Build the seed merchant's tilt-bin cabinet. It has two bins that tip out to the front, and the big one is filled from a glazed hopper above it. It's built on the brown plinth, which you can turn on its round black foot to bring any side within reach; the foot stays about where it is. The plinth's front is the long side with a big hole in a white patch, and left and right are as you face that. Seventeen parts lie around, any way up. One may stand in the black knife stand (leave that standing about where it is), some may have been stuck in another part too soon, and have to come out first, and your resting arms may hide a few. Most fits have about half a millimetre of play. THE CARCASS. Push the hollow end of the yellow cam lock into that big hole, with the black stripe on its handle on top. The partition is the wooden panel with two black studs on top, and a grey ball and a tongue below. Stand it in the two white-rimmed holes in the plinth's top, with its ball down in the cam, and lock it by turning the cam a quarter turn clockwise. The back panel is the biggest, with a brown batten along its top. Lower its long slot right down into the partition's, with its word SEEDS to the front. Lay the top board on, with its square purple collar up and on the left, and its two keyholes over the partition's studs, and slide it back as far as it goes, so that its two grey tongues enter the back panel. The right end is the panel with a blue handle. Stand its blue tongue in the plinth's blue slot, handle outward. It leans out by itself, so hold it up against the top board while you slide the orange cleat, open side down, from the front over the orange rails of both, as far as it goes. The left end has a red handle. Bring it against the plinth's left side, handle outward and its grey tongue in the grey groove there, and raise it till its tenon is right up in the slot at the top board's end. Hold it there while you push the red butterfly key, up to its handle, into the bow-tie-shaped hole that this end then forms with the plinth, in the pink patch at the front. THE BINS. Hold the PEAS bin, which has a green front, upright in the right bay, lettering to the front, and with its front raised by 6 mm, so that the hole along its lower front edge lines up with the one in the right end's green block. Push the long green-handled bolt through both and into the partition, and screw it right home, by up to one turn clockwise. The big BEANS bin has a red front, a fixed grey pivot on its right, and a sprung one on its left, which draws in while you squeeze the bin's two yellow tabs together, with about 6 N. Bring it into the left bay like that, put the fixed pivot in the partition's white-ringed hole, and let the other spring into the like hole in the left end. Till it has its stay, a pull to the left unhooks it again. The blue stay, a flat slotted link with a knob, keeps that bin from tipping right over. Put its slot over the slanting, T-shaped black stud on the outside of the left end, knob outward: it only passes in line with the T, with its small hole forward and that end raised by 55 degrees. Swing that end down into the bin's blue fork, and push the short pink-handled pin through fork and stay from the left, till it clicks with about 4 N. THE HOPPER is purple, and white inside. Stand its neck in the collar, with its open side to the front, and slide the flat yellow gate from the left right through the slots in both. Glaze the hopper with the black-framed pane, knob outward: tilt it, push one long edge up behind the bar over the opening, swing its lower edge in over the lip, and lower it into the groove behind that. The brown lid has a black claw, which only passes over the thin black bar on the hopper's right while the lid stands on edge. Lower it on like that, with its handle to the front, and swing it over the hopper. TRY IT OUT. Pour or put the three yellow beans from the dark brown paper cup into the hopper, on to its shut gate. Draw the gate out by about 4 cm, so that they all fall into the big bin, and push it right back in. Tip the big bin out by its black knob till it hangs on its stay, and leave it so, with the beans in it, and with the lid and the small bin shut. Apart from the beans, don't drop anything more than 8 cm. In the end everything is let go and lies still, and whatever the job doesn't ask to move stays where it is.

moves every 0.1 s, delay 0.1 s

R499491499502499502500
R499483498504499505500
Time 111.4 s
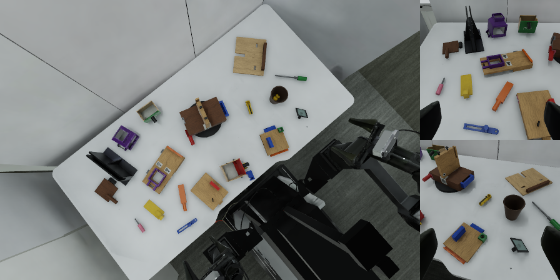C583 R609681280426547548555501584100 L499685190440553560572502570100

R497465494508497510460
R495449491511495515460
R494433487513492520460
R493426485514491523460
R492423484512489524460
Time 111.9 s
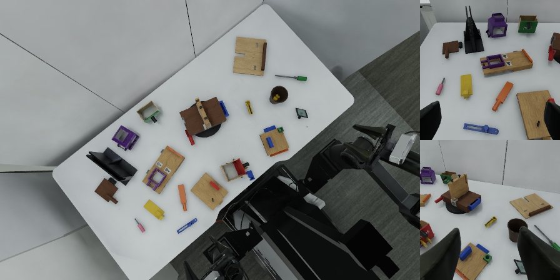C583 R608666277417530548550501587045 L499685190440553560572502570100

R491423485510488523464
R491422487508487523480
R491422488506488523500
R491421492504488524500
R490421495501487524500
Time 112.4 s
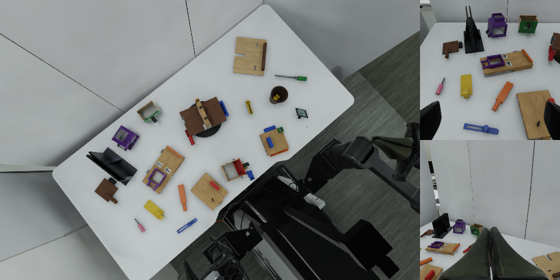C583 R605636270406496534534504594000 L499685190440553560572502570100

R486423502498487524500
R483425508495488523500
R474432519490490521500
R467438527486491520500
R456454535483495515500
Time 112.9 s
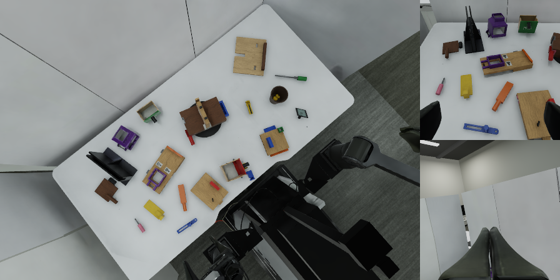C583 R597607272407469518512519597000 L499685190440553560572502570100

R448468540481497511500
R440485540480500507500
R435496538481500504500
R433508532482501501500
R432516528483502500500
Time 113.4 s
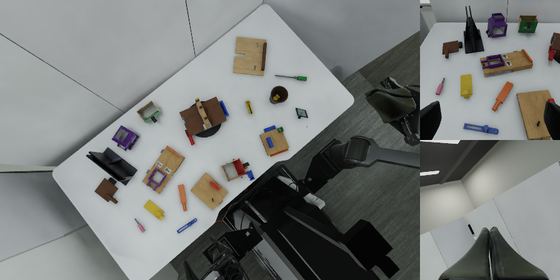C583 R573599286409466523505545589000 L499685190440553560572502570100

R432526521485502498500
R432532517487502497500
R435539511490503495500
R439543508491504494500
R443550505493505491500
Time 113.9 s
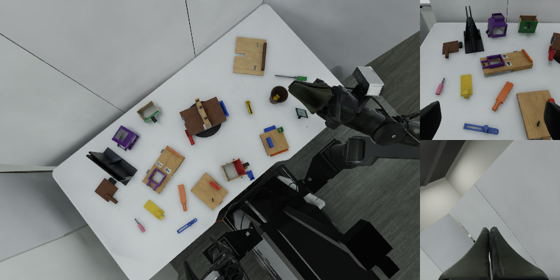C583 R544615292407479530511562577000 L499685190440553560572502570100

R448553504493506490500
R454558502495507489500
R457561500497507488500
R463565499498507487500
R467569498499507486500
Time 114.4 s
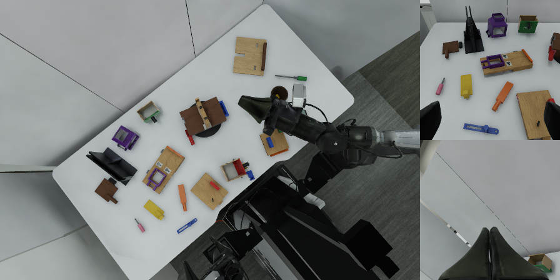C583 R523640292408498538527566570000 L499685190440553560572502570100

R473573497501507484500
R477576496502507483500
R483577496503507483500
R487578496504507482500
R494552498503505488500
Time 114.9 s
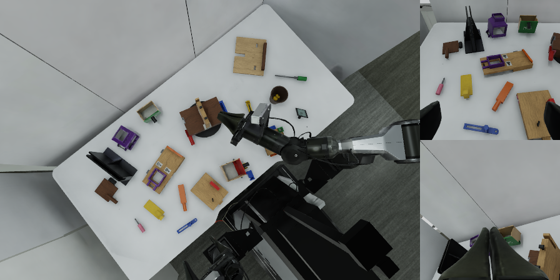C583 R512671289413518546547557567000 L499685190440553560572502570100

R498525500503503494500
R500506502
hold
hold
hold
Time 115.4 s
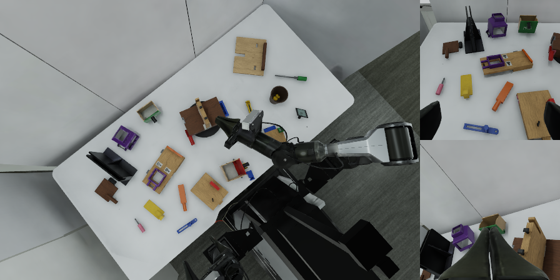C583 R512681289416524549554552567000 L499685190440553560572502570100

hold
hold
R499526498502501493500
R499552496504502487500
R503571496505504482500
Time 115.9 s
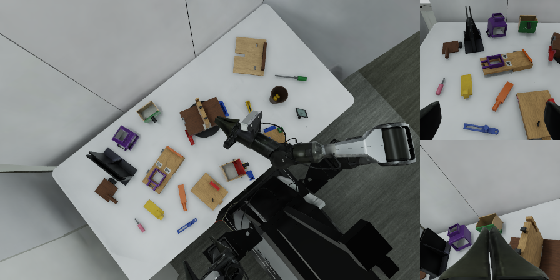C583 R511685289417526550556548568000 L499685190440553560572502570100

R508578497506505480500
R514576500506505480500
R518573502507504481500
R522570505507504481500
R524567508508503481500
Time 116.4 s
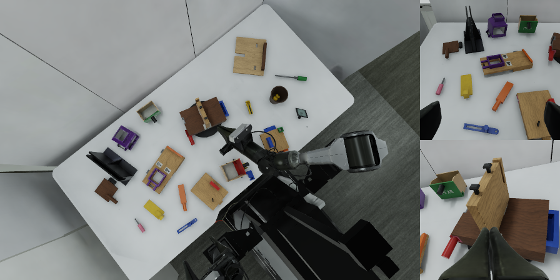C583 R515716288429542557569523569000 L499685190440553560572502570100

R523556511506503483500
R520546512505502486500
R511527516503502491500
R504514520502502495500
R499502524501501499500
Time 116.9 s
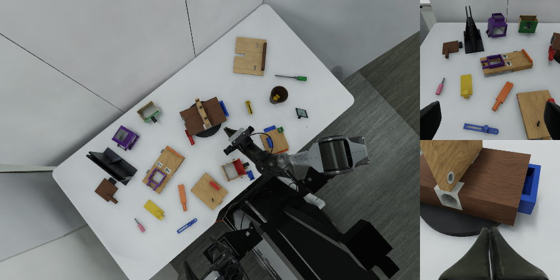C583 R523736291440550562572502569000 L499685190440553560572502570100

R497496524501500501500
R497494522501498503500
R498493520501497503500
R499493519500496503500
R499492520500495503500
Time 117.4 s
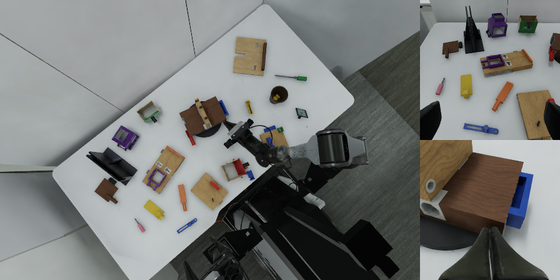C583 R522737298437549561569498572000 L499685190440553560572502570100

R499491520499495504500
R498490519499494504500
R497490518499494504500
R496489518499494504500
R496489517499494504500
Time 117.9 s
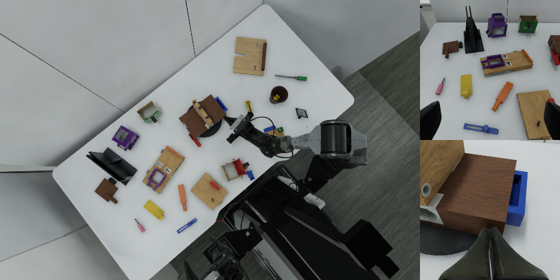C583 R522737302431549553560499580000 L499685190440553560572502570100

R495489517500494504500
R494489516500494504500
R494488516500494504500
R493488515500494504500
R493488514500494504500
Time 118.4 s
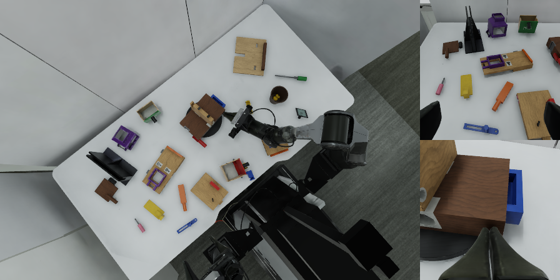C583 R521737307425549545551499586000 L499685190440553560572502570100

R492488514500493504500
R491488513500493504500
R491487514500493503500
R490487514500493503500
R489487514500493504500
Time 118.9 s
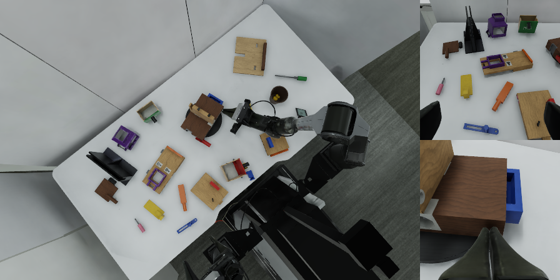C583 R520737310421549536541499591000 L499685190440553560572502570100

R488487513500494504500
R488487513500494504500
R488487512500495504500
R489487510500497505500
R490487508501499505500
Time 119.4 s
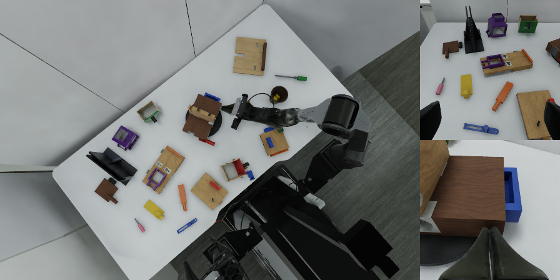C583 R519737312418550527531500595000 L499685190440553560572502570100

R491487508501500505500
R492487507501501505500
R492487507501501505500
R492487507500502505500
R493487506500501504500
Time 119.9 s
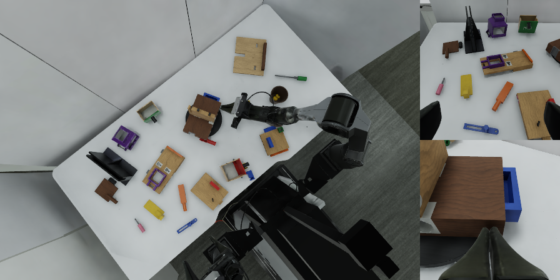C583 R518737313417550526530500595000 L499685190440553560572502570100

R494488505501501504500
R495489503501500503500
R495490502501500503500
R496491502501500503500
R497492502
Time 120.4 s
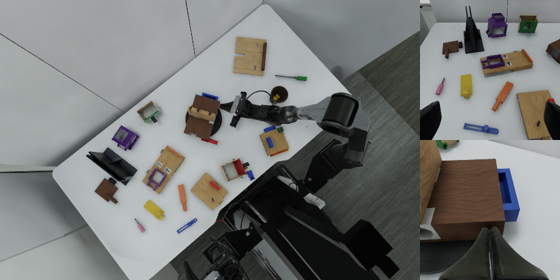C583 R517736314417549527531501595000 L499685190440553560572502570100

R497492501
R497492501
R506496498500500501500
R515500496500501499500
R527505491499503499540
R538515487498506497540
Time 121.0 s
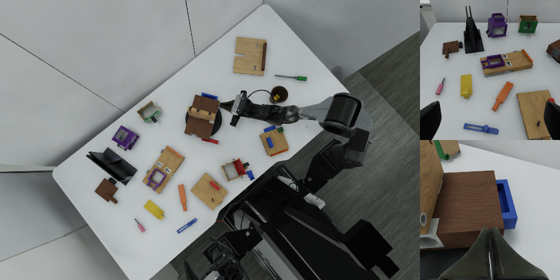C583 R517731314414544527531501595006 L499685190440553560572502570100

R539519488498515497530
R532513491499522499510
R528506494500528500500
R530505497500532499500
R538510495499534496500
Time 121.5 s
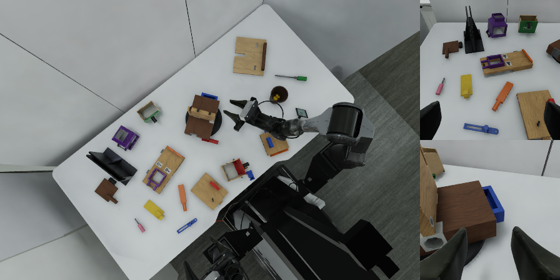C583 R524727312420534549553504585041 L499685190440553560572502570100

R545515493497535494500
R551521487494536492500
R555525481492536491500
R555532478491532489500
R554538478490528487500
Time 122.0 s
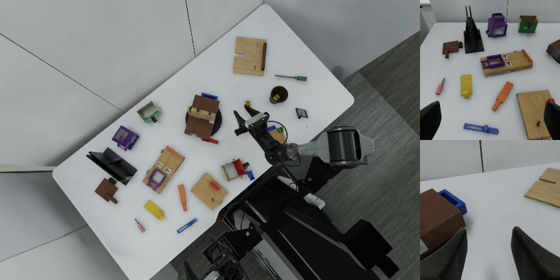C583 R537725308452534581587508549041 L499685190440553560572502570100

R541539489491520488500
R529538500492513489500
R519530502495505491500
R514524501496501492500
R513522499496500492500
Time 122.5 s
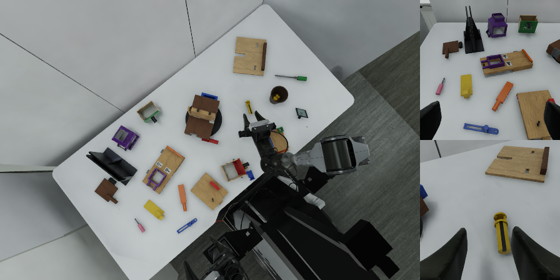C583 R547731306473541587596506527041 L499685190440553560572502570100

R512521499496500492500
R512521499496500493500
R512521499496499492500
R511518499496499494500
R509513499497499495500
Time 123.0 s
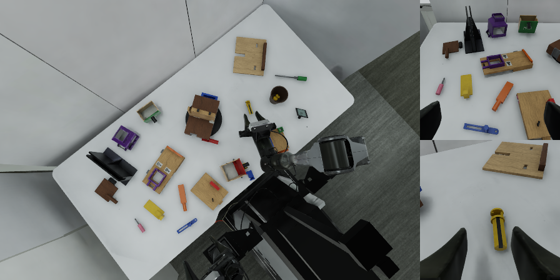C583 R548734306475543587596503526041 L499685190440553560572502570100

R505507499499500497500
R502503499
hold
hold
hold
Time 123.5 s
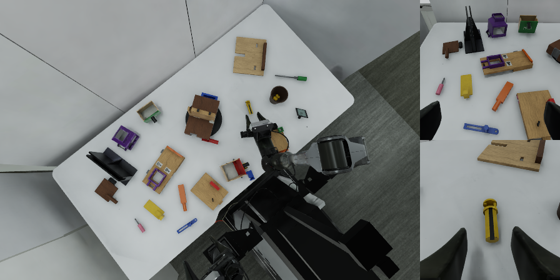C583 R550736306477545586596500526041 L499685190440553560572502570100

hold
R498503508499499500500
R497507516498497500500
R496509521498497500500
R495510521498497500500
R494509517
R494508514
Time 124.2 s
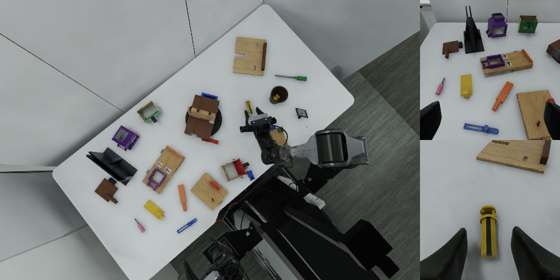C583 R549739312475547585596499528041 L499685190440553560572502570100

R495505509
R494502504
R494499501
R494499501
R494499501499499502460
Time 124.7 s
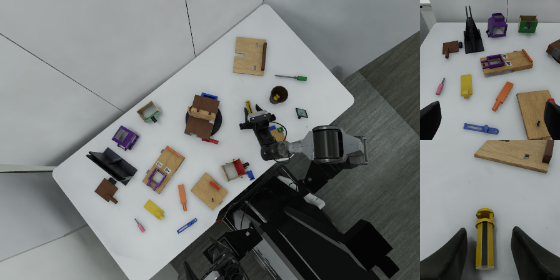C583 R549741315475548584596498529041 L499685190440553560572502570100

R494499501499499502460
R496499500500500502475
R498498500500500501487
R499498500500500501487
R499499500500500500487
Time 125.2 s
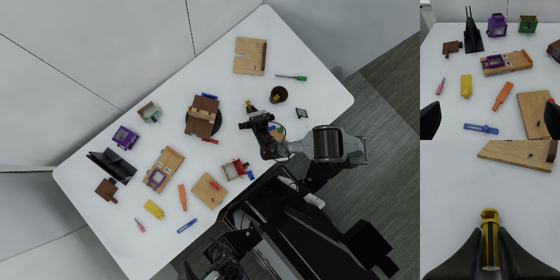C583 R548741315474548584596500530014 L499685190440553560572502570100

R500491500
R500483500
R501478500
R502477500
R504485500
R504493500
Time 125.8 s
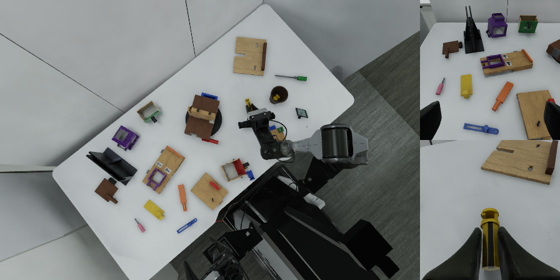C583 R547735315473547584595501530014 L499685190440553560572502570100

R504498499
R504499499
R504499499
R504499499
R503499499
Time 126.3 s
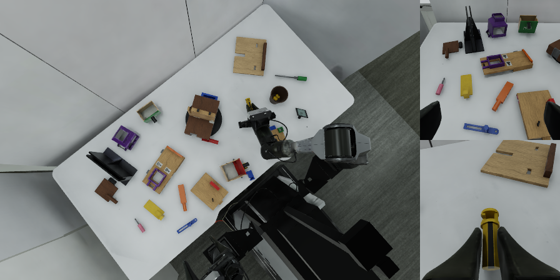C583 R547734315474548584596501530014 L499685190440553560572502570100

R503500500
hold
hold
hold
hold
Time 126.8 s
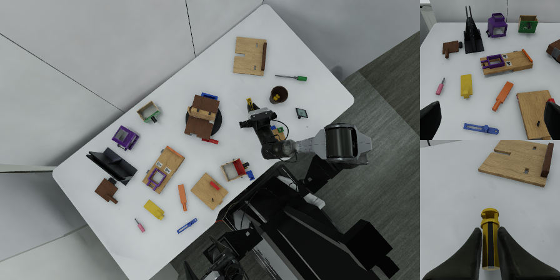C583 R548734315474548584596500529014 L499685190440553560572502570100

R494498501501496501490
R489496502502492501490
R480493501504484502490
R472491501505479503490
R465492495504472504490
R460493489503467504490
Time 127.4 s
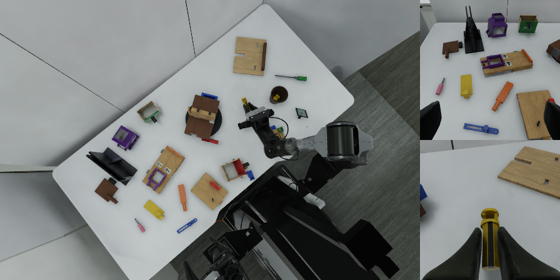C583 R542732315459545580589499546014 L499685190440553560572502570100

R461496479501464502490
R463499472500463501490
R468504466499463499490
R472507462498464498490
R476509465497468496490
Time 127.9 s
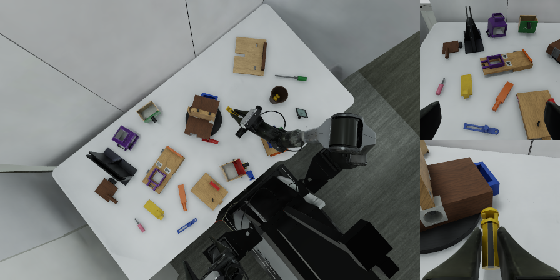C583 R528732305426544550556500583014 L499685190440553560572502570100

R479509469497472496490
R480506480498481497490
R478502490499488499490
R484501497500494500490
R491502501
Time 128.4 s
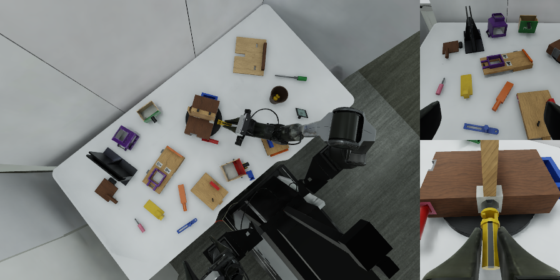C583 R521735295416549524527500596014 L499685190440553560572502570100

R496503501
R496502502
R496502502
R496501502
R497501502
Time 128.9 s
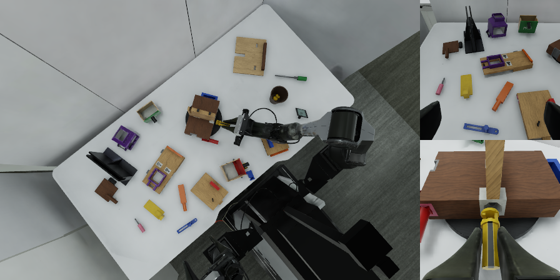C583 R520735295416550522526500597014 L499685190440553560572502570100

hold
hold
hold
hold
hold
L501496506498504500477
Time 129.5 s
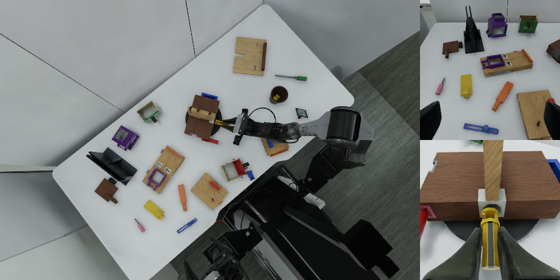C583 R519735296416549522526500597014 L499685190440553560572502570100

L503491512497507499477
L504482526494514499489
L506475539493520499500
L505471553493526499500
L505470561493528498500
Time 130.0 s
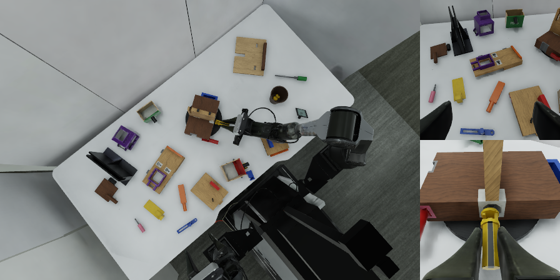C583 R519735296416549522526500597014 L500681198451560563581506558078

L503473568494528498500
L502476571495527498500
L500483574497526498500
L499489576498524498500
L499497578499522498500
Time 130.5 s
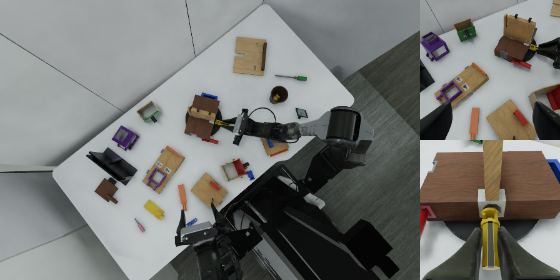C583 R519735296416549522526500597014 L499672226479568570597507522078

L500502580500521498500
L501510580501519498500
L501516580501518498500
L503525578501516498500
L504530576501515498500
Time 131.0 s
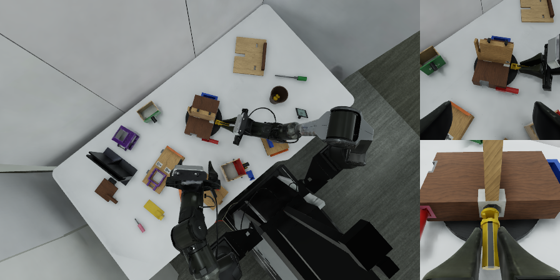C583 R519735296416549522526500597014 L497677258502572570600503495078

L507537573501513498500
L508542570501511498500
L510542562502509499500
L510541555502507499500
L510531541502504499500
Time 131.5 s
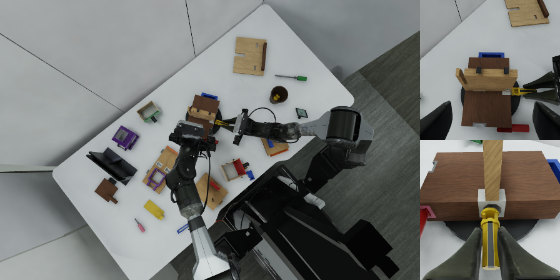C583 R519735296416549522526500597014 L498696286515572567597500478078

L509522530
L506509517
L504501510
L503498505
L503497504
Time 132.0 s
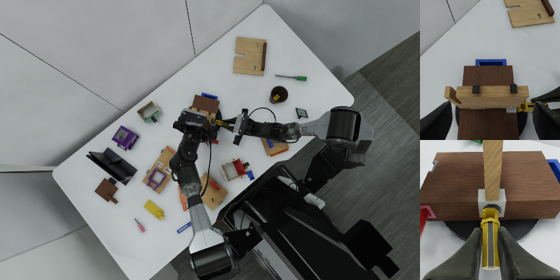C583 R519735296416549522526500597014 L500704295517572567597500475078

L504498503
L504498503
L503499502
L502499502
hold
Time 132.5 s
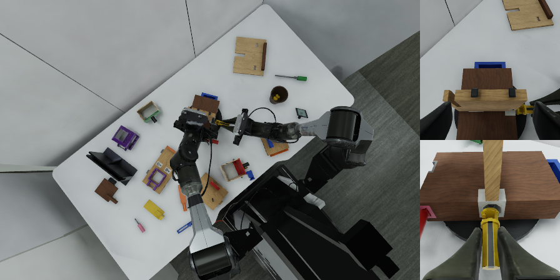C583 R519735296416549522526500597014 L500703296518571568597500475078

hold
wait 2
L502504504
L503507508
L503507508
L503507508
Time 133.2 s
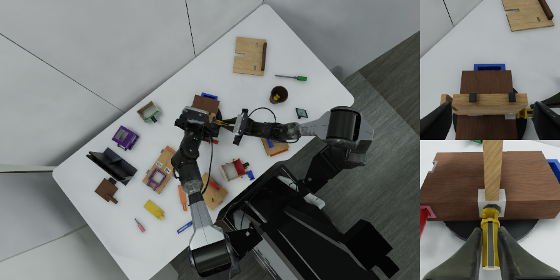C583 R519735296416549522526500597014 L501705297518571568597500475078

L502506507
L502505507
L502503504
L501503504
L501504505
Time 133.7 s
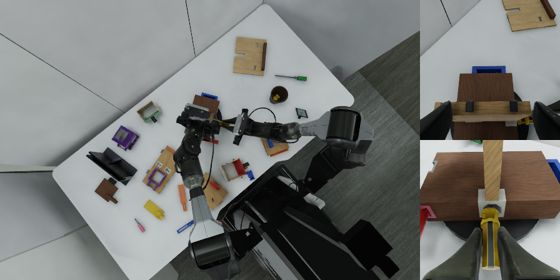C583 R519735296416549522526500597014 L502707300518571568597500475078

L501505505
L501503503
hold
hold
hold
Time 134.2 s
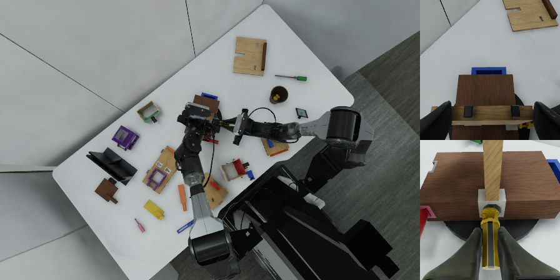C583 R519735296416549522526500597014 L502709301518571568597500475078

L500499500501500500460
L500500500501500500460
L500500500500500500460
L500501499500500500460
L500501499500500500460
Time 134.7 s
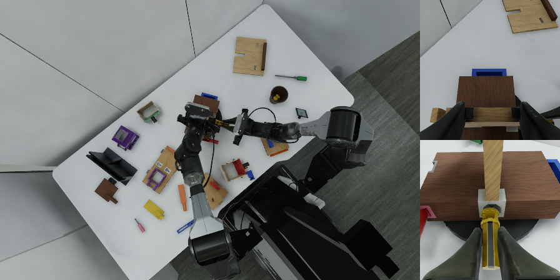C583 R519735296416549522526500597014 L502708302518570569597500475052

L500501499500500501460
hold
hold
hold
hold
hold
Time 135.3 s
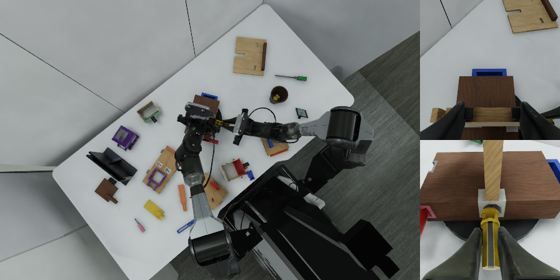C583 R519735296416549522526500597014 L502708302517570569597500475052

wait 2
L500497500
L500493499
L500489499
L500485500
L500480499
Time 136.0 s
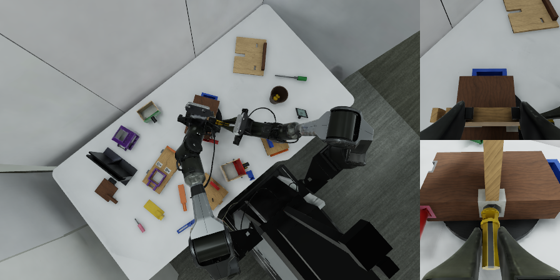C583 R519735296416549522526500597014 L502708302517571569597501476052

L499476499
L499478500
L500483500
L500487500
L500488500
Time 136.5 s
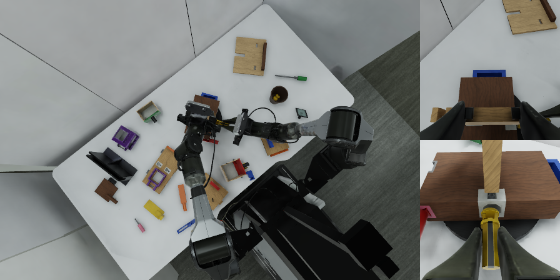C583 R519735296416549522526500597014 L502705301517572568597501475052

L499488500
L500488500
L500490500
L499494501
L498497501
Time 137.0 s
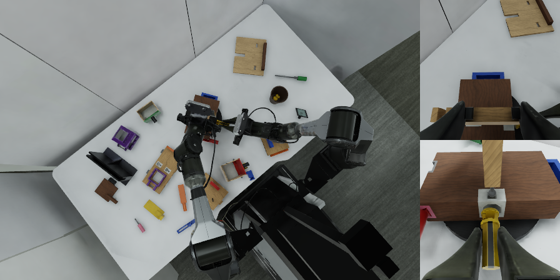C583 R519735296416549522526500597014 L503703301517571568597500475052

L498499501
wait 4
R500501501
R499502503
R499502503
R499500502
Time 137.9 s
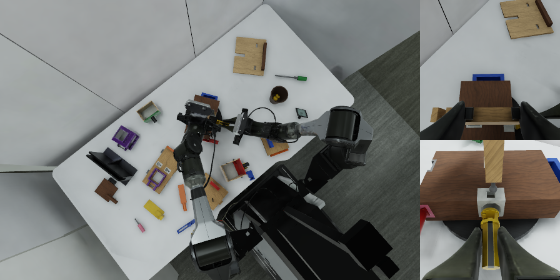C583 R519736296416550522526500597014 L503702302517571569597501475052

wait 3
R498499501
R497499501
R497500501
R497501501
R497501501
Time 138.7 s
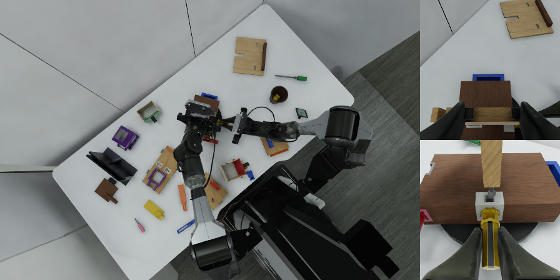C583 R518736297416549522526500597014 L503702302517571569597501475052

R496500501
R496499501
R495499501
R497499501
R498499501
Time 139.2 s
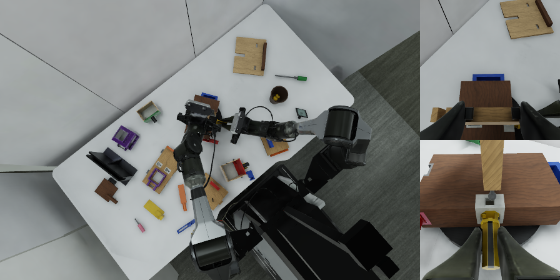C583 R517736297416550522526500597014 L503702302517571569597501475052

hold
hold
R497499501
R495500501500499500490
R494500502
R494499502
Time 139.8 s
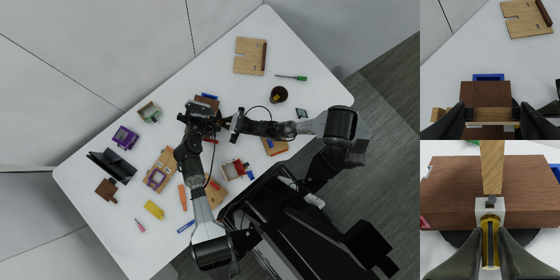C583 R516736297416550522525500597014 L503702302517571569597501475052

R494498501500500501490
R495497501
R494496502501500502490
R494495502
R495495501
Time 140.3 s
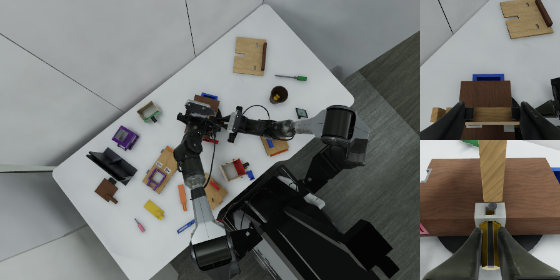C583 R514736298416550522525500597014 L503702302517571569597501475052

R495495501
R495495501
R495495501
R495495501
R495495501
R495495501
R495495501
R497496501
R498497500
R498497500500500502514
R498497500500500502510
R498497500500500501507
R498498500
R499498500
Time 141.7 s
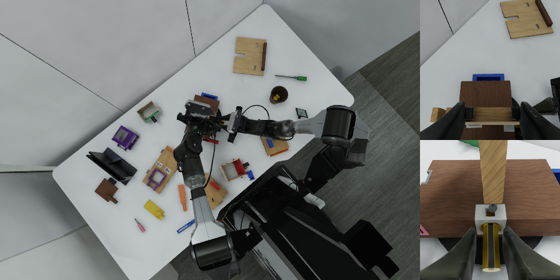C583 R513736298416549521525500597024 L503702302517571569597501475052

hold
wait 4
L499501500499499500490
L497502500498499500490
L497502500
hold
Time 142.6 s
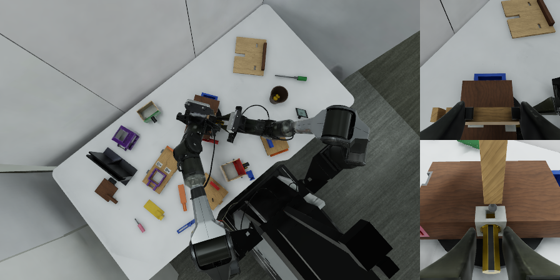C583 R513735298416549521525500597024 L502702302516571568597501475052

L501501498
L502501498
L502501499
hold
hold
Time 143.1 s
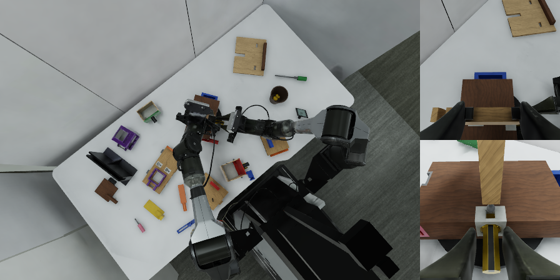C583 R513735298416549521525500597024 L502703302517572568597500476052

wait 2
L500501500
L500502500
L500503500
L500504500
L500505500
L500505499
L499506499
L499507500
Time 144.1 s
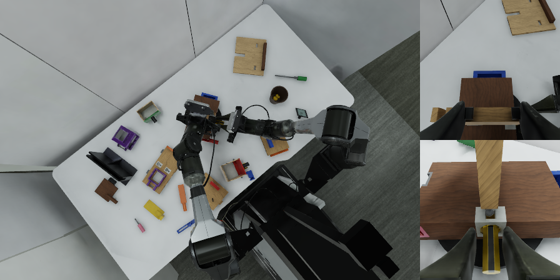C583 R513735298415549522525500597024 L502704301517572567597500475052

L499505500
L499504500
L499504500
L499503500
L499503500
L499503500
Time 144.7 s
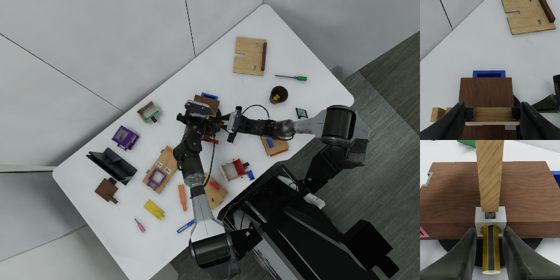C583 R513735298415549522525500597024 L502704301517572567597500475052

L499503499
L499502499
hold
hold
hold
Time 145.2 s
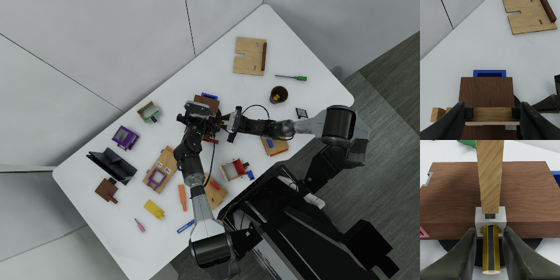C583 R513735298415549522525500597024 L502705301517572568597500476052

L500502500
L500504500
L500507500
L500509500
L500509500499500501490
L501508500
L501508500498500500490
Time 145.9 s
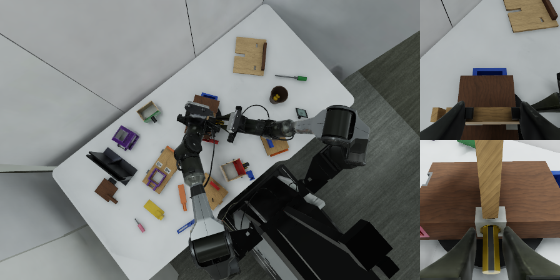C583 R513735298415549522525500597024 L502707301517572568597500476052

L500509499
L500510499
L501509498498501500490
L501509498
L501508498
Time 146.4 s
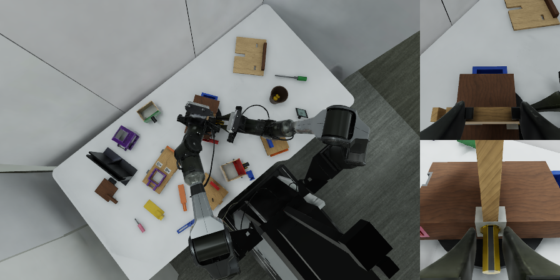C583 R513735298415549522525500597024 L502708301517572567597500476052

L501508498
L501508498
L501508498
L501508498
L501508499
L501508499
L501507499
L501502499499500500490
L501498500500500500490
L500498500500500500514
L500498500500500500510
L500498500500500500508
L500495500
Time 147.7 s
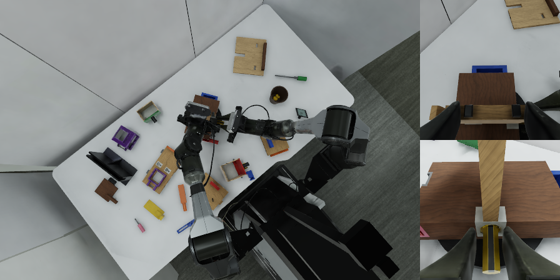C583 R513735298415549522525500597024 L502709301517573567597500475061

L500495500
L500495500
L500496500
L500496500
L501496500
L501496500
L501496501
L500497501
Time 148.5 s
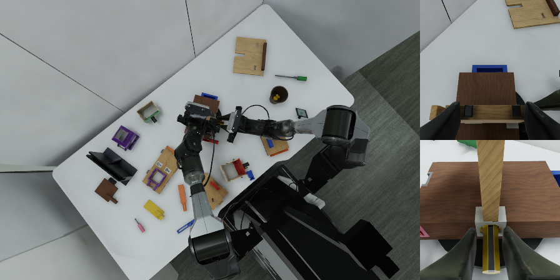C583 R513735298415549522525500597024 L502709301517573566597500476061

L500497501
L500497501
L500497501
L500497501
L500497501
L500498501
L500498501
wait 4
R509496498 L498493494
R517491495 L496486487
R526485494 L493481478500499501500
R531479495501501502500 L490480472498498501500
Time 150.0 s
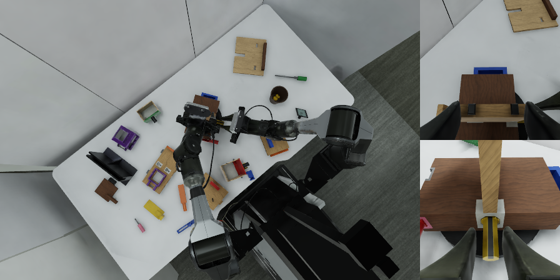C583 R517734297416550521525500597024 L501705300516572568597501476061

R534469509501505502506 L477489466496492504538
R536462523501508502506 L464497463494487506538
R544457535499511500500 L453504461494481509523
R552458538497513497500 L446506462496478511505
R560464533495513491500 L443503462499476513500
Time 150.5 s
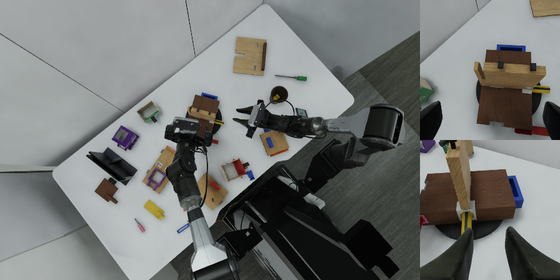C583 R533719304418549529534501594029 L490700285501576565599508489098

R563469527494512488500 L443499462501476514500
R564480516492510481500 L446493461507478514500
R563488507491508476500 L450488460511480515500
R554497498491506469500 L459483458517483515500
R545499495491504465500 L467478456522486515500
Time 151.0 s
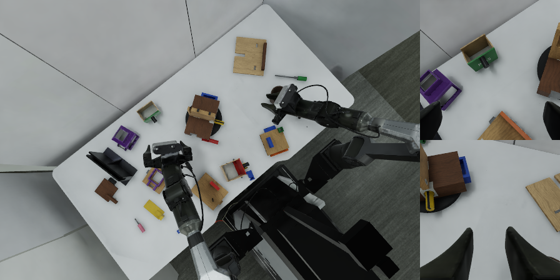C583 R558707312436568535548500588029 L468698267466569563594527521098

R528499503500507461500 L479476454525490515500
R513498509508508459500 L487475452526492516500
R485500513518507465500 L510480463525501510500
R464502513523505472500 L530486474524509504500
R446507501525500482500 L550496486520517495500
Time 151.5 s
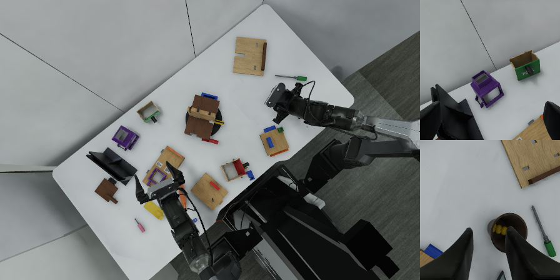C583 R564707314480587545548468582029 L462689248446538575584534542098

R437511492524496488500 L562505491516522489500
R435518481522492493500 L566512491510523485500
R436523475519490496500 L567516490507523482500
R441530468516488498500 L561518490503520482500
R444534464514487499500 L555518489501518483500
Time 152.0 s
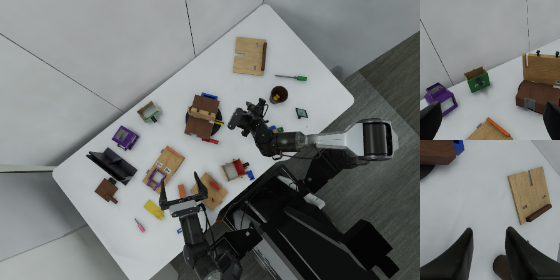C583 R538714306485572567533440572029 L486691243474528592596516522098

R452536465511487500500 L542514491500513487500
R459537467509488500500 L532511492500510489500
R471530477506491500500 L519506495500506493500
R478525485503493500500 L511504498501503495500
R486514493502496501500 L507503499500502497500
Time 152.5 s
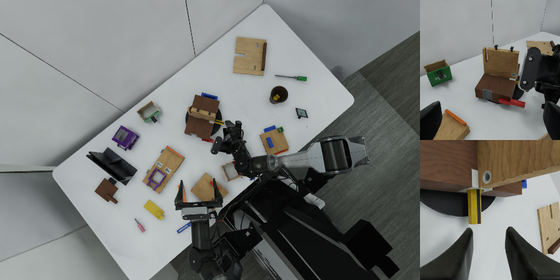C583 R523729293475565572520431569029 L499695241491530595600502508099

R491506497 L505503499
R494502498 L504502499
R495501498 L504502499
R495501498 L504502499
R495501497 L503502499
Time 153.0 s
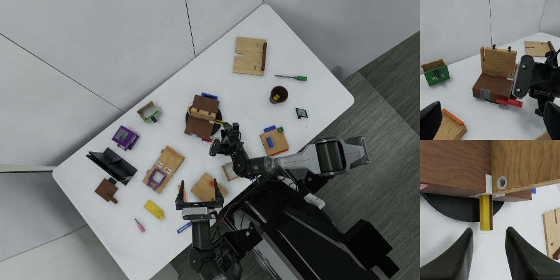C583 R521731292473564572519430569029 L499695241492530595600501508099

R496501498
R498501499
hold
hold
hold
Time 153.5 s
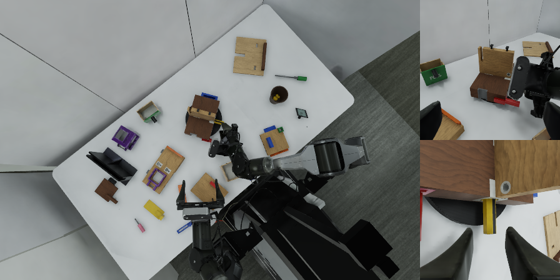C583 R520732292472563572519430569029 L500695241493530595600500507099

hold
R498504505
R497508508500499499500
R497509509
R497508511
R498506511501500500500
R498505511
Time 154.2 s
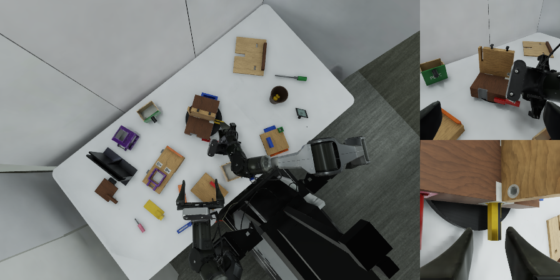C583 R519734293471563572517430569029 L500695241493530595600500507099

R499504508
R499504508
R498505509
R498505510
R499503508
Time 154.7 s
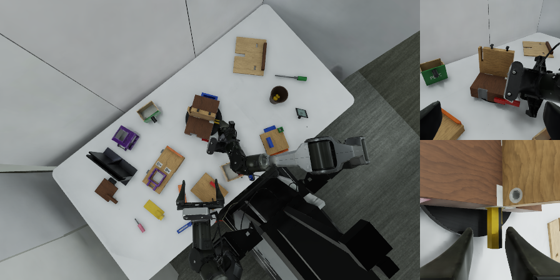C583 R518736295471562572517429568029 L500695241493530595600500507099

R500502506
R500501504
R500500504
R501500504499501501471
R501500504499501500471
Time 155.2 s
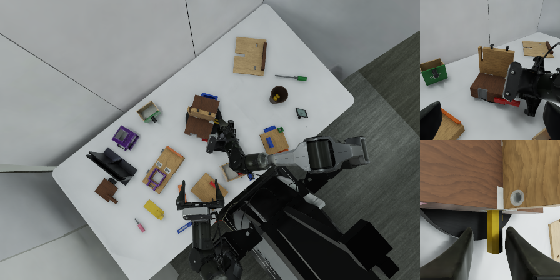C583 R517737296471562573517429568023 L500695241493530595600500507099

R500501502499501500485
R500502500499500500487
R500502500499500500487
R500502500499500500487
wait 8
R500501501495500501490
R500500501490500502490
R499501500484500504490
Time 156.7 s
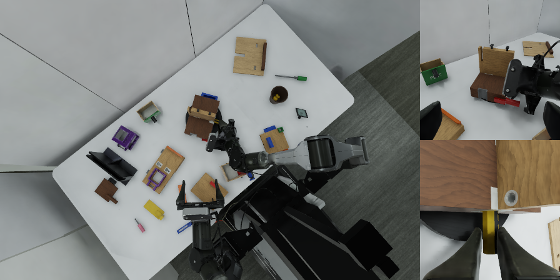C583 R517736297471564571519431570014 L500695241493530595600500507099

R499501500481499505490
R499501500480498505490
R499501500480498506490
R499501500480498506490
R499501500480498506490
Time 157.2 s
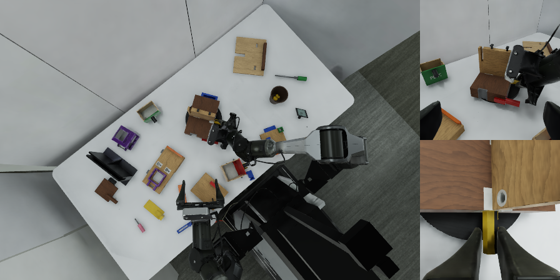C583 R517736297467579552523454585014 L500695241493530595600500507099

R499501500481498505490
R499501500483499505490
R499501500485499505490
R499501500487499504490
R499502500488499504490
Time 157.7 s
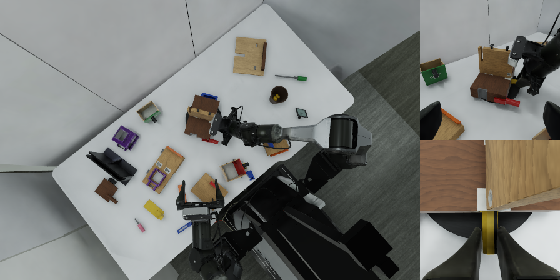C583 R517736297462587530525478594014 L500695241493530595600500507099

R499502500489499504490
R499501500490499504490
R499501499490499503490
R499502499491499503490
R499502499491499503490
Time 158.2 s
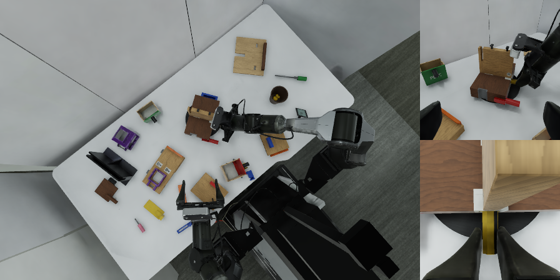C583 R517736297458589516526495596014 L500695241493530595600500507099

R499502499492499503490
R499502499492499503490
R499502499491499503490
R499502499491499503490
R499502498491499503490
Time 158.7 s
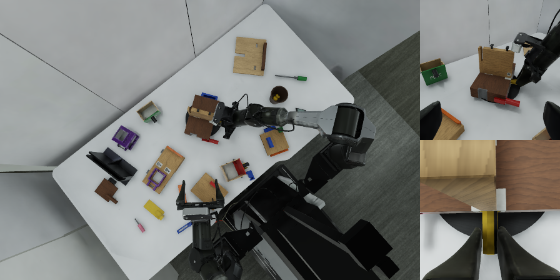C583 R517736297455589505525508596014 L500695241493530595600500507099

R499502498491499503490
R499502498491499503490
R499502498490499503490
R499502497488499504490
R499502497487499504490
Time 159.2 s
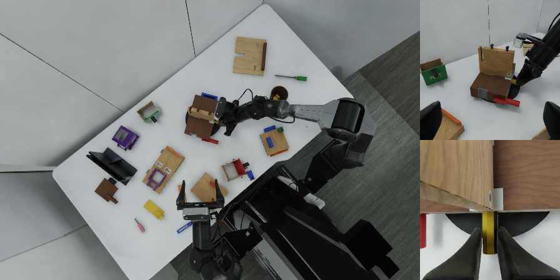C583 R517736297452587492525522594014 L500695241493530595600500507099

R499501497485499504490
R499501497484499505490
R499501497481499505490
R498501497480499506490
R498500497479498506490
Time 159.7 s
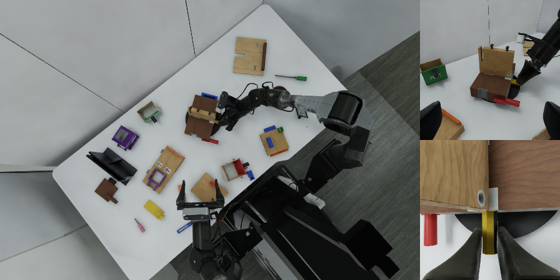C583 R517736297446580473523544587014 L500695241493530595600500507099

R498500497479498506490
R498500496479499506490
R498500496479499506490
R498500496481499506490
R498500496483499505490
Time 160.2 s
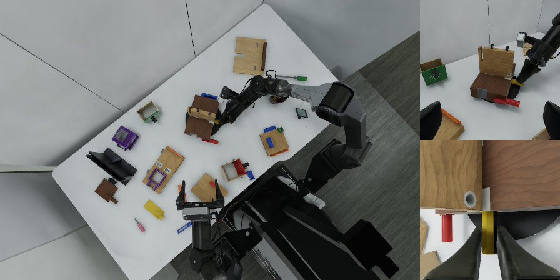C583 R517736297441565452519569570014 L500695241493530595600500507099

R498500496489499504490
R498500497495499502490
R498500497
R498500498
R498500497
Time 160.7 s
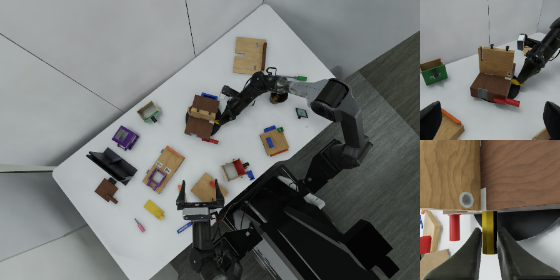C583 R517736297440558445516576562014 L500695241493530595600500507099

R498500497
R498500498
R498500498
R499500499
R500500500
R500500500500500500514
R499500500500500500510
R500500500500500500507
R500497497
R500497497
R500497497
R500497497
R500497497
R500497497
R500497497
R500497497
R500498498
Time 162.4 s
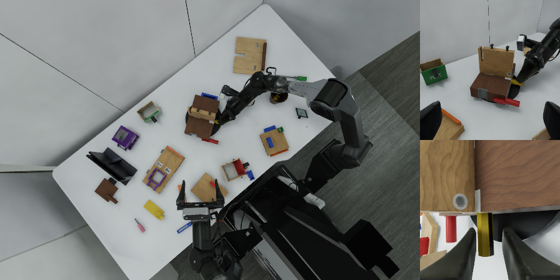C583 R517737297439558446517576563024 L500695241493530595600500507099

R500498499
hold
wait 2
R506494505
R512489510
R520483516
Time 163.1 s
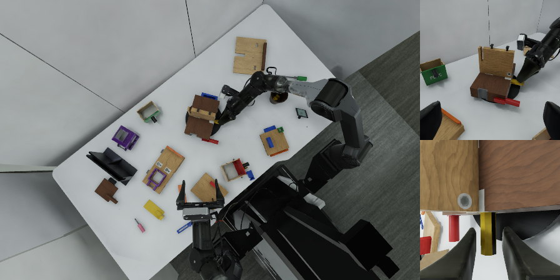C583 R517736298439557445516577562024 L500695241493530595600500507099

R528482520500500498500
R537484525500501490516
R543486527499503483516
R546494530500507475508
R545499533501510471500
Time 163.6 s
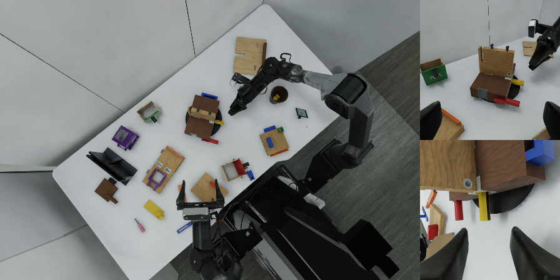C583 R529727307444563446525575561039 L500695241493530595600500507099

R541503536504514469500
R539505538505517469500
R536505541508520470500
R535505543509522472500
R533503545511524474500
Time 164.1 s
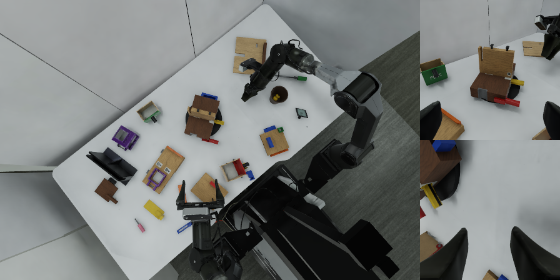C583 R544728322465585461565552555039 L500695241493530595600500507099

R531502547513525477500
R529499549515527479500
R527498551516527482500
R525496553518528484500
R523495555520529487500
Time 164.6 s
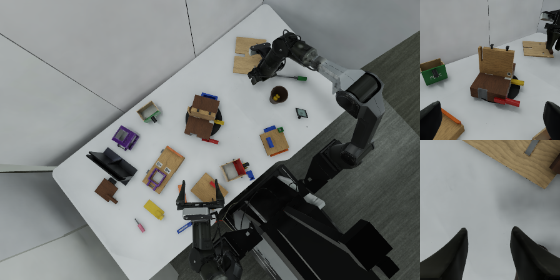C583 R555727339484598486592520534039 L500695241493530595600500507099

R521496556521529489500
R520498558522528491500
R516505555520524494500
R513513551518521496500
R508519538513514498500
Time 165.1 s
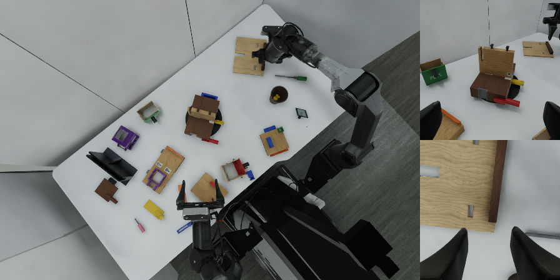C583 R562725359499599515600501500039 L500695241493530595600500507099

R504521528509508499500
R501516518505503500500
R499509512504501500500
R499504509503500500500
R499503508503499500500
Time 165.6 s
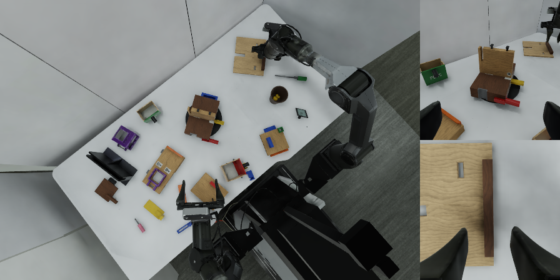C583 R564731366502597523599500490039 L500695241493530595600500507099

R499503508
R499504507
R500503506
R500502504
R501501502
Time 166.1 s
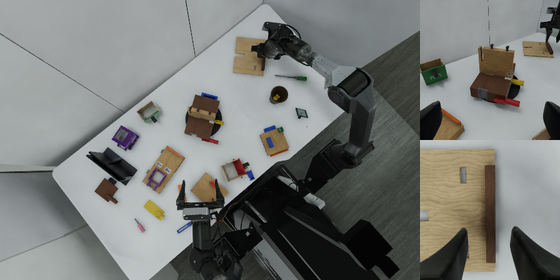C583 R563731368502597525600501491039 L500695241493530595600500507099

hold
hold
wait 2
R500509502
R500517504
R500522505
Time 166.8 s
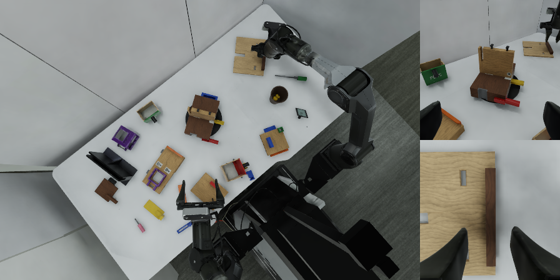C583 R563733369501597526600501491039 L500695241493530595600500507099

R501523505
R501519504
R501517504
R501511502
R501506500
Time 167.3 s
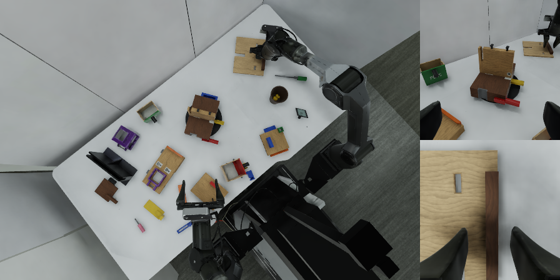C583 R563741371502597525600501491039 L500695241493530595600500507099

R500501500
hold
R500500499500501500461
R500500499500501500461
R500500499500501500476
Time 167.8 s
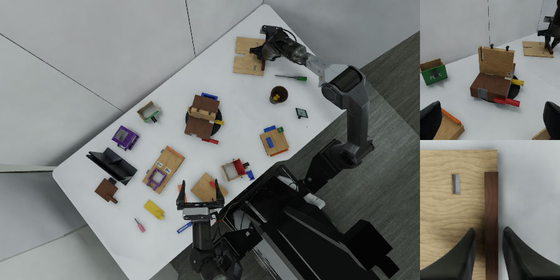C583 R563741371502597525600501491018 L500695241493530595600500507099

R500500499500500500489
R500500499500500500489
R500500499500500500489
R500492499
R500484499
R501478499
R500472500
R498476501
R497482501
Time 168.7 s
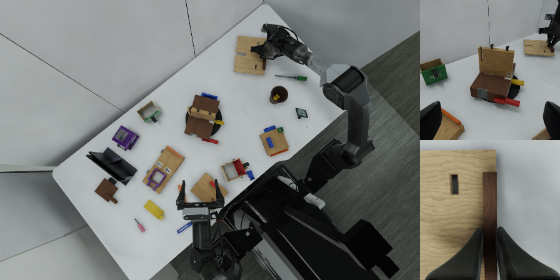C583 R564738371503597525599499489012 L500695241493530595600500507099

R497488500
R498490500
R498490501
R498490500
R497492500
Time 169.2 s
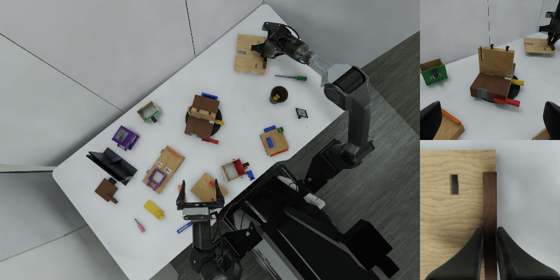C583 R564736371503597525599500490012 L500695241493530595600500507099

R498495501
R499498501
hold
hold
hold
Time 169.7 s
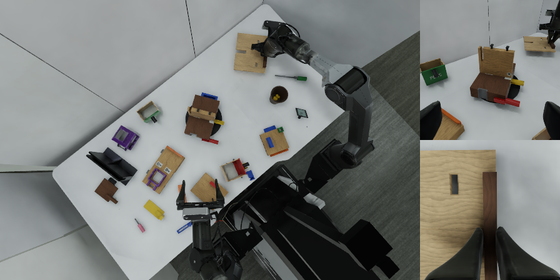C583 R564734371502597525599501490012 L500695241493530595600500507099

hold
R495498494499501502490 L499497503500501504500
R489495488497501505490 L498494506499503509500
R479490475494503509490 L496490512497505518460
R470487464492503513490 L496488517495507526460
R462483452489504516490 L496487520493510534460
R458480446487505518490 L496486522492511539460
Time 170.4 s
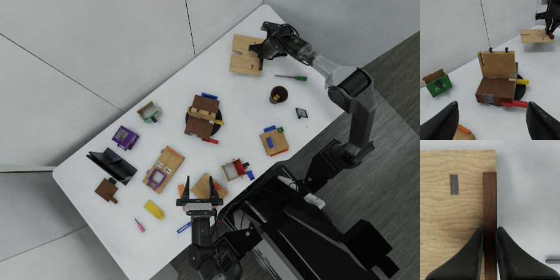C583 R558730364492598520599510487012 L500693244494532594598519500059

R458477443486505519490 L496484523491511542469
R459475442486505519490 L497484523491510542486
R461473442485505518490 L496481523492509542500
R462472443485506518490 L497479523493509542500
R465469443484506518490 L498476522494508542500
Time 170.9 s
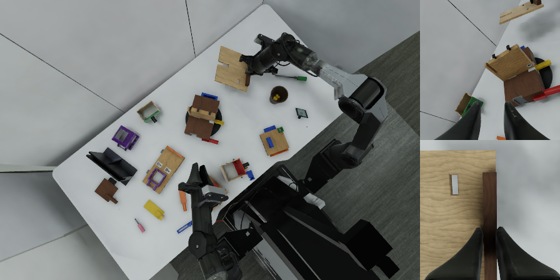C583 R542718341469595502592531477012 L499686254490539591571568479022

R467468443484506518490 L499473522495508542500
R470466443483505517490 L501472521494507542500
R472464443483505517490 L502470521494507541500
R475463443482505516490 L505470519494506541500
R477461443481505516490 L506470518493506542500
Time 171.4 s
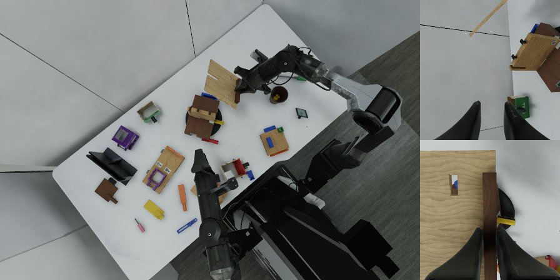C583 R530703318447583484581544462012 L501676264480539590519591464022

R480459445480505516490 L508469516493505541500
R482458445479504515490 L509468515492505541500
R486462451481504513490 L510467514492504541500
R489465456482504512490 L511466513493503541500
R493474468486503509490 L513468512493501541500
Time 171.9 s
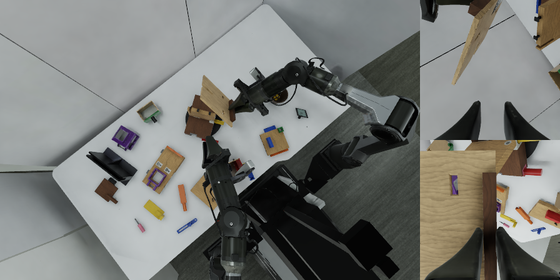C583 R524685296431565468570548446012 L507664271469535588463581455022

R495482477489503506490 L513468512493500541500
R497491487493502503490 L512473514492499538500
R498498494496502501490 L509478516493499534500
R498502497 L502488516494498524500
R498503498 L497494516496498516500
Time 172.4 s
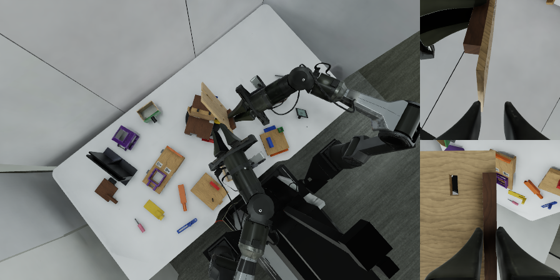C583 R523678288426556463565547440012 L513656279456528586428546449022

R499503498 L496495509499498509500
R499503498 L496494504501498505500
R499502499 L495492500502498503500
L494492499502498502500
L495492498502498501500
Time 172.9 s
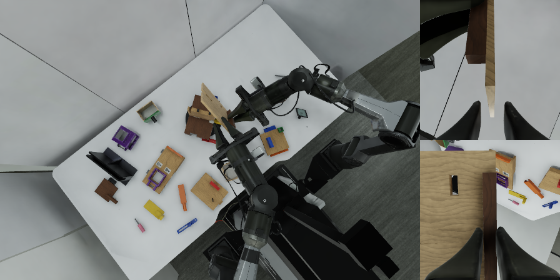C583 R522679288426556463565546439012 L513656282455526585423537448022

L495493498
L496493498
L497494498
L498496499
L498497499
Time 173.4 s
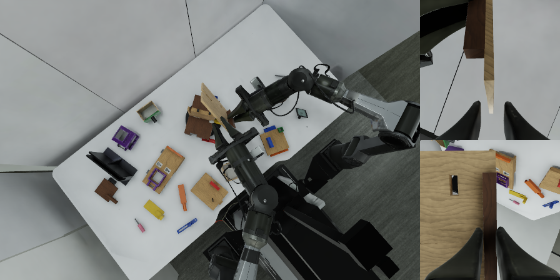C583 R522679288426556463565546439012 L513655282453525585423536447022

L499498499
L500498499
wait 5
L496501507
L493501513
L494502515
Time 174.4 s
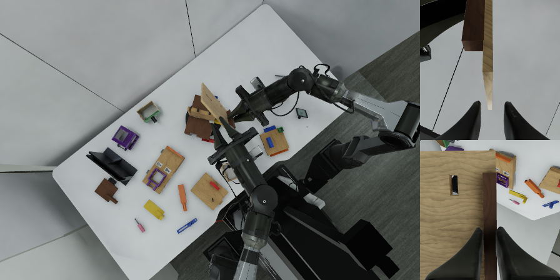C583 R522679288426556463565546439012 L511654282452524584424537446022

L497506516
L499508515
L500507514
L501507512
L500507512
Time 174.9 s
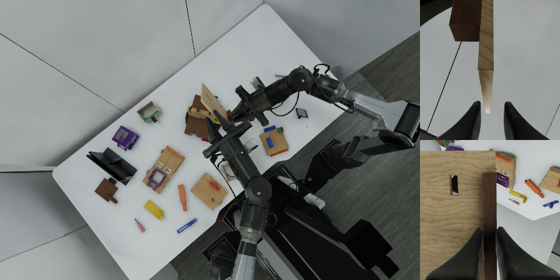C583 R522679288426556463565546439012 L508654286451524584425538446022

L500507512
L500508512
L501507510
L502507507
L503506505
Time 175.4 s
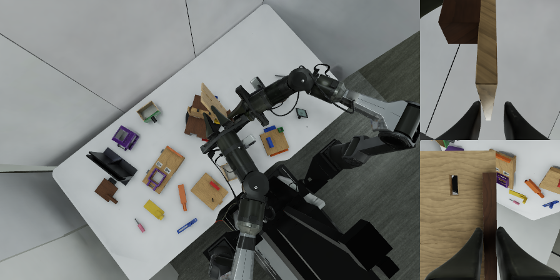C583 R522679288426556463565546439012 L506654289451524584425538446022

L504506505
L504506504
L503506504498501501478
L503505503498501501478
L501503502499500501492
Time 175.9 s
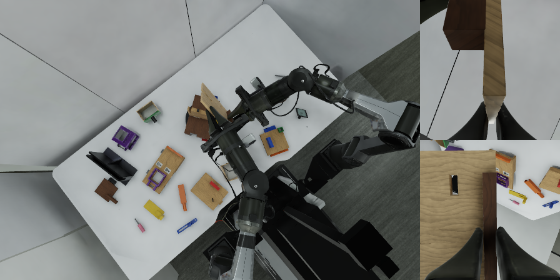C583 R522679288426556463565545439012 L507655290452524585424537447007

L501503501499500500494
L500503501499500500494
L500503501499500500494
L500503501
L500503500
L500503500
L501503500
L501502500
L500502500
L500502500
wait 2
R500500499500499500514
R500499499500499500514
R500499500500500500511
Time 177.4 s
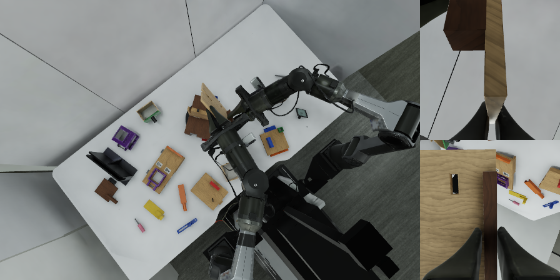C583 R522679288426556463565545439019 L507656291452525584424536446006

L499494498
L499491498
L499491498
L499492498
R505497503 L499493498
R509494505 L500495499
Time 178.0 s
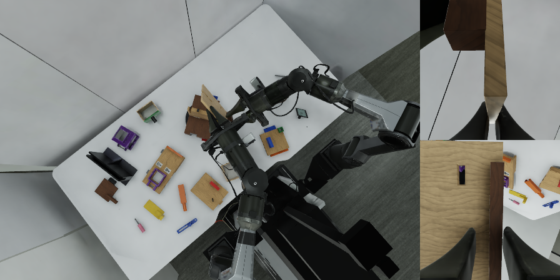C583 R522679288426555463565546439025 L507657291452526584424536446006

R516490507 L500496500
R522487510 L500498500
R521489510
R518492508
R512497504
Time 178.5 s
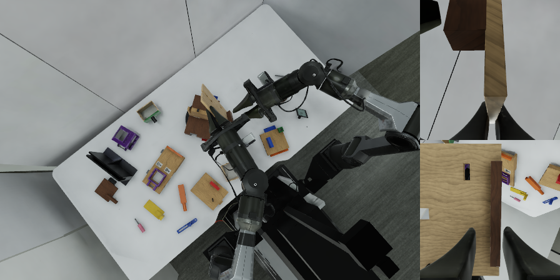C583 R527674291425554463564546438025 L507656291452525584424536446006

R507500502
R504501502
R503502502
R503502502
R503502502
R502501501
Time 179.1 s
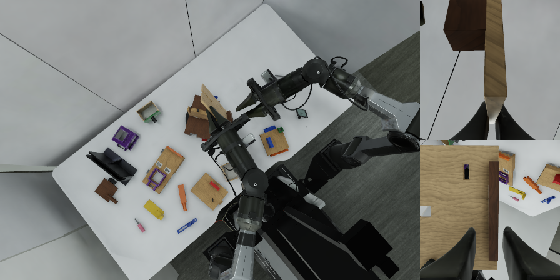C583 R529673291425555463564546438025 L507656291452525584424536446006

hold
hold
hold
hold
R503506505503501498540 L495498500501498496494
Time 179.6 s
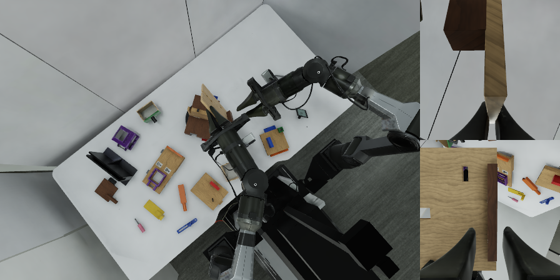C583 R530673292426555463564545438025 L507656291452525584424536446006

R506512511505503497540 L490497499502495493494
R512522521511506493540 L480502497502490485494
R517531529515509490540 L472508495502486478494
R523536540520511488528 L466518492501482471494
R527538546524512487511 L464526490500480467494
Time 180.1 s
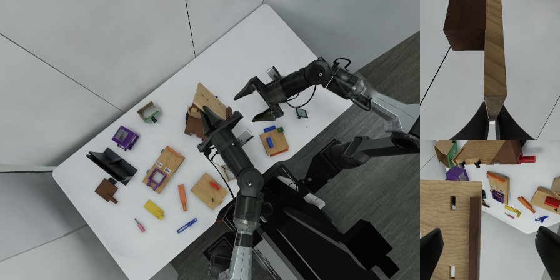C583 R534679297429565474565548441093 L501655290449529581436550442006

R531536550526511487500 L467533490499480464494
R534532551528510488500 L472538490498480462494
R536526551530508489500 L479540491498480461494
R536521551532506489500 L484541492499481460494
R536514550534503490500 L489541493500482460494
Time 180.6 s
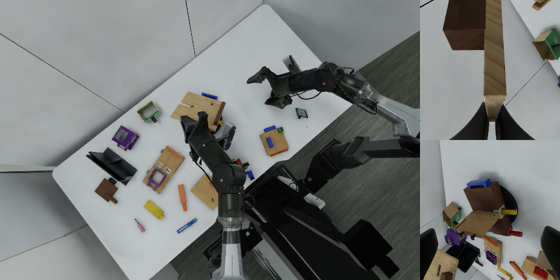C583 R547693317440579510567557452099 L488665285448553566486572432006

R535508548535501490500 L493541494500482459494
R532501543537496491500 L498539496501482458494
R528496538539492491500 L502538498502482457494
R519492524540484492500 L506535501503483456494
R512490513539477493500 L508532504504483456494
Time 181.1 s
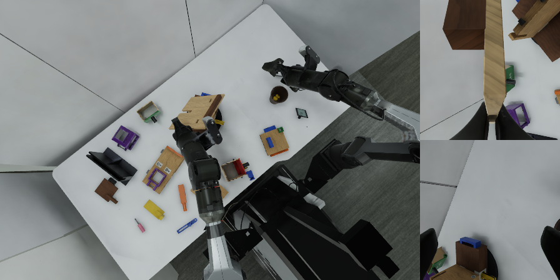C583 R562695334449572547576563485099 L484678281467575557543566438006

R506489501539473492500 L509528507505483456494
R504488495540471492500 L509525509505484456494
R504487490541473491500 L506524511507484456494
R504486486542474490500 L505523513508484456494
R501488477539474492500 L502527513507485462494
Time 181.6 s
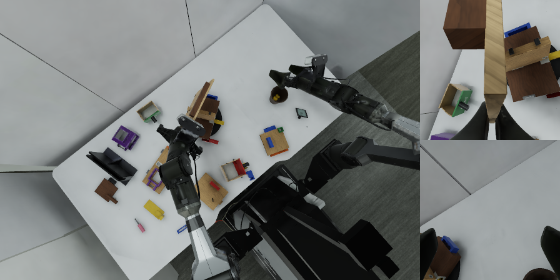C583 R566692335436550558576547544099 L486687283499580561586532460006

R498490469536473494500 L500532512506486467494
R493496456529471495500 L499532509504490478494
R490501447525468496500 L499530506503494486494
R490506440519468497500 L500520504502497492494
R491510435515468497500 L501511503501498495494
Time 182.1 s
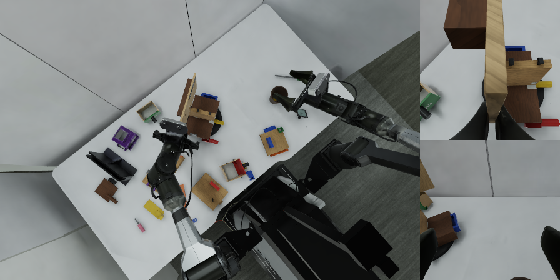C583 R566691320418532547553514583099 L485698286515573567597503475006

R494512438510471498500 L501506502500499497494
R498513443506474499500 L501505501
R499510455503480500500 L501505501
R500507464502484500500 L501505501
R500503478500490501500 L501505501
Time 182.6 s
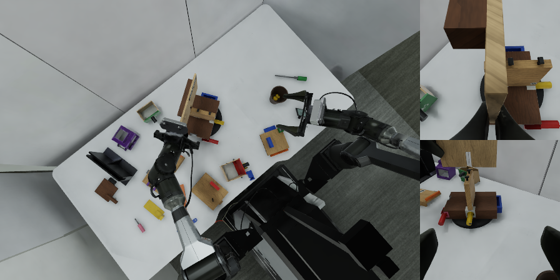C583 R566695299407531520521500598099 L485699286516572567597502475006

R500501487499495501500 L501504501
R499500492499497501500 L501502501
R499501494 L500501500
R499501494
R499501494
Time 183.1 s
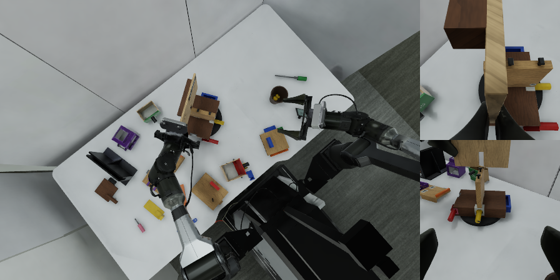C583 R566696296406531516517500599099 L486700287517572567597500476006

R499501495
R499501496
R499500498
hold
hold
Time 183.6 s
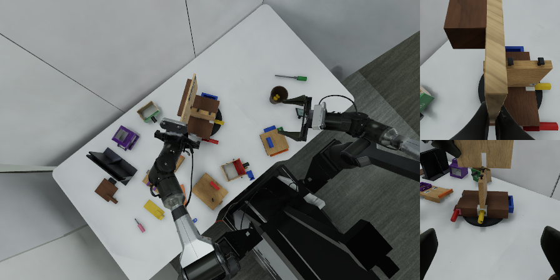C583 R566696295406530515515500599099 L486700287517572567597500476006

hold
L499501500
L498502500501499500494
L498502500
L498502500
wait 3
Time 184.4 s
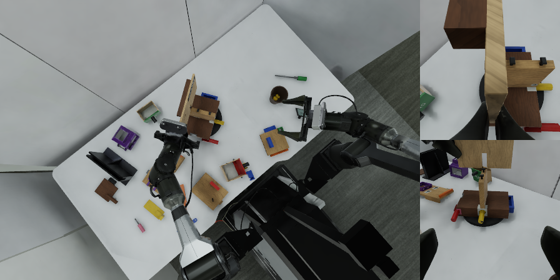C583 R566696295406530514515500599099 L485701287516571568597500477006

L500501500
L500502500
L500503500
L500504500
L500504500
L500504500
L500504500
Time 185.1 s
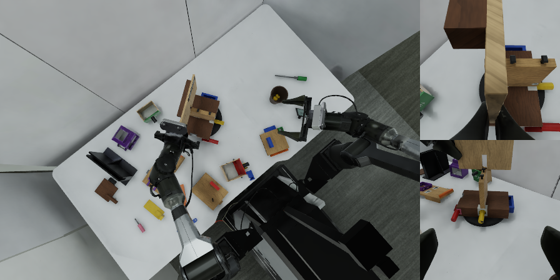C583 R566696295406530514515500599099 L485702287516571568597500477006

L499505500
L500503500
hold
hold
hold
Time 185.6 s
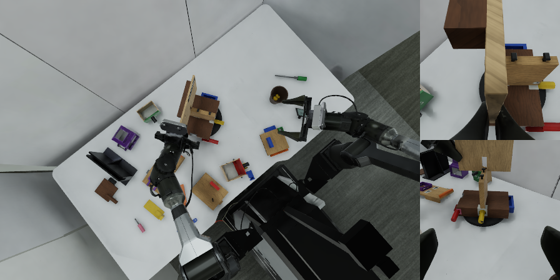C583 R566696295406530514515500599099 L485703286516571568597500477006

hold
L500502500
L500504500
L500507500
L500508501
L500509501
L500506500
L500506500
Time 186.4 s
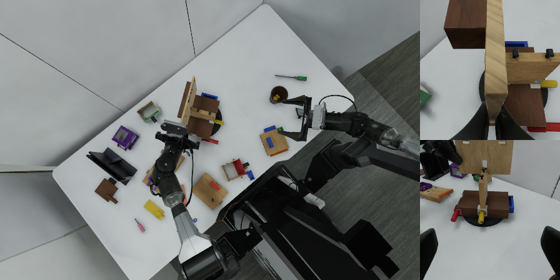C583 R566696295406530514515500599099 L485706287516571568597500477006

L500507500
L500509500
L501508500
L501507501
L500507501
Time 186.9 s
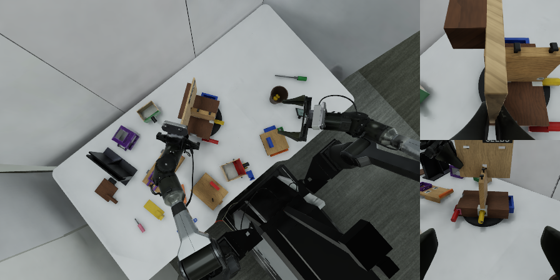C583 R566696295406530514515500599099 L485709287516571568597500477006

L500505500
L501503500
hold
hold
hold
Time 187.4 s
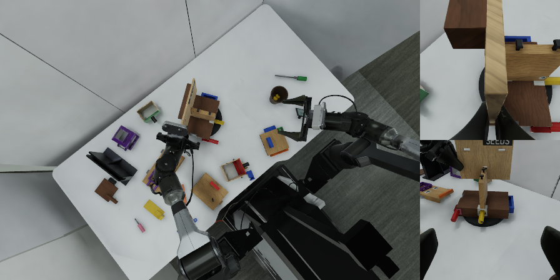C583 R566696295406530514515500599099 L485710287516571568597500477006

L501503500
L501505500
L500505500
L500503500
hold
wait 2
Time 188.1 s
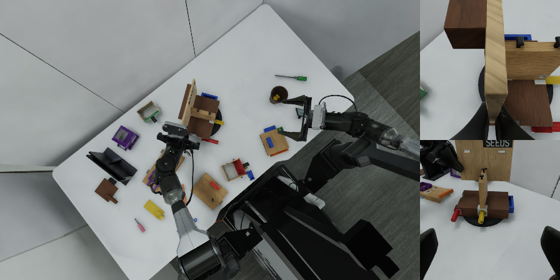C583 R566696295406530514515500599099 L485712287516571568597500477006

hold
L501500499
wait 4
L500500500
L500501501500501500494
L500502501
L500503501
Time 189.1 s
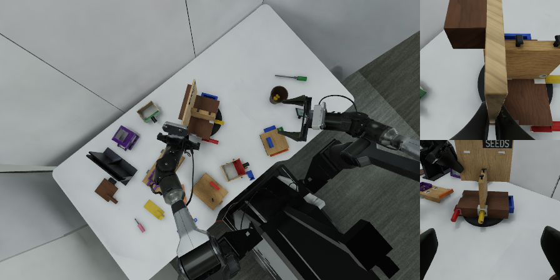C583 R566696295406530514515500599099 L485712287516571568597500477006

L500504501
L500505501
L500506500
L500506500
L500505500
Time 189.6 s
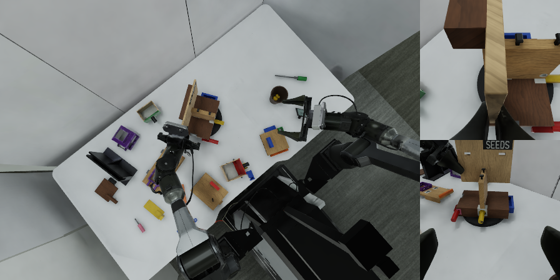C583 R566696295406530514515500599099 L485713287517571568597500476006

L500504500
L500503500
L500503499
L501502499
hold
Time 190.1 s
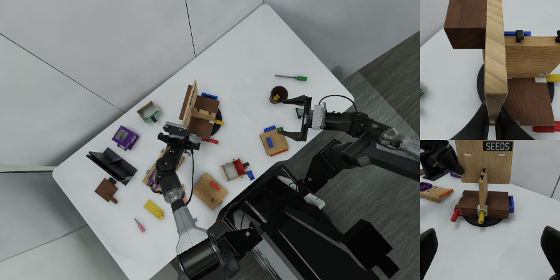C583 R566696295406530514515500599099 L485714287517571568597500476006

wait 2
L499503500
L499505500
L499508500
L499509500
L499509500
L499507500
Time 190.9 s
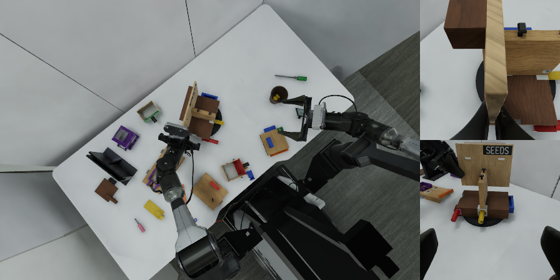C583 R566696295406530514515500599099 L485717287517571568597499476006

L499506501
L499507501
L499508501
L500507500
L499507500
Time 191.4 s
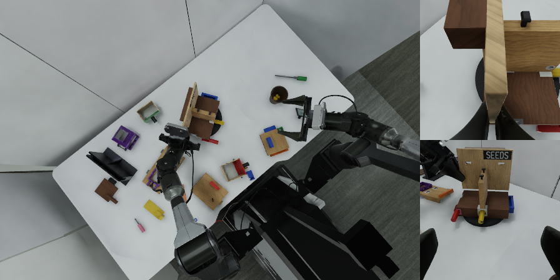C583 R566696295406530514515500599099 L485720287517571568597500476006

L499507500
L499508500
L499508500499500501494
L499508499
L500507499
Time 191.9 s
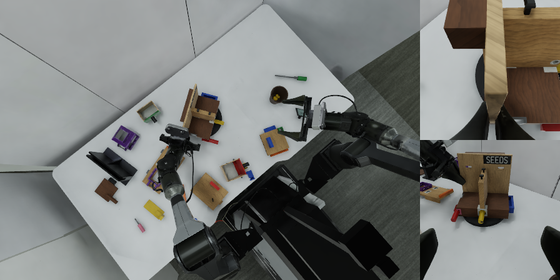C583 R566696295406530514515500599099 L485723287517571568597500476006

L499509498498500500494
L500508498
L500508498
L500508498
L499508498
L499508498
L499508498
L500508498
L500507498
L496504500499501501494
L493501503500501502494
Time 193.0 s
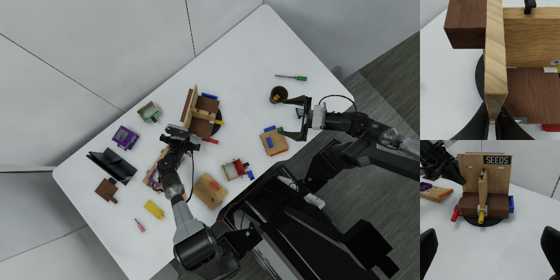C583 R566696295406530514515500599099 L485723287517571568597500476006

L490498505501501502494
L487495506502501503494
L486495508502502503494
L485494509502503504494
L484494510502504504494
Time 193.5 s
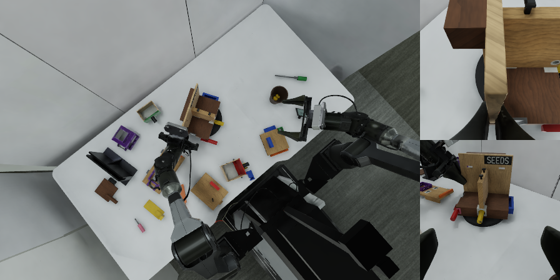C583 R566696295406530514515500599099 L484723288520571567595501470006

L484494510502505503494
L484494511502505503494
L485494511502505503494
L485494511502505503494
L485494511502505503494
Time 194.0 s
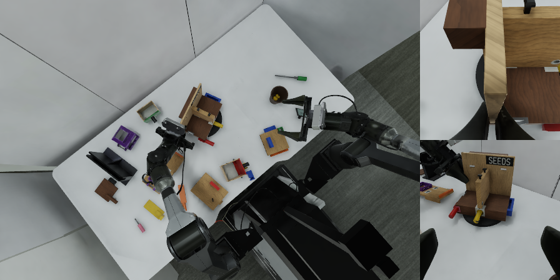C583 R566696295406530514515500599099 L483723290529571564591501458006

L486494511502505503494
L486494512502504503494
L489495509502503503494
L491495507502502502495
L494496505501500501494
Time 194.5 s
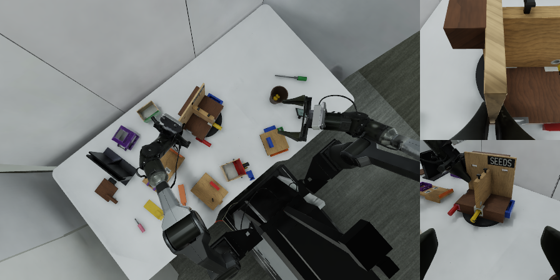C583 R566696295406530514515500599099 L482723292536571560585501448006

L497497503501500501494
L497497503
L500498502501500500494
L503499501500501500494
L502498501
L501498501
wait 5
L500499500
L500499500501500500514
L500499500501500500510
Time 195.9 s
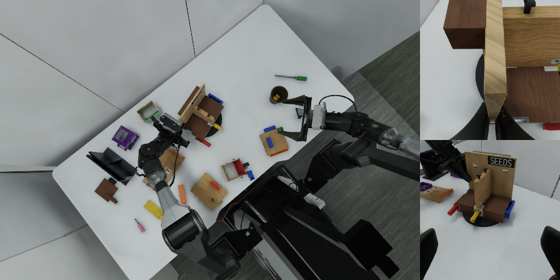C583 R566696295406530514515500599099 L481723292537572559585501447007

L500499500500500500506
L501498500
L501498499
L501498499
L501498499
L501498499
L501498499
L501498499
L501498500
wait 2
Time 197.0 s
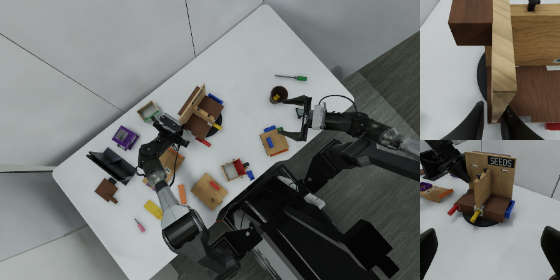C583 R566696295406530514515500599099 L481724292536572560585501447016

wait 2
L496492494
L492485488
L488477481
L485474475
L487468480503491498540
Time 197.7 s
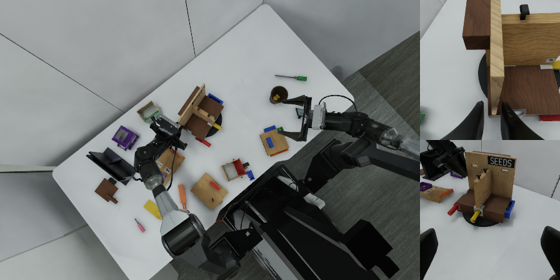C583 R566696295406530514515500599099 L479718289536571560585502447016

L490464487507483496540
L490467493510470494540
L488471498511461492530
L483486492508456491517
L480497485504455490505
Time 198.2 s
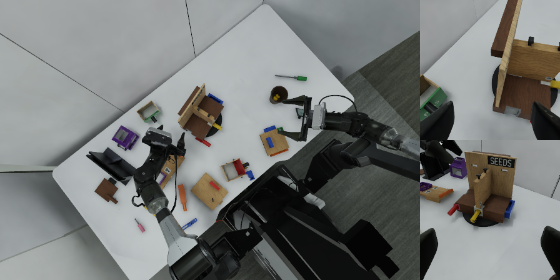C583 R566696295406530514515500599099 L475704283518563576597500476076

L480511473499457491500
L480519465496458491500
L482526458493461492500
L483530453491463493500
L485532449490466494500
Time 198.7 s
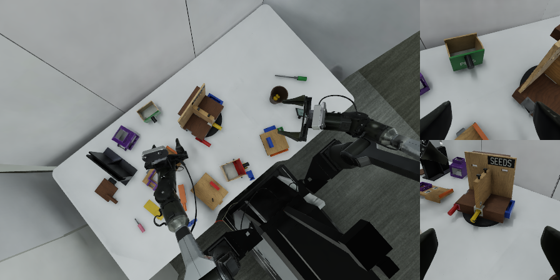C583 R566696295406530514515500599099 L468709270481565573594490534079

L485532446490467495500
L486532443490468497500
L486532441490468498500
L485532445490471500500
L486531451490475501500
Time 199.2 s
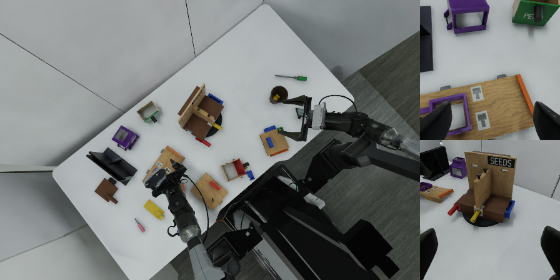C583 R566696295406530514515500599099 L464721247458576550569491572079

L487526466491484502500
L489524478492490501500
L493518488494495501500
L495511492496497501500
L497507494497499501500
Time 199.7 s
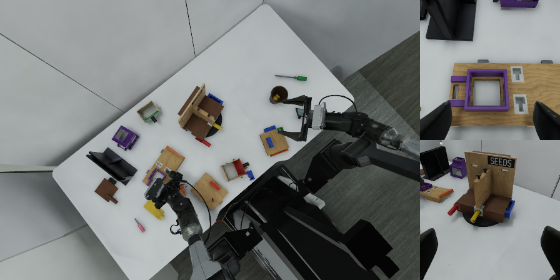C583 R566696295406530514515500599099 L461729237450580535554497584079

L497506494497499501500
L498506494497500501500
L498506494497500501500
L498504495
L498503497
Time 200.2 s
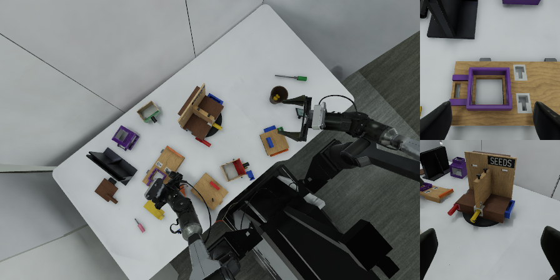C583 R566696295406530514515500599099 L461730237450580534554498584079

L499501498
hold
hold
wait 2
L497504502
L494509505
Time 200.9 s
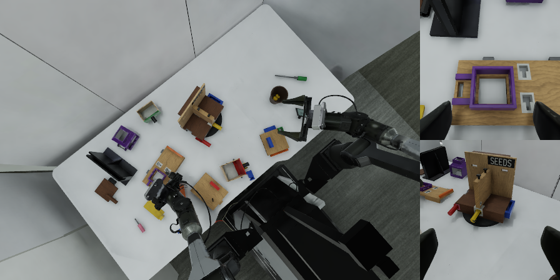C583 R566696295406530514515500599099 L461731236450580533554499584079

L491514508
L489514511500500501500
L489511511
L490508510
L491506508
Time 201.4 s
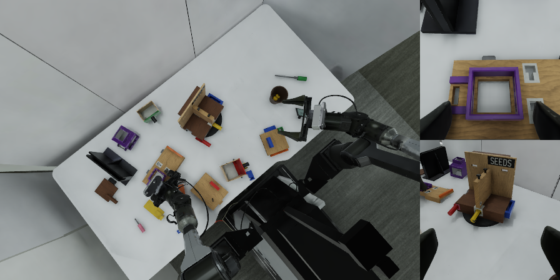C583 R566696295406530514515500599099 L458737237450581531554501584079

L492505508
L494502506
L496501505
L498499504
L498499503
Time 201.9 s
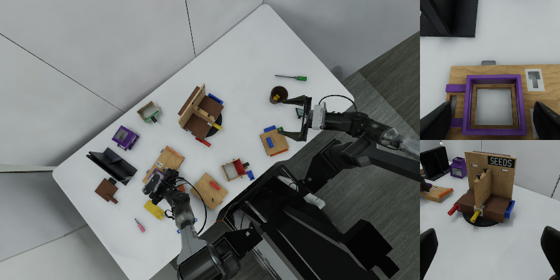C583 R566696295406530514515500599099 L456739239450580531554501584079

L498499503501499500460
L499499503501499500460
L499499502501500500460
L500500501501500500460
L500500501500499500460
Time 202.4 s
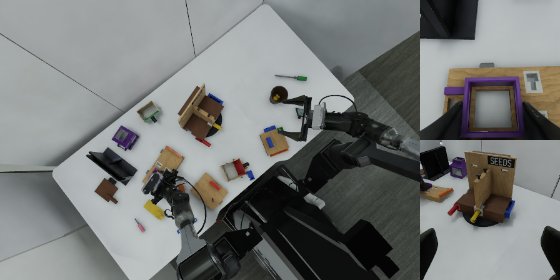C583 R566696295406530514515500599099 L456739239449580532554501584054

L500500501500500500460
L500496500
L500493499
L501488500
L501484501
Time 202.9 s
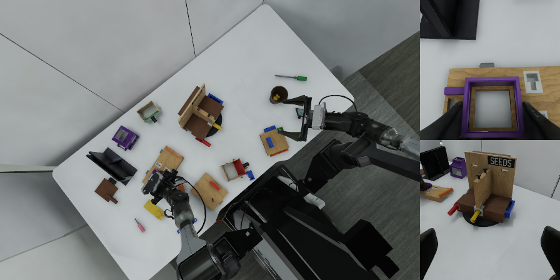C583 R566696295406530514515500599099 L455739239449580531554501584054

L500481502
L500480503
L500482504
L500484504
L500488504
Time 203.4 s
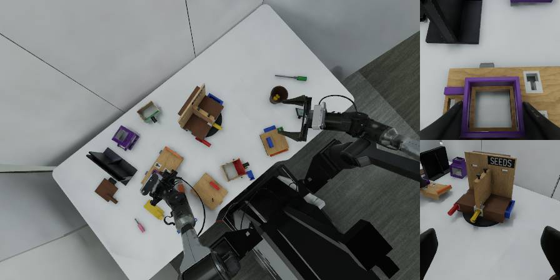C583 R566696295406530514515500599099 L456735238449581530554502584054

L500490504
L501492505
L500492505
L500492505
L500492505
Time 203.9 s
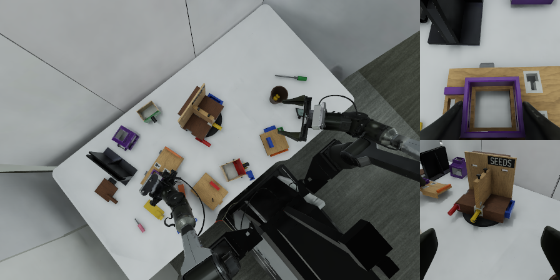C583 R566696295406530514515500599099 L456734238449581530554502584054

L500494504
L500496502
L500498501
hold
hold
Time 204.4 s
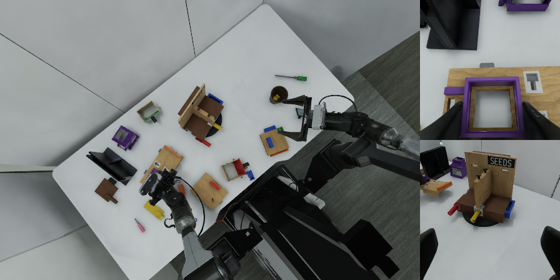C583 R566696295406530514515500599099 L455732239449580532554501584054

hold
L501491503502500500490
L502483506505501501490
L505468514510503502490
L508457521514505503490
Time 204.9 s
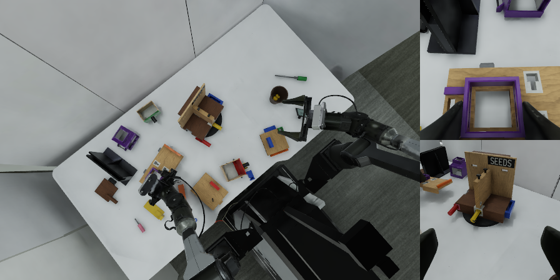C583 R566696295406530514515500599099 L456728241449578535554498584054

L515447528517508503490
L522441533519511503490
L529439535520513502490
L532440535519514500490
L536441533518515500490
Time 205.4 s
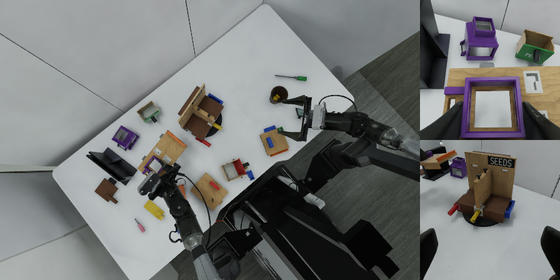C583 R566696295406530514515500599099 L461705252450564559564481575054

L539442531518516500490
L543442528517517499490
L546443526516518498490
L549445523515519497490
L552447521514520497490
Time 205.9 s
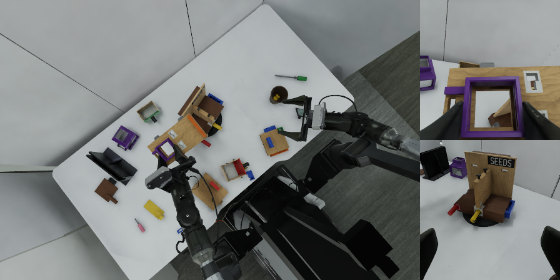C583 R566696295406530514515500599099 L477680265466545582578465552054

L556450517512521497490
L560453514510522496490
L564462509504523494490
L567471505498524494490
L561489499489520494490
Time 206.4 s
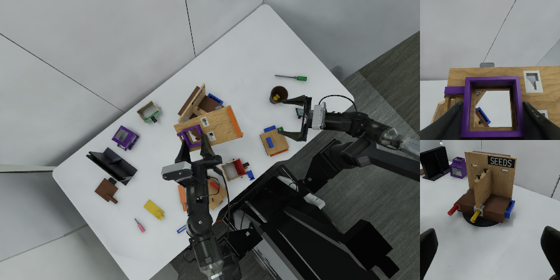C583 R566696295406530514515500599099 L500660272495533594587455520054

L552503495482516495490
L533518494475506497490
L518528495472499499490
L498538500470488502490
L484541504470481505490
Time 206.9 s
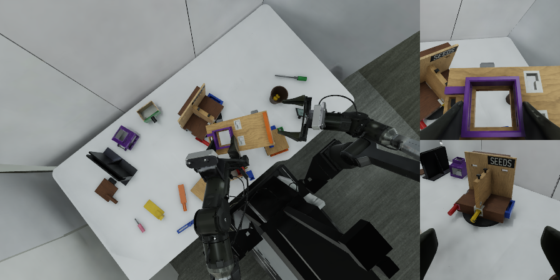C583 R566696295406530514515500599099 L518662271512557581587455519054

L472540510474473508490
L465537514478469511490
L462535521485467514490
L462533526489467517490
L467537533494470519490
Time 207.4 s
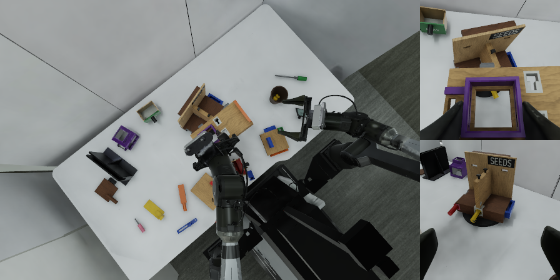C583 R566696295406530514515500599099 L506677274477580555575479562054

L472541536497472520490
L482546534499479518490
L489549530499485516490
L495541521499492511490
L499532514499497507490
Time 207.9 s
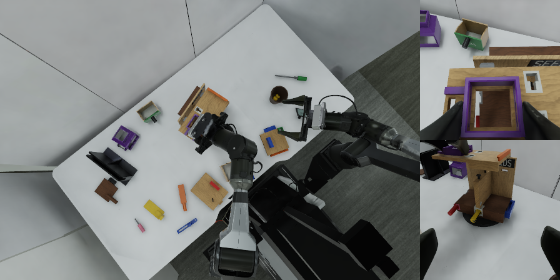C583 R566696295406530514515500599099 L497696286444574537554499584054

L500517508500499504490
L501507505
L501503504
L501502503
L501503503
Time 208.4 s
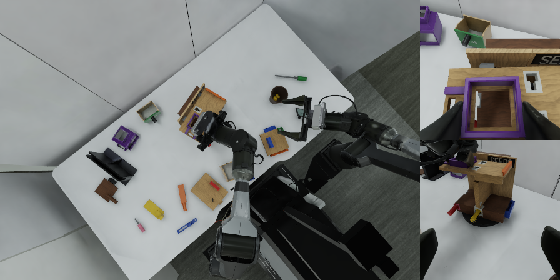C583 R566696295406530514515500599099 L497701288441573534551502586054

L501503503
L500502503
L500502502
L500502501
hold
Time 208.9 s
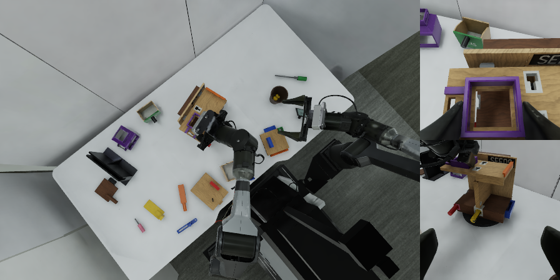C583 R566696295406530514515500599099 L497702289440572535552502585054

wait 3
L502502500
L505504500500501500490
L504504500
L503503500
L502501500
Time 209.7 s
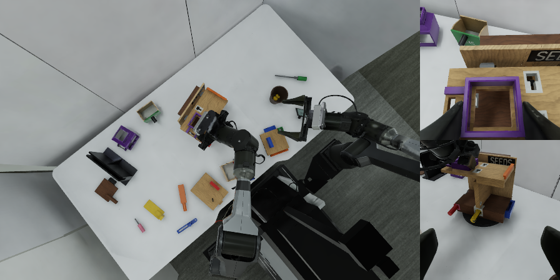C583 R566696295406530514515500599099 L498703289440572536553502585054

L501500500
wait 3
L500501500
L500503500
L501504500
L501504500
L501504500
L500504500
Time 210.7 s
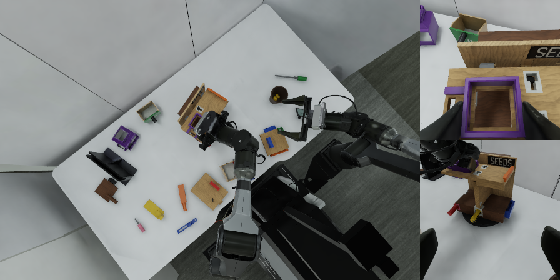C583 R566696295406530514515500599099 L498704289440572536553502585054

L500505500
L501505500
L501505500
L501503500
hold
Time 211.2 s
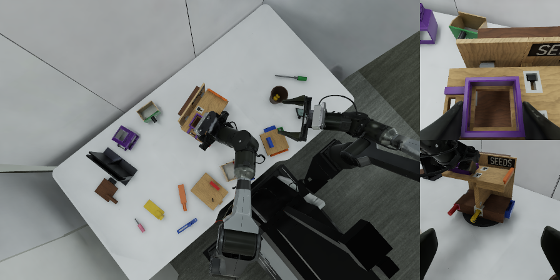C583 R566696295406530514515500599099 L498705289440571536553502585054

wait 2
L500502500
L500503500
L500505500
L499505500
L499504500
L499502500
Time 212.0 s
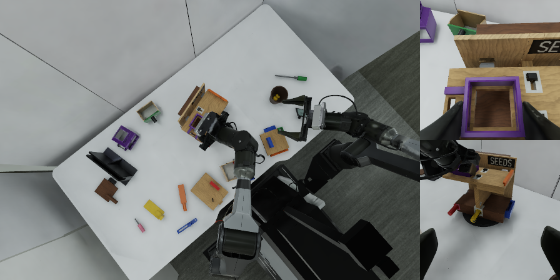C583 R566696295406530514515500599099 L498707289440571536553502585054

L499502499
L499502499
L499502499
hold
hold
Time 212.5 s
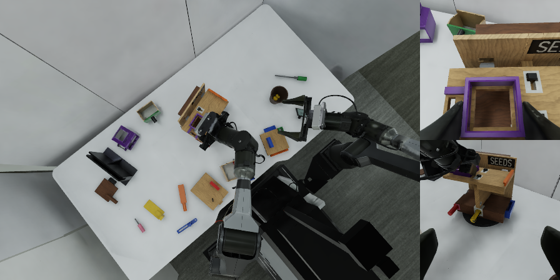C583 R566696295406530514515500599099 L498707289440571536553502585054

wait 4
L499500500
L499499500
L498499501
L497498502
L497498503
L497498503
L497498503
L498498503
L498498503
L499498503
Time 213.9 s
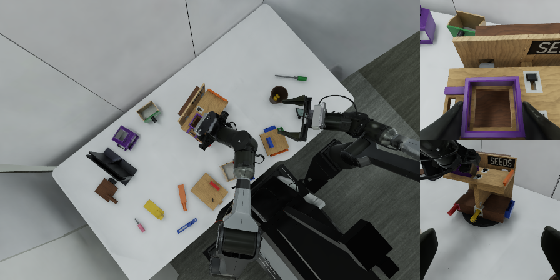C583 R566696295406530514515500599099 L498707289440571536554502584054

L499499502
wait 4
L498499500
L497499499
L496499498
L495499497
L495499497
L495499498
L496499499
L497499500
L497499501
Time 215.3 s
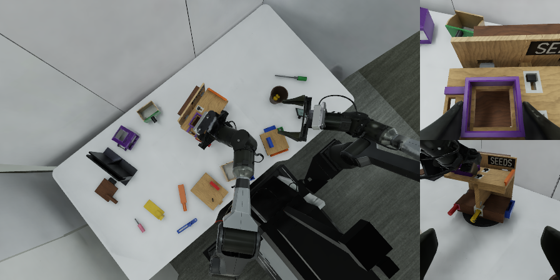C583 R566696295406530514515500599099 L498707290441572537554502584054

L498499502
L499499503
L499499503
L499500502
L498500500
L497500499
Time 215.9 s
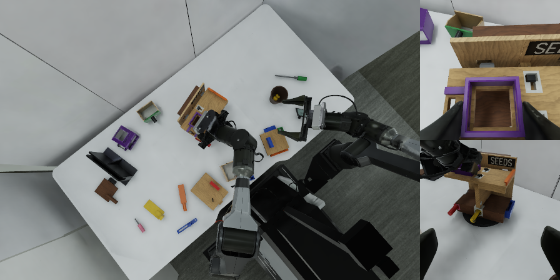C583 R566696295406530514515500599099 L498706290441572536554502584054

L496500498
L496500498
L496500498
L497500498
L496500498
L497500498
L497500498
L498500499
L498500499
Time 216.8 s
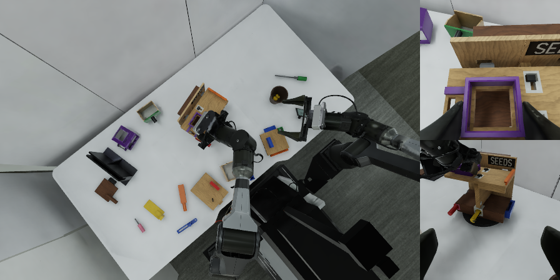C583 R566696295406530514515500599099 L498707290441572537554501584054

hold
L499499499
L501499499500499501490
hold
hold
L499499500
L498499501
L498499501
L498499501
L498499501
L499499501
L498499501
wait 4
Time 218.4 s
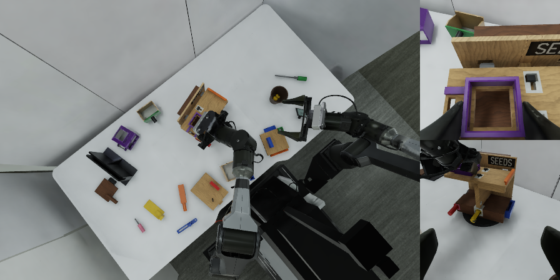C583 R566696295406530514515500599099 L498706290441572537554501584054

hold
L498499500
L497500499
L497500499
L497500498500499501490
L498500500
L498500501
L499500502
L500500503
L500500504
L501500504
L499500502
L498500501
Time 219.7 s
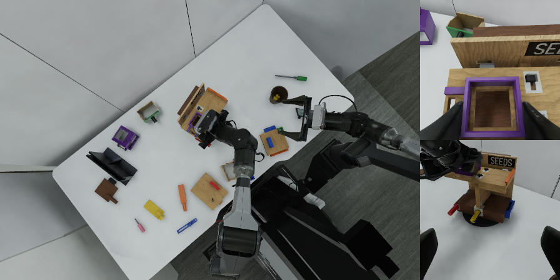C583 R566696295406530514515500599099 L498706290440571536553503585054

L498500500
L497501499
L497500499
L497500499
L497501499
L497500499
L497500499
L497501499
L497500499
L497501499
L499500499
L500500498
L502501498
L503500498501499500490
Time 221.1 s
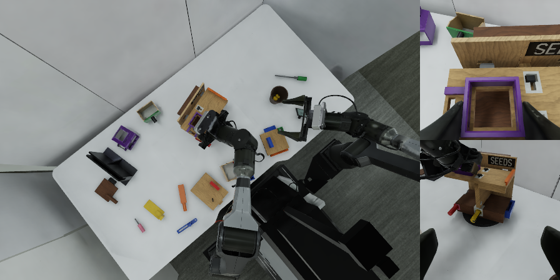C583 R566696295406530514515500599099 L498706290440571536553502585054

L503500498
L503500498
L503500498
L502500498
L502500498
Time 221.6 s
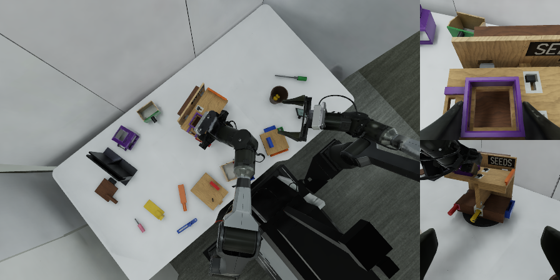C583 R566696295406530514515500599099 L498706290439571536553502585054

L502500498
L502500499
L502500499
L502499499
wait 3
L501500500
L501500500500499500490
L500500500
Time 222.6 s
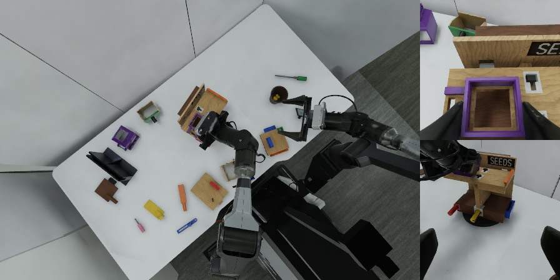C583 R566696295406530514515500599099 L498707289439570536552502585054

L500500499
L499500500500499500490
L498500501
L497500502
L497500503
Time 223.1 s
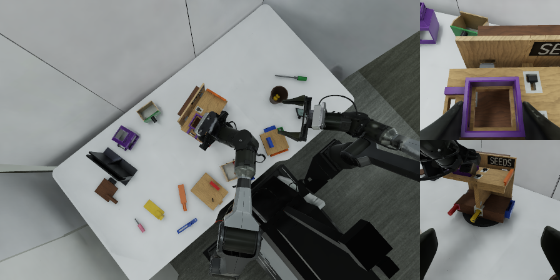C583 R566696295406530514515500599099 L498707289438570535551502586054

L498500503
L498500503
L498500503
L498500503
L498500503
L498500503
L499500502
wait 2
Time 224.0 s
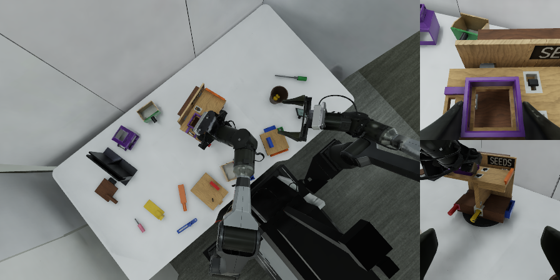C583 R566696295406530514515500599099 L497706290438570535551503586054

hold
L499500501
L497500502
L495500502
L493499502
L492499502
L491499502501500501490
L492499501
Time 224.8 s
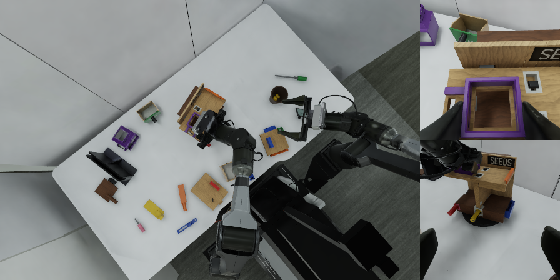C583 R566696295406530514515500599099 L496706290439571535551502586054

L492499501
L492499501
L492499501
L492499501
L492499501
L493499500
L496500499
L496500499
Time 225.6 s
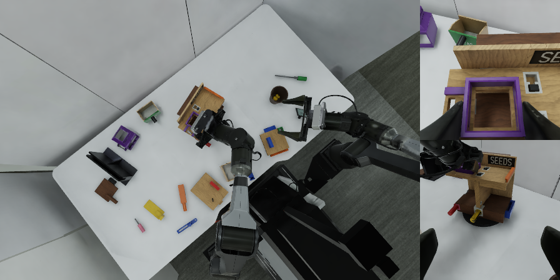C583 R566696295406530514515500599099 L495706291439570536552501586054

L496500499
L497500498
L498501499
L499501500
L498501500500500502514
L498501500500500502510
L498501500500500501507
L505503499
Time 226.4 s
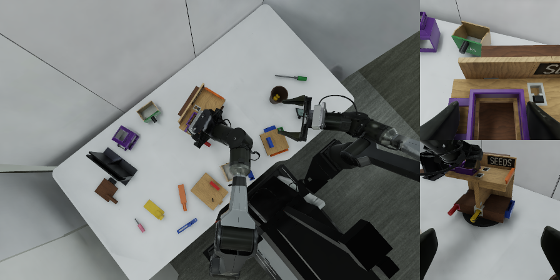C583 R566696295406530514515500599099 L492705291437568536551501586063

L509505499
L508505499
L507504499
L506504499
L505503499
L503502500
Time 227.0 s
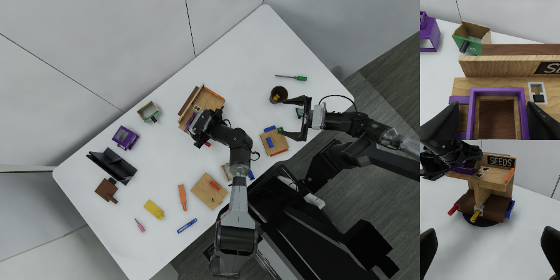C583 R566696295406530514515500599099 L493706291437569536551502586063

hold
hold
hold
hold
R493499502498501502460 L506492497
R486498504496501504460 L512486493
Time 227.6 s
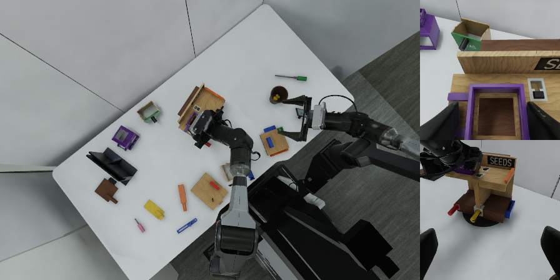C583 R566695295406530514515501599092 L494706290437569536551502586063

R472500511493504506460 L516476487501501500500
R461501517491506507460 L516467483501503500500
R452514522491510505460 L493470481503512501536
R447526525492514502465 L470476481504520501536
R450539523496516497480 L457487477506528502522
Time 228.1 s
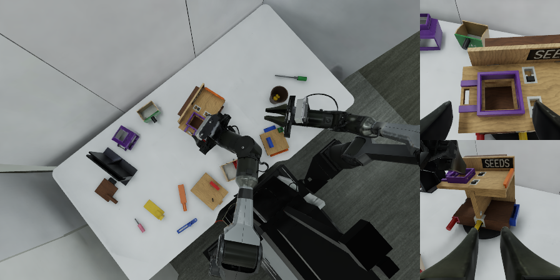C583 R552701299406529516521515597012 L498699284440570540557502582086

R454548521498517492500 L453491475508532504500
R462556516501517488500 L467496466510534505500
R467560512503516486500 L480499459511535505500
R471559509505513485500 L498499453514534506500
R473555508505511486500 L511496450516533506500
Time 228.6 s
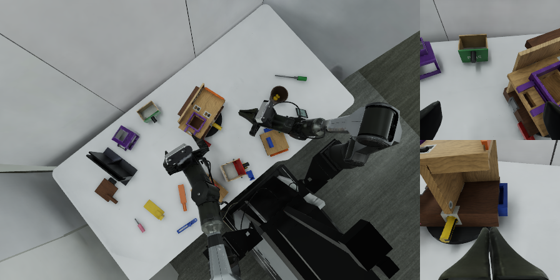C583 R534724305417543535544511589000 L482699268462564567585497552098

R474538509504508490500 L524492450519529507500
R476524511502505493500 L533490450522526507500
R479511512501502496500 L537488456521521507500
R481503511 L539486462521518507500
R486496511502498500500 L532486474517513505500
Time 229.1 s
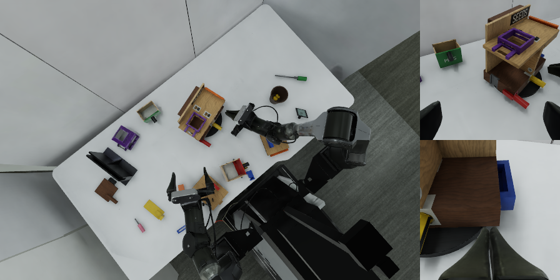C583 R523737308425550544552502586000 L492699247486544589598497517098

R490491513502496502500 L525488482513509504500
R493491513503494503500 L514490491508505503500
R492490512503492503500 L507493496505503502500
R491490511502492503500 L503494499503502501500
R491490511502492503500 L502495500503501501500
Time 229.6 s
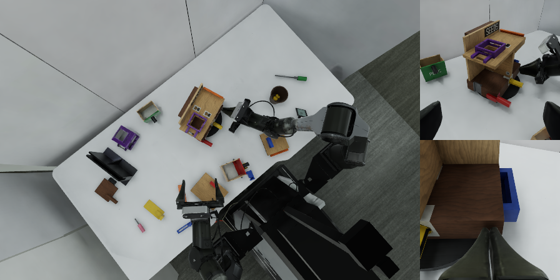C583 R519737311422549539545501589000 L500697241493532595600499508098

R491490510501491503500 L502496500
R491490509501491503500 L502496500
R491490508501491503500 L501496500
R490490508502491503500 L500497500
R490490507502491503500 L499498500
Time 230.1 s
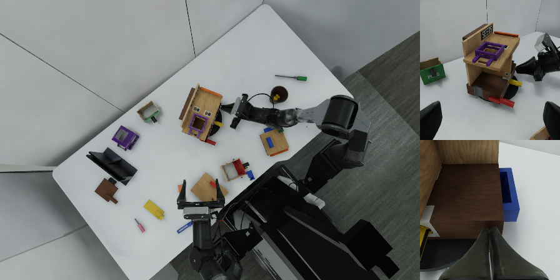C583 R518737313418549529534501594000 L501696241494530595600500506099

R490490507502491503500
R490490506502491503500
R490490506502491503500
R490490505502491503500
R490490505501491503500
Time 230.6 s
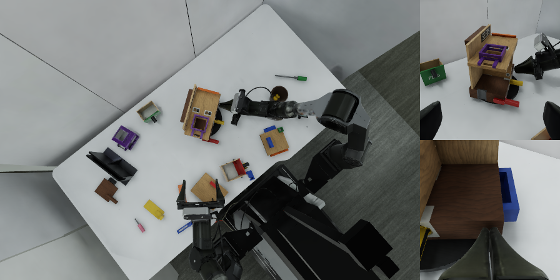C583 R517737315415549519523501597000 L500696241494530595600499507099

R490490505501491503500
R490491505501491503500
R490491504501491503500
R489491503501491503500
R490491502501491502500
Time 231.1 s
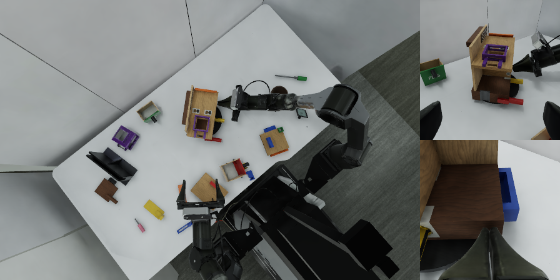C583 R515737317413549509511501599000 L500696241494530595600499507099

R490491502501491502500
R490492501501491502500
R489492501501490502500
R489492500501490502500
R490492499501490502500
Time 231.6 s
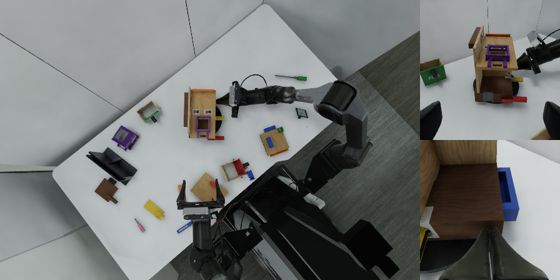C583 R513737319413550500500501600000 L500696241494530595600499507099

R490493498501490502500
R490493497500490503500
R492493496500493503500
R494493495500496503500
R495493495500497503500
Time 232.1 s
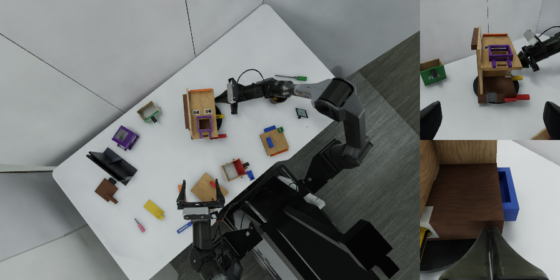C583 R511737320414550492491501600000 L500696241494530595600499507099

R495493495500498503500
R495493495500498502500
R495493495500498502500
R495494495500498502500
R495494495
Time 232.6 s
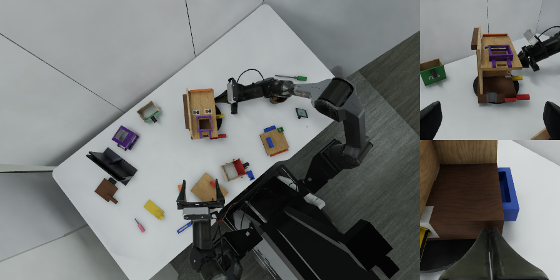C583 R511737320414550491490501600000 L500696241494530595600499507099

R503496498
R511499500500499500500
R522499502500500500500
R532499506502501499500
R532484495504502502540
R527469483504502505540
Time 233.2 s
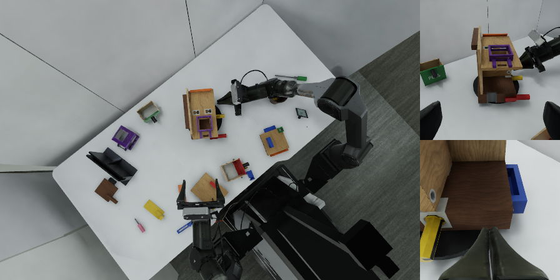C583 R516736318413548488488501599006 L500696241494530595600499507099

R520464462503501507530
R515465446502501508510
R516485435500501503500
R518501434499502499500
R515520447498502495500
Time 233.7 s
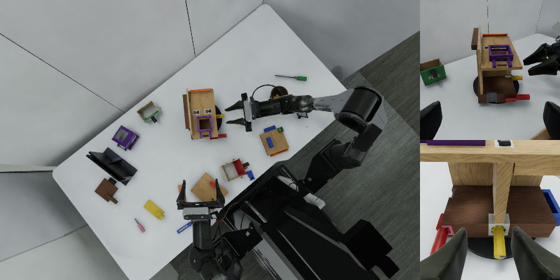C583 R523724297409540488486499599041 L500696241494530595600499507099

R511530460498503492500
R504529479499503493500
R501529490499503493500
R503521498500502494500
R503512502500502496500
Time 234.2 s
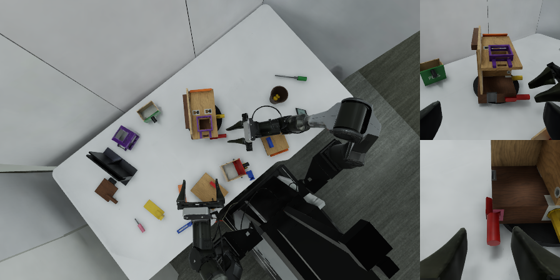C583 R524732282412546488487502599041 L500696241494530595600499507099

R504506504501502497500
R504506504501502497500
R505506504501501497500
R505506504500501497500
R505506504500501497500
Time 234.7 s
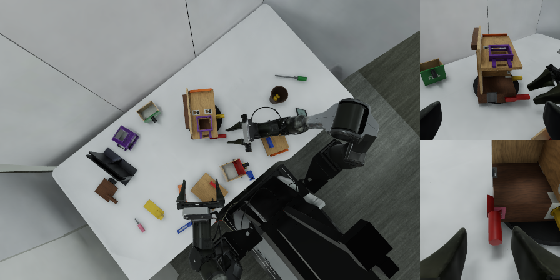C583 R524733282412546488488502599041 L500696241494530595600499507099

R504505503
R503504503
R503503502
R502502501
R502501500
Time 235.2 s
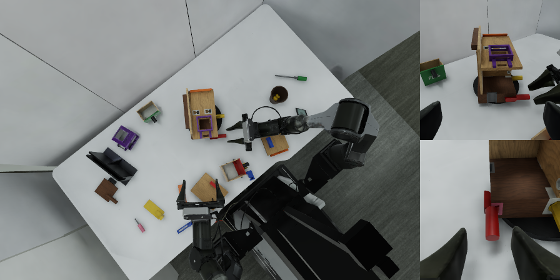C583 R524734283413548489489502599041 L500696241494530595600499507099

R501501499
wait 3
R495504499
R491506500
R489505500
R487502501
R487500500
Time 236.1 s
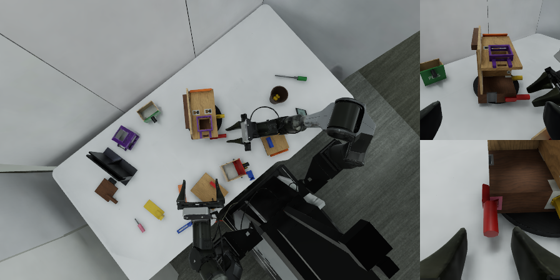C583 R524737283414549489488502599041 L500696241494530595600499507099

R487500499
R489499499
R489499499
R489500500
R488499500
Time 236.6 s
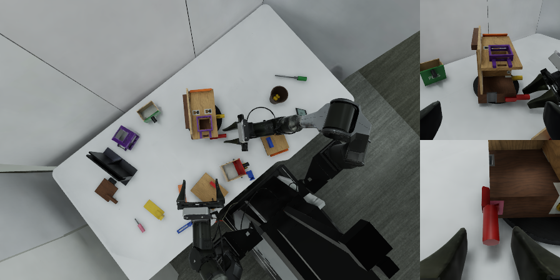C583 R521738283414549488488502599041 L500696241494530595600499507099

R490498500
R493497499
R494496500
R495496500
R495496500501500502460
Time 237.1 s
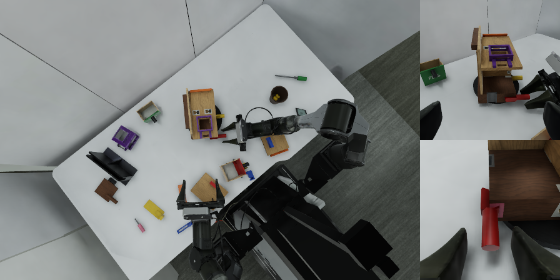C583 R520739283414549488488502599041 L500696241494530595600499507099

R495496500501500502460
R495497500500500501475
R496497500500500501487
R497497500500500501487
R497498500501500501487
R497498500
R497498500
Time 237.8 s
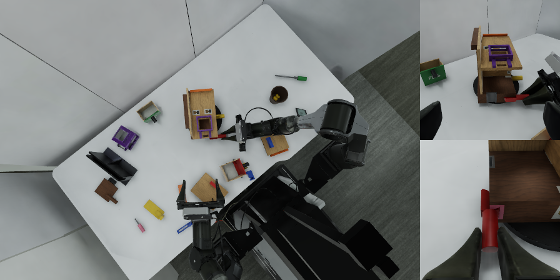C583 R519739283414549489488502599014 L500696241494530595600499507099

R498498501
R498498501
R498498501
R498498501
R498498501
R498498501
R502498501
R506498502
R509498502
R512498502
R516499501
R518499501
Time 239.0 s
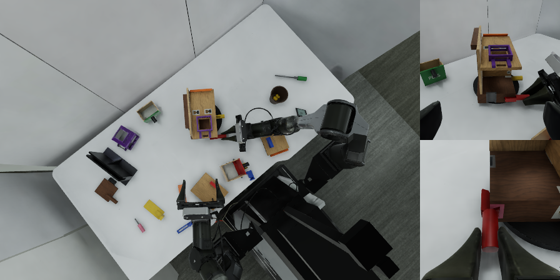C583 R519739283413549489488501599014 L500696241494530595600499507099

R519498501
R518498501
R516498501
R513498501
R512498501
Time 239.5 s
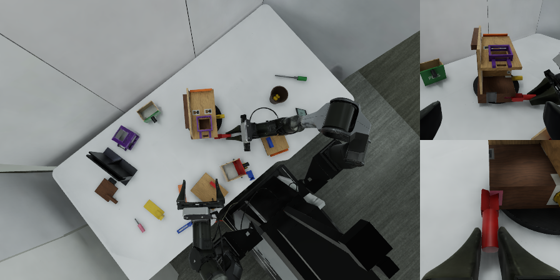C583 R524739283413549489489502599014 L500696241494530595600499507099

R513498501
R515498501
R512498501
R509497500
R507497500
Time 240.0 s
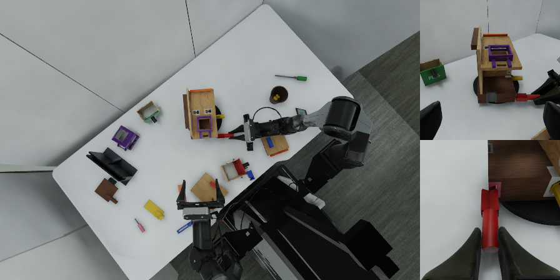C583 R527739284413549489489502599014 L500696241494530595600499507099

R506497499
R506497499
R506497499
R505498500
R503499500
hold
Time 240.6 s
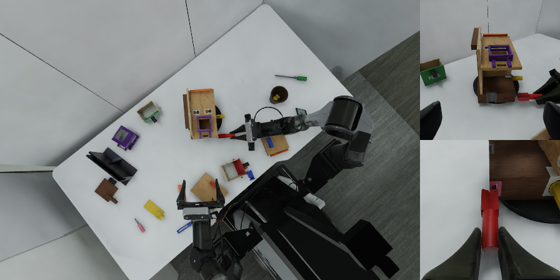C583 R528739284413548489488501599014 L500696241494530595600499507099

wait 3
L501503501497502504500
L502507503495503509500
L503515505490506518460
L506521507486509525460
L507526507482512531460
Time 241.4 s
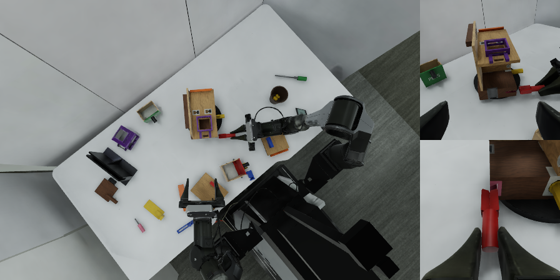C583 R528739284413548489488501599014 L502698242495535594599512501075

L508530506480514533473
L510532503478516534486
L513533500478518534500
L514532497478520533500
L515531494478521532500
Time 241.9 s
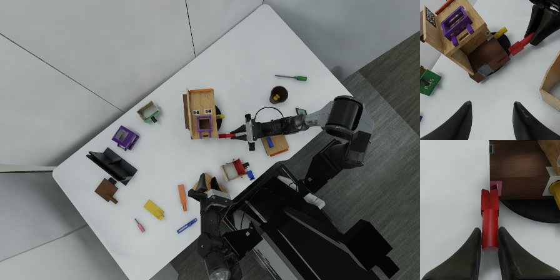C583 R528739284413548489488501599014 L508709243495557582580551469039

L514528491478523532500
L513526489478524532500
L511523488478525533500
L510521487479527533500
L508518485479528533500
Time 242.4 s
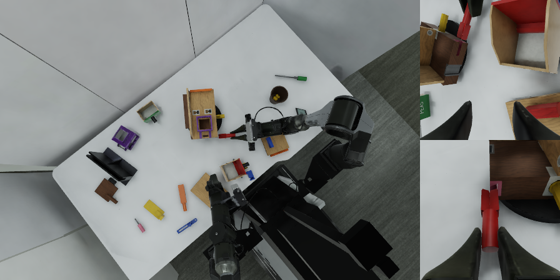C583 R528739284413548489488501599014 L514719240491576564536563431039

L508517483479527532500
L506515482479528532500
L505513481479528532500
L502511482478529532500
L500509482478529532500
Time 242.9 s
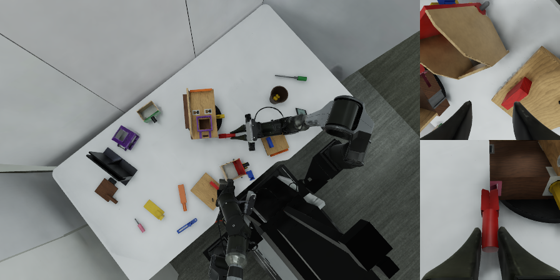C583 R528739284413548489488501599014 L519725234479586547477542412039

L497509485480526530500
L495508488482524528500
L492510495488517522500
L489510501492513517500
L491506503496507510500
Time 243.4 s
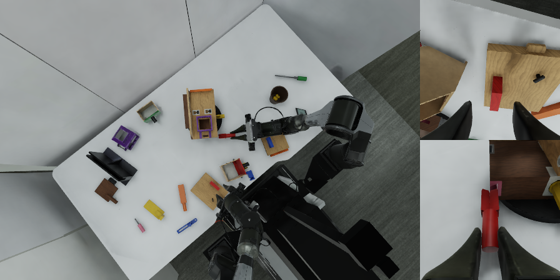C583 R528739284413548489488501599014 L519729229464586535440507420039

L494503502498503506500
L495501500499501504500
L495501500499500504500
L496501500499500503500
L496501500499500503500
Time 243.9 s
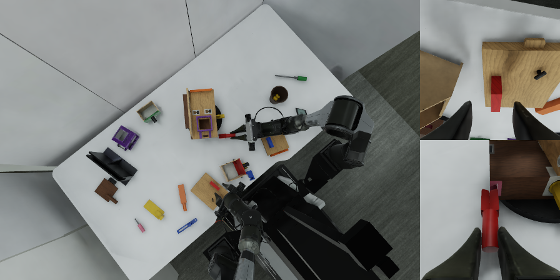C583 R528739284413548489488501599014 L518730230461585535436503423039

L496500500
L497499500
hold
hold
hold
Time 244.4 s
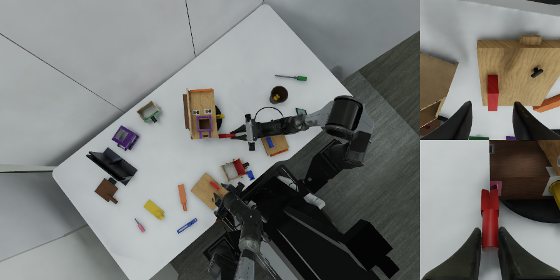C583 R528739284413548489488501599014 L517730229459585534436501423039

hold
L496505504
L492511507
L490514509
L491516509501502499500
L494514506
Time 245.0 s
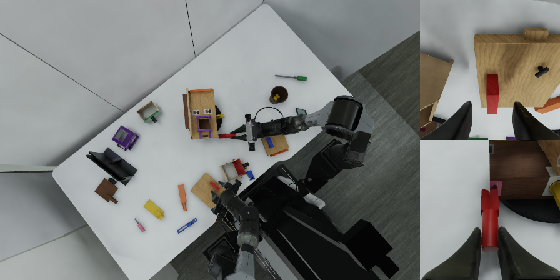C583 R528739284413548489488501599014 L514733232458584534437500423039

L496513503
L497512501
L497511501
L499508499
L500506497
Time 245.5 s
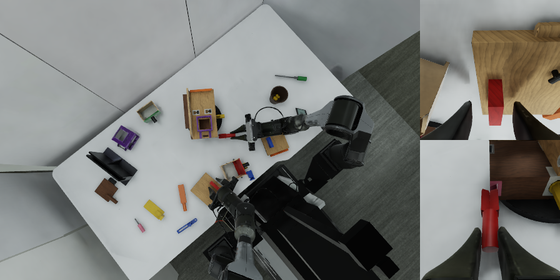C583 R528739284413548489488501599014 L512737234458584536436501423039

L501504496
L501504496
L501503496499500499461
L501503496499500499461
L501502497499500499477
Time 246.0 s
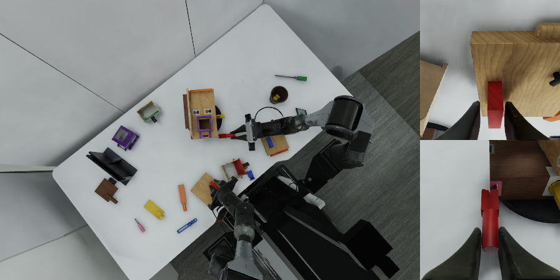C583 R528739284413548489488501599014 L512737234458584536436501423017

L501502498499500499489
L501502498499500499489
L501502498499500499488
L502498498
L502494498
L501487499
L500480500
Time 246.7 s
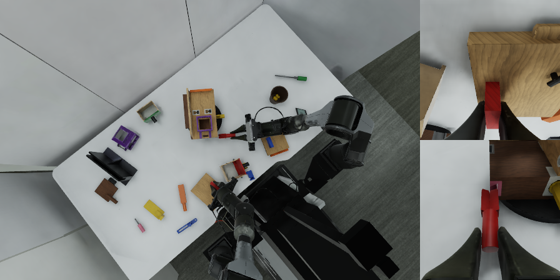C583 R528739284413548489488501599014 L512737233459585534436500424012

L500478503
L498479504
L497484504
L497488504502499502490
L497491504502499502490
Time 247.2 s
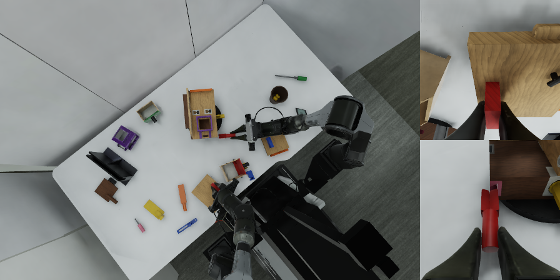C583 R528739284413548489488501599014 L513733233461586533435500424012

L497492505502499502490
L497492505503499501490
L498492505503499501490
L498493504
L498495503
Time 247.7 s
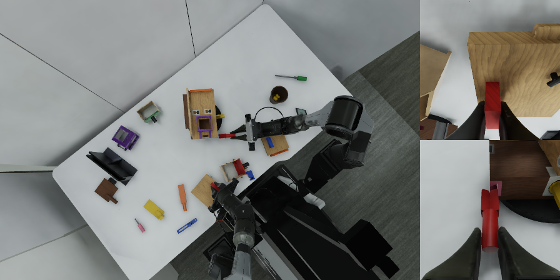C583 R528739284413548489488501599014 L512731233460585534436501423012

L499498501
hold
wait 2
L501493502503500498490
L501487504506499496490
L503476505513496490490
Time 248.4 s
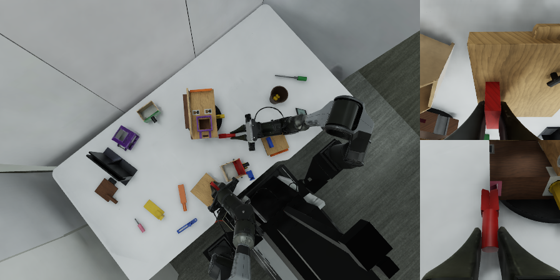C583 R528739284413548489488501599014 L512729234460584537436503423012

L506470505517494485490
L509465504522491479490
L511463503524490474490
L513462502525489471490
L514462502526490469490
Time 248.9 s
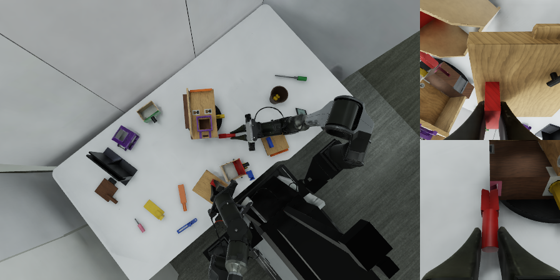C583 R528739284413548489488501599014 L513714237472577557449538423012

L515462503526490468490
L515461505527491467490
L515460506527491466490
L515459507527491465490
L514460508526492463490
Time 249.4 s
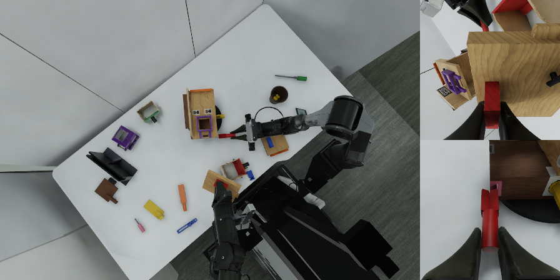C583 R528739284413548489488501599014 L516698238488559580484579440012

L514460508525492461490
L514464510523494458490
L514467511520495455490
L510473516517495453490
L508479519514496452490
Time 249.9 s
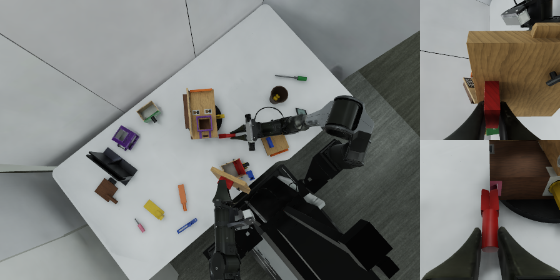C583 R528739284413548489488501599014 L519686241499533594535588469012

L499488525510494453490
L490497529507492455490
L480507533505489457490
L473513534503487460490
L469521534501485465490
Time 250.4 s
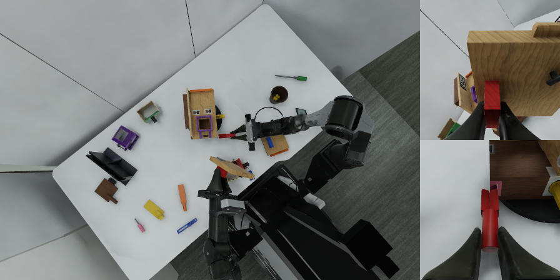C583 R528739284413548489488501599014 L515688251502525597581556484012

L468528534499485468490
L468536532498485472490
L469542529496485475490
L473548526495486478490
L476553524493487481490
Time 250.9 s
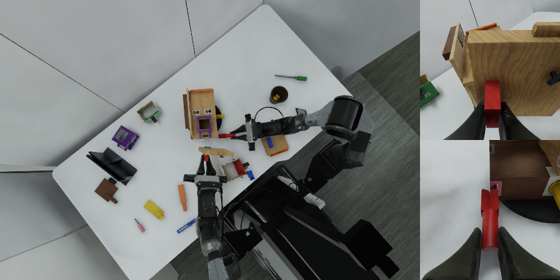C583 R528739284413548489488501599014 L503707262494537593598520499012

L482551522493489484490
L486547520494491487490
L491533518497493491490
L494521517499495494490
L496507513502497496490
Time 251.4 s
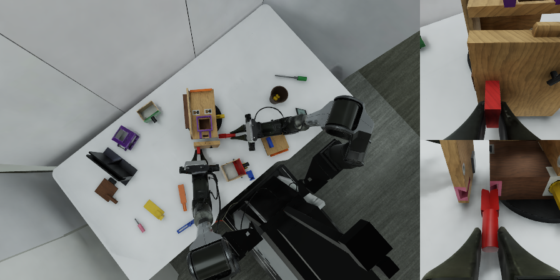C583 R528739284413548489488501599014 L497730267491553585600503509012

L499500509503498497490
L500498505503498498490
L500498504503499499490
L500498504503499499490
L500497504503499499490
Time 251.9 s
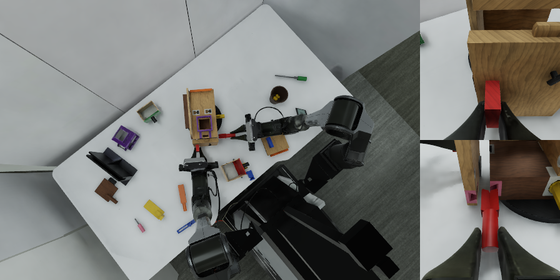C583 R528739284413548489488501599014 L496731269490553584599501511012

L500497504
L500497503
L500497502
L500497502
L500498501
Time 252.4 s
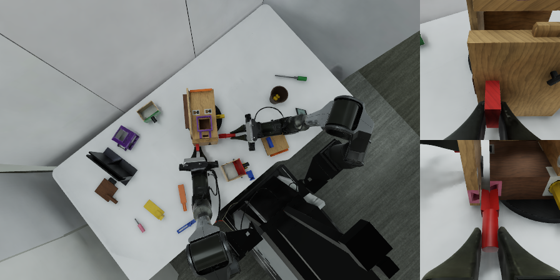C583 R528739284413548489488501599014 L496731270490552585599501512012

hold
hold
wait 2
L499500503
L499499505
L499499506
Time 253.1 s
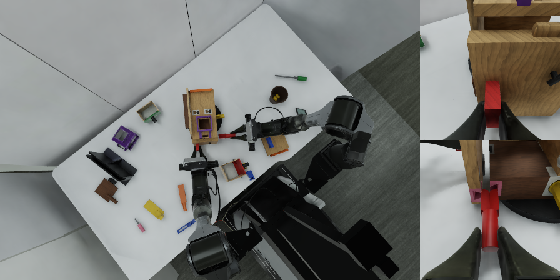C583 R528739284413548489488501599014 L496730271490550586599500512012

L500500505
L500502503
L500502503
L500502503
L500502503
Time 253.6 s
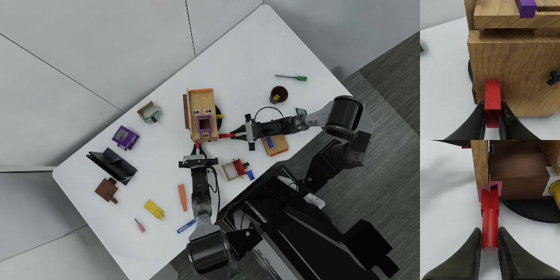C583 R528739284413548489488501599014 L496730273490550586599500512012

L500502502
hold
hold
hold
L500499501
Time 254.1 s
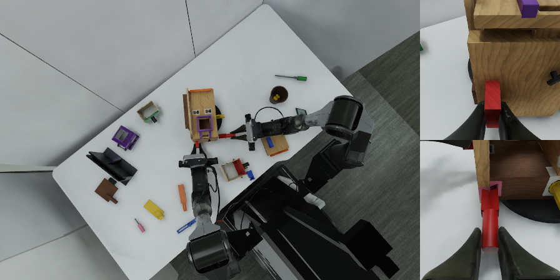C583 R528739284413548489488501599014 L495730273490551586599500512012

L500497501
L500495502
L500494502
L500492502502500500490
L500491502
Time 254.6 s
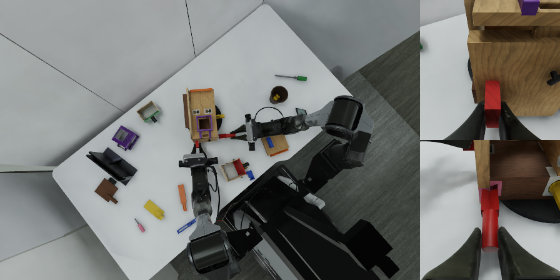C583 R528739284413548489488501599014 L495730273490552585599500512012

L500490502
L500489502
L500488503
L500487503503501500490
L500488503503501500490
L500489503503501501490
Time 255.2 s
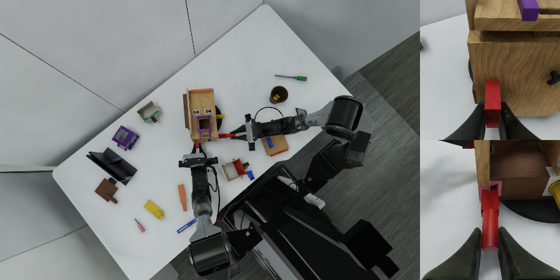C583 R528739284413548489488501599014 L495730273490552585599499513012

L499489503503500501490
L499489503503500501490
L500490503503501501490
L500490503503501501490
L500491503503501501490
L500492503
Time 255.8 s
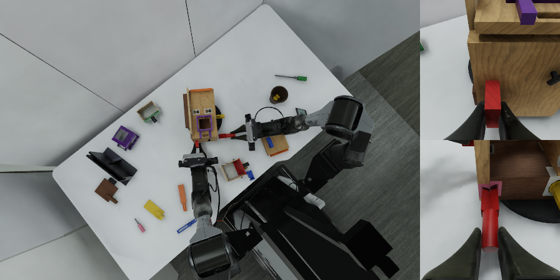C583 R528739284413548489488501599014 L495729273490552585599500512012

L499494502
L499495502
L499495502
L499496502
L499496502
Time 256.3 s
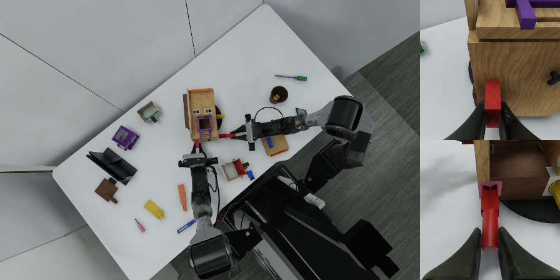C583 R528738284413548489488501599014 L495728273490552585599500512012

R499499500500501499490 L500497502
R498499499501501497490 L500497502
R497500499501501496490 L500497502
R496501499501501496490 L500497502
R496500499501501497490 L500498502
R496499500 L500498502
R496498500 L500498502
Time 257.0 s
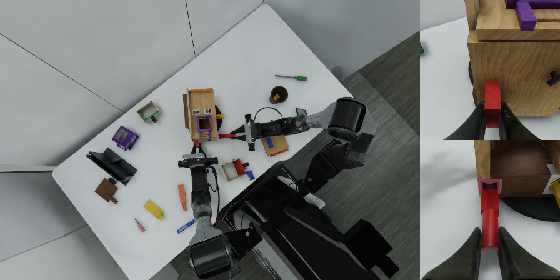C583 R528739284415552490489500599014 L495728273490551585599499512012

R496498500 L500498502
R496498500 L500498502
R497499500 L500498502
L500498502
L500498502
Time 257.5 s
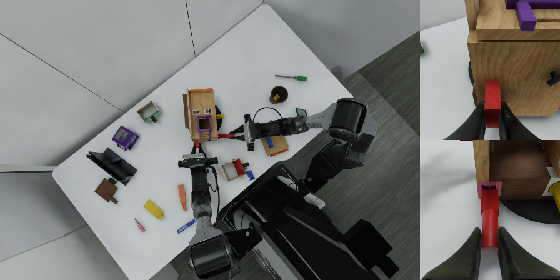C583 R528738284415552491489500599014 L495728273490551585599499512012

L500498502
L500498502
R499500500 L500498502
R497499500 L500498502
R497500499 L500498502
R497500499 L500498502
R497500499 L500498502
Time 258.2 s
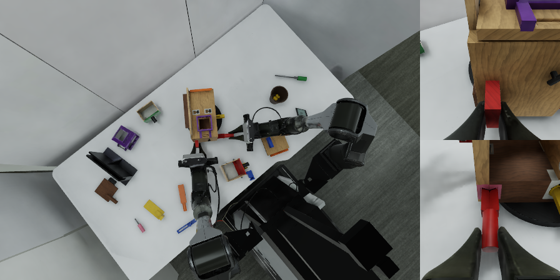C583 R527738284415552491489500599014 L495728273490551585599499512012

R497501500 L500498502
R495500500 L500498502
R495500499 L500498502
R496500499 L500498502
R497500500 L500498502
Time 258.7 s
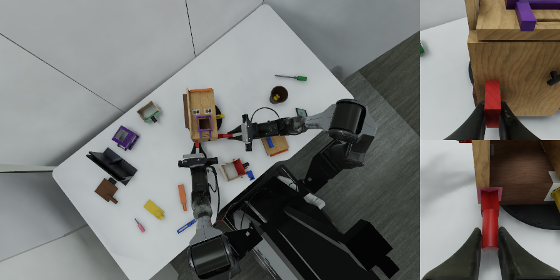C583 R526738283416553491489499599014 L495728273490551585599499512012

R497500500 L500498502
R497500500 L500498502
R498499500 L500498502
L500498502
L500498502
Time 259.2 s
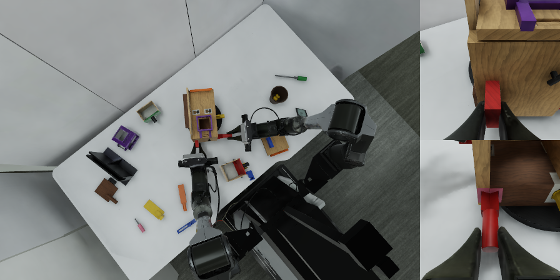C583 R525738283416553491489500599014 L495728273490551585599500512012

L500498502
R497499500 L500498502
R494499500 L500498502
R492499499 L500498502
R491499499 L500498502
R491499499 L500498502
R491499499 L500498502
R491499499 L500498502
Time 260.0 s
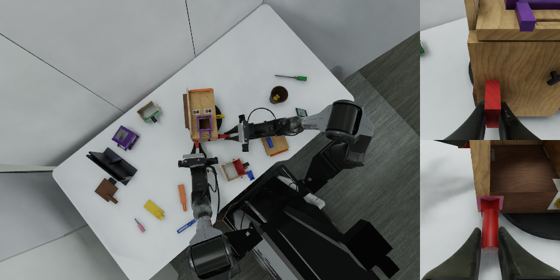C583 R522739283415553491489500599014 L495728273490551585599500512012

R491499499 L500498501
R491499499 L500498501
R491498499 L500498501
R494498500 L500498501
R496499500
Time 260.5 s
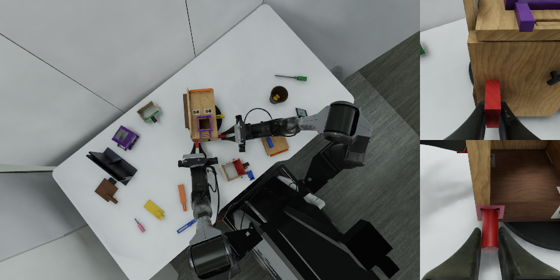C583 R519739283415553491489500599014 L495728273490551585599501511012

R497499500 L501499501
R497499500
R500500500
L501499501
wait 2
R499500500500500500490 L500501500499500499490
L499504499
R499500500499501500514 L499504499498500499516
R499500500499500500512 L499503499498499499516
R499500500500500500509 L499505498498499499512
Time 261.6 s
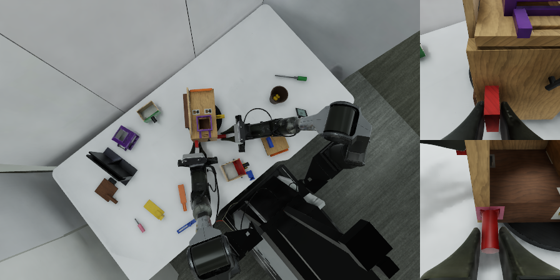C583 R518738283415552491490500599021 L495726274490549587599500511020

R502502499 L501513493494500499500
R503504499 L501513493494500499500
R503504499 L501513493494500499500
R503503499 L501513493495500499500
R503503499 L501512494495500499500
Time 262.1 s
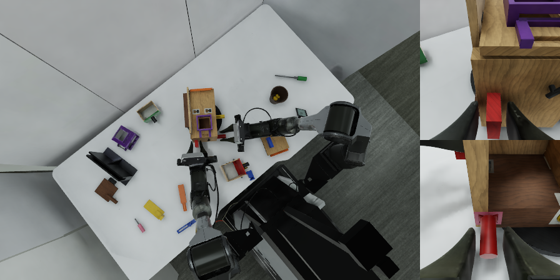C583 R518738283415551491490500599025 L495725275490548587599500512026

R503503499 L501511494495500500500
R503503499 L500511494495500500500
R502503500 L501510495496500500500
R501502500 L501508495497500500500
L501507496
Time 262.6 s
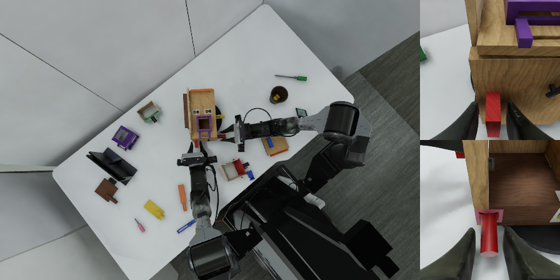C583 R518738283415552491490501599025 L494726275490549587599500512026

L501507496
L501506496
L501505497
L501503498
L500502499
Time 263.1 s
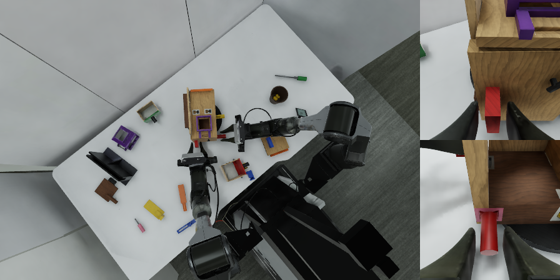C583 R518738283415552491490501599025 L495727274490550586599500512026

hold
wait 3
R509495501 L501495492
R517490501 L501491484
R528483500 L501483474
R533476501 L500476470
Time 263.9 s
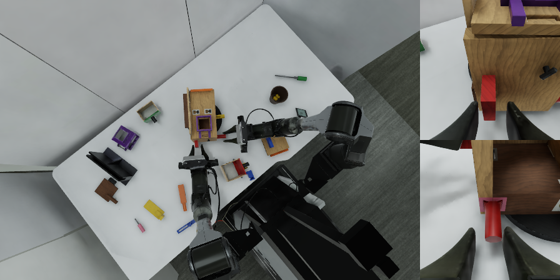C583 R523738282417554490489501599025 L496727270491552585599500511026

R534480493501496503515 L498469470504499499540
R533486483501492503515 L497465473506499499540
R533491477501490503507 L496463475508500499540
R521492484501492503500 L497474484506500499539
R518493481501492504500 L499474483507500499526
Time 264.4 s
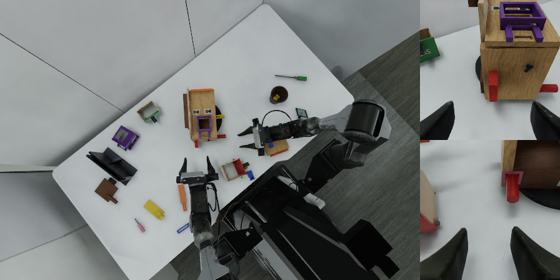C583 R538735277418555484482502598040 L496715259491547588599500511082

R519494476501490505500 L501469480509500499509
R523495470501489505500 L501463476511501499500
R519494474501490505500 L502468481509501500500
R514495475501491505500 L505473483508502500500
R510495476500491505500 L505477484507501500500
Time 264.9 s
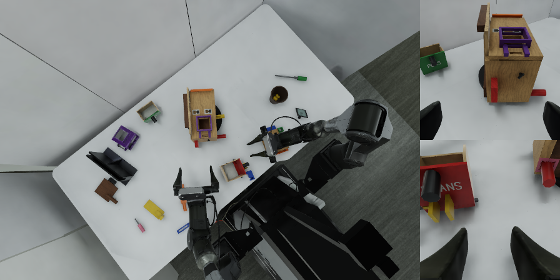C583 R547736268420554475471502596040 L496705250491539592599499510098

R508496477500492504500 L505479484507501500500
R508499480499493503500 L505481487506501500500
R507500483500494503500 L505484489505501500500
R505499487500496502500 L504487493504501500500
R501499489500497502500 L503490494504501499500
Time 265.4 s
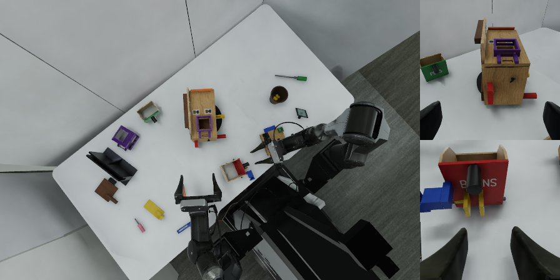C583 R551735261421551467462501593040 L498699244492533594600500509098

R497501491500498502500 L503491494504501500500
R495501493 L504490493503501500500
R494501494500499502500 L505490493503501500500
R492500495500499503500 L504491494503501500500
R492499497500499503500 L503493496
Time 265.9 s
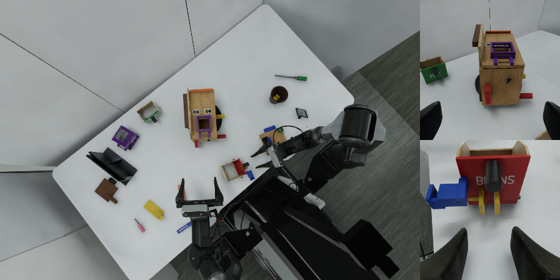C583 R551737257422552464459502591040 L499697242493531595600500507098

R493497499500499503500 L502494498
R494496500500500503500 L501494499
R495496500500500503500 L500494500
R496496500 L500494500
R495495500500500503500 L500496500
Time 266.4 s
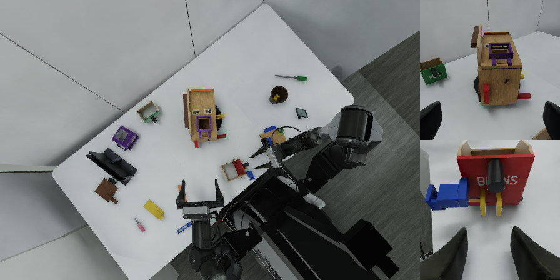C583 R550738256422552464459502591040 L500696241494530595600500507098

R496496501 L500497500
R497498500
hold
hold
hold
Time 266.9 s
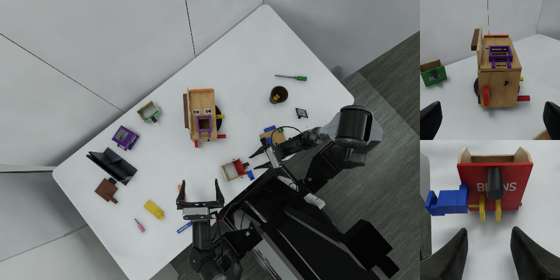C583 R549737256421550463458501591040 L500695241494529595600500507098

hold
R493504497
R485508494
R481510493
R482510494
R485509495
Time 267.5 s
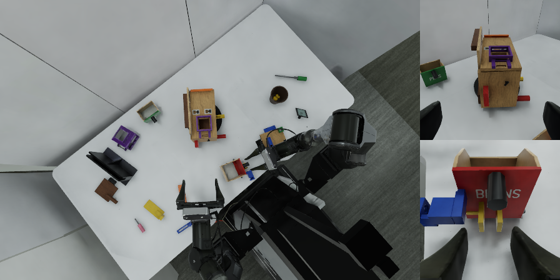C583 R545739254421549463458500591040 L500695241494529595600500507098

R488509495
R493507497
R498505499
R501503500
R502503501
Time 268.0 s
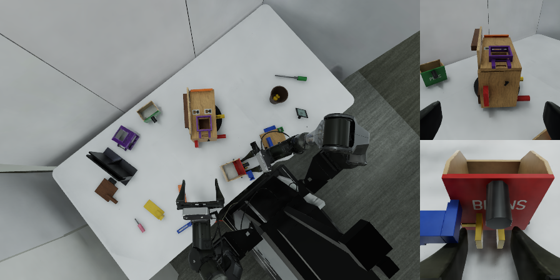C583 R540741252421548463458499591040 L500695241494529595600500507098

R502503501499501499460
R502503501500501499460
R501502501500501499476
R502502500500500499491
R502502500500500499491
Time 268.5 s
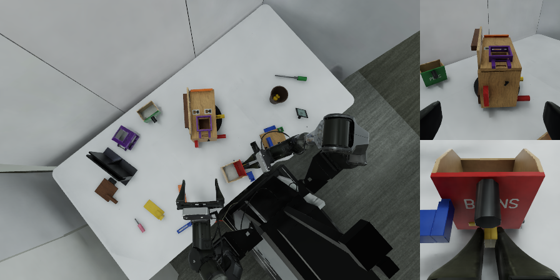C583 R540741253420549464458500591010 L500695241494529595600500507098

R501501500500500499491
R502493500
R502485500
R502480500
R500475499
R498478497499499503491
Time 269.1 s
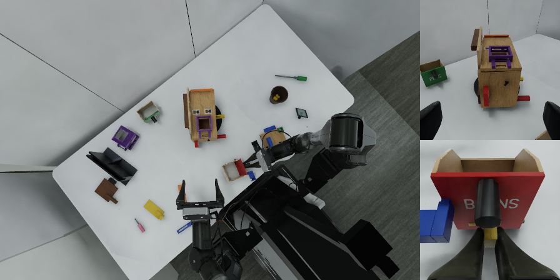C583 R541739254422552465460501592010 L500695241494529595600500507098

R498485497499499503491
R499489497499498503491
R499490497500498503491
R498490497500498503491
R498490498500499504491
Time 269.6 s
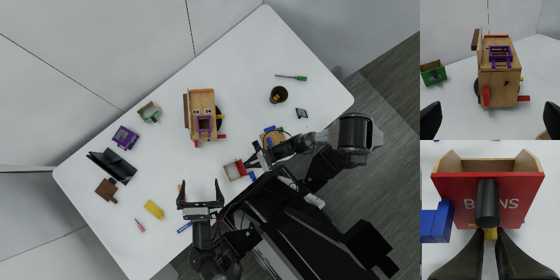C583 R541737253422552465459501591010 L500695241494529595600500507098

R498492498500499503491
R498494499
R498496499
R498497499
R498498500
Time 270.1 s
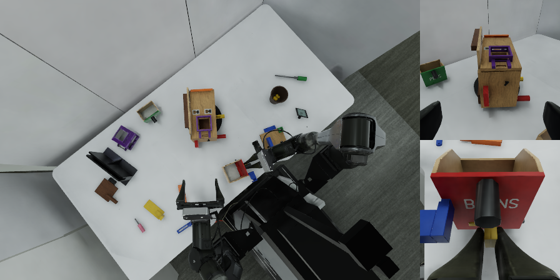C583 R541735253421550464459501591010 L500695241494529595600500507098

hold
hold
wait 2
R497492502500501503491
R494484504500501505491
R491468512501502509491
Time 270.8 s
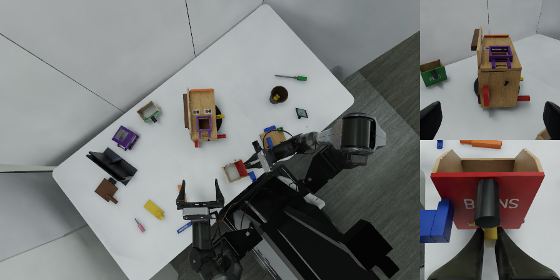C583 R541733253421549464459500591010 L500695241494529595600500507098

R489457518502503512491
R491448529503506515491
R494444537504508515491
R501448549505510513491
R507455557505512510491
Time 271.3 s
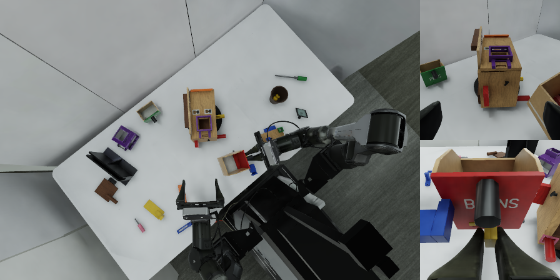C583 R537713262410532470465489593010 L500695241494529595600500507098

R511480555503513502491
R512500549501512496491
R512513545499511492491
R509513533499508493491
R505520527497507491491
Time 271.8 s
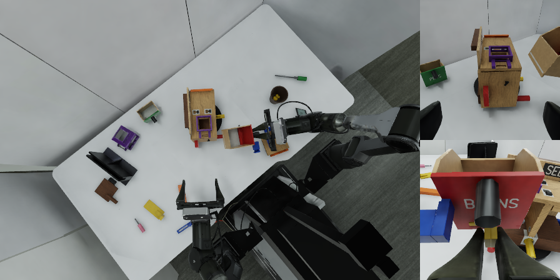C583 R540707282406530485480485597010 L500695241494529595600500507098

R502528526495507489491
R501536528494508487491
R501531522495507489491
R498528516496505491491
R495526512496504492491
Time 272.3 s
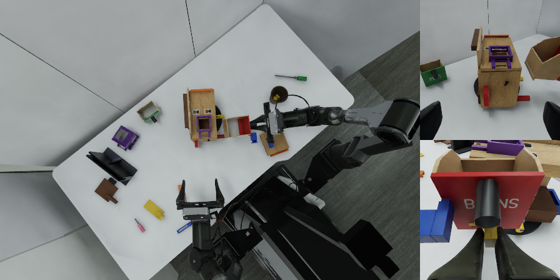C583 R540716290409541490486492599010 L500695241494529595600500507098

R494525511496504492491
R494523510496504493491
R495520508496504494491
R497514507497503495491
R496511505498502496491
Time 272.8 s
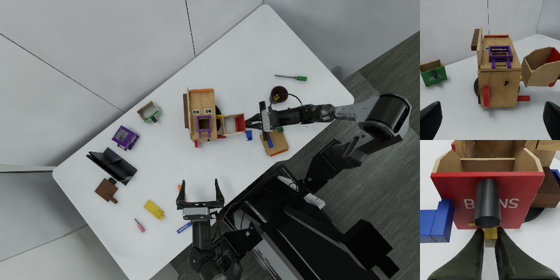C583 R538723293412547491488497599010 L500695241494529595600500507098

R494511503498502496491
R493511502499501496491
R493512502499502496491
R493511503498502496491
R495509503498502497491
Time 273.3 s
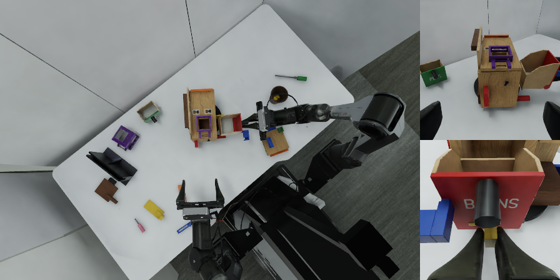C583 R536725293413549491489499599010 L500695241494529595600500507098

R497507503499502498491
R499506502
R500506502
R500505502
R500505502
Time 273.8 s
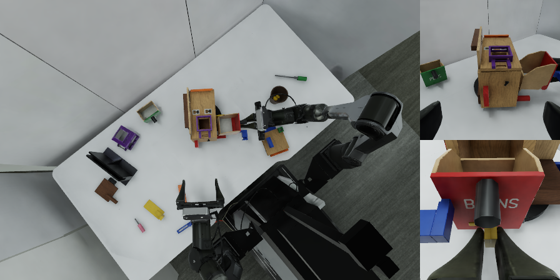C583 R535726293414550491490500599010 L500695241494529595600500507098

R500504502
R500503502
R500502501
hold
hold
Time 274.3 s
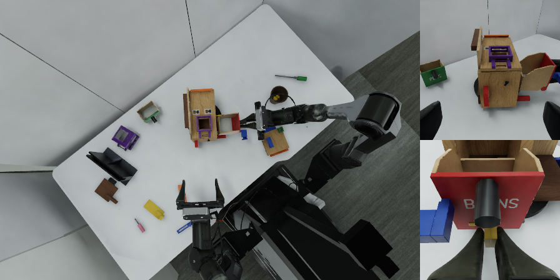C583 R535727294414551492491500600010 L500695241494529595600500507098

hold
R497499500
R494499500500501499491
R493499499
R495500499
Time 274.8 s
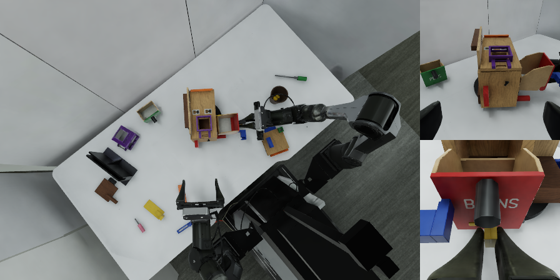C583 R534727294414551492490499600010 L500695241494529595600500507098

R496500500
R496500500
R495500500
R495500500
R496500500
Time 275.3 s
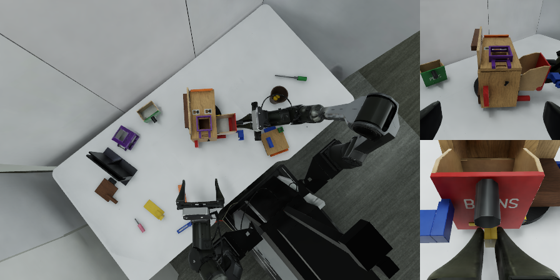C583 R532727293415552493491499600010 L500695241494529595600500507098

hold
hold
hold
hold
R498499500
R496499500
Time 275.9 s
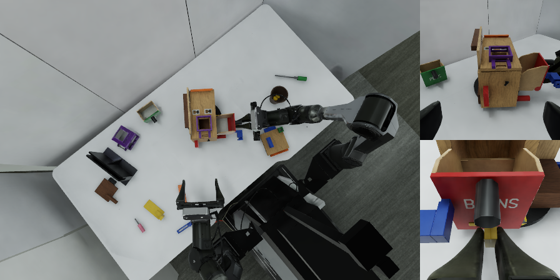C583 R531727293415552493491499600010 L500695241494529595600500507098

R494500500
R492500499
R492500499
R494500500
R494500500
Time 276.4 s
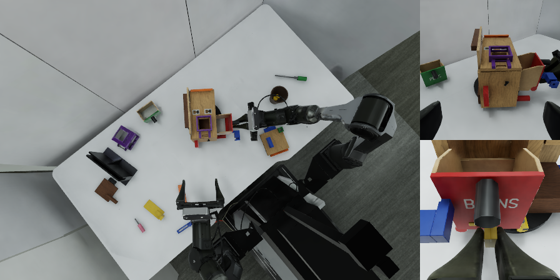C583 R529727293415552493491500600010 L500695241494529595600500507098

R493500500
R491499499
R491499499
R491499500
R492500500
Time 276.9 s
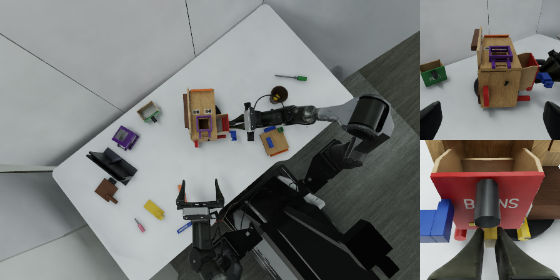C583 R525727293415552493491500600010 L500695241494529595600500507098

R492500500
R492500500
R491499500
R491499499
R494499500
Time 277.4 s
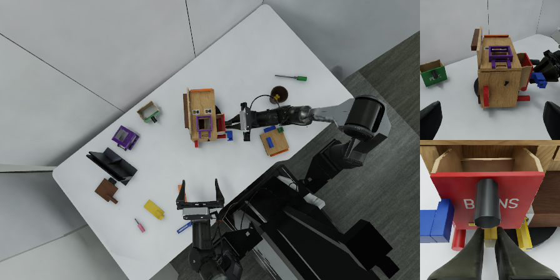C583 R522727292415552493491500600010 L500695241494529595600500507098

R498500500
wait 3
R497500499
R495501497
R493501497499500501491
R495500498
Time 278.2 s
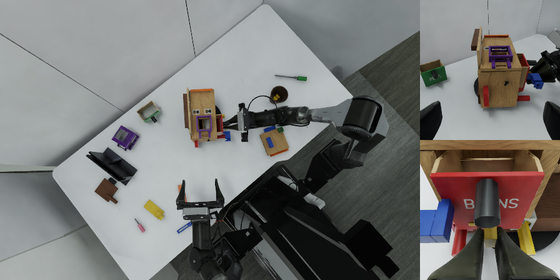C583 R520728292415552493491500600010 L500695241494529595600500507098

R498499499
R499498499
R499498499
R499498499
R499498499
R499498499
R499498499
R499498499
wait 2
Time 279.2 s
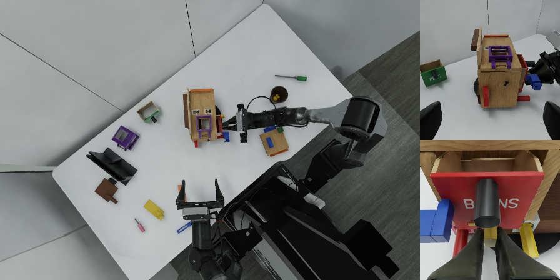C583 R519728291415552492492501600010 L500695241494529595600500507098

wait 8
R498499500
R497499500
R496499500
R497500500
R497502500
R496502500
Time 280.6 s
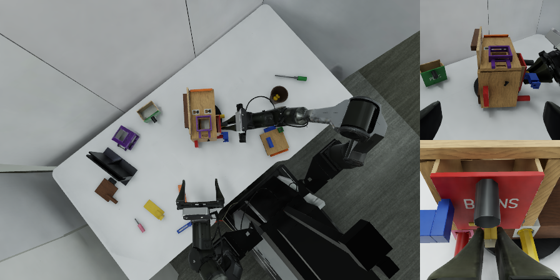C583 R518727291414551492491501600010 L500695241494529595600500507098

R495502500
R495502500
R497502500
R498502500
R499502500
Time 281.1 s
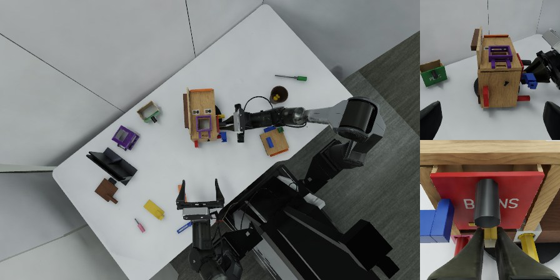C583 R516727291414551492491501600010 L500695241494529595600500507098

hold
hold
R500502500
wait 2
R498502500
R497502500
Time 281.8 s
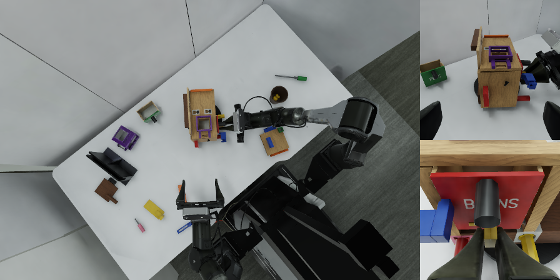C583 R516727291414551492491500600010 L500695241494529595600500507098

R498502500
R499502500
R500502500
R501502501
R501502501
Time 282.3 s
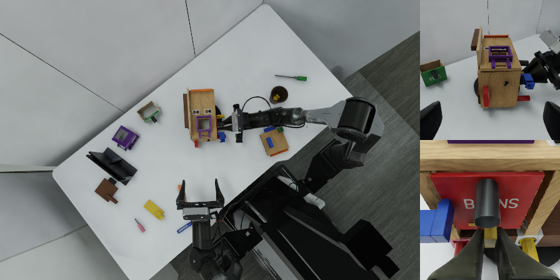C583 R515727291414551492491500600010 L500695241494529595600500507098

R501502500
R501502501
R501502501
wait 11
R501500500
R502500500
hold
hold
hold
hold
hold
R501500501
R501499502
R500499503
R500498504
R499498505
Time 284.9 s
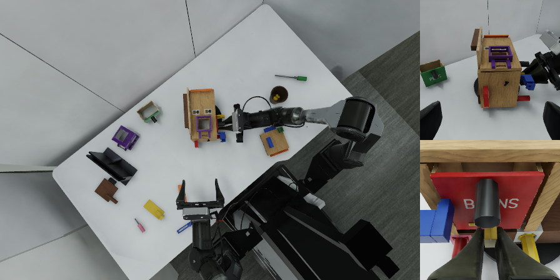C583 R516728291415552492491500600010 L500695241494529595600500507098

R499498506
R498497506
R498497505
R497497505
R497497505
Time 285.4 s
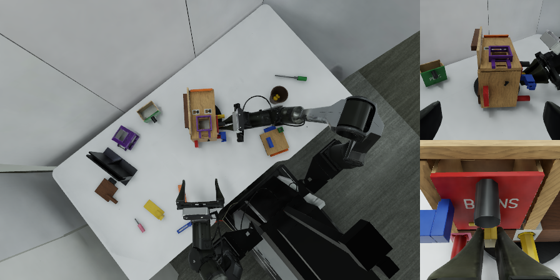C583 R516728291415552491490501600010 L500695241494529595600500507098

R497497505
R497497505
R497497504
R498498504
R500500500500500500491
hold
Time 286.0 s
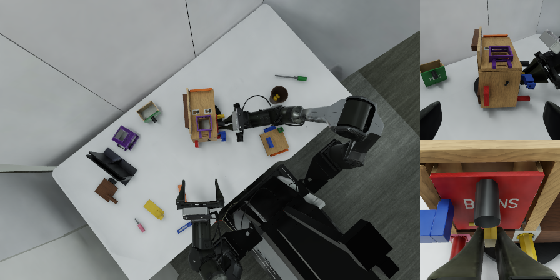C583 R516728292415552491490501600010 L500695241494529595600500507098

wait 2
R501499501
R503497502
R502498502
R500499502
R501499502
R501500502
R501499502
R500497502
R501498502
R501499502
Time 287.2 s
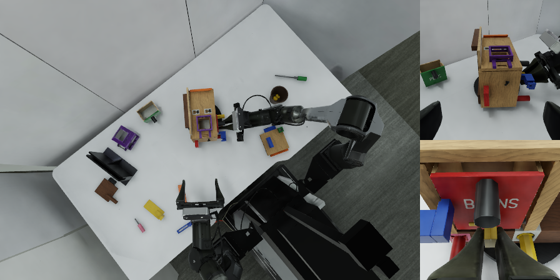C583 R516728292415552491490501599010 L500695241494529595600500507098

R501498502
R501499502
R501499502
R501499502
R501499502
R501499502
R501499502
R501499502
R501499502
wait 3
R500500499
R499500496501500501491
R499500496
R499500496
R499500496
R499500496
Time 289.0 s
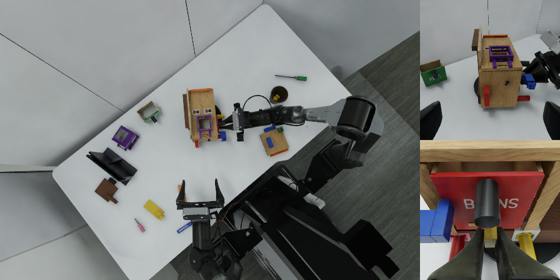C583 R516728292415552491490500599010 L500695241494529595600500507098

R499500497
R499499497
R499500497
R499500497
R499500497
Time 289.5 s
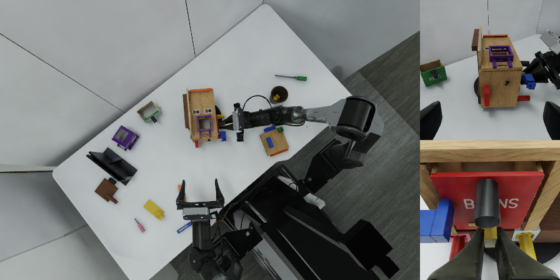C583 R516728292415552492490500600010 L500695241494529595600500507098

R499499497
R499500497
R499500497
R499499498
R499500498
R499500498
R499500498
R499500498
hold
R499499499
R499498499
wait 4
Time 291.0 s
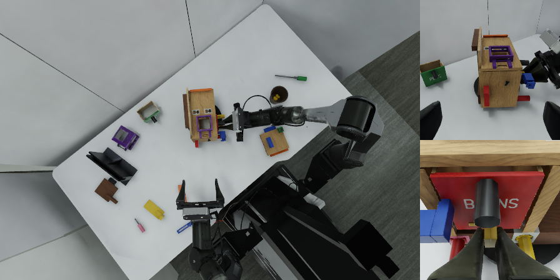C583 R515727292414551492491500600010 L500695241494529595600500507099

hold
R501501501
R501502503
R501501504
R500501505
R501502505
R501502504
R500502504
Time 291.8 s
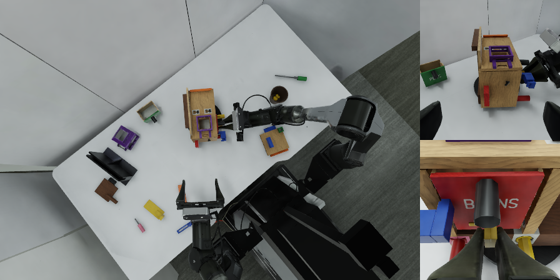C583 R515727292414551491489500599010 L500695241494529595600500507099

R500502504
R500502504
R500502504
R500502504
R500502503
R500501503
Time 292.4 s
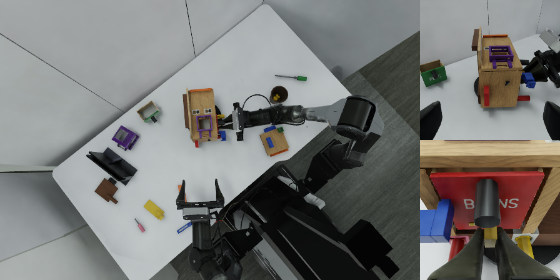C583 R515727292415551491489500599010 L500695241494529595600500507099

hold
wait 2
R500501499499499500514
hold
R501501498500500500505
R502502498
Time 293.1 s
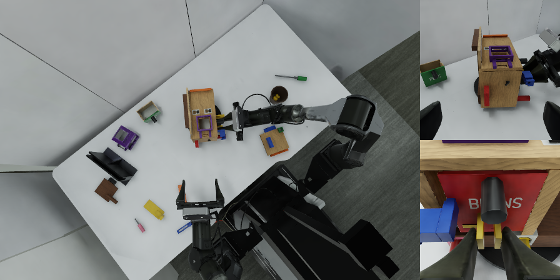C583 R515727292414550490488500599022 L500695241494529595600500507099

R502502499500501499504
R502502498
R502502498500501499511
R503503497500500498509
R503503496500499498505
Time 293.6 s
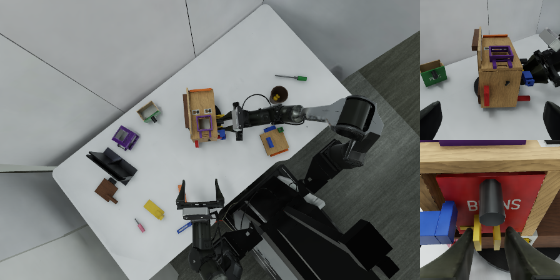C583 R515727293414550491490501600030 L500695241494529595600500507099

R503503495
R503503495
R503503496
R503503496
R503502496
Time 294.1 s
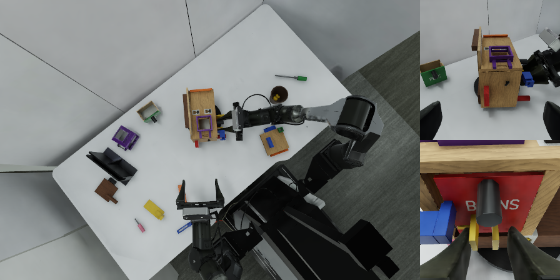C583 R515727292414550491490501600033 L500695241494529595600500507099

R502502497
R502503498
R502503498
R502502498
R501502499
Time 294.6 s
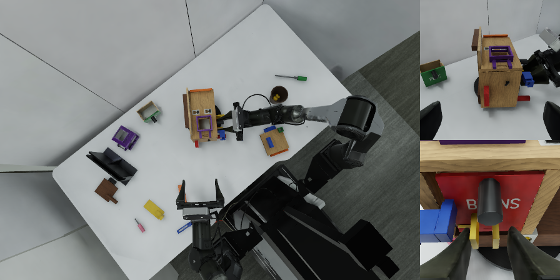C583 R515727292414551491490501599033 L500695241494529595600500507099

hold
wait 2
R508496500 L493502501498497502500
R516491501 L487505502496495504500
R526485503 L473510502491491508460
R532480506 L464515503488488510460
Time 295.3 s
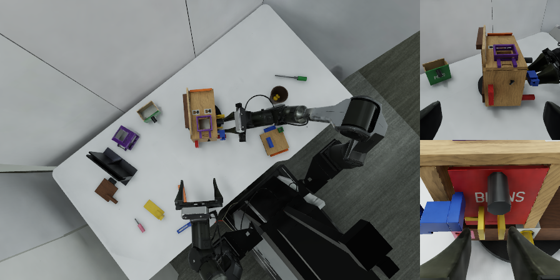C583 R519726291415552490489501599033 L498696241490531594599503510091

R541471509500503503540 L456523500482486512460
R547463511499505505540 L451529497477485513473
R553457511499508508540 L454535491472485511486
R556455511499509510533 L459537486469487509500
R558457506499510511519 L467539480466488507500
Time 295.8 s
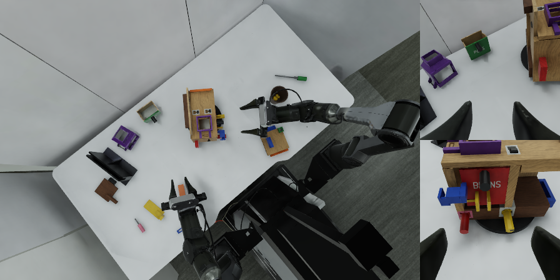C583 R538712296412548496496500600087 L480704240467552579594524524038

R559459502499511512506 L472540475464489505500
R554468496500511511500 L478537470462490504500
R549474494500510511500 L480534466461491503500
R536483494500508509500 L490531463460494500500
R526488494500506507500 L499529460460496497500
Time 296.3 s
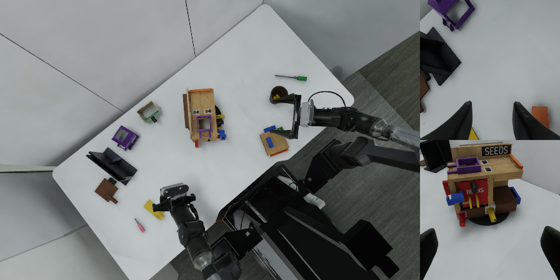C583 R561698296407535511511500599099 L469718229454579539589542520038

R513493496500503504500 L511526459460498493500
R506495499 L519523459461500490500
R501497501 L527519460462502486500
R500498501 L532516460463503484500
R500498501 L536513461464505481500
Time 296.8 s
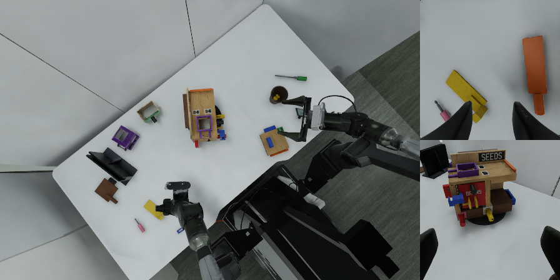C583 R566696295406531514515500599099 L474726215464593494593536499038

R500498501 L539511461466505480500
L537509465470505480500
L533509467473505481500
L523511473481504486500
L515513478487503491500
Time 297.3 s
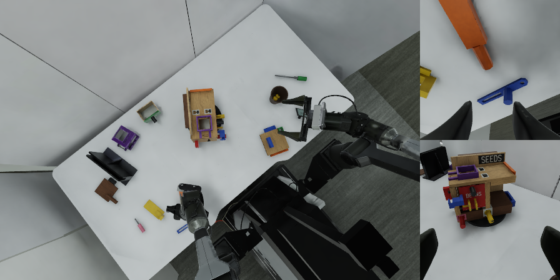C583 R566695295406530514515500599099 L487730203486590459598508485038

L509509485492502495500
L506506488494501497500
L505503492496501498500
L504502493497501498500
L504502494497501498500
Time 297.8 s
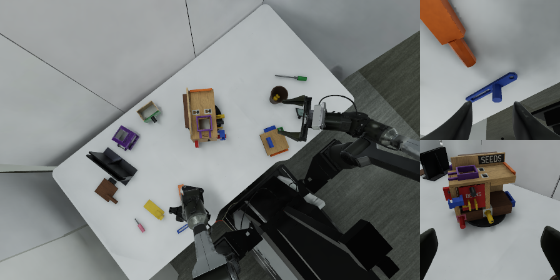C583 R566695295406530514515500599099 L489733200490588454599502483038

L504502494497501498500
L503502495497500498500
L503501496
L502500497
L501500498
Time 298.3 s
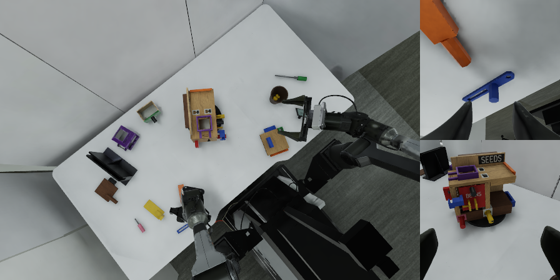C583 R566695295406530514515500599099 L490733199491587452598501483038

hold
hold
hold
hold
hold
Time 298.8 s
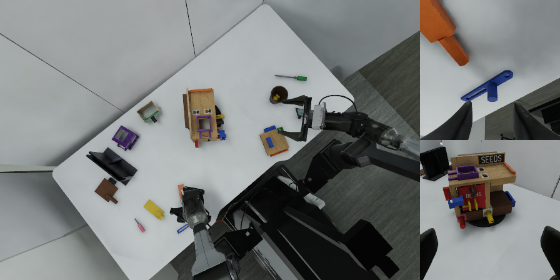C583 R566695295406530514515500599099 L490733198491587451598500483038

hold
L499506495
L498513489
L497517487
L495518489
L494516492
L494515494
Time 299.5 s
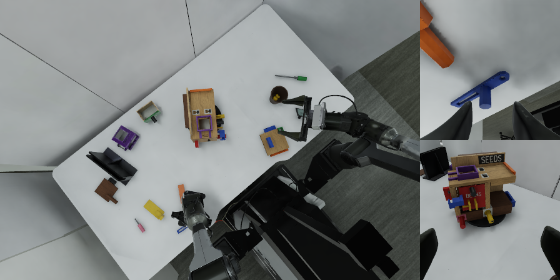C583 R566695295406530514515500599099 L491738193493586450598498482038

L494510498
L495505501
L496502502
L496502501
L496502502501500502462
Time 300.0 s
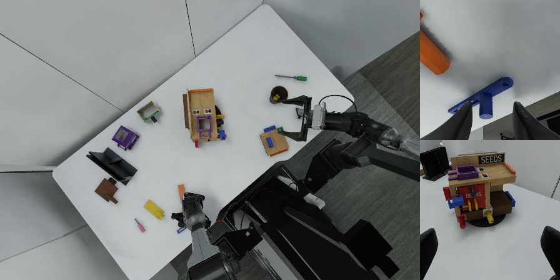C583 R566695295406530514515500599099 L491741192493586450598498482038

L496501502501500502461
L497501501501500502478
L498501501501500501489
L499501501500500501489
L500501501500500500489
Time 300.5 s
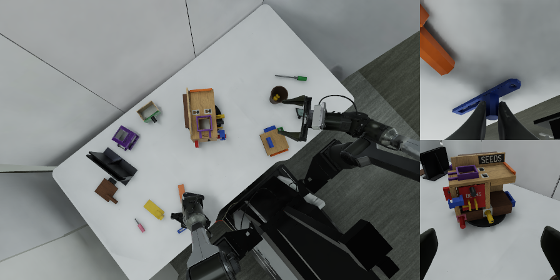C583 R566695295406530514515500599099 L490741192492586450598499482011

L500492501
L500484501
L500478501
L500475500
L502482500
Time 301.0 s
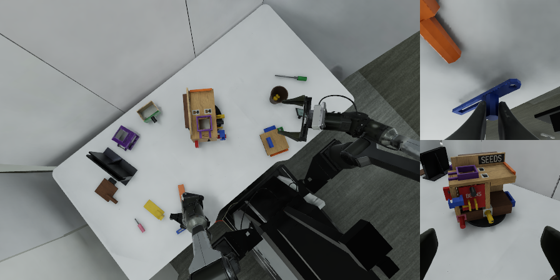C583 R566695295406530514515500599099 L489737192490586451598501482011

L502489500
L502493501
L502494501
L502495501
L502495501
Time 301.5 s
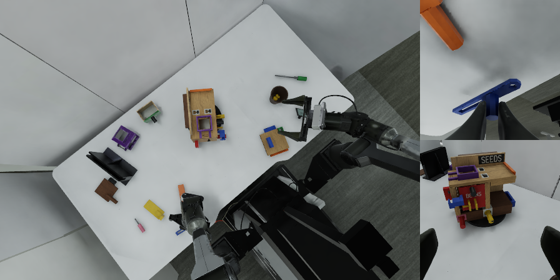C583 R566695295406530514515500599099 L489735192490586450598500482011

L501496501
L501498501
hold
hold
hold
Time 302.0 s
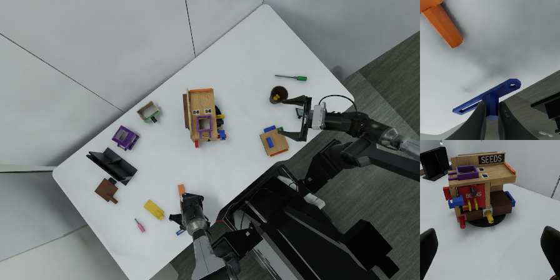C583 R566695295406530514515500599099 L490734192491586450598500482011

L498499507505500502490
L496497514509500504490
L494497528517500506490
L493497540523500508490
L494495552530499509490
L495493559534498509490
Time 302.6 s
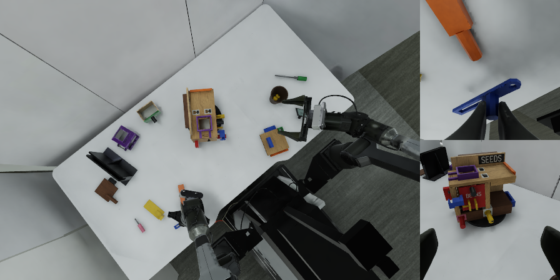C583 R566695295406530514515500599099 L487732200485593466598510483011

L499490563537498507490
L502487564537498506490
L506484562537498504490
L510482561537498502490
L514478559537498499490
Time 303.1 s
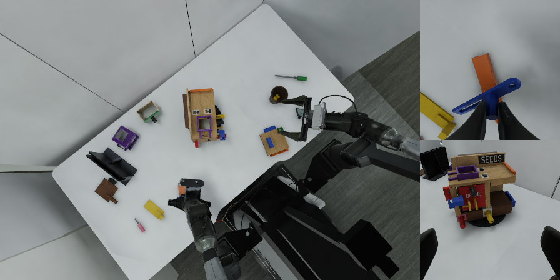C583 R566695295406530514515500599099 L486727224475596512596526494011

L517475558537498498490
L521472555537498495490
L525470553537499493490
L529469550537500490490
L533469547537500487490
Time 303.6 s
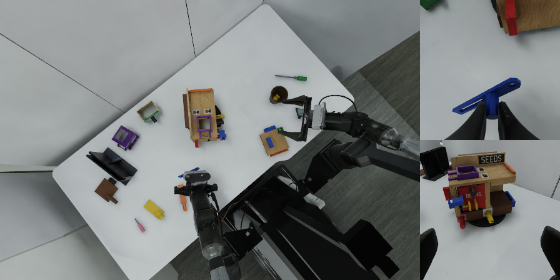C583 R566695295406530514515500599099 L493717246477580555597522509011

L538472544535500482490
L542475542533502478490
L542491539525503478490
L539504537518504478490
L527510531509503484490
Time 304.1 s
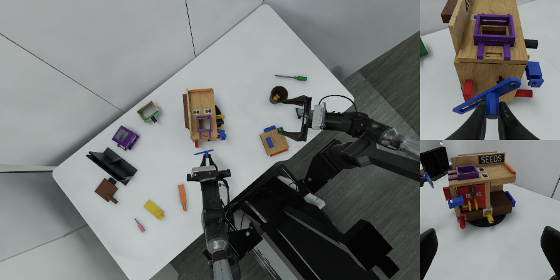C583 R566695295406530514515500599099 L507710263492554584599494513011

L516510527504501489490
L509504519503501494490
L506500511503501497490
L505498506503501498490
L504497505503501499490
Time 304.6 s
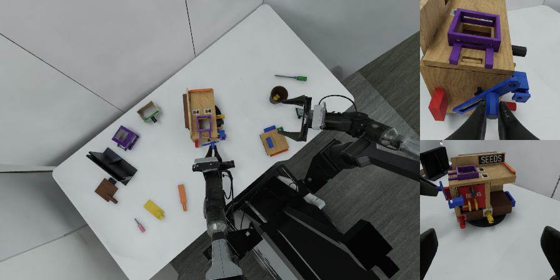C583 R566695295406530514515500599099 L511714270498552585598483513011

L504496505503501499490
L504496505503501499490
L503497504
L502498502
hold
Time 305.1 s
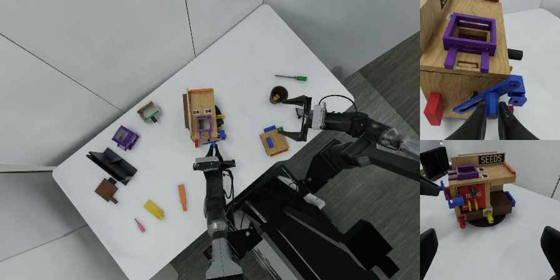C583 R566695295406530514515500599099 L512713271499550587598482511011

hold
hold
hold
L500501501
L500501502501501499490
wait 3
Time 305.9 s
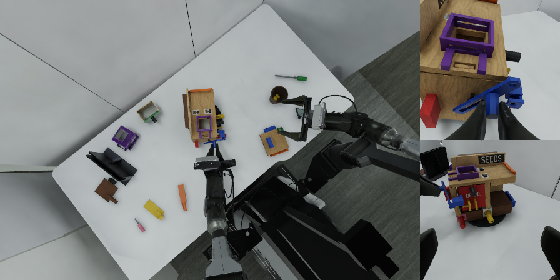C583 R566695295406530514515500599099 L512713272500549587597480511011

hold
hold
hold
hold
hold
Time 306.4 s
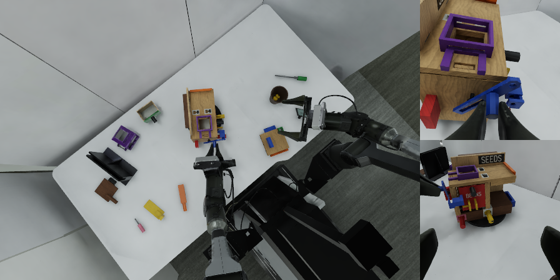C583 R566695295406530514515500599099 L512713272501549587598481510011

L499500500
L498500500
hold
hold
hold
hold
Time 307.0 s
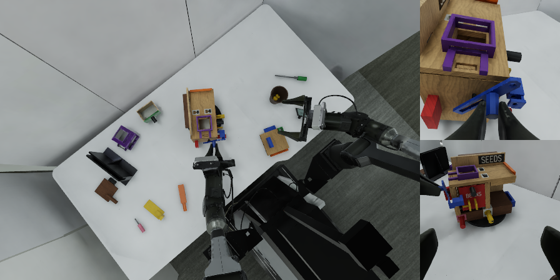C583 R566695295406530514515500599099 L512713272501549587598481510011

L500500501
L500500502
L500499503
L500499503
L500500503
L499501504
L499500504
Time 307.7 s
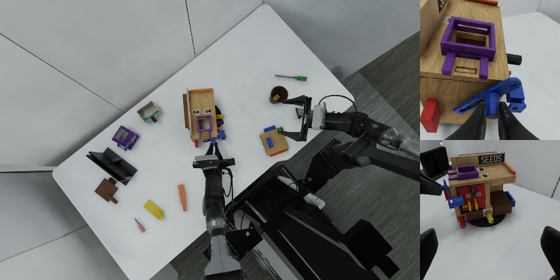C583 R566695295406530514515500599099 L512713273501548588598481510011

L499500504
L499500503
hold
hold
hold
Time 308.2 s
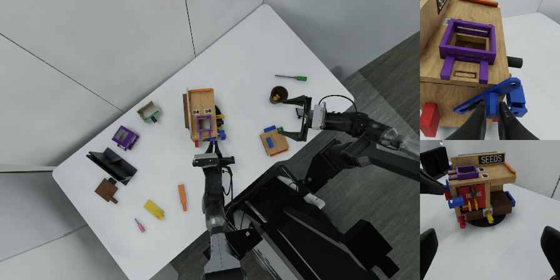C583 R566695295406530514515500599099 L511713274501548588598480510011

hold
L500500502
hold
hold
hold
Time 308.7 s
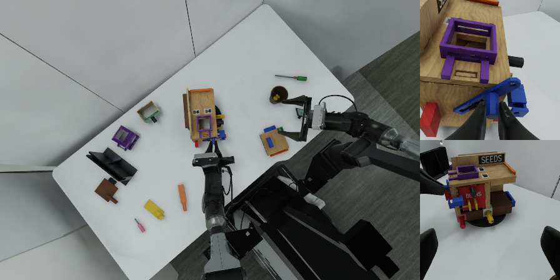C583 R566695295406530514515500599099 L511713274501549587598481510011

hold
L501500501500500504490
L501500501500500506490
L501501500500500509490
L501501500500500510490
L501501500500500511490
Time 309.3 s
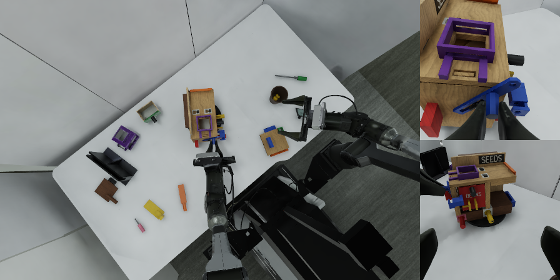C583 R566695295406530514515500599099 L511714274497550587599487511011

L502501500500500512490
L501501500500500512490
L501501499500500512490
L501502499500500513490
L501502499500500513490
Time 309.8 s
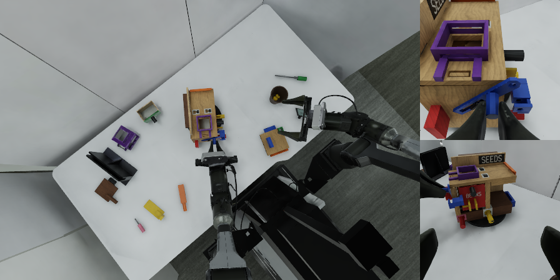C583 R566695295406530514515500599099 L512715275489551586599502511011

L501502499500500514490
L501502499500500514490
L501503499500500515490
L501503499499500516490
L500504499499501518490
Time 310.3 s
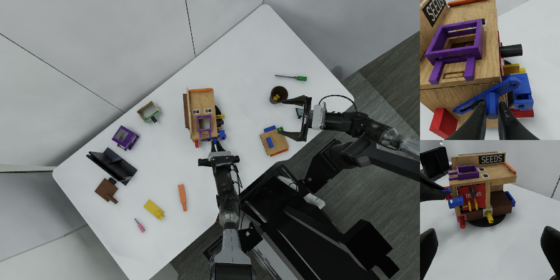C583 R566695295406530514515500599099 L512716275480549585597519512011

L500504499499501518490
L500504499499500517490
L500504499499500517490
L500503499499501512490
L500502499499501506490
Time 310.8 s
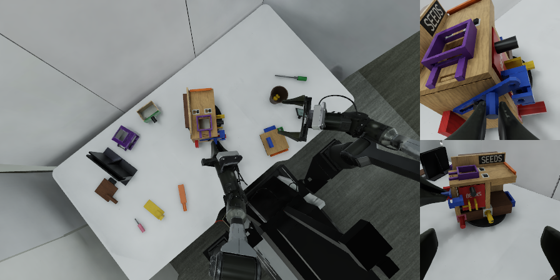C583 R566695295406530514515500599099 L512717275470545584591541511011

hold
hold
hold
L500501500500500503490
L500501500499500505490
L500501499499500506490
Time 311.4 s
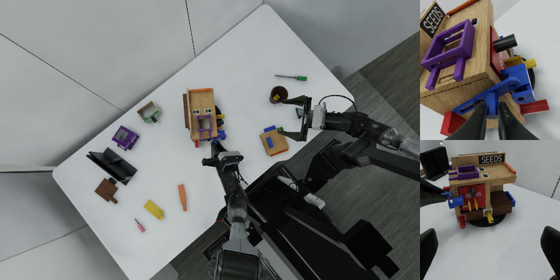C583 R566695295406530514515500599099 L512717274468544584589544510011

L500502499499500506490
L500501499500500506490
L500501499500500506490
L500501500499500506490
L500501499499500505490
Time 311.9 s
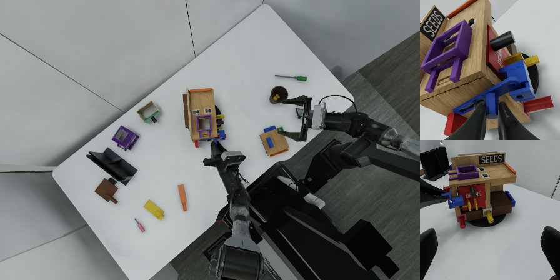C583 R566695295406530514515500599099 L512718274465542583585552509011

L500501499499500505490
L500501500500500505490
L500501500500500506490
L500501499500500506490
L500501499500500506490
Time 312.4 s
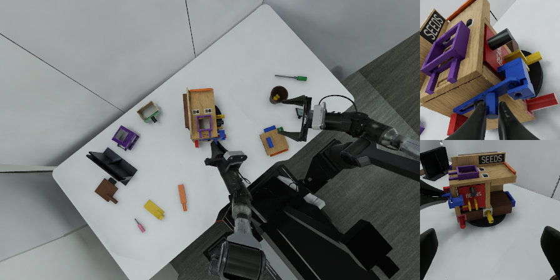C583 R566695295406530514515500599099 L512718274462540583581559509011

L500501500499500506490
L501501500499500506490
L501502499499500507490
L501502499500500507490
L501502499500500507490
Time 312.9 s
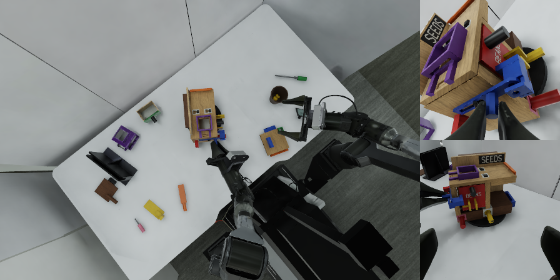C583 R566695295406530514515500599099 L512719274458537583575566508011

L500502499499500507490
L500502499499500507490
L500501499499500505490
L501501499
hold
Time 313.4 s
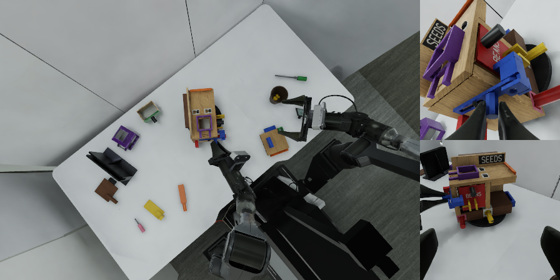C583 R566695295406530514515500599099 L512719274455534582568573508011

hold
hold
hold
L501501500
L501500500500500498490
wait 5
L500501500500500500490
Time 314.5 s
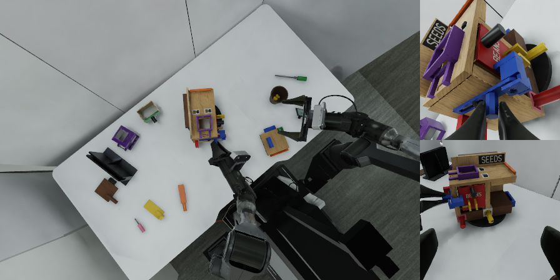C583 R566695295406530514515500599099 L512719274454534582568573508011

L500501500500500500514
L500500500500500500509
L500500500500500500505
hold
hold
hold
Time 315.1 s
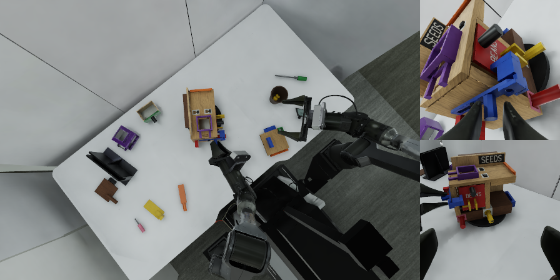C583 R566695295406530514515500599099 L512720274455535582569572508020

hold
hold
hold
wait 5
L504498492
L508495483
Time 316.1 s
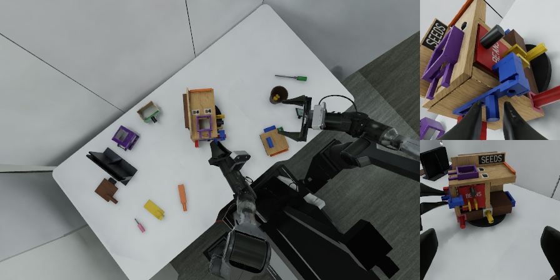C583 R566695295406530514515500599099 L512719274455534582569572508020

L509489473
L506485466501498499500
L480481475505495498507
L454480487508493498507
L433481496511492497500
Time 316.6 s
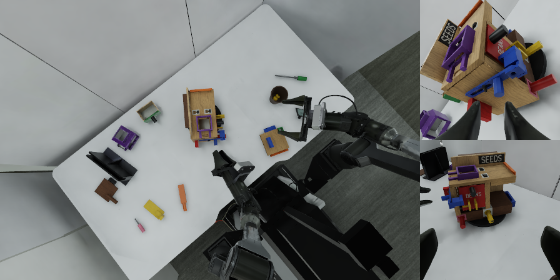C583 R566695295406530514515500599099 L512714265453532583569571511024

L426483499512493497500
L424488495510495496500
L424492490509496495500
L427497480507497494500
L430502473505497493500
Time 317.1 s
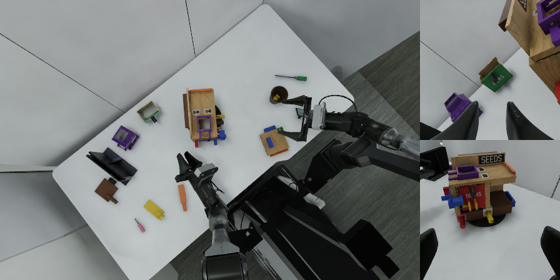C583 R566695295406530514515500599099 L480708262445523580570565530026

L435508464503497491500
L439513457502496490500
L447520449500496488500
L453524444499496486500
L462526438499496484500
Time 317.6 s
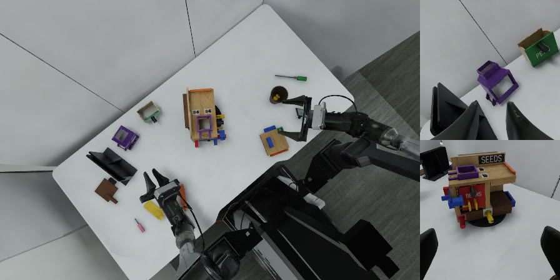C583 R566695295406530514515500599099 L452711244441524577574554540026

L469528435499496483500
L478529433499495482500
L485530431500494481500
L493530430501494480500
L499530430501493480500
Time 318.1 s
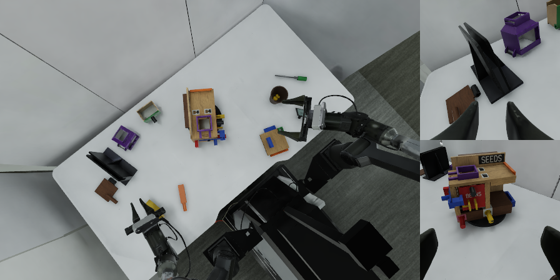C583 R566695295406530514515500599099 L440720216441536572580535548026

L508530432502493479500
L514530433503493478500
L517530442505493479500
L518530451505493480500
L511527471504495485500
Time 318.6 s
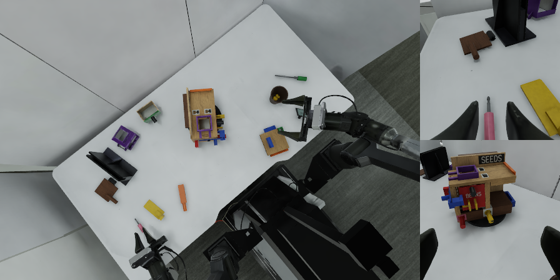C583 R566695295406530514515500599099 L444730189444547569580509559026

L503524488503496490500
L499516497501498495500
L499510498500499497500
L499505498
L500504498
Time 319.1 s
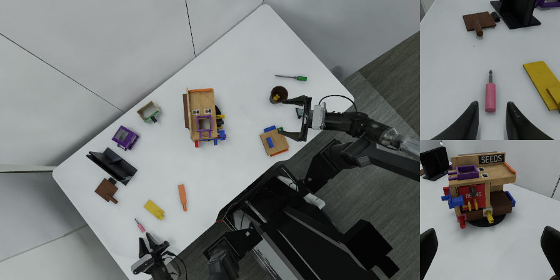C583 R566695295406530514515500599099 L445736184447549569578498562026

L500504498
L501504499
L501504499
L500503499
L500502499
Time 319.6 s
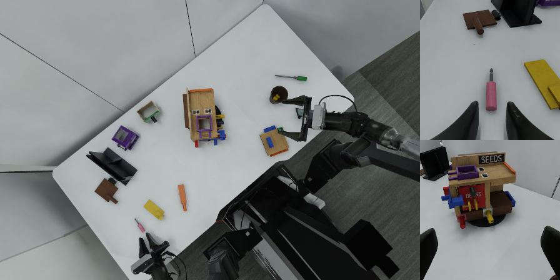C583 R566695295406530514515500599099 L445737184447550569578497562026

hold
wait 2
L495504506499500501500
L490508513498500502500
L487510516498500503500
L486510515498500503500
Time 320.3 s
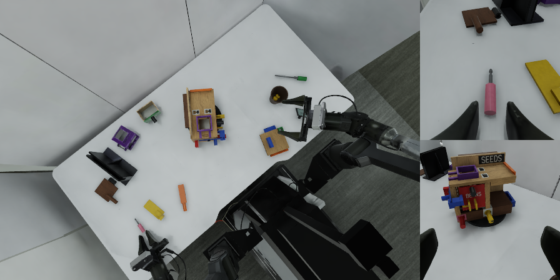C583 R566695295406530514515500599099 L444739187447551568578497562026

L488508512499500503500
L490507511
L494503507
L496500504
L498497501
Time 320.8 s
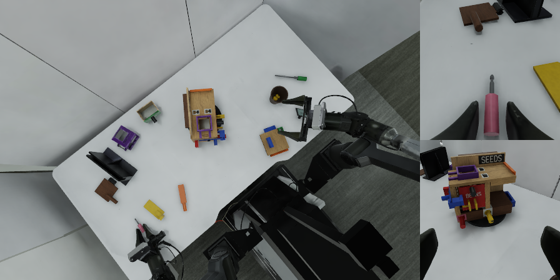C583 R566695295406530514515500599099 L440743191446551567578499563026

L498497501
L499497501500500502474
L499497501500500502474
L499497501501501501488
L500497501501501501488
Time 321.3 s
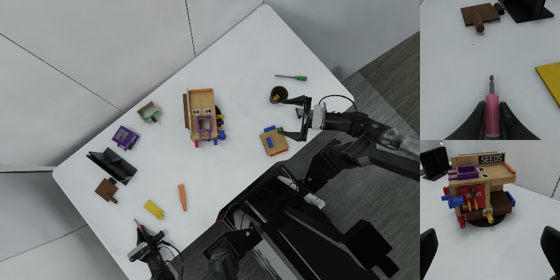C583 R566695295406530514515500599099 L439743191446551567578500563012

L500498501501500500488
L500491501
L501483500
L501478500
L503479500
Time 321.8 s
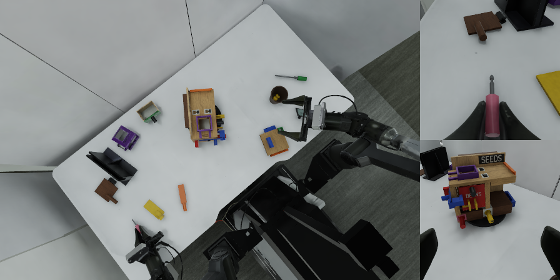C583 R566695295406530514515500599099 L438739191444549567578502563012

L504489500
L504497499
L504501499
L503502499
L503502499
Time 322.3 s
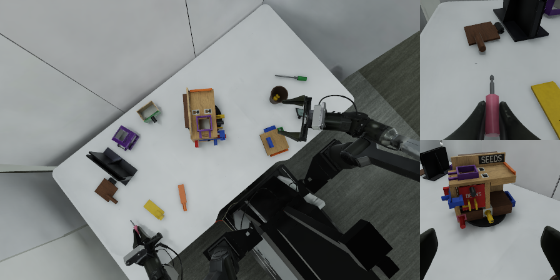C583 R566695295406530514515500599099 L438734191445549568578501563012

L503502498
L503501499
hold
hold
hold
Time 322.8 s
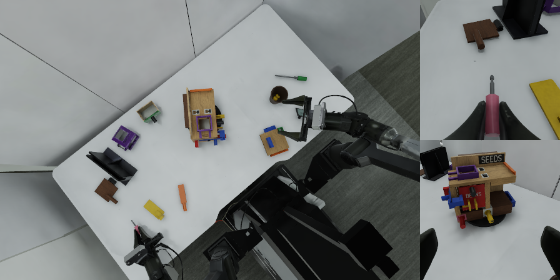C583 R566695295406530514515500599099 L439735191446550567578500563012

hold
L502498509500502501490
L503496518
L509492535500505502490
L512488546501505503490
L520486557501506504490
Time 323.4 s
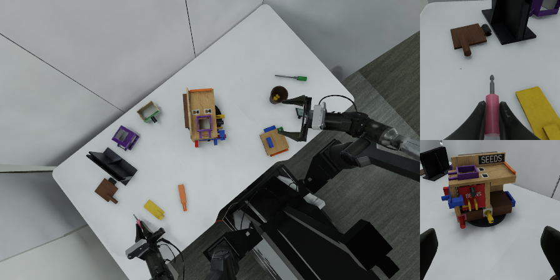C583 R566695295406530514515500599099 L442733199449550570581500559012

L527484562501507504490
L536483562501507505490
L541483559501507505490
L548485553501508505490
L552485548501508504490
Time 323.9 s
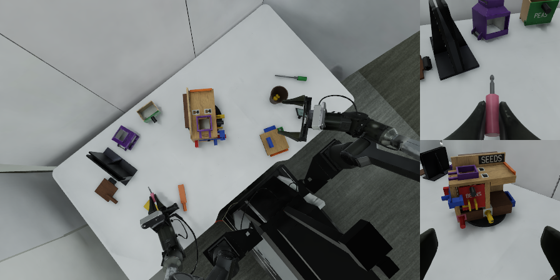C583 R566695295406530514515500599099 L457727225456547577588503548012

L558486540501508504490
L562487535501508504490
L565489526501509503490
L566490521500509503490
L568491516500510502490
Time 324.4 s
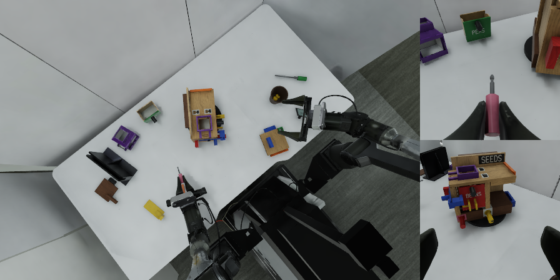C583 R566695295406530514515500599099 L484722243468544584594507533012

L569492513499510501490
L567494517499510500490
L565496523498510498490
L550496535498507498490
L537494545499504497490
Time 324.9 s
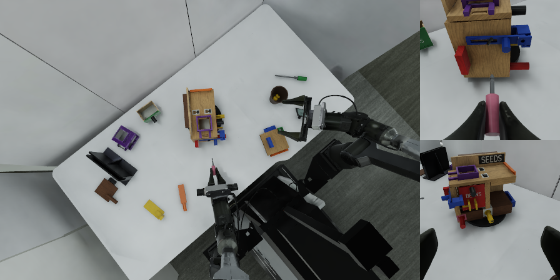C583 R566695295406530514515500599099 L514719251483546587599507515012

L520497541
L509500533
L503502519
L501502509
L499502504
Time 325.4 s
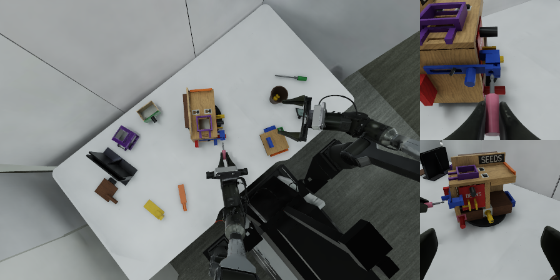C583 R566695295406530514515500599099 L521718264487547587599505512012

L499502504
L499502504
L499501504
L499500503
hold
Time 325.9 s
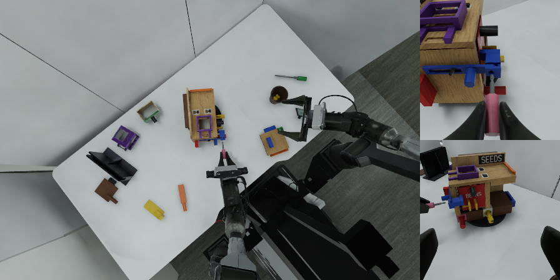C583 R566695295406530514515500599099 L521718265487547587599505512012

hold
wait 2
L499500501
L499501502500501500490
L499501502
hold
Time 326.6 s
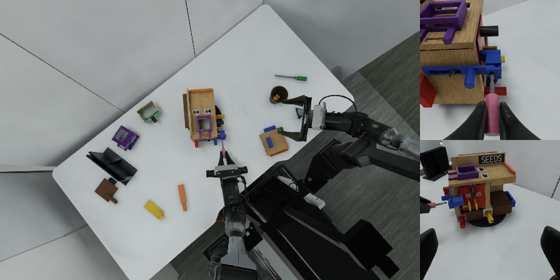C583 R566695295406530514515500599099 L520719266486547587599506512012

hold
hold
hold
hold
hold
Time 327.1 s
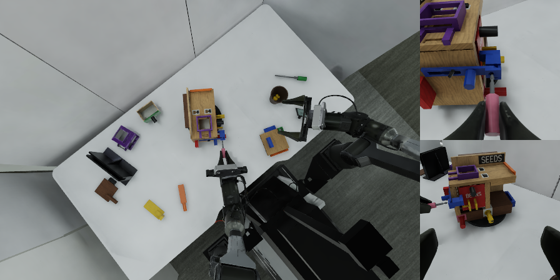C583 R566695295406530514515500599099 L520719266487547587599506511012

hold
L499500500499501499490
L499500500498501498490
L500500499498501498490
L500498500498501498490
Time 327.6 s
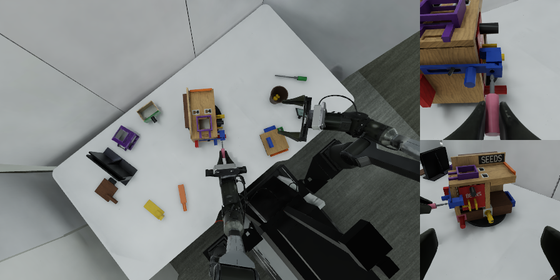C583 R566695295406530514515500599099 L520720266488549586599505511012

L500495501
L499495501499501498490
L500495500
L500495500
L500495501
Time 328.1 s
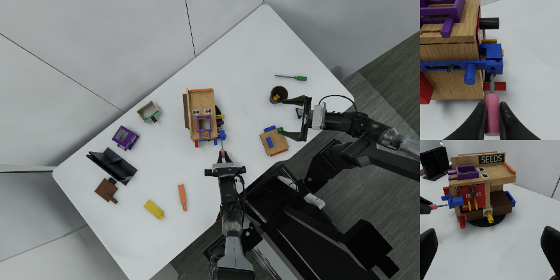C583 R566695295406530514515500599099 L520720265490552585599503510012

L500495501
L500495501
L500497500
hold
hold
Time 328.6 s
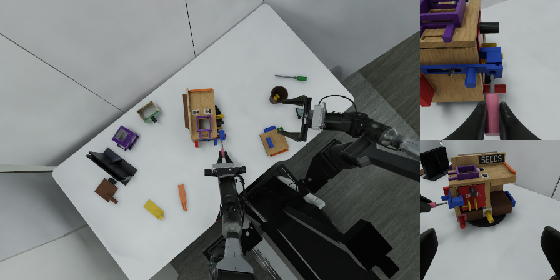C583 R566695295406530514515500599099 L520719266490551585599502510012

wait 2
L500500501
L500500502
L500500504
L500500504
L501501504
L501502504
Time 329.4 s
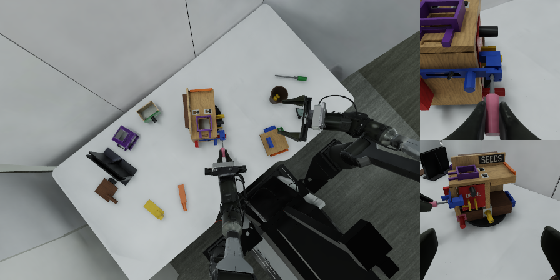C583 R566695295406530514515500599099 L520718267491551586600502510012

L500502505
L499502506
L499501505
L499501504
L499501502
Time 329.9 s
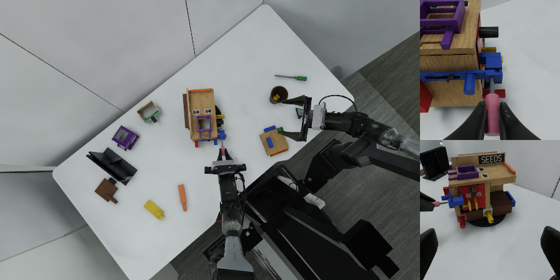C583 R566695295406530514515500599099 L520718268491552585599502510012

L500501502
L500501502
L500501502
L499501502
hold
hold
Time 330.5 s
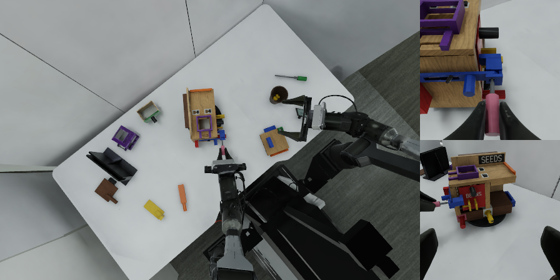C583 R566695295406530514515500599099 L520718268491552585599502510012

hold
hold
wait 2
L500500502
L500500504
L500500506
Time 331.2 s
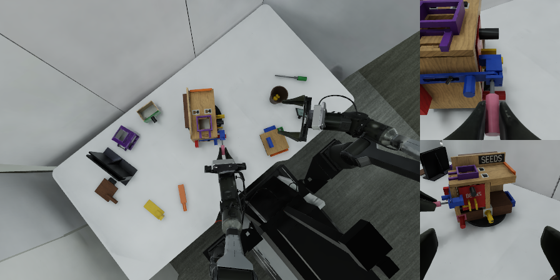C583 R566695295406530514515500599099 L520718269491551585599502510012

L500501506
L500501506
L500500507
L501500507
L501501507
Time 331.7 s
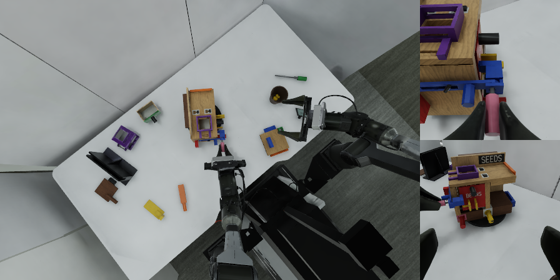C583 R566695295406530514515500599099 L519718272490551586599502510012

L500500507
L500500507
L500500505
L501500502
L501500502
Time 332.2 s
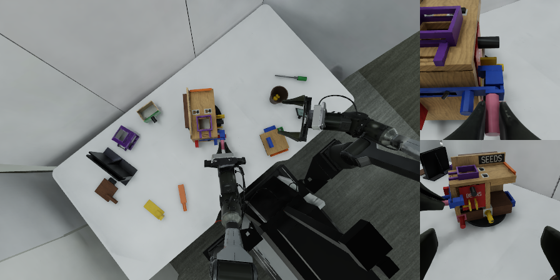C583 R566695295406530514515500599099 L519718274490551585599502510012

L501500502
L501500502
L500500502
L500500502
L500500500
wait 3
L501500499500500500514
L501500498500500500506
L501500498
L500501498
L499501498
L499501498
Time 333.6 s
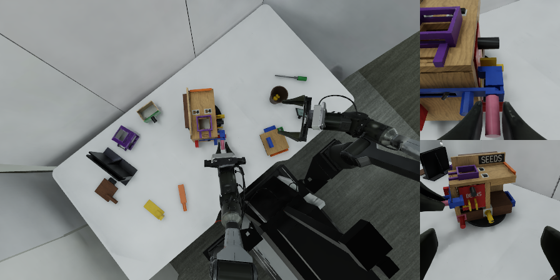C583 R566695295406530514515500599099 L519718274490551585599502510018

L500500498
L500500498
L499501498
L500501498
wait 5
L501494492
L501490483
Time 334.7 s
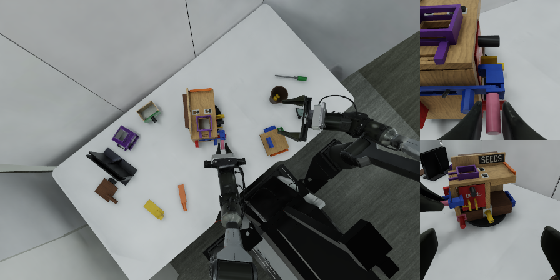C583 R566695295406530514515500599099 L519719273490551585599502510018

L502484472500500499540
L503481464499500499540
L495479454499496498540
L487477446498493498540
L467482463499484497528
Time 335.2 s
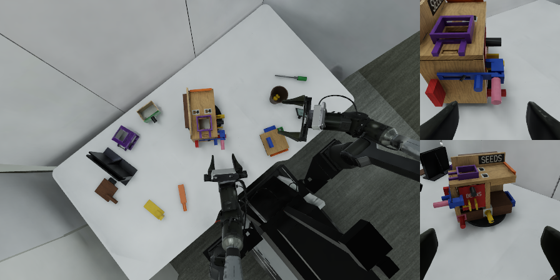C583 R566695295406530514515500599099 L519709260488549586599501513073

L453487482499478497511
L442492504499474498500
L437492516500473499500
L435496524500474501500
L433500527499475502500
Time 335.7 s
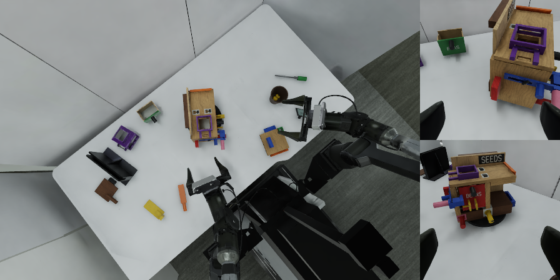C583 R566695295406530514515500599099 L498704255462550578590499544092

L432505527499476503500
L431508526498477503500
L429513524498479503500
L429516524498480503500
L429521523498482502500
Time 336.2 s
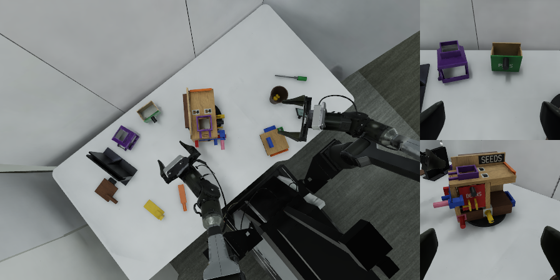C583 R566695295406530514515500599099 L469708265437549560570504571092

L429523522498483502500
L428528520497486502500
L429530520497487502500
L436530519498491501500
L443529519499493501500
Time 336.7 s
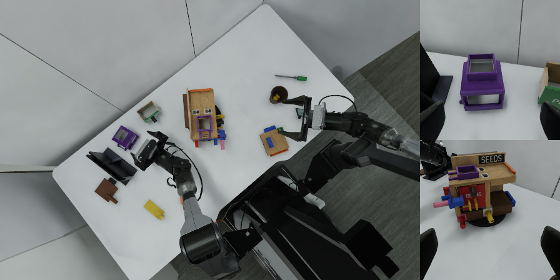C583 R566695295406530514515500599099 L439719273424549542552509585092

L458523517499497500500
L471518515
L485510510
L494505507
L499503504
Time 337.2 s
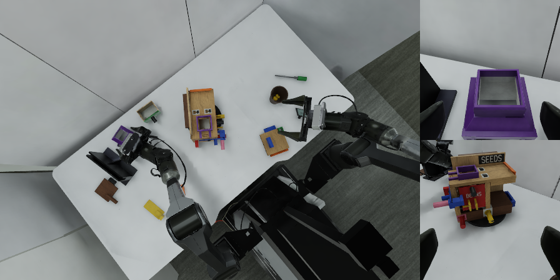C583 R566695295406530514515500599099 L424727277421549537547511588092

L500502504
L500502504
L500502504
L500501503
hold
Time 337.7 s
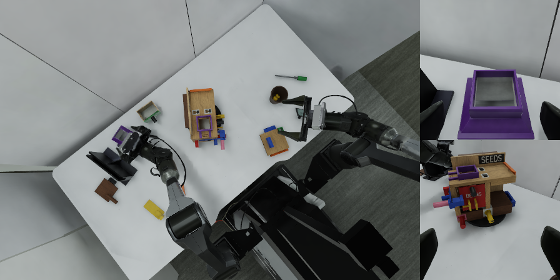C583 R566695295406530514515500599099 L424728278421549537548510587092

hold
hold
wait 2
L493504503501499500500
L486509507
L483511509502500500500
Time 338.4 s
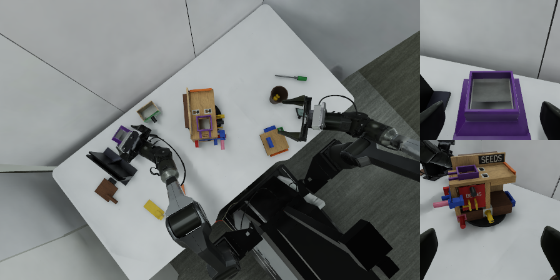C583 R566695295406530514515500599099 L423729279422549538548509587092

L482511508
L485508507
L487506506
L492503504
L496501502
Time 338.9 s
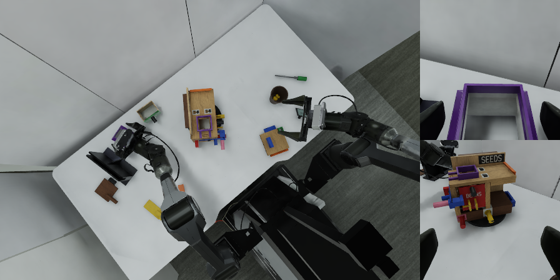C583 R566695295406530514515500599099 L417733282422549539548507588092

hold
hold
L499499500500500501460
L499499500500500501460
L499499500500500501460
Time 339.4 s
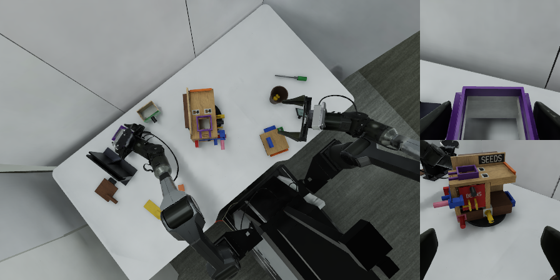C583 R566695295406530514515500599099 L416733282422549539548508587073

L500499500500500501460
L500499500500500501460
L500499500500500501460
L500491499
L500483499
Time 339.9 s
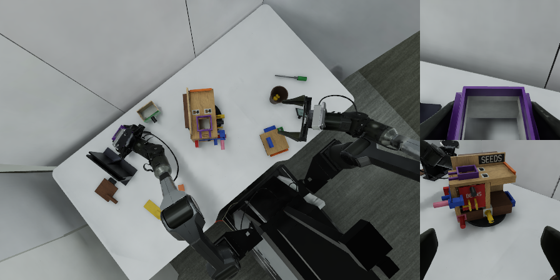C583 R566695295406530514515500599099 L417733283422549539549508587068

L500477499
L500473499
L500479500
L501486500
L501491501
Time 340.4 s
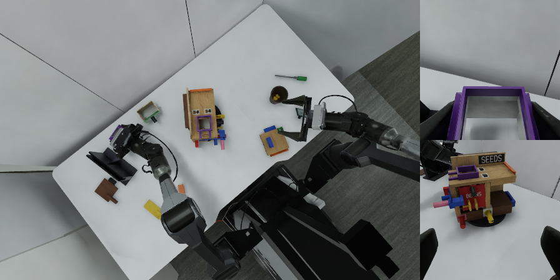C583 R566695295406530514515500599099 L416728282421548538548510587068

L501492501
L501492501
L501492501
L501494501
L501497500
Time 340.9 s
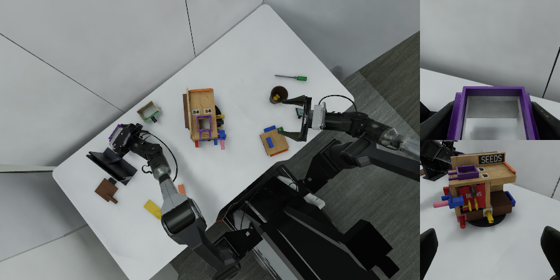C583 R566695295406530514515500599099 L416726282421548539548509587068

hold
hold
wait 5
L501491504503500500490
L503483507505499500490
L509469514512499499490
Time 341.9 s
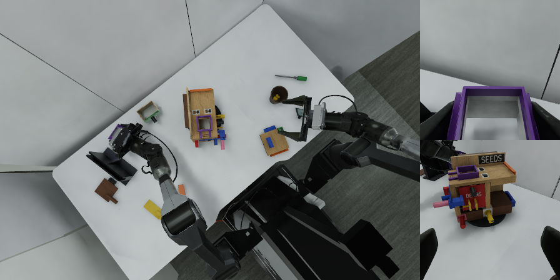C583 R566695295406530514515500599099 L416725282421548539548508587068

L514457520518498498490
L524447527525498497490
L531443530528499495490
L536444529530499493490
L538445526530500492490
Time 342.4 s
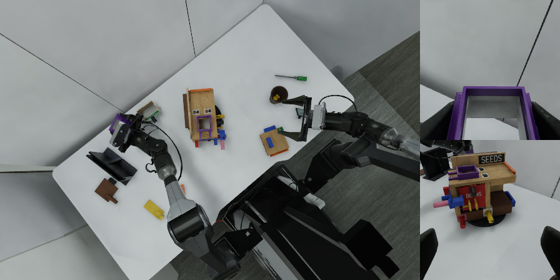C583 R566695295406530514515500599099 L424708291422539549545481587068

R499496508500503501484 L541450522530500490490
R498493516501506501484 L542453519530500488490
R496484533501513502492 L545457516529501486490
R496478546501519503500 L546458514529501485490
R497472557499524504500 L548461512529502484490
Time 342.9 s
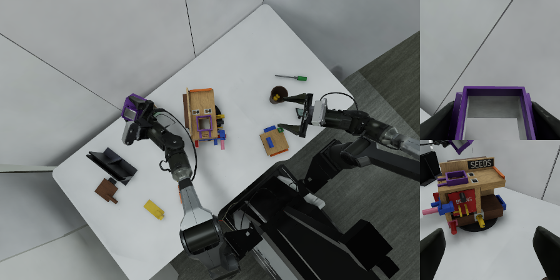C583 R565692301407528522523500597084 L441688300428528563538439570068

R498470562497526504500 L549463510529503483490
R499470561491528505500 L550467508528504481490
R500471558487528505500 L551469507527504479490
R494475546477526506500 L552472504526505477490
R489479536470523507500 L553475502525505476490
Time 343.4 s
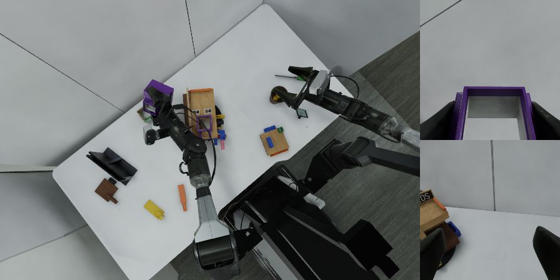C583 R563681326420527553557513581084 L462674305437519575518409538068

R485481524464522509500 L554480500524506475490
R484482516462522511500 L554483499523506474490
R480484502460520511500 L554488497521507472490
R477486492460517510500 L555492495520508471490
R471489474461508508500 L555499492518508470490
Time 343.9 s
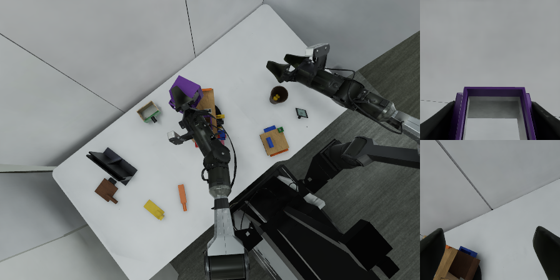C583 R556673334433547558574552543084 L485668305450515585482402506068

R466492461463500507500 L554504491516508469490
R462491449466493506500 L549510491511507472490
R461488444469488506500 L544515491508506474490
R463484441473485506500 L531516492505504482490
R463481439475483507500 L521516494502502488490
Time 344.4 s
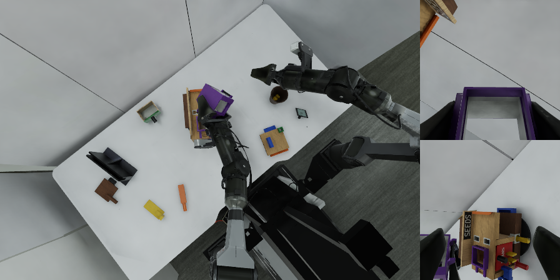C583 R542669318428563529568572511084 L506672301465518592443418494068

R466481442479483506500 L510508497501501495490
R468482446482483506500 L504501499
R474489460488487504500 L501498501
R478494471492490503500 L501497501
R487497484496494502500 L501497501
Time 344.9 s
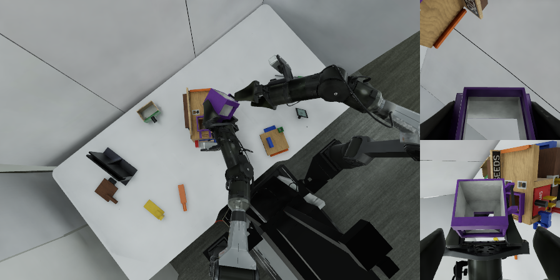C583 R530663299421562498562579502084 L510676300468520593436423495068

R494497491499496501500 L501497501
R498496494 L501497501
R499495495 L501498501
R499496495
R500496495
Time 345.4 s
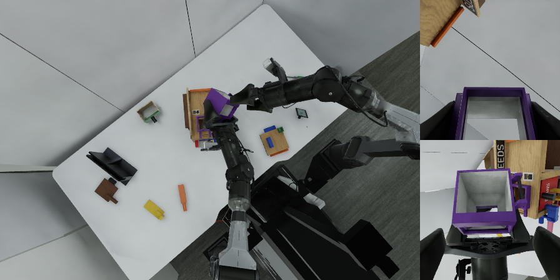C583 R527663296421561493561579502084 L510675300468519593437422494068

R500497496
R500498497
R500498499
hold
hold
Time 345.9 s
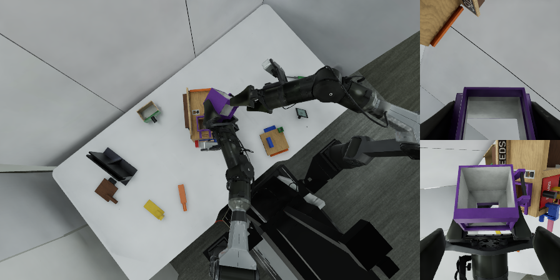C583 R527663295421561492561579503084 L510675300468519593437422494068

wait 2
R493504500
R487507499499499500500
R486508500
R486508501
R487506502500500501500
R488505502
R489504502
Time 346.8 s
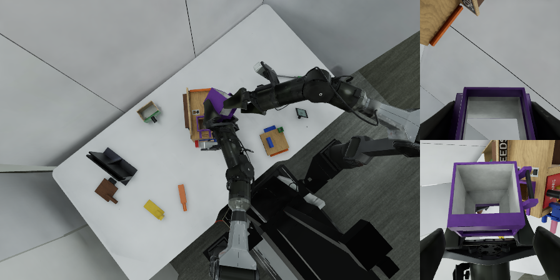C583 R523666294422562490562579503084 L510675300468518593437422494068

R490504502
R490504502
R491505502
R492504502
R495502502
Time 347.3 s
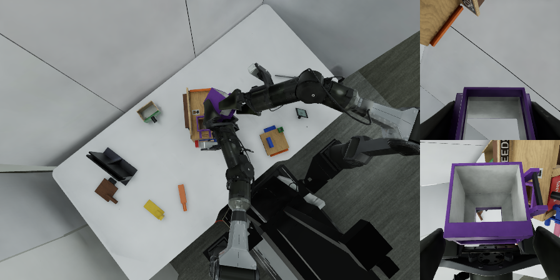C583 R520668294422562489562579504084 L510675300468519593437422494068

R497500502
R497500502
R497500502
R497500502500500501460
R498500502500500501460
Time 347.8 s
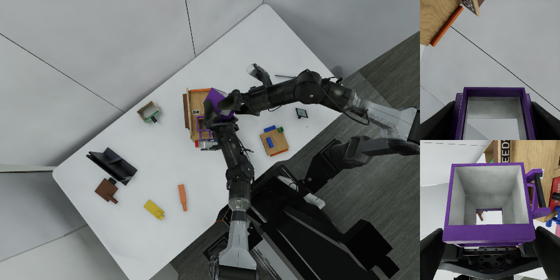C583 R519668294422561490561579504077 L510675300468519593437422494068

R499500501500500500460
R500500501500500500460
R500500501500500500460
R500500501500500500460
hold
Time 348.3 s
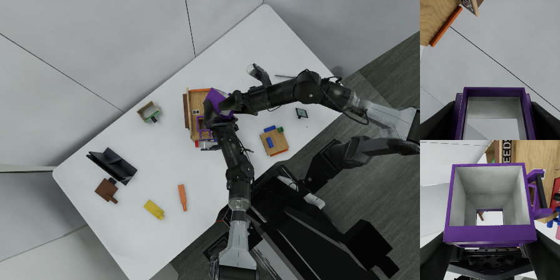C583 R519668294421561489561579504068 L510675300467518593438422493068

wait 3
L501501500500500500514
L501501500500500500514
L500501500500500500511
hold
R501498500
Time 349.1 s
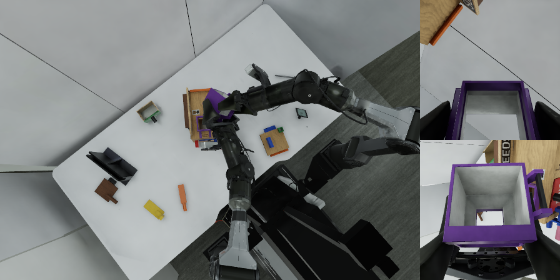C583 R518669294422561489561579504068 L510675300468518593438422494080

R501498500
R501498500 L500500494
R501498500 L502499488
L504499483
L504497482
L503496484
L502496486
L501497488
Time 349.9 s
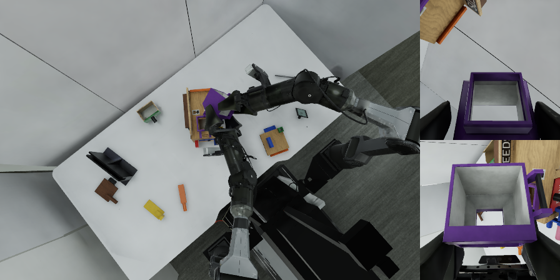C583 R518669294422561489561579504068 L512675296468518593438422494080

L501498488
L501498488
L501498488
L500498491
L499499493
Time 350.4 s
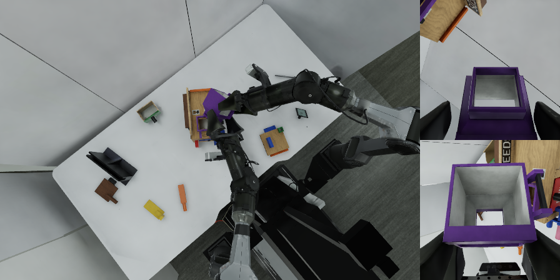C583 R519669294422561489561579504068 L514674292468518593438422494080

L499499495
L499499496
L498499497
L498499497
L499499497
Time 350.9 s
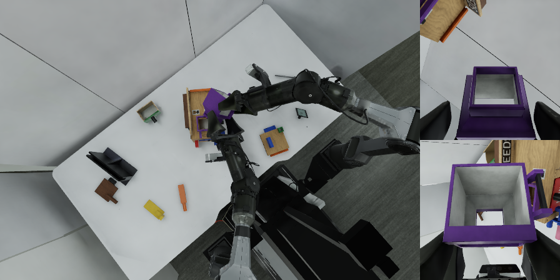C583 R519669294422561489561579504068 L514674291468518593438422494080

L499500498
hold
hold
hold
R499502500504497500490 L498494497500503503519
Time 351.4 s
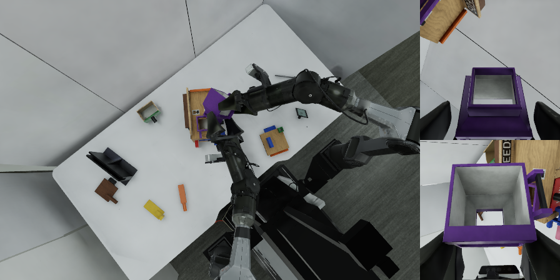C583 R519669294422561489561579504068 L513673291467518593438422493080

R498503500509494500490 L497488494500505506519
R495505499518487500490 L494479487499509514509
R493508498525482499490 L491473481498512520500
R491513498532477499490 L489473472495514527500
R489518496536473498490 L488476465493515531500
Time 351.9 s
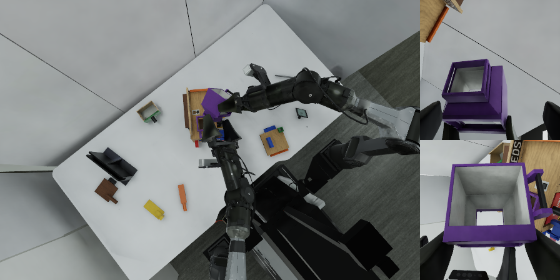C583 R518668294422561490557577527068 L511665285474514595449414499098

R488521496538471497490 L486485459489512534500
R486521496538471498490 L483493456487509535500
R486522496538470498490 L482501454485507535500
R486522496537470499490 L483506453484506535500
R485524496537470499490 L485510452484505535500
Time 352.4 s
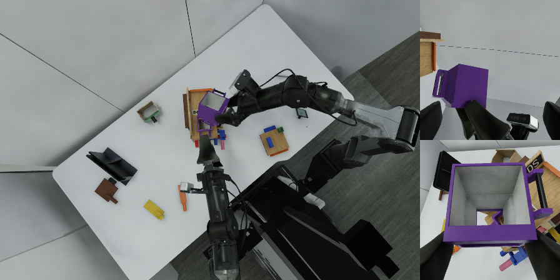C583 R515675293426567491535550580068 L504658267481518597493402516098

R485526496536470500490 L487512451483505535500
R486528496532472500490 L491515451483506535500
R487531495529475500490 L494518451483507535500
R490533495520483499490 L495522452482507534500
R493533495512489499490 L495524452481507532500
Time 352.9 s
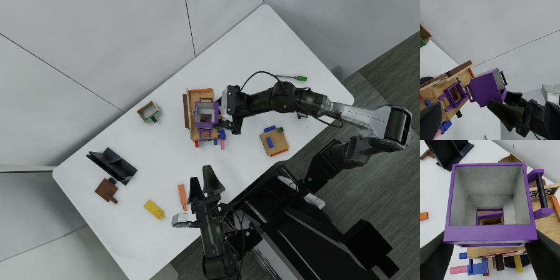C583 R510683291428569492498509600068 L500661246477528593541416536098

R495524497506494499490 L493528452480504529500
R496516497502497499490 L491531452479502528500
R497510497 L487533451478498525500
R498509498 L484534450476496525500
R498509498 L482535449475494523500
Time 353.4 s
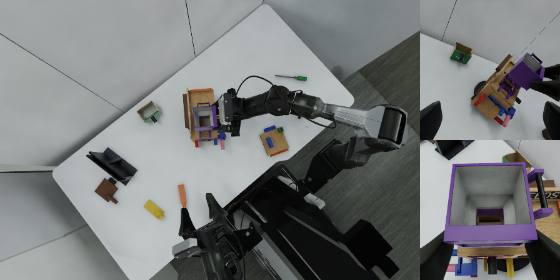C583 R509688291429570492490501600068 L497671225465540585570451552098

R498509498 L482534448474493521500
R498508498 L482531451476492518500
R499505498 L483527454479491515500
R500502498 L486520464484493511500
L489514472488493507500
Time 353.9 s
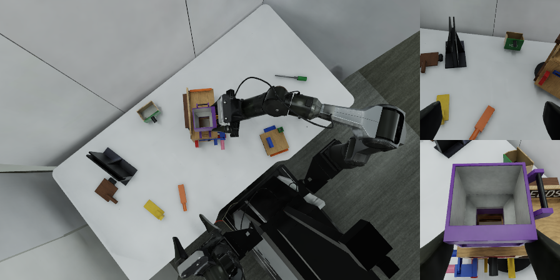C583 R509690291429570492490502599068 L491682206445551566573491568098

L493508483493495503500
L496505491496497500500
L498503496498498499500
L498503497
L499503497
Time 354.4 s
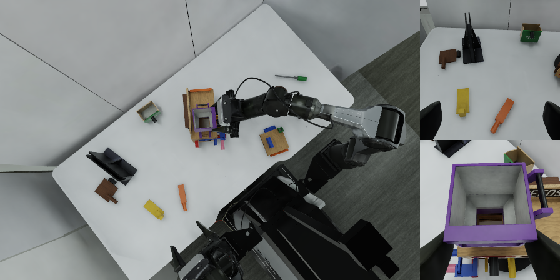C583 R509690290429570492490502599068 L490685201440553560570500571098

L499502497
L499502498
hold
hold
hold
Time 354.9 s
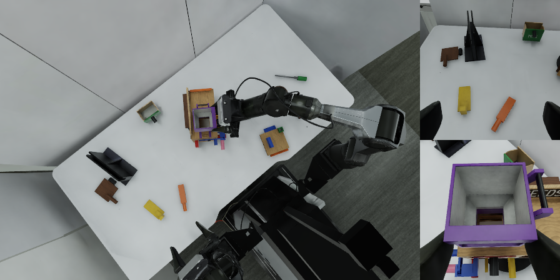C583 R509690290429570492490502599068 L489685200439554559569499572098

hold
R499501500
R499502501500500501490
R499501501
R499501501
hold
R500501502
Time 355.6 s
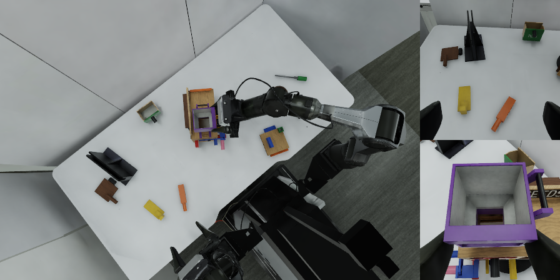C583 R509690290429570492490502599068 L489685200440554559569499572098

R500501502
R500501502
hold
hold
hold
R500501501
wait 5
R500501501
R500502501
R500503502
R501504502
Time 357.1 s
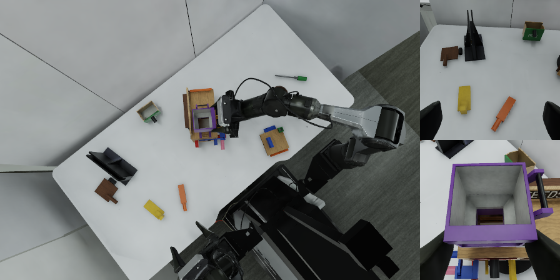C583 R508691290429570491489501599068 L489685200440554558569499572098

R501504502
R501504501
R501505501
R501505501
R501504501
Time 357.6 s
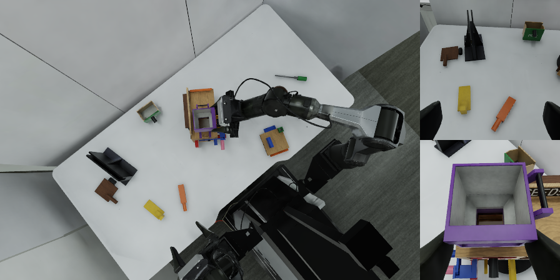C583 R509692291429570491489501599068 L489685200440554558569499572098

R500503500
hold
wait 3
R500503500
R500505499
R500507499
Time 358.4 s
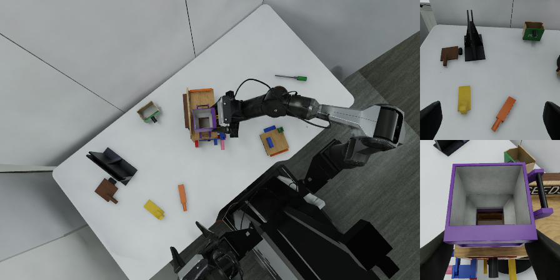C583 R509693291429570492490502599068 L489685200440554558569499572098

R500507499
R500507498500500499490
R500507498
R500506498
R501506499
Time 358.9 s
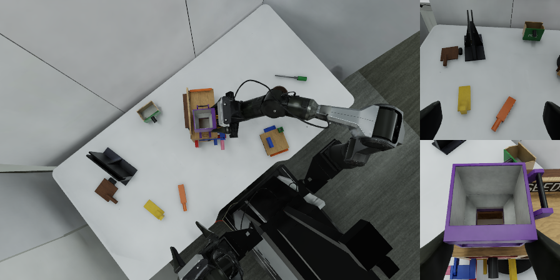C583 R509695291428569492490502600068 L489685200440554558569499572098

R501505499
R501506499
R501506499
R501506499
R501505499
R501505499
R501502500
R500499501500501501490
R500499501500500501514
R500499501500500501512
R500499500500500500510
R500498499
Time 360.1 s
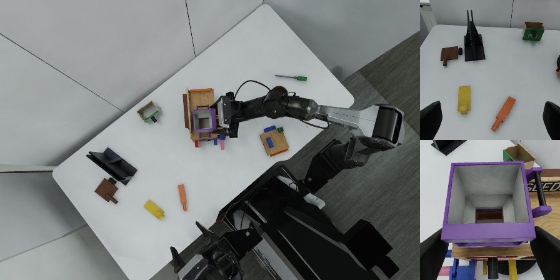C583 R509696291428569492491501600078 L489685200440554558569499572098

R500497499
R500497500
R500497500
R500498500
R500497499
R500497499
R500498499
hold
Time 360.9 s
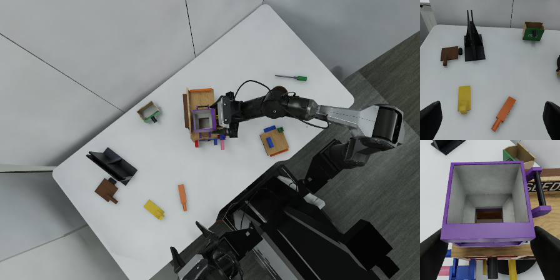C583 R509696291428569492491501600079 L489685200440554558569499572098

hold
hold
R506493500 L493501497499497501460
R513488501 L486501494498493502460
R522480501 L473501488497486505460
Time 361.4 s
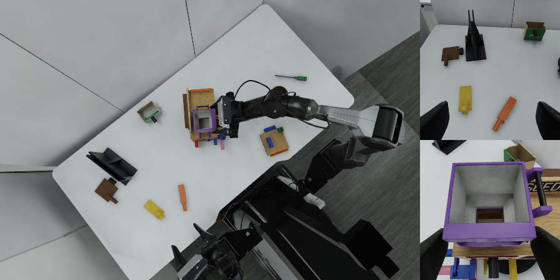C583 R509695291428569492490501599079 L488685199438554557568500573074

R529477503 L463501483496481507476
R541477504498501501521 L452501477494477511490
R550478504497500503521 L445501474492476514500
R560482502495500507510 L444508477490481514500
R565484498494500510500 L446516481488485512500
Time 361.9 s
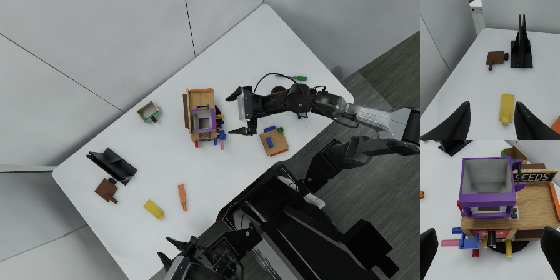C583 R524685293426567491491503600099 L471686191419550531543515589042

R566488496495503515500 L460537492487495502500
R564490495497505518500 L474555502488503492500
R560495497500509520500 L491566508492508484500
R556498500503512522500 L501570509496509479500
R547503503505514519500 L510568512501510477500
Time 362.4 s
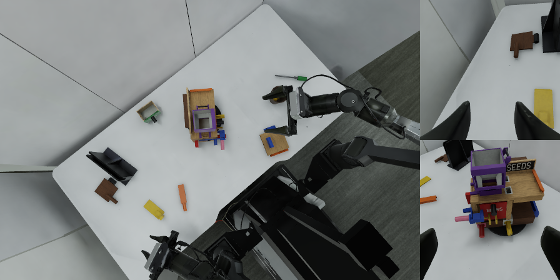C583 R551680293413549495498506600099 L457704188421559519542529586042

R540505505506514516500 L516566514504510476500
R529505505505512512500 L520557517506509477500
R521505505504509508500 L521549519508508479500
R511503502502505505500 L515535516507505485500
R505502500500502503500 L510524514506503490500
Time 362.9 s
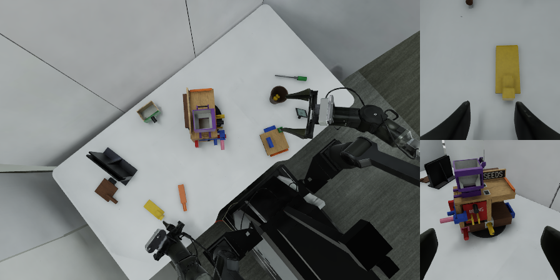C583 R565681296406531514514501599099 L463730195448580531559507580042

R502501498 L505512507503501495500
R501502498 L503505502
R501502497 L502501501
R501502497
R501501498
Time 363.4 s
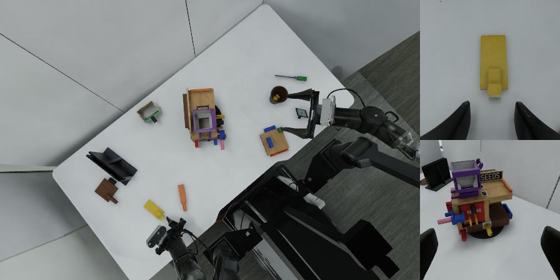C583 R566682296406530515516501599099 L465734197454582535561501579042

hold
hold
hold
hold
hold
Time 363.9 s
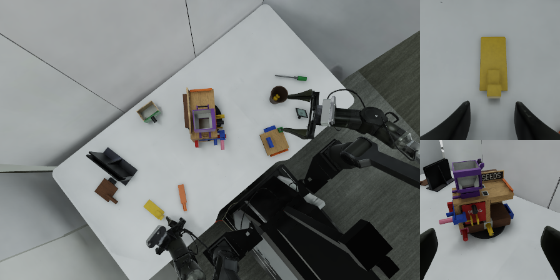C583 R566682295405529514515501599099 L465734197454581535561500580042

hold
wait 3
L498502501
L497504502
L496507504
L494509505500499501500
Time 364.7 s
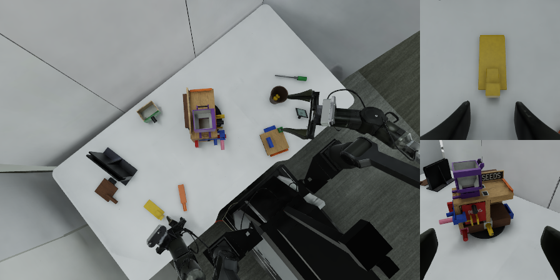C583 R566682295405529514515501599099 L465735198454582535561500579042

L492511506
L491511506
L491510506
L491509506
L490508506
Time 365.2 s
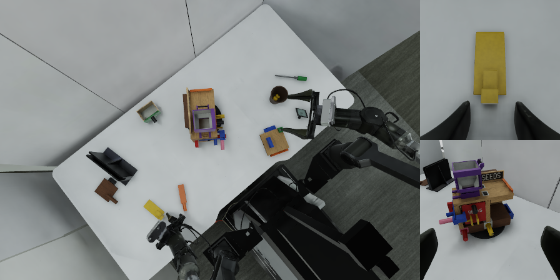C583 R566682295405529514515501599099 L463740200455582535560500580042

L489508506
L491504504
L493501503
L495499502
L496499502
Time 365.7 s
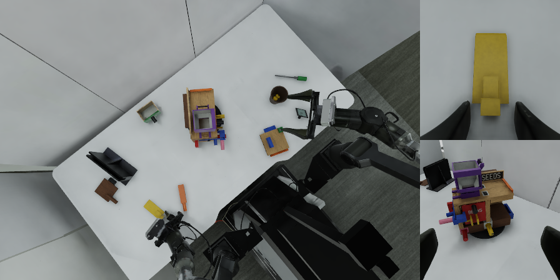C583 R566682295405529514515501599099 L462743201454582535560500580042

L496499502501500501460
L496499502501500501460
L497499501501500501474
L498499500500500500485
L499499500500500500485
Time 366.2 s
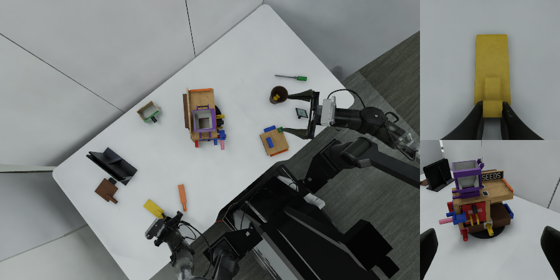C583 R566682295405529514515501599099 L461743201454581535560499580015

L499500500500500500485
L501494499
L501489499
L501483500
L501481500
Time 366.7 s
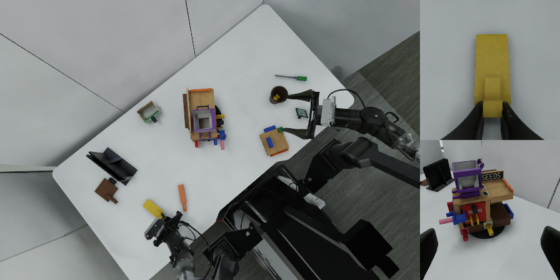C583 R566682295405529514515501599099 L461740202453581536560500580015

L501484499
L501488498
L500493498
L500496499
L499497499
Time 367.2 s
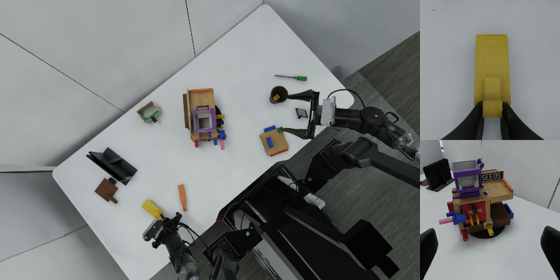C583 R566682295405529514515501599099 L461736202454581536561499579015

L499498498
L499498498
L499498499
L500498499
hold
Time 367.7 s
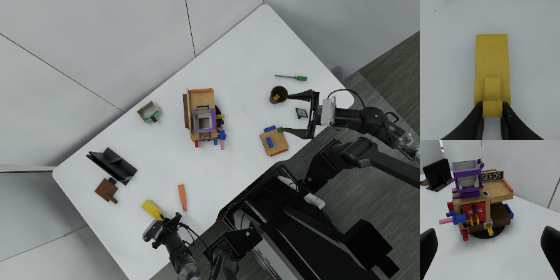C583 R566682295405529514515501599099 L461735202454581535560500580016

hold
hold
hold
L500495503498502502490
L501489507496504505490
L508480518494510507490
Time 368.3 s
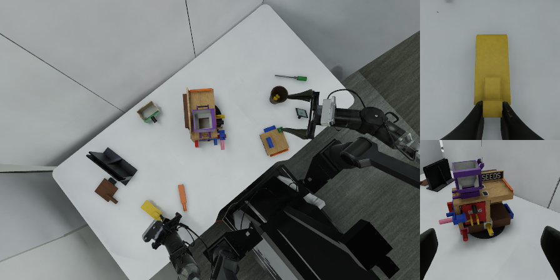C583 R566682295405529514515501599099 L461734202453581535561501579016

L515474527493514509490
L523467535493517509490
L529462539494518509490
L536461542496519507490
L540461542497519504490
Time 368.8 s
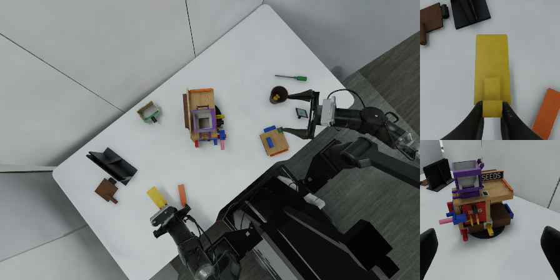C583 R566682295405529514515501599099 L468721215451578539577517562016

L539471536498517500490
L538481530499515497490
L538488526499514494490
L527493518500510495490
L527493519500511495490
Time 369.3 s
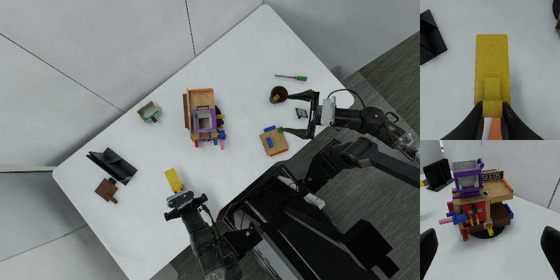C583 R566682295405529514515501599099 L482710230461579548588518543016

L531492522501512494490
L536491526501514492490
L527495519500511494490
L526496521500510494490
L528496525500511494490
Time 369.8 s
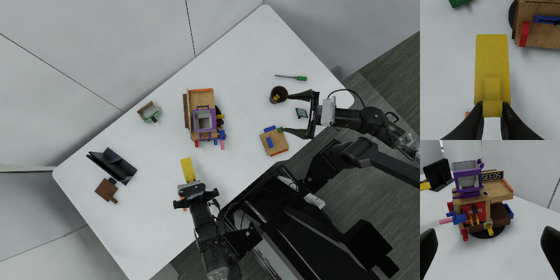C583 R566682295405529514515501599099 L493706239475580555595511528016

L531494530501512493490
L525496523500510495490
L519499523500508496490
L515501523500506496490
L513502523500505497490
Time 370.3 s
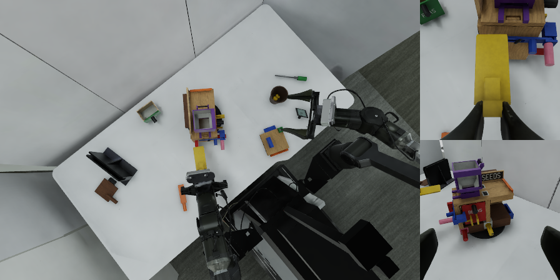C583 R566682295405529514515501599099 L502704249487580558599504516016

L511501521500504498490
L509501518500504498490
L507501514500502498490
L505502511
L504503510
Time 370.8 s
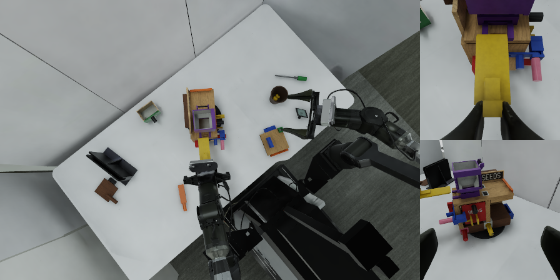C583 R566682295405529514515501599099 L504704255492580559599502512016

L503504511
L503504511500501499490
L503504512
L502503510
L502501508
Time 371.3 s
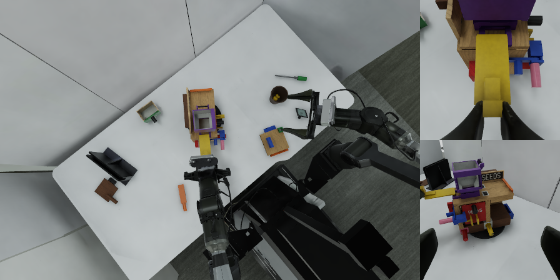C583 R566682295405529514515501599099 L505705258492581558599501511016

L502501506
L502501505
L502501505
L502501505
L502500504
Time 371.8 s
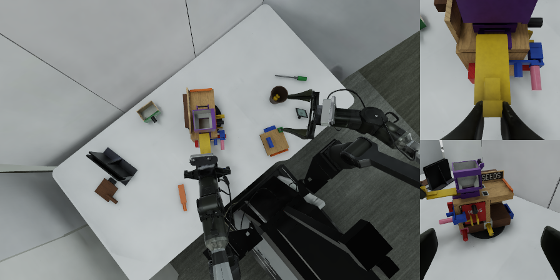C583 R566682295405529514515501599099 L505705259493581558599501511016

L501500502
hold
hold
hold
hold
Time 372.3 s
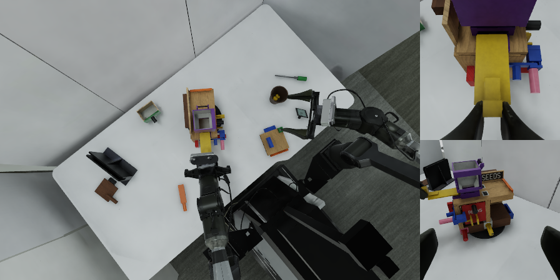C583 R566682295405529514515501599099 L505705260493581559599501511016

L501502501
L501503502499501499490
L501503502
hold
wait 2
L498500499
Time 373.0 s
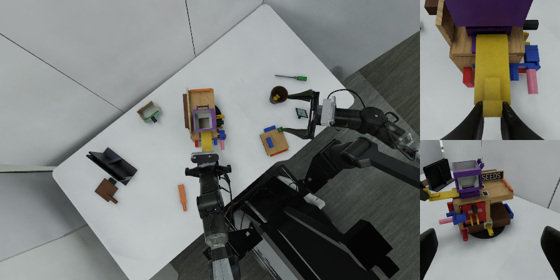C583 R566682295405529514515501599099 L506706261495581559600500509016

hold
hold
hold
hold
L499501499
L498501499
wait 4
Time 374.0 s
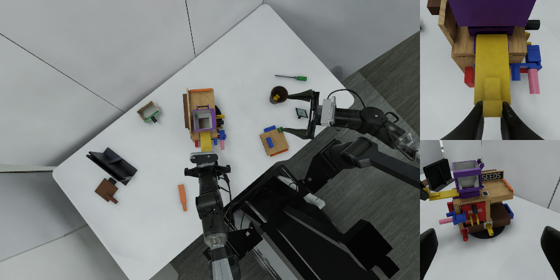C583 R566682295405529514515501599099 L505706261495581559600500510016

L500501502
L500501504
L500500505
L500500506
L499500506
L499500506
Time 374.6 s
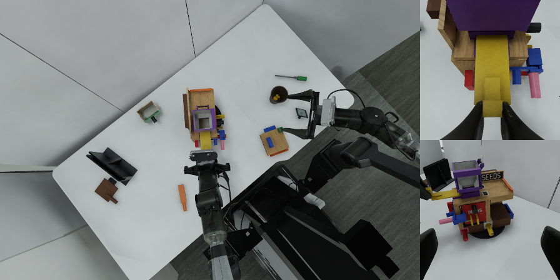C583 R566682295405529514515501599099 L505706263495581558600500510016

L499500505
L500500505
L500500504
L500501502
hold
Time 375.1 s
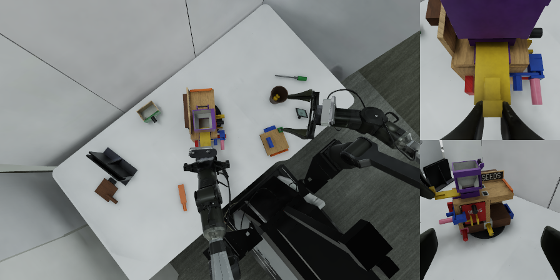C583 R566682295405529514515501599099 L505706265495581558600500509016

hold
hold
L500501500500500501507
hold
hold
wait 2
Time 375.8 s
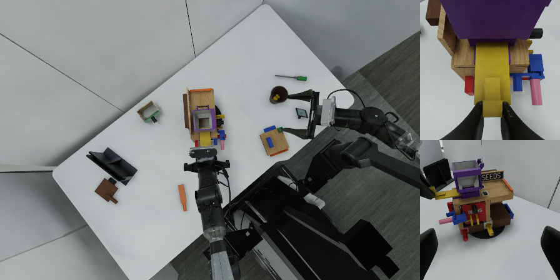C583 R566682295405529514515501599099 L505706265494581558600500510016

hold
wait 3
L500500506
L499500512
L499500510
L499499510
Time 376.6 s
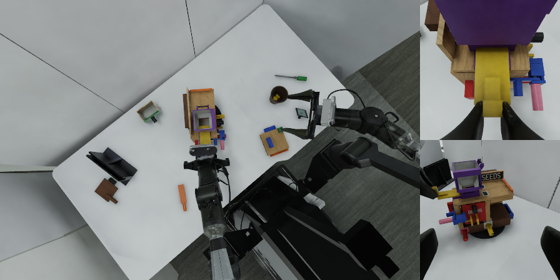C583 R566682295405529514515501599099 L504706267494581559600500510016

L499499510
L499500511
L499500508
L500499507
L500500507
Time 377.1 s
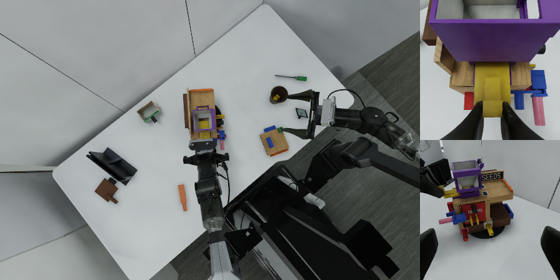C583 R566682295405529514515501599099 L504706271494580559600500510016

L499500508
L499500507
L500500504
hold
hold
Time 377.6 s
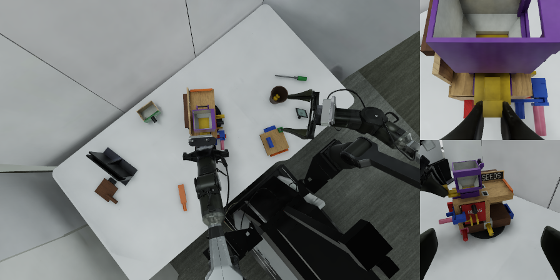C583 R566682295405529514515501599099 L504706274494580559600500510016

hold
L500500502
L500500504
L500499505
L500499506
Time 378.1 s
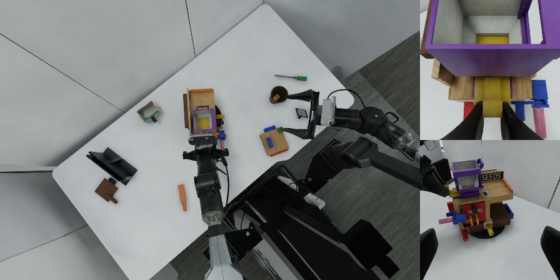C583 R566682295405529514515501599099 L503706274494581559600500510016

L500499504
L500499503
hold
L500500502
L500499502
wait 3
L500499502
L500498502
L500498502501500500514
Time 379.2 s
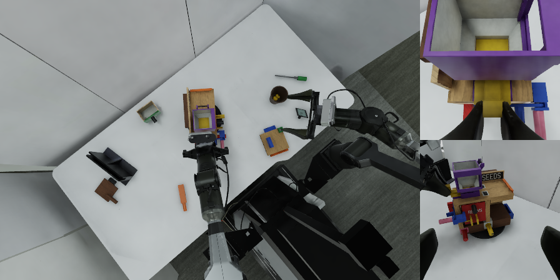C583 R566682295405529514515501599099 L503706275494581558600500510016

L500498502501500500509
L500497501
L501496500
L501497499
L501497499
L500498499
L500498499
L500498499
hold
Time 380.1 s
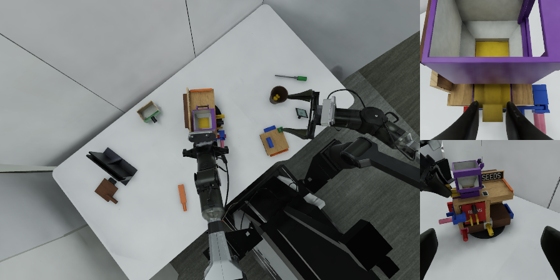C583 R566682295405529514515501599099 L503706276494581558600500510025

hold
hold
hold
hold
R501507504500501496460 L500493493
R502514507499503492460 L501485487
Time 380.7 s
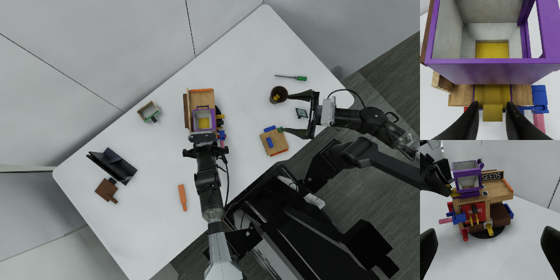C583 R566682295406530514515501599092 L503705276494581559600500510025

R506527515498507485460 L497477480500499501500
R510537523497510480460 L493474475499498502500
R514544532498513476460 L473477472499493506513
R517549538500515473464 L455482471499488510513
R517544548506517474480 L440487470500484513507
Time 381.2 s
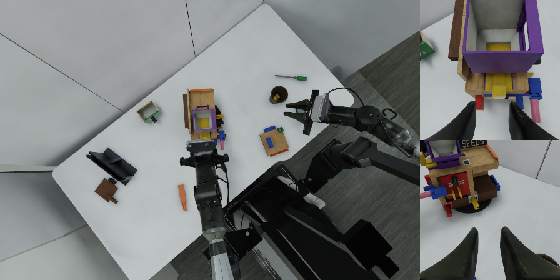C583 R570694302417550523526499597011 L500694269489579561599505512034

R515538556511518476500 L434489470501482515500
R512531562516518478500 L432488469502482516500
R510528563519517479500 L432486470503482517500
R506525562523515480500 L434484468504483518500
R503522561526512480500 L436483466504484519500
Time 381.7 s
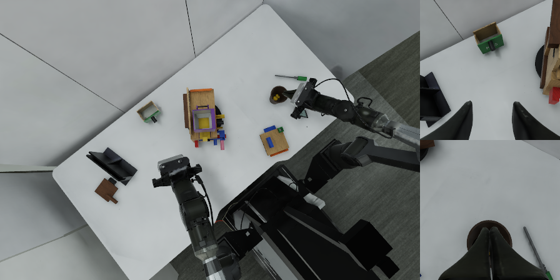C583 R575711323445569548543474586000 L474688255458572555590526536037

R481512550527504490500 L438482462504486520500
R460502539528497500500 L440481460503487520500
R439496518522488512500 L444486452501490519500
R429495502517482518500 L449492446498493518500
R428499484509478520500 L460507439493497515500
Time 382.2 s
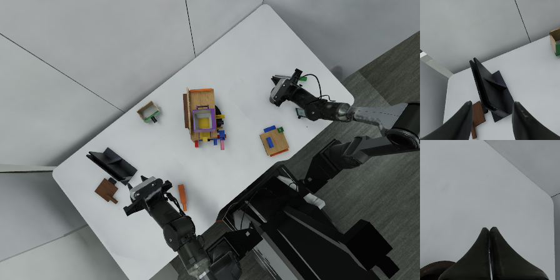C583 R564718338451554568541446573000 L449682237430554547571547552037

R430502473504477521500 L469519435490500512500
R436505462498476520500 L481530433488502508500
R440507456494476520500 L489535433488504507500
R446509450490476518500 L505543442489506501500
R451511446487476517500 L517549450491508497500
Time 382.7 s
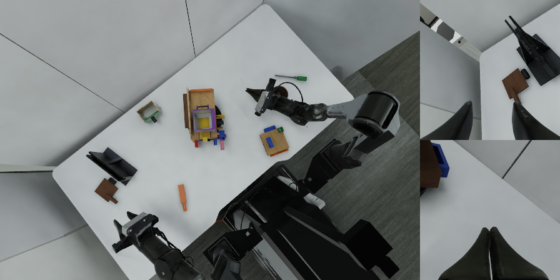C583 R540723326422540548530457585000 L439692208423550539564563545037

R457513442484476515500 L529552466500505488500
R461515439482476514500 L536551478508502481500
R466516438481477511500 L541549489513498475500
R470517437480478509500 L545549495515498472500
R473516445482481507500 L550548502513500471500
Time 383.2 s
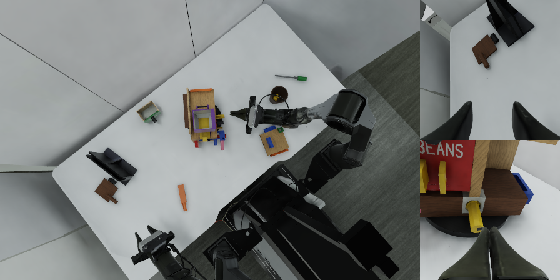C583 R526732303407535512507483598000 L452711196436562545576547544038

R475514453484484505500 L553545507512503471500
R475507469489490504500 L556542513509508473500
R475501480494494503500 L559539516506513475500
R477495487497498504500 L553533516503517481500
R479494490499500504500 L548527515500520486500
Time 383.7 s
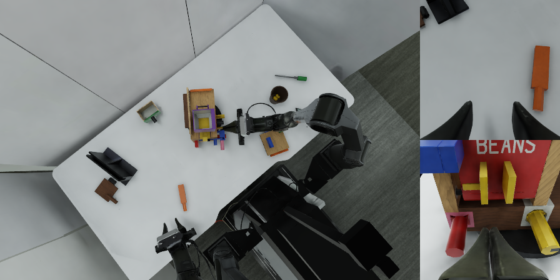C583 R517737290406532493492500600000 L474728201465573559591511540038

R483493490499503504500 L533520513499517492500
R485492492499506504500 L522515511500512495500
R489494493500504504500 L512509506500506497500
R491494496500502504500 L506505503
R493494498501500504500 L503504501
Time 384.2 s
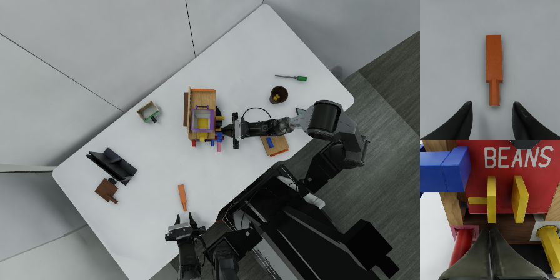C583 R513736287405531497497501600000 L484734205483575564598504521038

R493494498501500504500 L503504500
R493494498501500504500 L503504500
R494494498501500504500 L503503500
R494494498501499504500 L503503500
R494494498501499504500 L502502500
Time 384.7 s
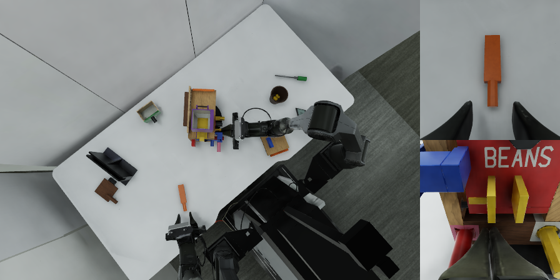C583 R512736287405531497498501600000 L485734205484575564598502522038

R494494498501499504500
R494494498501499504500
R494494498501499503500
R494494498501499503500
R494494498501499503500
R492494497501503503500
R489494495500506503500
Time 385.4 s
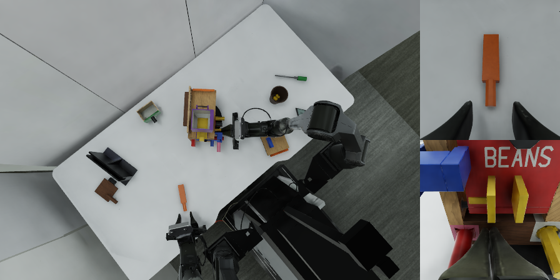C583 R512736287405531498498501600000 L485735206484575564597501522038

R487494494500508503500
R486493495500509503500
R486493496501509503500
R485494496501509503500
R485493497500509503500
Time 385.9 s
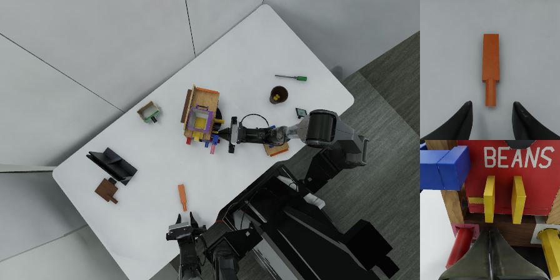C583 R509736285405530509510501600000 L485735205484575564597501522038

R485493498500510503500
R486494499500510503500
R486494500501511503500
R486494501501511503500
R486494503500511502500
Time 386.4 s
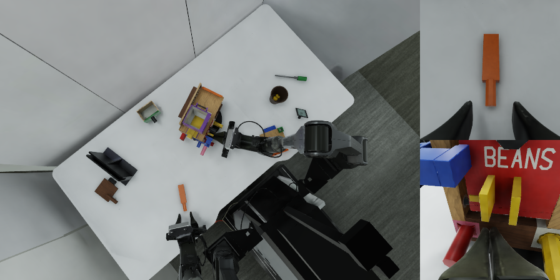C583 R505736283407530521523502597000 L485735205484575564597501522038

R486494503500511502500
R486495504500511502500
R486495505501511502500
R487495506501511502500
R488496507501511502500
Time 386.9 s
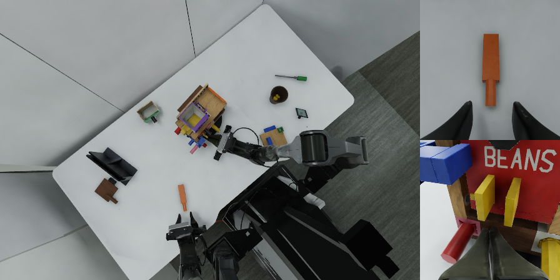C583 R501736282411530534537502593000 L485735205484575564597501522038

R488496508501512502500
R488496510500512501500
R489496511500512501500
R490497513501513501500
R490497514501513501500
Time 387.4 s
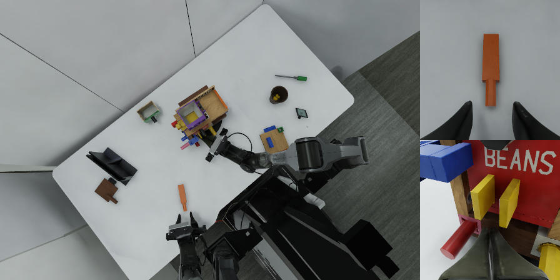C583 R496736283417530547550502587000 L485735205484575564597501522038

R491498515501513501500
R492498516501513500500
R492498518501514500500
R493499519501514500500
R494499521502515500500
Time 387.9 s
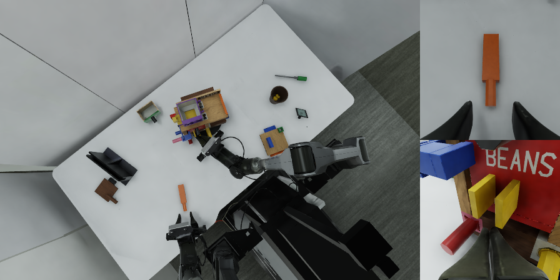C583 R491736284425530559562503578000 L485735205484575564597501522038

R495499522502515500500
R499499521502512499500
R501498522502511499500
R501499522503512499500
R501498523503512500500
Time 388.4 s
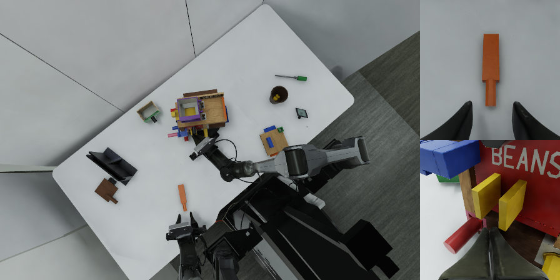C583 R487737286433532567571503570000 L485735205484575564597501522038

R502499524503513500500
R503499525503513499500
R505499524503511499500
R507498522503508499500
R508498521503506499500
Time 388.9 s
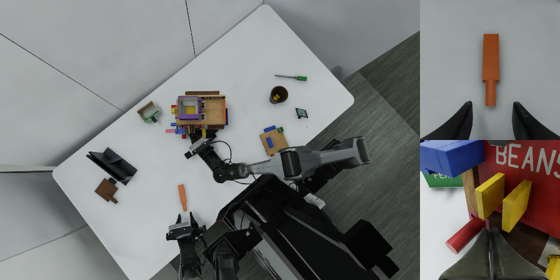C583 R485737288439532573577503563000 L485735205484575564597501522038

R508498521504506500500
R508498521503506500500
R508498521503506500500
R508498520503506500500
R508498520503506500500
R506499510503504500500 L499503503
R504500500502503500500 L498507506
R502501488501501499500 L497511509
R499501475500498499500 L496513510
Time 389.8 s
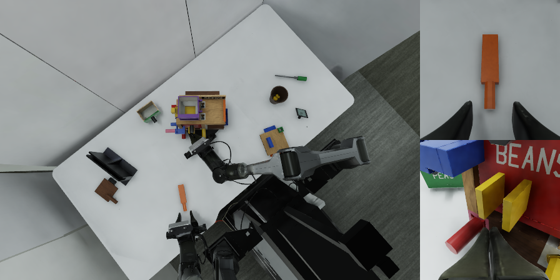C583 R485737288440531574578502562000 L485736207485575564598501522038

R502494465505495494538 L496512509
R504487456509491489538 L496511508
R504473452515484485527 L497509507
R503460454519478483508 L497507507
R499452455521473485500 L497505507
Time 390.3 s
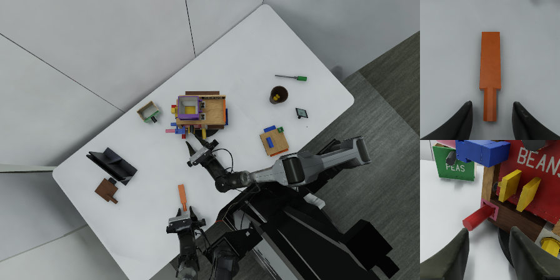C583 R489733279440530574573485566038 L484741210485576563597500523038

R495449453521468486500 L496504508
R494453448520464487500 L496501507
R495457445519462488500 L496499505
R499464442519461489500 L496497504503500501500
R504468439519460489500 L496497504503501501500
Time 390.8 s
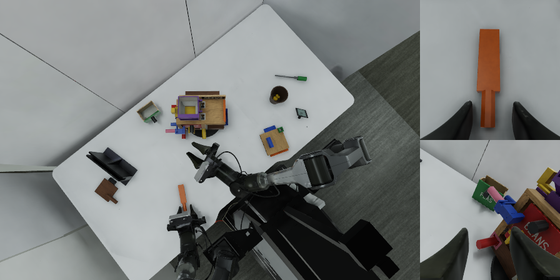C583 R489714268420524554539453579038 L484743211486577562597500523038

R511476437518460488500 L496497504502501501462
R517481437518459487500 L496497503502501502462
R525490439518460486500 L497493502502501501477
R531496441518461485500 L498488502501501501488
R539504448518462484500 L499483502501500500488
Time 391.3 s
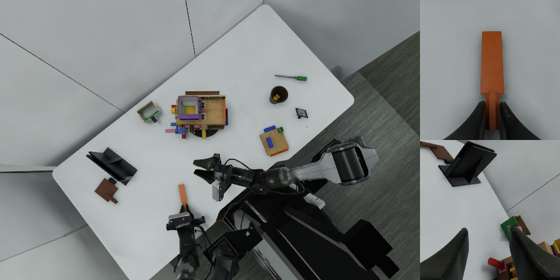C583 R495705250406529516490431572038 L484742212486575564598500522012

R544510453518464483500 L499481500500499500488
R550518465519467481500 L499484498
R554523475520471480500 L499487498
R557527486521474478500 L499493498
R559529494522476478500 L498497498
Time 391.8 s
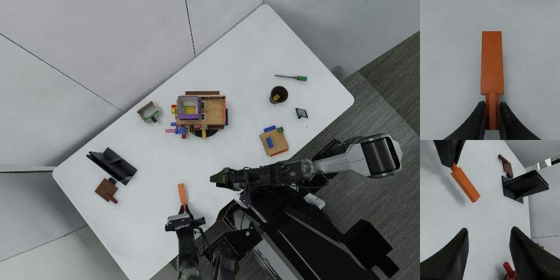C583 R513710239415550486449423538038 L484736213486574565598500521013

R561530499522476478500 L497499498
R563530501521476478500 L497499498
R565529502519476477500 L496499498
R567527503517475477500 L497499498
R568526507515476475500 L498499498
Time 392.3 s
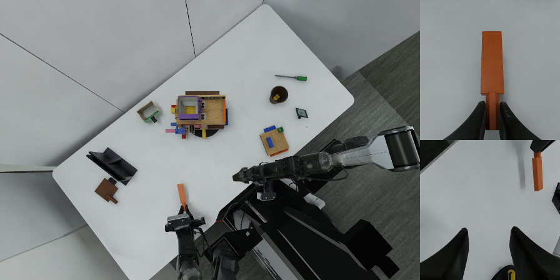C583 R535720242437576482424436497038 L484735213486575565598500522013

R568524510514478475500
R566522521516483474500
R563520531520486474500
R557516543522492475500
R552512551524496476500
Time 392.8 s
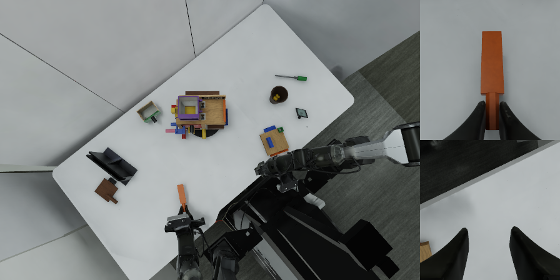C583 R557728252467594491413465466038 L484735212485575564598501522013

R541507553524501480500
R533504551523503483500
R521503540518505488500
R513504530513505491500
R508503517508503493500
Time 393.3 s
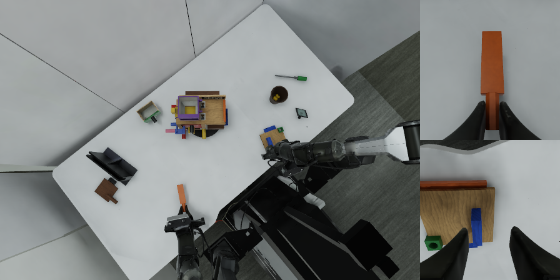C583 R568730272485597518408493463038 L484735212485575564598501522013

R507502507505501495500
R507501502503500496500
R507501500502500496500
R507501500502499496500
R507501500502499496500
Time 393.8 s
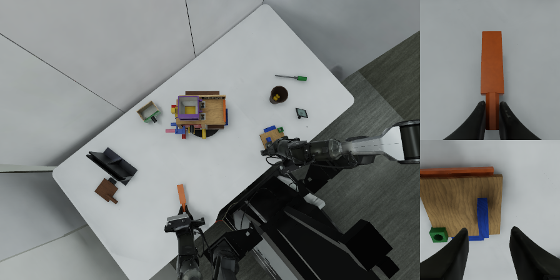C583 R568730275487597522406496465038 L484735212485575564598501522013

R506501499502499497500
R503500499
R502500499
hold
hold
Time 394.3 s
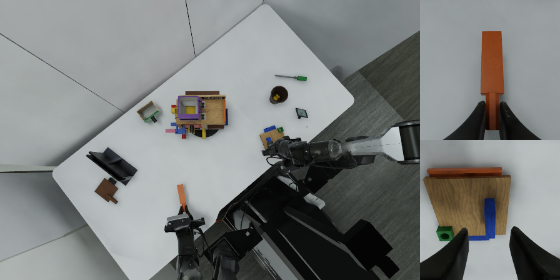C583 R569730276490597524406499465038 L484735212485575564598501522013

hold
R499509503 L500497507501501501490
R498517505 L500494514502502503490
R497521506 L501488526505503505490
R496521506 L503483534507503506490
R497515505 L502485529506502505490
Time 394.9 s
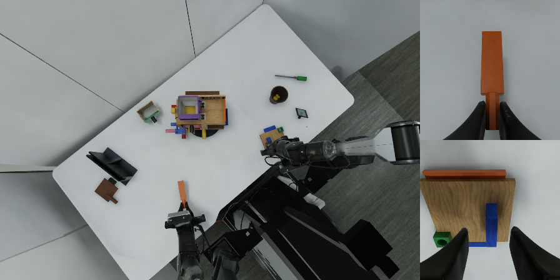C583 R569735277491596525407501464038 L484733217485573567598503519013

R499512504 L506483529507502505490
R499510504 L511481531508502504490
R500511504 L514478535509503504490
R500508503 L509484525507502503490
R500505502 L512483523507502502490
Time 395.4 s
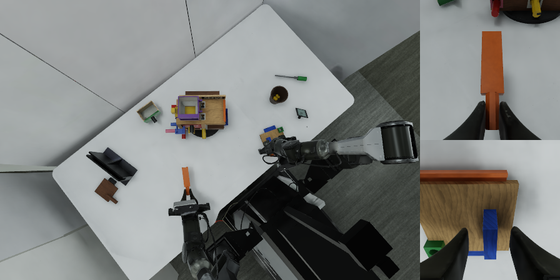C583 R568739278491596525407501464038 L488726230484565575599507515013

R500503501 L518481525508503501490
R501502501 L523478529510503501490
R501502501 L516483522508502501490
R501502501 L518482519508502500490
L523480520508503498490
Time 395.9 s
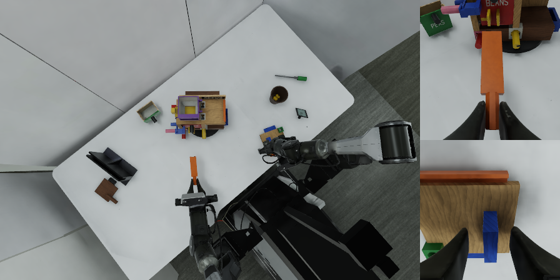C583 R568740278491596525407500464038 L495719240486556581599508511013

L529477522509504497490
L521483516507502498490
R500500500500500500462 L520484513506501497490
R500500500500500500462 L521485511506502497490
R500500500500500500477 L521485511506502497490
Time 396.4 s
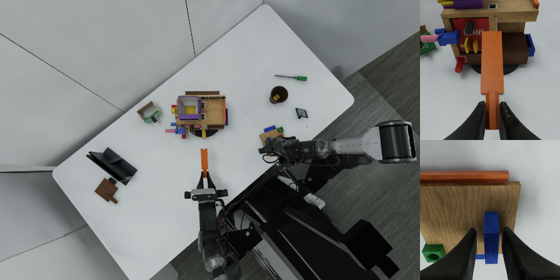C583 R568740278490597524407500464017 L505712247492549587600504507013

R500500500500500500489 L515489508505502498490
R500494500500500500489 L511490506504501499490
R500489500500500500489 L510491505503501499490
R499486500 L510491505503501499490
R499486500 L507493504
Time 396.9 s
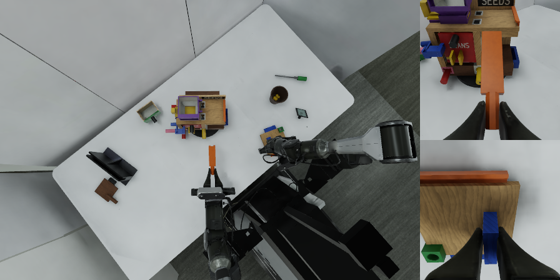C583 R569740278490597524407500464012 L511709250495544589600500505013

R498486500 L504496502
R497485500 L502497502
R497485500 L501498502
R497484500 L501498501
R497486500 L501498501
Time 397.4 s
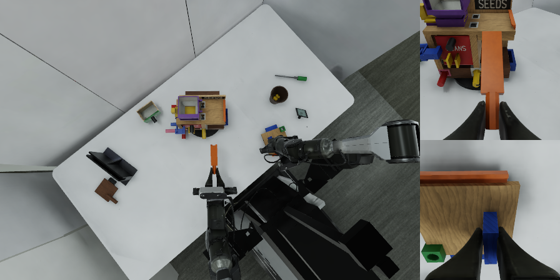C583 R569736278491597524407500464012 L512708250496544590600500505013

R497489500 L500498501
R497492499 L500498501
R497493500
R497493500
R497494500
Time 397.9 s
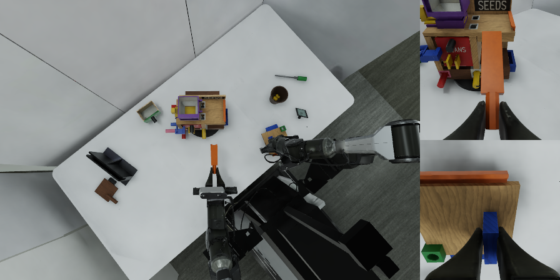C583 R569734278491597524407500464012 L512707250496543590600500505013

R499497499
hold
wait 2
R495497503500502503490
R489495505499505507490
R480492512498511515490
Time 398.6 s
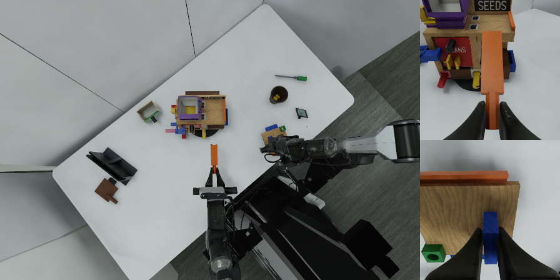C583 R568733279490597524406499465012 L512707250496543590600500505013

R472490517497516521490
R465487522494520528490
R464486525492522530490
R465486525489523531490
R467485524486523531490
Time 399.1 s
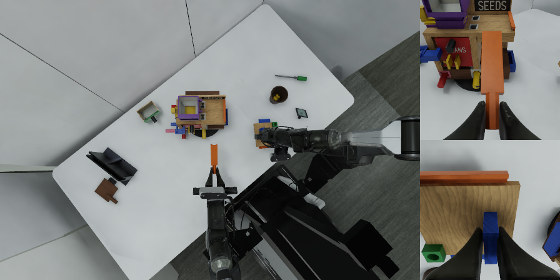C583 R557728287467592523406468492012 L512707250496543590600500505013

R470484522482523532490
R472483521480523532490
R474481521478522532490
R476478522477522532490
R479478521474520532490
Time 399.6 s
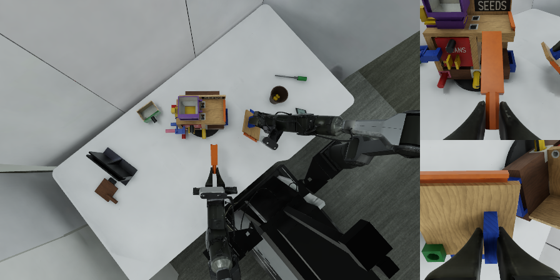C583 R545721297438576519431436534012 L512707250496543590600500505013

R482480519473518531490
R485483514469516530490
R487484511465514529490
R488486507461511527490
R489488503459508526490
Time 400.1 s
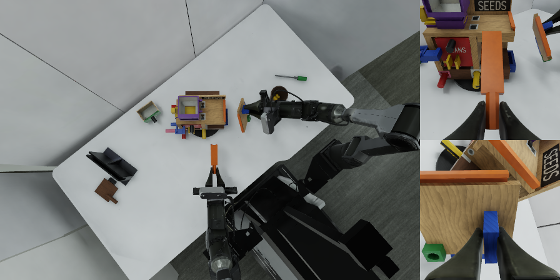C583 R539713307416553514473438574012 L512707250496543590600500505013

R489492500457506524490
R487493500456505523490
R479500501461503519490
R472504502466502516490
R472507501477500511490
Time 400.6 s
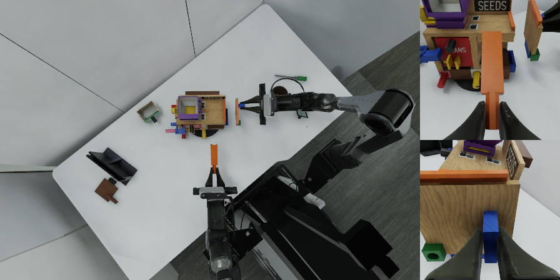C583 R533713309406533500495484599012 L512707250496543590600500505013

R474507499486500507490
R483503498493499505490
R490499496496499504490
R495496495497499504490
R496495495498499504490
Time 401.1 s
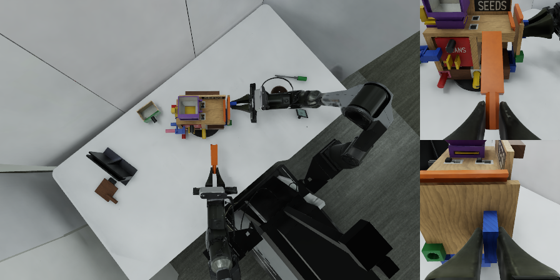C583 R526717310404529498497499600012 L512707250496543590600500505013

R496496495498499504490
R496496495498498503490
R497497496498499503490
R498498497
R499499498
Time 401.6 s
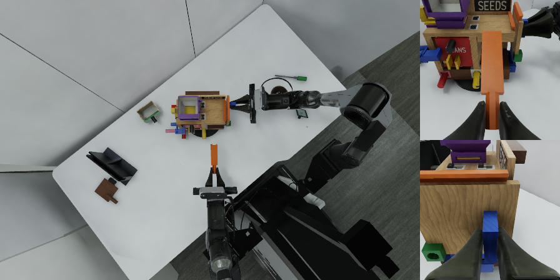C583 R526716309404526497497500600012 L512707250496543590600500505013

hold
hold
hold
R499503500
R497505500
R497504500
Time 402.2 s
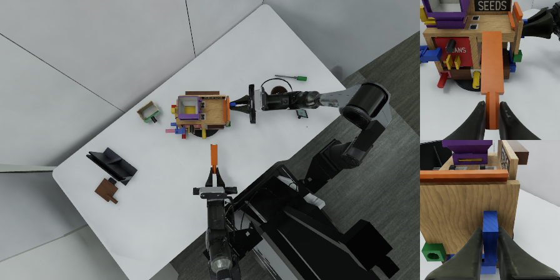C583 R525716309403526496496501600012 L512707250496543590600500505013

R498501500
hold
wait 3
R499499500
hold
hold
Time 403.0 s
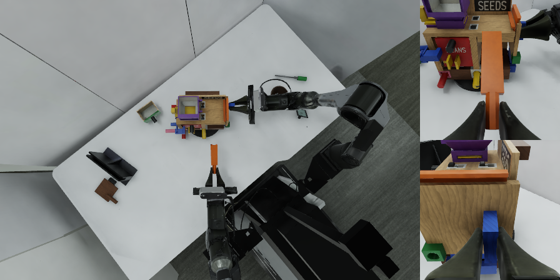C583 R525717309403526496497502600012 L512707250496543590600500505013

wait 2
R500501500
R499502500
R500503500
R500504500
R500504500
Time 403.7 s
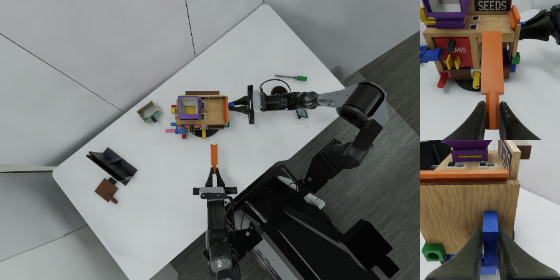C583 R524717309403526496497501600012 L512707250496543590600500505013

R500505500
R500505500
R500505500
R500503500
hold
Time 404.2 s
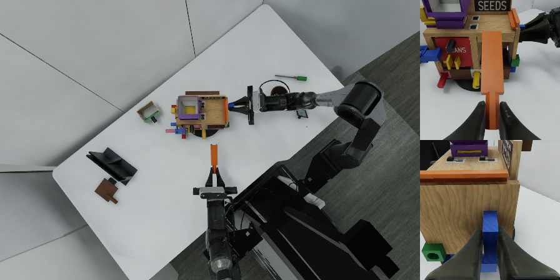C583 R524719309403526496497501600012 L512707250496543590600500505013

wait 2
R501503500
R501505500
R501506500500499499490
R501507500
R501506500
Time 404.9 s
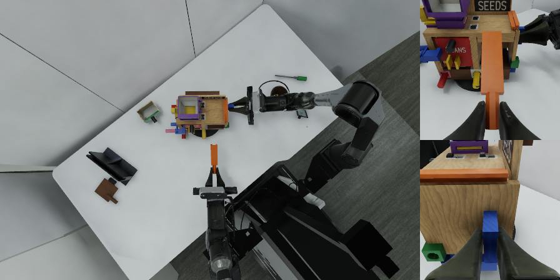C583 R524720309403526496496501600012 L512707250496543590600500505013

R502504500
R502503500
R502503500
R502503500
R502503500
R501503500
R501503499
R501502499
R501502500
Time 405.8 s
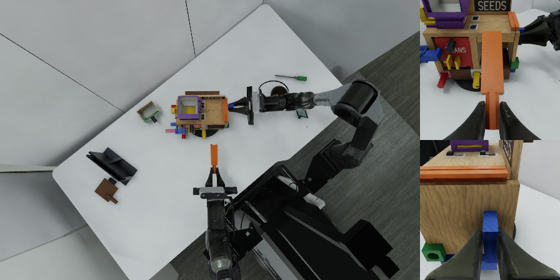C583 R524721309403525496496501600012 L512707250496543590600500505013

R501502500
R501502500
R501502500
R501502500
R501502500
R501502500
R501502500
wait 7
R499500500 L501501505498500500490
R499500499 L501502509495500500490
R498499499 L504504516489500500490
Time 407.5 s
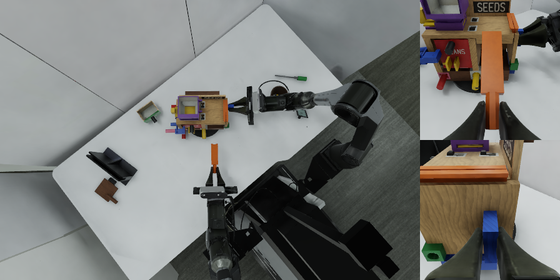C583 R524721309403525495495501600012 L512706252496543590600500504013

R497498499 L507508520483500499490
R497498500 L514509522478500498490
R498498501 L517509520477499498490
R498498501 L515509514480499498490
R498498501 L513508510483498498490
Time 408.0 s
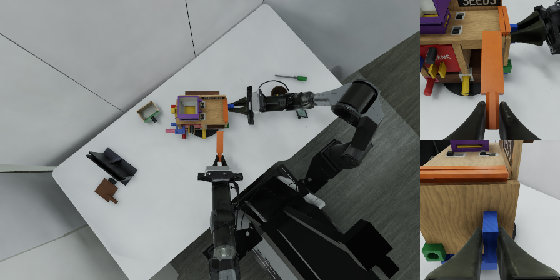C583 R524721309403525495496501600012 L517705262498560580600501502013

R498498501 L511507508485499499490
R498498501 L509505507487499499490
R498498500 L507505505489498500490
R498498500 L505506502492499500490
R498498500 L503507502493499500490
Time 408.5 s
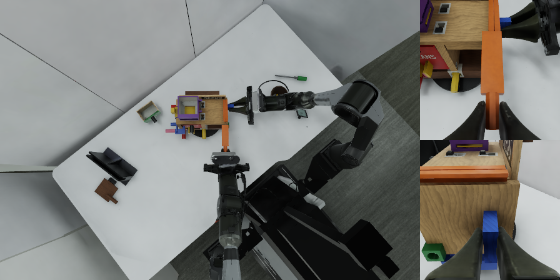C583 R524721309404526495496501600012 L521704266498571571600499503012

R498499500 L502507504494499501490
L502506505495500500490
L502505506495499500490
L501506503496500501490
L500507500496499501490
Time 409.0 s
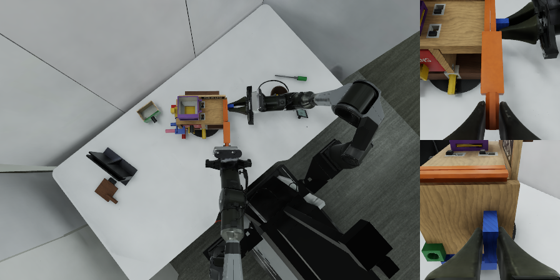C583 R524721309404527496496501600012 L523704269498573568600499503012

L499507498497499500490
L498507498497500501490
L498506498
L498506498
L498505499
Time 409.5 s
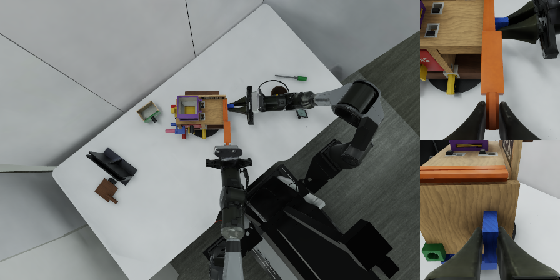C583 R524721309404527496496501600012 L523705269498574567600499504013

L499503499
L499502500
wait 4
L499500500500499500490
L498501500
L498501500
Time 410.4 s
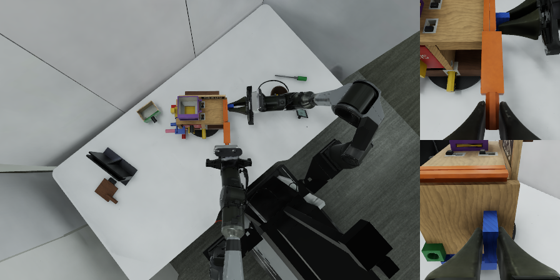C583 R524721309404527496496501600012 L523706269498575566600500504013

hold
hold
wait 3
L499500499
L498500499
hold
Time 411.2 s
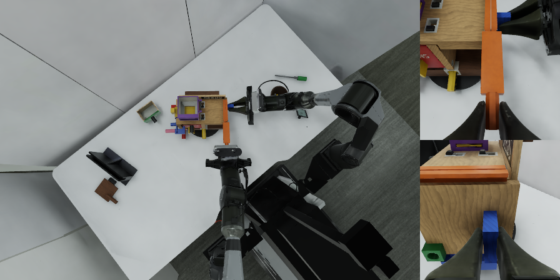C583 R524721309404527496496501600012 L522706269497575566600500504013

hold
hold
hold
L501500501
L501500504
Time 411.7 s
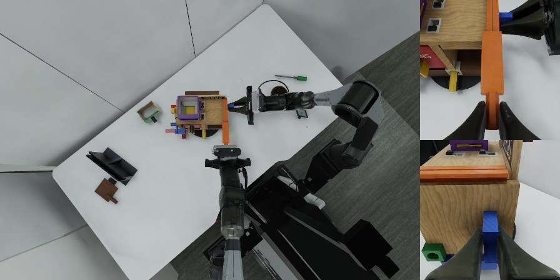C583 R524721309404527496496501600012 L522706269497575566600500504013

L502500505
L502499507
L501498506
L500498504
L500498503
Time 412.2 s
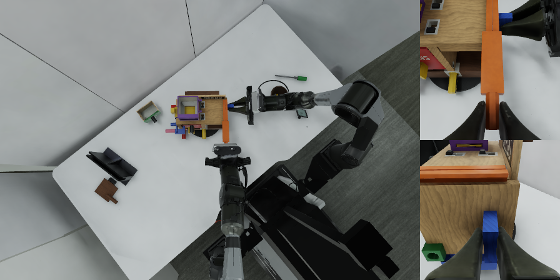C583 R524721309404527496496501600012 L522706270497576565600500504013

L501498503
L501498502
L500498502
L500498501
L500498501
L500498501
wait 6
L500500501
L501502501
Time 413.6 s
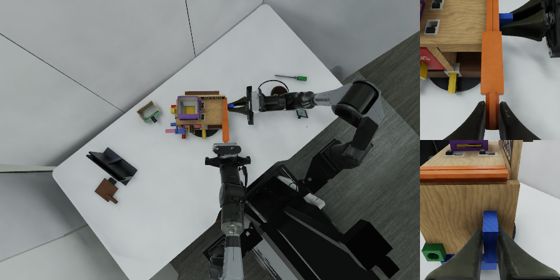C583 R524721309404527496496501600012 L522706270497576565600500505013

L501503501
L500504501
L500505501
L500506500
L500505499
L500505499
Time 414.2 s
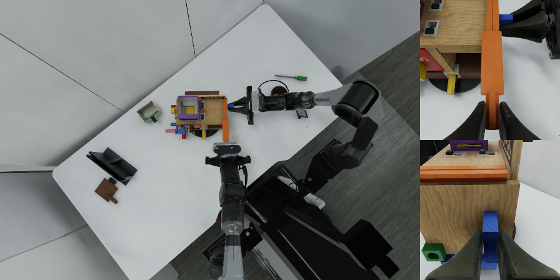C583 R524721309404527496496501600012 L522707271497575566600500505013

L500505498
L500505498
L500505498
L500504498
L500504498
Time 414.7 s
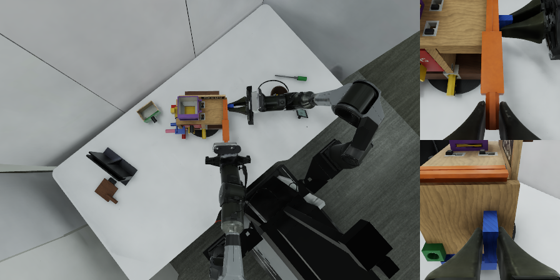C583 R524721309404527496496501600012 L522707271497575566600500505013

L499503498
L500503498
L500503498
L500503498
L500502498
L500502498
L500502498
L500502499
L499502499
L500502499
L500502499
L499502499
L500502499
L500502499
hold
L500500500
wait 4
L500501499
L500501499498500500490
hold
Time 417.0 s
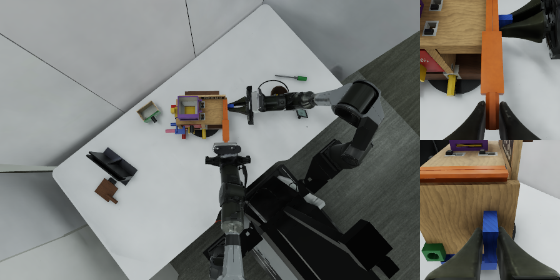C583 R524721309404527496496501600012 L522707271497575566600500504013

hold
hold
L500502499
L500502499
hold
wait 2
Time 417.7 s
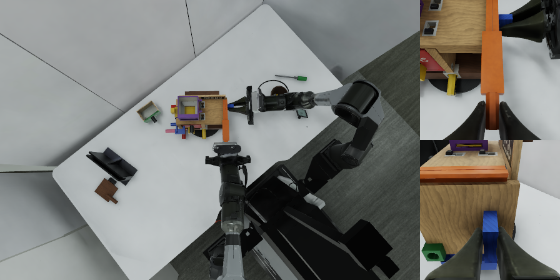C583 R524721309404527496496501600012 L522707271497576565600500505012

hold
L500501500
L500501502
L500501503
L500500505
L500500505
L500500506
L500500505
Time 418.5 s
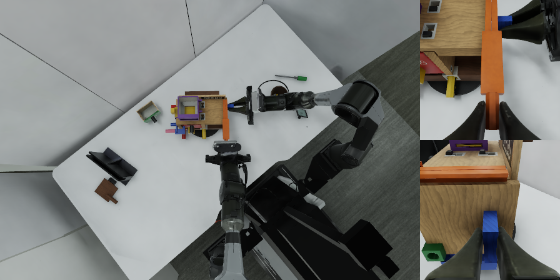C583 R524721309404527496496501600012 L522707273497576565600500504013

L500500503
hold
hold
hold
hold
hold
L500498500
L500497499
L500497499
L500498499
L500498500
L500498500
L500498499
L500498500
L500498500
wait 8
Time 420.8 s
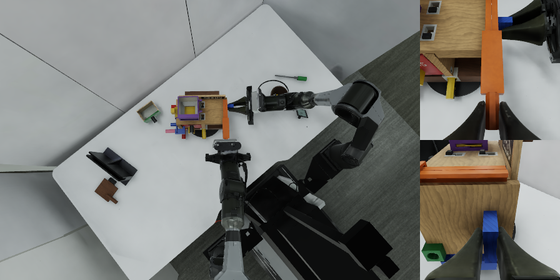C583 R524721309404527496496501600012 L522707273497576565600500504013

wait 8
L500500503
L500500506
L500499509
L500499510
L500500511
L499500512
L499500513
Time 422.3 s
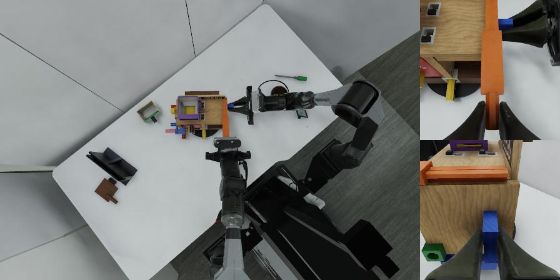C583 R524721309404527496496501600012 L522707275497577564600500505013

L499500512
L499500512
L499500512
L499500513
L499500512
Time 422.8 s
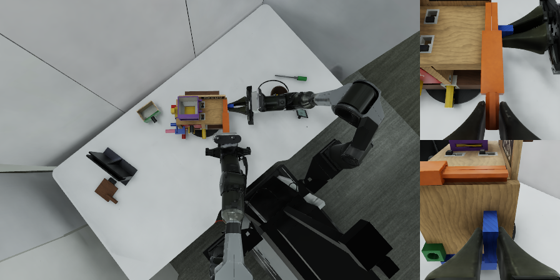C583 R524721309404527496496501600012 L522707278497577564600500505013

L499500512
L499500513
L499500514
L499500512
L499500512
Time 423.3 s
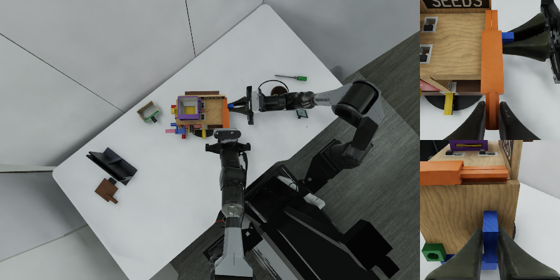C583 R524721309404527496496501600012 L522707281497577564600500505012

L499500513
L499499514
L499500512
L499500512
L499500513
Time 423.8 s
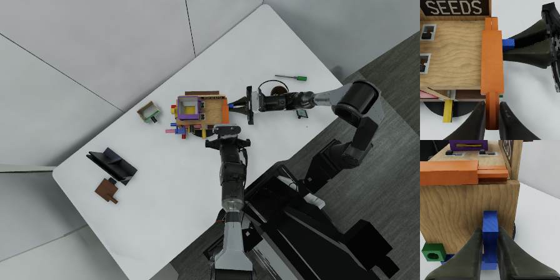C583 R524721309404527496496501600012 L522707285497577564600500505012

L499499514
L499500512
L499500509
L499500507
L499500505
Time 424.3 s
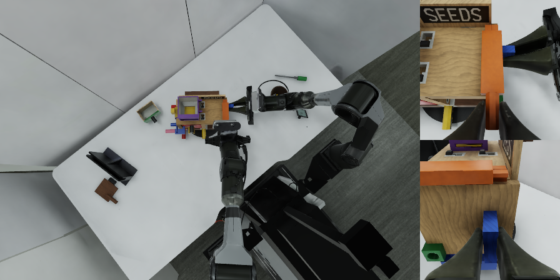C583 R524721309404527496496501600012 L522707287497577564600500505012

L499500505
L499500505
L499500505
L499500504
L500500504
L500499504
L500498504
L500498505
L500498505
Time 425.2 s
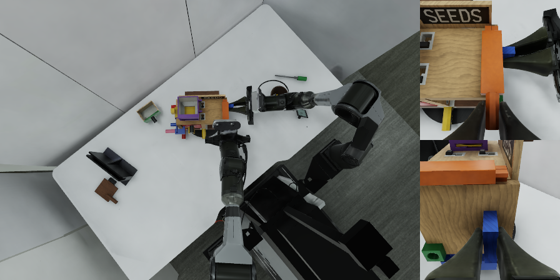C583 R524721309404527496496501600012 L522707288497577563600500505012

L500498505
L500498505
L501498505
L501498505
L500498505
L500498505
L500498505
L500498505
L500497503
L500496501
L500497501502500500514
L500497502502500500510
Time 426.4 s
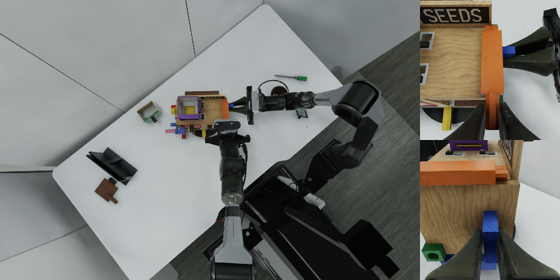C583 R524721309404527496496501600012 L522707288497578563600500505013

L500497502502500500507
L500496501
L500495501
L500495501
L499489494
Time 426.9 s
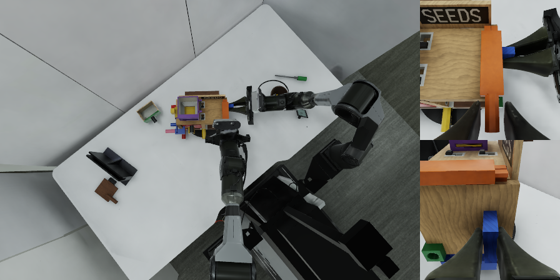C583 R524721309404527496496501600012 L522707288497577563600500505022

L499482487
R500500496 L497476479501498499500
R500500493500501500490 L495474473499496497500
R501501490500502500490 L483482469497488492540
R501502487500502500490 L473490468496481487540
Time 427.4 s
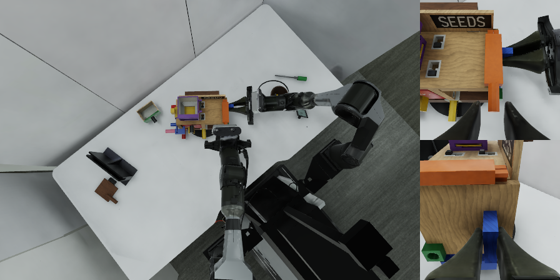C583 R524721309404527497497501600012 L521699282497576565600499506029

R501502486499502500490 L463498468495474482540
R501502486499502500490 L460502470495470480535
R501502486499502500490 L459504474496469479522
R501502487499502500490 L458506477496468480508
R501502487 L456506481497468481500
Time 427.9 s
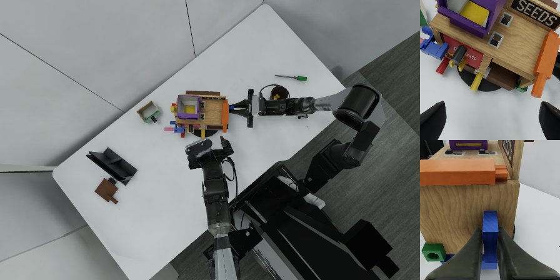C583 R525721307404527503503501600012 L505698271491580560588478543090

R501502488499501500490 L454507484498468481500
R501502488499501500490 L450507489499469483500
R501502487499502500490 L446508494499470484500
R501502488 L440510504499474488500
R501503488499501500490 L436511511499477492500
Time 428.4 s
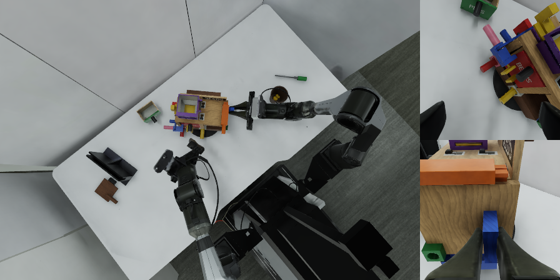C583 R525721306404528508508501600012 L483701265483583553554462575091

R501502492500501500490 L434513522498485497500
R501501495 L434515529497491501500
R501500498499501501490 L439518536495500507500
R501500500 L445521541494506512500
L455523545492513516500
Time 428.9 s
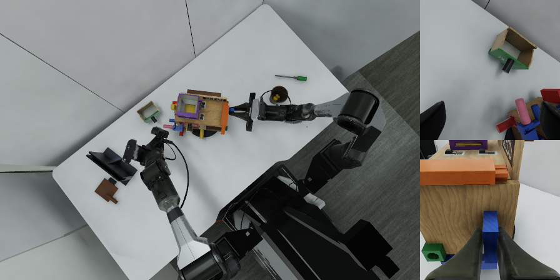C583 R525721305404528510510501599012 L455708276474584548539463584091

L464523548491516518500
L476523550491520519500
L487523552491522519500
L498521548491521518500
L505518544492519516500
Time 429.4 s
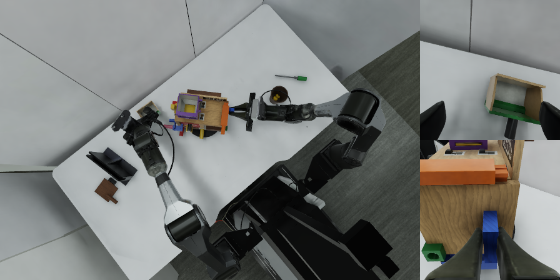C583 R525721305404528510510501599012 L440719296465581547564484575091

L508512533494515512500
L508508524495511509500
L505503513497506505500
L503500505498503503500
L502499501
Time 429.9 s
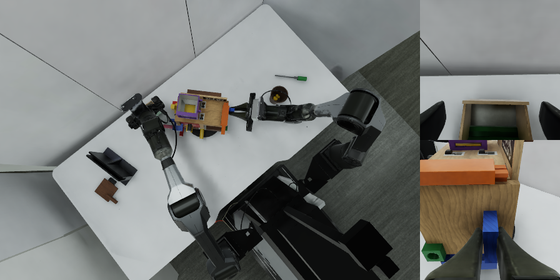C583 R525721305404527510511501599012 L442724308463579548577498564091

L502499501
L503498501
L503498501
L503499500
hold
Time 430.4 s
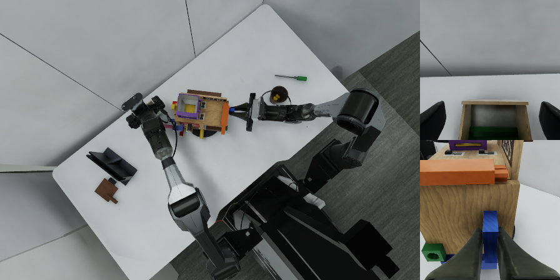C583 R525721305404527510511501599012 L442724308462579548578499563091

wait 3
L499507501
R500501500 L498514503
R500501500500500500514 L498523504
R500501500500500500510 L497528506
R500500500500500500506 L498525506
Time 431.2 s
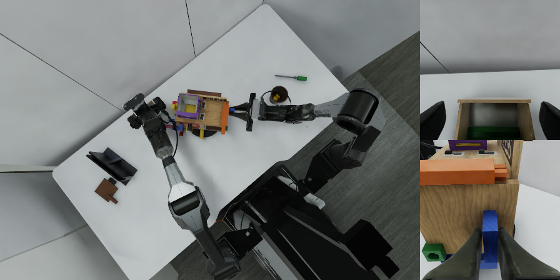C583 R525721305404527510511502599018 L442729308463580546578500562091

R499498502 L498520505
R508495501 L498514504
R518493500 L499513503
R530489500502500500500 L499510502
R537483504504501500500 L500507502
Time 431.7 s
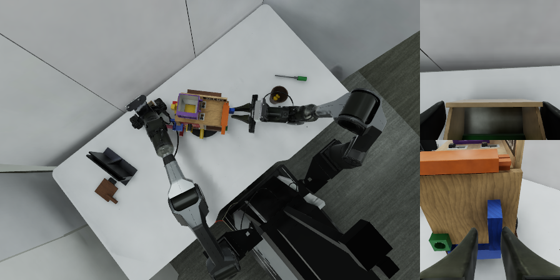C583 R529722304405529509511503599021 L442735309462580547578501562091

R536482521511505496522 L500505501501499500460
R533484538517509492522 L500503501501499500460
R530491553520512486511 L500503501501500500460
R531498560519514481500 L500503501501500499460
R532501563517515478500 L500503501501500499460
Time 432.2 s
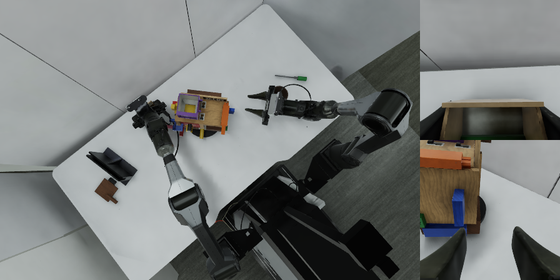C583 R542717315409535522518486597042 L442736309462580547578501562074

R533499565516516477500 L500503500501500499460
R537498564514516476500 L497497495
R541498562511516475500 L495492491
R546499557507515474500 L490492480
R550500552503514473500 L483491471
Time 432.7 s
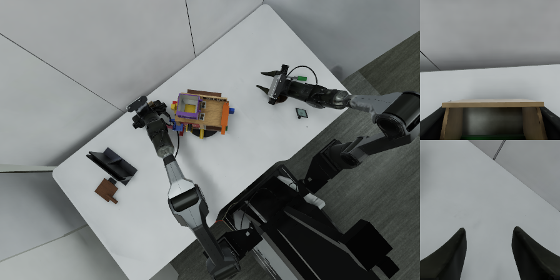C583 R555719339431555547527460587042 L442736309463579548579500561074

R555500545498513472500 L477491466500499500490
R558500539495512471500 L475492465
R562499530491511472500 L476494467
R565499523489510471500 L478495469
R563500510482507473500 L483497477
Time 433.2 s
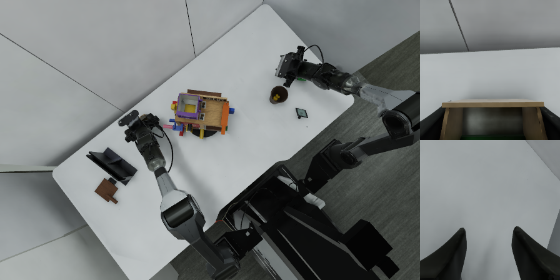C583 R577721356466578553523453585042 L435736295463580547579500561074

R561501500477506475500 L487500484
R552507485471501479500 L493501491
R545514474465498483500 L496504495
R532522471466496489500 L497504496
R523527471469495493500 L498503496
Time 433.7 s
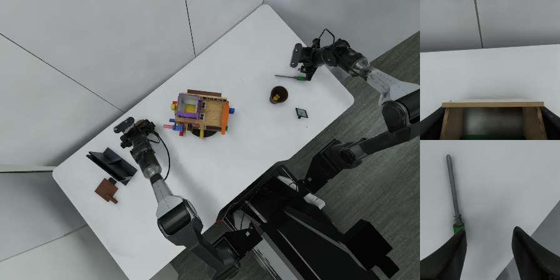C583 R598724354496597523514477596042 L432736290463579549580500561074

R513527480479497497500 L498503496499498499519
R507524488487498499500 L498503496499498499519
R504513496494499500500 L498503496499498499515
R503505499 L498502497
R502500500 L498500497
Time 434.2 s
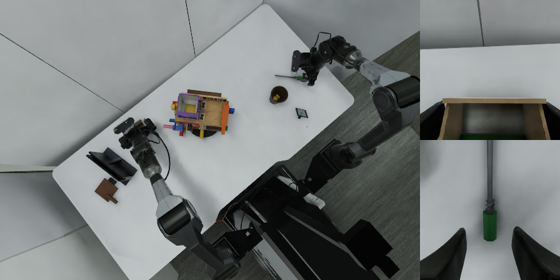C583 R602733348501600500510500600042 L432737290463579548579500562091

R502499500 L498500498
R502499500
R502499501
R501499500
hold
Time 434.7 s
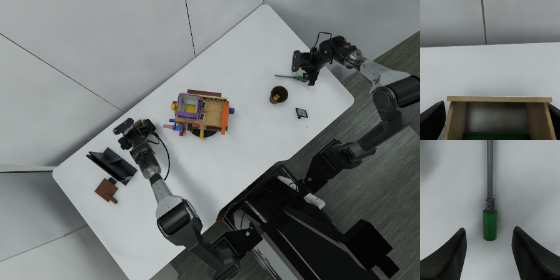C583 R603733348500600500510500600042 L431737289462580547578500562091

hold
hold
hold
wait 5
R501509499501501499500 L505493497
R502517499 L509486493
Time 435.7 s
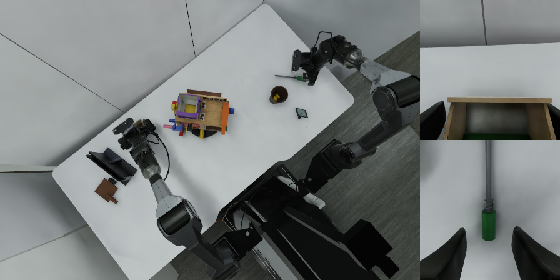C583 R603733348500600500510500600042 L431737289462580547578500562091

R502523499 L515474485
R501524499 L517463479
R501521500 L518454480505501503460
R501518501 L518450483509502506460
R502512500 L516459490517502511463
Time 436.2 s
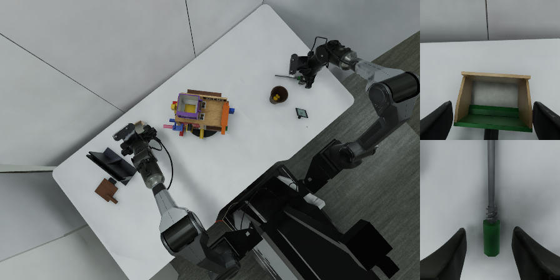C583 R603741347500600499511501599042 L436726282462579548578500563075

R502507500 L513465497524502515466
R502504500502500499460 L513478499528503517466
R502503500501500499460 L514486497528503517466
R502503499501500499473 L515495489525501516490
R502503499501500499485 L515500483523500516490
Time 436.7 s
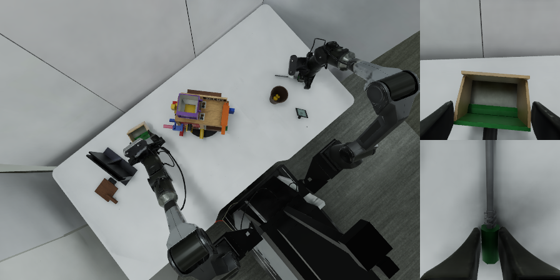C583 R603743348500600500511500599016 L442721277451556567580497560074

R501503499501500499485 L511506481518498515490
R501502499501500499485 L507513480514497514490
R500497500500503500490 L501515489509497510490
R499493501500507500490 L497513497505498507490
R496491505500517500490 L497504502503499505490
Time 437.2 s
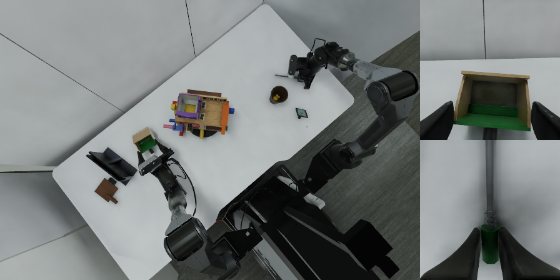C583 R603743348501600500513500599016 L446728270443535574579498561074

R492490510501526500490 L498497503503499504490
R489491513501533500490 L499496502502499503490
R487494512500536500490 L499496501
R486497512499537501490 L499495501
R486497512499538501490 L500496501
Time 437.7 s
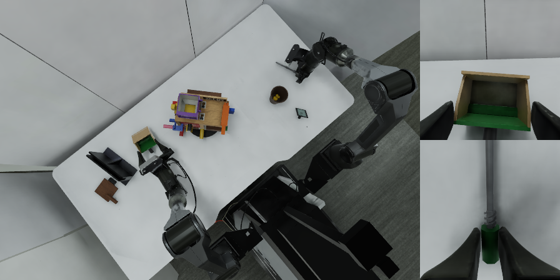C583 R600740352501600501551498586016 L446729271442533575579499562074

R486498512499537501490 L500496501
R486499511499537501490 L500496501
R487500509500531501490 L499497500
R489501507500526501490 L500498500
R491502504500516500490
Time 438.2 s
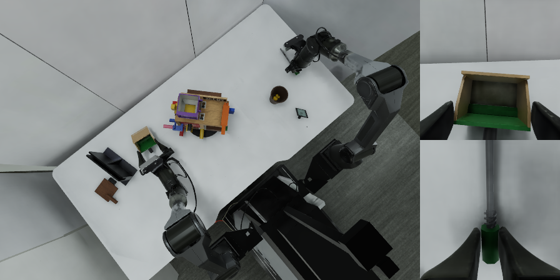C583 R596741357501600501586499551016 L446728271441531575578500562074

R494503502499508500490
R495504500499503500490
R496504500
R496502500
R496502500
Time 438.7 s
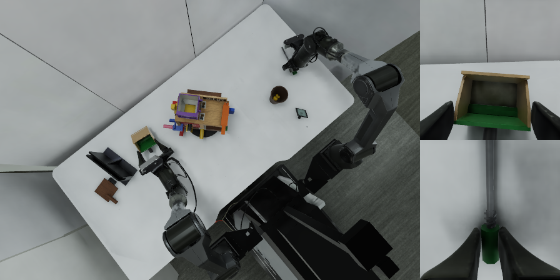C583 R595743358501600500591499541016 L446728271441531575578500562074

R496502499
R496502499
R496502499500500500528
R497502498500499500528
R498501499500499500521
R500498501
R501498501
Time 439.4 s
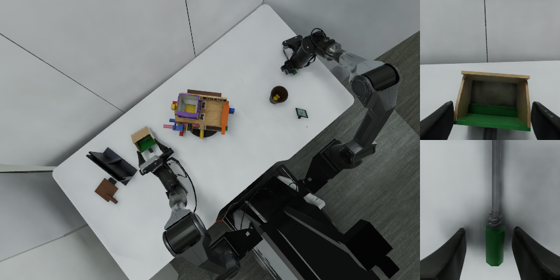C583 R594744357502600499591499542043 L446728271441531575578500562074

R500498501
R500498501
R501498501
hold
R501494498502500501500
R502489497503500502500
R502487497511500505500
R501487498518500508500
R501488500526500511500
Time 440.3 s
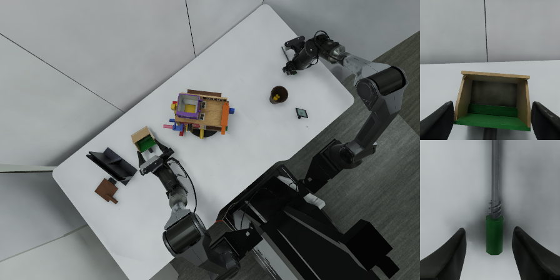C583 R595741355499600505591499542043 L446728271441531575578500562074

R501489502531500513500
R500490503531499514500
R499490503530498515500
R499492503527498514500
R500492504525498514500
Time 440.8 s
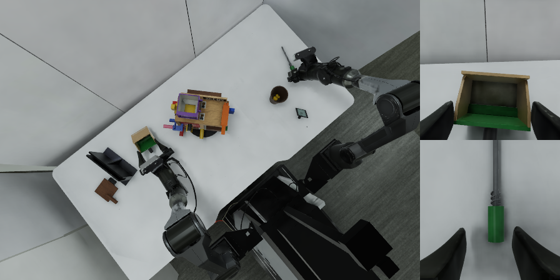C583 R595739353480589541590501543043 L446728271441531575578500562074

R501493504526500510500
R501494504527502509500
R502496504524502507500
R502499502520502506500
R500500501515500505500
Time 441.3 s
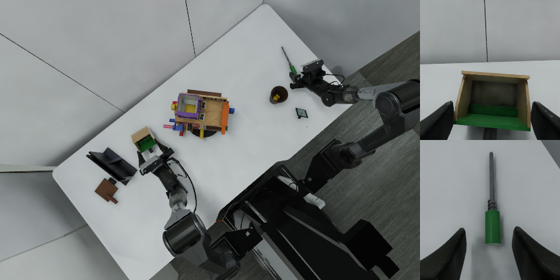C583 R596738353468567568591501542043 L446728271441531575578500562074

R499500501511499503500
R499500501506500502500
hold
hold
R499503499
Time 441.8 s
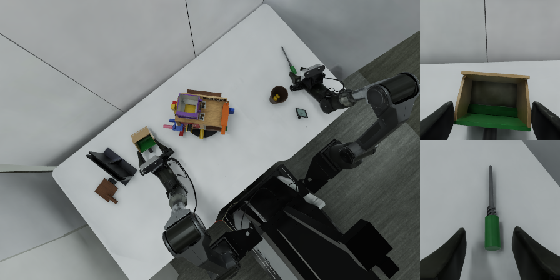C583 R596737354466557575591500542043 L446728271441531575578500562074

R499503499
R500502500
hold
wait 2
R500503504500500501500 L498499502498500498490
R499507509500500503500 L496497504495500496490
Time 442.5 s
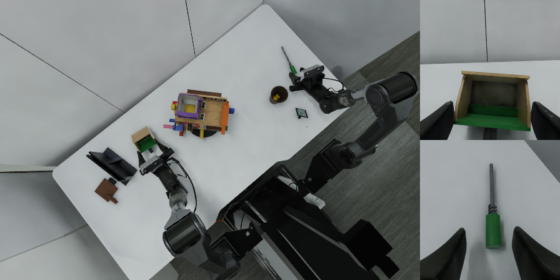C583 R596738353466557575591500542043 L446728271441531575578500562074

R498507512500500504500 L494497507493499494490
R497505514501500505500 L492496508491499493490
R496503514501500504500 L492497509490498492490
R495502513 L493498508490498492490
R497500510 L493498508490498492490
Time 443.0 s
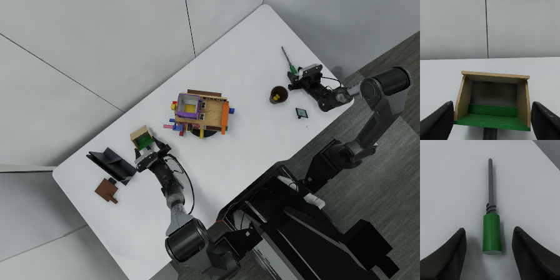C583 R595742356464557574591503542043 L444727274443543570577500563074

R498499506 L493498509490499492490
R499498504 L493498509489499492490
R499498504 L494498509489499492490
R499498504501500501460 L495499507490499492490
R499497504501500501460 L496499507492500493490
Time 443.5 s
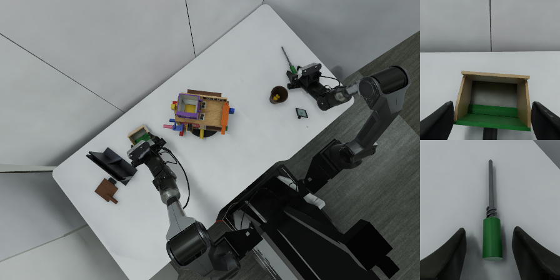C583 R595743357464557574591504542035 L440726277447558562576500565074

R499497504501500501472 L497500506494501494490
R500498503501500501485 L497501506495502494490
R500499502500500500485 L496503505496502494490
R500499501500500500485 L496505504497502494490
R500493500 L495507503498501495490
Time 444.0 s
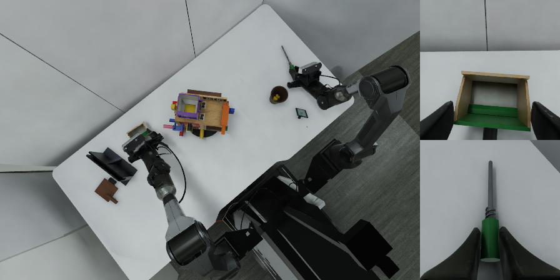C583 R594742358463556574591504542016 L440724280452565559577499564074

R500488499 L495507503498501496490
R500485499 L496506503499501497490
R500486498 L497506502
R501489498 L497505502
R500490497 L497505501
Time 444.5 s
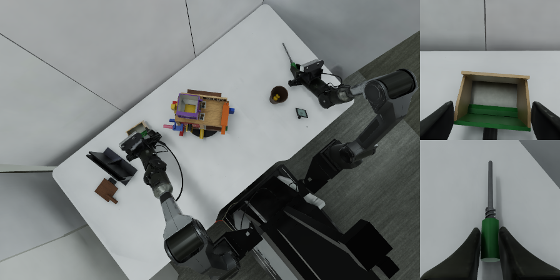C583 R594738359463555575591504542016 L439725281454566559577497564074

R500491497 L497505502
R500493497 L497505501
R500496497 L496505502
R500498497 L496505502499499499490
R500499497 L496505502
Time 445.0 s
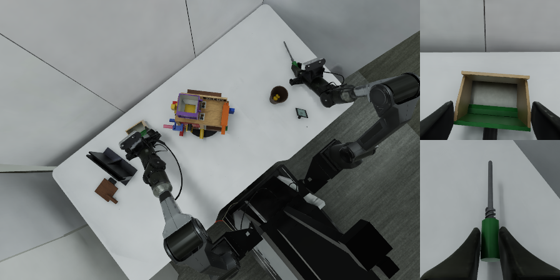C583 R594735359463555575591504542016 L438726282454566559577496563074

R500499497 L497505501
R500499497 L496503501
R500500497 L496503501
R500501498 L497503501
L498502500
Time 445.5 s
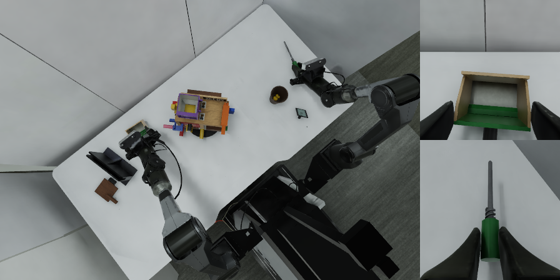C583 R594734359463555575591504542016 L437726282454567559577496564074

L498502500
hold
L500501500
L502501500
L502501500
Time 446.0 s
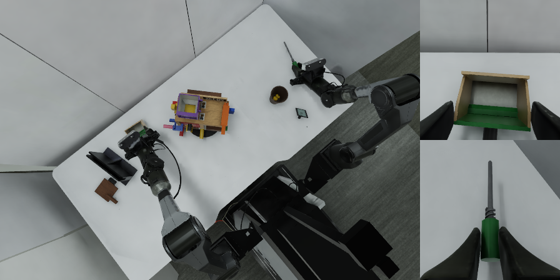C583 R595734358463556575591504542016 L437727282454567559577496564074

hold
hold
hold
hold
hold
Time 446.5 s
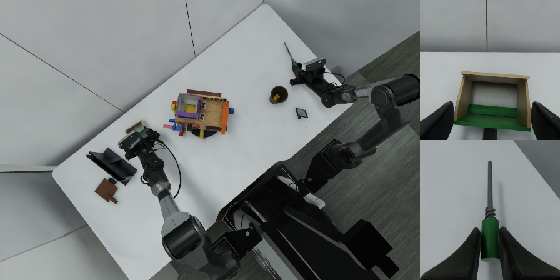C583 R595734358463556575591504542016 L437727282454567559577496564074

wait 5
L500501499
hold
hold
hold
L500501500
hold
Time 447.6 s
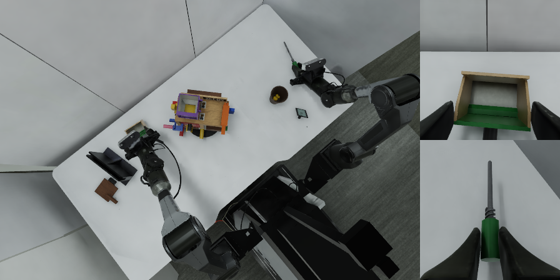C583 R595734358463556575591504542016 L437727282454567559577496564074

L500501500499499501490
hold
hold
hold
L501501500
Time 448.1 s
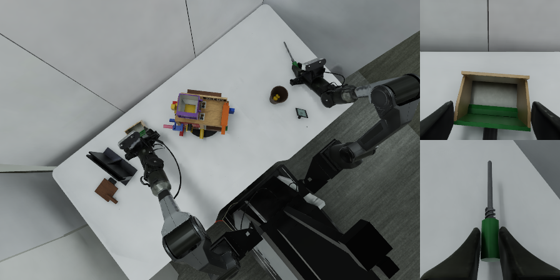C583 R595734358463556575591504542016 L436727282454567558577497564074

hold
L501501500498499500490
hold
hold
hold
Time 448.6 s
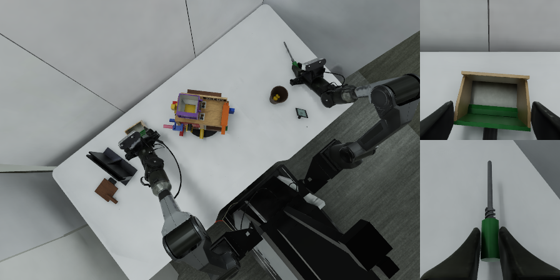C583 R595734358463556575591504542016 L436727282453566558576498564074

L501501500
hold
L501501501498499500490
hold
hold
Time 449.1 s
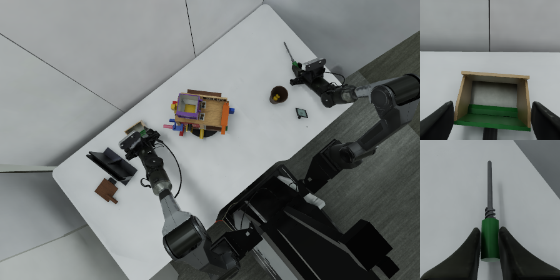C583 R595734358463556575591504542016 L437727282452566558576498565074

L500501500498499500490
hold
L500501500498498501490
L499501500498498501490
hold
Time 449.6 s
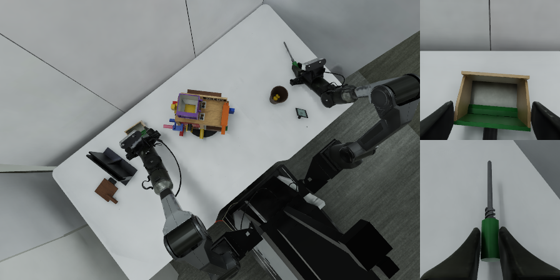C583 R595734358463556575591504542016 L437727282451567556575500566074

hold
hold
hold
hold
hold
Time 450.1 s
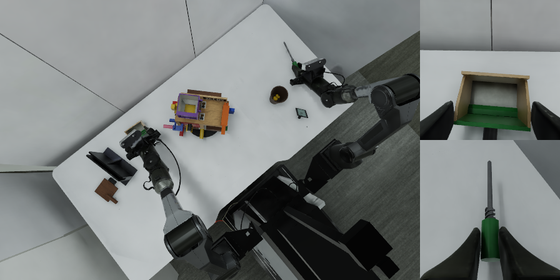C583 R595734358463556575591504542016 L437727282450567555574500567074

hold
hold
hold
L500501500500500500526
L500501500500500500526
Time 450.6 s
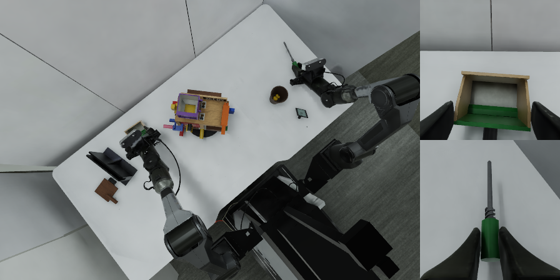C583 R595734358463556575591504542016 L437727282450567555574501567076

L500501500500500500521
L501498501
L501497501
L501497501
L501497501
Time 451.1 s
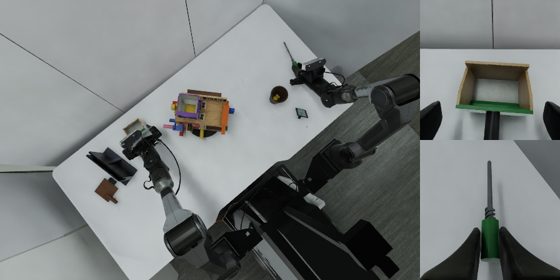C583 R595734358463556575591504542016 L436728282450567554574501567098

L501498501
L501498501
L502497499
L502497498
L503497496501500501500
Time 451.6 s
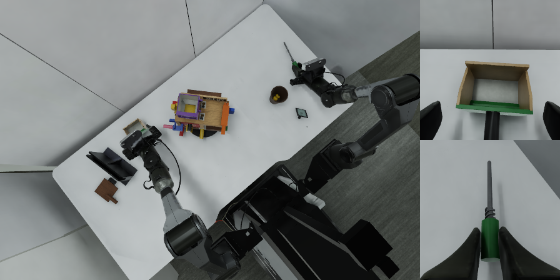C583 R595734358463556575591504542016 L436728282450567554574501567098

L504497495501499503500
L505497494502498504500
L505496494502498506500
L504496493504497508500
L504496493506497509500
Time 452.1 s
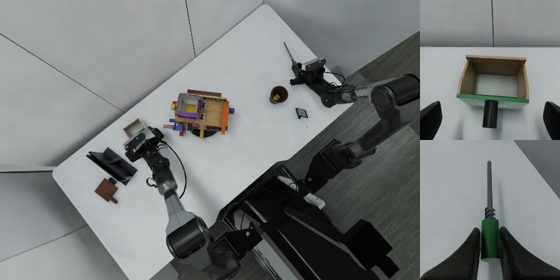C583 R595734358463556575591504542016 L439728280447565554573503568098

L504497494510498510500
L504497495513500511500
L503497495515504510500
L503497495517507509500
L503501495515508508500
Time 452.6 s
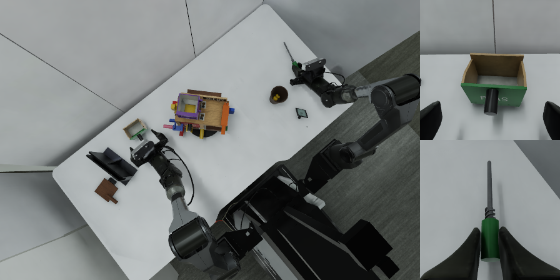C583 R595734358463556575591504542016 L441727277440550562573504568098

L501504493512507506500
L501504493510506505500
L501503494507504504500
L501503494507503504500
L502504493507502505500
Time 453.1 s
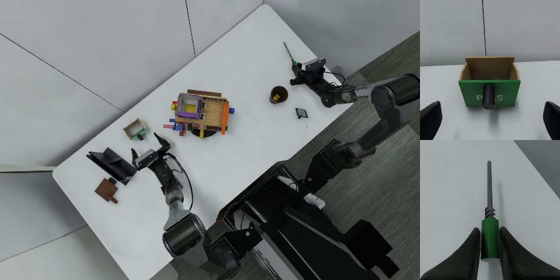C583 R595734358463556575591504542016 L443728275443535574579501561099

L501504494505501504500
L499503496503500502460
L498502497501499501460
L498502497500499500460
L498503497500499500475
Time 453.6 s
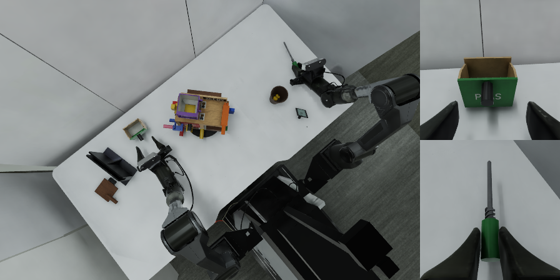C583 R595734358463556575591504542016 L444728274443530577580501559058

L498503497500499500488
L498502497
L498502498
L499501499
hold
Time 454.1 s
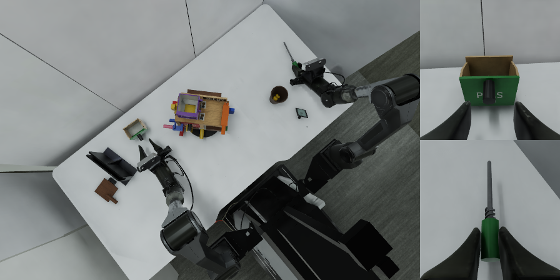C583 R595734358463556575591504542016 L444729274443530576580501560041

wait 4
L495502505501499500500
L490503511
L487503514502499500500
L486501515
L488502513
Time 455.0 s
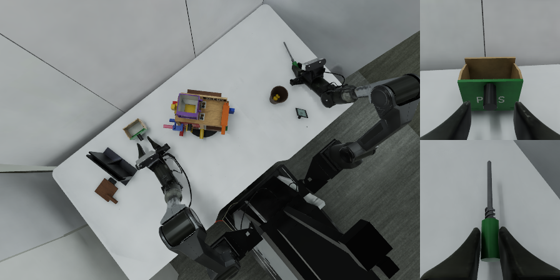C583 R595734358463556575591504542016 L441730277442528577580500560041

L490503512
L494502508
L497501505
L498500503
L498500502
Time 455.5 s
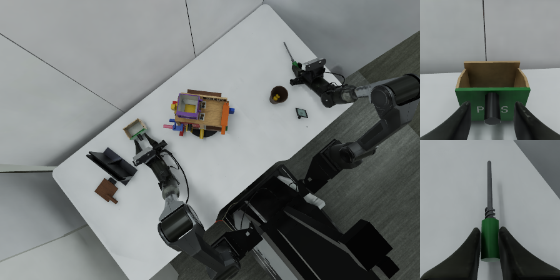C583 R595734358463556575591504542016 L438731280442528576580500560041

L498500502501499499460
L499500502501499499460
L499499502500500499475
L499499501500500500487
L500499501500500500487
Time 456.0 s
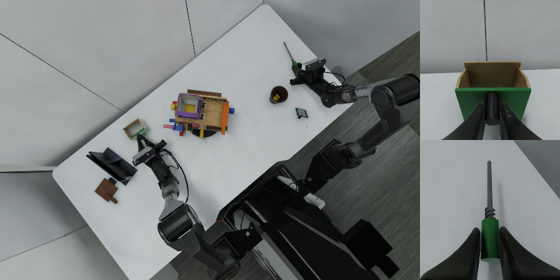C583 R595734358463556575591504542016 L438731280442528576579500561014

L500500500500500500486
L500491500
L500483500
L501478500
L500473500
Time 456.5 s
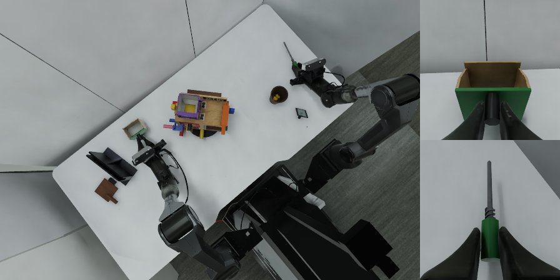C583 R595734358463556575591504542016 L438730280442530576579500561014

L500478499
L500485499
L501491499
L501492500
L500491500
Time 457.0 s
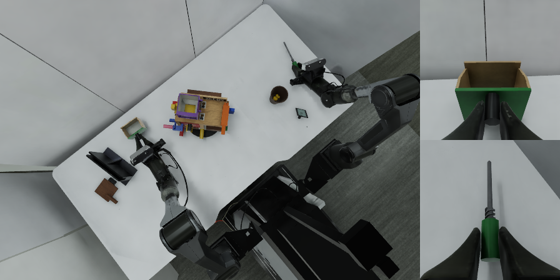C583 R595734358463556575591504542016 L438726280442530576579499561014

L499492500
L500494500
L500497500
L500498500
hold
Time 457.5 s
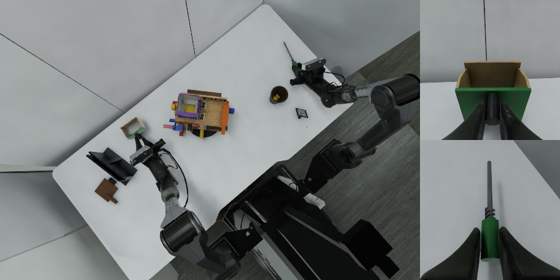C583 R595734358463556575591504542016 L438725280442529576579499561014

hold
hold
hold
hold
hold
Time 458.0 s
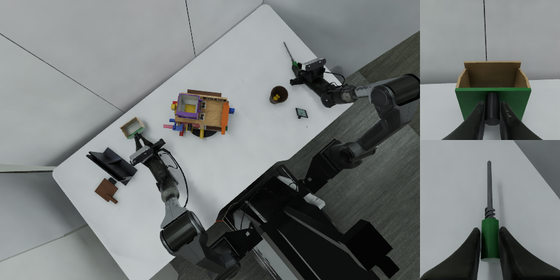C583 R595734358463556575591504542016 L438724280442529576579499561014

R497491501502499501490 L505495494
R494482502505498502490 L510491488499501500490
R485466500509495503490 L521484478499504501490
R477454497513492504490 L530480470498506501490
R469445487515488505490 L544480464497510502490
R464441479516485506490 L553482461497513502490
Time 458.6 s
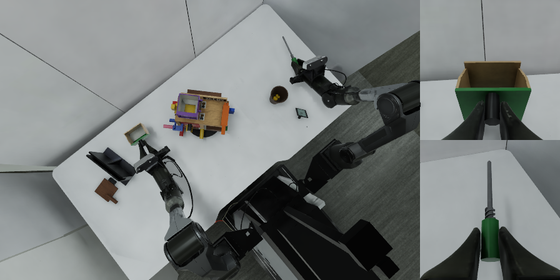C583 R590724358457547577588504547016 L445719271444530577581501558014

R460444468515482505490 L560487461497515501490
R458449460515480505490 L563491462497516500490
R459460451512478503490 L566496465497517499490
R460469445511477502490 L567500468497518499490
R463482439508475501490 L568503472497520498490
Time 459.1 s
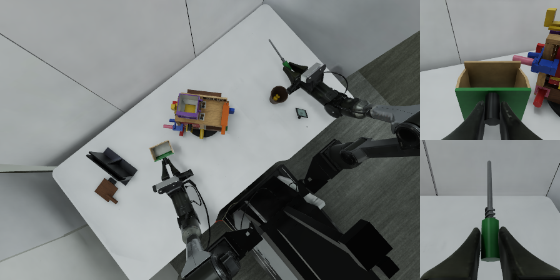C583 R574704343435530570573499569016 L470713255460533586591504541014

R465491435506475499490 L570505476497521497490
R470503433503475497490 L571507485497524496490
R473511433500475496490 L571509493497526496490
R479522435498476493490 L561509517496525496490
R482528436496477491490 L551510537496524497490
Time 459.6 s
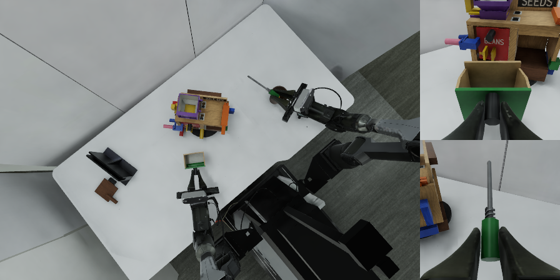C583 R562705315416531544544494590016 L498714249489536592599502512014

R486536440494478488490 L532510550496517498490
R489545444493480485490 L519512554496511499490
R491550453492484484490 L510512543496506499490
R492549461492487483490 L506511532496502499490
R490538476494492487490 L503510517496500499490
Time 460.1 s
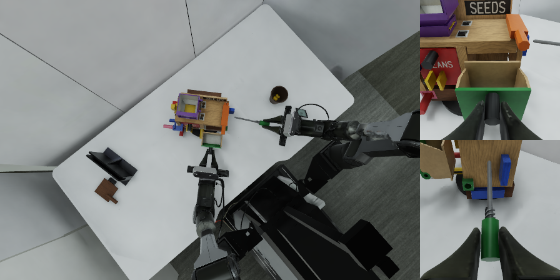C583 R557720291414548515515497599016 L509715268508537593600501491014

R486527489496495491490 L501509508497500499490
R488513497498499496490 L500509502497500499490
R493506501 L500508501497500499490
R497502501 L500507501
R498502502 L500507501
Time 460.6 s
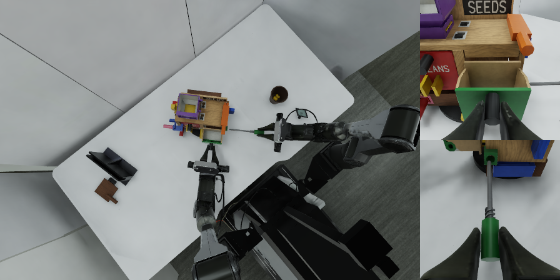C583 R554728286418557507509499600016 L509716271508538592600501491014

R497501502 L500506501
R497501502 L501504500
R498501502 L501502500
hold
hold
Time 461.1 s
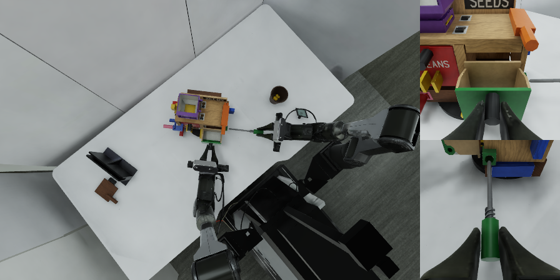C583 R553729287419558508509500600016 L509717271508540591600500491014

hold
hold
L502500502
L502499503
L501500503
hold
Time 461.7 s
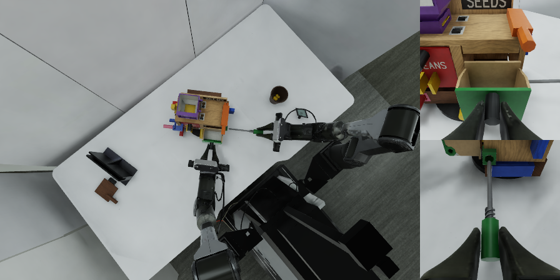C583 R553729287419558508509500600016 L509717271509540591600500490014

hold
hold
hold
hold
L498499500
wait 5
L499499501
L499499502
L500499503
L500500503
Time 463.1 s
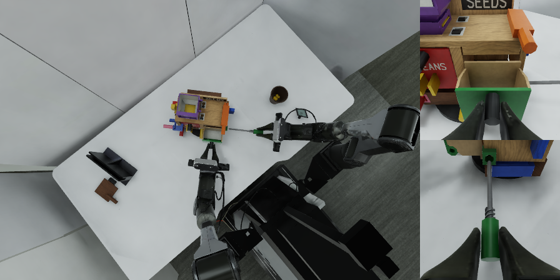C583 R553729287419558508509500600016 L509717272509540591600500490014

L500501504
L500501504
L501501505
L501501505
L501501504
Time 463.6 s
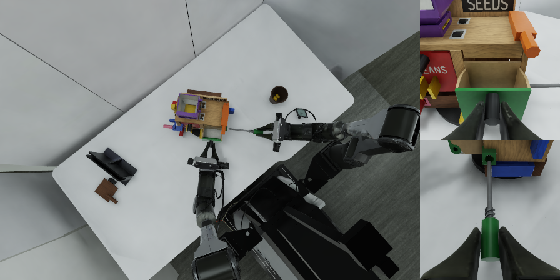C583 R553729287419558508509500600016 L509717273509540591600500490014

L501501502
hold
hold
hold
hold
hold
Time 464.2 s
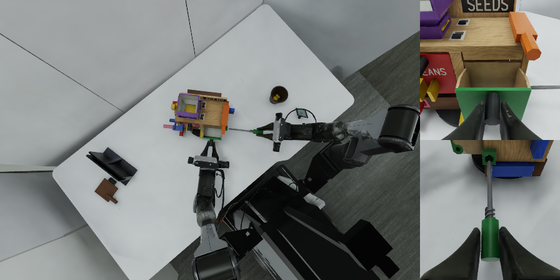C583 R553729287419558508509500600016 L509717274509540591600500491014

hold
L501501503
L502501506
L502500507
L502500507
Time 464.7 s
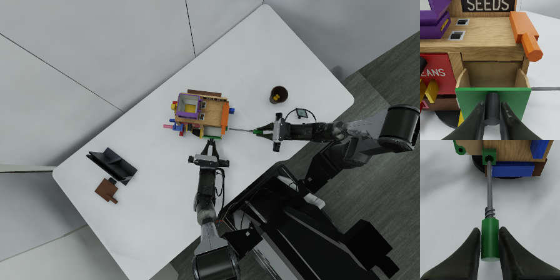C583 R553729287419558508509500600016 L509717275509540591600500491014

L502500508
L502500508
L501500508
L501500508
L502500509
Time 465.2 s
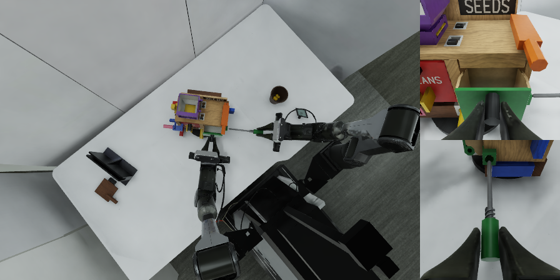C583 R553729287419558508509500600016 L510717279508540591600500491014

L502499509
L502499509
L501499508
L502500508
L502499508
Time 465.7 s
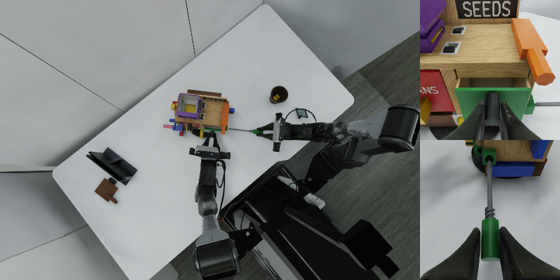C583 R553729287419558508509500600016 L510717283508540591600500491014

L501499507
L501499506
L501500506
L501500504
L501500502
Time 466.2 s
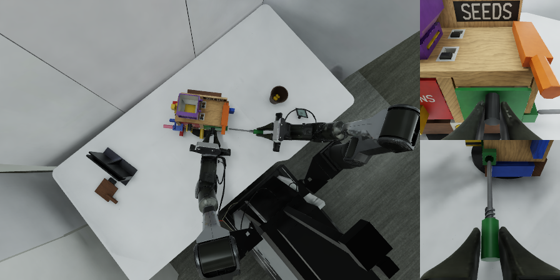C583 R553729287419558508509500600016 L510717285508540591600500491014

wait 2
R497500500 L501500501
R494500501 L501499502
R495500501
R494500500
R493500500
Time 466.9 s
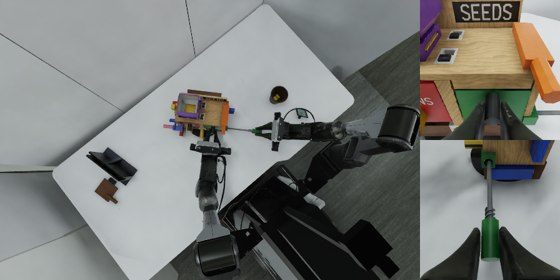C583 R552729287418557508509499600016 L510717286508540591600500491014

R495500500
R495501500
R494501500
R495501500
R497500500
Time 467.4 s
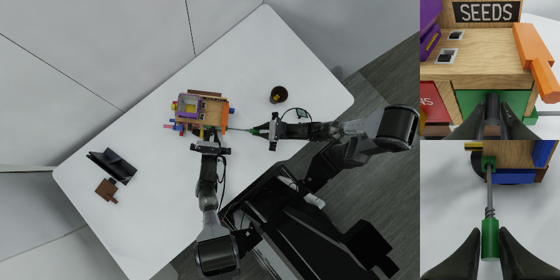C583 R549729287419557508509499600016 L510717286508540591600500491014

hold
hold
hold
R498500500
R496500500
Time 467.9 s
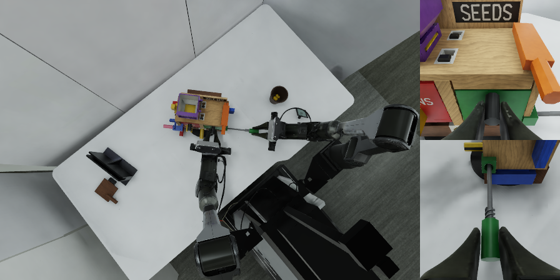C583 R549729287419558508509499600016 L510717286508540591600500491014

R495500500
R495500500
R495500501
R495500501
R495500501
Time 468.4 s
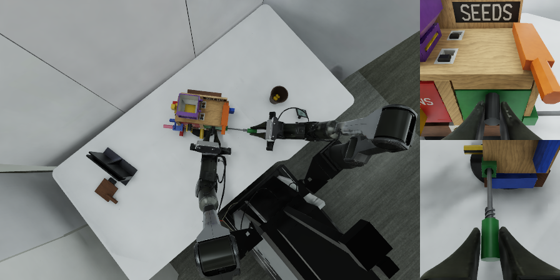C583 R547729288419558508509499600016 L510717286508540591600500491014

R495500500
R494500500
R494500500
R496500500
hold
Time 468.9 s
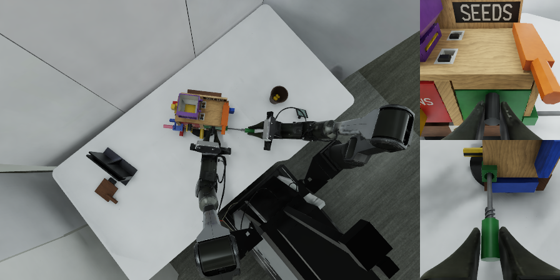C583 R545729288419558508509499600016 L510717286508540591600500491014

hold
hold
R497500501
R494500501
R493500501 L500501499
R493500501
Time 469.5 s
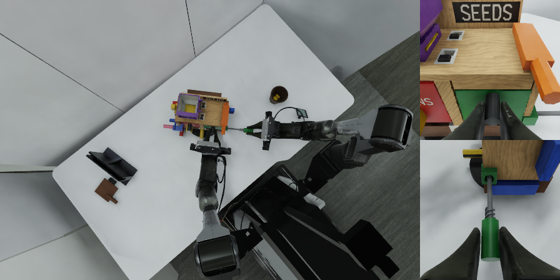C583 R543729288419558508509499600016 L510717286508540591600500491014

R492500501
R492500501
R492500501
R492500501
R493500501
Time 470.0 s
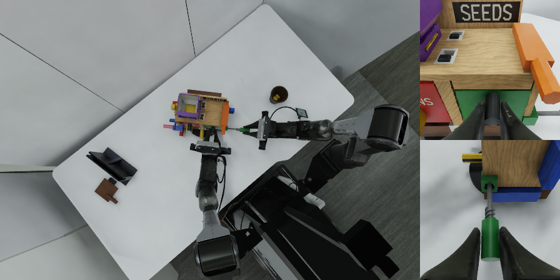C583 R540729288419558508509499600016 L510717286508540591600500491014

R492500501
R491499501
R500500500 L500500500
R500500500
hold
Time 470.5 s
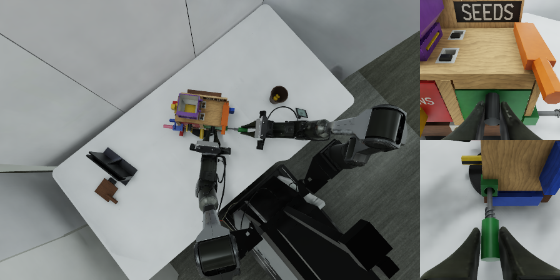C583 R538729288419558508509500600016 L510717286508540591600500491014

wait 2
R499500500
R499500500500500502490
R498500500
R498500501
R498500501
R495499501
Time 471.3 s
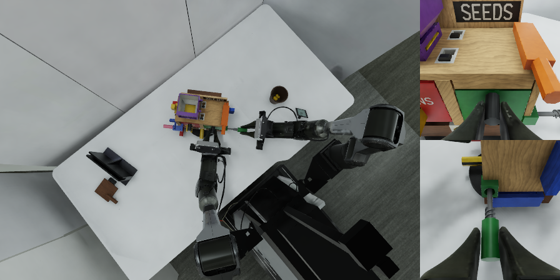C583 R538729288418557508510500600016 L510717286508540591600500491014

R493499501
R494499501
R493499501
R492499501
R493499501
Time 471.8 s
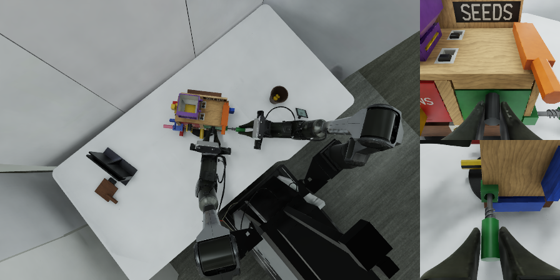C583 R535729289418557508510500600016 L510717286508540591600500491014

R493499501
R492499501
R494499501
R497499501
R499500500
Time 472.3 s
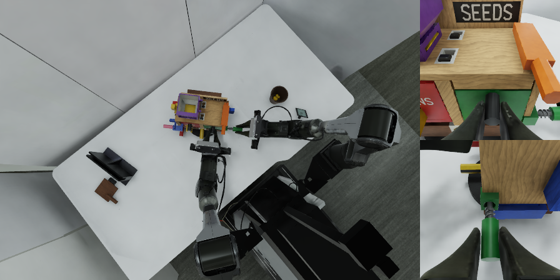C583 R533729289418557508509500600016 L510717286508540591600500491014

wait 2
R498499500500500501490
R497499500 L500501500
R495499501
R495499501
R495499501
R495499501
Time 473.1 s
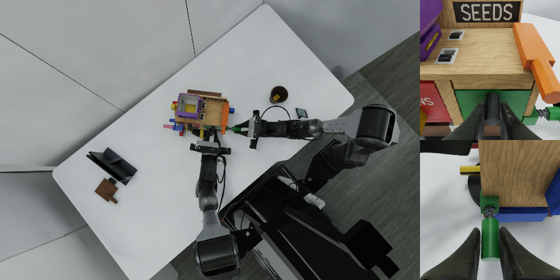C583 R531729289418556508509500600016 L510717286508540591600500491014

R495499501
R494499501
R494499501
R495499501
R497499501
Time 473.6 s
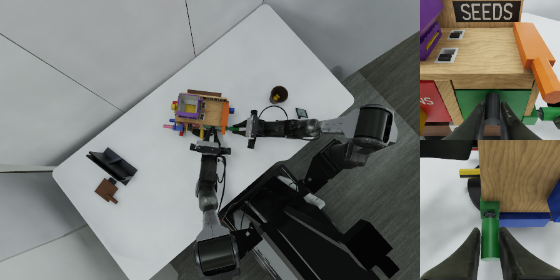C583 R530729289418556508509500600016 L510718286508540591600500491014

R498499501
R498499501
R498499501
R498499501
R498499501
R500500500
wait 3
R499499500
R498498500500500502490
R498498500500500502516
R498498500500500502516
R498498500500500502512
hold
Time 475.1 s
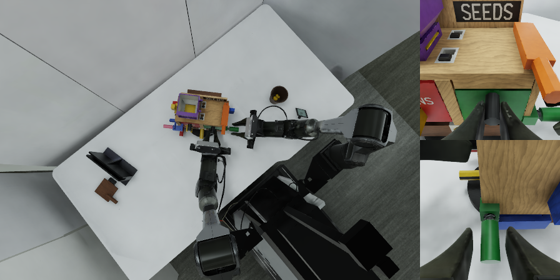C583 R529729289417556508510500600031 L510718286508540591600500491014

hold
hold
hold
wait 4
R509496499
R516491498
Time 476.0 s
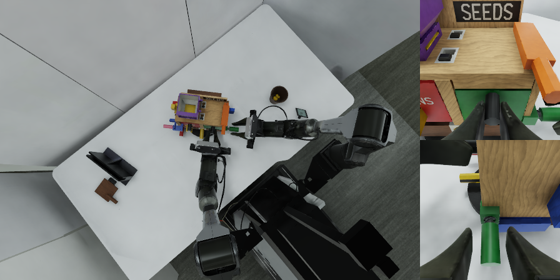C583 R529729289417555508510500600031 L510718286508540591600500491014

R526484497
R532478496
R530479487507497502500
R526482479514495504500
R514491482526496504500
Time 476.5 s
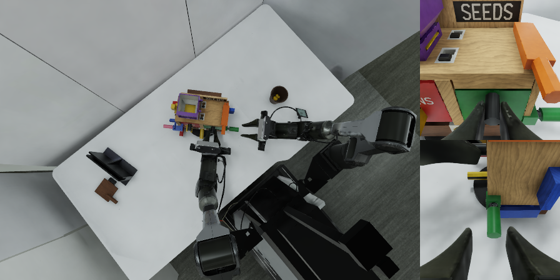C583 R539722286416553508508498600031 L510718286508540591600500491014

R502496489533499505500
R495503503539502502500
R494511512541505497500
R490515517537506494500
R484514518532505493500
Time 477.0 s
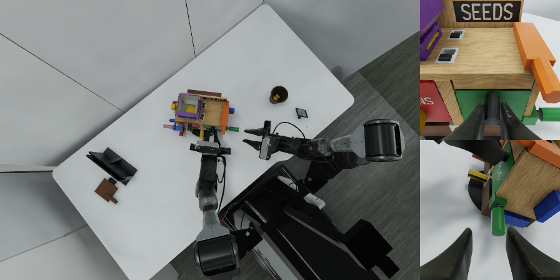C583 R539724283414542529506453588031 L510718286508540591600500491014

R481511516520504496500
R481508512512502498500
R487504507505501499500
R493501504
R498500503
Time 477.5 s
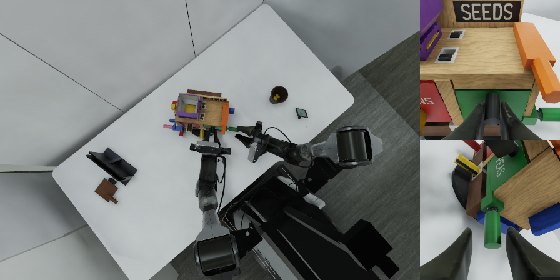C583 R533728287417538540506433574031 L510718286508540591600500491014

R499501503
R499501502
R500501502
hold
hold
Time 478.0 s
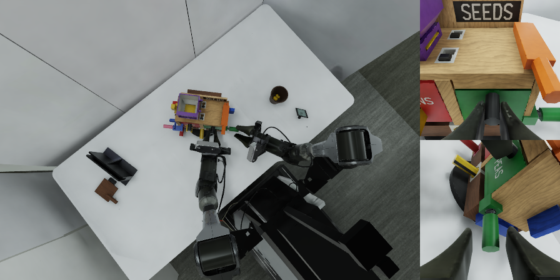C583 R532728288417537541507433574031 L510718286508540591600500491014

hold
hold
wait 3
R497501501500500500493
R495502503500500500493
R494503504
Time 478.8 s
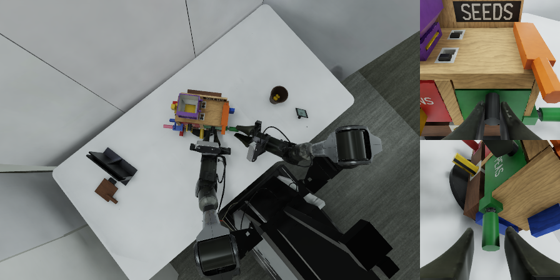C583 R532728288417538541507433574027 L510718286508540591600500491014

R493503504
R492502503
R493501501
R495501500500499500476
R497500499500499500476
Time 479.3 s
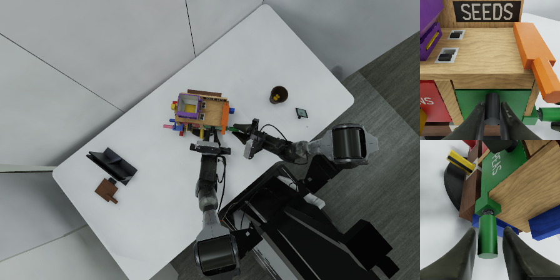C583 R530729290418538542507433574021 L510718286508540591600500491014

R498499499500499501484
R498499499500499501485
R498499499501499501485
R498499499
R498499499
R498498499
R498498499
R498499499
R498499499
R498498499
R498498499
R498498499
R498499499
R497498499495499502490
R496497500489499503490
R496497499483499503490
R495497499478499504490
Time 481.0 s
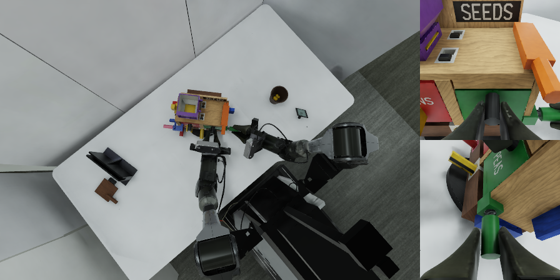C583 R530730290417540539507438578016 L510718286508540591600500491014

R495497499476499504490
R495497499476499505490
R495497499476499505490
R494496499476499505490
R494496499475499504490
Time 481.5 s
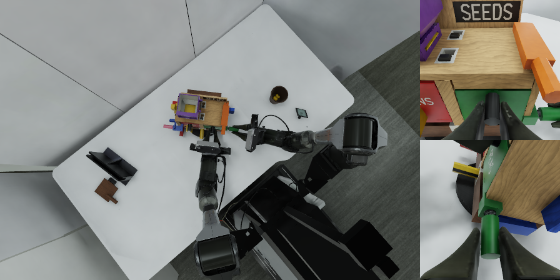C583 R530730290416548525509467594016 L510717286508540591600500491014

R495496498475498504490
R495496498476499504490
R495496498476499504490
R495496498476499504490
R495496498476499504490
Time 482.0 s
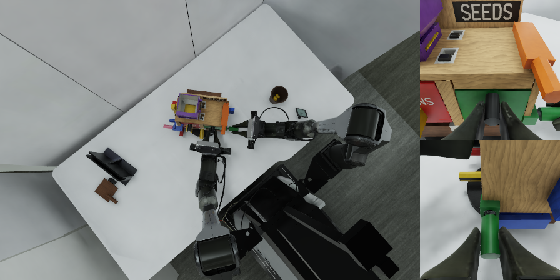C583 R529730289414551507509502600016 L510718286508540591600500491014

R495496498476499505490
R495496498476499505490
R495496498475499505490
R495496498475499505490
R495496498475499505490
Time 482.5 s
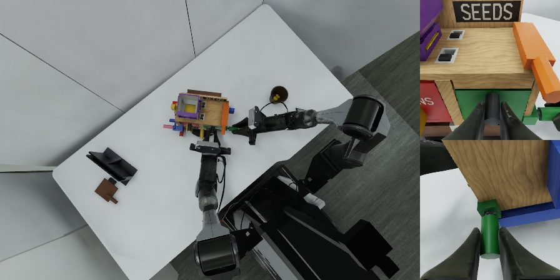C583 R529730289413548490508535593016 L510718286508540591600500491014

R495496498475499505490
R495496498475499504490
R495496499475500504490
R496496499479500504490
R496496499482500504490
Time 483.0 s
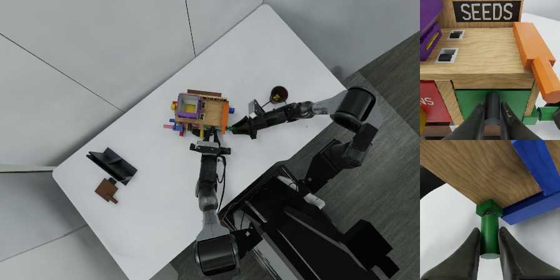C583 R529730288411539475507565576016 L510718286508540591600500491014

R496496499489500503490
R496496499494500502490
R496497500
R496497500
R496497500
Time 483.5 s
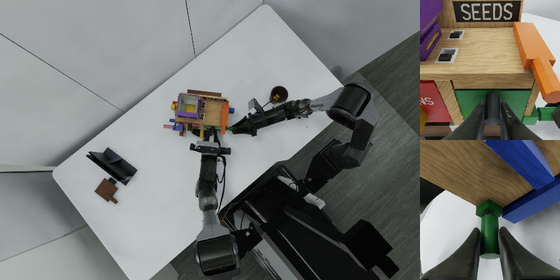C583 R529730288411535471507574567016 L510718286508540591600500491014

R496496500
R496497500
R496497500
R497497500
R498498501500501500490
R498498500500501500521
R498498501500501500521
R498498501500501500516
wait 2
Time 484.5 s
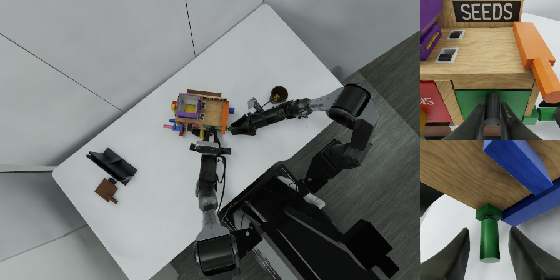C583 R528729289411534471507574567036 L510718286508540591600500491014

hold
hold
R500499498506500500500
R501499499512500499500
R501500500523500497500
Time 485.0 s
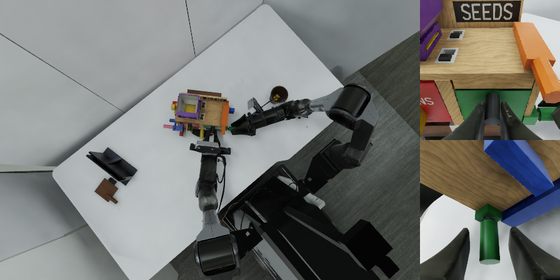C583 R528729289410535473508572569036 L510718286508540591600500491014

R502502500532500496500
R502502501543500494500
R503502502550501493500
R503502503554501493500
R504502504555501492500
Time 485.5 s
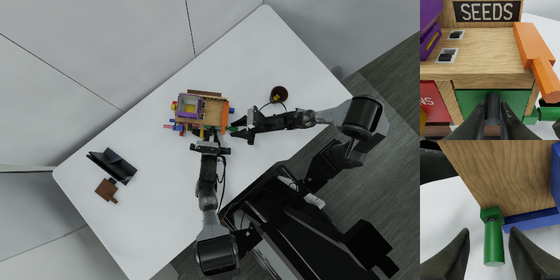C583 R528729288412548495509527596036 L510718286508540591600500491014

R504502505555502492500
R504500506554502492500
R504499507549502494500
R504501507543502494500
R504501506533501496500
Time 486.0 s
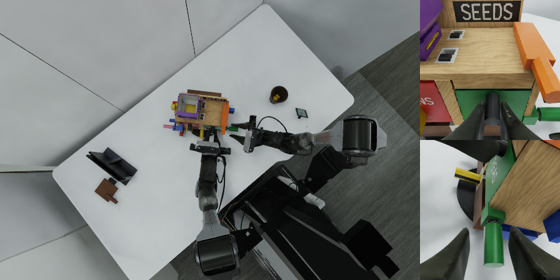C583 R528729289416545530508455589036 L510718286508540591600500491014

R504501504524501497500
R502500503514501499464
R502500502507500499464
R501500502503500500479
R501501501502500500484
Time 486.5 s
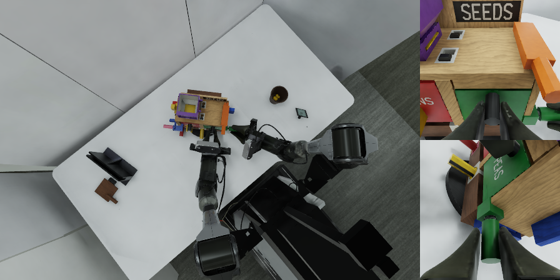C583 R528729290417538541507434575017 L510718286508540591600500491014

R501501501502500500484
R501500501502500500484
hold
hold
hold
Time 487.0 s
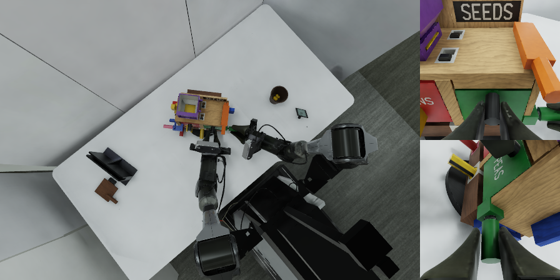C583 R528729290417538541507434574017 L510718286508540591600500491014

hold
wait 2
R499499500494500501490
R497498500489499502490
R496498499482499503490
R495497499477499504490
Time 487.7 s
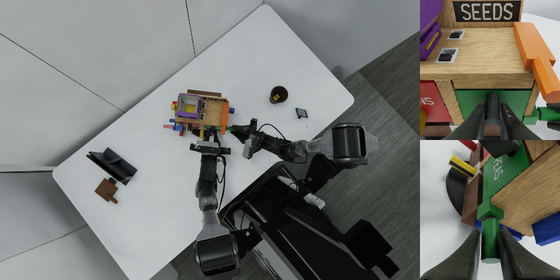C583 R528729290417539539507437577017 L510718286508540591600500491014

R495497499475499504490
R495497499474499504490
R495497499474499504490
R495497499474499504490
R495497499475498504490
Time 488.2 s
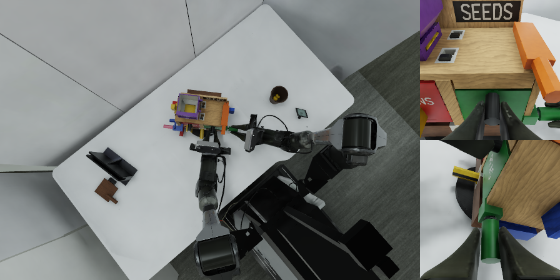C583 R528730290415547525509466594016 L510718286508540591600500491014

R495496499475498504490
R495496499475499504490
R495496499475499503490
R496496499476498503490
R496496499476498503490
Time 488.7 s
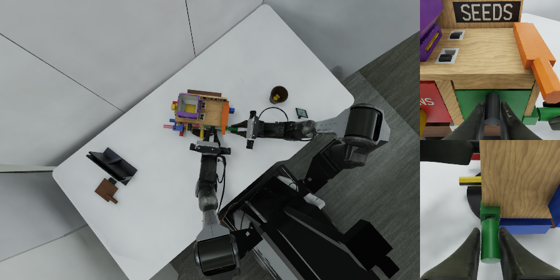C583 R528730289413549508510502600016 L510717286508540591600500491014

R496497499476498503490
R495497499476499503490
R496497499476499503490
R496496499476499504490
R496497499476498504490
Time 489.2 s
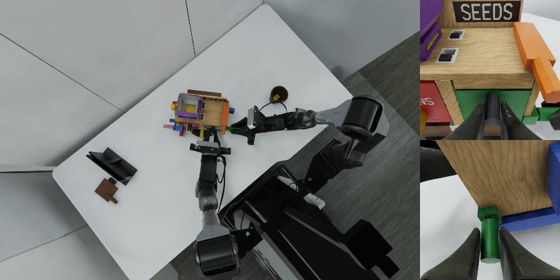C583 R528730289412546491510536593016 L510718286508540591600500491014

R496497500476498504490
R496497500476498503490
R496497500476499503490
R496497500480499503490
R497497500483499503490
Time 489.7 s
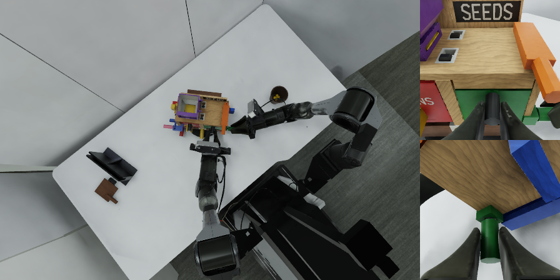C583 R528729288410538476508565575016 L510718286508540591600500491014

R497497501490499502490
R497497501495499501490
R497497502
R497498502
R496498502
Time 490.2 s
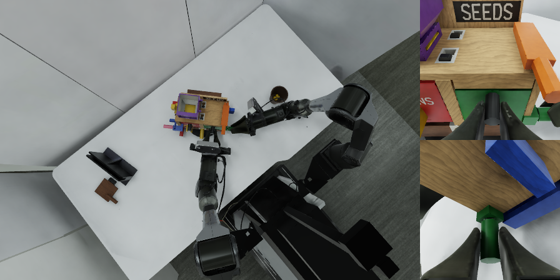C583 R528729288410534472507574567016 L510718286508540591600500491014

R496498501
R497497502
R497498502
R497498502
R497498501
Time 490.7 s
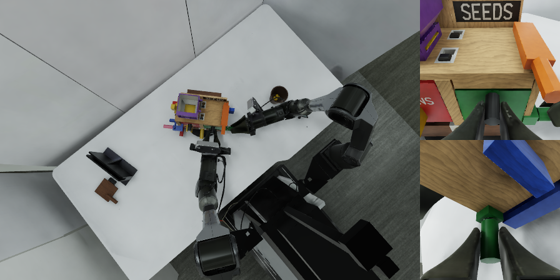C583 R528729288410534471507575566016 L510718286508540591600500491014

R497498501
R497498501
R499499500500500500490
R501501499
R501501499500500499521
R501500500500500500521
R501501500500500499516
R501501499
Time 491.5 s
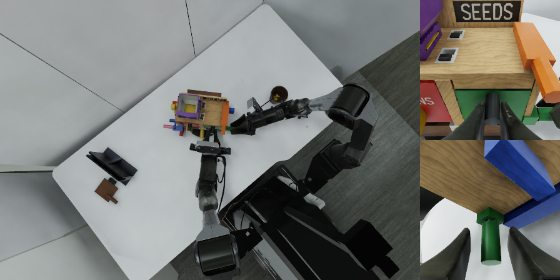C583 R527729289410533471506575566035 L510718286508540591600500491014

R502502499
R502503499
R502502499
R502502499506500498500
R502503499511500498500
R502502499523500497500
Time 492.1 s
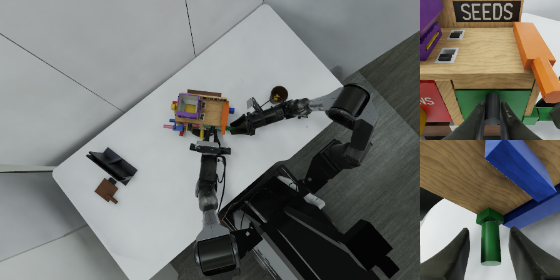C583 R527729288411535472507573568036 L510718286508540591600500491014

R501501501532501496500
R501501503544502494500
R502502504551503493500
R503502505555503493500
R504502506555503493500
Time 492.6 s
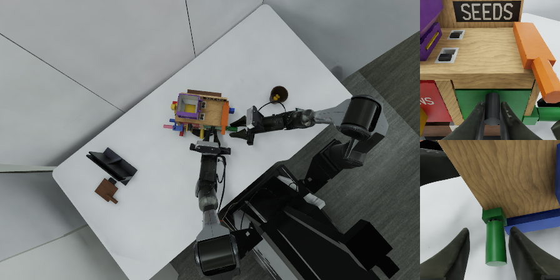C583 R527729288412548493508528596036 L510718286508540591600500491014

R504501507555503492500
R504500508554503492500
R504498508548503493500
R505500508543503494500
R505501506532503496500
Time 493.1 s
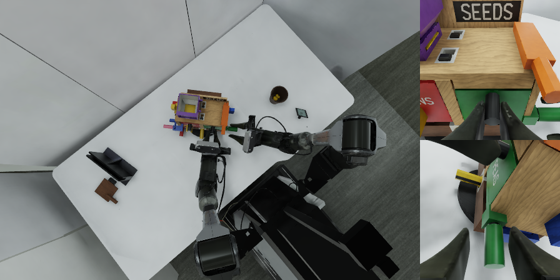C583 R527729289416545529507455589036 L510718286508540591600500491014

R504501505524502497500
R503500504514502498464
R503500503507501499464
R502501503503501500479
R501501502501501500485
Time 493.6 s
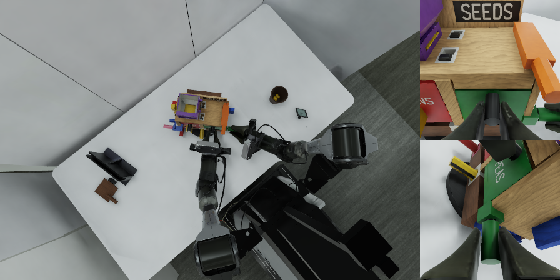C583 R528729290417538541506434575016 L510718286508540591600500491014

R502501502501501500485
R501501502501501500485
R501501502
R501501502
hold
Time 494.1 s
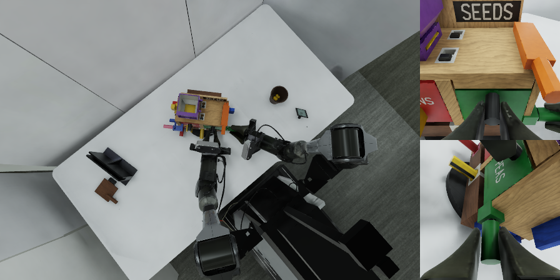C583 R528729290417537541506433574016 L510718286508540591600500491014

hold
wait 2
R499499500494500501490
R497498500489499502490
R496498500482499503490
R496497500477499504490
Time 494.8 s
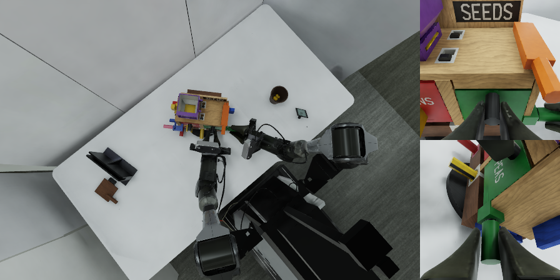C583 R528729290417539539507437577016 L510718286508540591600500491014

R496497500475499504490
R496497500474499504490
R496497500474499504490
R496497500475499504490
R495497499475499504490
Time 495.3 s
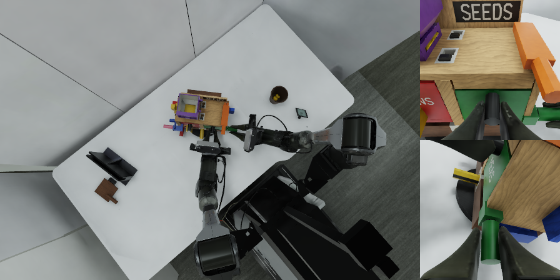C583 R527729289415546525509466594016 L510718286508540591600500491014

R495497499475499504490
R495497499475499503490
R496496499475499503490
R496497499475498503490
R496497499475498503490
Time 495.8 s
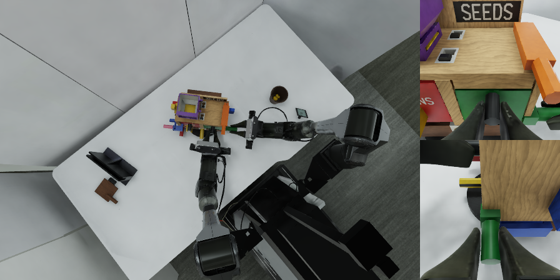C583 R527729289413549508510501600016 L510718286508540591600500491014

R496497499475498503490
R496497499476498503490
R496497499476499503490
R496497499477499503490
R496497499476498504490
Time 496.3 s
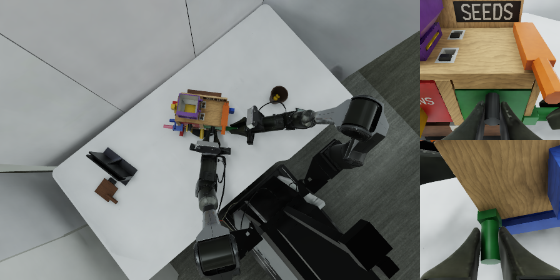C583 R527729289412546491509535593016 L510718286508540591600500491014

R497498499476498504490
R497497499476499504490
R497497499476499503490
R497497500479499503490
R497497499482499502490
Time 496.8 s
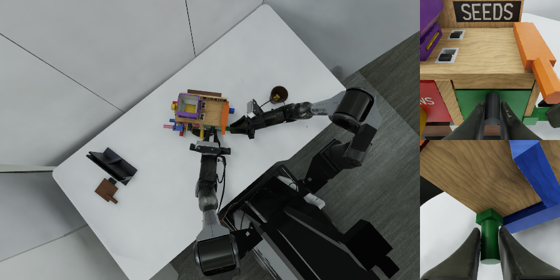C583 R527729289410538477507564576016 L510718286508540591600500491014

R497497500489499501490
R497498500494499501490
R497498500
R497498501
R497498501
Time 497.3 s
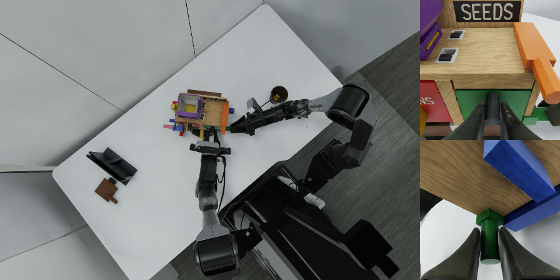C583 R527729289410533472507574567016 L510718286508540591600500491014

R497498500
R497498501
R497498501
R497498501
R500500499500500500490
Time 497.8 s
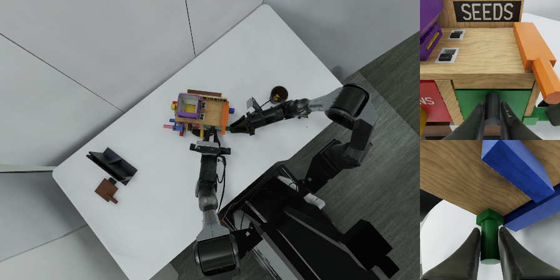C583 R527729289410533472507575566016 L510718286508540591600500491014

R504501498499499499490
R503501498500499499521
R503501498500499499521
R503501498500499499516
R503501499
R502501499
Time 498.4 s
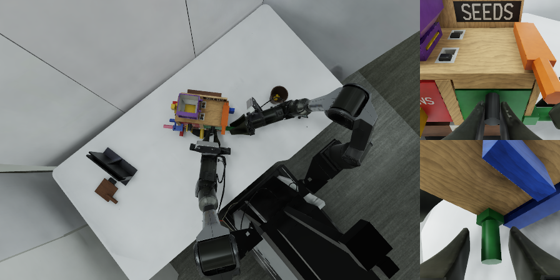C583 R527729288410533471507575565036 L510718286508540591600500491014

R502501499
R502501499
R502500500507500499500
R501501500512501499500
R501501501524501497500
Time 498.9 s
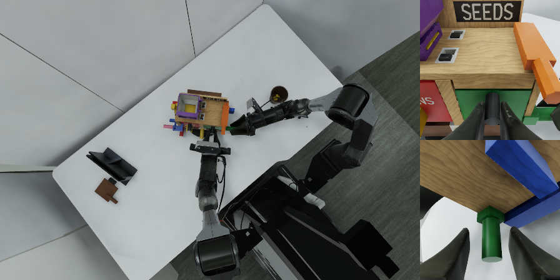C583 R527729288411534471507573568036 L510718286508540591600500491014

R500500501532501496500
R500500502544501494500
R501501503551502493500
R502502504555502493500
R503501505556503492500
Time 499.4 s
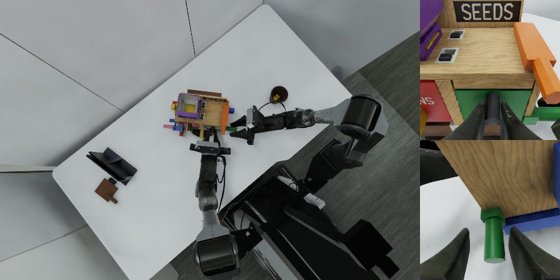C583 R527730288412548493508528596036 L510718286508540591600500491014

R503500506555503492500
R504499506554503492500
R504498506548503494500
R504499506543502495500
R504500505532502496500
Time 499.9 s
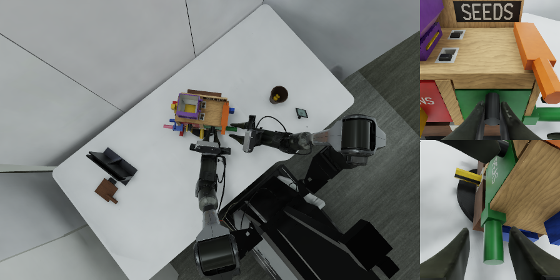C583 R527729289416545530508455589036 L510718286508540591600500491014

R504500504524502496500
R503500502513502498464
R502500501506501499464
R501500501502501500479
R500500501501501500485
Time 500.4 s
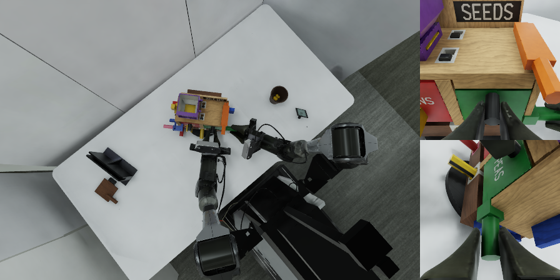C583 R528729290417538541506434575016 L510718286508540591600500491014

R500500500501501500485
R500500500501501501485
hold
hold
hold
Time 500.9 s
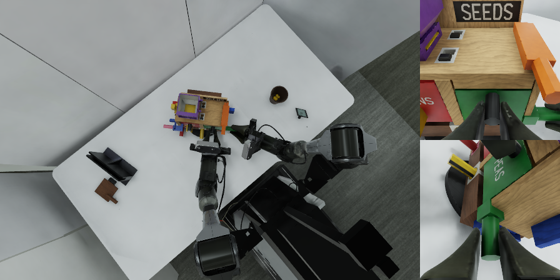C583 R528729290417537542507433574016 L510718286508540591600500491014

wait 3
R498499500494500501490
R497497500489499502490
R496497499482499503490
R496497499478498504490
R496497499475498504490
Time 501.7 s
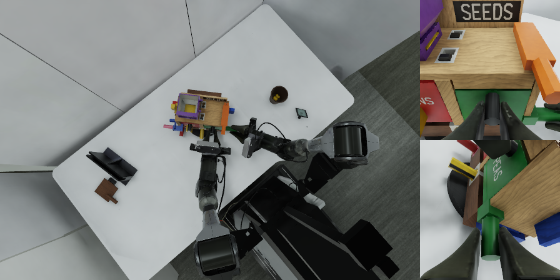C583 R528729290417541537508442581016 L510718286508540591600500491014

R496497499474499505490
R496497499474499504490
R495497499474499504490
R500500500500500500490
R500500500500500500490
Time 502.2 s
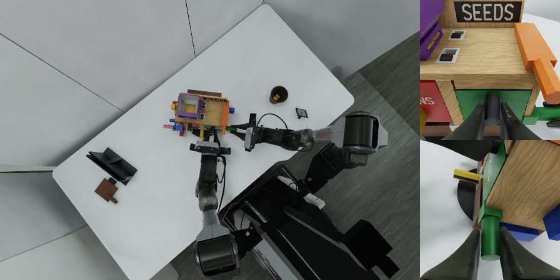C583 R528729290415547523508468594016 L510717286508540591600499491014

hold
hold
hold
hold
hold
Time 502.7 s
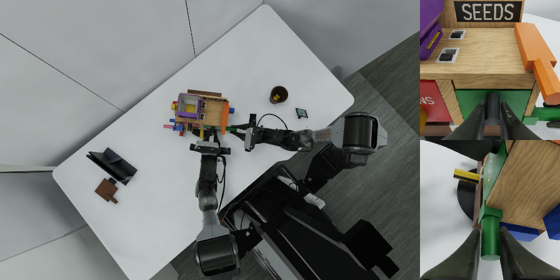C583 R528729290415547524509467594016 L510717286508540591600499491014

hold
R500500499
R500500499499500500525 L500500500500500500514
R500500499499500500525 L500500500500500500510
R500500499499499500518 L500500500500500500507
R500500500
hold
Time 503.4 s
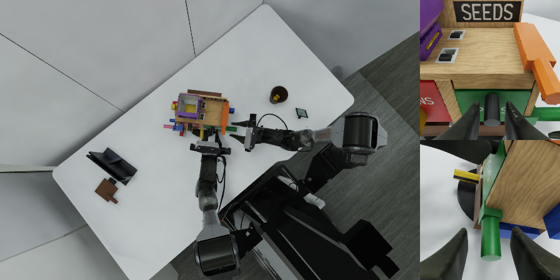C583 R528729289415547524509468594040 L510717286508540591600500491024

hold
hold
hold
hold
hold
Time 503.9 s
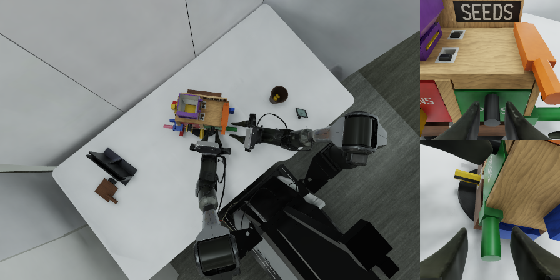C583 R528729289415547523508468594040 L510717286508540591600500491024

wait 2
R508495497 L499497492
R517490494 L498493483
R527484491 L496488472
R534481489499501500500 L494483465
R532474486490503502530 L491470461503499498540
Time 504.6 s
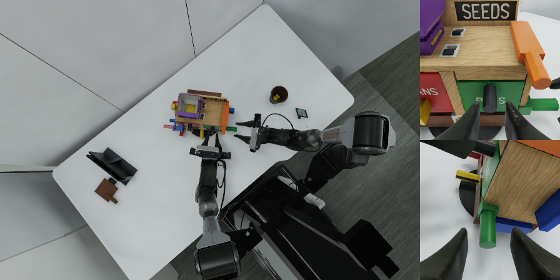C583 R533725288414546523508468594040 L510716281508541591600500491024

R529470486480505503531 L489460459505499496540
R526473488469509500517 L487451455507498495540
R526480488463511497500 L486447452507498495540
R530491495462516492500 L487449448506496496529
R532497502463520489500 L488452445505495498512
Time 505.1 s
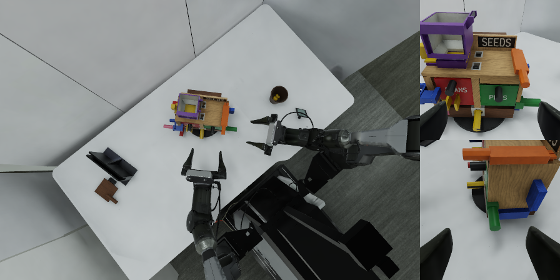C583 R544713284416552516520502598070 L505696263507531595600498494092

R534502508466523487500 L489465447501492499500
R537504511469526486500 L490476450499491501500
R539507511472527485500 L493488461497491501500
R541509510473527484500 L494495471497492501500
R542511509475528484500 L497499484498495499500
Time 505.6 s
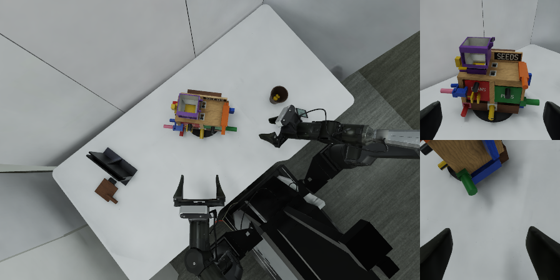C583 R559714288435574515556534576070 L501681244496528596600500504098

R543512510478529483500 L497502492498497499500
R545512514483531483500 L498503496
R546512517487532483500 L499502497
R547512519491532483500 L499501498
R547512521493532483500
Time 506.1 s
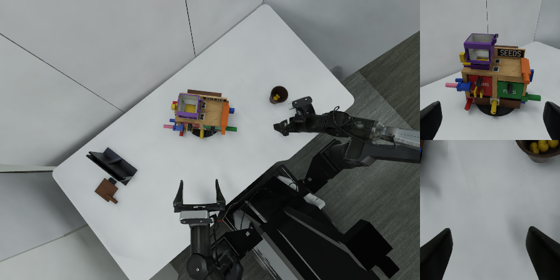C583 R577719294462591516589531534070 L500681241494529595600500506098

R548514522496532482500
R548516522497532482500
R544521520499529483500
R540523518500525484500
R530524513500517488500
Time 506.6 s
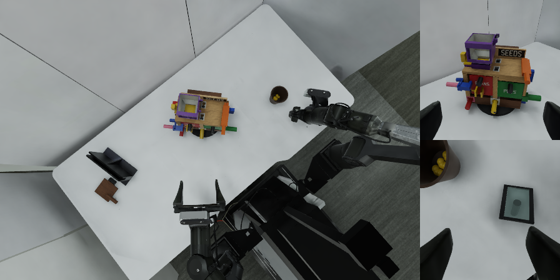C583 R595724304492597524599510490070 L500681241494529595600500507098

R523525508499510490500
R513518502499504494500
R506511500499501497500
R504507498
R504506497
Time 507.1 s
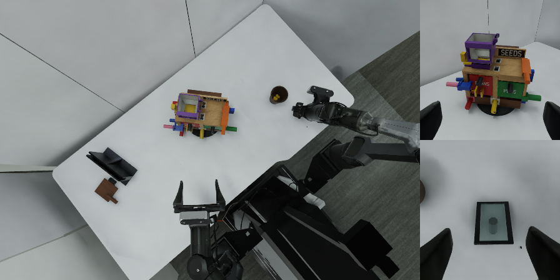C583 R601730308504597525598502478070 L500681241494529595600500507099

R504506497
R504505497
R503504498
R502502499
hold
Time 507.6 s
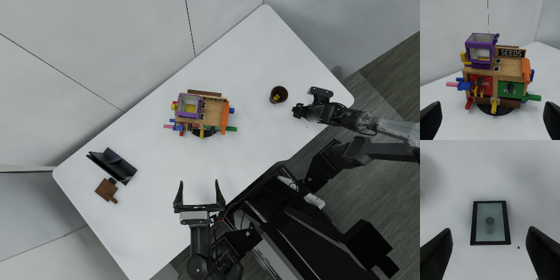C583 R601731307505597524598501478070 L500681241494529595600500507099

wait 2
R500509502
R500518504
R500522505
R499521505501500501500
R499517505
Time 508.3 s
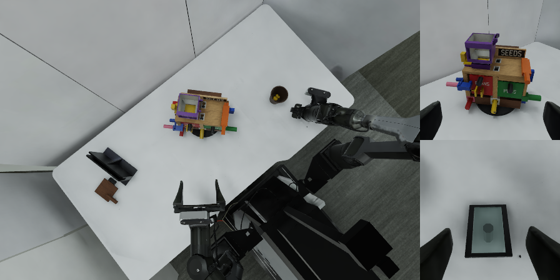C583 R602736308506597524598499479070 L500681241494529595600500507099

R499515505
R500509504
R499504502
hold
hold
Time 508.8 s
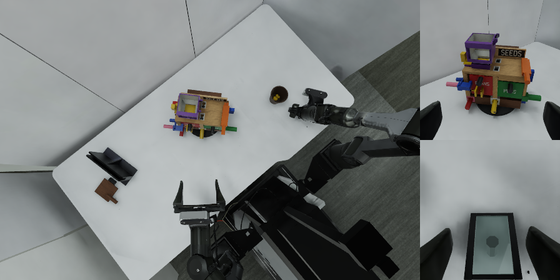C583 R601741309504597524598501479070 L500681241494529595600500507099

R500500500501501500460
R500500500501500499460
R500500500500500499460
R500500499500500500460
R500500499500500500460
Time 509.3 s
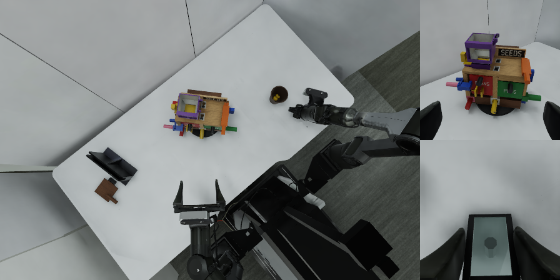C583 R602741310504597525597501478043 L500681241494529595600500507099

R500500499500500500460
R500492499
R500484499
R500478500
R499474501
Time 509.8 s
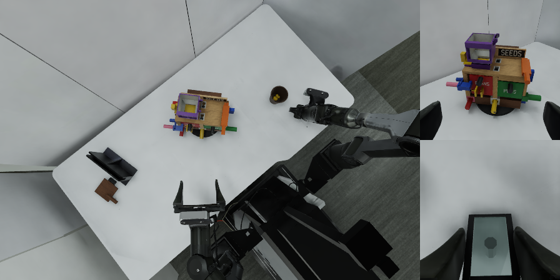C583 R602739309505597525598500478043 L500681241494529595600500507099

R497481502
R497488502
R497493502
R497494503
R496494503
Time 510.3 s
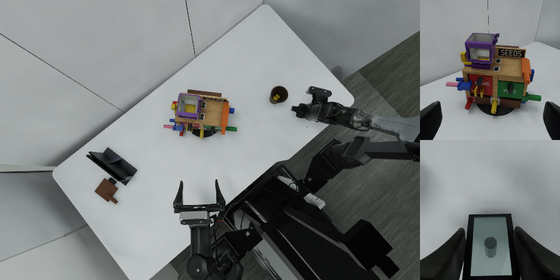C583 R603735309506597524598499478043 L500681241494529595600500507099

R496495503
R497496502
R498497501
hold
hold
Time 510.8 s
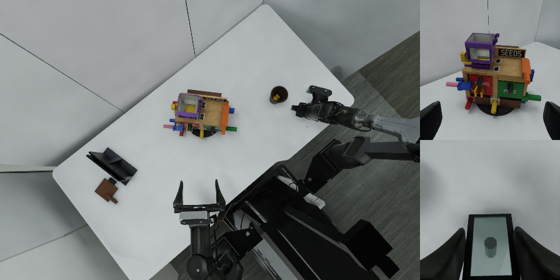C583 R602734310505597525597501478043 L500681241494529595600500507099

hold
hold
R496494499500500503490
R492487498501500506490
R479476496501500512490
R469468494500500516490
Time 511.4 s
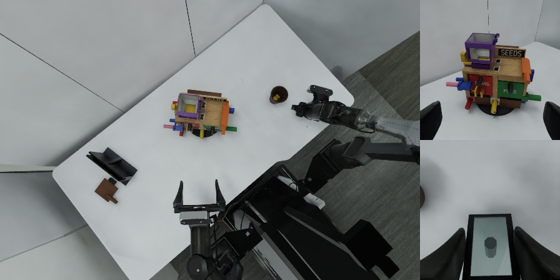C583 R600731309500597526597506478043 L500681241494529595600500507099

R457461490497499519490
R451457487495498521490
R447455483494495521490
R447454481493494521490
R447454479492492519490
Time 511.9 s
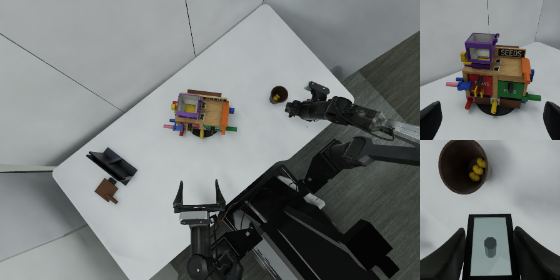C583 R581714304473594520593531479043 L500681241494529595600500507099

R446453477491491519490
R447453475491490518490
R447455473490489517490
R447457472490488515490 L505499503501501496500
R447459471490488514490 L510498506503503492500
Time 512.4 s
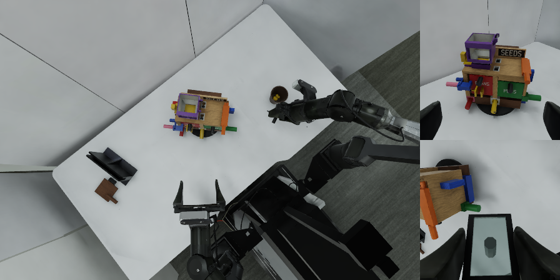C583 R559693294447585503584552486043 L500681241494529595600499507099

R446461471489487514490 L519495513505505483460
R445463470489487513490 L527491518507507476460
R447471472490487511490 L534489523507508468460
R450478475490488509490 L537487525507509464461
R461490482492491506490 L538486528506509462474
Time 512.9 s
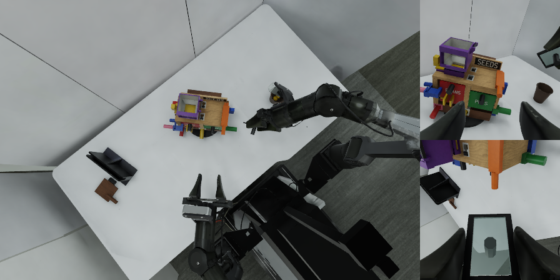C583 R537677281434573480575566492043 L510679247508522597596474497044

R470498488494494503490 L537484530505509461490
R482503495497497501490 L533485532503508465500
R490503499 L530487533502506470500
R495503500 L522490530502504479500
R497502500 L516493527501502487500
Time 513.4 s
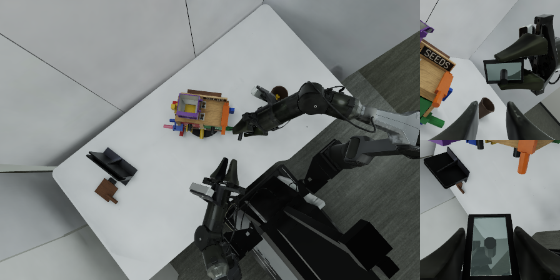C583 R529675277433569471573568493043 L524676259527509596572432486026

R497502501 L508494518501500494500
R497503501 L504496510
R497502501 L500498505
R498501501 L499500504
L499500504
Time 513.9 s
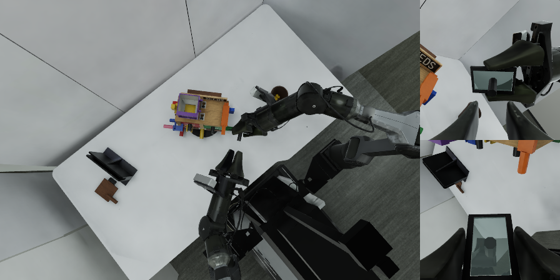C583 R528676277434569470573568493043 L527674264528505596566426484026

L500500504
L500500503
hold
hold
hold
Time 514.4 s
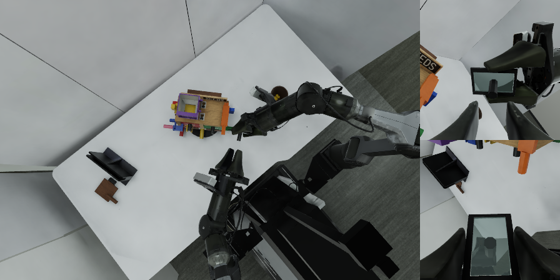C583 R528676277434569471573568493043 L527674265528506596566427485026

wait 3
L503500508501501500500
L505500514502502500500
L505499514
L505497512503501500500
L506496511503501499500
L505496510503501499500
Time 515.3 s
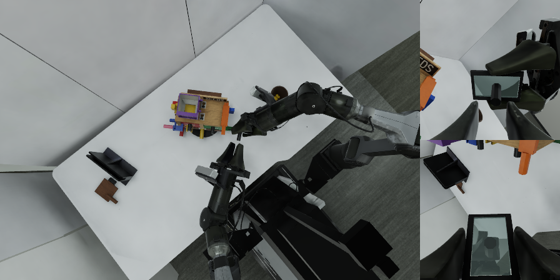C583 R528676277433569471573568493043 L528675270529505596567427484026

L505496509
L504496508
L504496507
L504497507
L504497505
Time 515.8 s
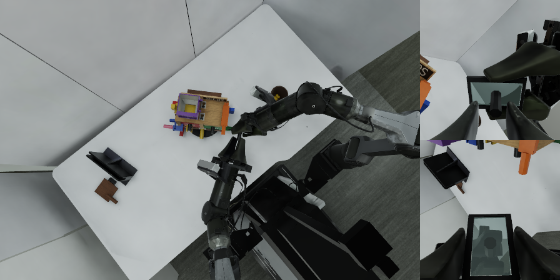C583 R528676277433569471573568493043 L529675274529504595566427483026

L502497503
L501497501
L501498500
hold
L501498500501501500474
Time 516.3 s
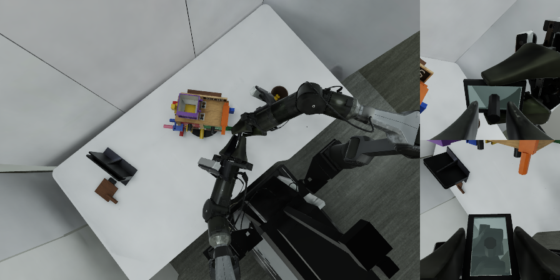C583 R528676277433569471573568493043 L530675275530504595566427482026

L501498500501501500474
L500498500501501500488
L500499500500501500490
L500499499500501500490
L500499499500500500490
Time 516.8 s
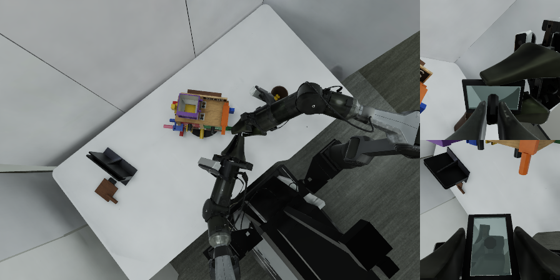C583 R528676277433568471573568492043 L530675275530503595566427482010

hold
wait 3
R501501500500500500514
R501501500500500500514
R500501500500500500512
hold
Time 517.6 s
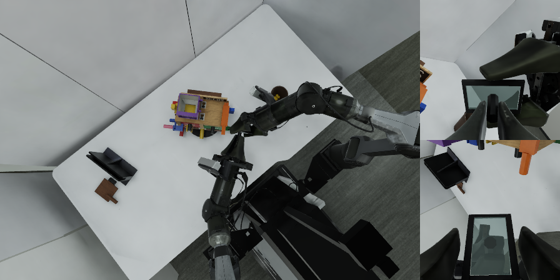C583 R528676277433568471573568493056 L530675275530503595566427482010

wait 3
R505497502
R509493503
R515486505
R521481507
R520482507
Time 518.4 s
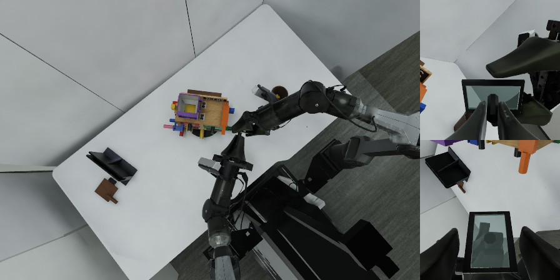C583 R530674278433568471573568492057 L530674275530503595566427482010

R517483506
R510488504
R506492503
R504494502
R504495502
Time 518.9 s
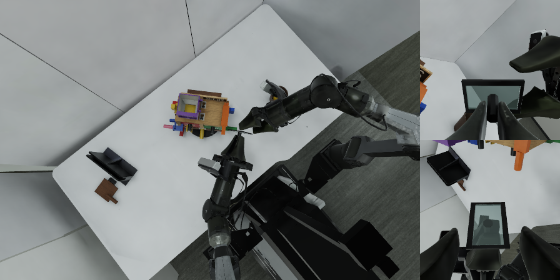C583 R534670279433568470573568492057 L530674275530503595566427482010

R503495502
R503496502
R502498502
hold
hold
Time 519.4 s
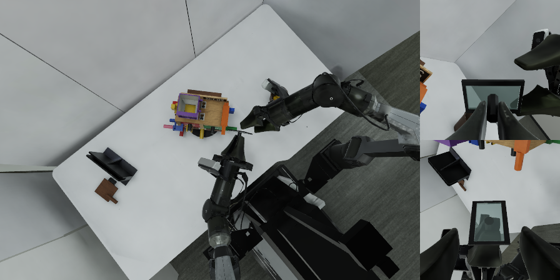C583 R535669280433568470573568492057 L530675275530503595566427482010

hold
hold
R501498491499499500540 L496503502500501504490
R503497481499498500540 L491505504500501508490
R512500473504501500528 L481511507500501517490
R521505466510504499509 L473516511499501523490
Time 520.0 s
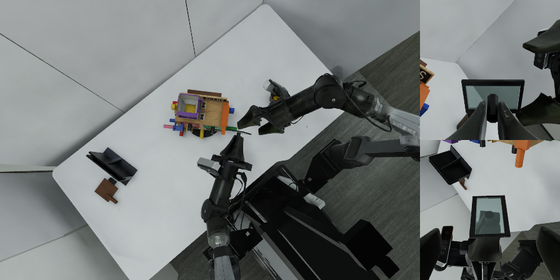C583 R536668277433568470573568493094 L529675275530505595569430481010

R525508489519512503500 L463523513497502529490
R524507514525517508500 L457527513495502532490
R518500534529517514500 L451530510494502533490
R514492542531514517500 L448532508493503533490
R510484539532509520500 L446533507492503531490
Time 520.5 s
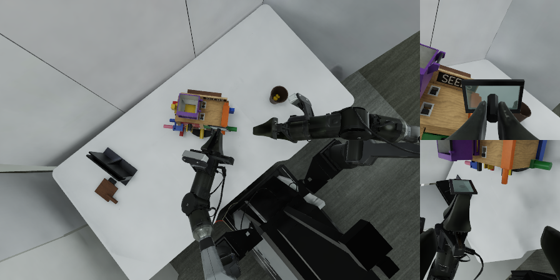C583 R546669278425566503566575502099 L512683279527521594590461482010

R509478535533505521500 L444533507491503530490
R508478520535495520500 L449529510491502526490
R507480508538488518500 L453526512491501523490
R508487500540483513500 L466519515493501516490
R510493497542483510500 L478513517495500510490
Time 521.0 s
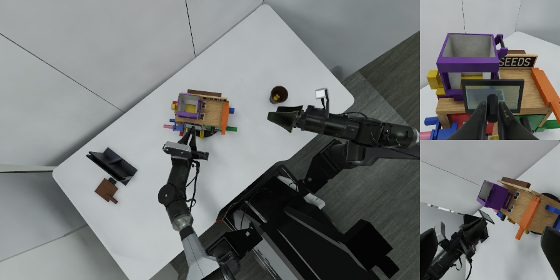C583 R551661291410534527543581540099 L492694282519540590598494482010

R513497500544485506500 L488508512497500505490
R514498503545489505500 L493506507
R514507502544489500500 L497505503
R515515500543489497500 L498504502
R515532495535486490500 L498504502
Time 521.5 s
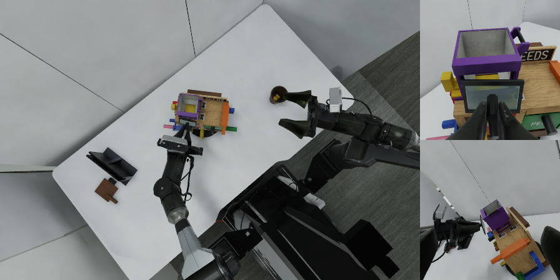C583 R557661294404511525527546585099 L488695285517543589598501481010

R514544490531484483500 L498504502
R514549491522486480500 L498503501
R515549495515489480500 L499502500
R512539500508493485500
R510529503505496489500
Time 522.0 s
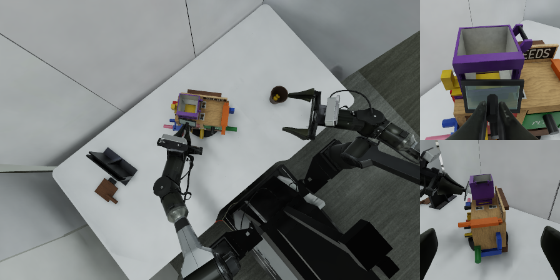C583 R564675295404523517518504598099 L488696285517544588598500481010

R505518501501497494500
R501513498499498496500
R499510496498498498500
R499509496498498498500
R499509497498498498500
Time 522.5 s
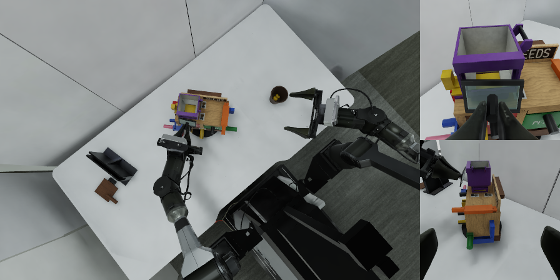C583 R566678296405527517517499599099 L488696285517544588598500481010

R499508496498498498500
R499507496
R499504497
R499502498
hold
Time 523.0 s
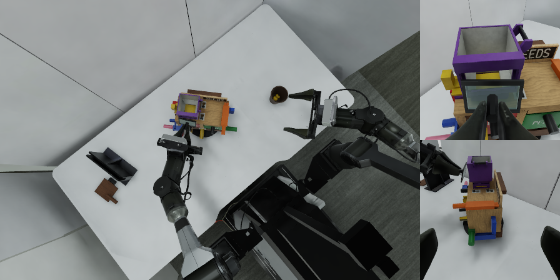C583 R566680296406529515516500599099 L488696285517544588598500481010

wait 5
L500500503
L500500506
L500500506500500499490
L501500506
L501500505
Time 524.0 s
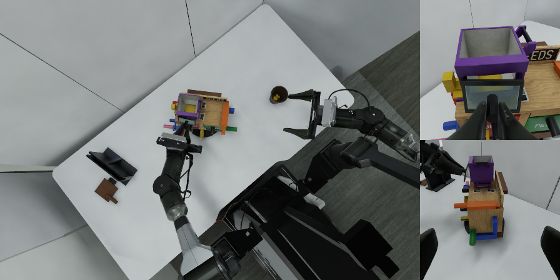C583 R566681295406529515516500599099 L487696287517544588598500481011

L501499504
L500499503500499500490
L501500503500497500490
L501500503500495500490
L501499503501494499490
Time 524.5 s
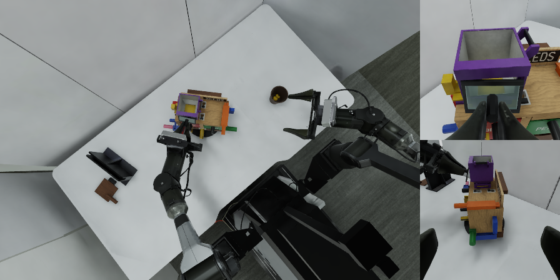C583 R566681295406529515516500599099 L487697288516545588598500482011

L501499502501494499490
L501498501501494500490
L500496501501494500490
L500496500501496500490
L500496499
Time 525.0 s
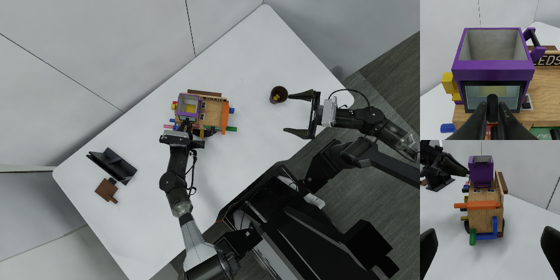C583 R566681295406529515516500599099 L488698290510545589599499489011

L500496499
L500496499
L500496499
L500497499
L500497499
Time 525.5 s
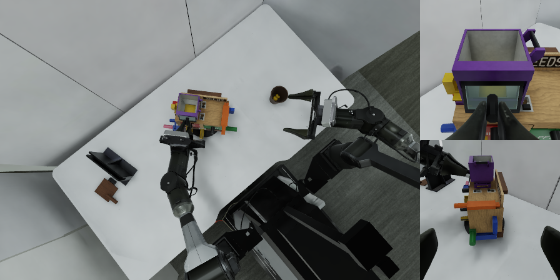C583 R566681295406529515516500599099 L488697290509544589600499491011

hold
hold
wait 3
L500498500501500500490
L500496500502501500490
L500495501503501500490
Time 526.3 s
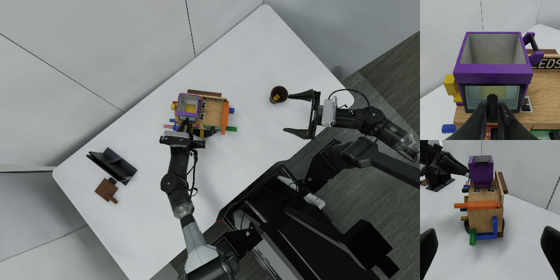C583 R566681295406529515516500599099 L488696289508544590600499491011

L501494501504501499490
L501494501504501499490
L502494501505501499490
L501494501505501499490
L501494501505501499490
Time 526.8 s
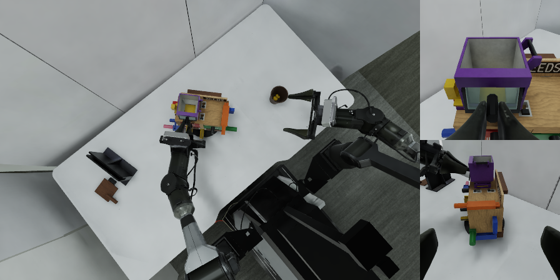C583 R566681295406529515516500599099 L488695290508540591600500491011

L501495501504501499490
L501497501504501499490
L501498501504501499490
L501499501505501499490
L501500501505501499490
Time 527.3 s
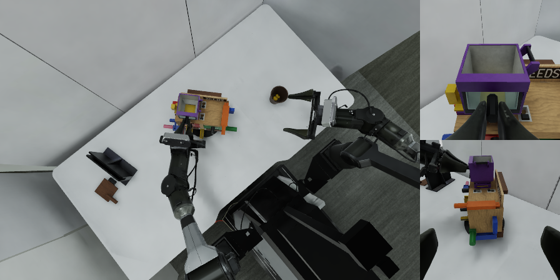C583 R566681295406529515516500599099 L488694290508536593600500491011

L501501501504501499490
L501501501504501499490
L501501502505501499490
L501501502505501499490
L501501502505501499490
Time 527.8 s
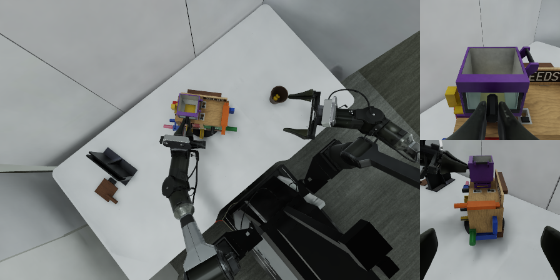C583 R566681295406529515516500599099 L488694290508531595600500491011

L501501502505501499490
L501501502506501498490
L501502502506501498490
L501502502506501499490
L501501501506501499490
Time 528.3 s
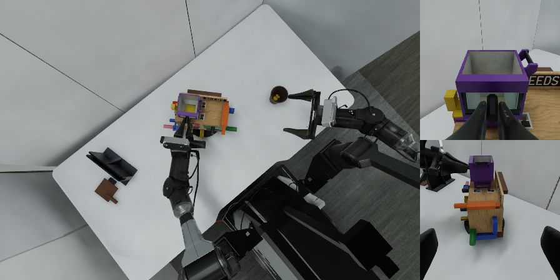C583 R566681295406529515516500599099 L488694291509525597600500491011

L501501501506501499490
L501501501504501499490
L501501501503501499490
hold
hold
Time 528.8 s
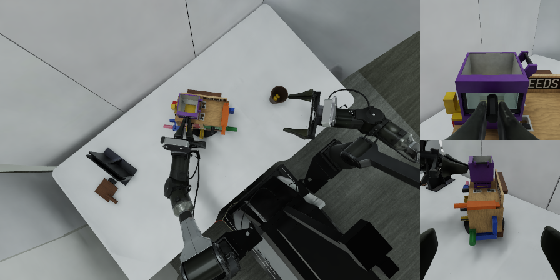C583 R566681295406529515516500599099 L488694291509520598600500491011

hold
hold
hold
hold
hold
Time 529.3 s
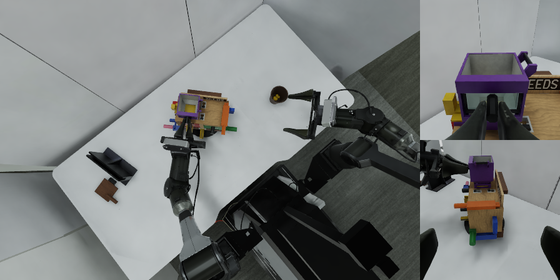C583 R566681295406529515516500599099 L488694291510519598599499490011

hold
L499503500
L499505500500499500490
L499506500
L500507500
L500505500
L499503500
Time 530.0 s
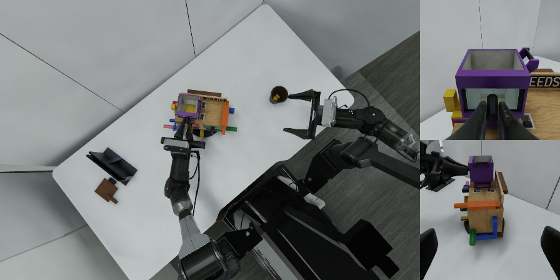C583 R566681295406529515516500599099 L488695291509518598600499491011

L500502500
L500502500
L500503500
L499503500
L500502500
L500502500
L500502500
L499502500
L500502500
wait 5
L500500500
L500499500
L500499500500500500514
L500499500500500500512
L500499500500500500508
L501497500
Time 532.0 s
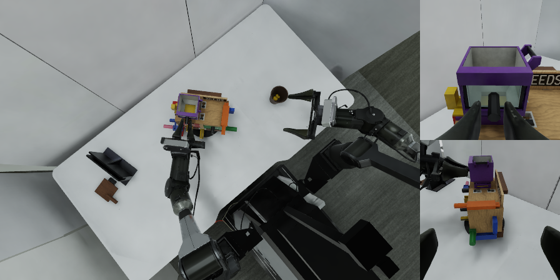C583 R566681295406529515516500599099 L488696291508519598600499491021

L502496500
L501496500
L501496500
L501496500
L501497500
L501497500
hold
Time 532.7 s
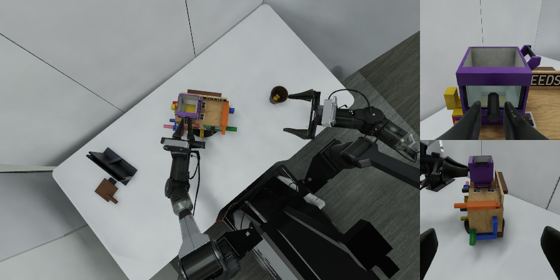C583 R566681295406529515516500599099 L488696291509518598600499491021

hold
hold
R502506505500501499488 L499498491
R504512510500502497488 L497496482
R508523516501503494494 L496495472
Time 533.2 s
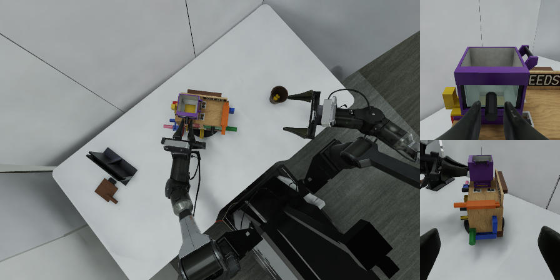C583 R566681296406530515516500599091 L488696290509518598600499491021

R511531521501504492500 L493493465
R510526517501503493500 L494494472
R512527516501502494500 L489499473500497500506
R514530517500502494500 L482504472499494499506
R517535518500503493500 L478507468499493499500
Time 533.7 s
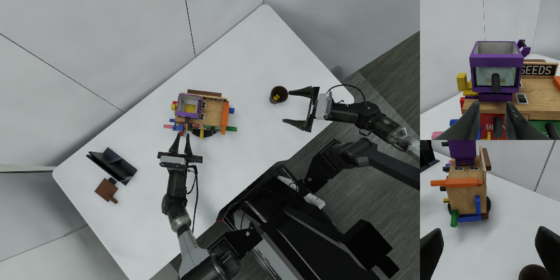C583 R570692304410539520521497598088 L485695278507518598600498493025

R512525513500502495500 L482504476499495500500
R514524512500502496500 L481506478500494500500
R516528514498503496500 L476509477500492500500
R519532515498503496500 L472512473499490500500
R515525511499503498500 L475510478499491499500
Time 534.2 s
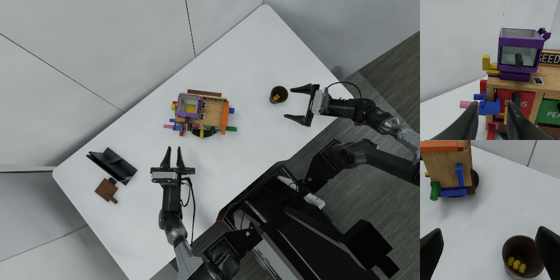C583 R576705311415548523524497597088 L477698267498519598600495503026

R516525511499503499500 L474512479499490499500
R517528512498504500500 L471514477499488498500
R519532514498505500500 L468517474499487498500
R514524510499504501500 L474514479499489498500
R508519510500504502500 L475514479499489498500
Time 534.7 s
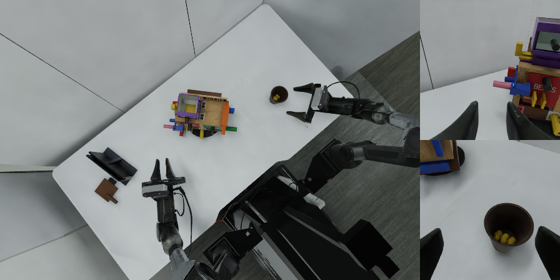C583 R583718316419553525529499596088 L466703256484521596598493518026

R504518511500504503500 L472516476499488498500
R502520513500504503500 L469519473498486498500
R502513510501504502500 L475515479498489499500
R498507508501503502500 L476515478498489499500
R495504507501502502500 L474516475499488499500
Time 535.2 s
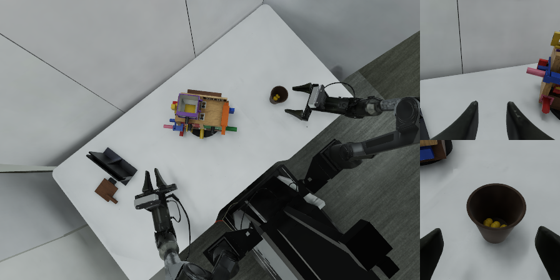C583 R585727320419552528533501594088 L456709247470523592594491533026

R492504507 L471519470498486498500
R493502506 L478515477498489498500
R496499505502501502500 L479516477498489498500
R497497503502500502500 L477519474497488498500
R498496502 L474522469496486498500
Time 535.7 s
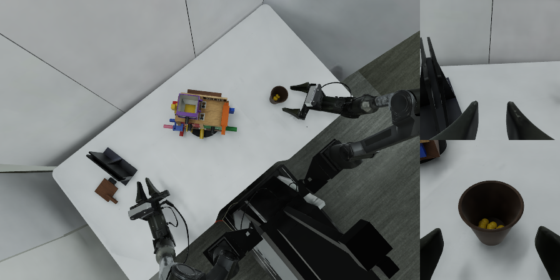C583 R583729322420552529535502594088 L447714238456526586588490547026

R498496502 L480517476497489499500
R498496502 L481518476497489498500
R499497501 L479520473496488498500
R499498501 L476524468495486497500
L482519475496489498500
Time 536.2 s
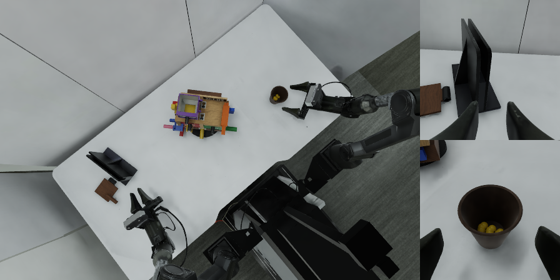C583 R583728322419551529534501594088 L438721227444530577578490561026

L481520476496489498500
L479522474496489498500
L475524470496487498500
L479518476496490499500
L479515482497491500500
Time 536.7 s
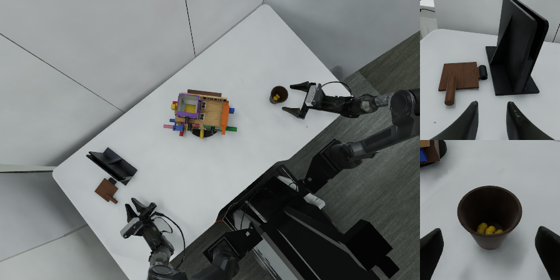C583 R582728322419550529534501594088 L431730216434536566567491573026

L479513487498493501500
L479514488498493501500
L482512489498494501500
L484509491499495501500
L489506493499496501500
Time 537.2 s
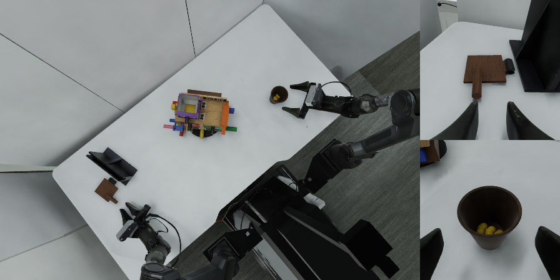C583 R582728322419550529534501594088 L425735212429537559561492579026

L490504496
L490504498
L489504500
L490506501
L490507501
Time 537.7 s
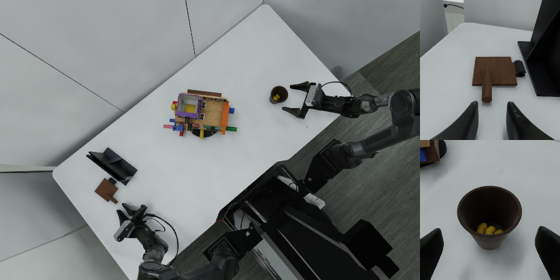C583 R582728322419550529534501594088 L421736211426536557559493581026

L493507500
L496505499
L498505499
L498505499
L498505499
L499504499
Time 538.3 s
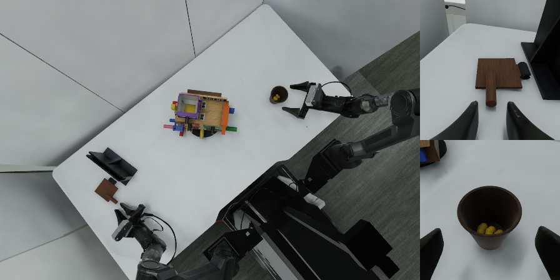C583 R582728322419550529534501594088 L419737211426536557559494581026

L499503499
L499502500
hold
hold
hold
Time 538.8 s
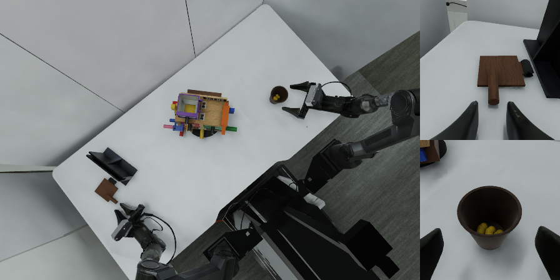C583 R582728322419550529534501594088 L418738211426537556558494581026

hold
R496503501500501500500
R492505503
R487508505501502500500
R484509507502503500500
R485508507502503500500
R487506507
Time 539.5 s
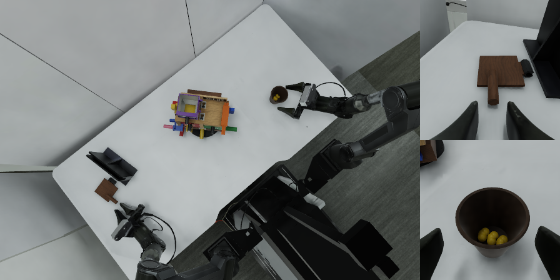C583 R578731323419551530536502593088 L418738211426537556558494581026

R490505507
R490505506
R493503503
R496501502
hold
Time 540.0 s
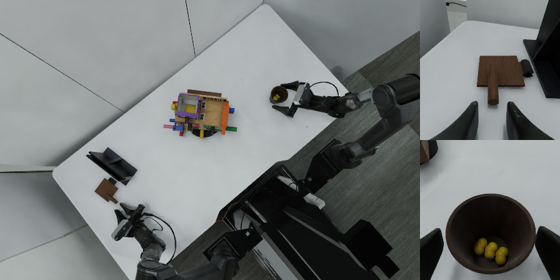C583 R574733325420551532538501593088 L418738211426537556558494581026

hold
R499500500501499500495
R500500500501499500495
R500500500500500500495
R500500500500500500495
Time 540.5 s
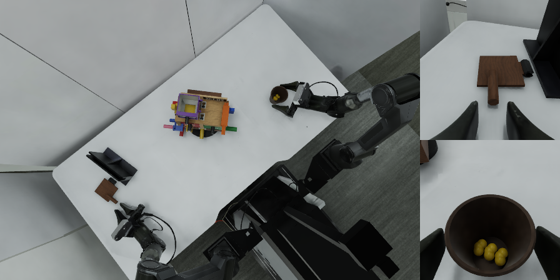C583 R574734325420551532537501593083 L418738211426537556558494581026

R500500500500500501495
R500500500500500500495
R500500500500500500495
R501500500500500500495
R501500500500500500495
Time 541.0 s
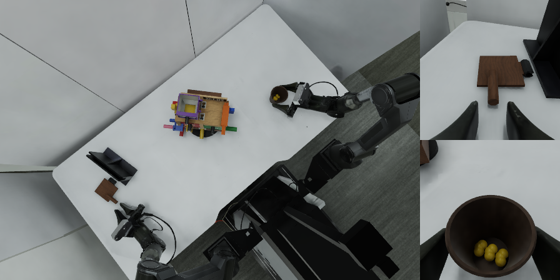C583 R574733325420550532537501593074 L418738211426537556558494581026

R500500500500500500495
R500500499500500500495
R500500499500500500495
R500500500500500500495
R500500500500500500495
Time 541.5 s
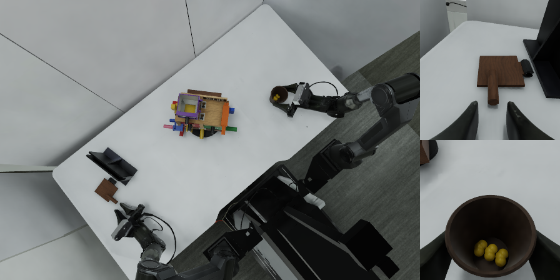C583 R574733325420550532537501593065 L418738211426537556558494581026

R500500500500500500495
R500500500500500500495
R500492500500500500508
R500484500
R500479499
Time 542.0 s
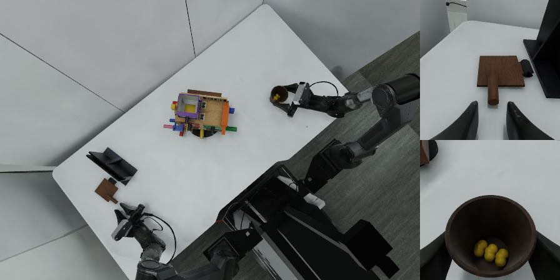C583 R574732326419550532537500593065 L418738211426537556558494581026

R501479498
R501487498
R500494499
R500498500
hold
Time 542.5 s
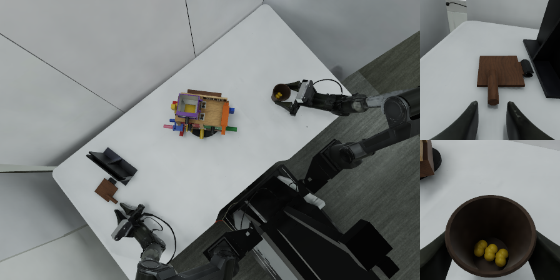C583 R574727325419550532538501593065 L418738211426537556558494581026

R500498501
R500498500
hold
hold
hold
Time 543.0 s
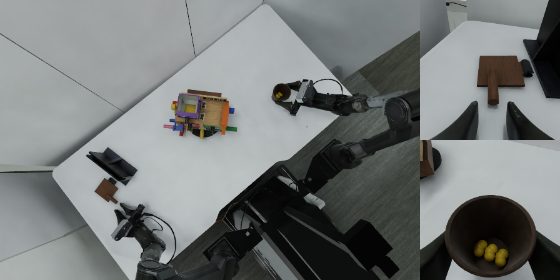C583 R574726325420550532537500593065 L418738211426537556558494581026

hold
R499498496502499497500 L494503506500499500500
R498496491505498494500 L488506511
R492490494509498488500 L484507514
R487487498512499483500 L484507513
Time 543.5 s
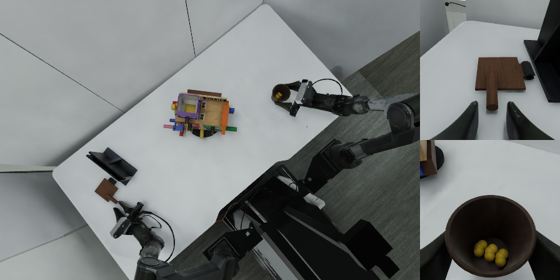C583 R573724324421552532535495594065 L416739213426537556558495581026

R481482504510502485500 L487506510
R476477509507505488500 L490505508
R478478509504506493500 L492504505
R477478504500505496500 L495502502
R474478500497504498500 L498501501
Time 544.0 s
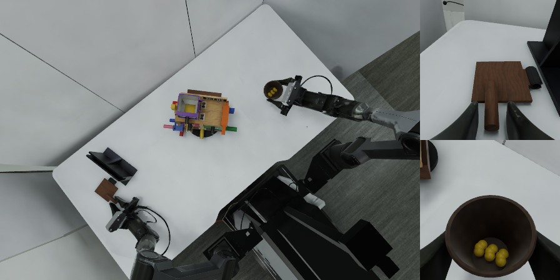C583 R564716325431559541534477591065 L411741217426537555558495581026

R473478498495504499500
R472476496494505500500
R471475494493506501500
R473477494493505502500
R473476493492506503500 L499500500501499500473
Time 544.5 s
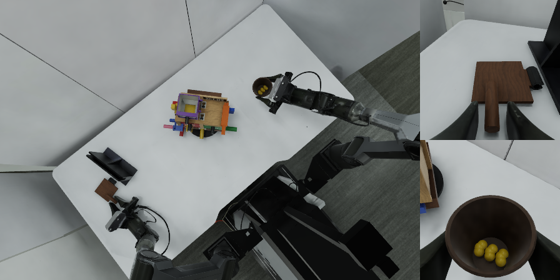C583 R551705323433562541537481591065 L411742217426538555558495582026

R472476493492506503500 L500500500500499500473
R475479493492506502500 L500500500500500500487
R474481492491507502500 L500500500500500500488
R473482491490507503500 L500500500500500500488
R475484491491506503500
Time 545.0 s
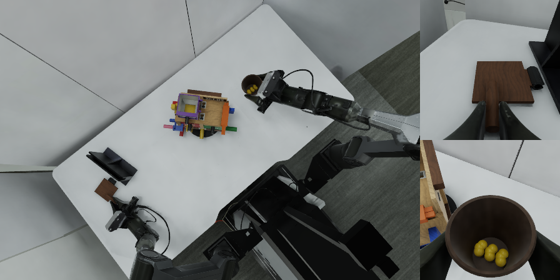C583 R540693320433562540545491589065 L411742217425538555557494582012

R474484489491505502500
R472484486490506502500
R475487486490505502500
R475488484489505503500
R473488481488504503500
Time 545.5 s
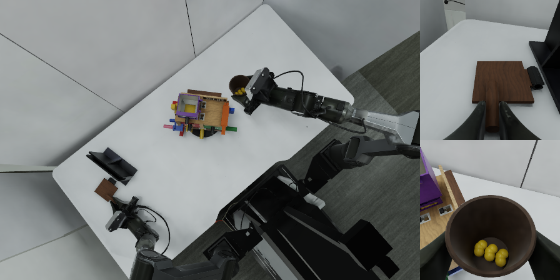C583 R529684315432563538551503586065 L411742217425538555557494582012

R475490482488503502500
R474490480488503502500
R472490478487503502500
R476492480488503502500
R474493479487503502500 L500493500
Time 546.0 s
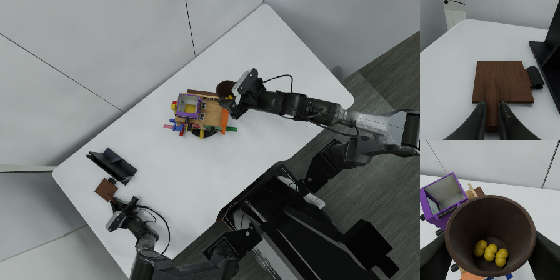C583 R518676307431565532555518582065 L411742217425538555557494582012

R472492477486502502500 L500486500
R475495479488502501500 L500484500
R474496477487502502500 L501481500
R471496476486502502500 L502481500
R474498479487502501500 L503484500
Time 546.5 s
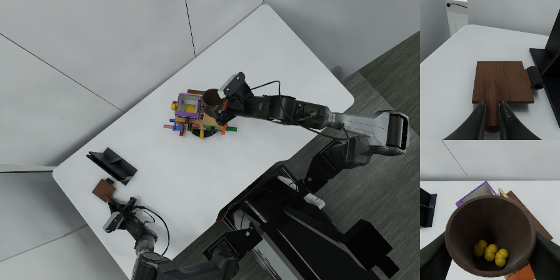C583 R507671298429566524556533576065 L410738217425538554556494583013

R472499479486503501500 L503489500
R470501480486503502500 L503494500
R473502482487503502500 L502496500
R475506487489503502500 L502497500
R478508491490503501500 L501497501
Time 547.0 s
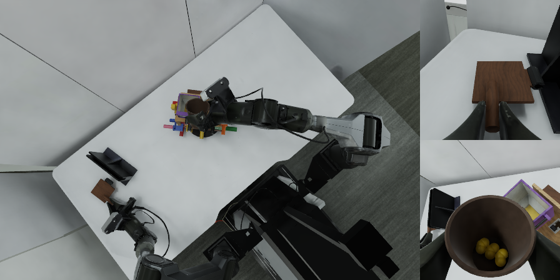C583 R496668291427567515558549565065 L411735217425538554556494582013

R480509494491503501500 L501498500
R483509495492503500500
R485508495494502500500
R490507496496501500500
R492508498497501500500
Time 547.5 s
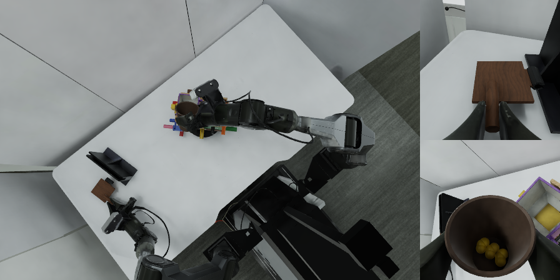C583 R489670289426567512560556558065 L411734217425538555557494582013

R493508500497501500500
R491508501497502500500
R491508503497502500500
R493508503497502500500
R496508502
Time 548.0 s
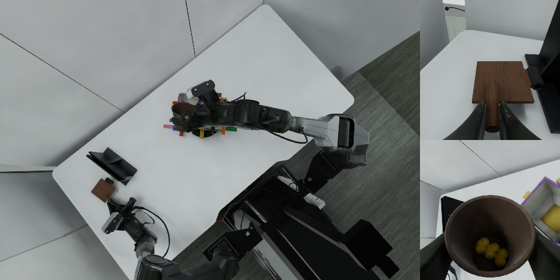C583 R486671289426566512561558554065 L411734217425538555557494582013

R497506502
R498505501
R498505501
R498506501
R498505502
R498504501
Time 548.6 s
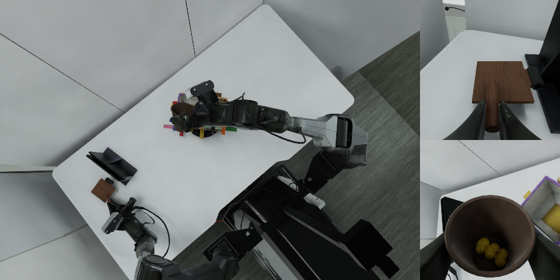C583 R485672289426566512561558553065 L411734217425538555557494582013

R499503500
hold
hold
hold
R500501501495500501500
R500502502489499502500
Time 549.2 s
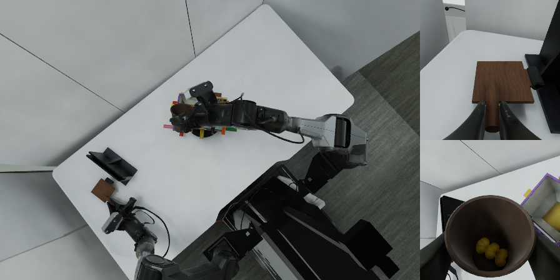C583 R485673289426567511561559553065 L411734217425538555557494582013

R500502503480499505500
R500502503474499506500
R501501503472499507500
R501497502472499508500
R501496502473499508500
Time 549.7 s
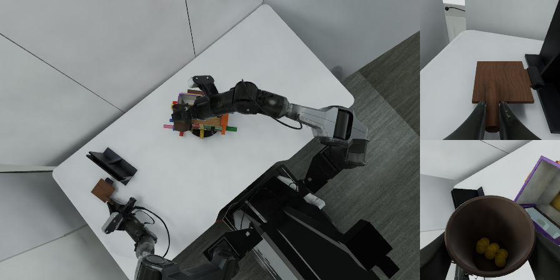C583 R485676290424564491559574531065 L411734217425538555557494582013

R501495502474500508500
R501494502476500507500
R501494502479500507500
R501494502481499506500
R502496502482499505500
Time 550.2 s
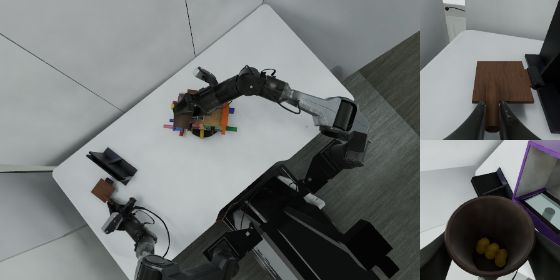C583 R485676292419551471553585502065 L411734217425538555557494582013

R502497503482499504500
R502500501482498503500
R502502500483498503500
R502502500484497503500
R502501500485497503500
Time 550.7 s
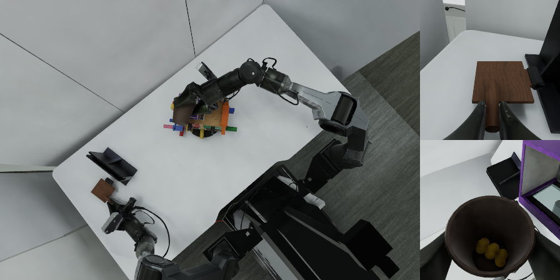C583 R485674294416537461547586480065 L411734217425538555557494582013

R503500500485497503500
R504500500484497503500
R503500500484498503500
R503500500484498503500
R503500501485497503500
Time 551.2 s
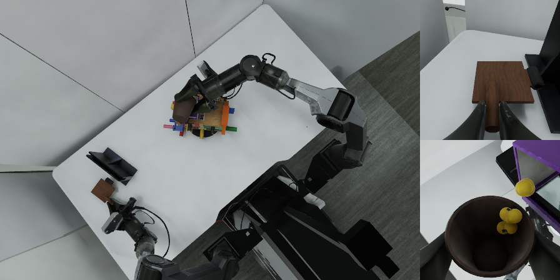C583 R485673296414525455543582463065 L411734217425538555557494582013

R503499501485497503500
R503499501485497503500
R503499500485497503500
R503499500486497503500
R503500498491498502500
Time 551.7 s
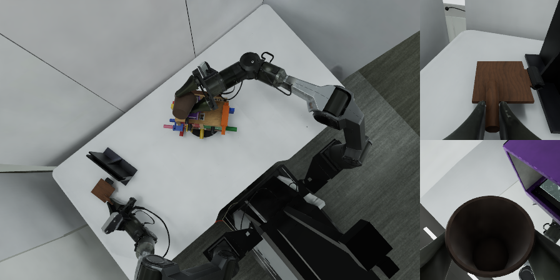C583 R485673298414512451541574447065 L411734217425538555557494582013

R503500497495498501500
R503500496498498501500
R503499496499497501500
R502499496499497501500
R502498496
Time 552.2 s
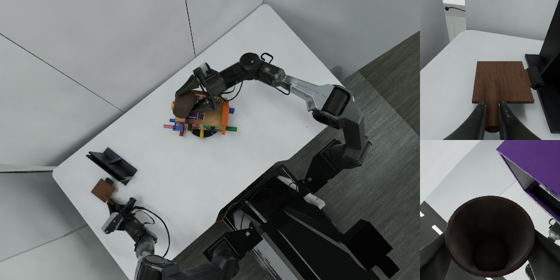C583 R486673298414509451540572443065 L411734217425538555557494582013

R501499495504498499500
R500500495510499498500
R499502492521500496500
R498501491530501494500
R496498487540502493500
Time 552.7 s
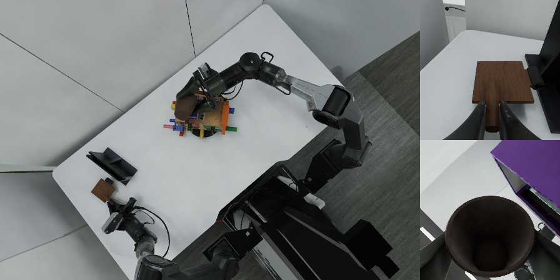C583 R486675297415518450544577453065 L411734217425538555557494582013

R495498485545502492500
R495496487548502491500
R496495490549502491500
R497491493549503492500
R497488496549503493500
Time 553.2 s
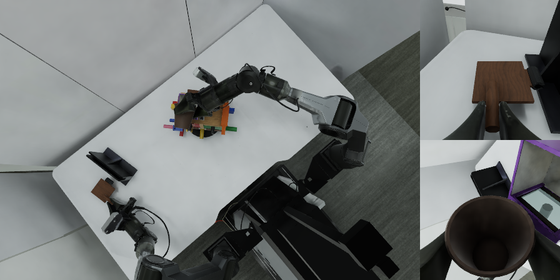C583 R486677290421554471555583507065 L411734217425538555557494582013

R497485499545503494500
R497484501541502495500
R499487502531502496500
R499493503523502497500
R498498502513501499500
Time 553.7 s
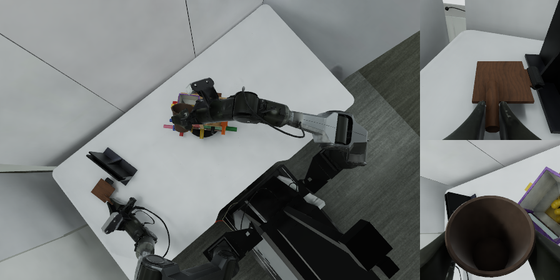C583 R485673289426567506561563549065 L411734217425538555557494582013

R498498502507501500500
R497497501503500501500
R497497500
R497497499
R497496499
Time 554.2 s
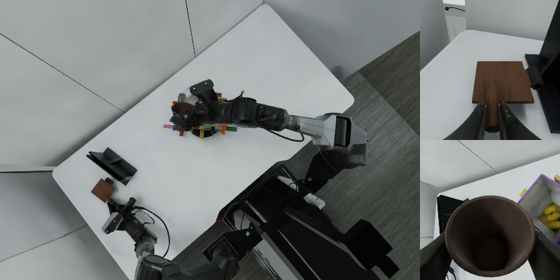C583 R485674290427568511562558553065 L411734217425538555557494582013

R498496499
R498497499
R498498500
R499497500
R499498500
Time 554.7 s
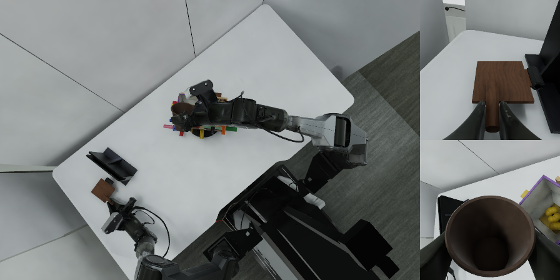C583 R485673290427567511562558554065 L411734217425538555557494582013

hold
hold
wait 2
R507501494500500498500
R514502488499499496500
R534507489501499492500
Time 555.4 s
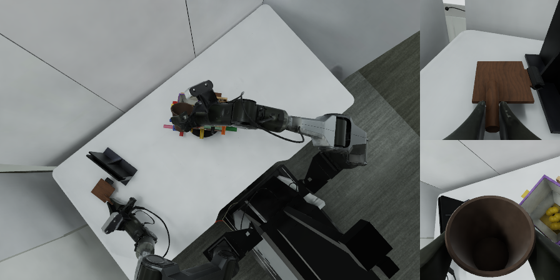C583 R486674289427568511562557554065 L411734217425538555557494582013

R550510494503500490500
R562515510507502490500
R567519523511503491500
R567524534513503492500
R566526541514503493500
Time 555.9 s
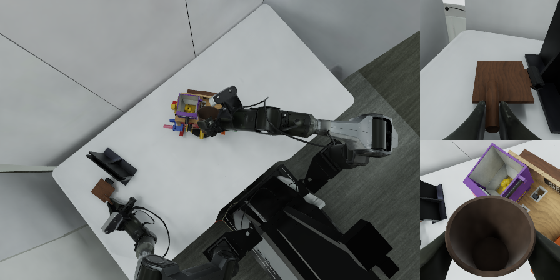C583 R507680290437576517569544558065 L411734217425538555557494582013

R564529545515503494500
R563530545516501494500
R563532542517499494500
R563534540517497494500
R562538534516494494500
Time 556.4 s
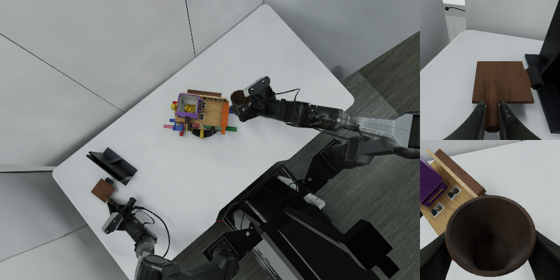C583 R534692307444575535573525564065 L411734217425538555557494582013

R561540530515491494500
R560544521513487495500
R559547514511485495500
R557547509512483497500
R556546507514481499500
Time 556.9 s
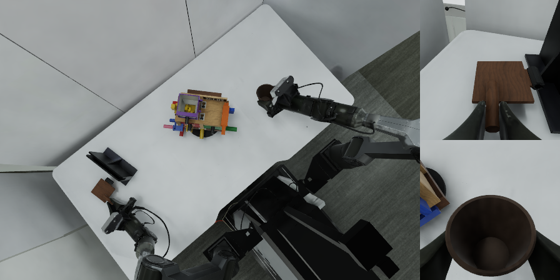C583 R559711318443572539563508577065 L411734217425538555557494582013

R544538505514481504500
R533532502513480509500
R518525506510484513500
R509520510508487515500
R503516512505492512500
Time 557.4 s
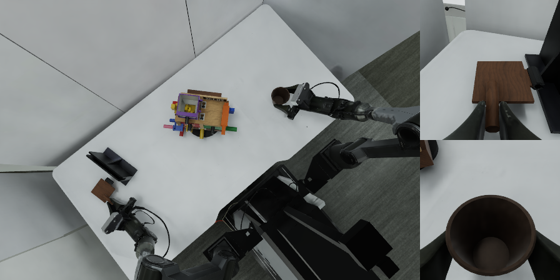C583 R574726322427560534542500591065 L411734217425538555557494582013

R502515512504496509500
R502511508502499504500
R502505506
R502502503
R503502503
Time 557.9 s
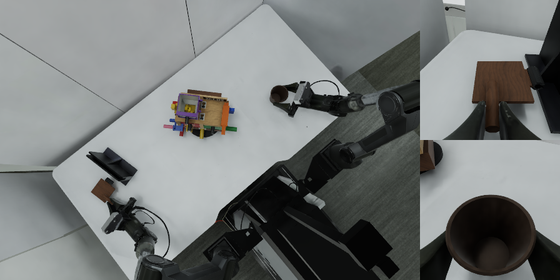C583 R573730325419551531536501593065 L411734217425538555557494582013

R503502503
R503502502
R503502502
R502502501
R502501501
hold
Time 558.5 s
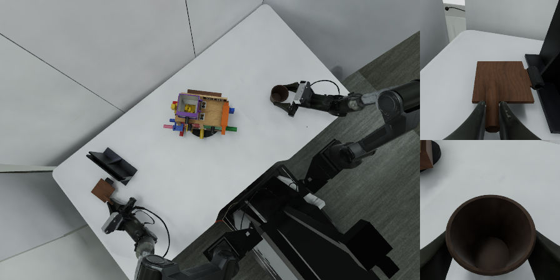C583 R574730325420551531537500593065 L411734217425538555557494582013

hold
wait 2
R500503499
R500506500
R500506499
R500506499
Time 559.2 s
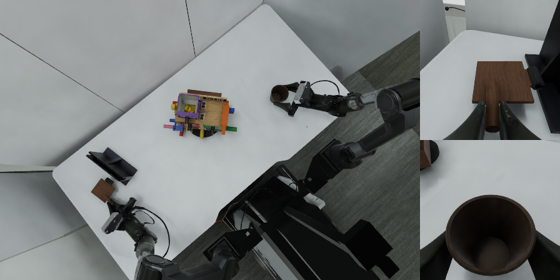C583 R574731325420551532537501593065 L411734217425538555557494582013

R500507499
R500506499
R500506499
R500507499
R500506499
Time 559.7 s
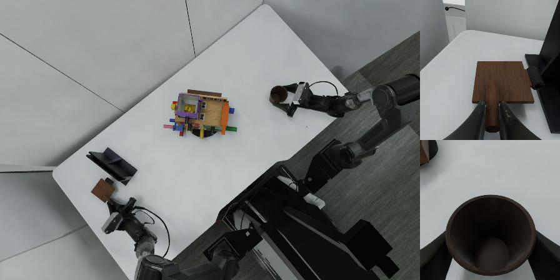C583 R574733325420550532537501593065 L411734217425538555557494582013

R500505499
R501505498
R500500500500500500500
hold
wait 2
R500500500500500500522
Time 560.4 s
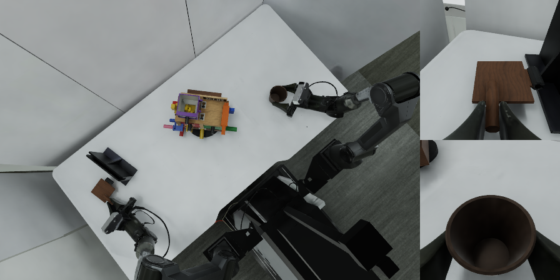C583 R573733326419549532537501593065 L411734217425538555557494582013

R500500500500500500522
R500500500500500500512
hold
hold
hold
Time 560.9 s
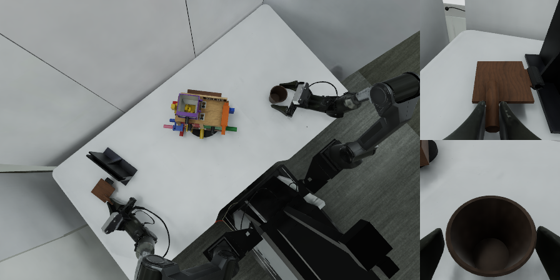C583 R573733326419549532537501593086 L411734217425538555557494582013

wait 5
R507496497 L502492496502500501490
R514492494 L504484492503499501490
R523487488 L510466490505499505490
R528483482 L515452491505500508490
R529482480 L522440498503502513490
R528483480498498499500 L526434504500504517490
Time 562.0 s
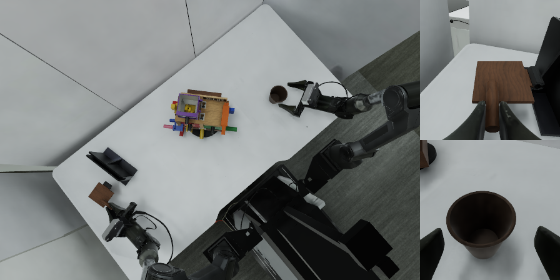C583 R581728325419547535539499592086 L415723214423531555557494582013

R518478477498495497514 L530436511496506521490
R509471474499492495514 L531439517492508523490
R490462471500491496507 L532445523489508525490
R476456472501490497500 L532448525488508526490
R466449473502492501500 L532454527487507526490
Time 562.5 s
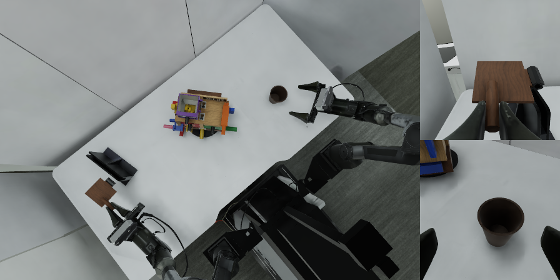C583 R585715316417549528531497595100 L427696220423512562563519575013

R464445474503493505500 L532458529486507526490
R466445472501494509500 L532462532485506525490
R469446470500495511500 L532465533485506525490
R475452471499495511500 L533468535485506525490
R481457473499496510500 L534470537485506525490
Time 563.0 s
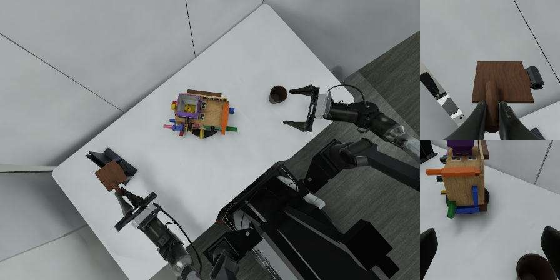C583 R571693303410539518519498598100 L441678234430498571557557559013

R487467480499498508500 L536470540486506525490
R491474486499499507500 L537471542486506524490
R496484494499501504500 L539474544487506523490
R499490500 L541477545487507522490
R500494502 L544481545487508521490
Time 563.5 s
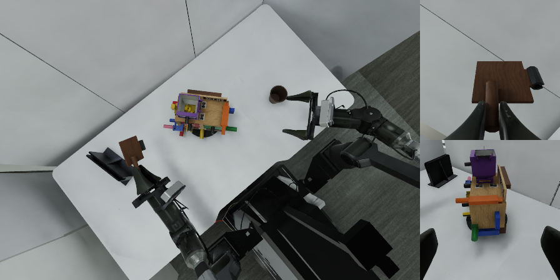C583 R566683295406531513514502599100 L457667252441491580538585537013

R500495503 L547485546487509520490
R500495503 L551489545488509518490
R500495503 L553493545488510517490
R500496502 L554501545488510515490
R500497501 L556507545488511514490
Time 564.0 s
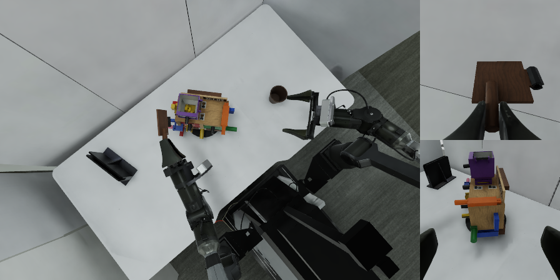C583 R566683295406531514515501599100 L479661271457491590516597517013

L553513540489510512490
L548516536490509511490
L535517527492506507490
L525517520494504504490
L513512512496502502490
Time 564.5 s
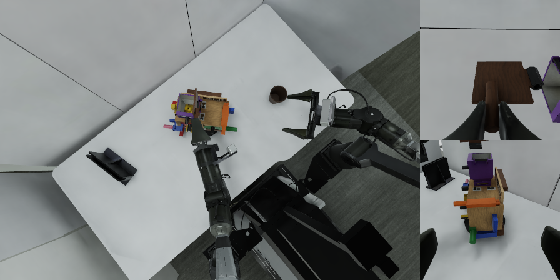C583 R566682295406530515516501599100 L498665286471497596501600503013

L506507507
L502503505
L502502504
L502502504
L501502503
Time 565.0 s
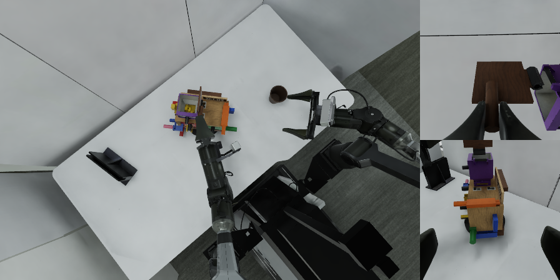C583 R566682295406530515516501599100 L500667288472499596499600501013

L501501502
hold
hold
hold
hold
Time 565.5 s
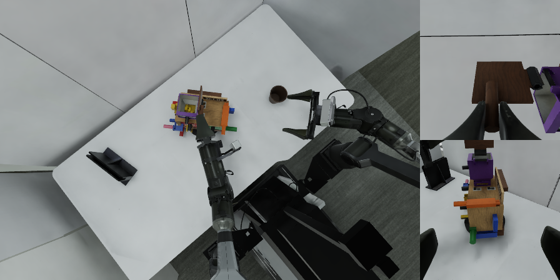C583 R566682295406530515516501599100 L500668288472500596500600500013

L500503500
L500506499501500499490
L499505499
L500503499
hold
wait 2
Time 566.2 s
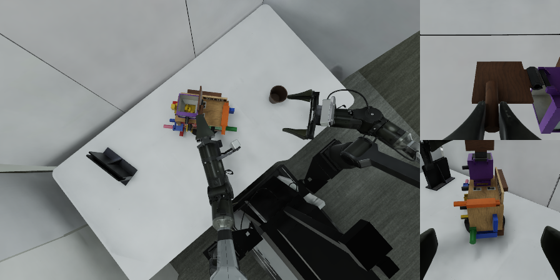C583 R566682295406530515516501599100 L500669289472500596501600500013

hold
hold
hold
hold
hold
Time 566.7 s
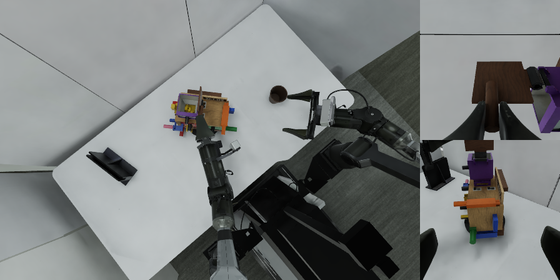C583 R566682295406530515516501599100 L500669288472499596501600501013

hold
L499500500
hold
hold
hold
hold
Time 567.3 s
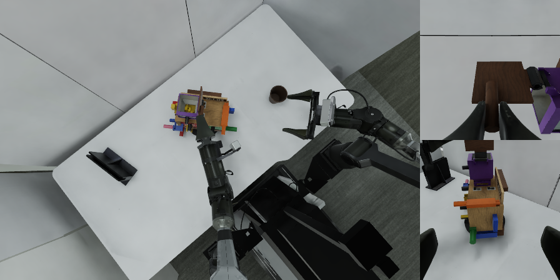C583 R566682295406530515516501599100 L500669288472499596501600501013

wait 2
L499501500
L499503500
L499504500
L499504500
L499503500
L499504500
L499505500
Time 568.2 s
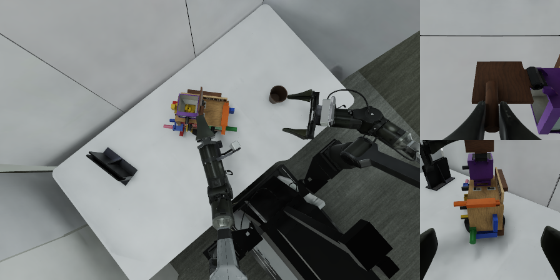C583 R566682295406530515516501599100 L500670288473499596501600501013

L500506500
L500506500
L500504500
hold
hold
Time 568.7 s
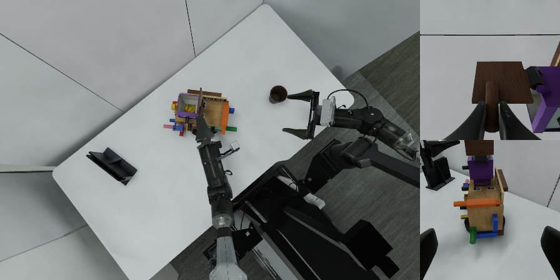C583 R566682295406530515516501599100 L500672288472500596501600501013

hold
L500501500
L501503500
L501505500499500500490
L501506500
L501504500
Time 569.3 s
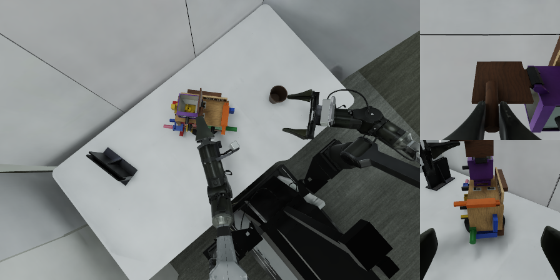C583 R566682295406530515516501599100 L500673288472499596501600501013

L501503500
L501503500
L501503500
L501503500
L501503500
L501503500
L501503500
L501503500
L501503500
L501503500
L501502500
L500502500
L500502500
L500502500
L500502500
L500502500
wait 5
L498500500499500495490
L495499501498500490490
L493499501498500484490
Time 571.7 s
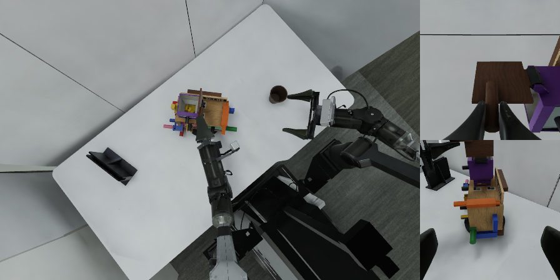C583 R566682295406530515516501599100 L500673288472500596502600501013

L490497501498501480490
L490498501497501478490
L490499502497501478490
L491499502497501479490
L491500501497501480490
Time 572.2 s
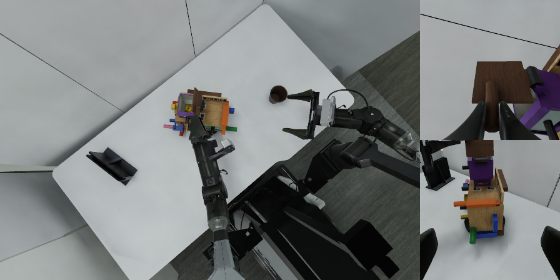C583 R566682295406530515516501599100 L496673289474510596529596498013

L492500501497501482490
L492500501498501484490
L493500501498500486490
L494500501498500487490
L494499500498500488490
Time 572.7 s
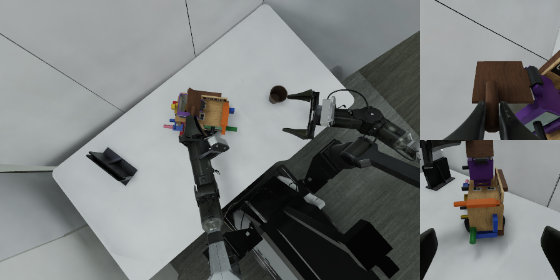C583 R566682295406530515516501599100 L493674289477518596552586496013

L494499500498501489490
L494499500498501490490
L495499501499500490490
L495499501499500491490
L495499501499500491490
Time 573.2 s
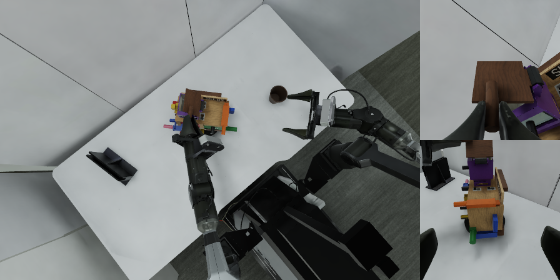C583 R566682295406530515516501599100 L491675289481524595565576494013

L495499501499500492490
L495499501499500492490
L495499501499500493490
L495499501499500492490
L495499501499500492490
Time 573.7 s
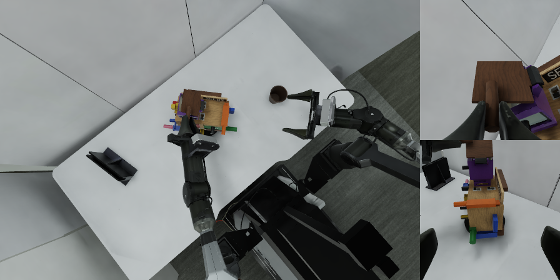C583 R566682295406530515516501599100 L490676289484527595574567493013

L495499501499500492490
L495499501499500493490
L495499501499500493490
L495500501499500492490
L495500501499501491490
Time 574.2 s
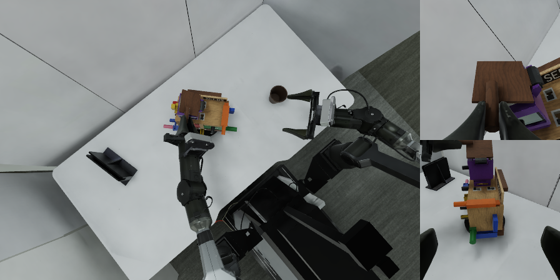C583 R566682295406530515516501599100 L489677289487531594582557492013

L496500501500501491490
L496501501500501490490
L496501501499501490490
L496501501499501489490
L496501501499502488490
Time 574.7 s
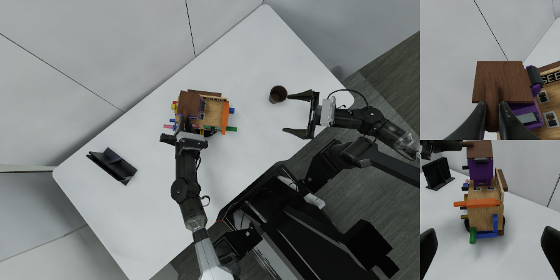C583 R566682295406530515516501599100 L488679289492534594590543492013

L496502501499502488490
L497502501499502488490
L497502501499501489490
L498501501499501489490
L498501501499502489490
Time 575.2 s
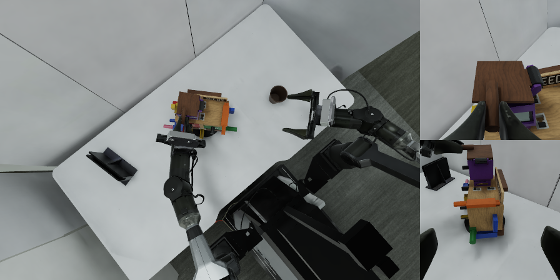C583 R566682295406530515516501599100 L486682289499537593596525491013

L498501501500502490490
L498500501500502492490
L498499501500501493490
L498499501500501494490
L498499501500501494490
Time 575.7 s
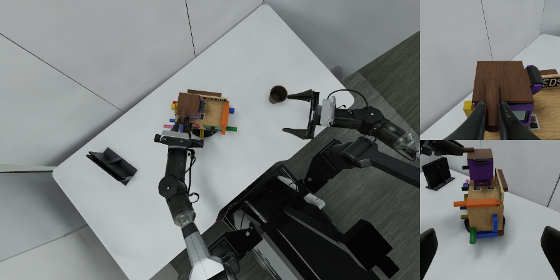C583 R566682295406530515516501599100 L486684290504538592599511491013

L498499501500502494490
L498499501500502495490
L498499501500501495490
L499498501501501497490
L499497500
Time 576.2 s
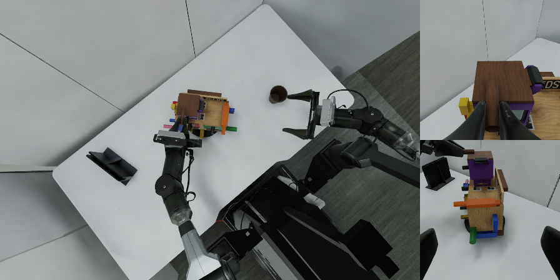C583 R566682295406530515516501599100 L485685290508538592600501491013

L499496500
L499496501
L500496501
L500496501
L500496500
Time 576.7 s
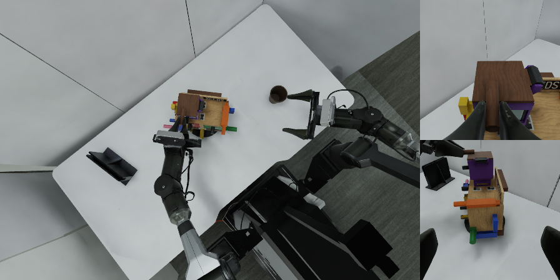C583 R566682295406530515516501599100 L485685290509538592600500491013

L500496500
L500497501
L500497501
L500497500
L500497500
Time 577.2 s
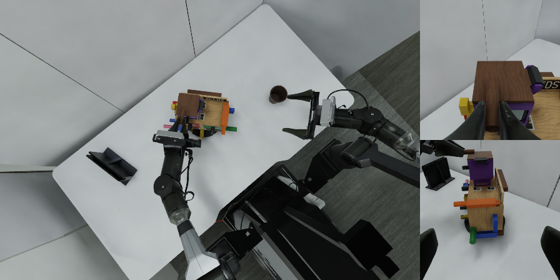C583 R566682295406530515516501599100 L485685290509538592600501490013

L500498500
L500498500
L500498500
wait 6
L500500500
L500500500500500500514
L500500500500500500510
L500500500500500500507
hold
hold
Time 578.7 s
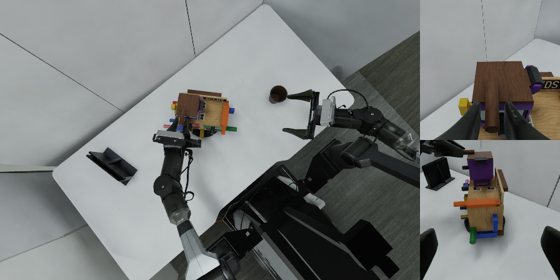C583 R566682295406530515516501599100 L485685290509538592599501490022

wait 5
L499497491
L498493482
L493494472501501499500
L490498467501503499500
L485512482503506499500
L482524498504508499500
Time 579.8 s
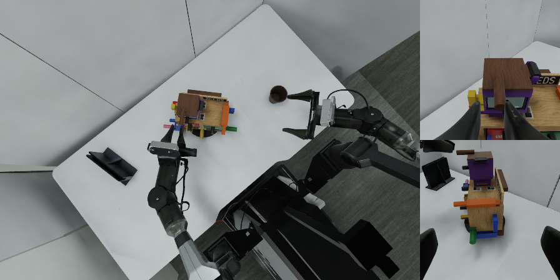C583 R566682295406530515516501599100 L481682282510535593599500489022

L482533513505508499500
L484533520506507498500
L490522517505505498500
L494516517504504499500
L496513517503503499500
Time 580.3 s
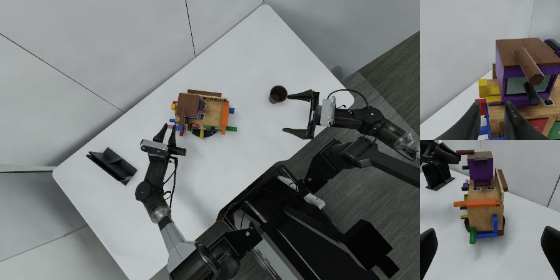C583 R566682295406530515516501599100 L475693286519529594598500480022

L496513517502503499500
L497513514502502499500
L500510511
L503508510
L505506510
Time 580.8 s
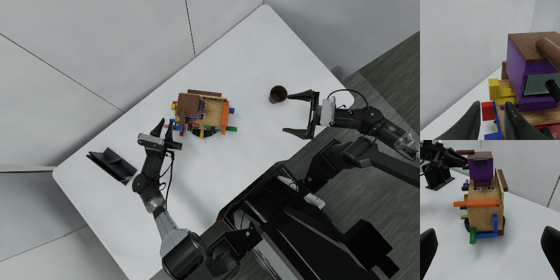C583 R566682295406530515516501599100 L472697291521527594598500478022

L505506510501502499500
L504507510
L504507510
L504506508
L504504506
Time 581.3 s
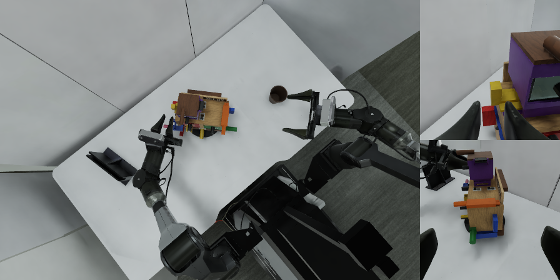C583 R566682295406530515516501599100 L472699294522526594597500477022

L504504504
L503504502
L503504502
L503504502
L503504502
L502503501
L501502501
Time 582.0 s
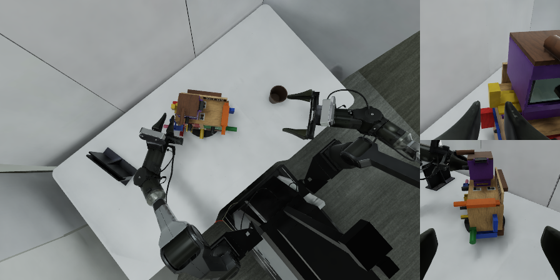C583 R566682295406530515516501599100 L473699295523525594597500477022

hold
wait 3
L502502505
L503503510
L504503511
L503503510
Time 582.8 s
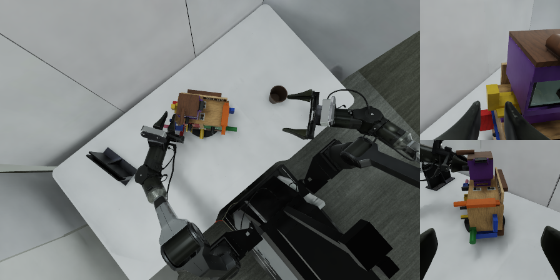C583 R566682295406530515516501599100 L474700298523526594597500476022

L502502509
L502502508
L501501505
L501502506
L501502507
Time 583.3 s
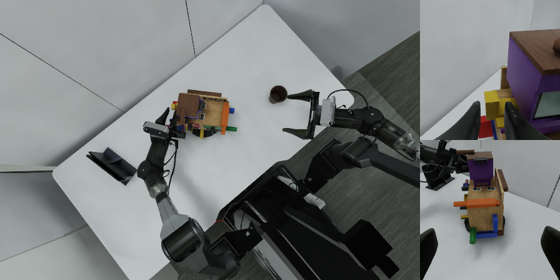C583 R566682295406530515516501599100 L475701301523526594597500476022

L501502506
L501501503
hold
L499500501500500499489
L499500500500500499489
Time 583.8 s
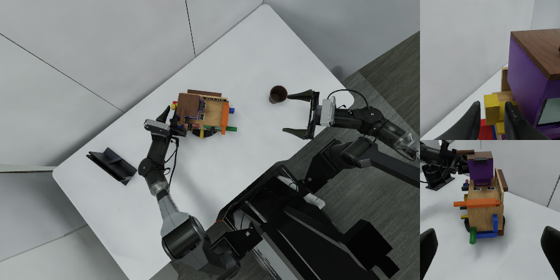C583 R566682295406530515516501599100 L475702303523526594597501476020

L499500500500500499494
hold
hold
hold
hold
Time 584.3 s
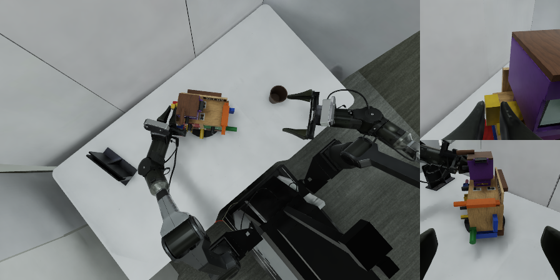C583 R566682295406530515516501599100 L475702303523526594597500476014

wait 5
L496499501
L491499501
L486499502
L482499502
L482499501
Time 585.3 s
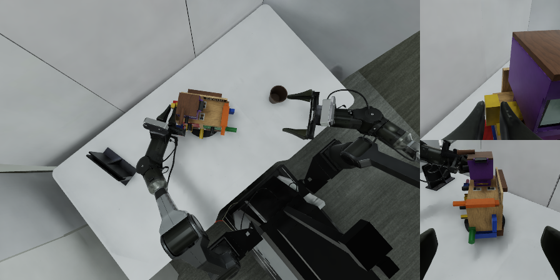C583 R566682295406530515516501599100 L475702304526525593596499474014

L480499500
L485499500
L487499500
L491500499
L492499499
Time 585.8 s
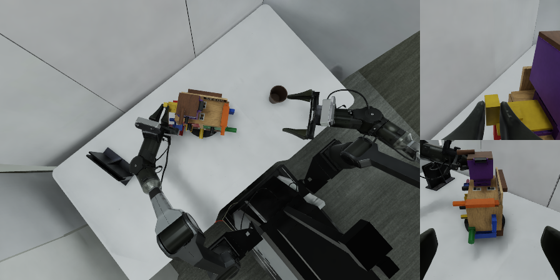C583 R566682295406530515516501599100 L468702304524525594597499476014

L492499500
L491499500
L493499500
L496499499
L498499499
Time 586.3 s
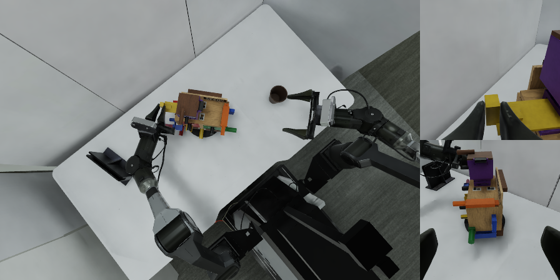C583 R566682295406530515516501599100 L465702304523525594597499476014

hold
hold
hold
hold
hold
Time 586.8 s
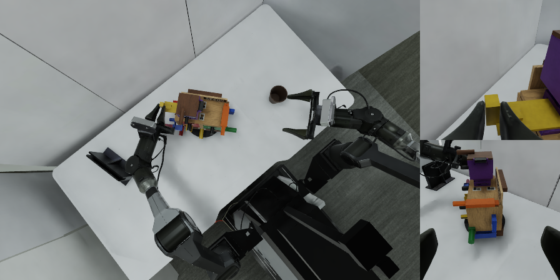C583 R566682295406530515516501599100 L465702304524525594597499476014

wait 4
L503499499
L506499499
L507500499
L509500499
L511500499
L511500499
L513500500
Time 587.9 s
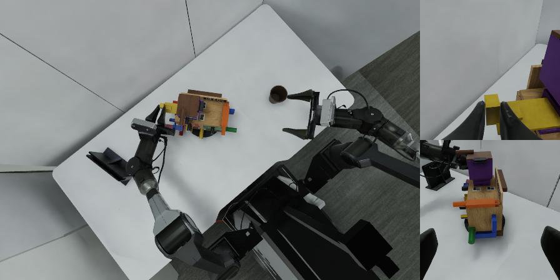C583 R566682295406530515516501599100 L465702303522525594597499477014

L515500500
L515500500
L516500500
L516500501
L516500501
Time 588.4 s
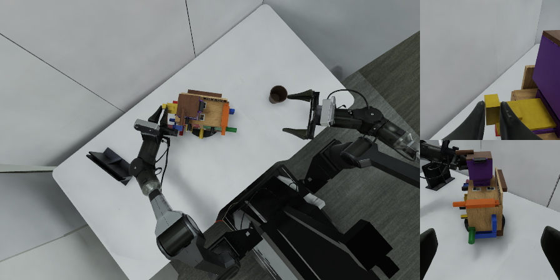C583 R566682295406530515516501599100 L468702303522525594597499478014

L516500501
L517500500
L516500500
L516500500
L516501501
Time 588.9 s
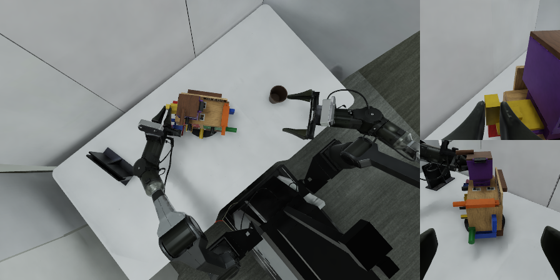C583 R566682295406530515516501599100 L471702302522525594597499477014

L515500501
L513500501
L512500501
L511500501
L509500501
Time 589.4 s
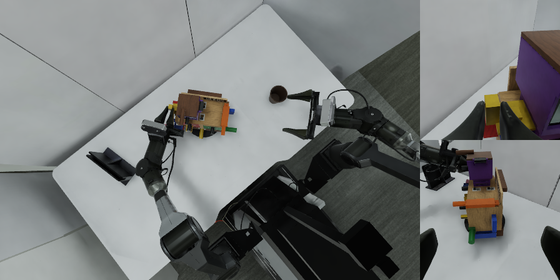C583 R566682295406530515516501599100 L473702302522526594597499477014

L506500501
L503500501
hold
hold
hold
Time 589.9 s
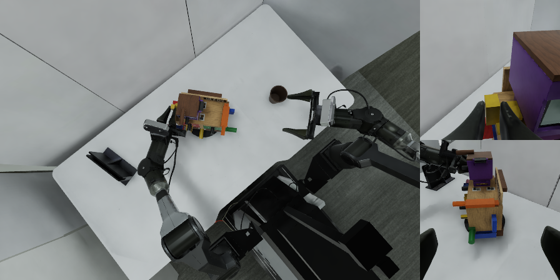C583 R566682295406530515516501599100 L475702302523525594597499476014

hold
L502500500
L502500500
L503500500
L503500500
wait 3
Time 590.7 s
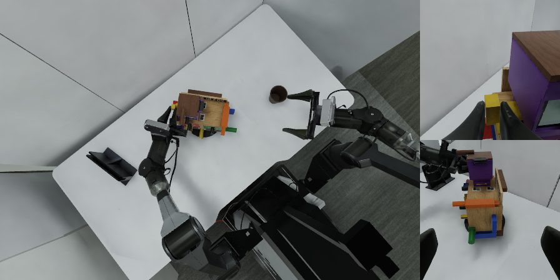C583 R566682295406530515516501599100 L475702302523525594597499477014

L500500500500500500508
L499500500500500500508
L499500500500500500505
L497500499
L497500499
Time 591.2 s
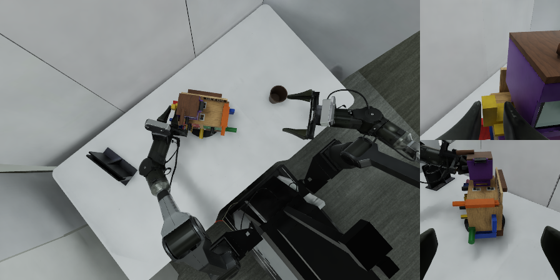C583 R566682295406530515516501599100 L476702303523525594597499476021

L497500499
L497500499
L497500499
L497500499
L498499500
hold
L496498492
L492496483
L491494470499500500500
L493494462498500501500
L503500459494498501500
L512506459491497502500
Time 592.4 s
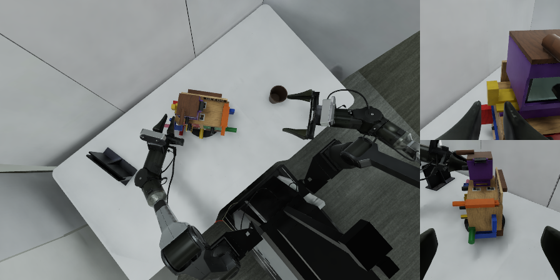C583 R566682295406530515516501599100 L473699293522527594598498478021

L511507473493497502500
L514513478491496502505
L516516480490495503505
L515515484491495502500
L516515490491496502500
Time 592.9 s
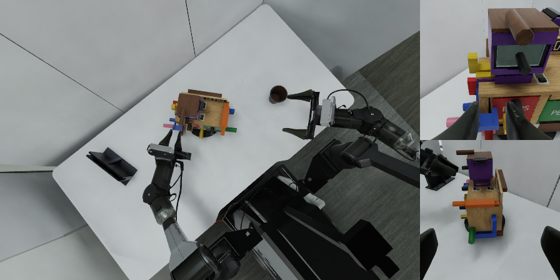C583 R566682295406530515516501599100 L479702281517538591598498483025

L514515495492495501500
L513514496493495501500
L511513497494496501500
L508510497495497501500
L506509500496497501500
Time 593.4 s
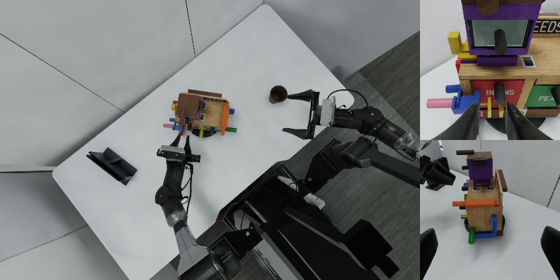C583 R566682295406530515516501599100 L485707278512546588599498487025

L505508503497498501500
L504508505
L504509505
L503510506498498500500
L502510504497498500500
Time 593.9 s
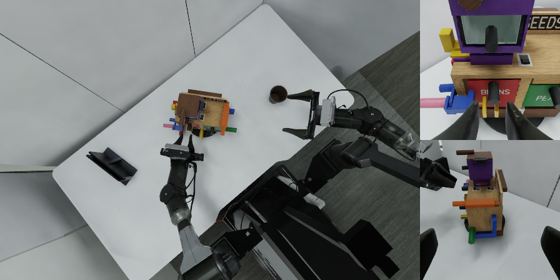C583 R566682295406530515516501599100 L487708280510548587599500488025

L501509502497498499500
L500507501
L500506501
L500506501
L500506501
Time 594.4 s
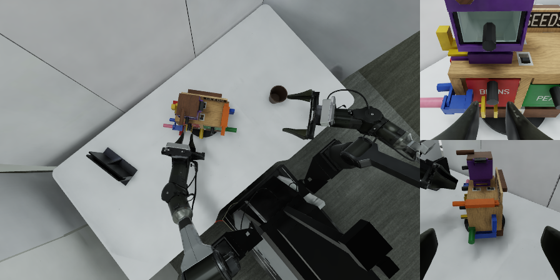C583 R566682295406530515516501599100 L488709280509549587599500489025

L500505501
L499503501
hold
hold
hold
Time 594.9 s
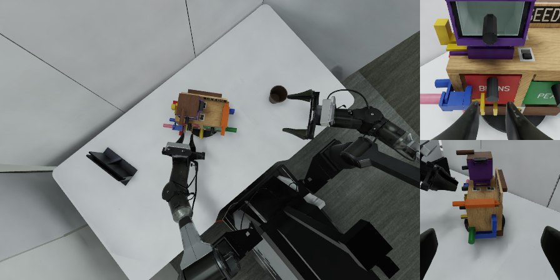C583 R566682295406530515516501599100 L488711280509550586599499490025

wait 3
L501502505
L502505509501501501500
L503506512
L502505511
L502504509
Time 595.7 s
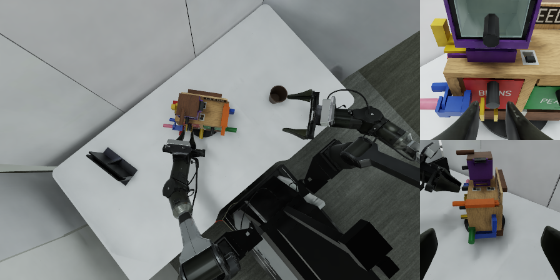C583 R566682295406530515516501599100 L488712283509550586600498490025

L501503507
L502503506
L502503507
L502503507
L501502505
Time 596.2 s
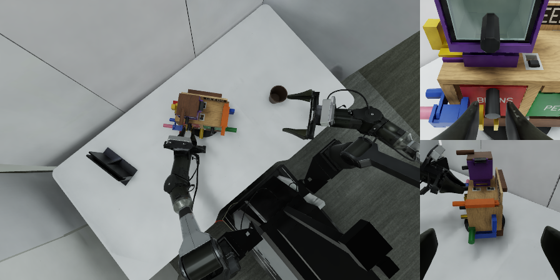C583 R566682295406530515516501599100 L488714286509549586599498490025

L501501503
hold
L501500500500501501484
L501500500500501501484
L500500500500501501492
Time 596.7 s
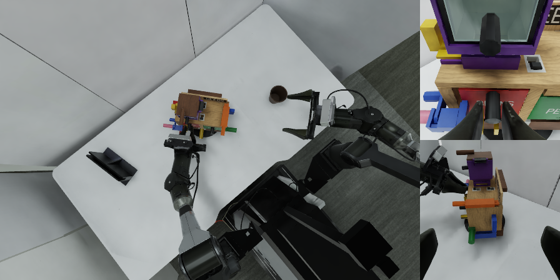C583 R566682295406530515516501599100 L489714287509550586599499490016

hold
hold
hold
L500500500500501501506
hold
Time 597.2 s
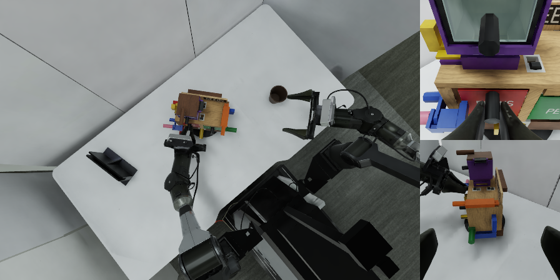C583 R566682295406530515516501599100 L489714287509550586599499490014

hold
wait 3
L499503495
L498506490
L499509486
L499513483
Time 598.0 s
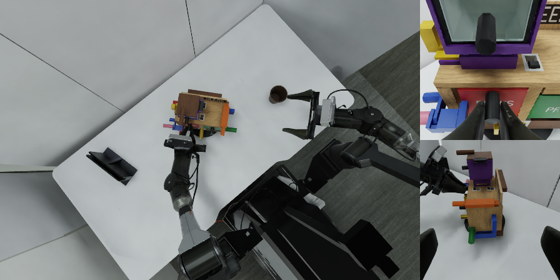C583 R566682295406530515516501599100 L489714287510549587599500488014

L499516482
L499518482
L499516485
L499517486
L500518486497499500500
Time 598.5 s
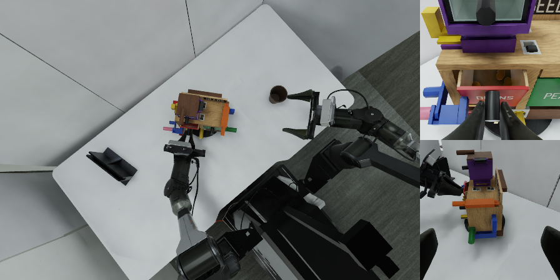C583 R566682295406530515516501599100 L488716283511547588599500488014

L500518487497499500500
L500519487496499500500
L500520488496500500500
L500522487495500500500
L500523487495499500500
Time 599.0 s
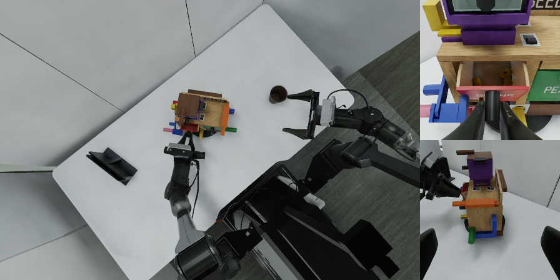C583 R566682295406530515516501599100 L488718282511545589599500488014

L500522488495499500500
L500520489494499500500
L500519490494499500500
L501519490494499500500
L501518491494499500500
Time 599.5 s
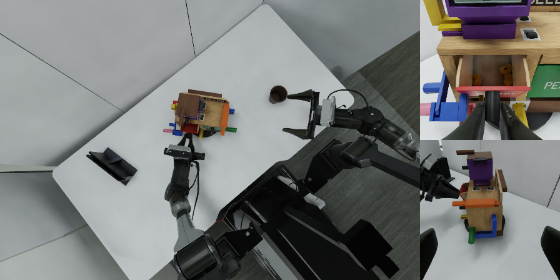C583 R566682295406530515516501599100 L488719281510545589599500488014

L501518491494499500500
L500516492495500500500
L500512494496500500500
L500507497
L500503499
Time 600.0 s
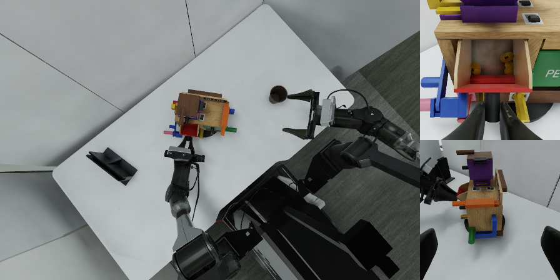C583 R566682295406530515516501599100 L488722279510547587599499489014

hold
hold
hold
hold
L500499501500500500514
L500499501500500500509
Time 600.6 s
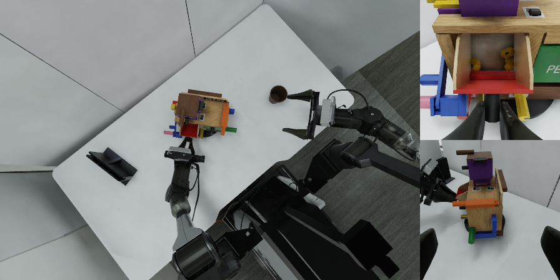C583 R566682295406530515516501599100 L487724278510550586599500489017

L501496502
L503487505505501499500
L503486505506501499500
L502487505505500499500
L501490504504500500500
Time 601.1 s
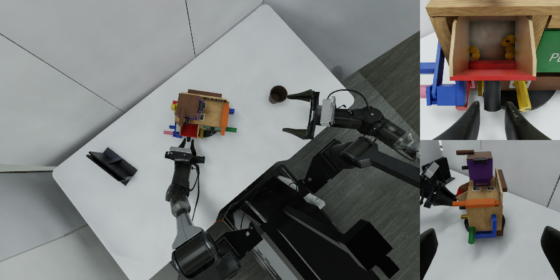C583 R566682295406530515516501599100 L488726277510552585599500489024

L499493502
L498492493
L497491485
L495488476
L494486470
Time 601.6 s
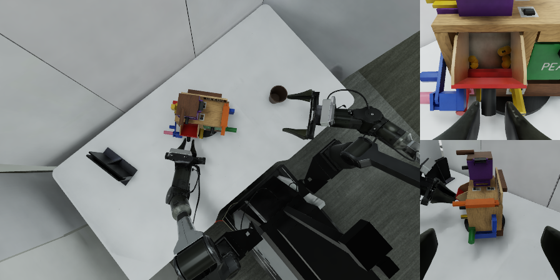C583 R566682295406530515516501599100 L488722276510549587599500489024

L497475465500499500540
L500465462502498499540
L506452459504496499540
L511445457506494499540
L518444456507493499529
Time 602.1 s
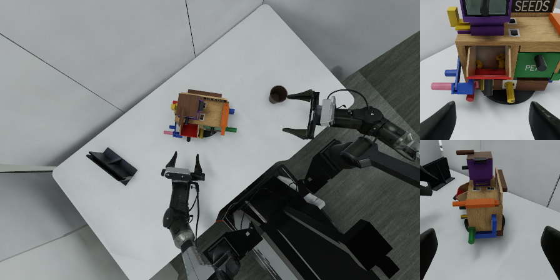C583 R566682295406530515516501599100 L488706261506545589600501493078

L521447456508492498512
L522456460508492498500
L521464463507492498500
L515476472505493498500
L509485479504494499500
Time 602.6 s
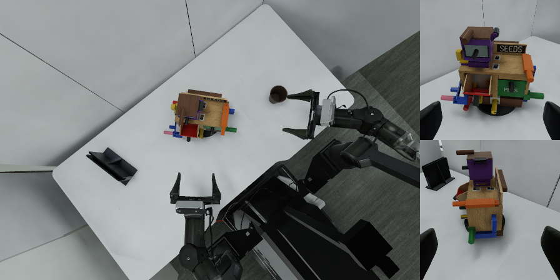C583 R566682295406530515516501599100 L499684245498531595600501502098

L502495488501495499500
L497501494499496500500
L495504498498497500500
L493505499498497500500
L493504499498497500500
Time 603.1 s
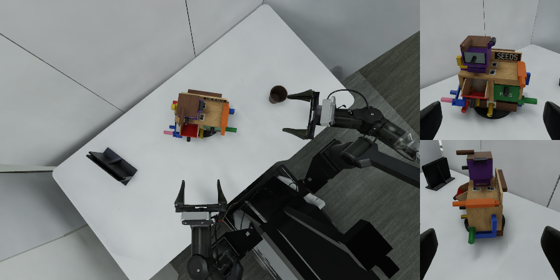C583 R566682295406530515516501599100 L501680241496527596600500505098

L493504499498497500500
L495504499
L497503499
L498502500
hold
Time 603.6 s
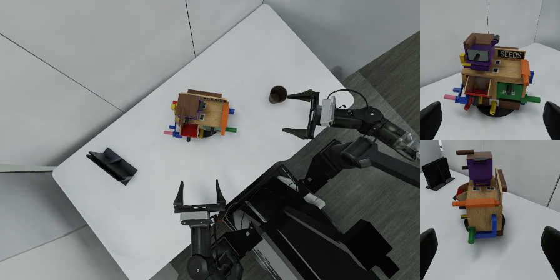C583 R566682295406530515516501599100 L500681241494529596600500507098

hold
hold
hold
hold
hold
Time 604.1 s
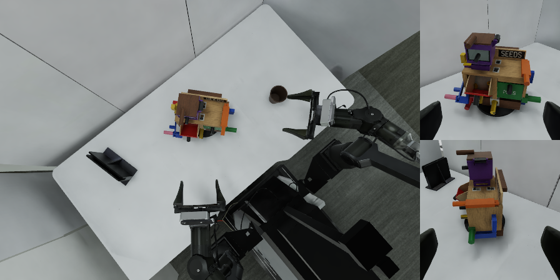C583 R566682295406530515516501599100 L500681241493529596600500507098

hold
hold
hold
hold
hold
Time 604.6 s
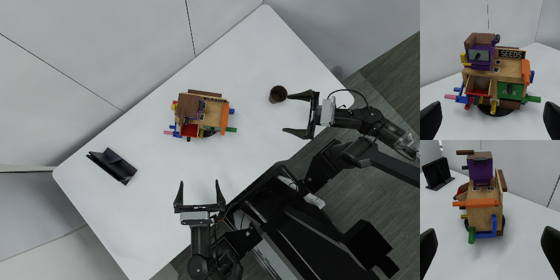C583 R566682295406530515516501599100 L500681241493529596600500507098

hold
hold
hold
hold
hold
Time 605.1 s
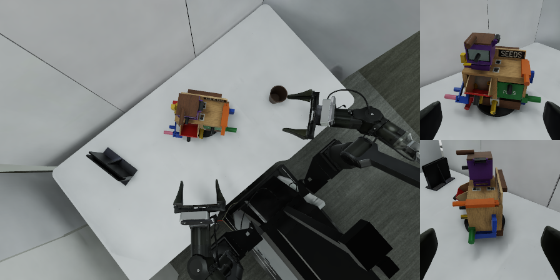C583 R566682295406530515516501599100 L500681241493529596600500507098

done
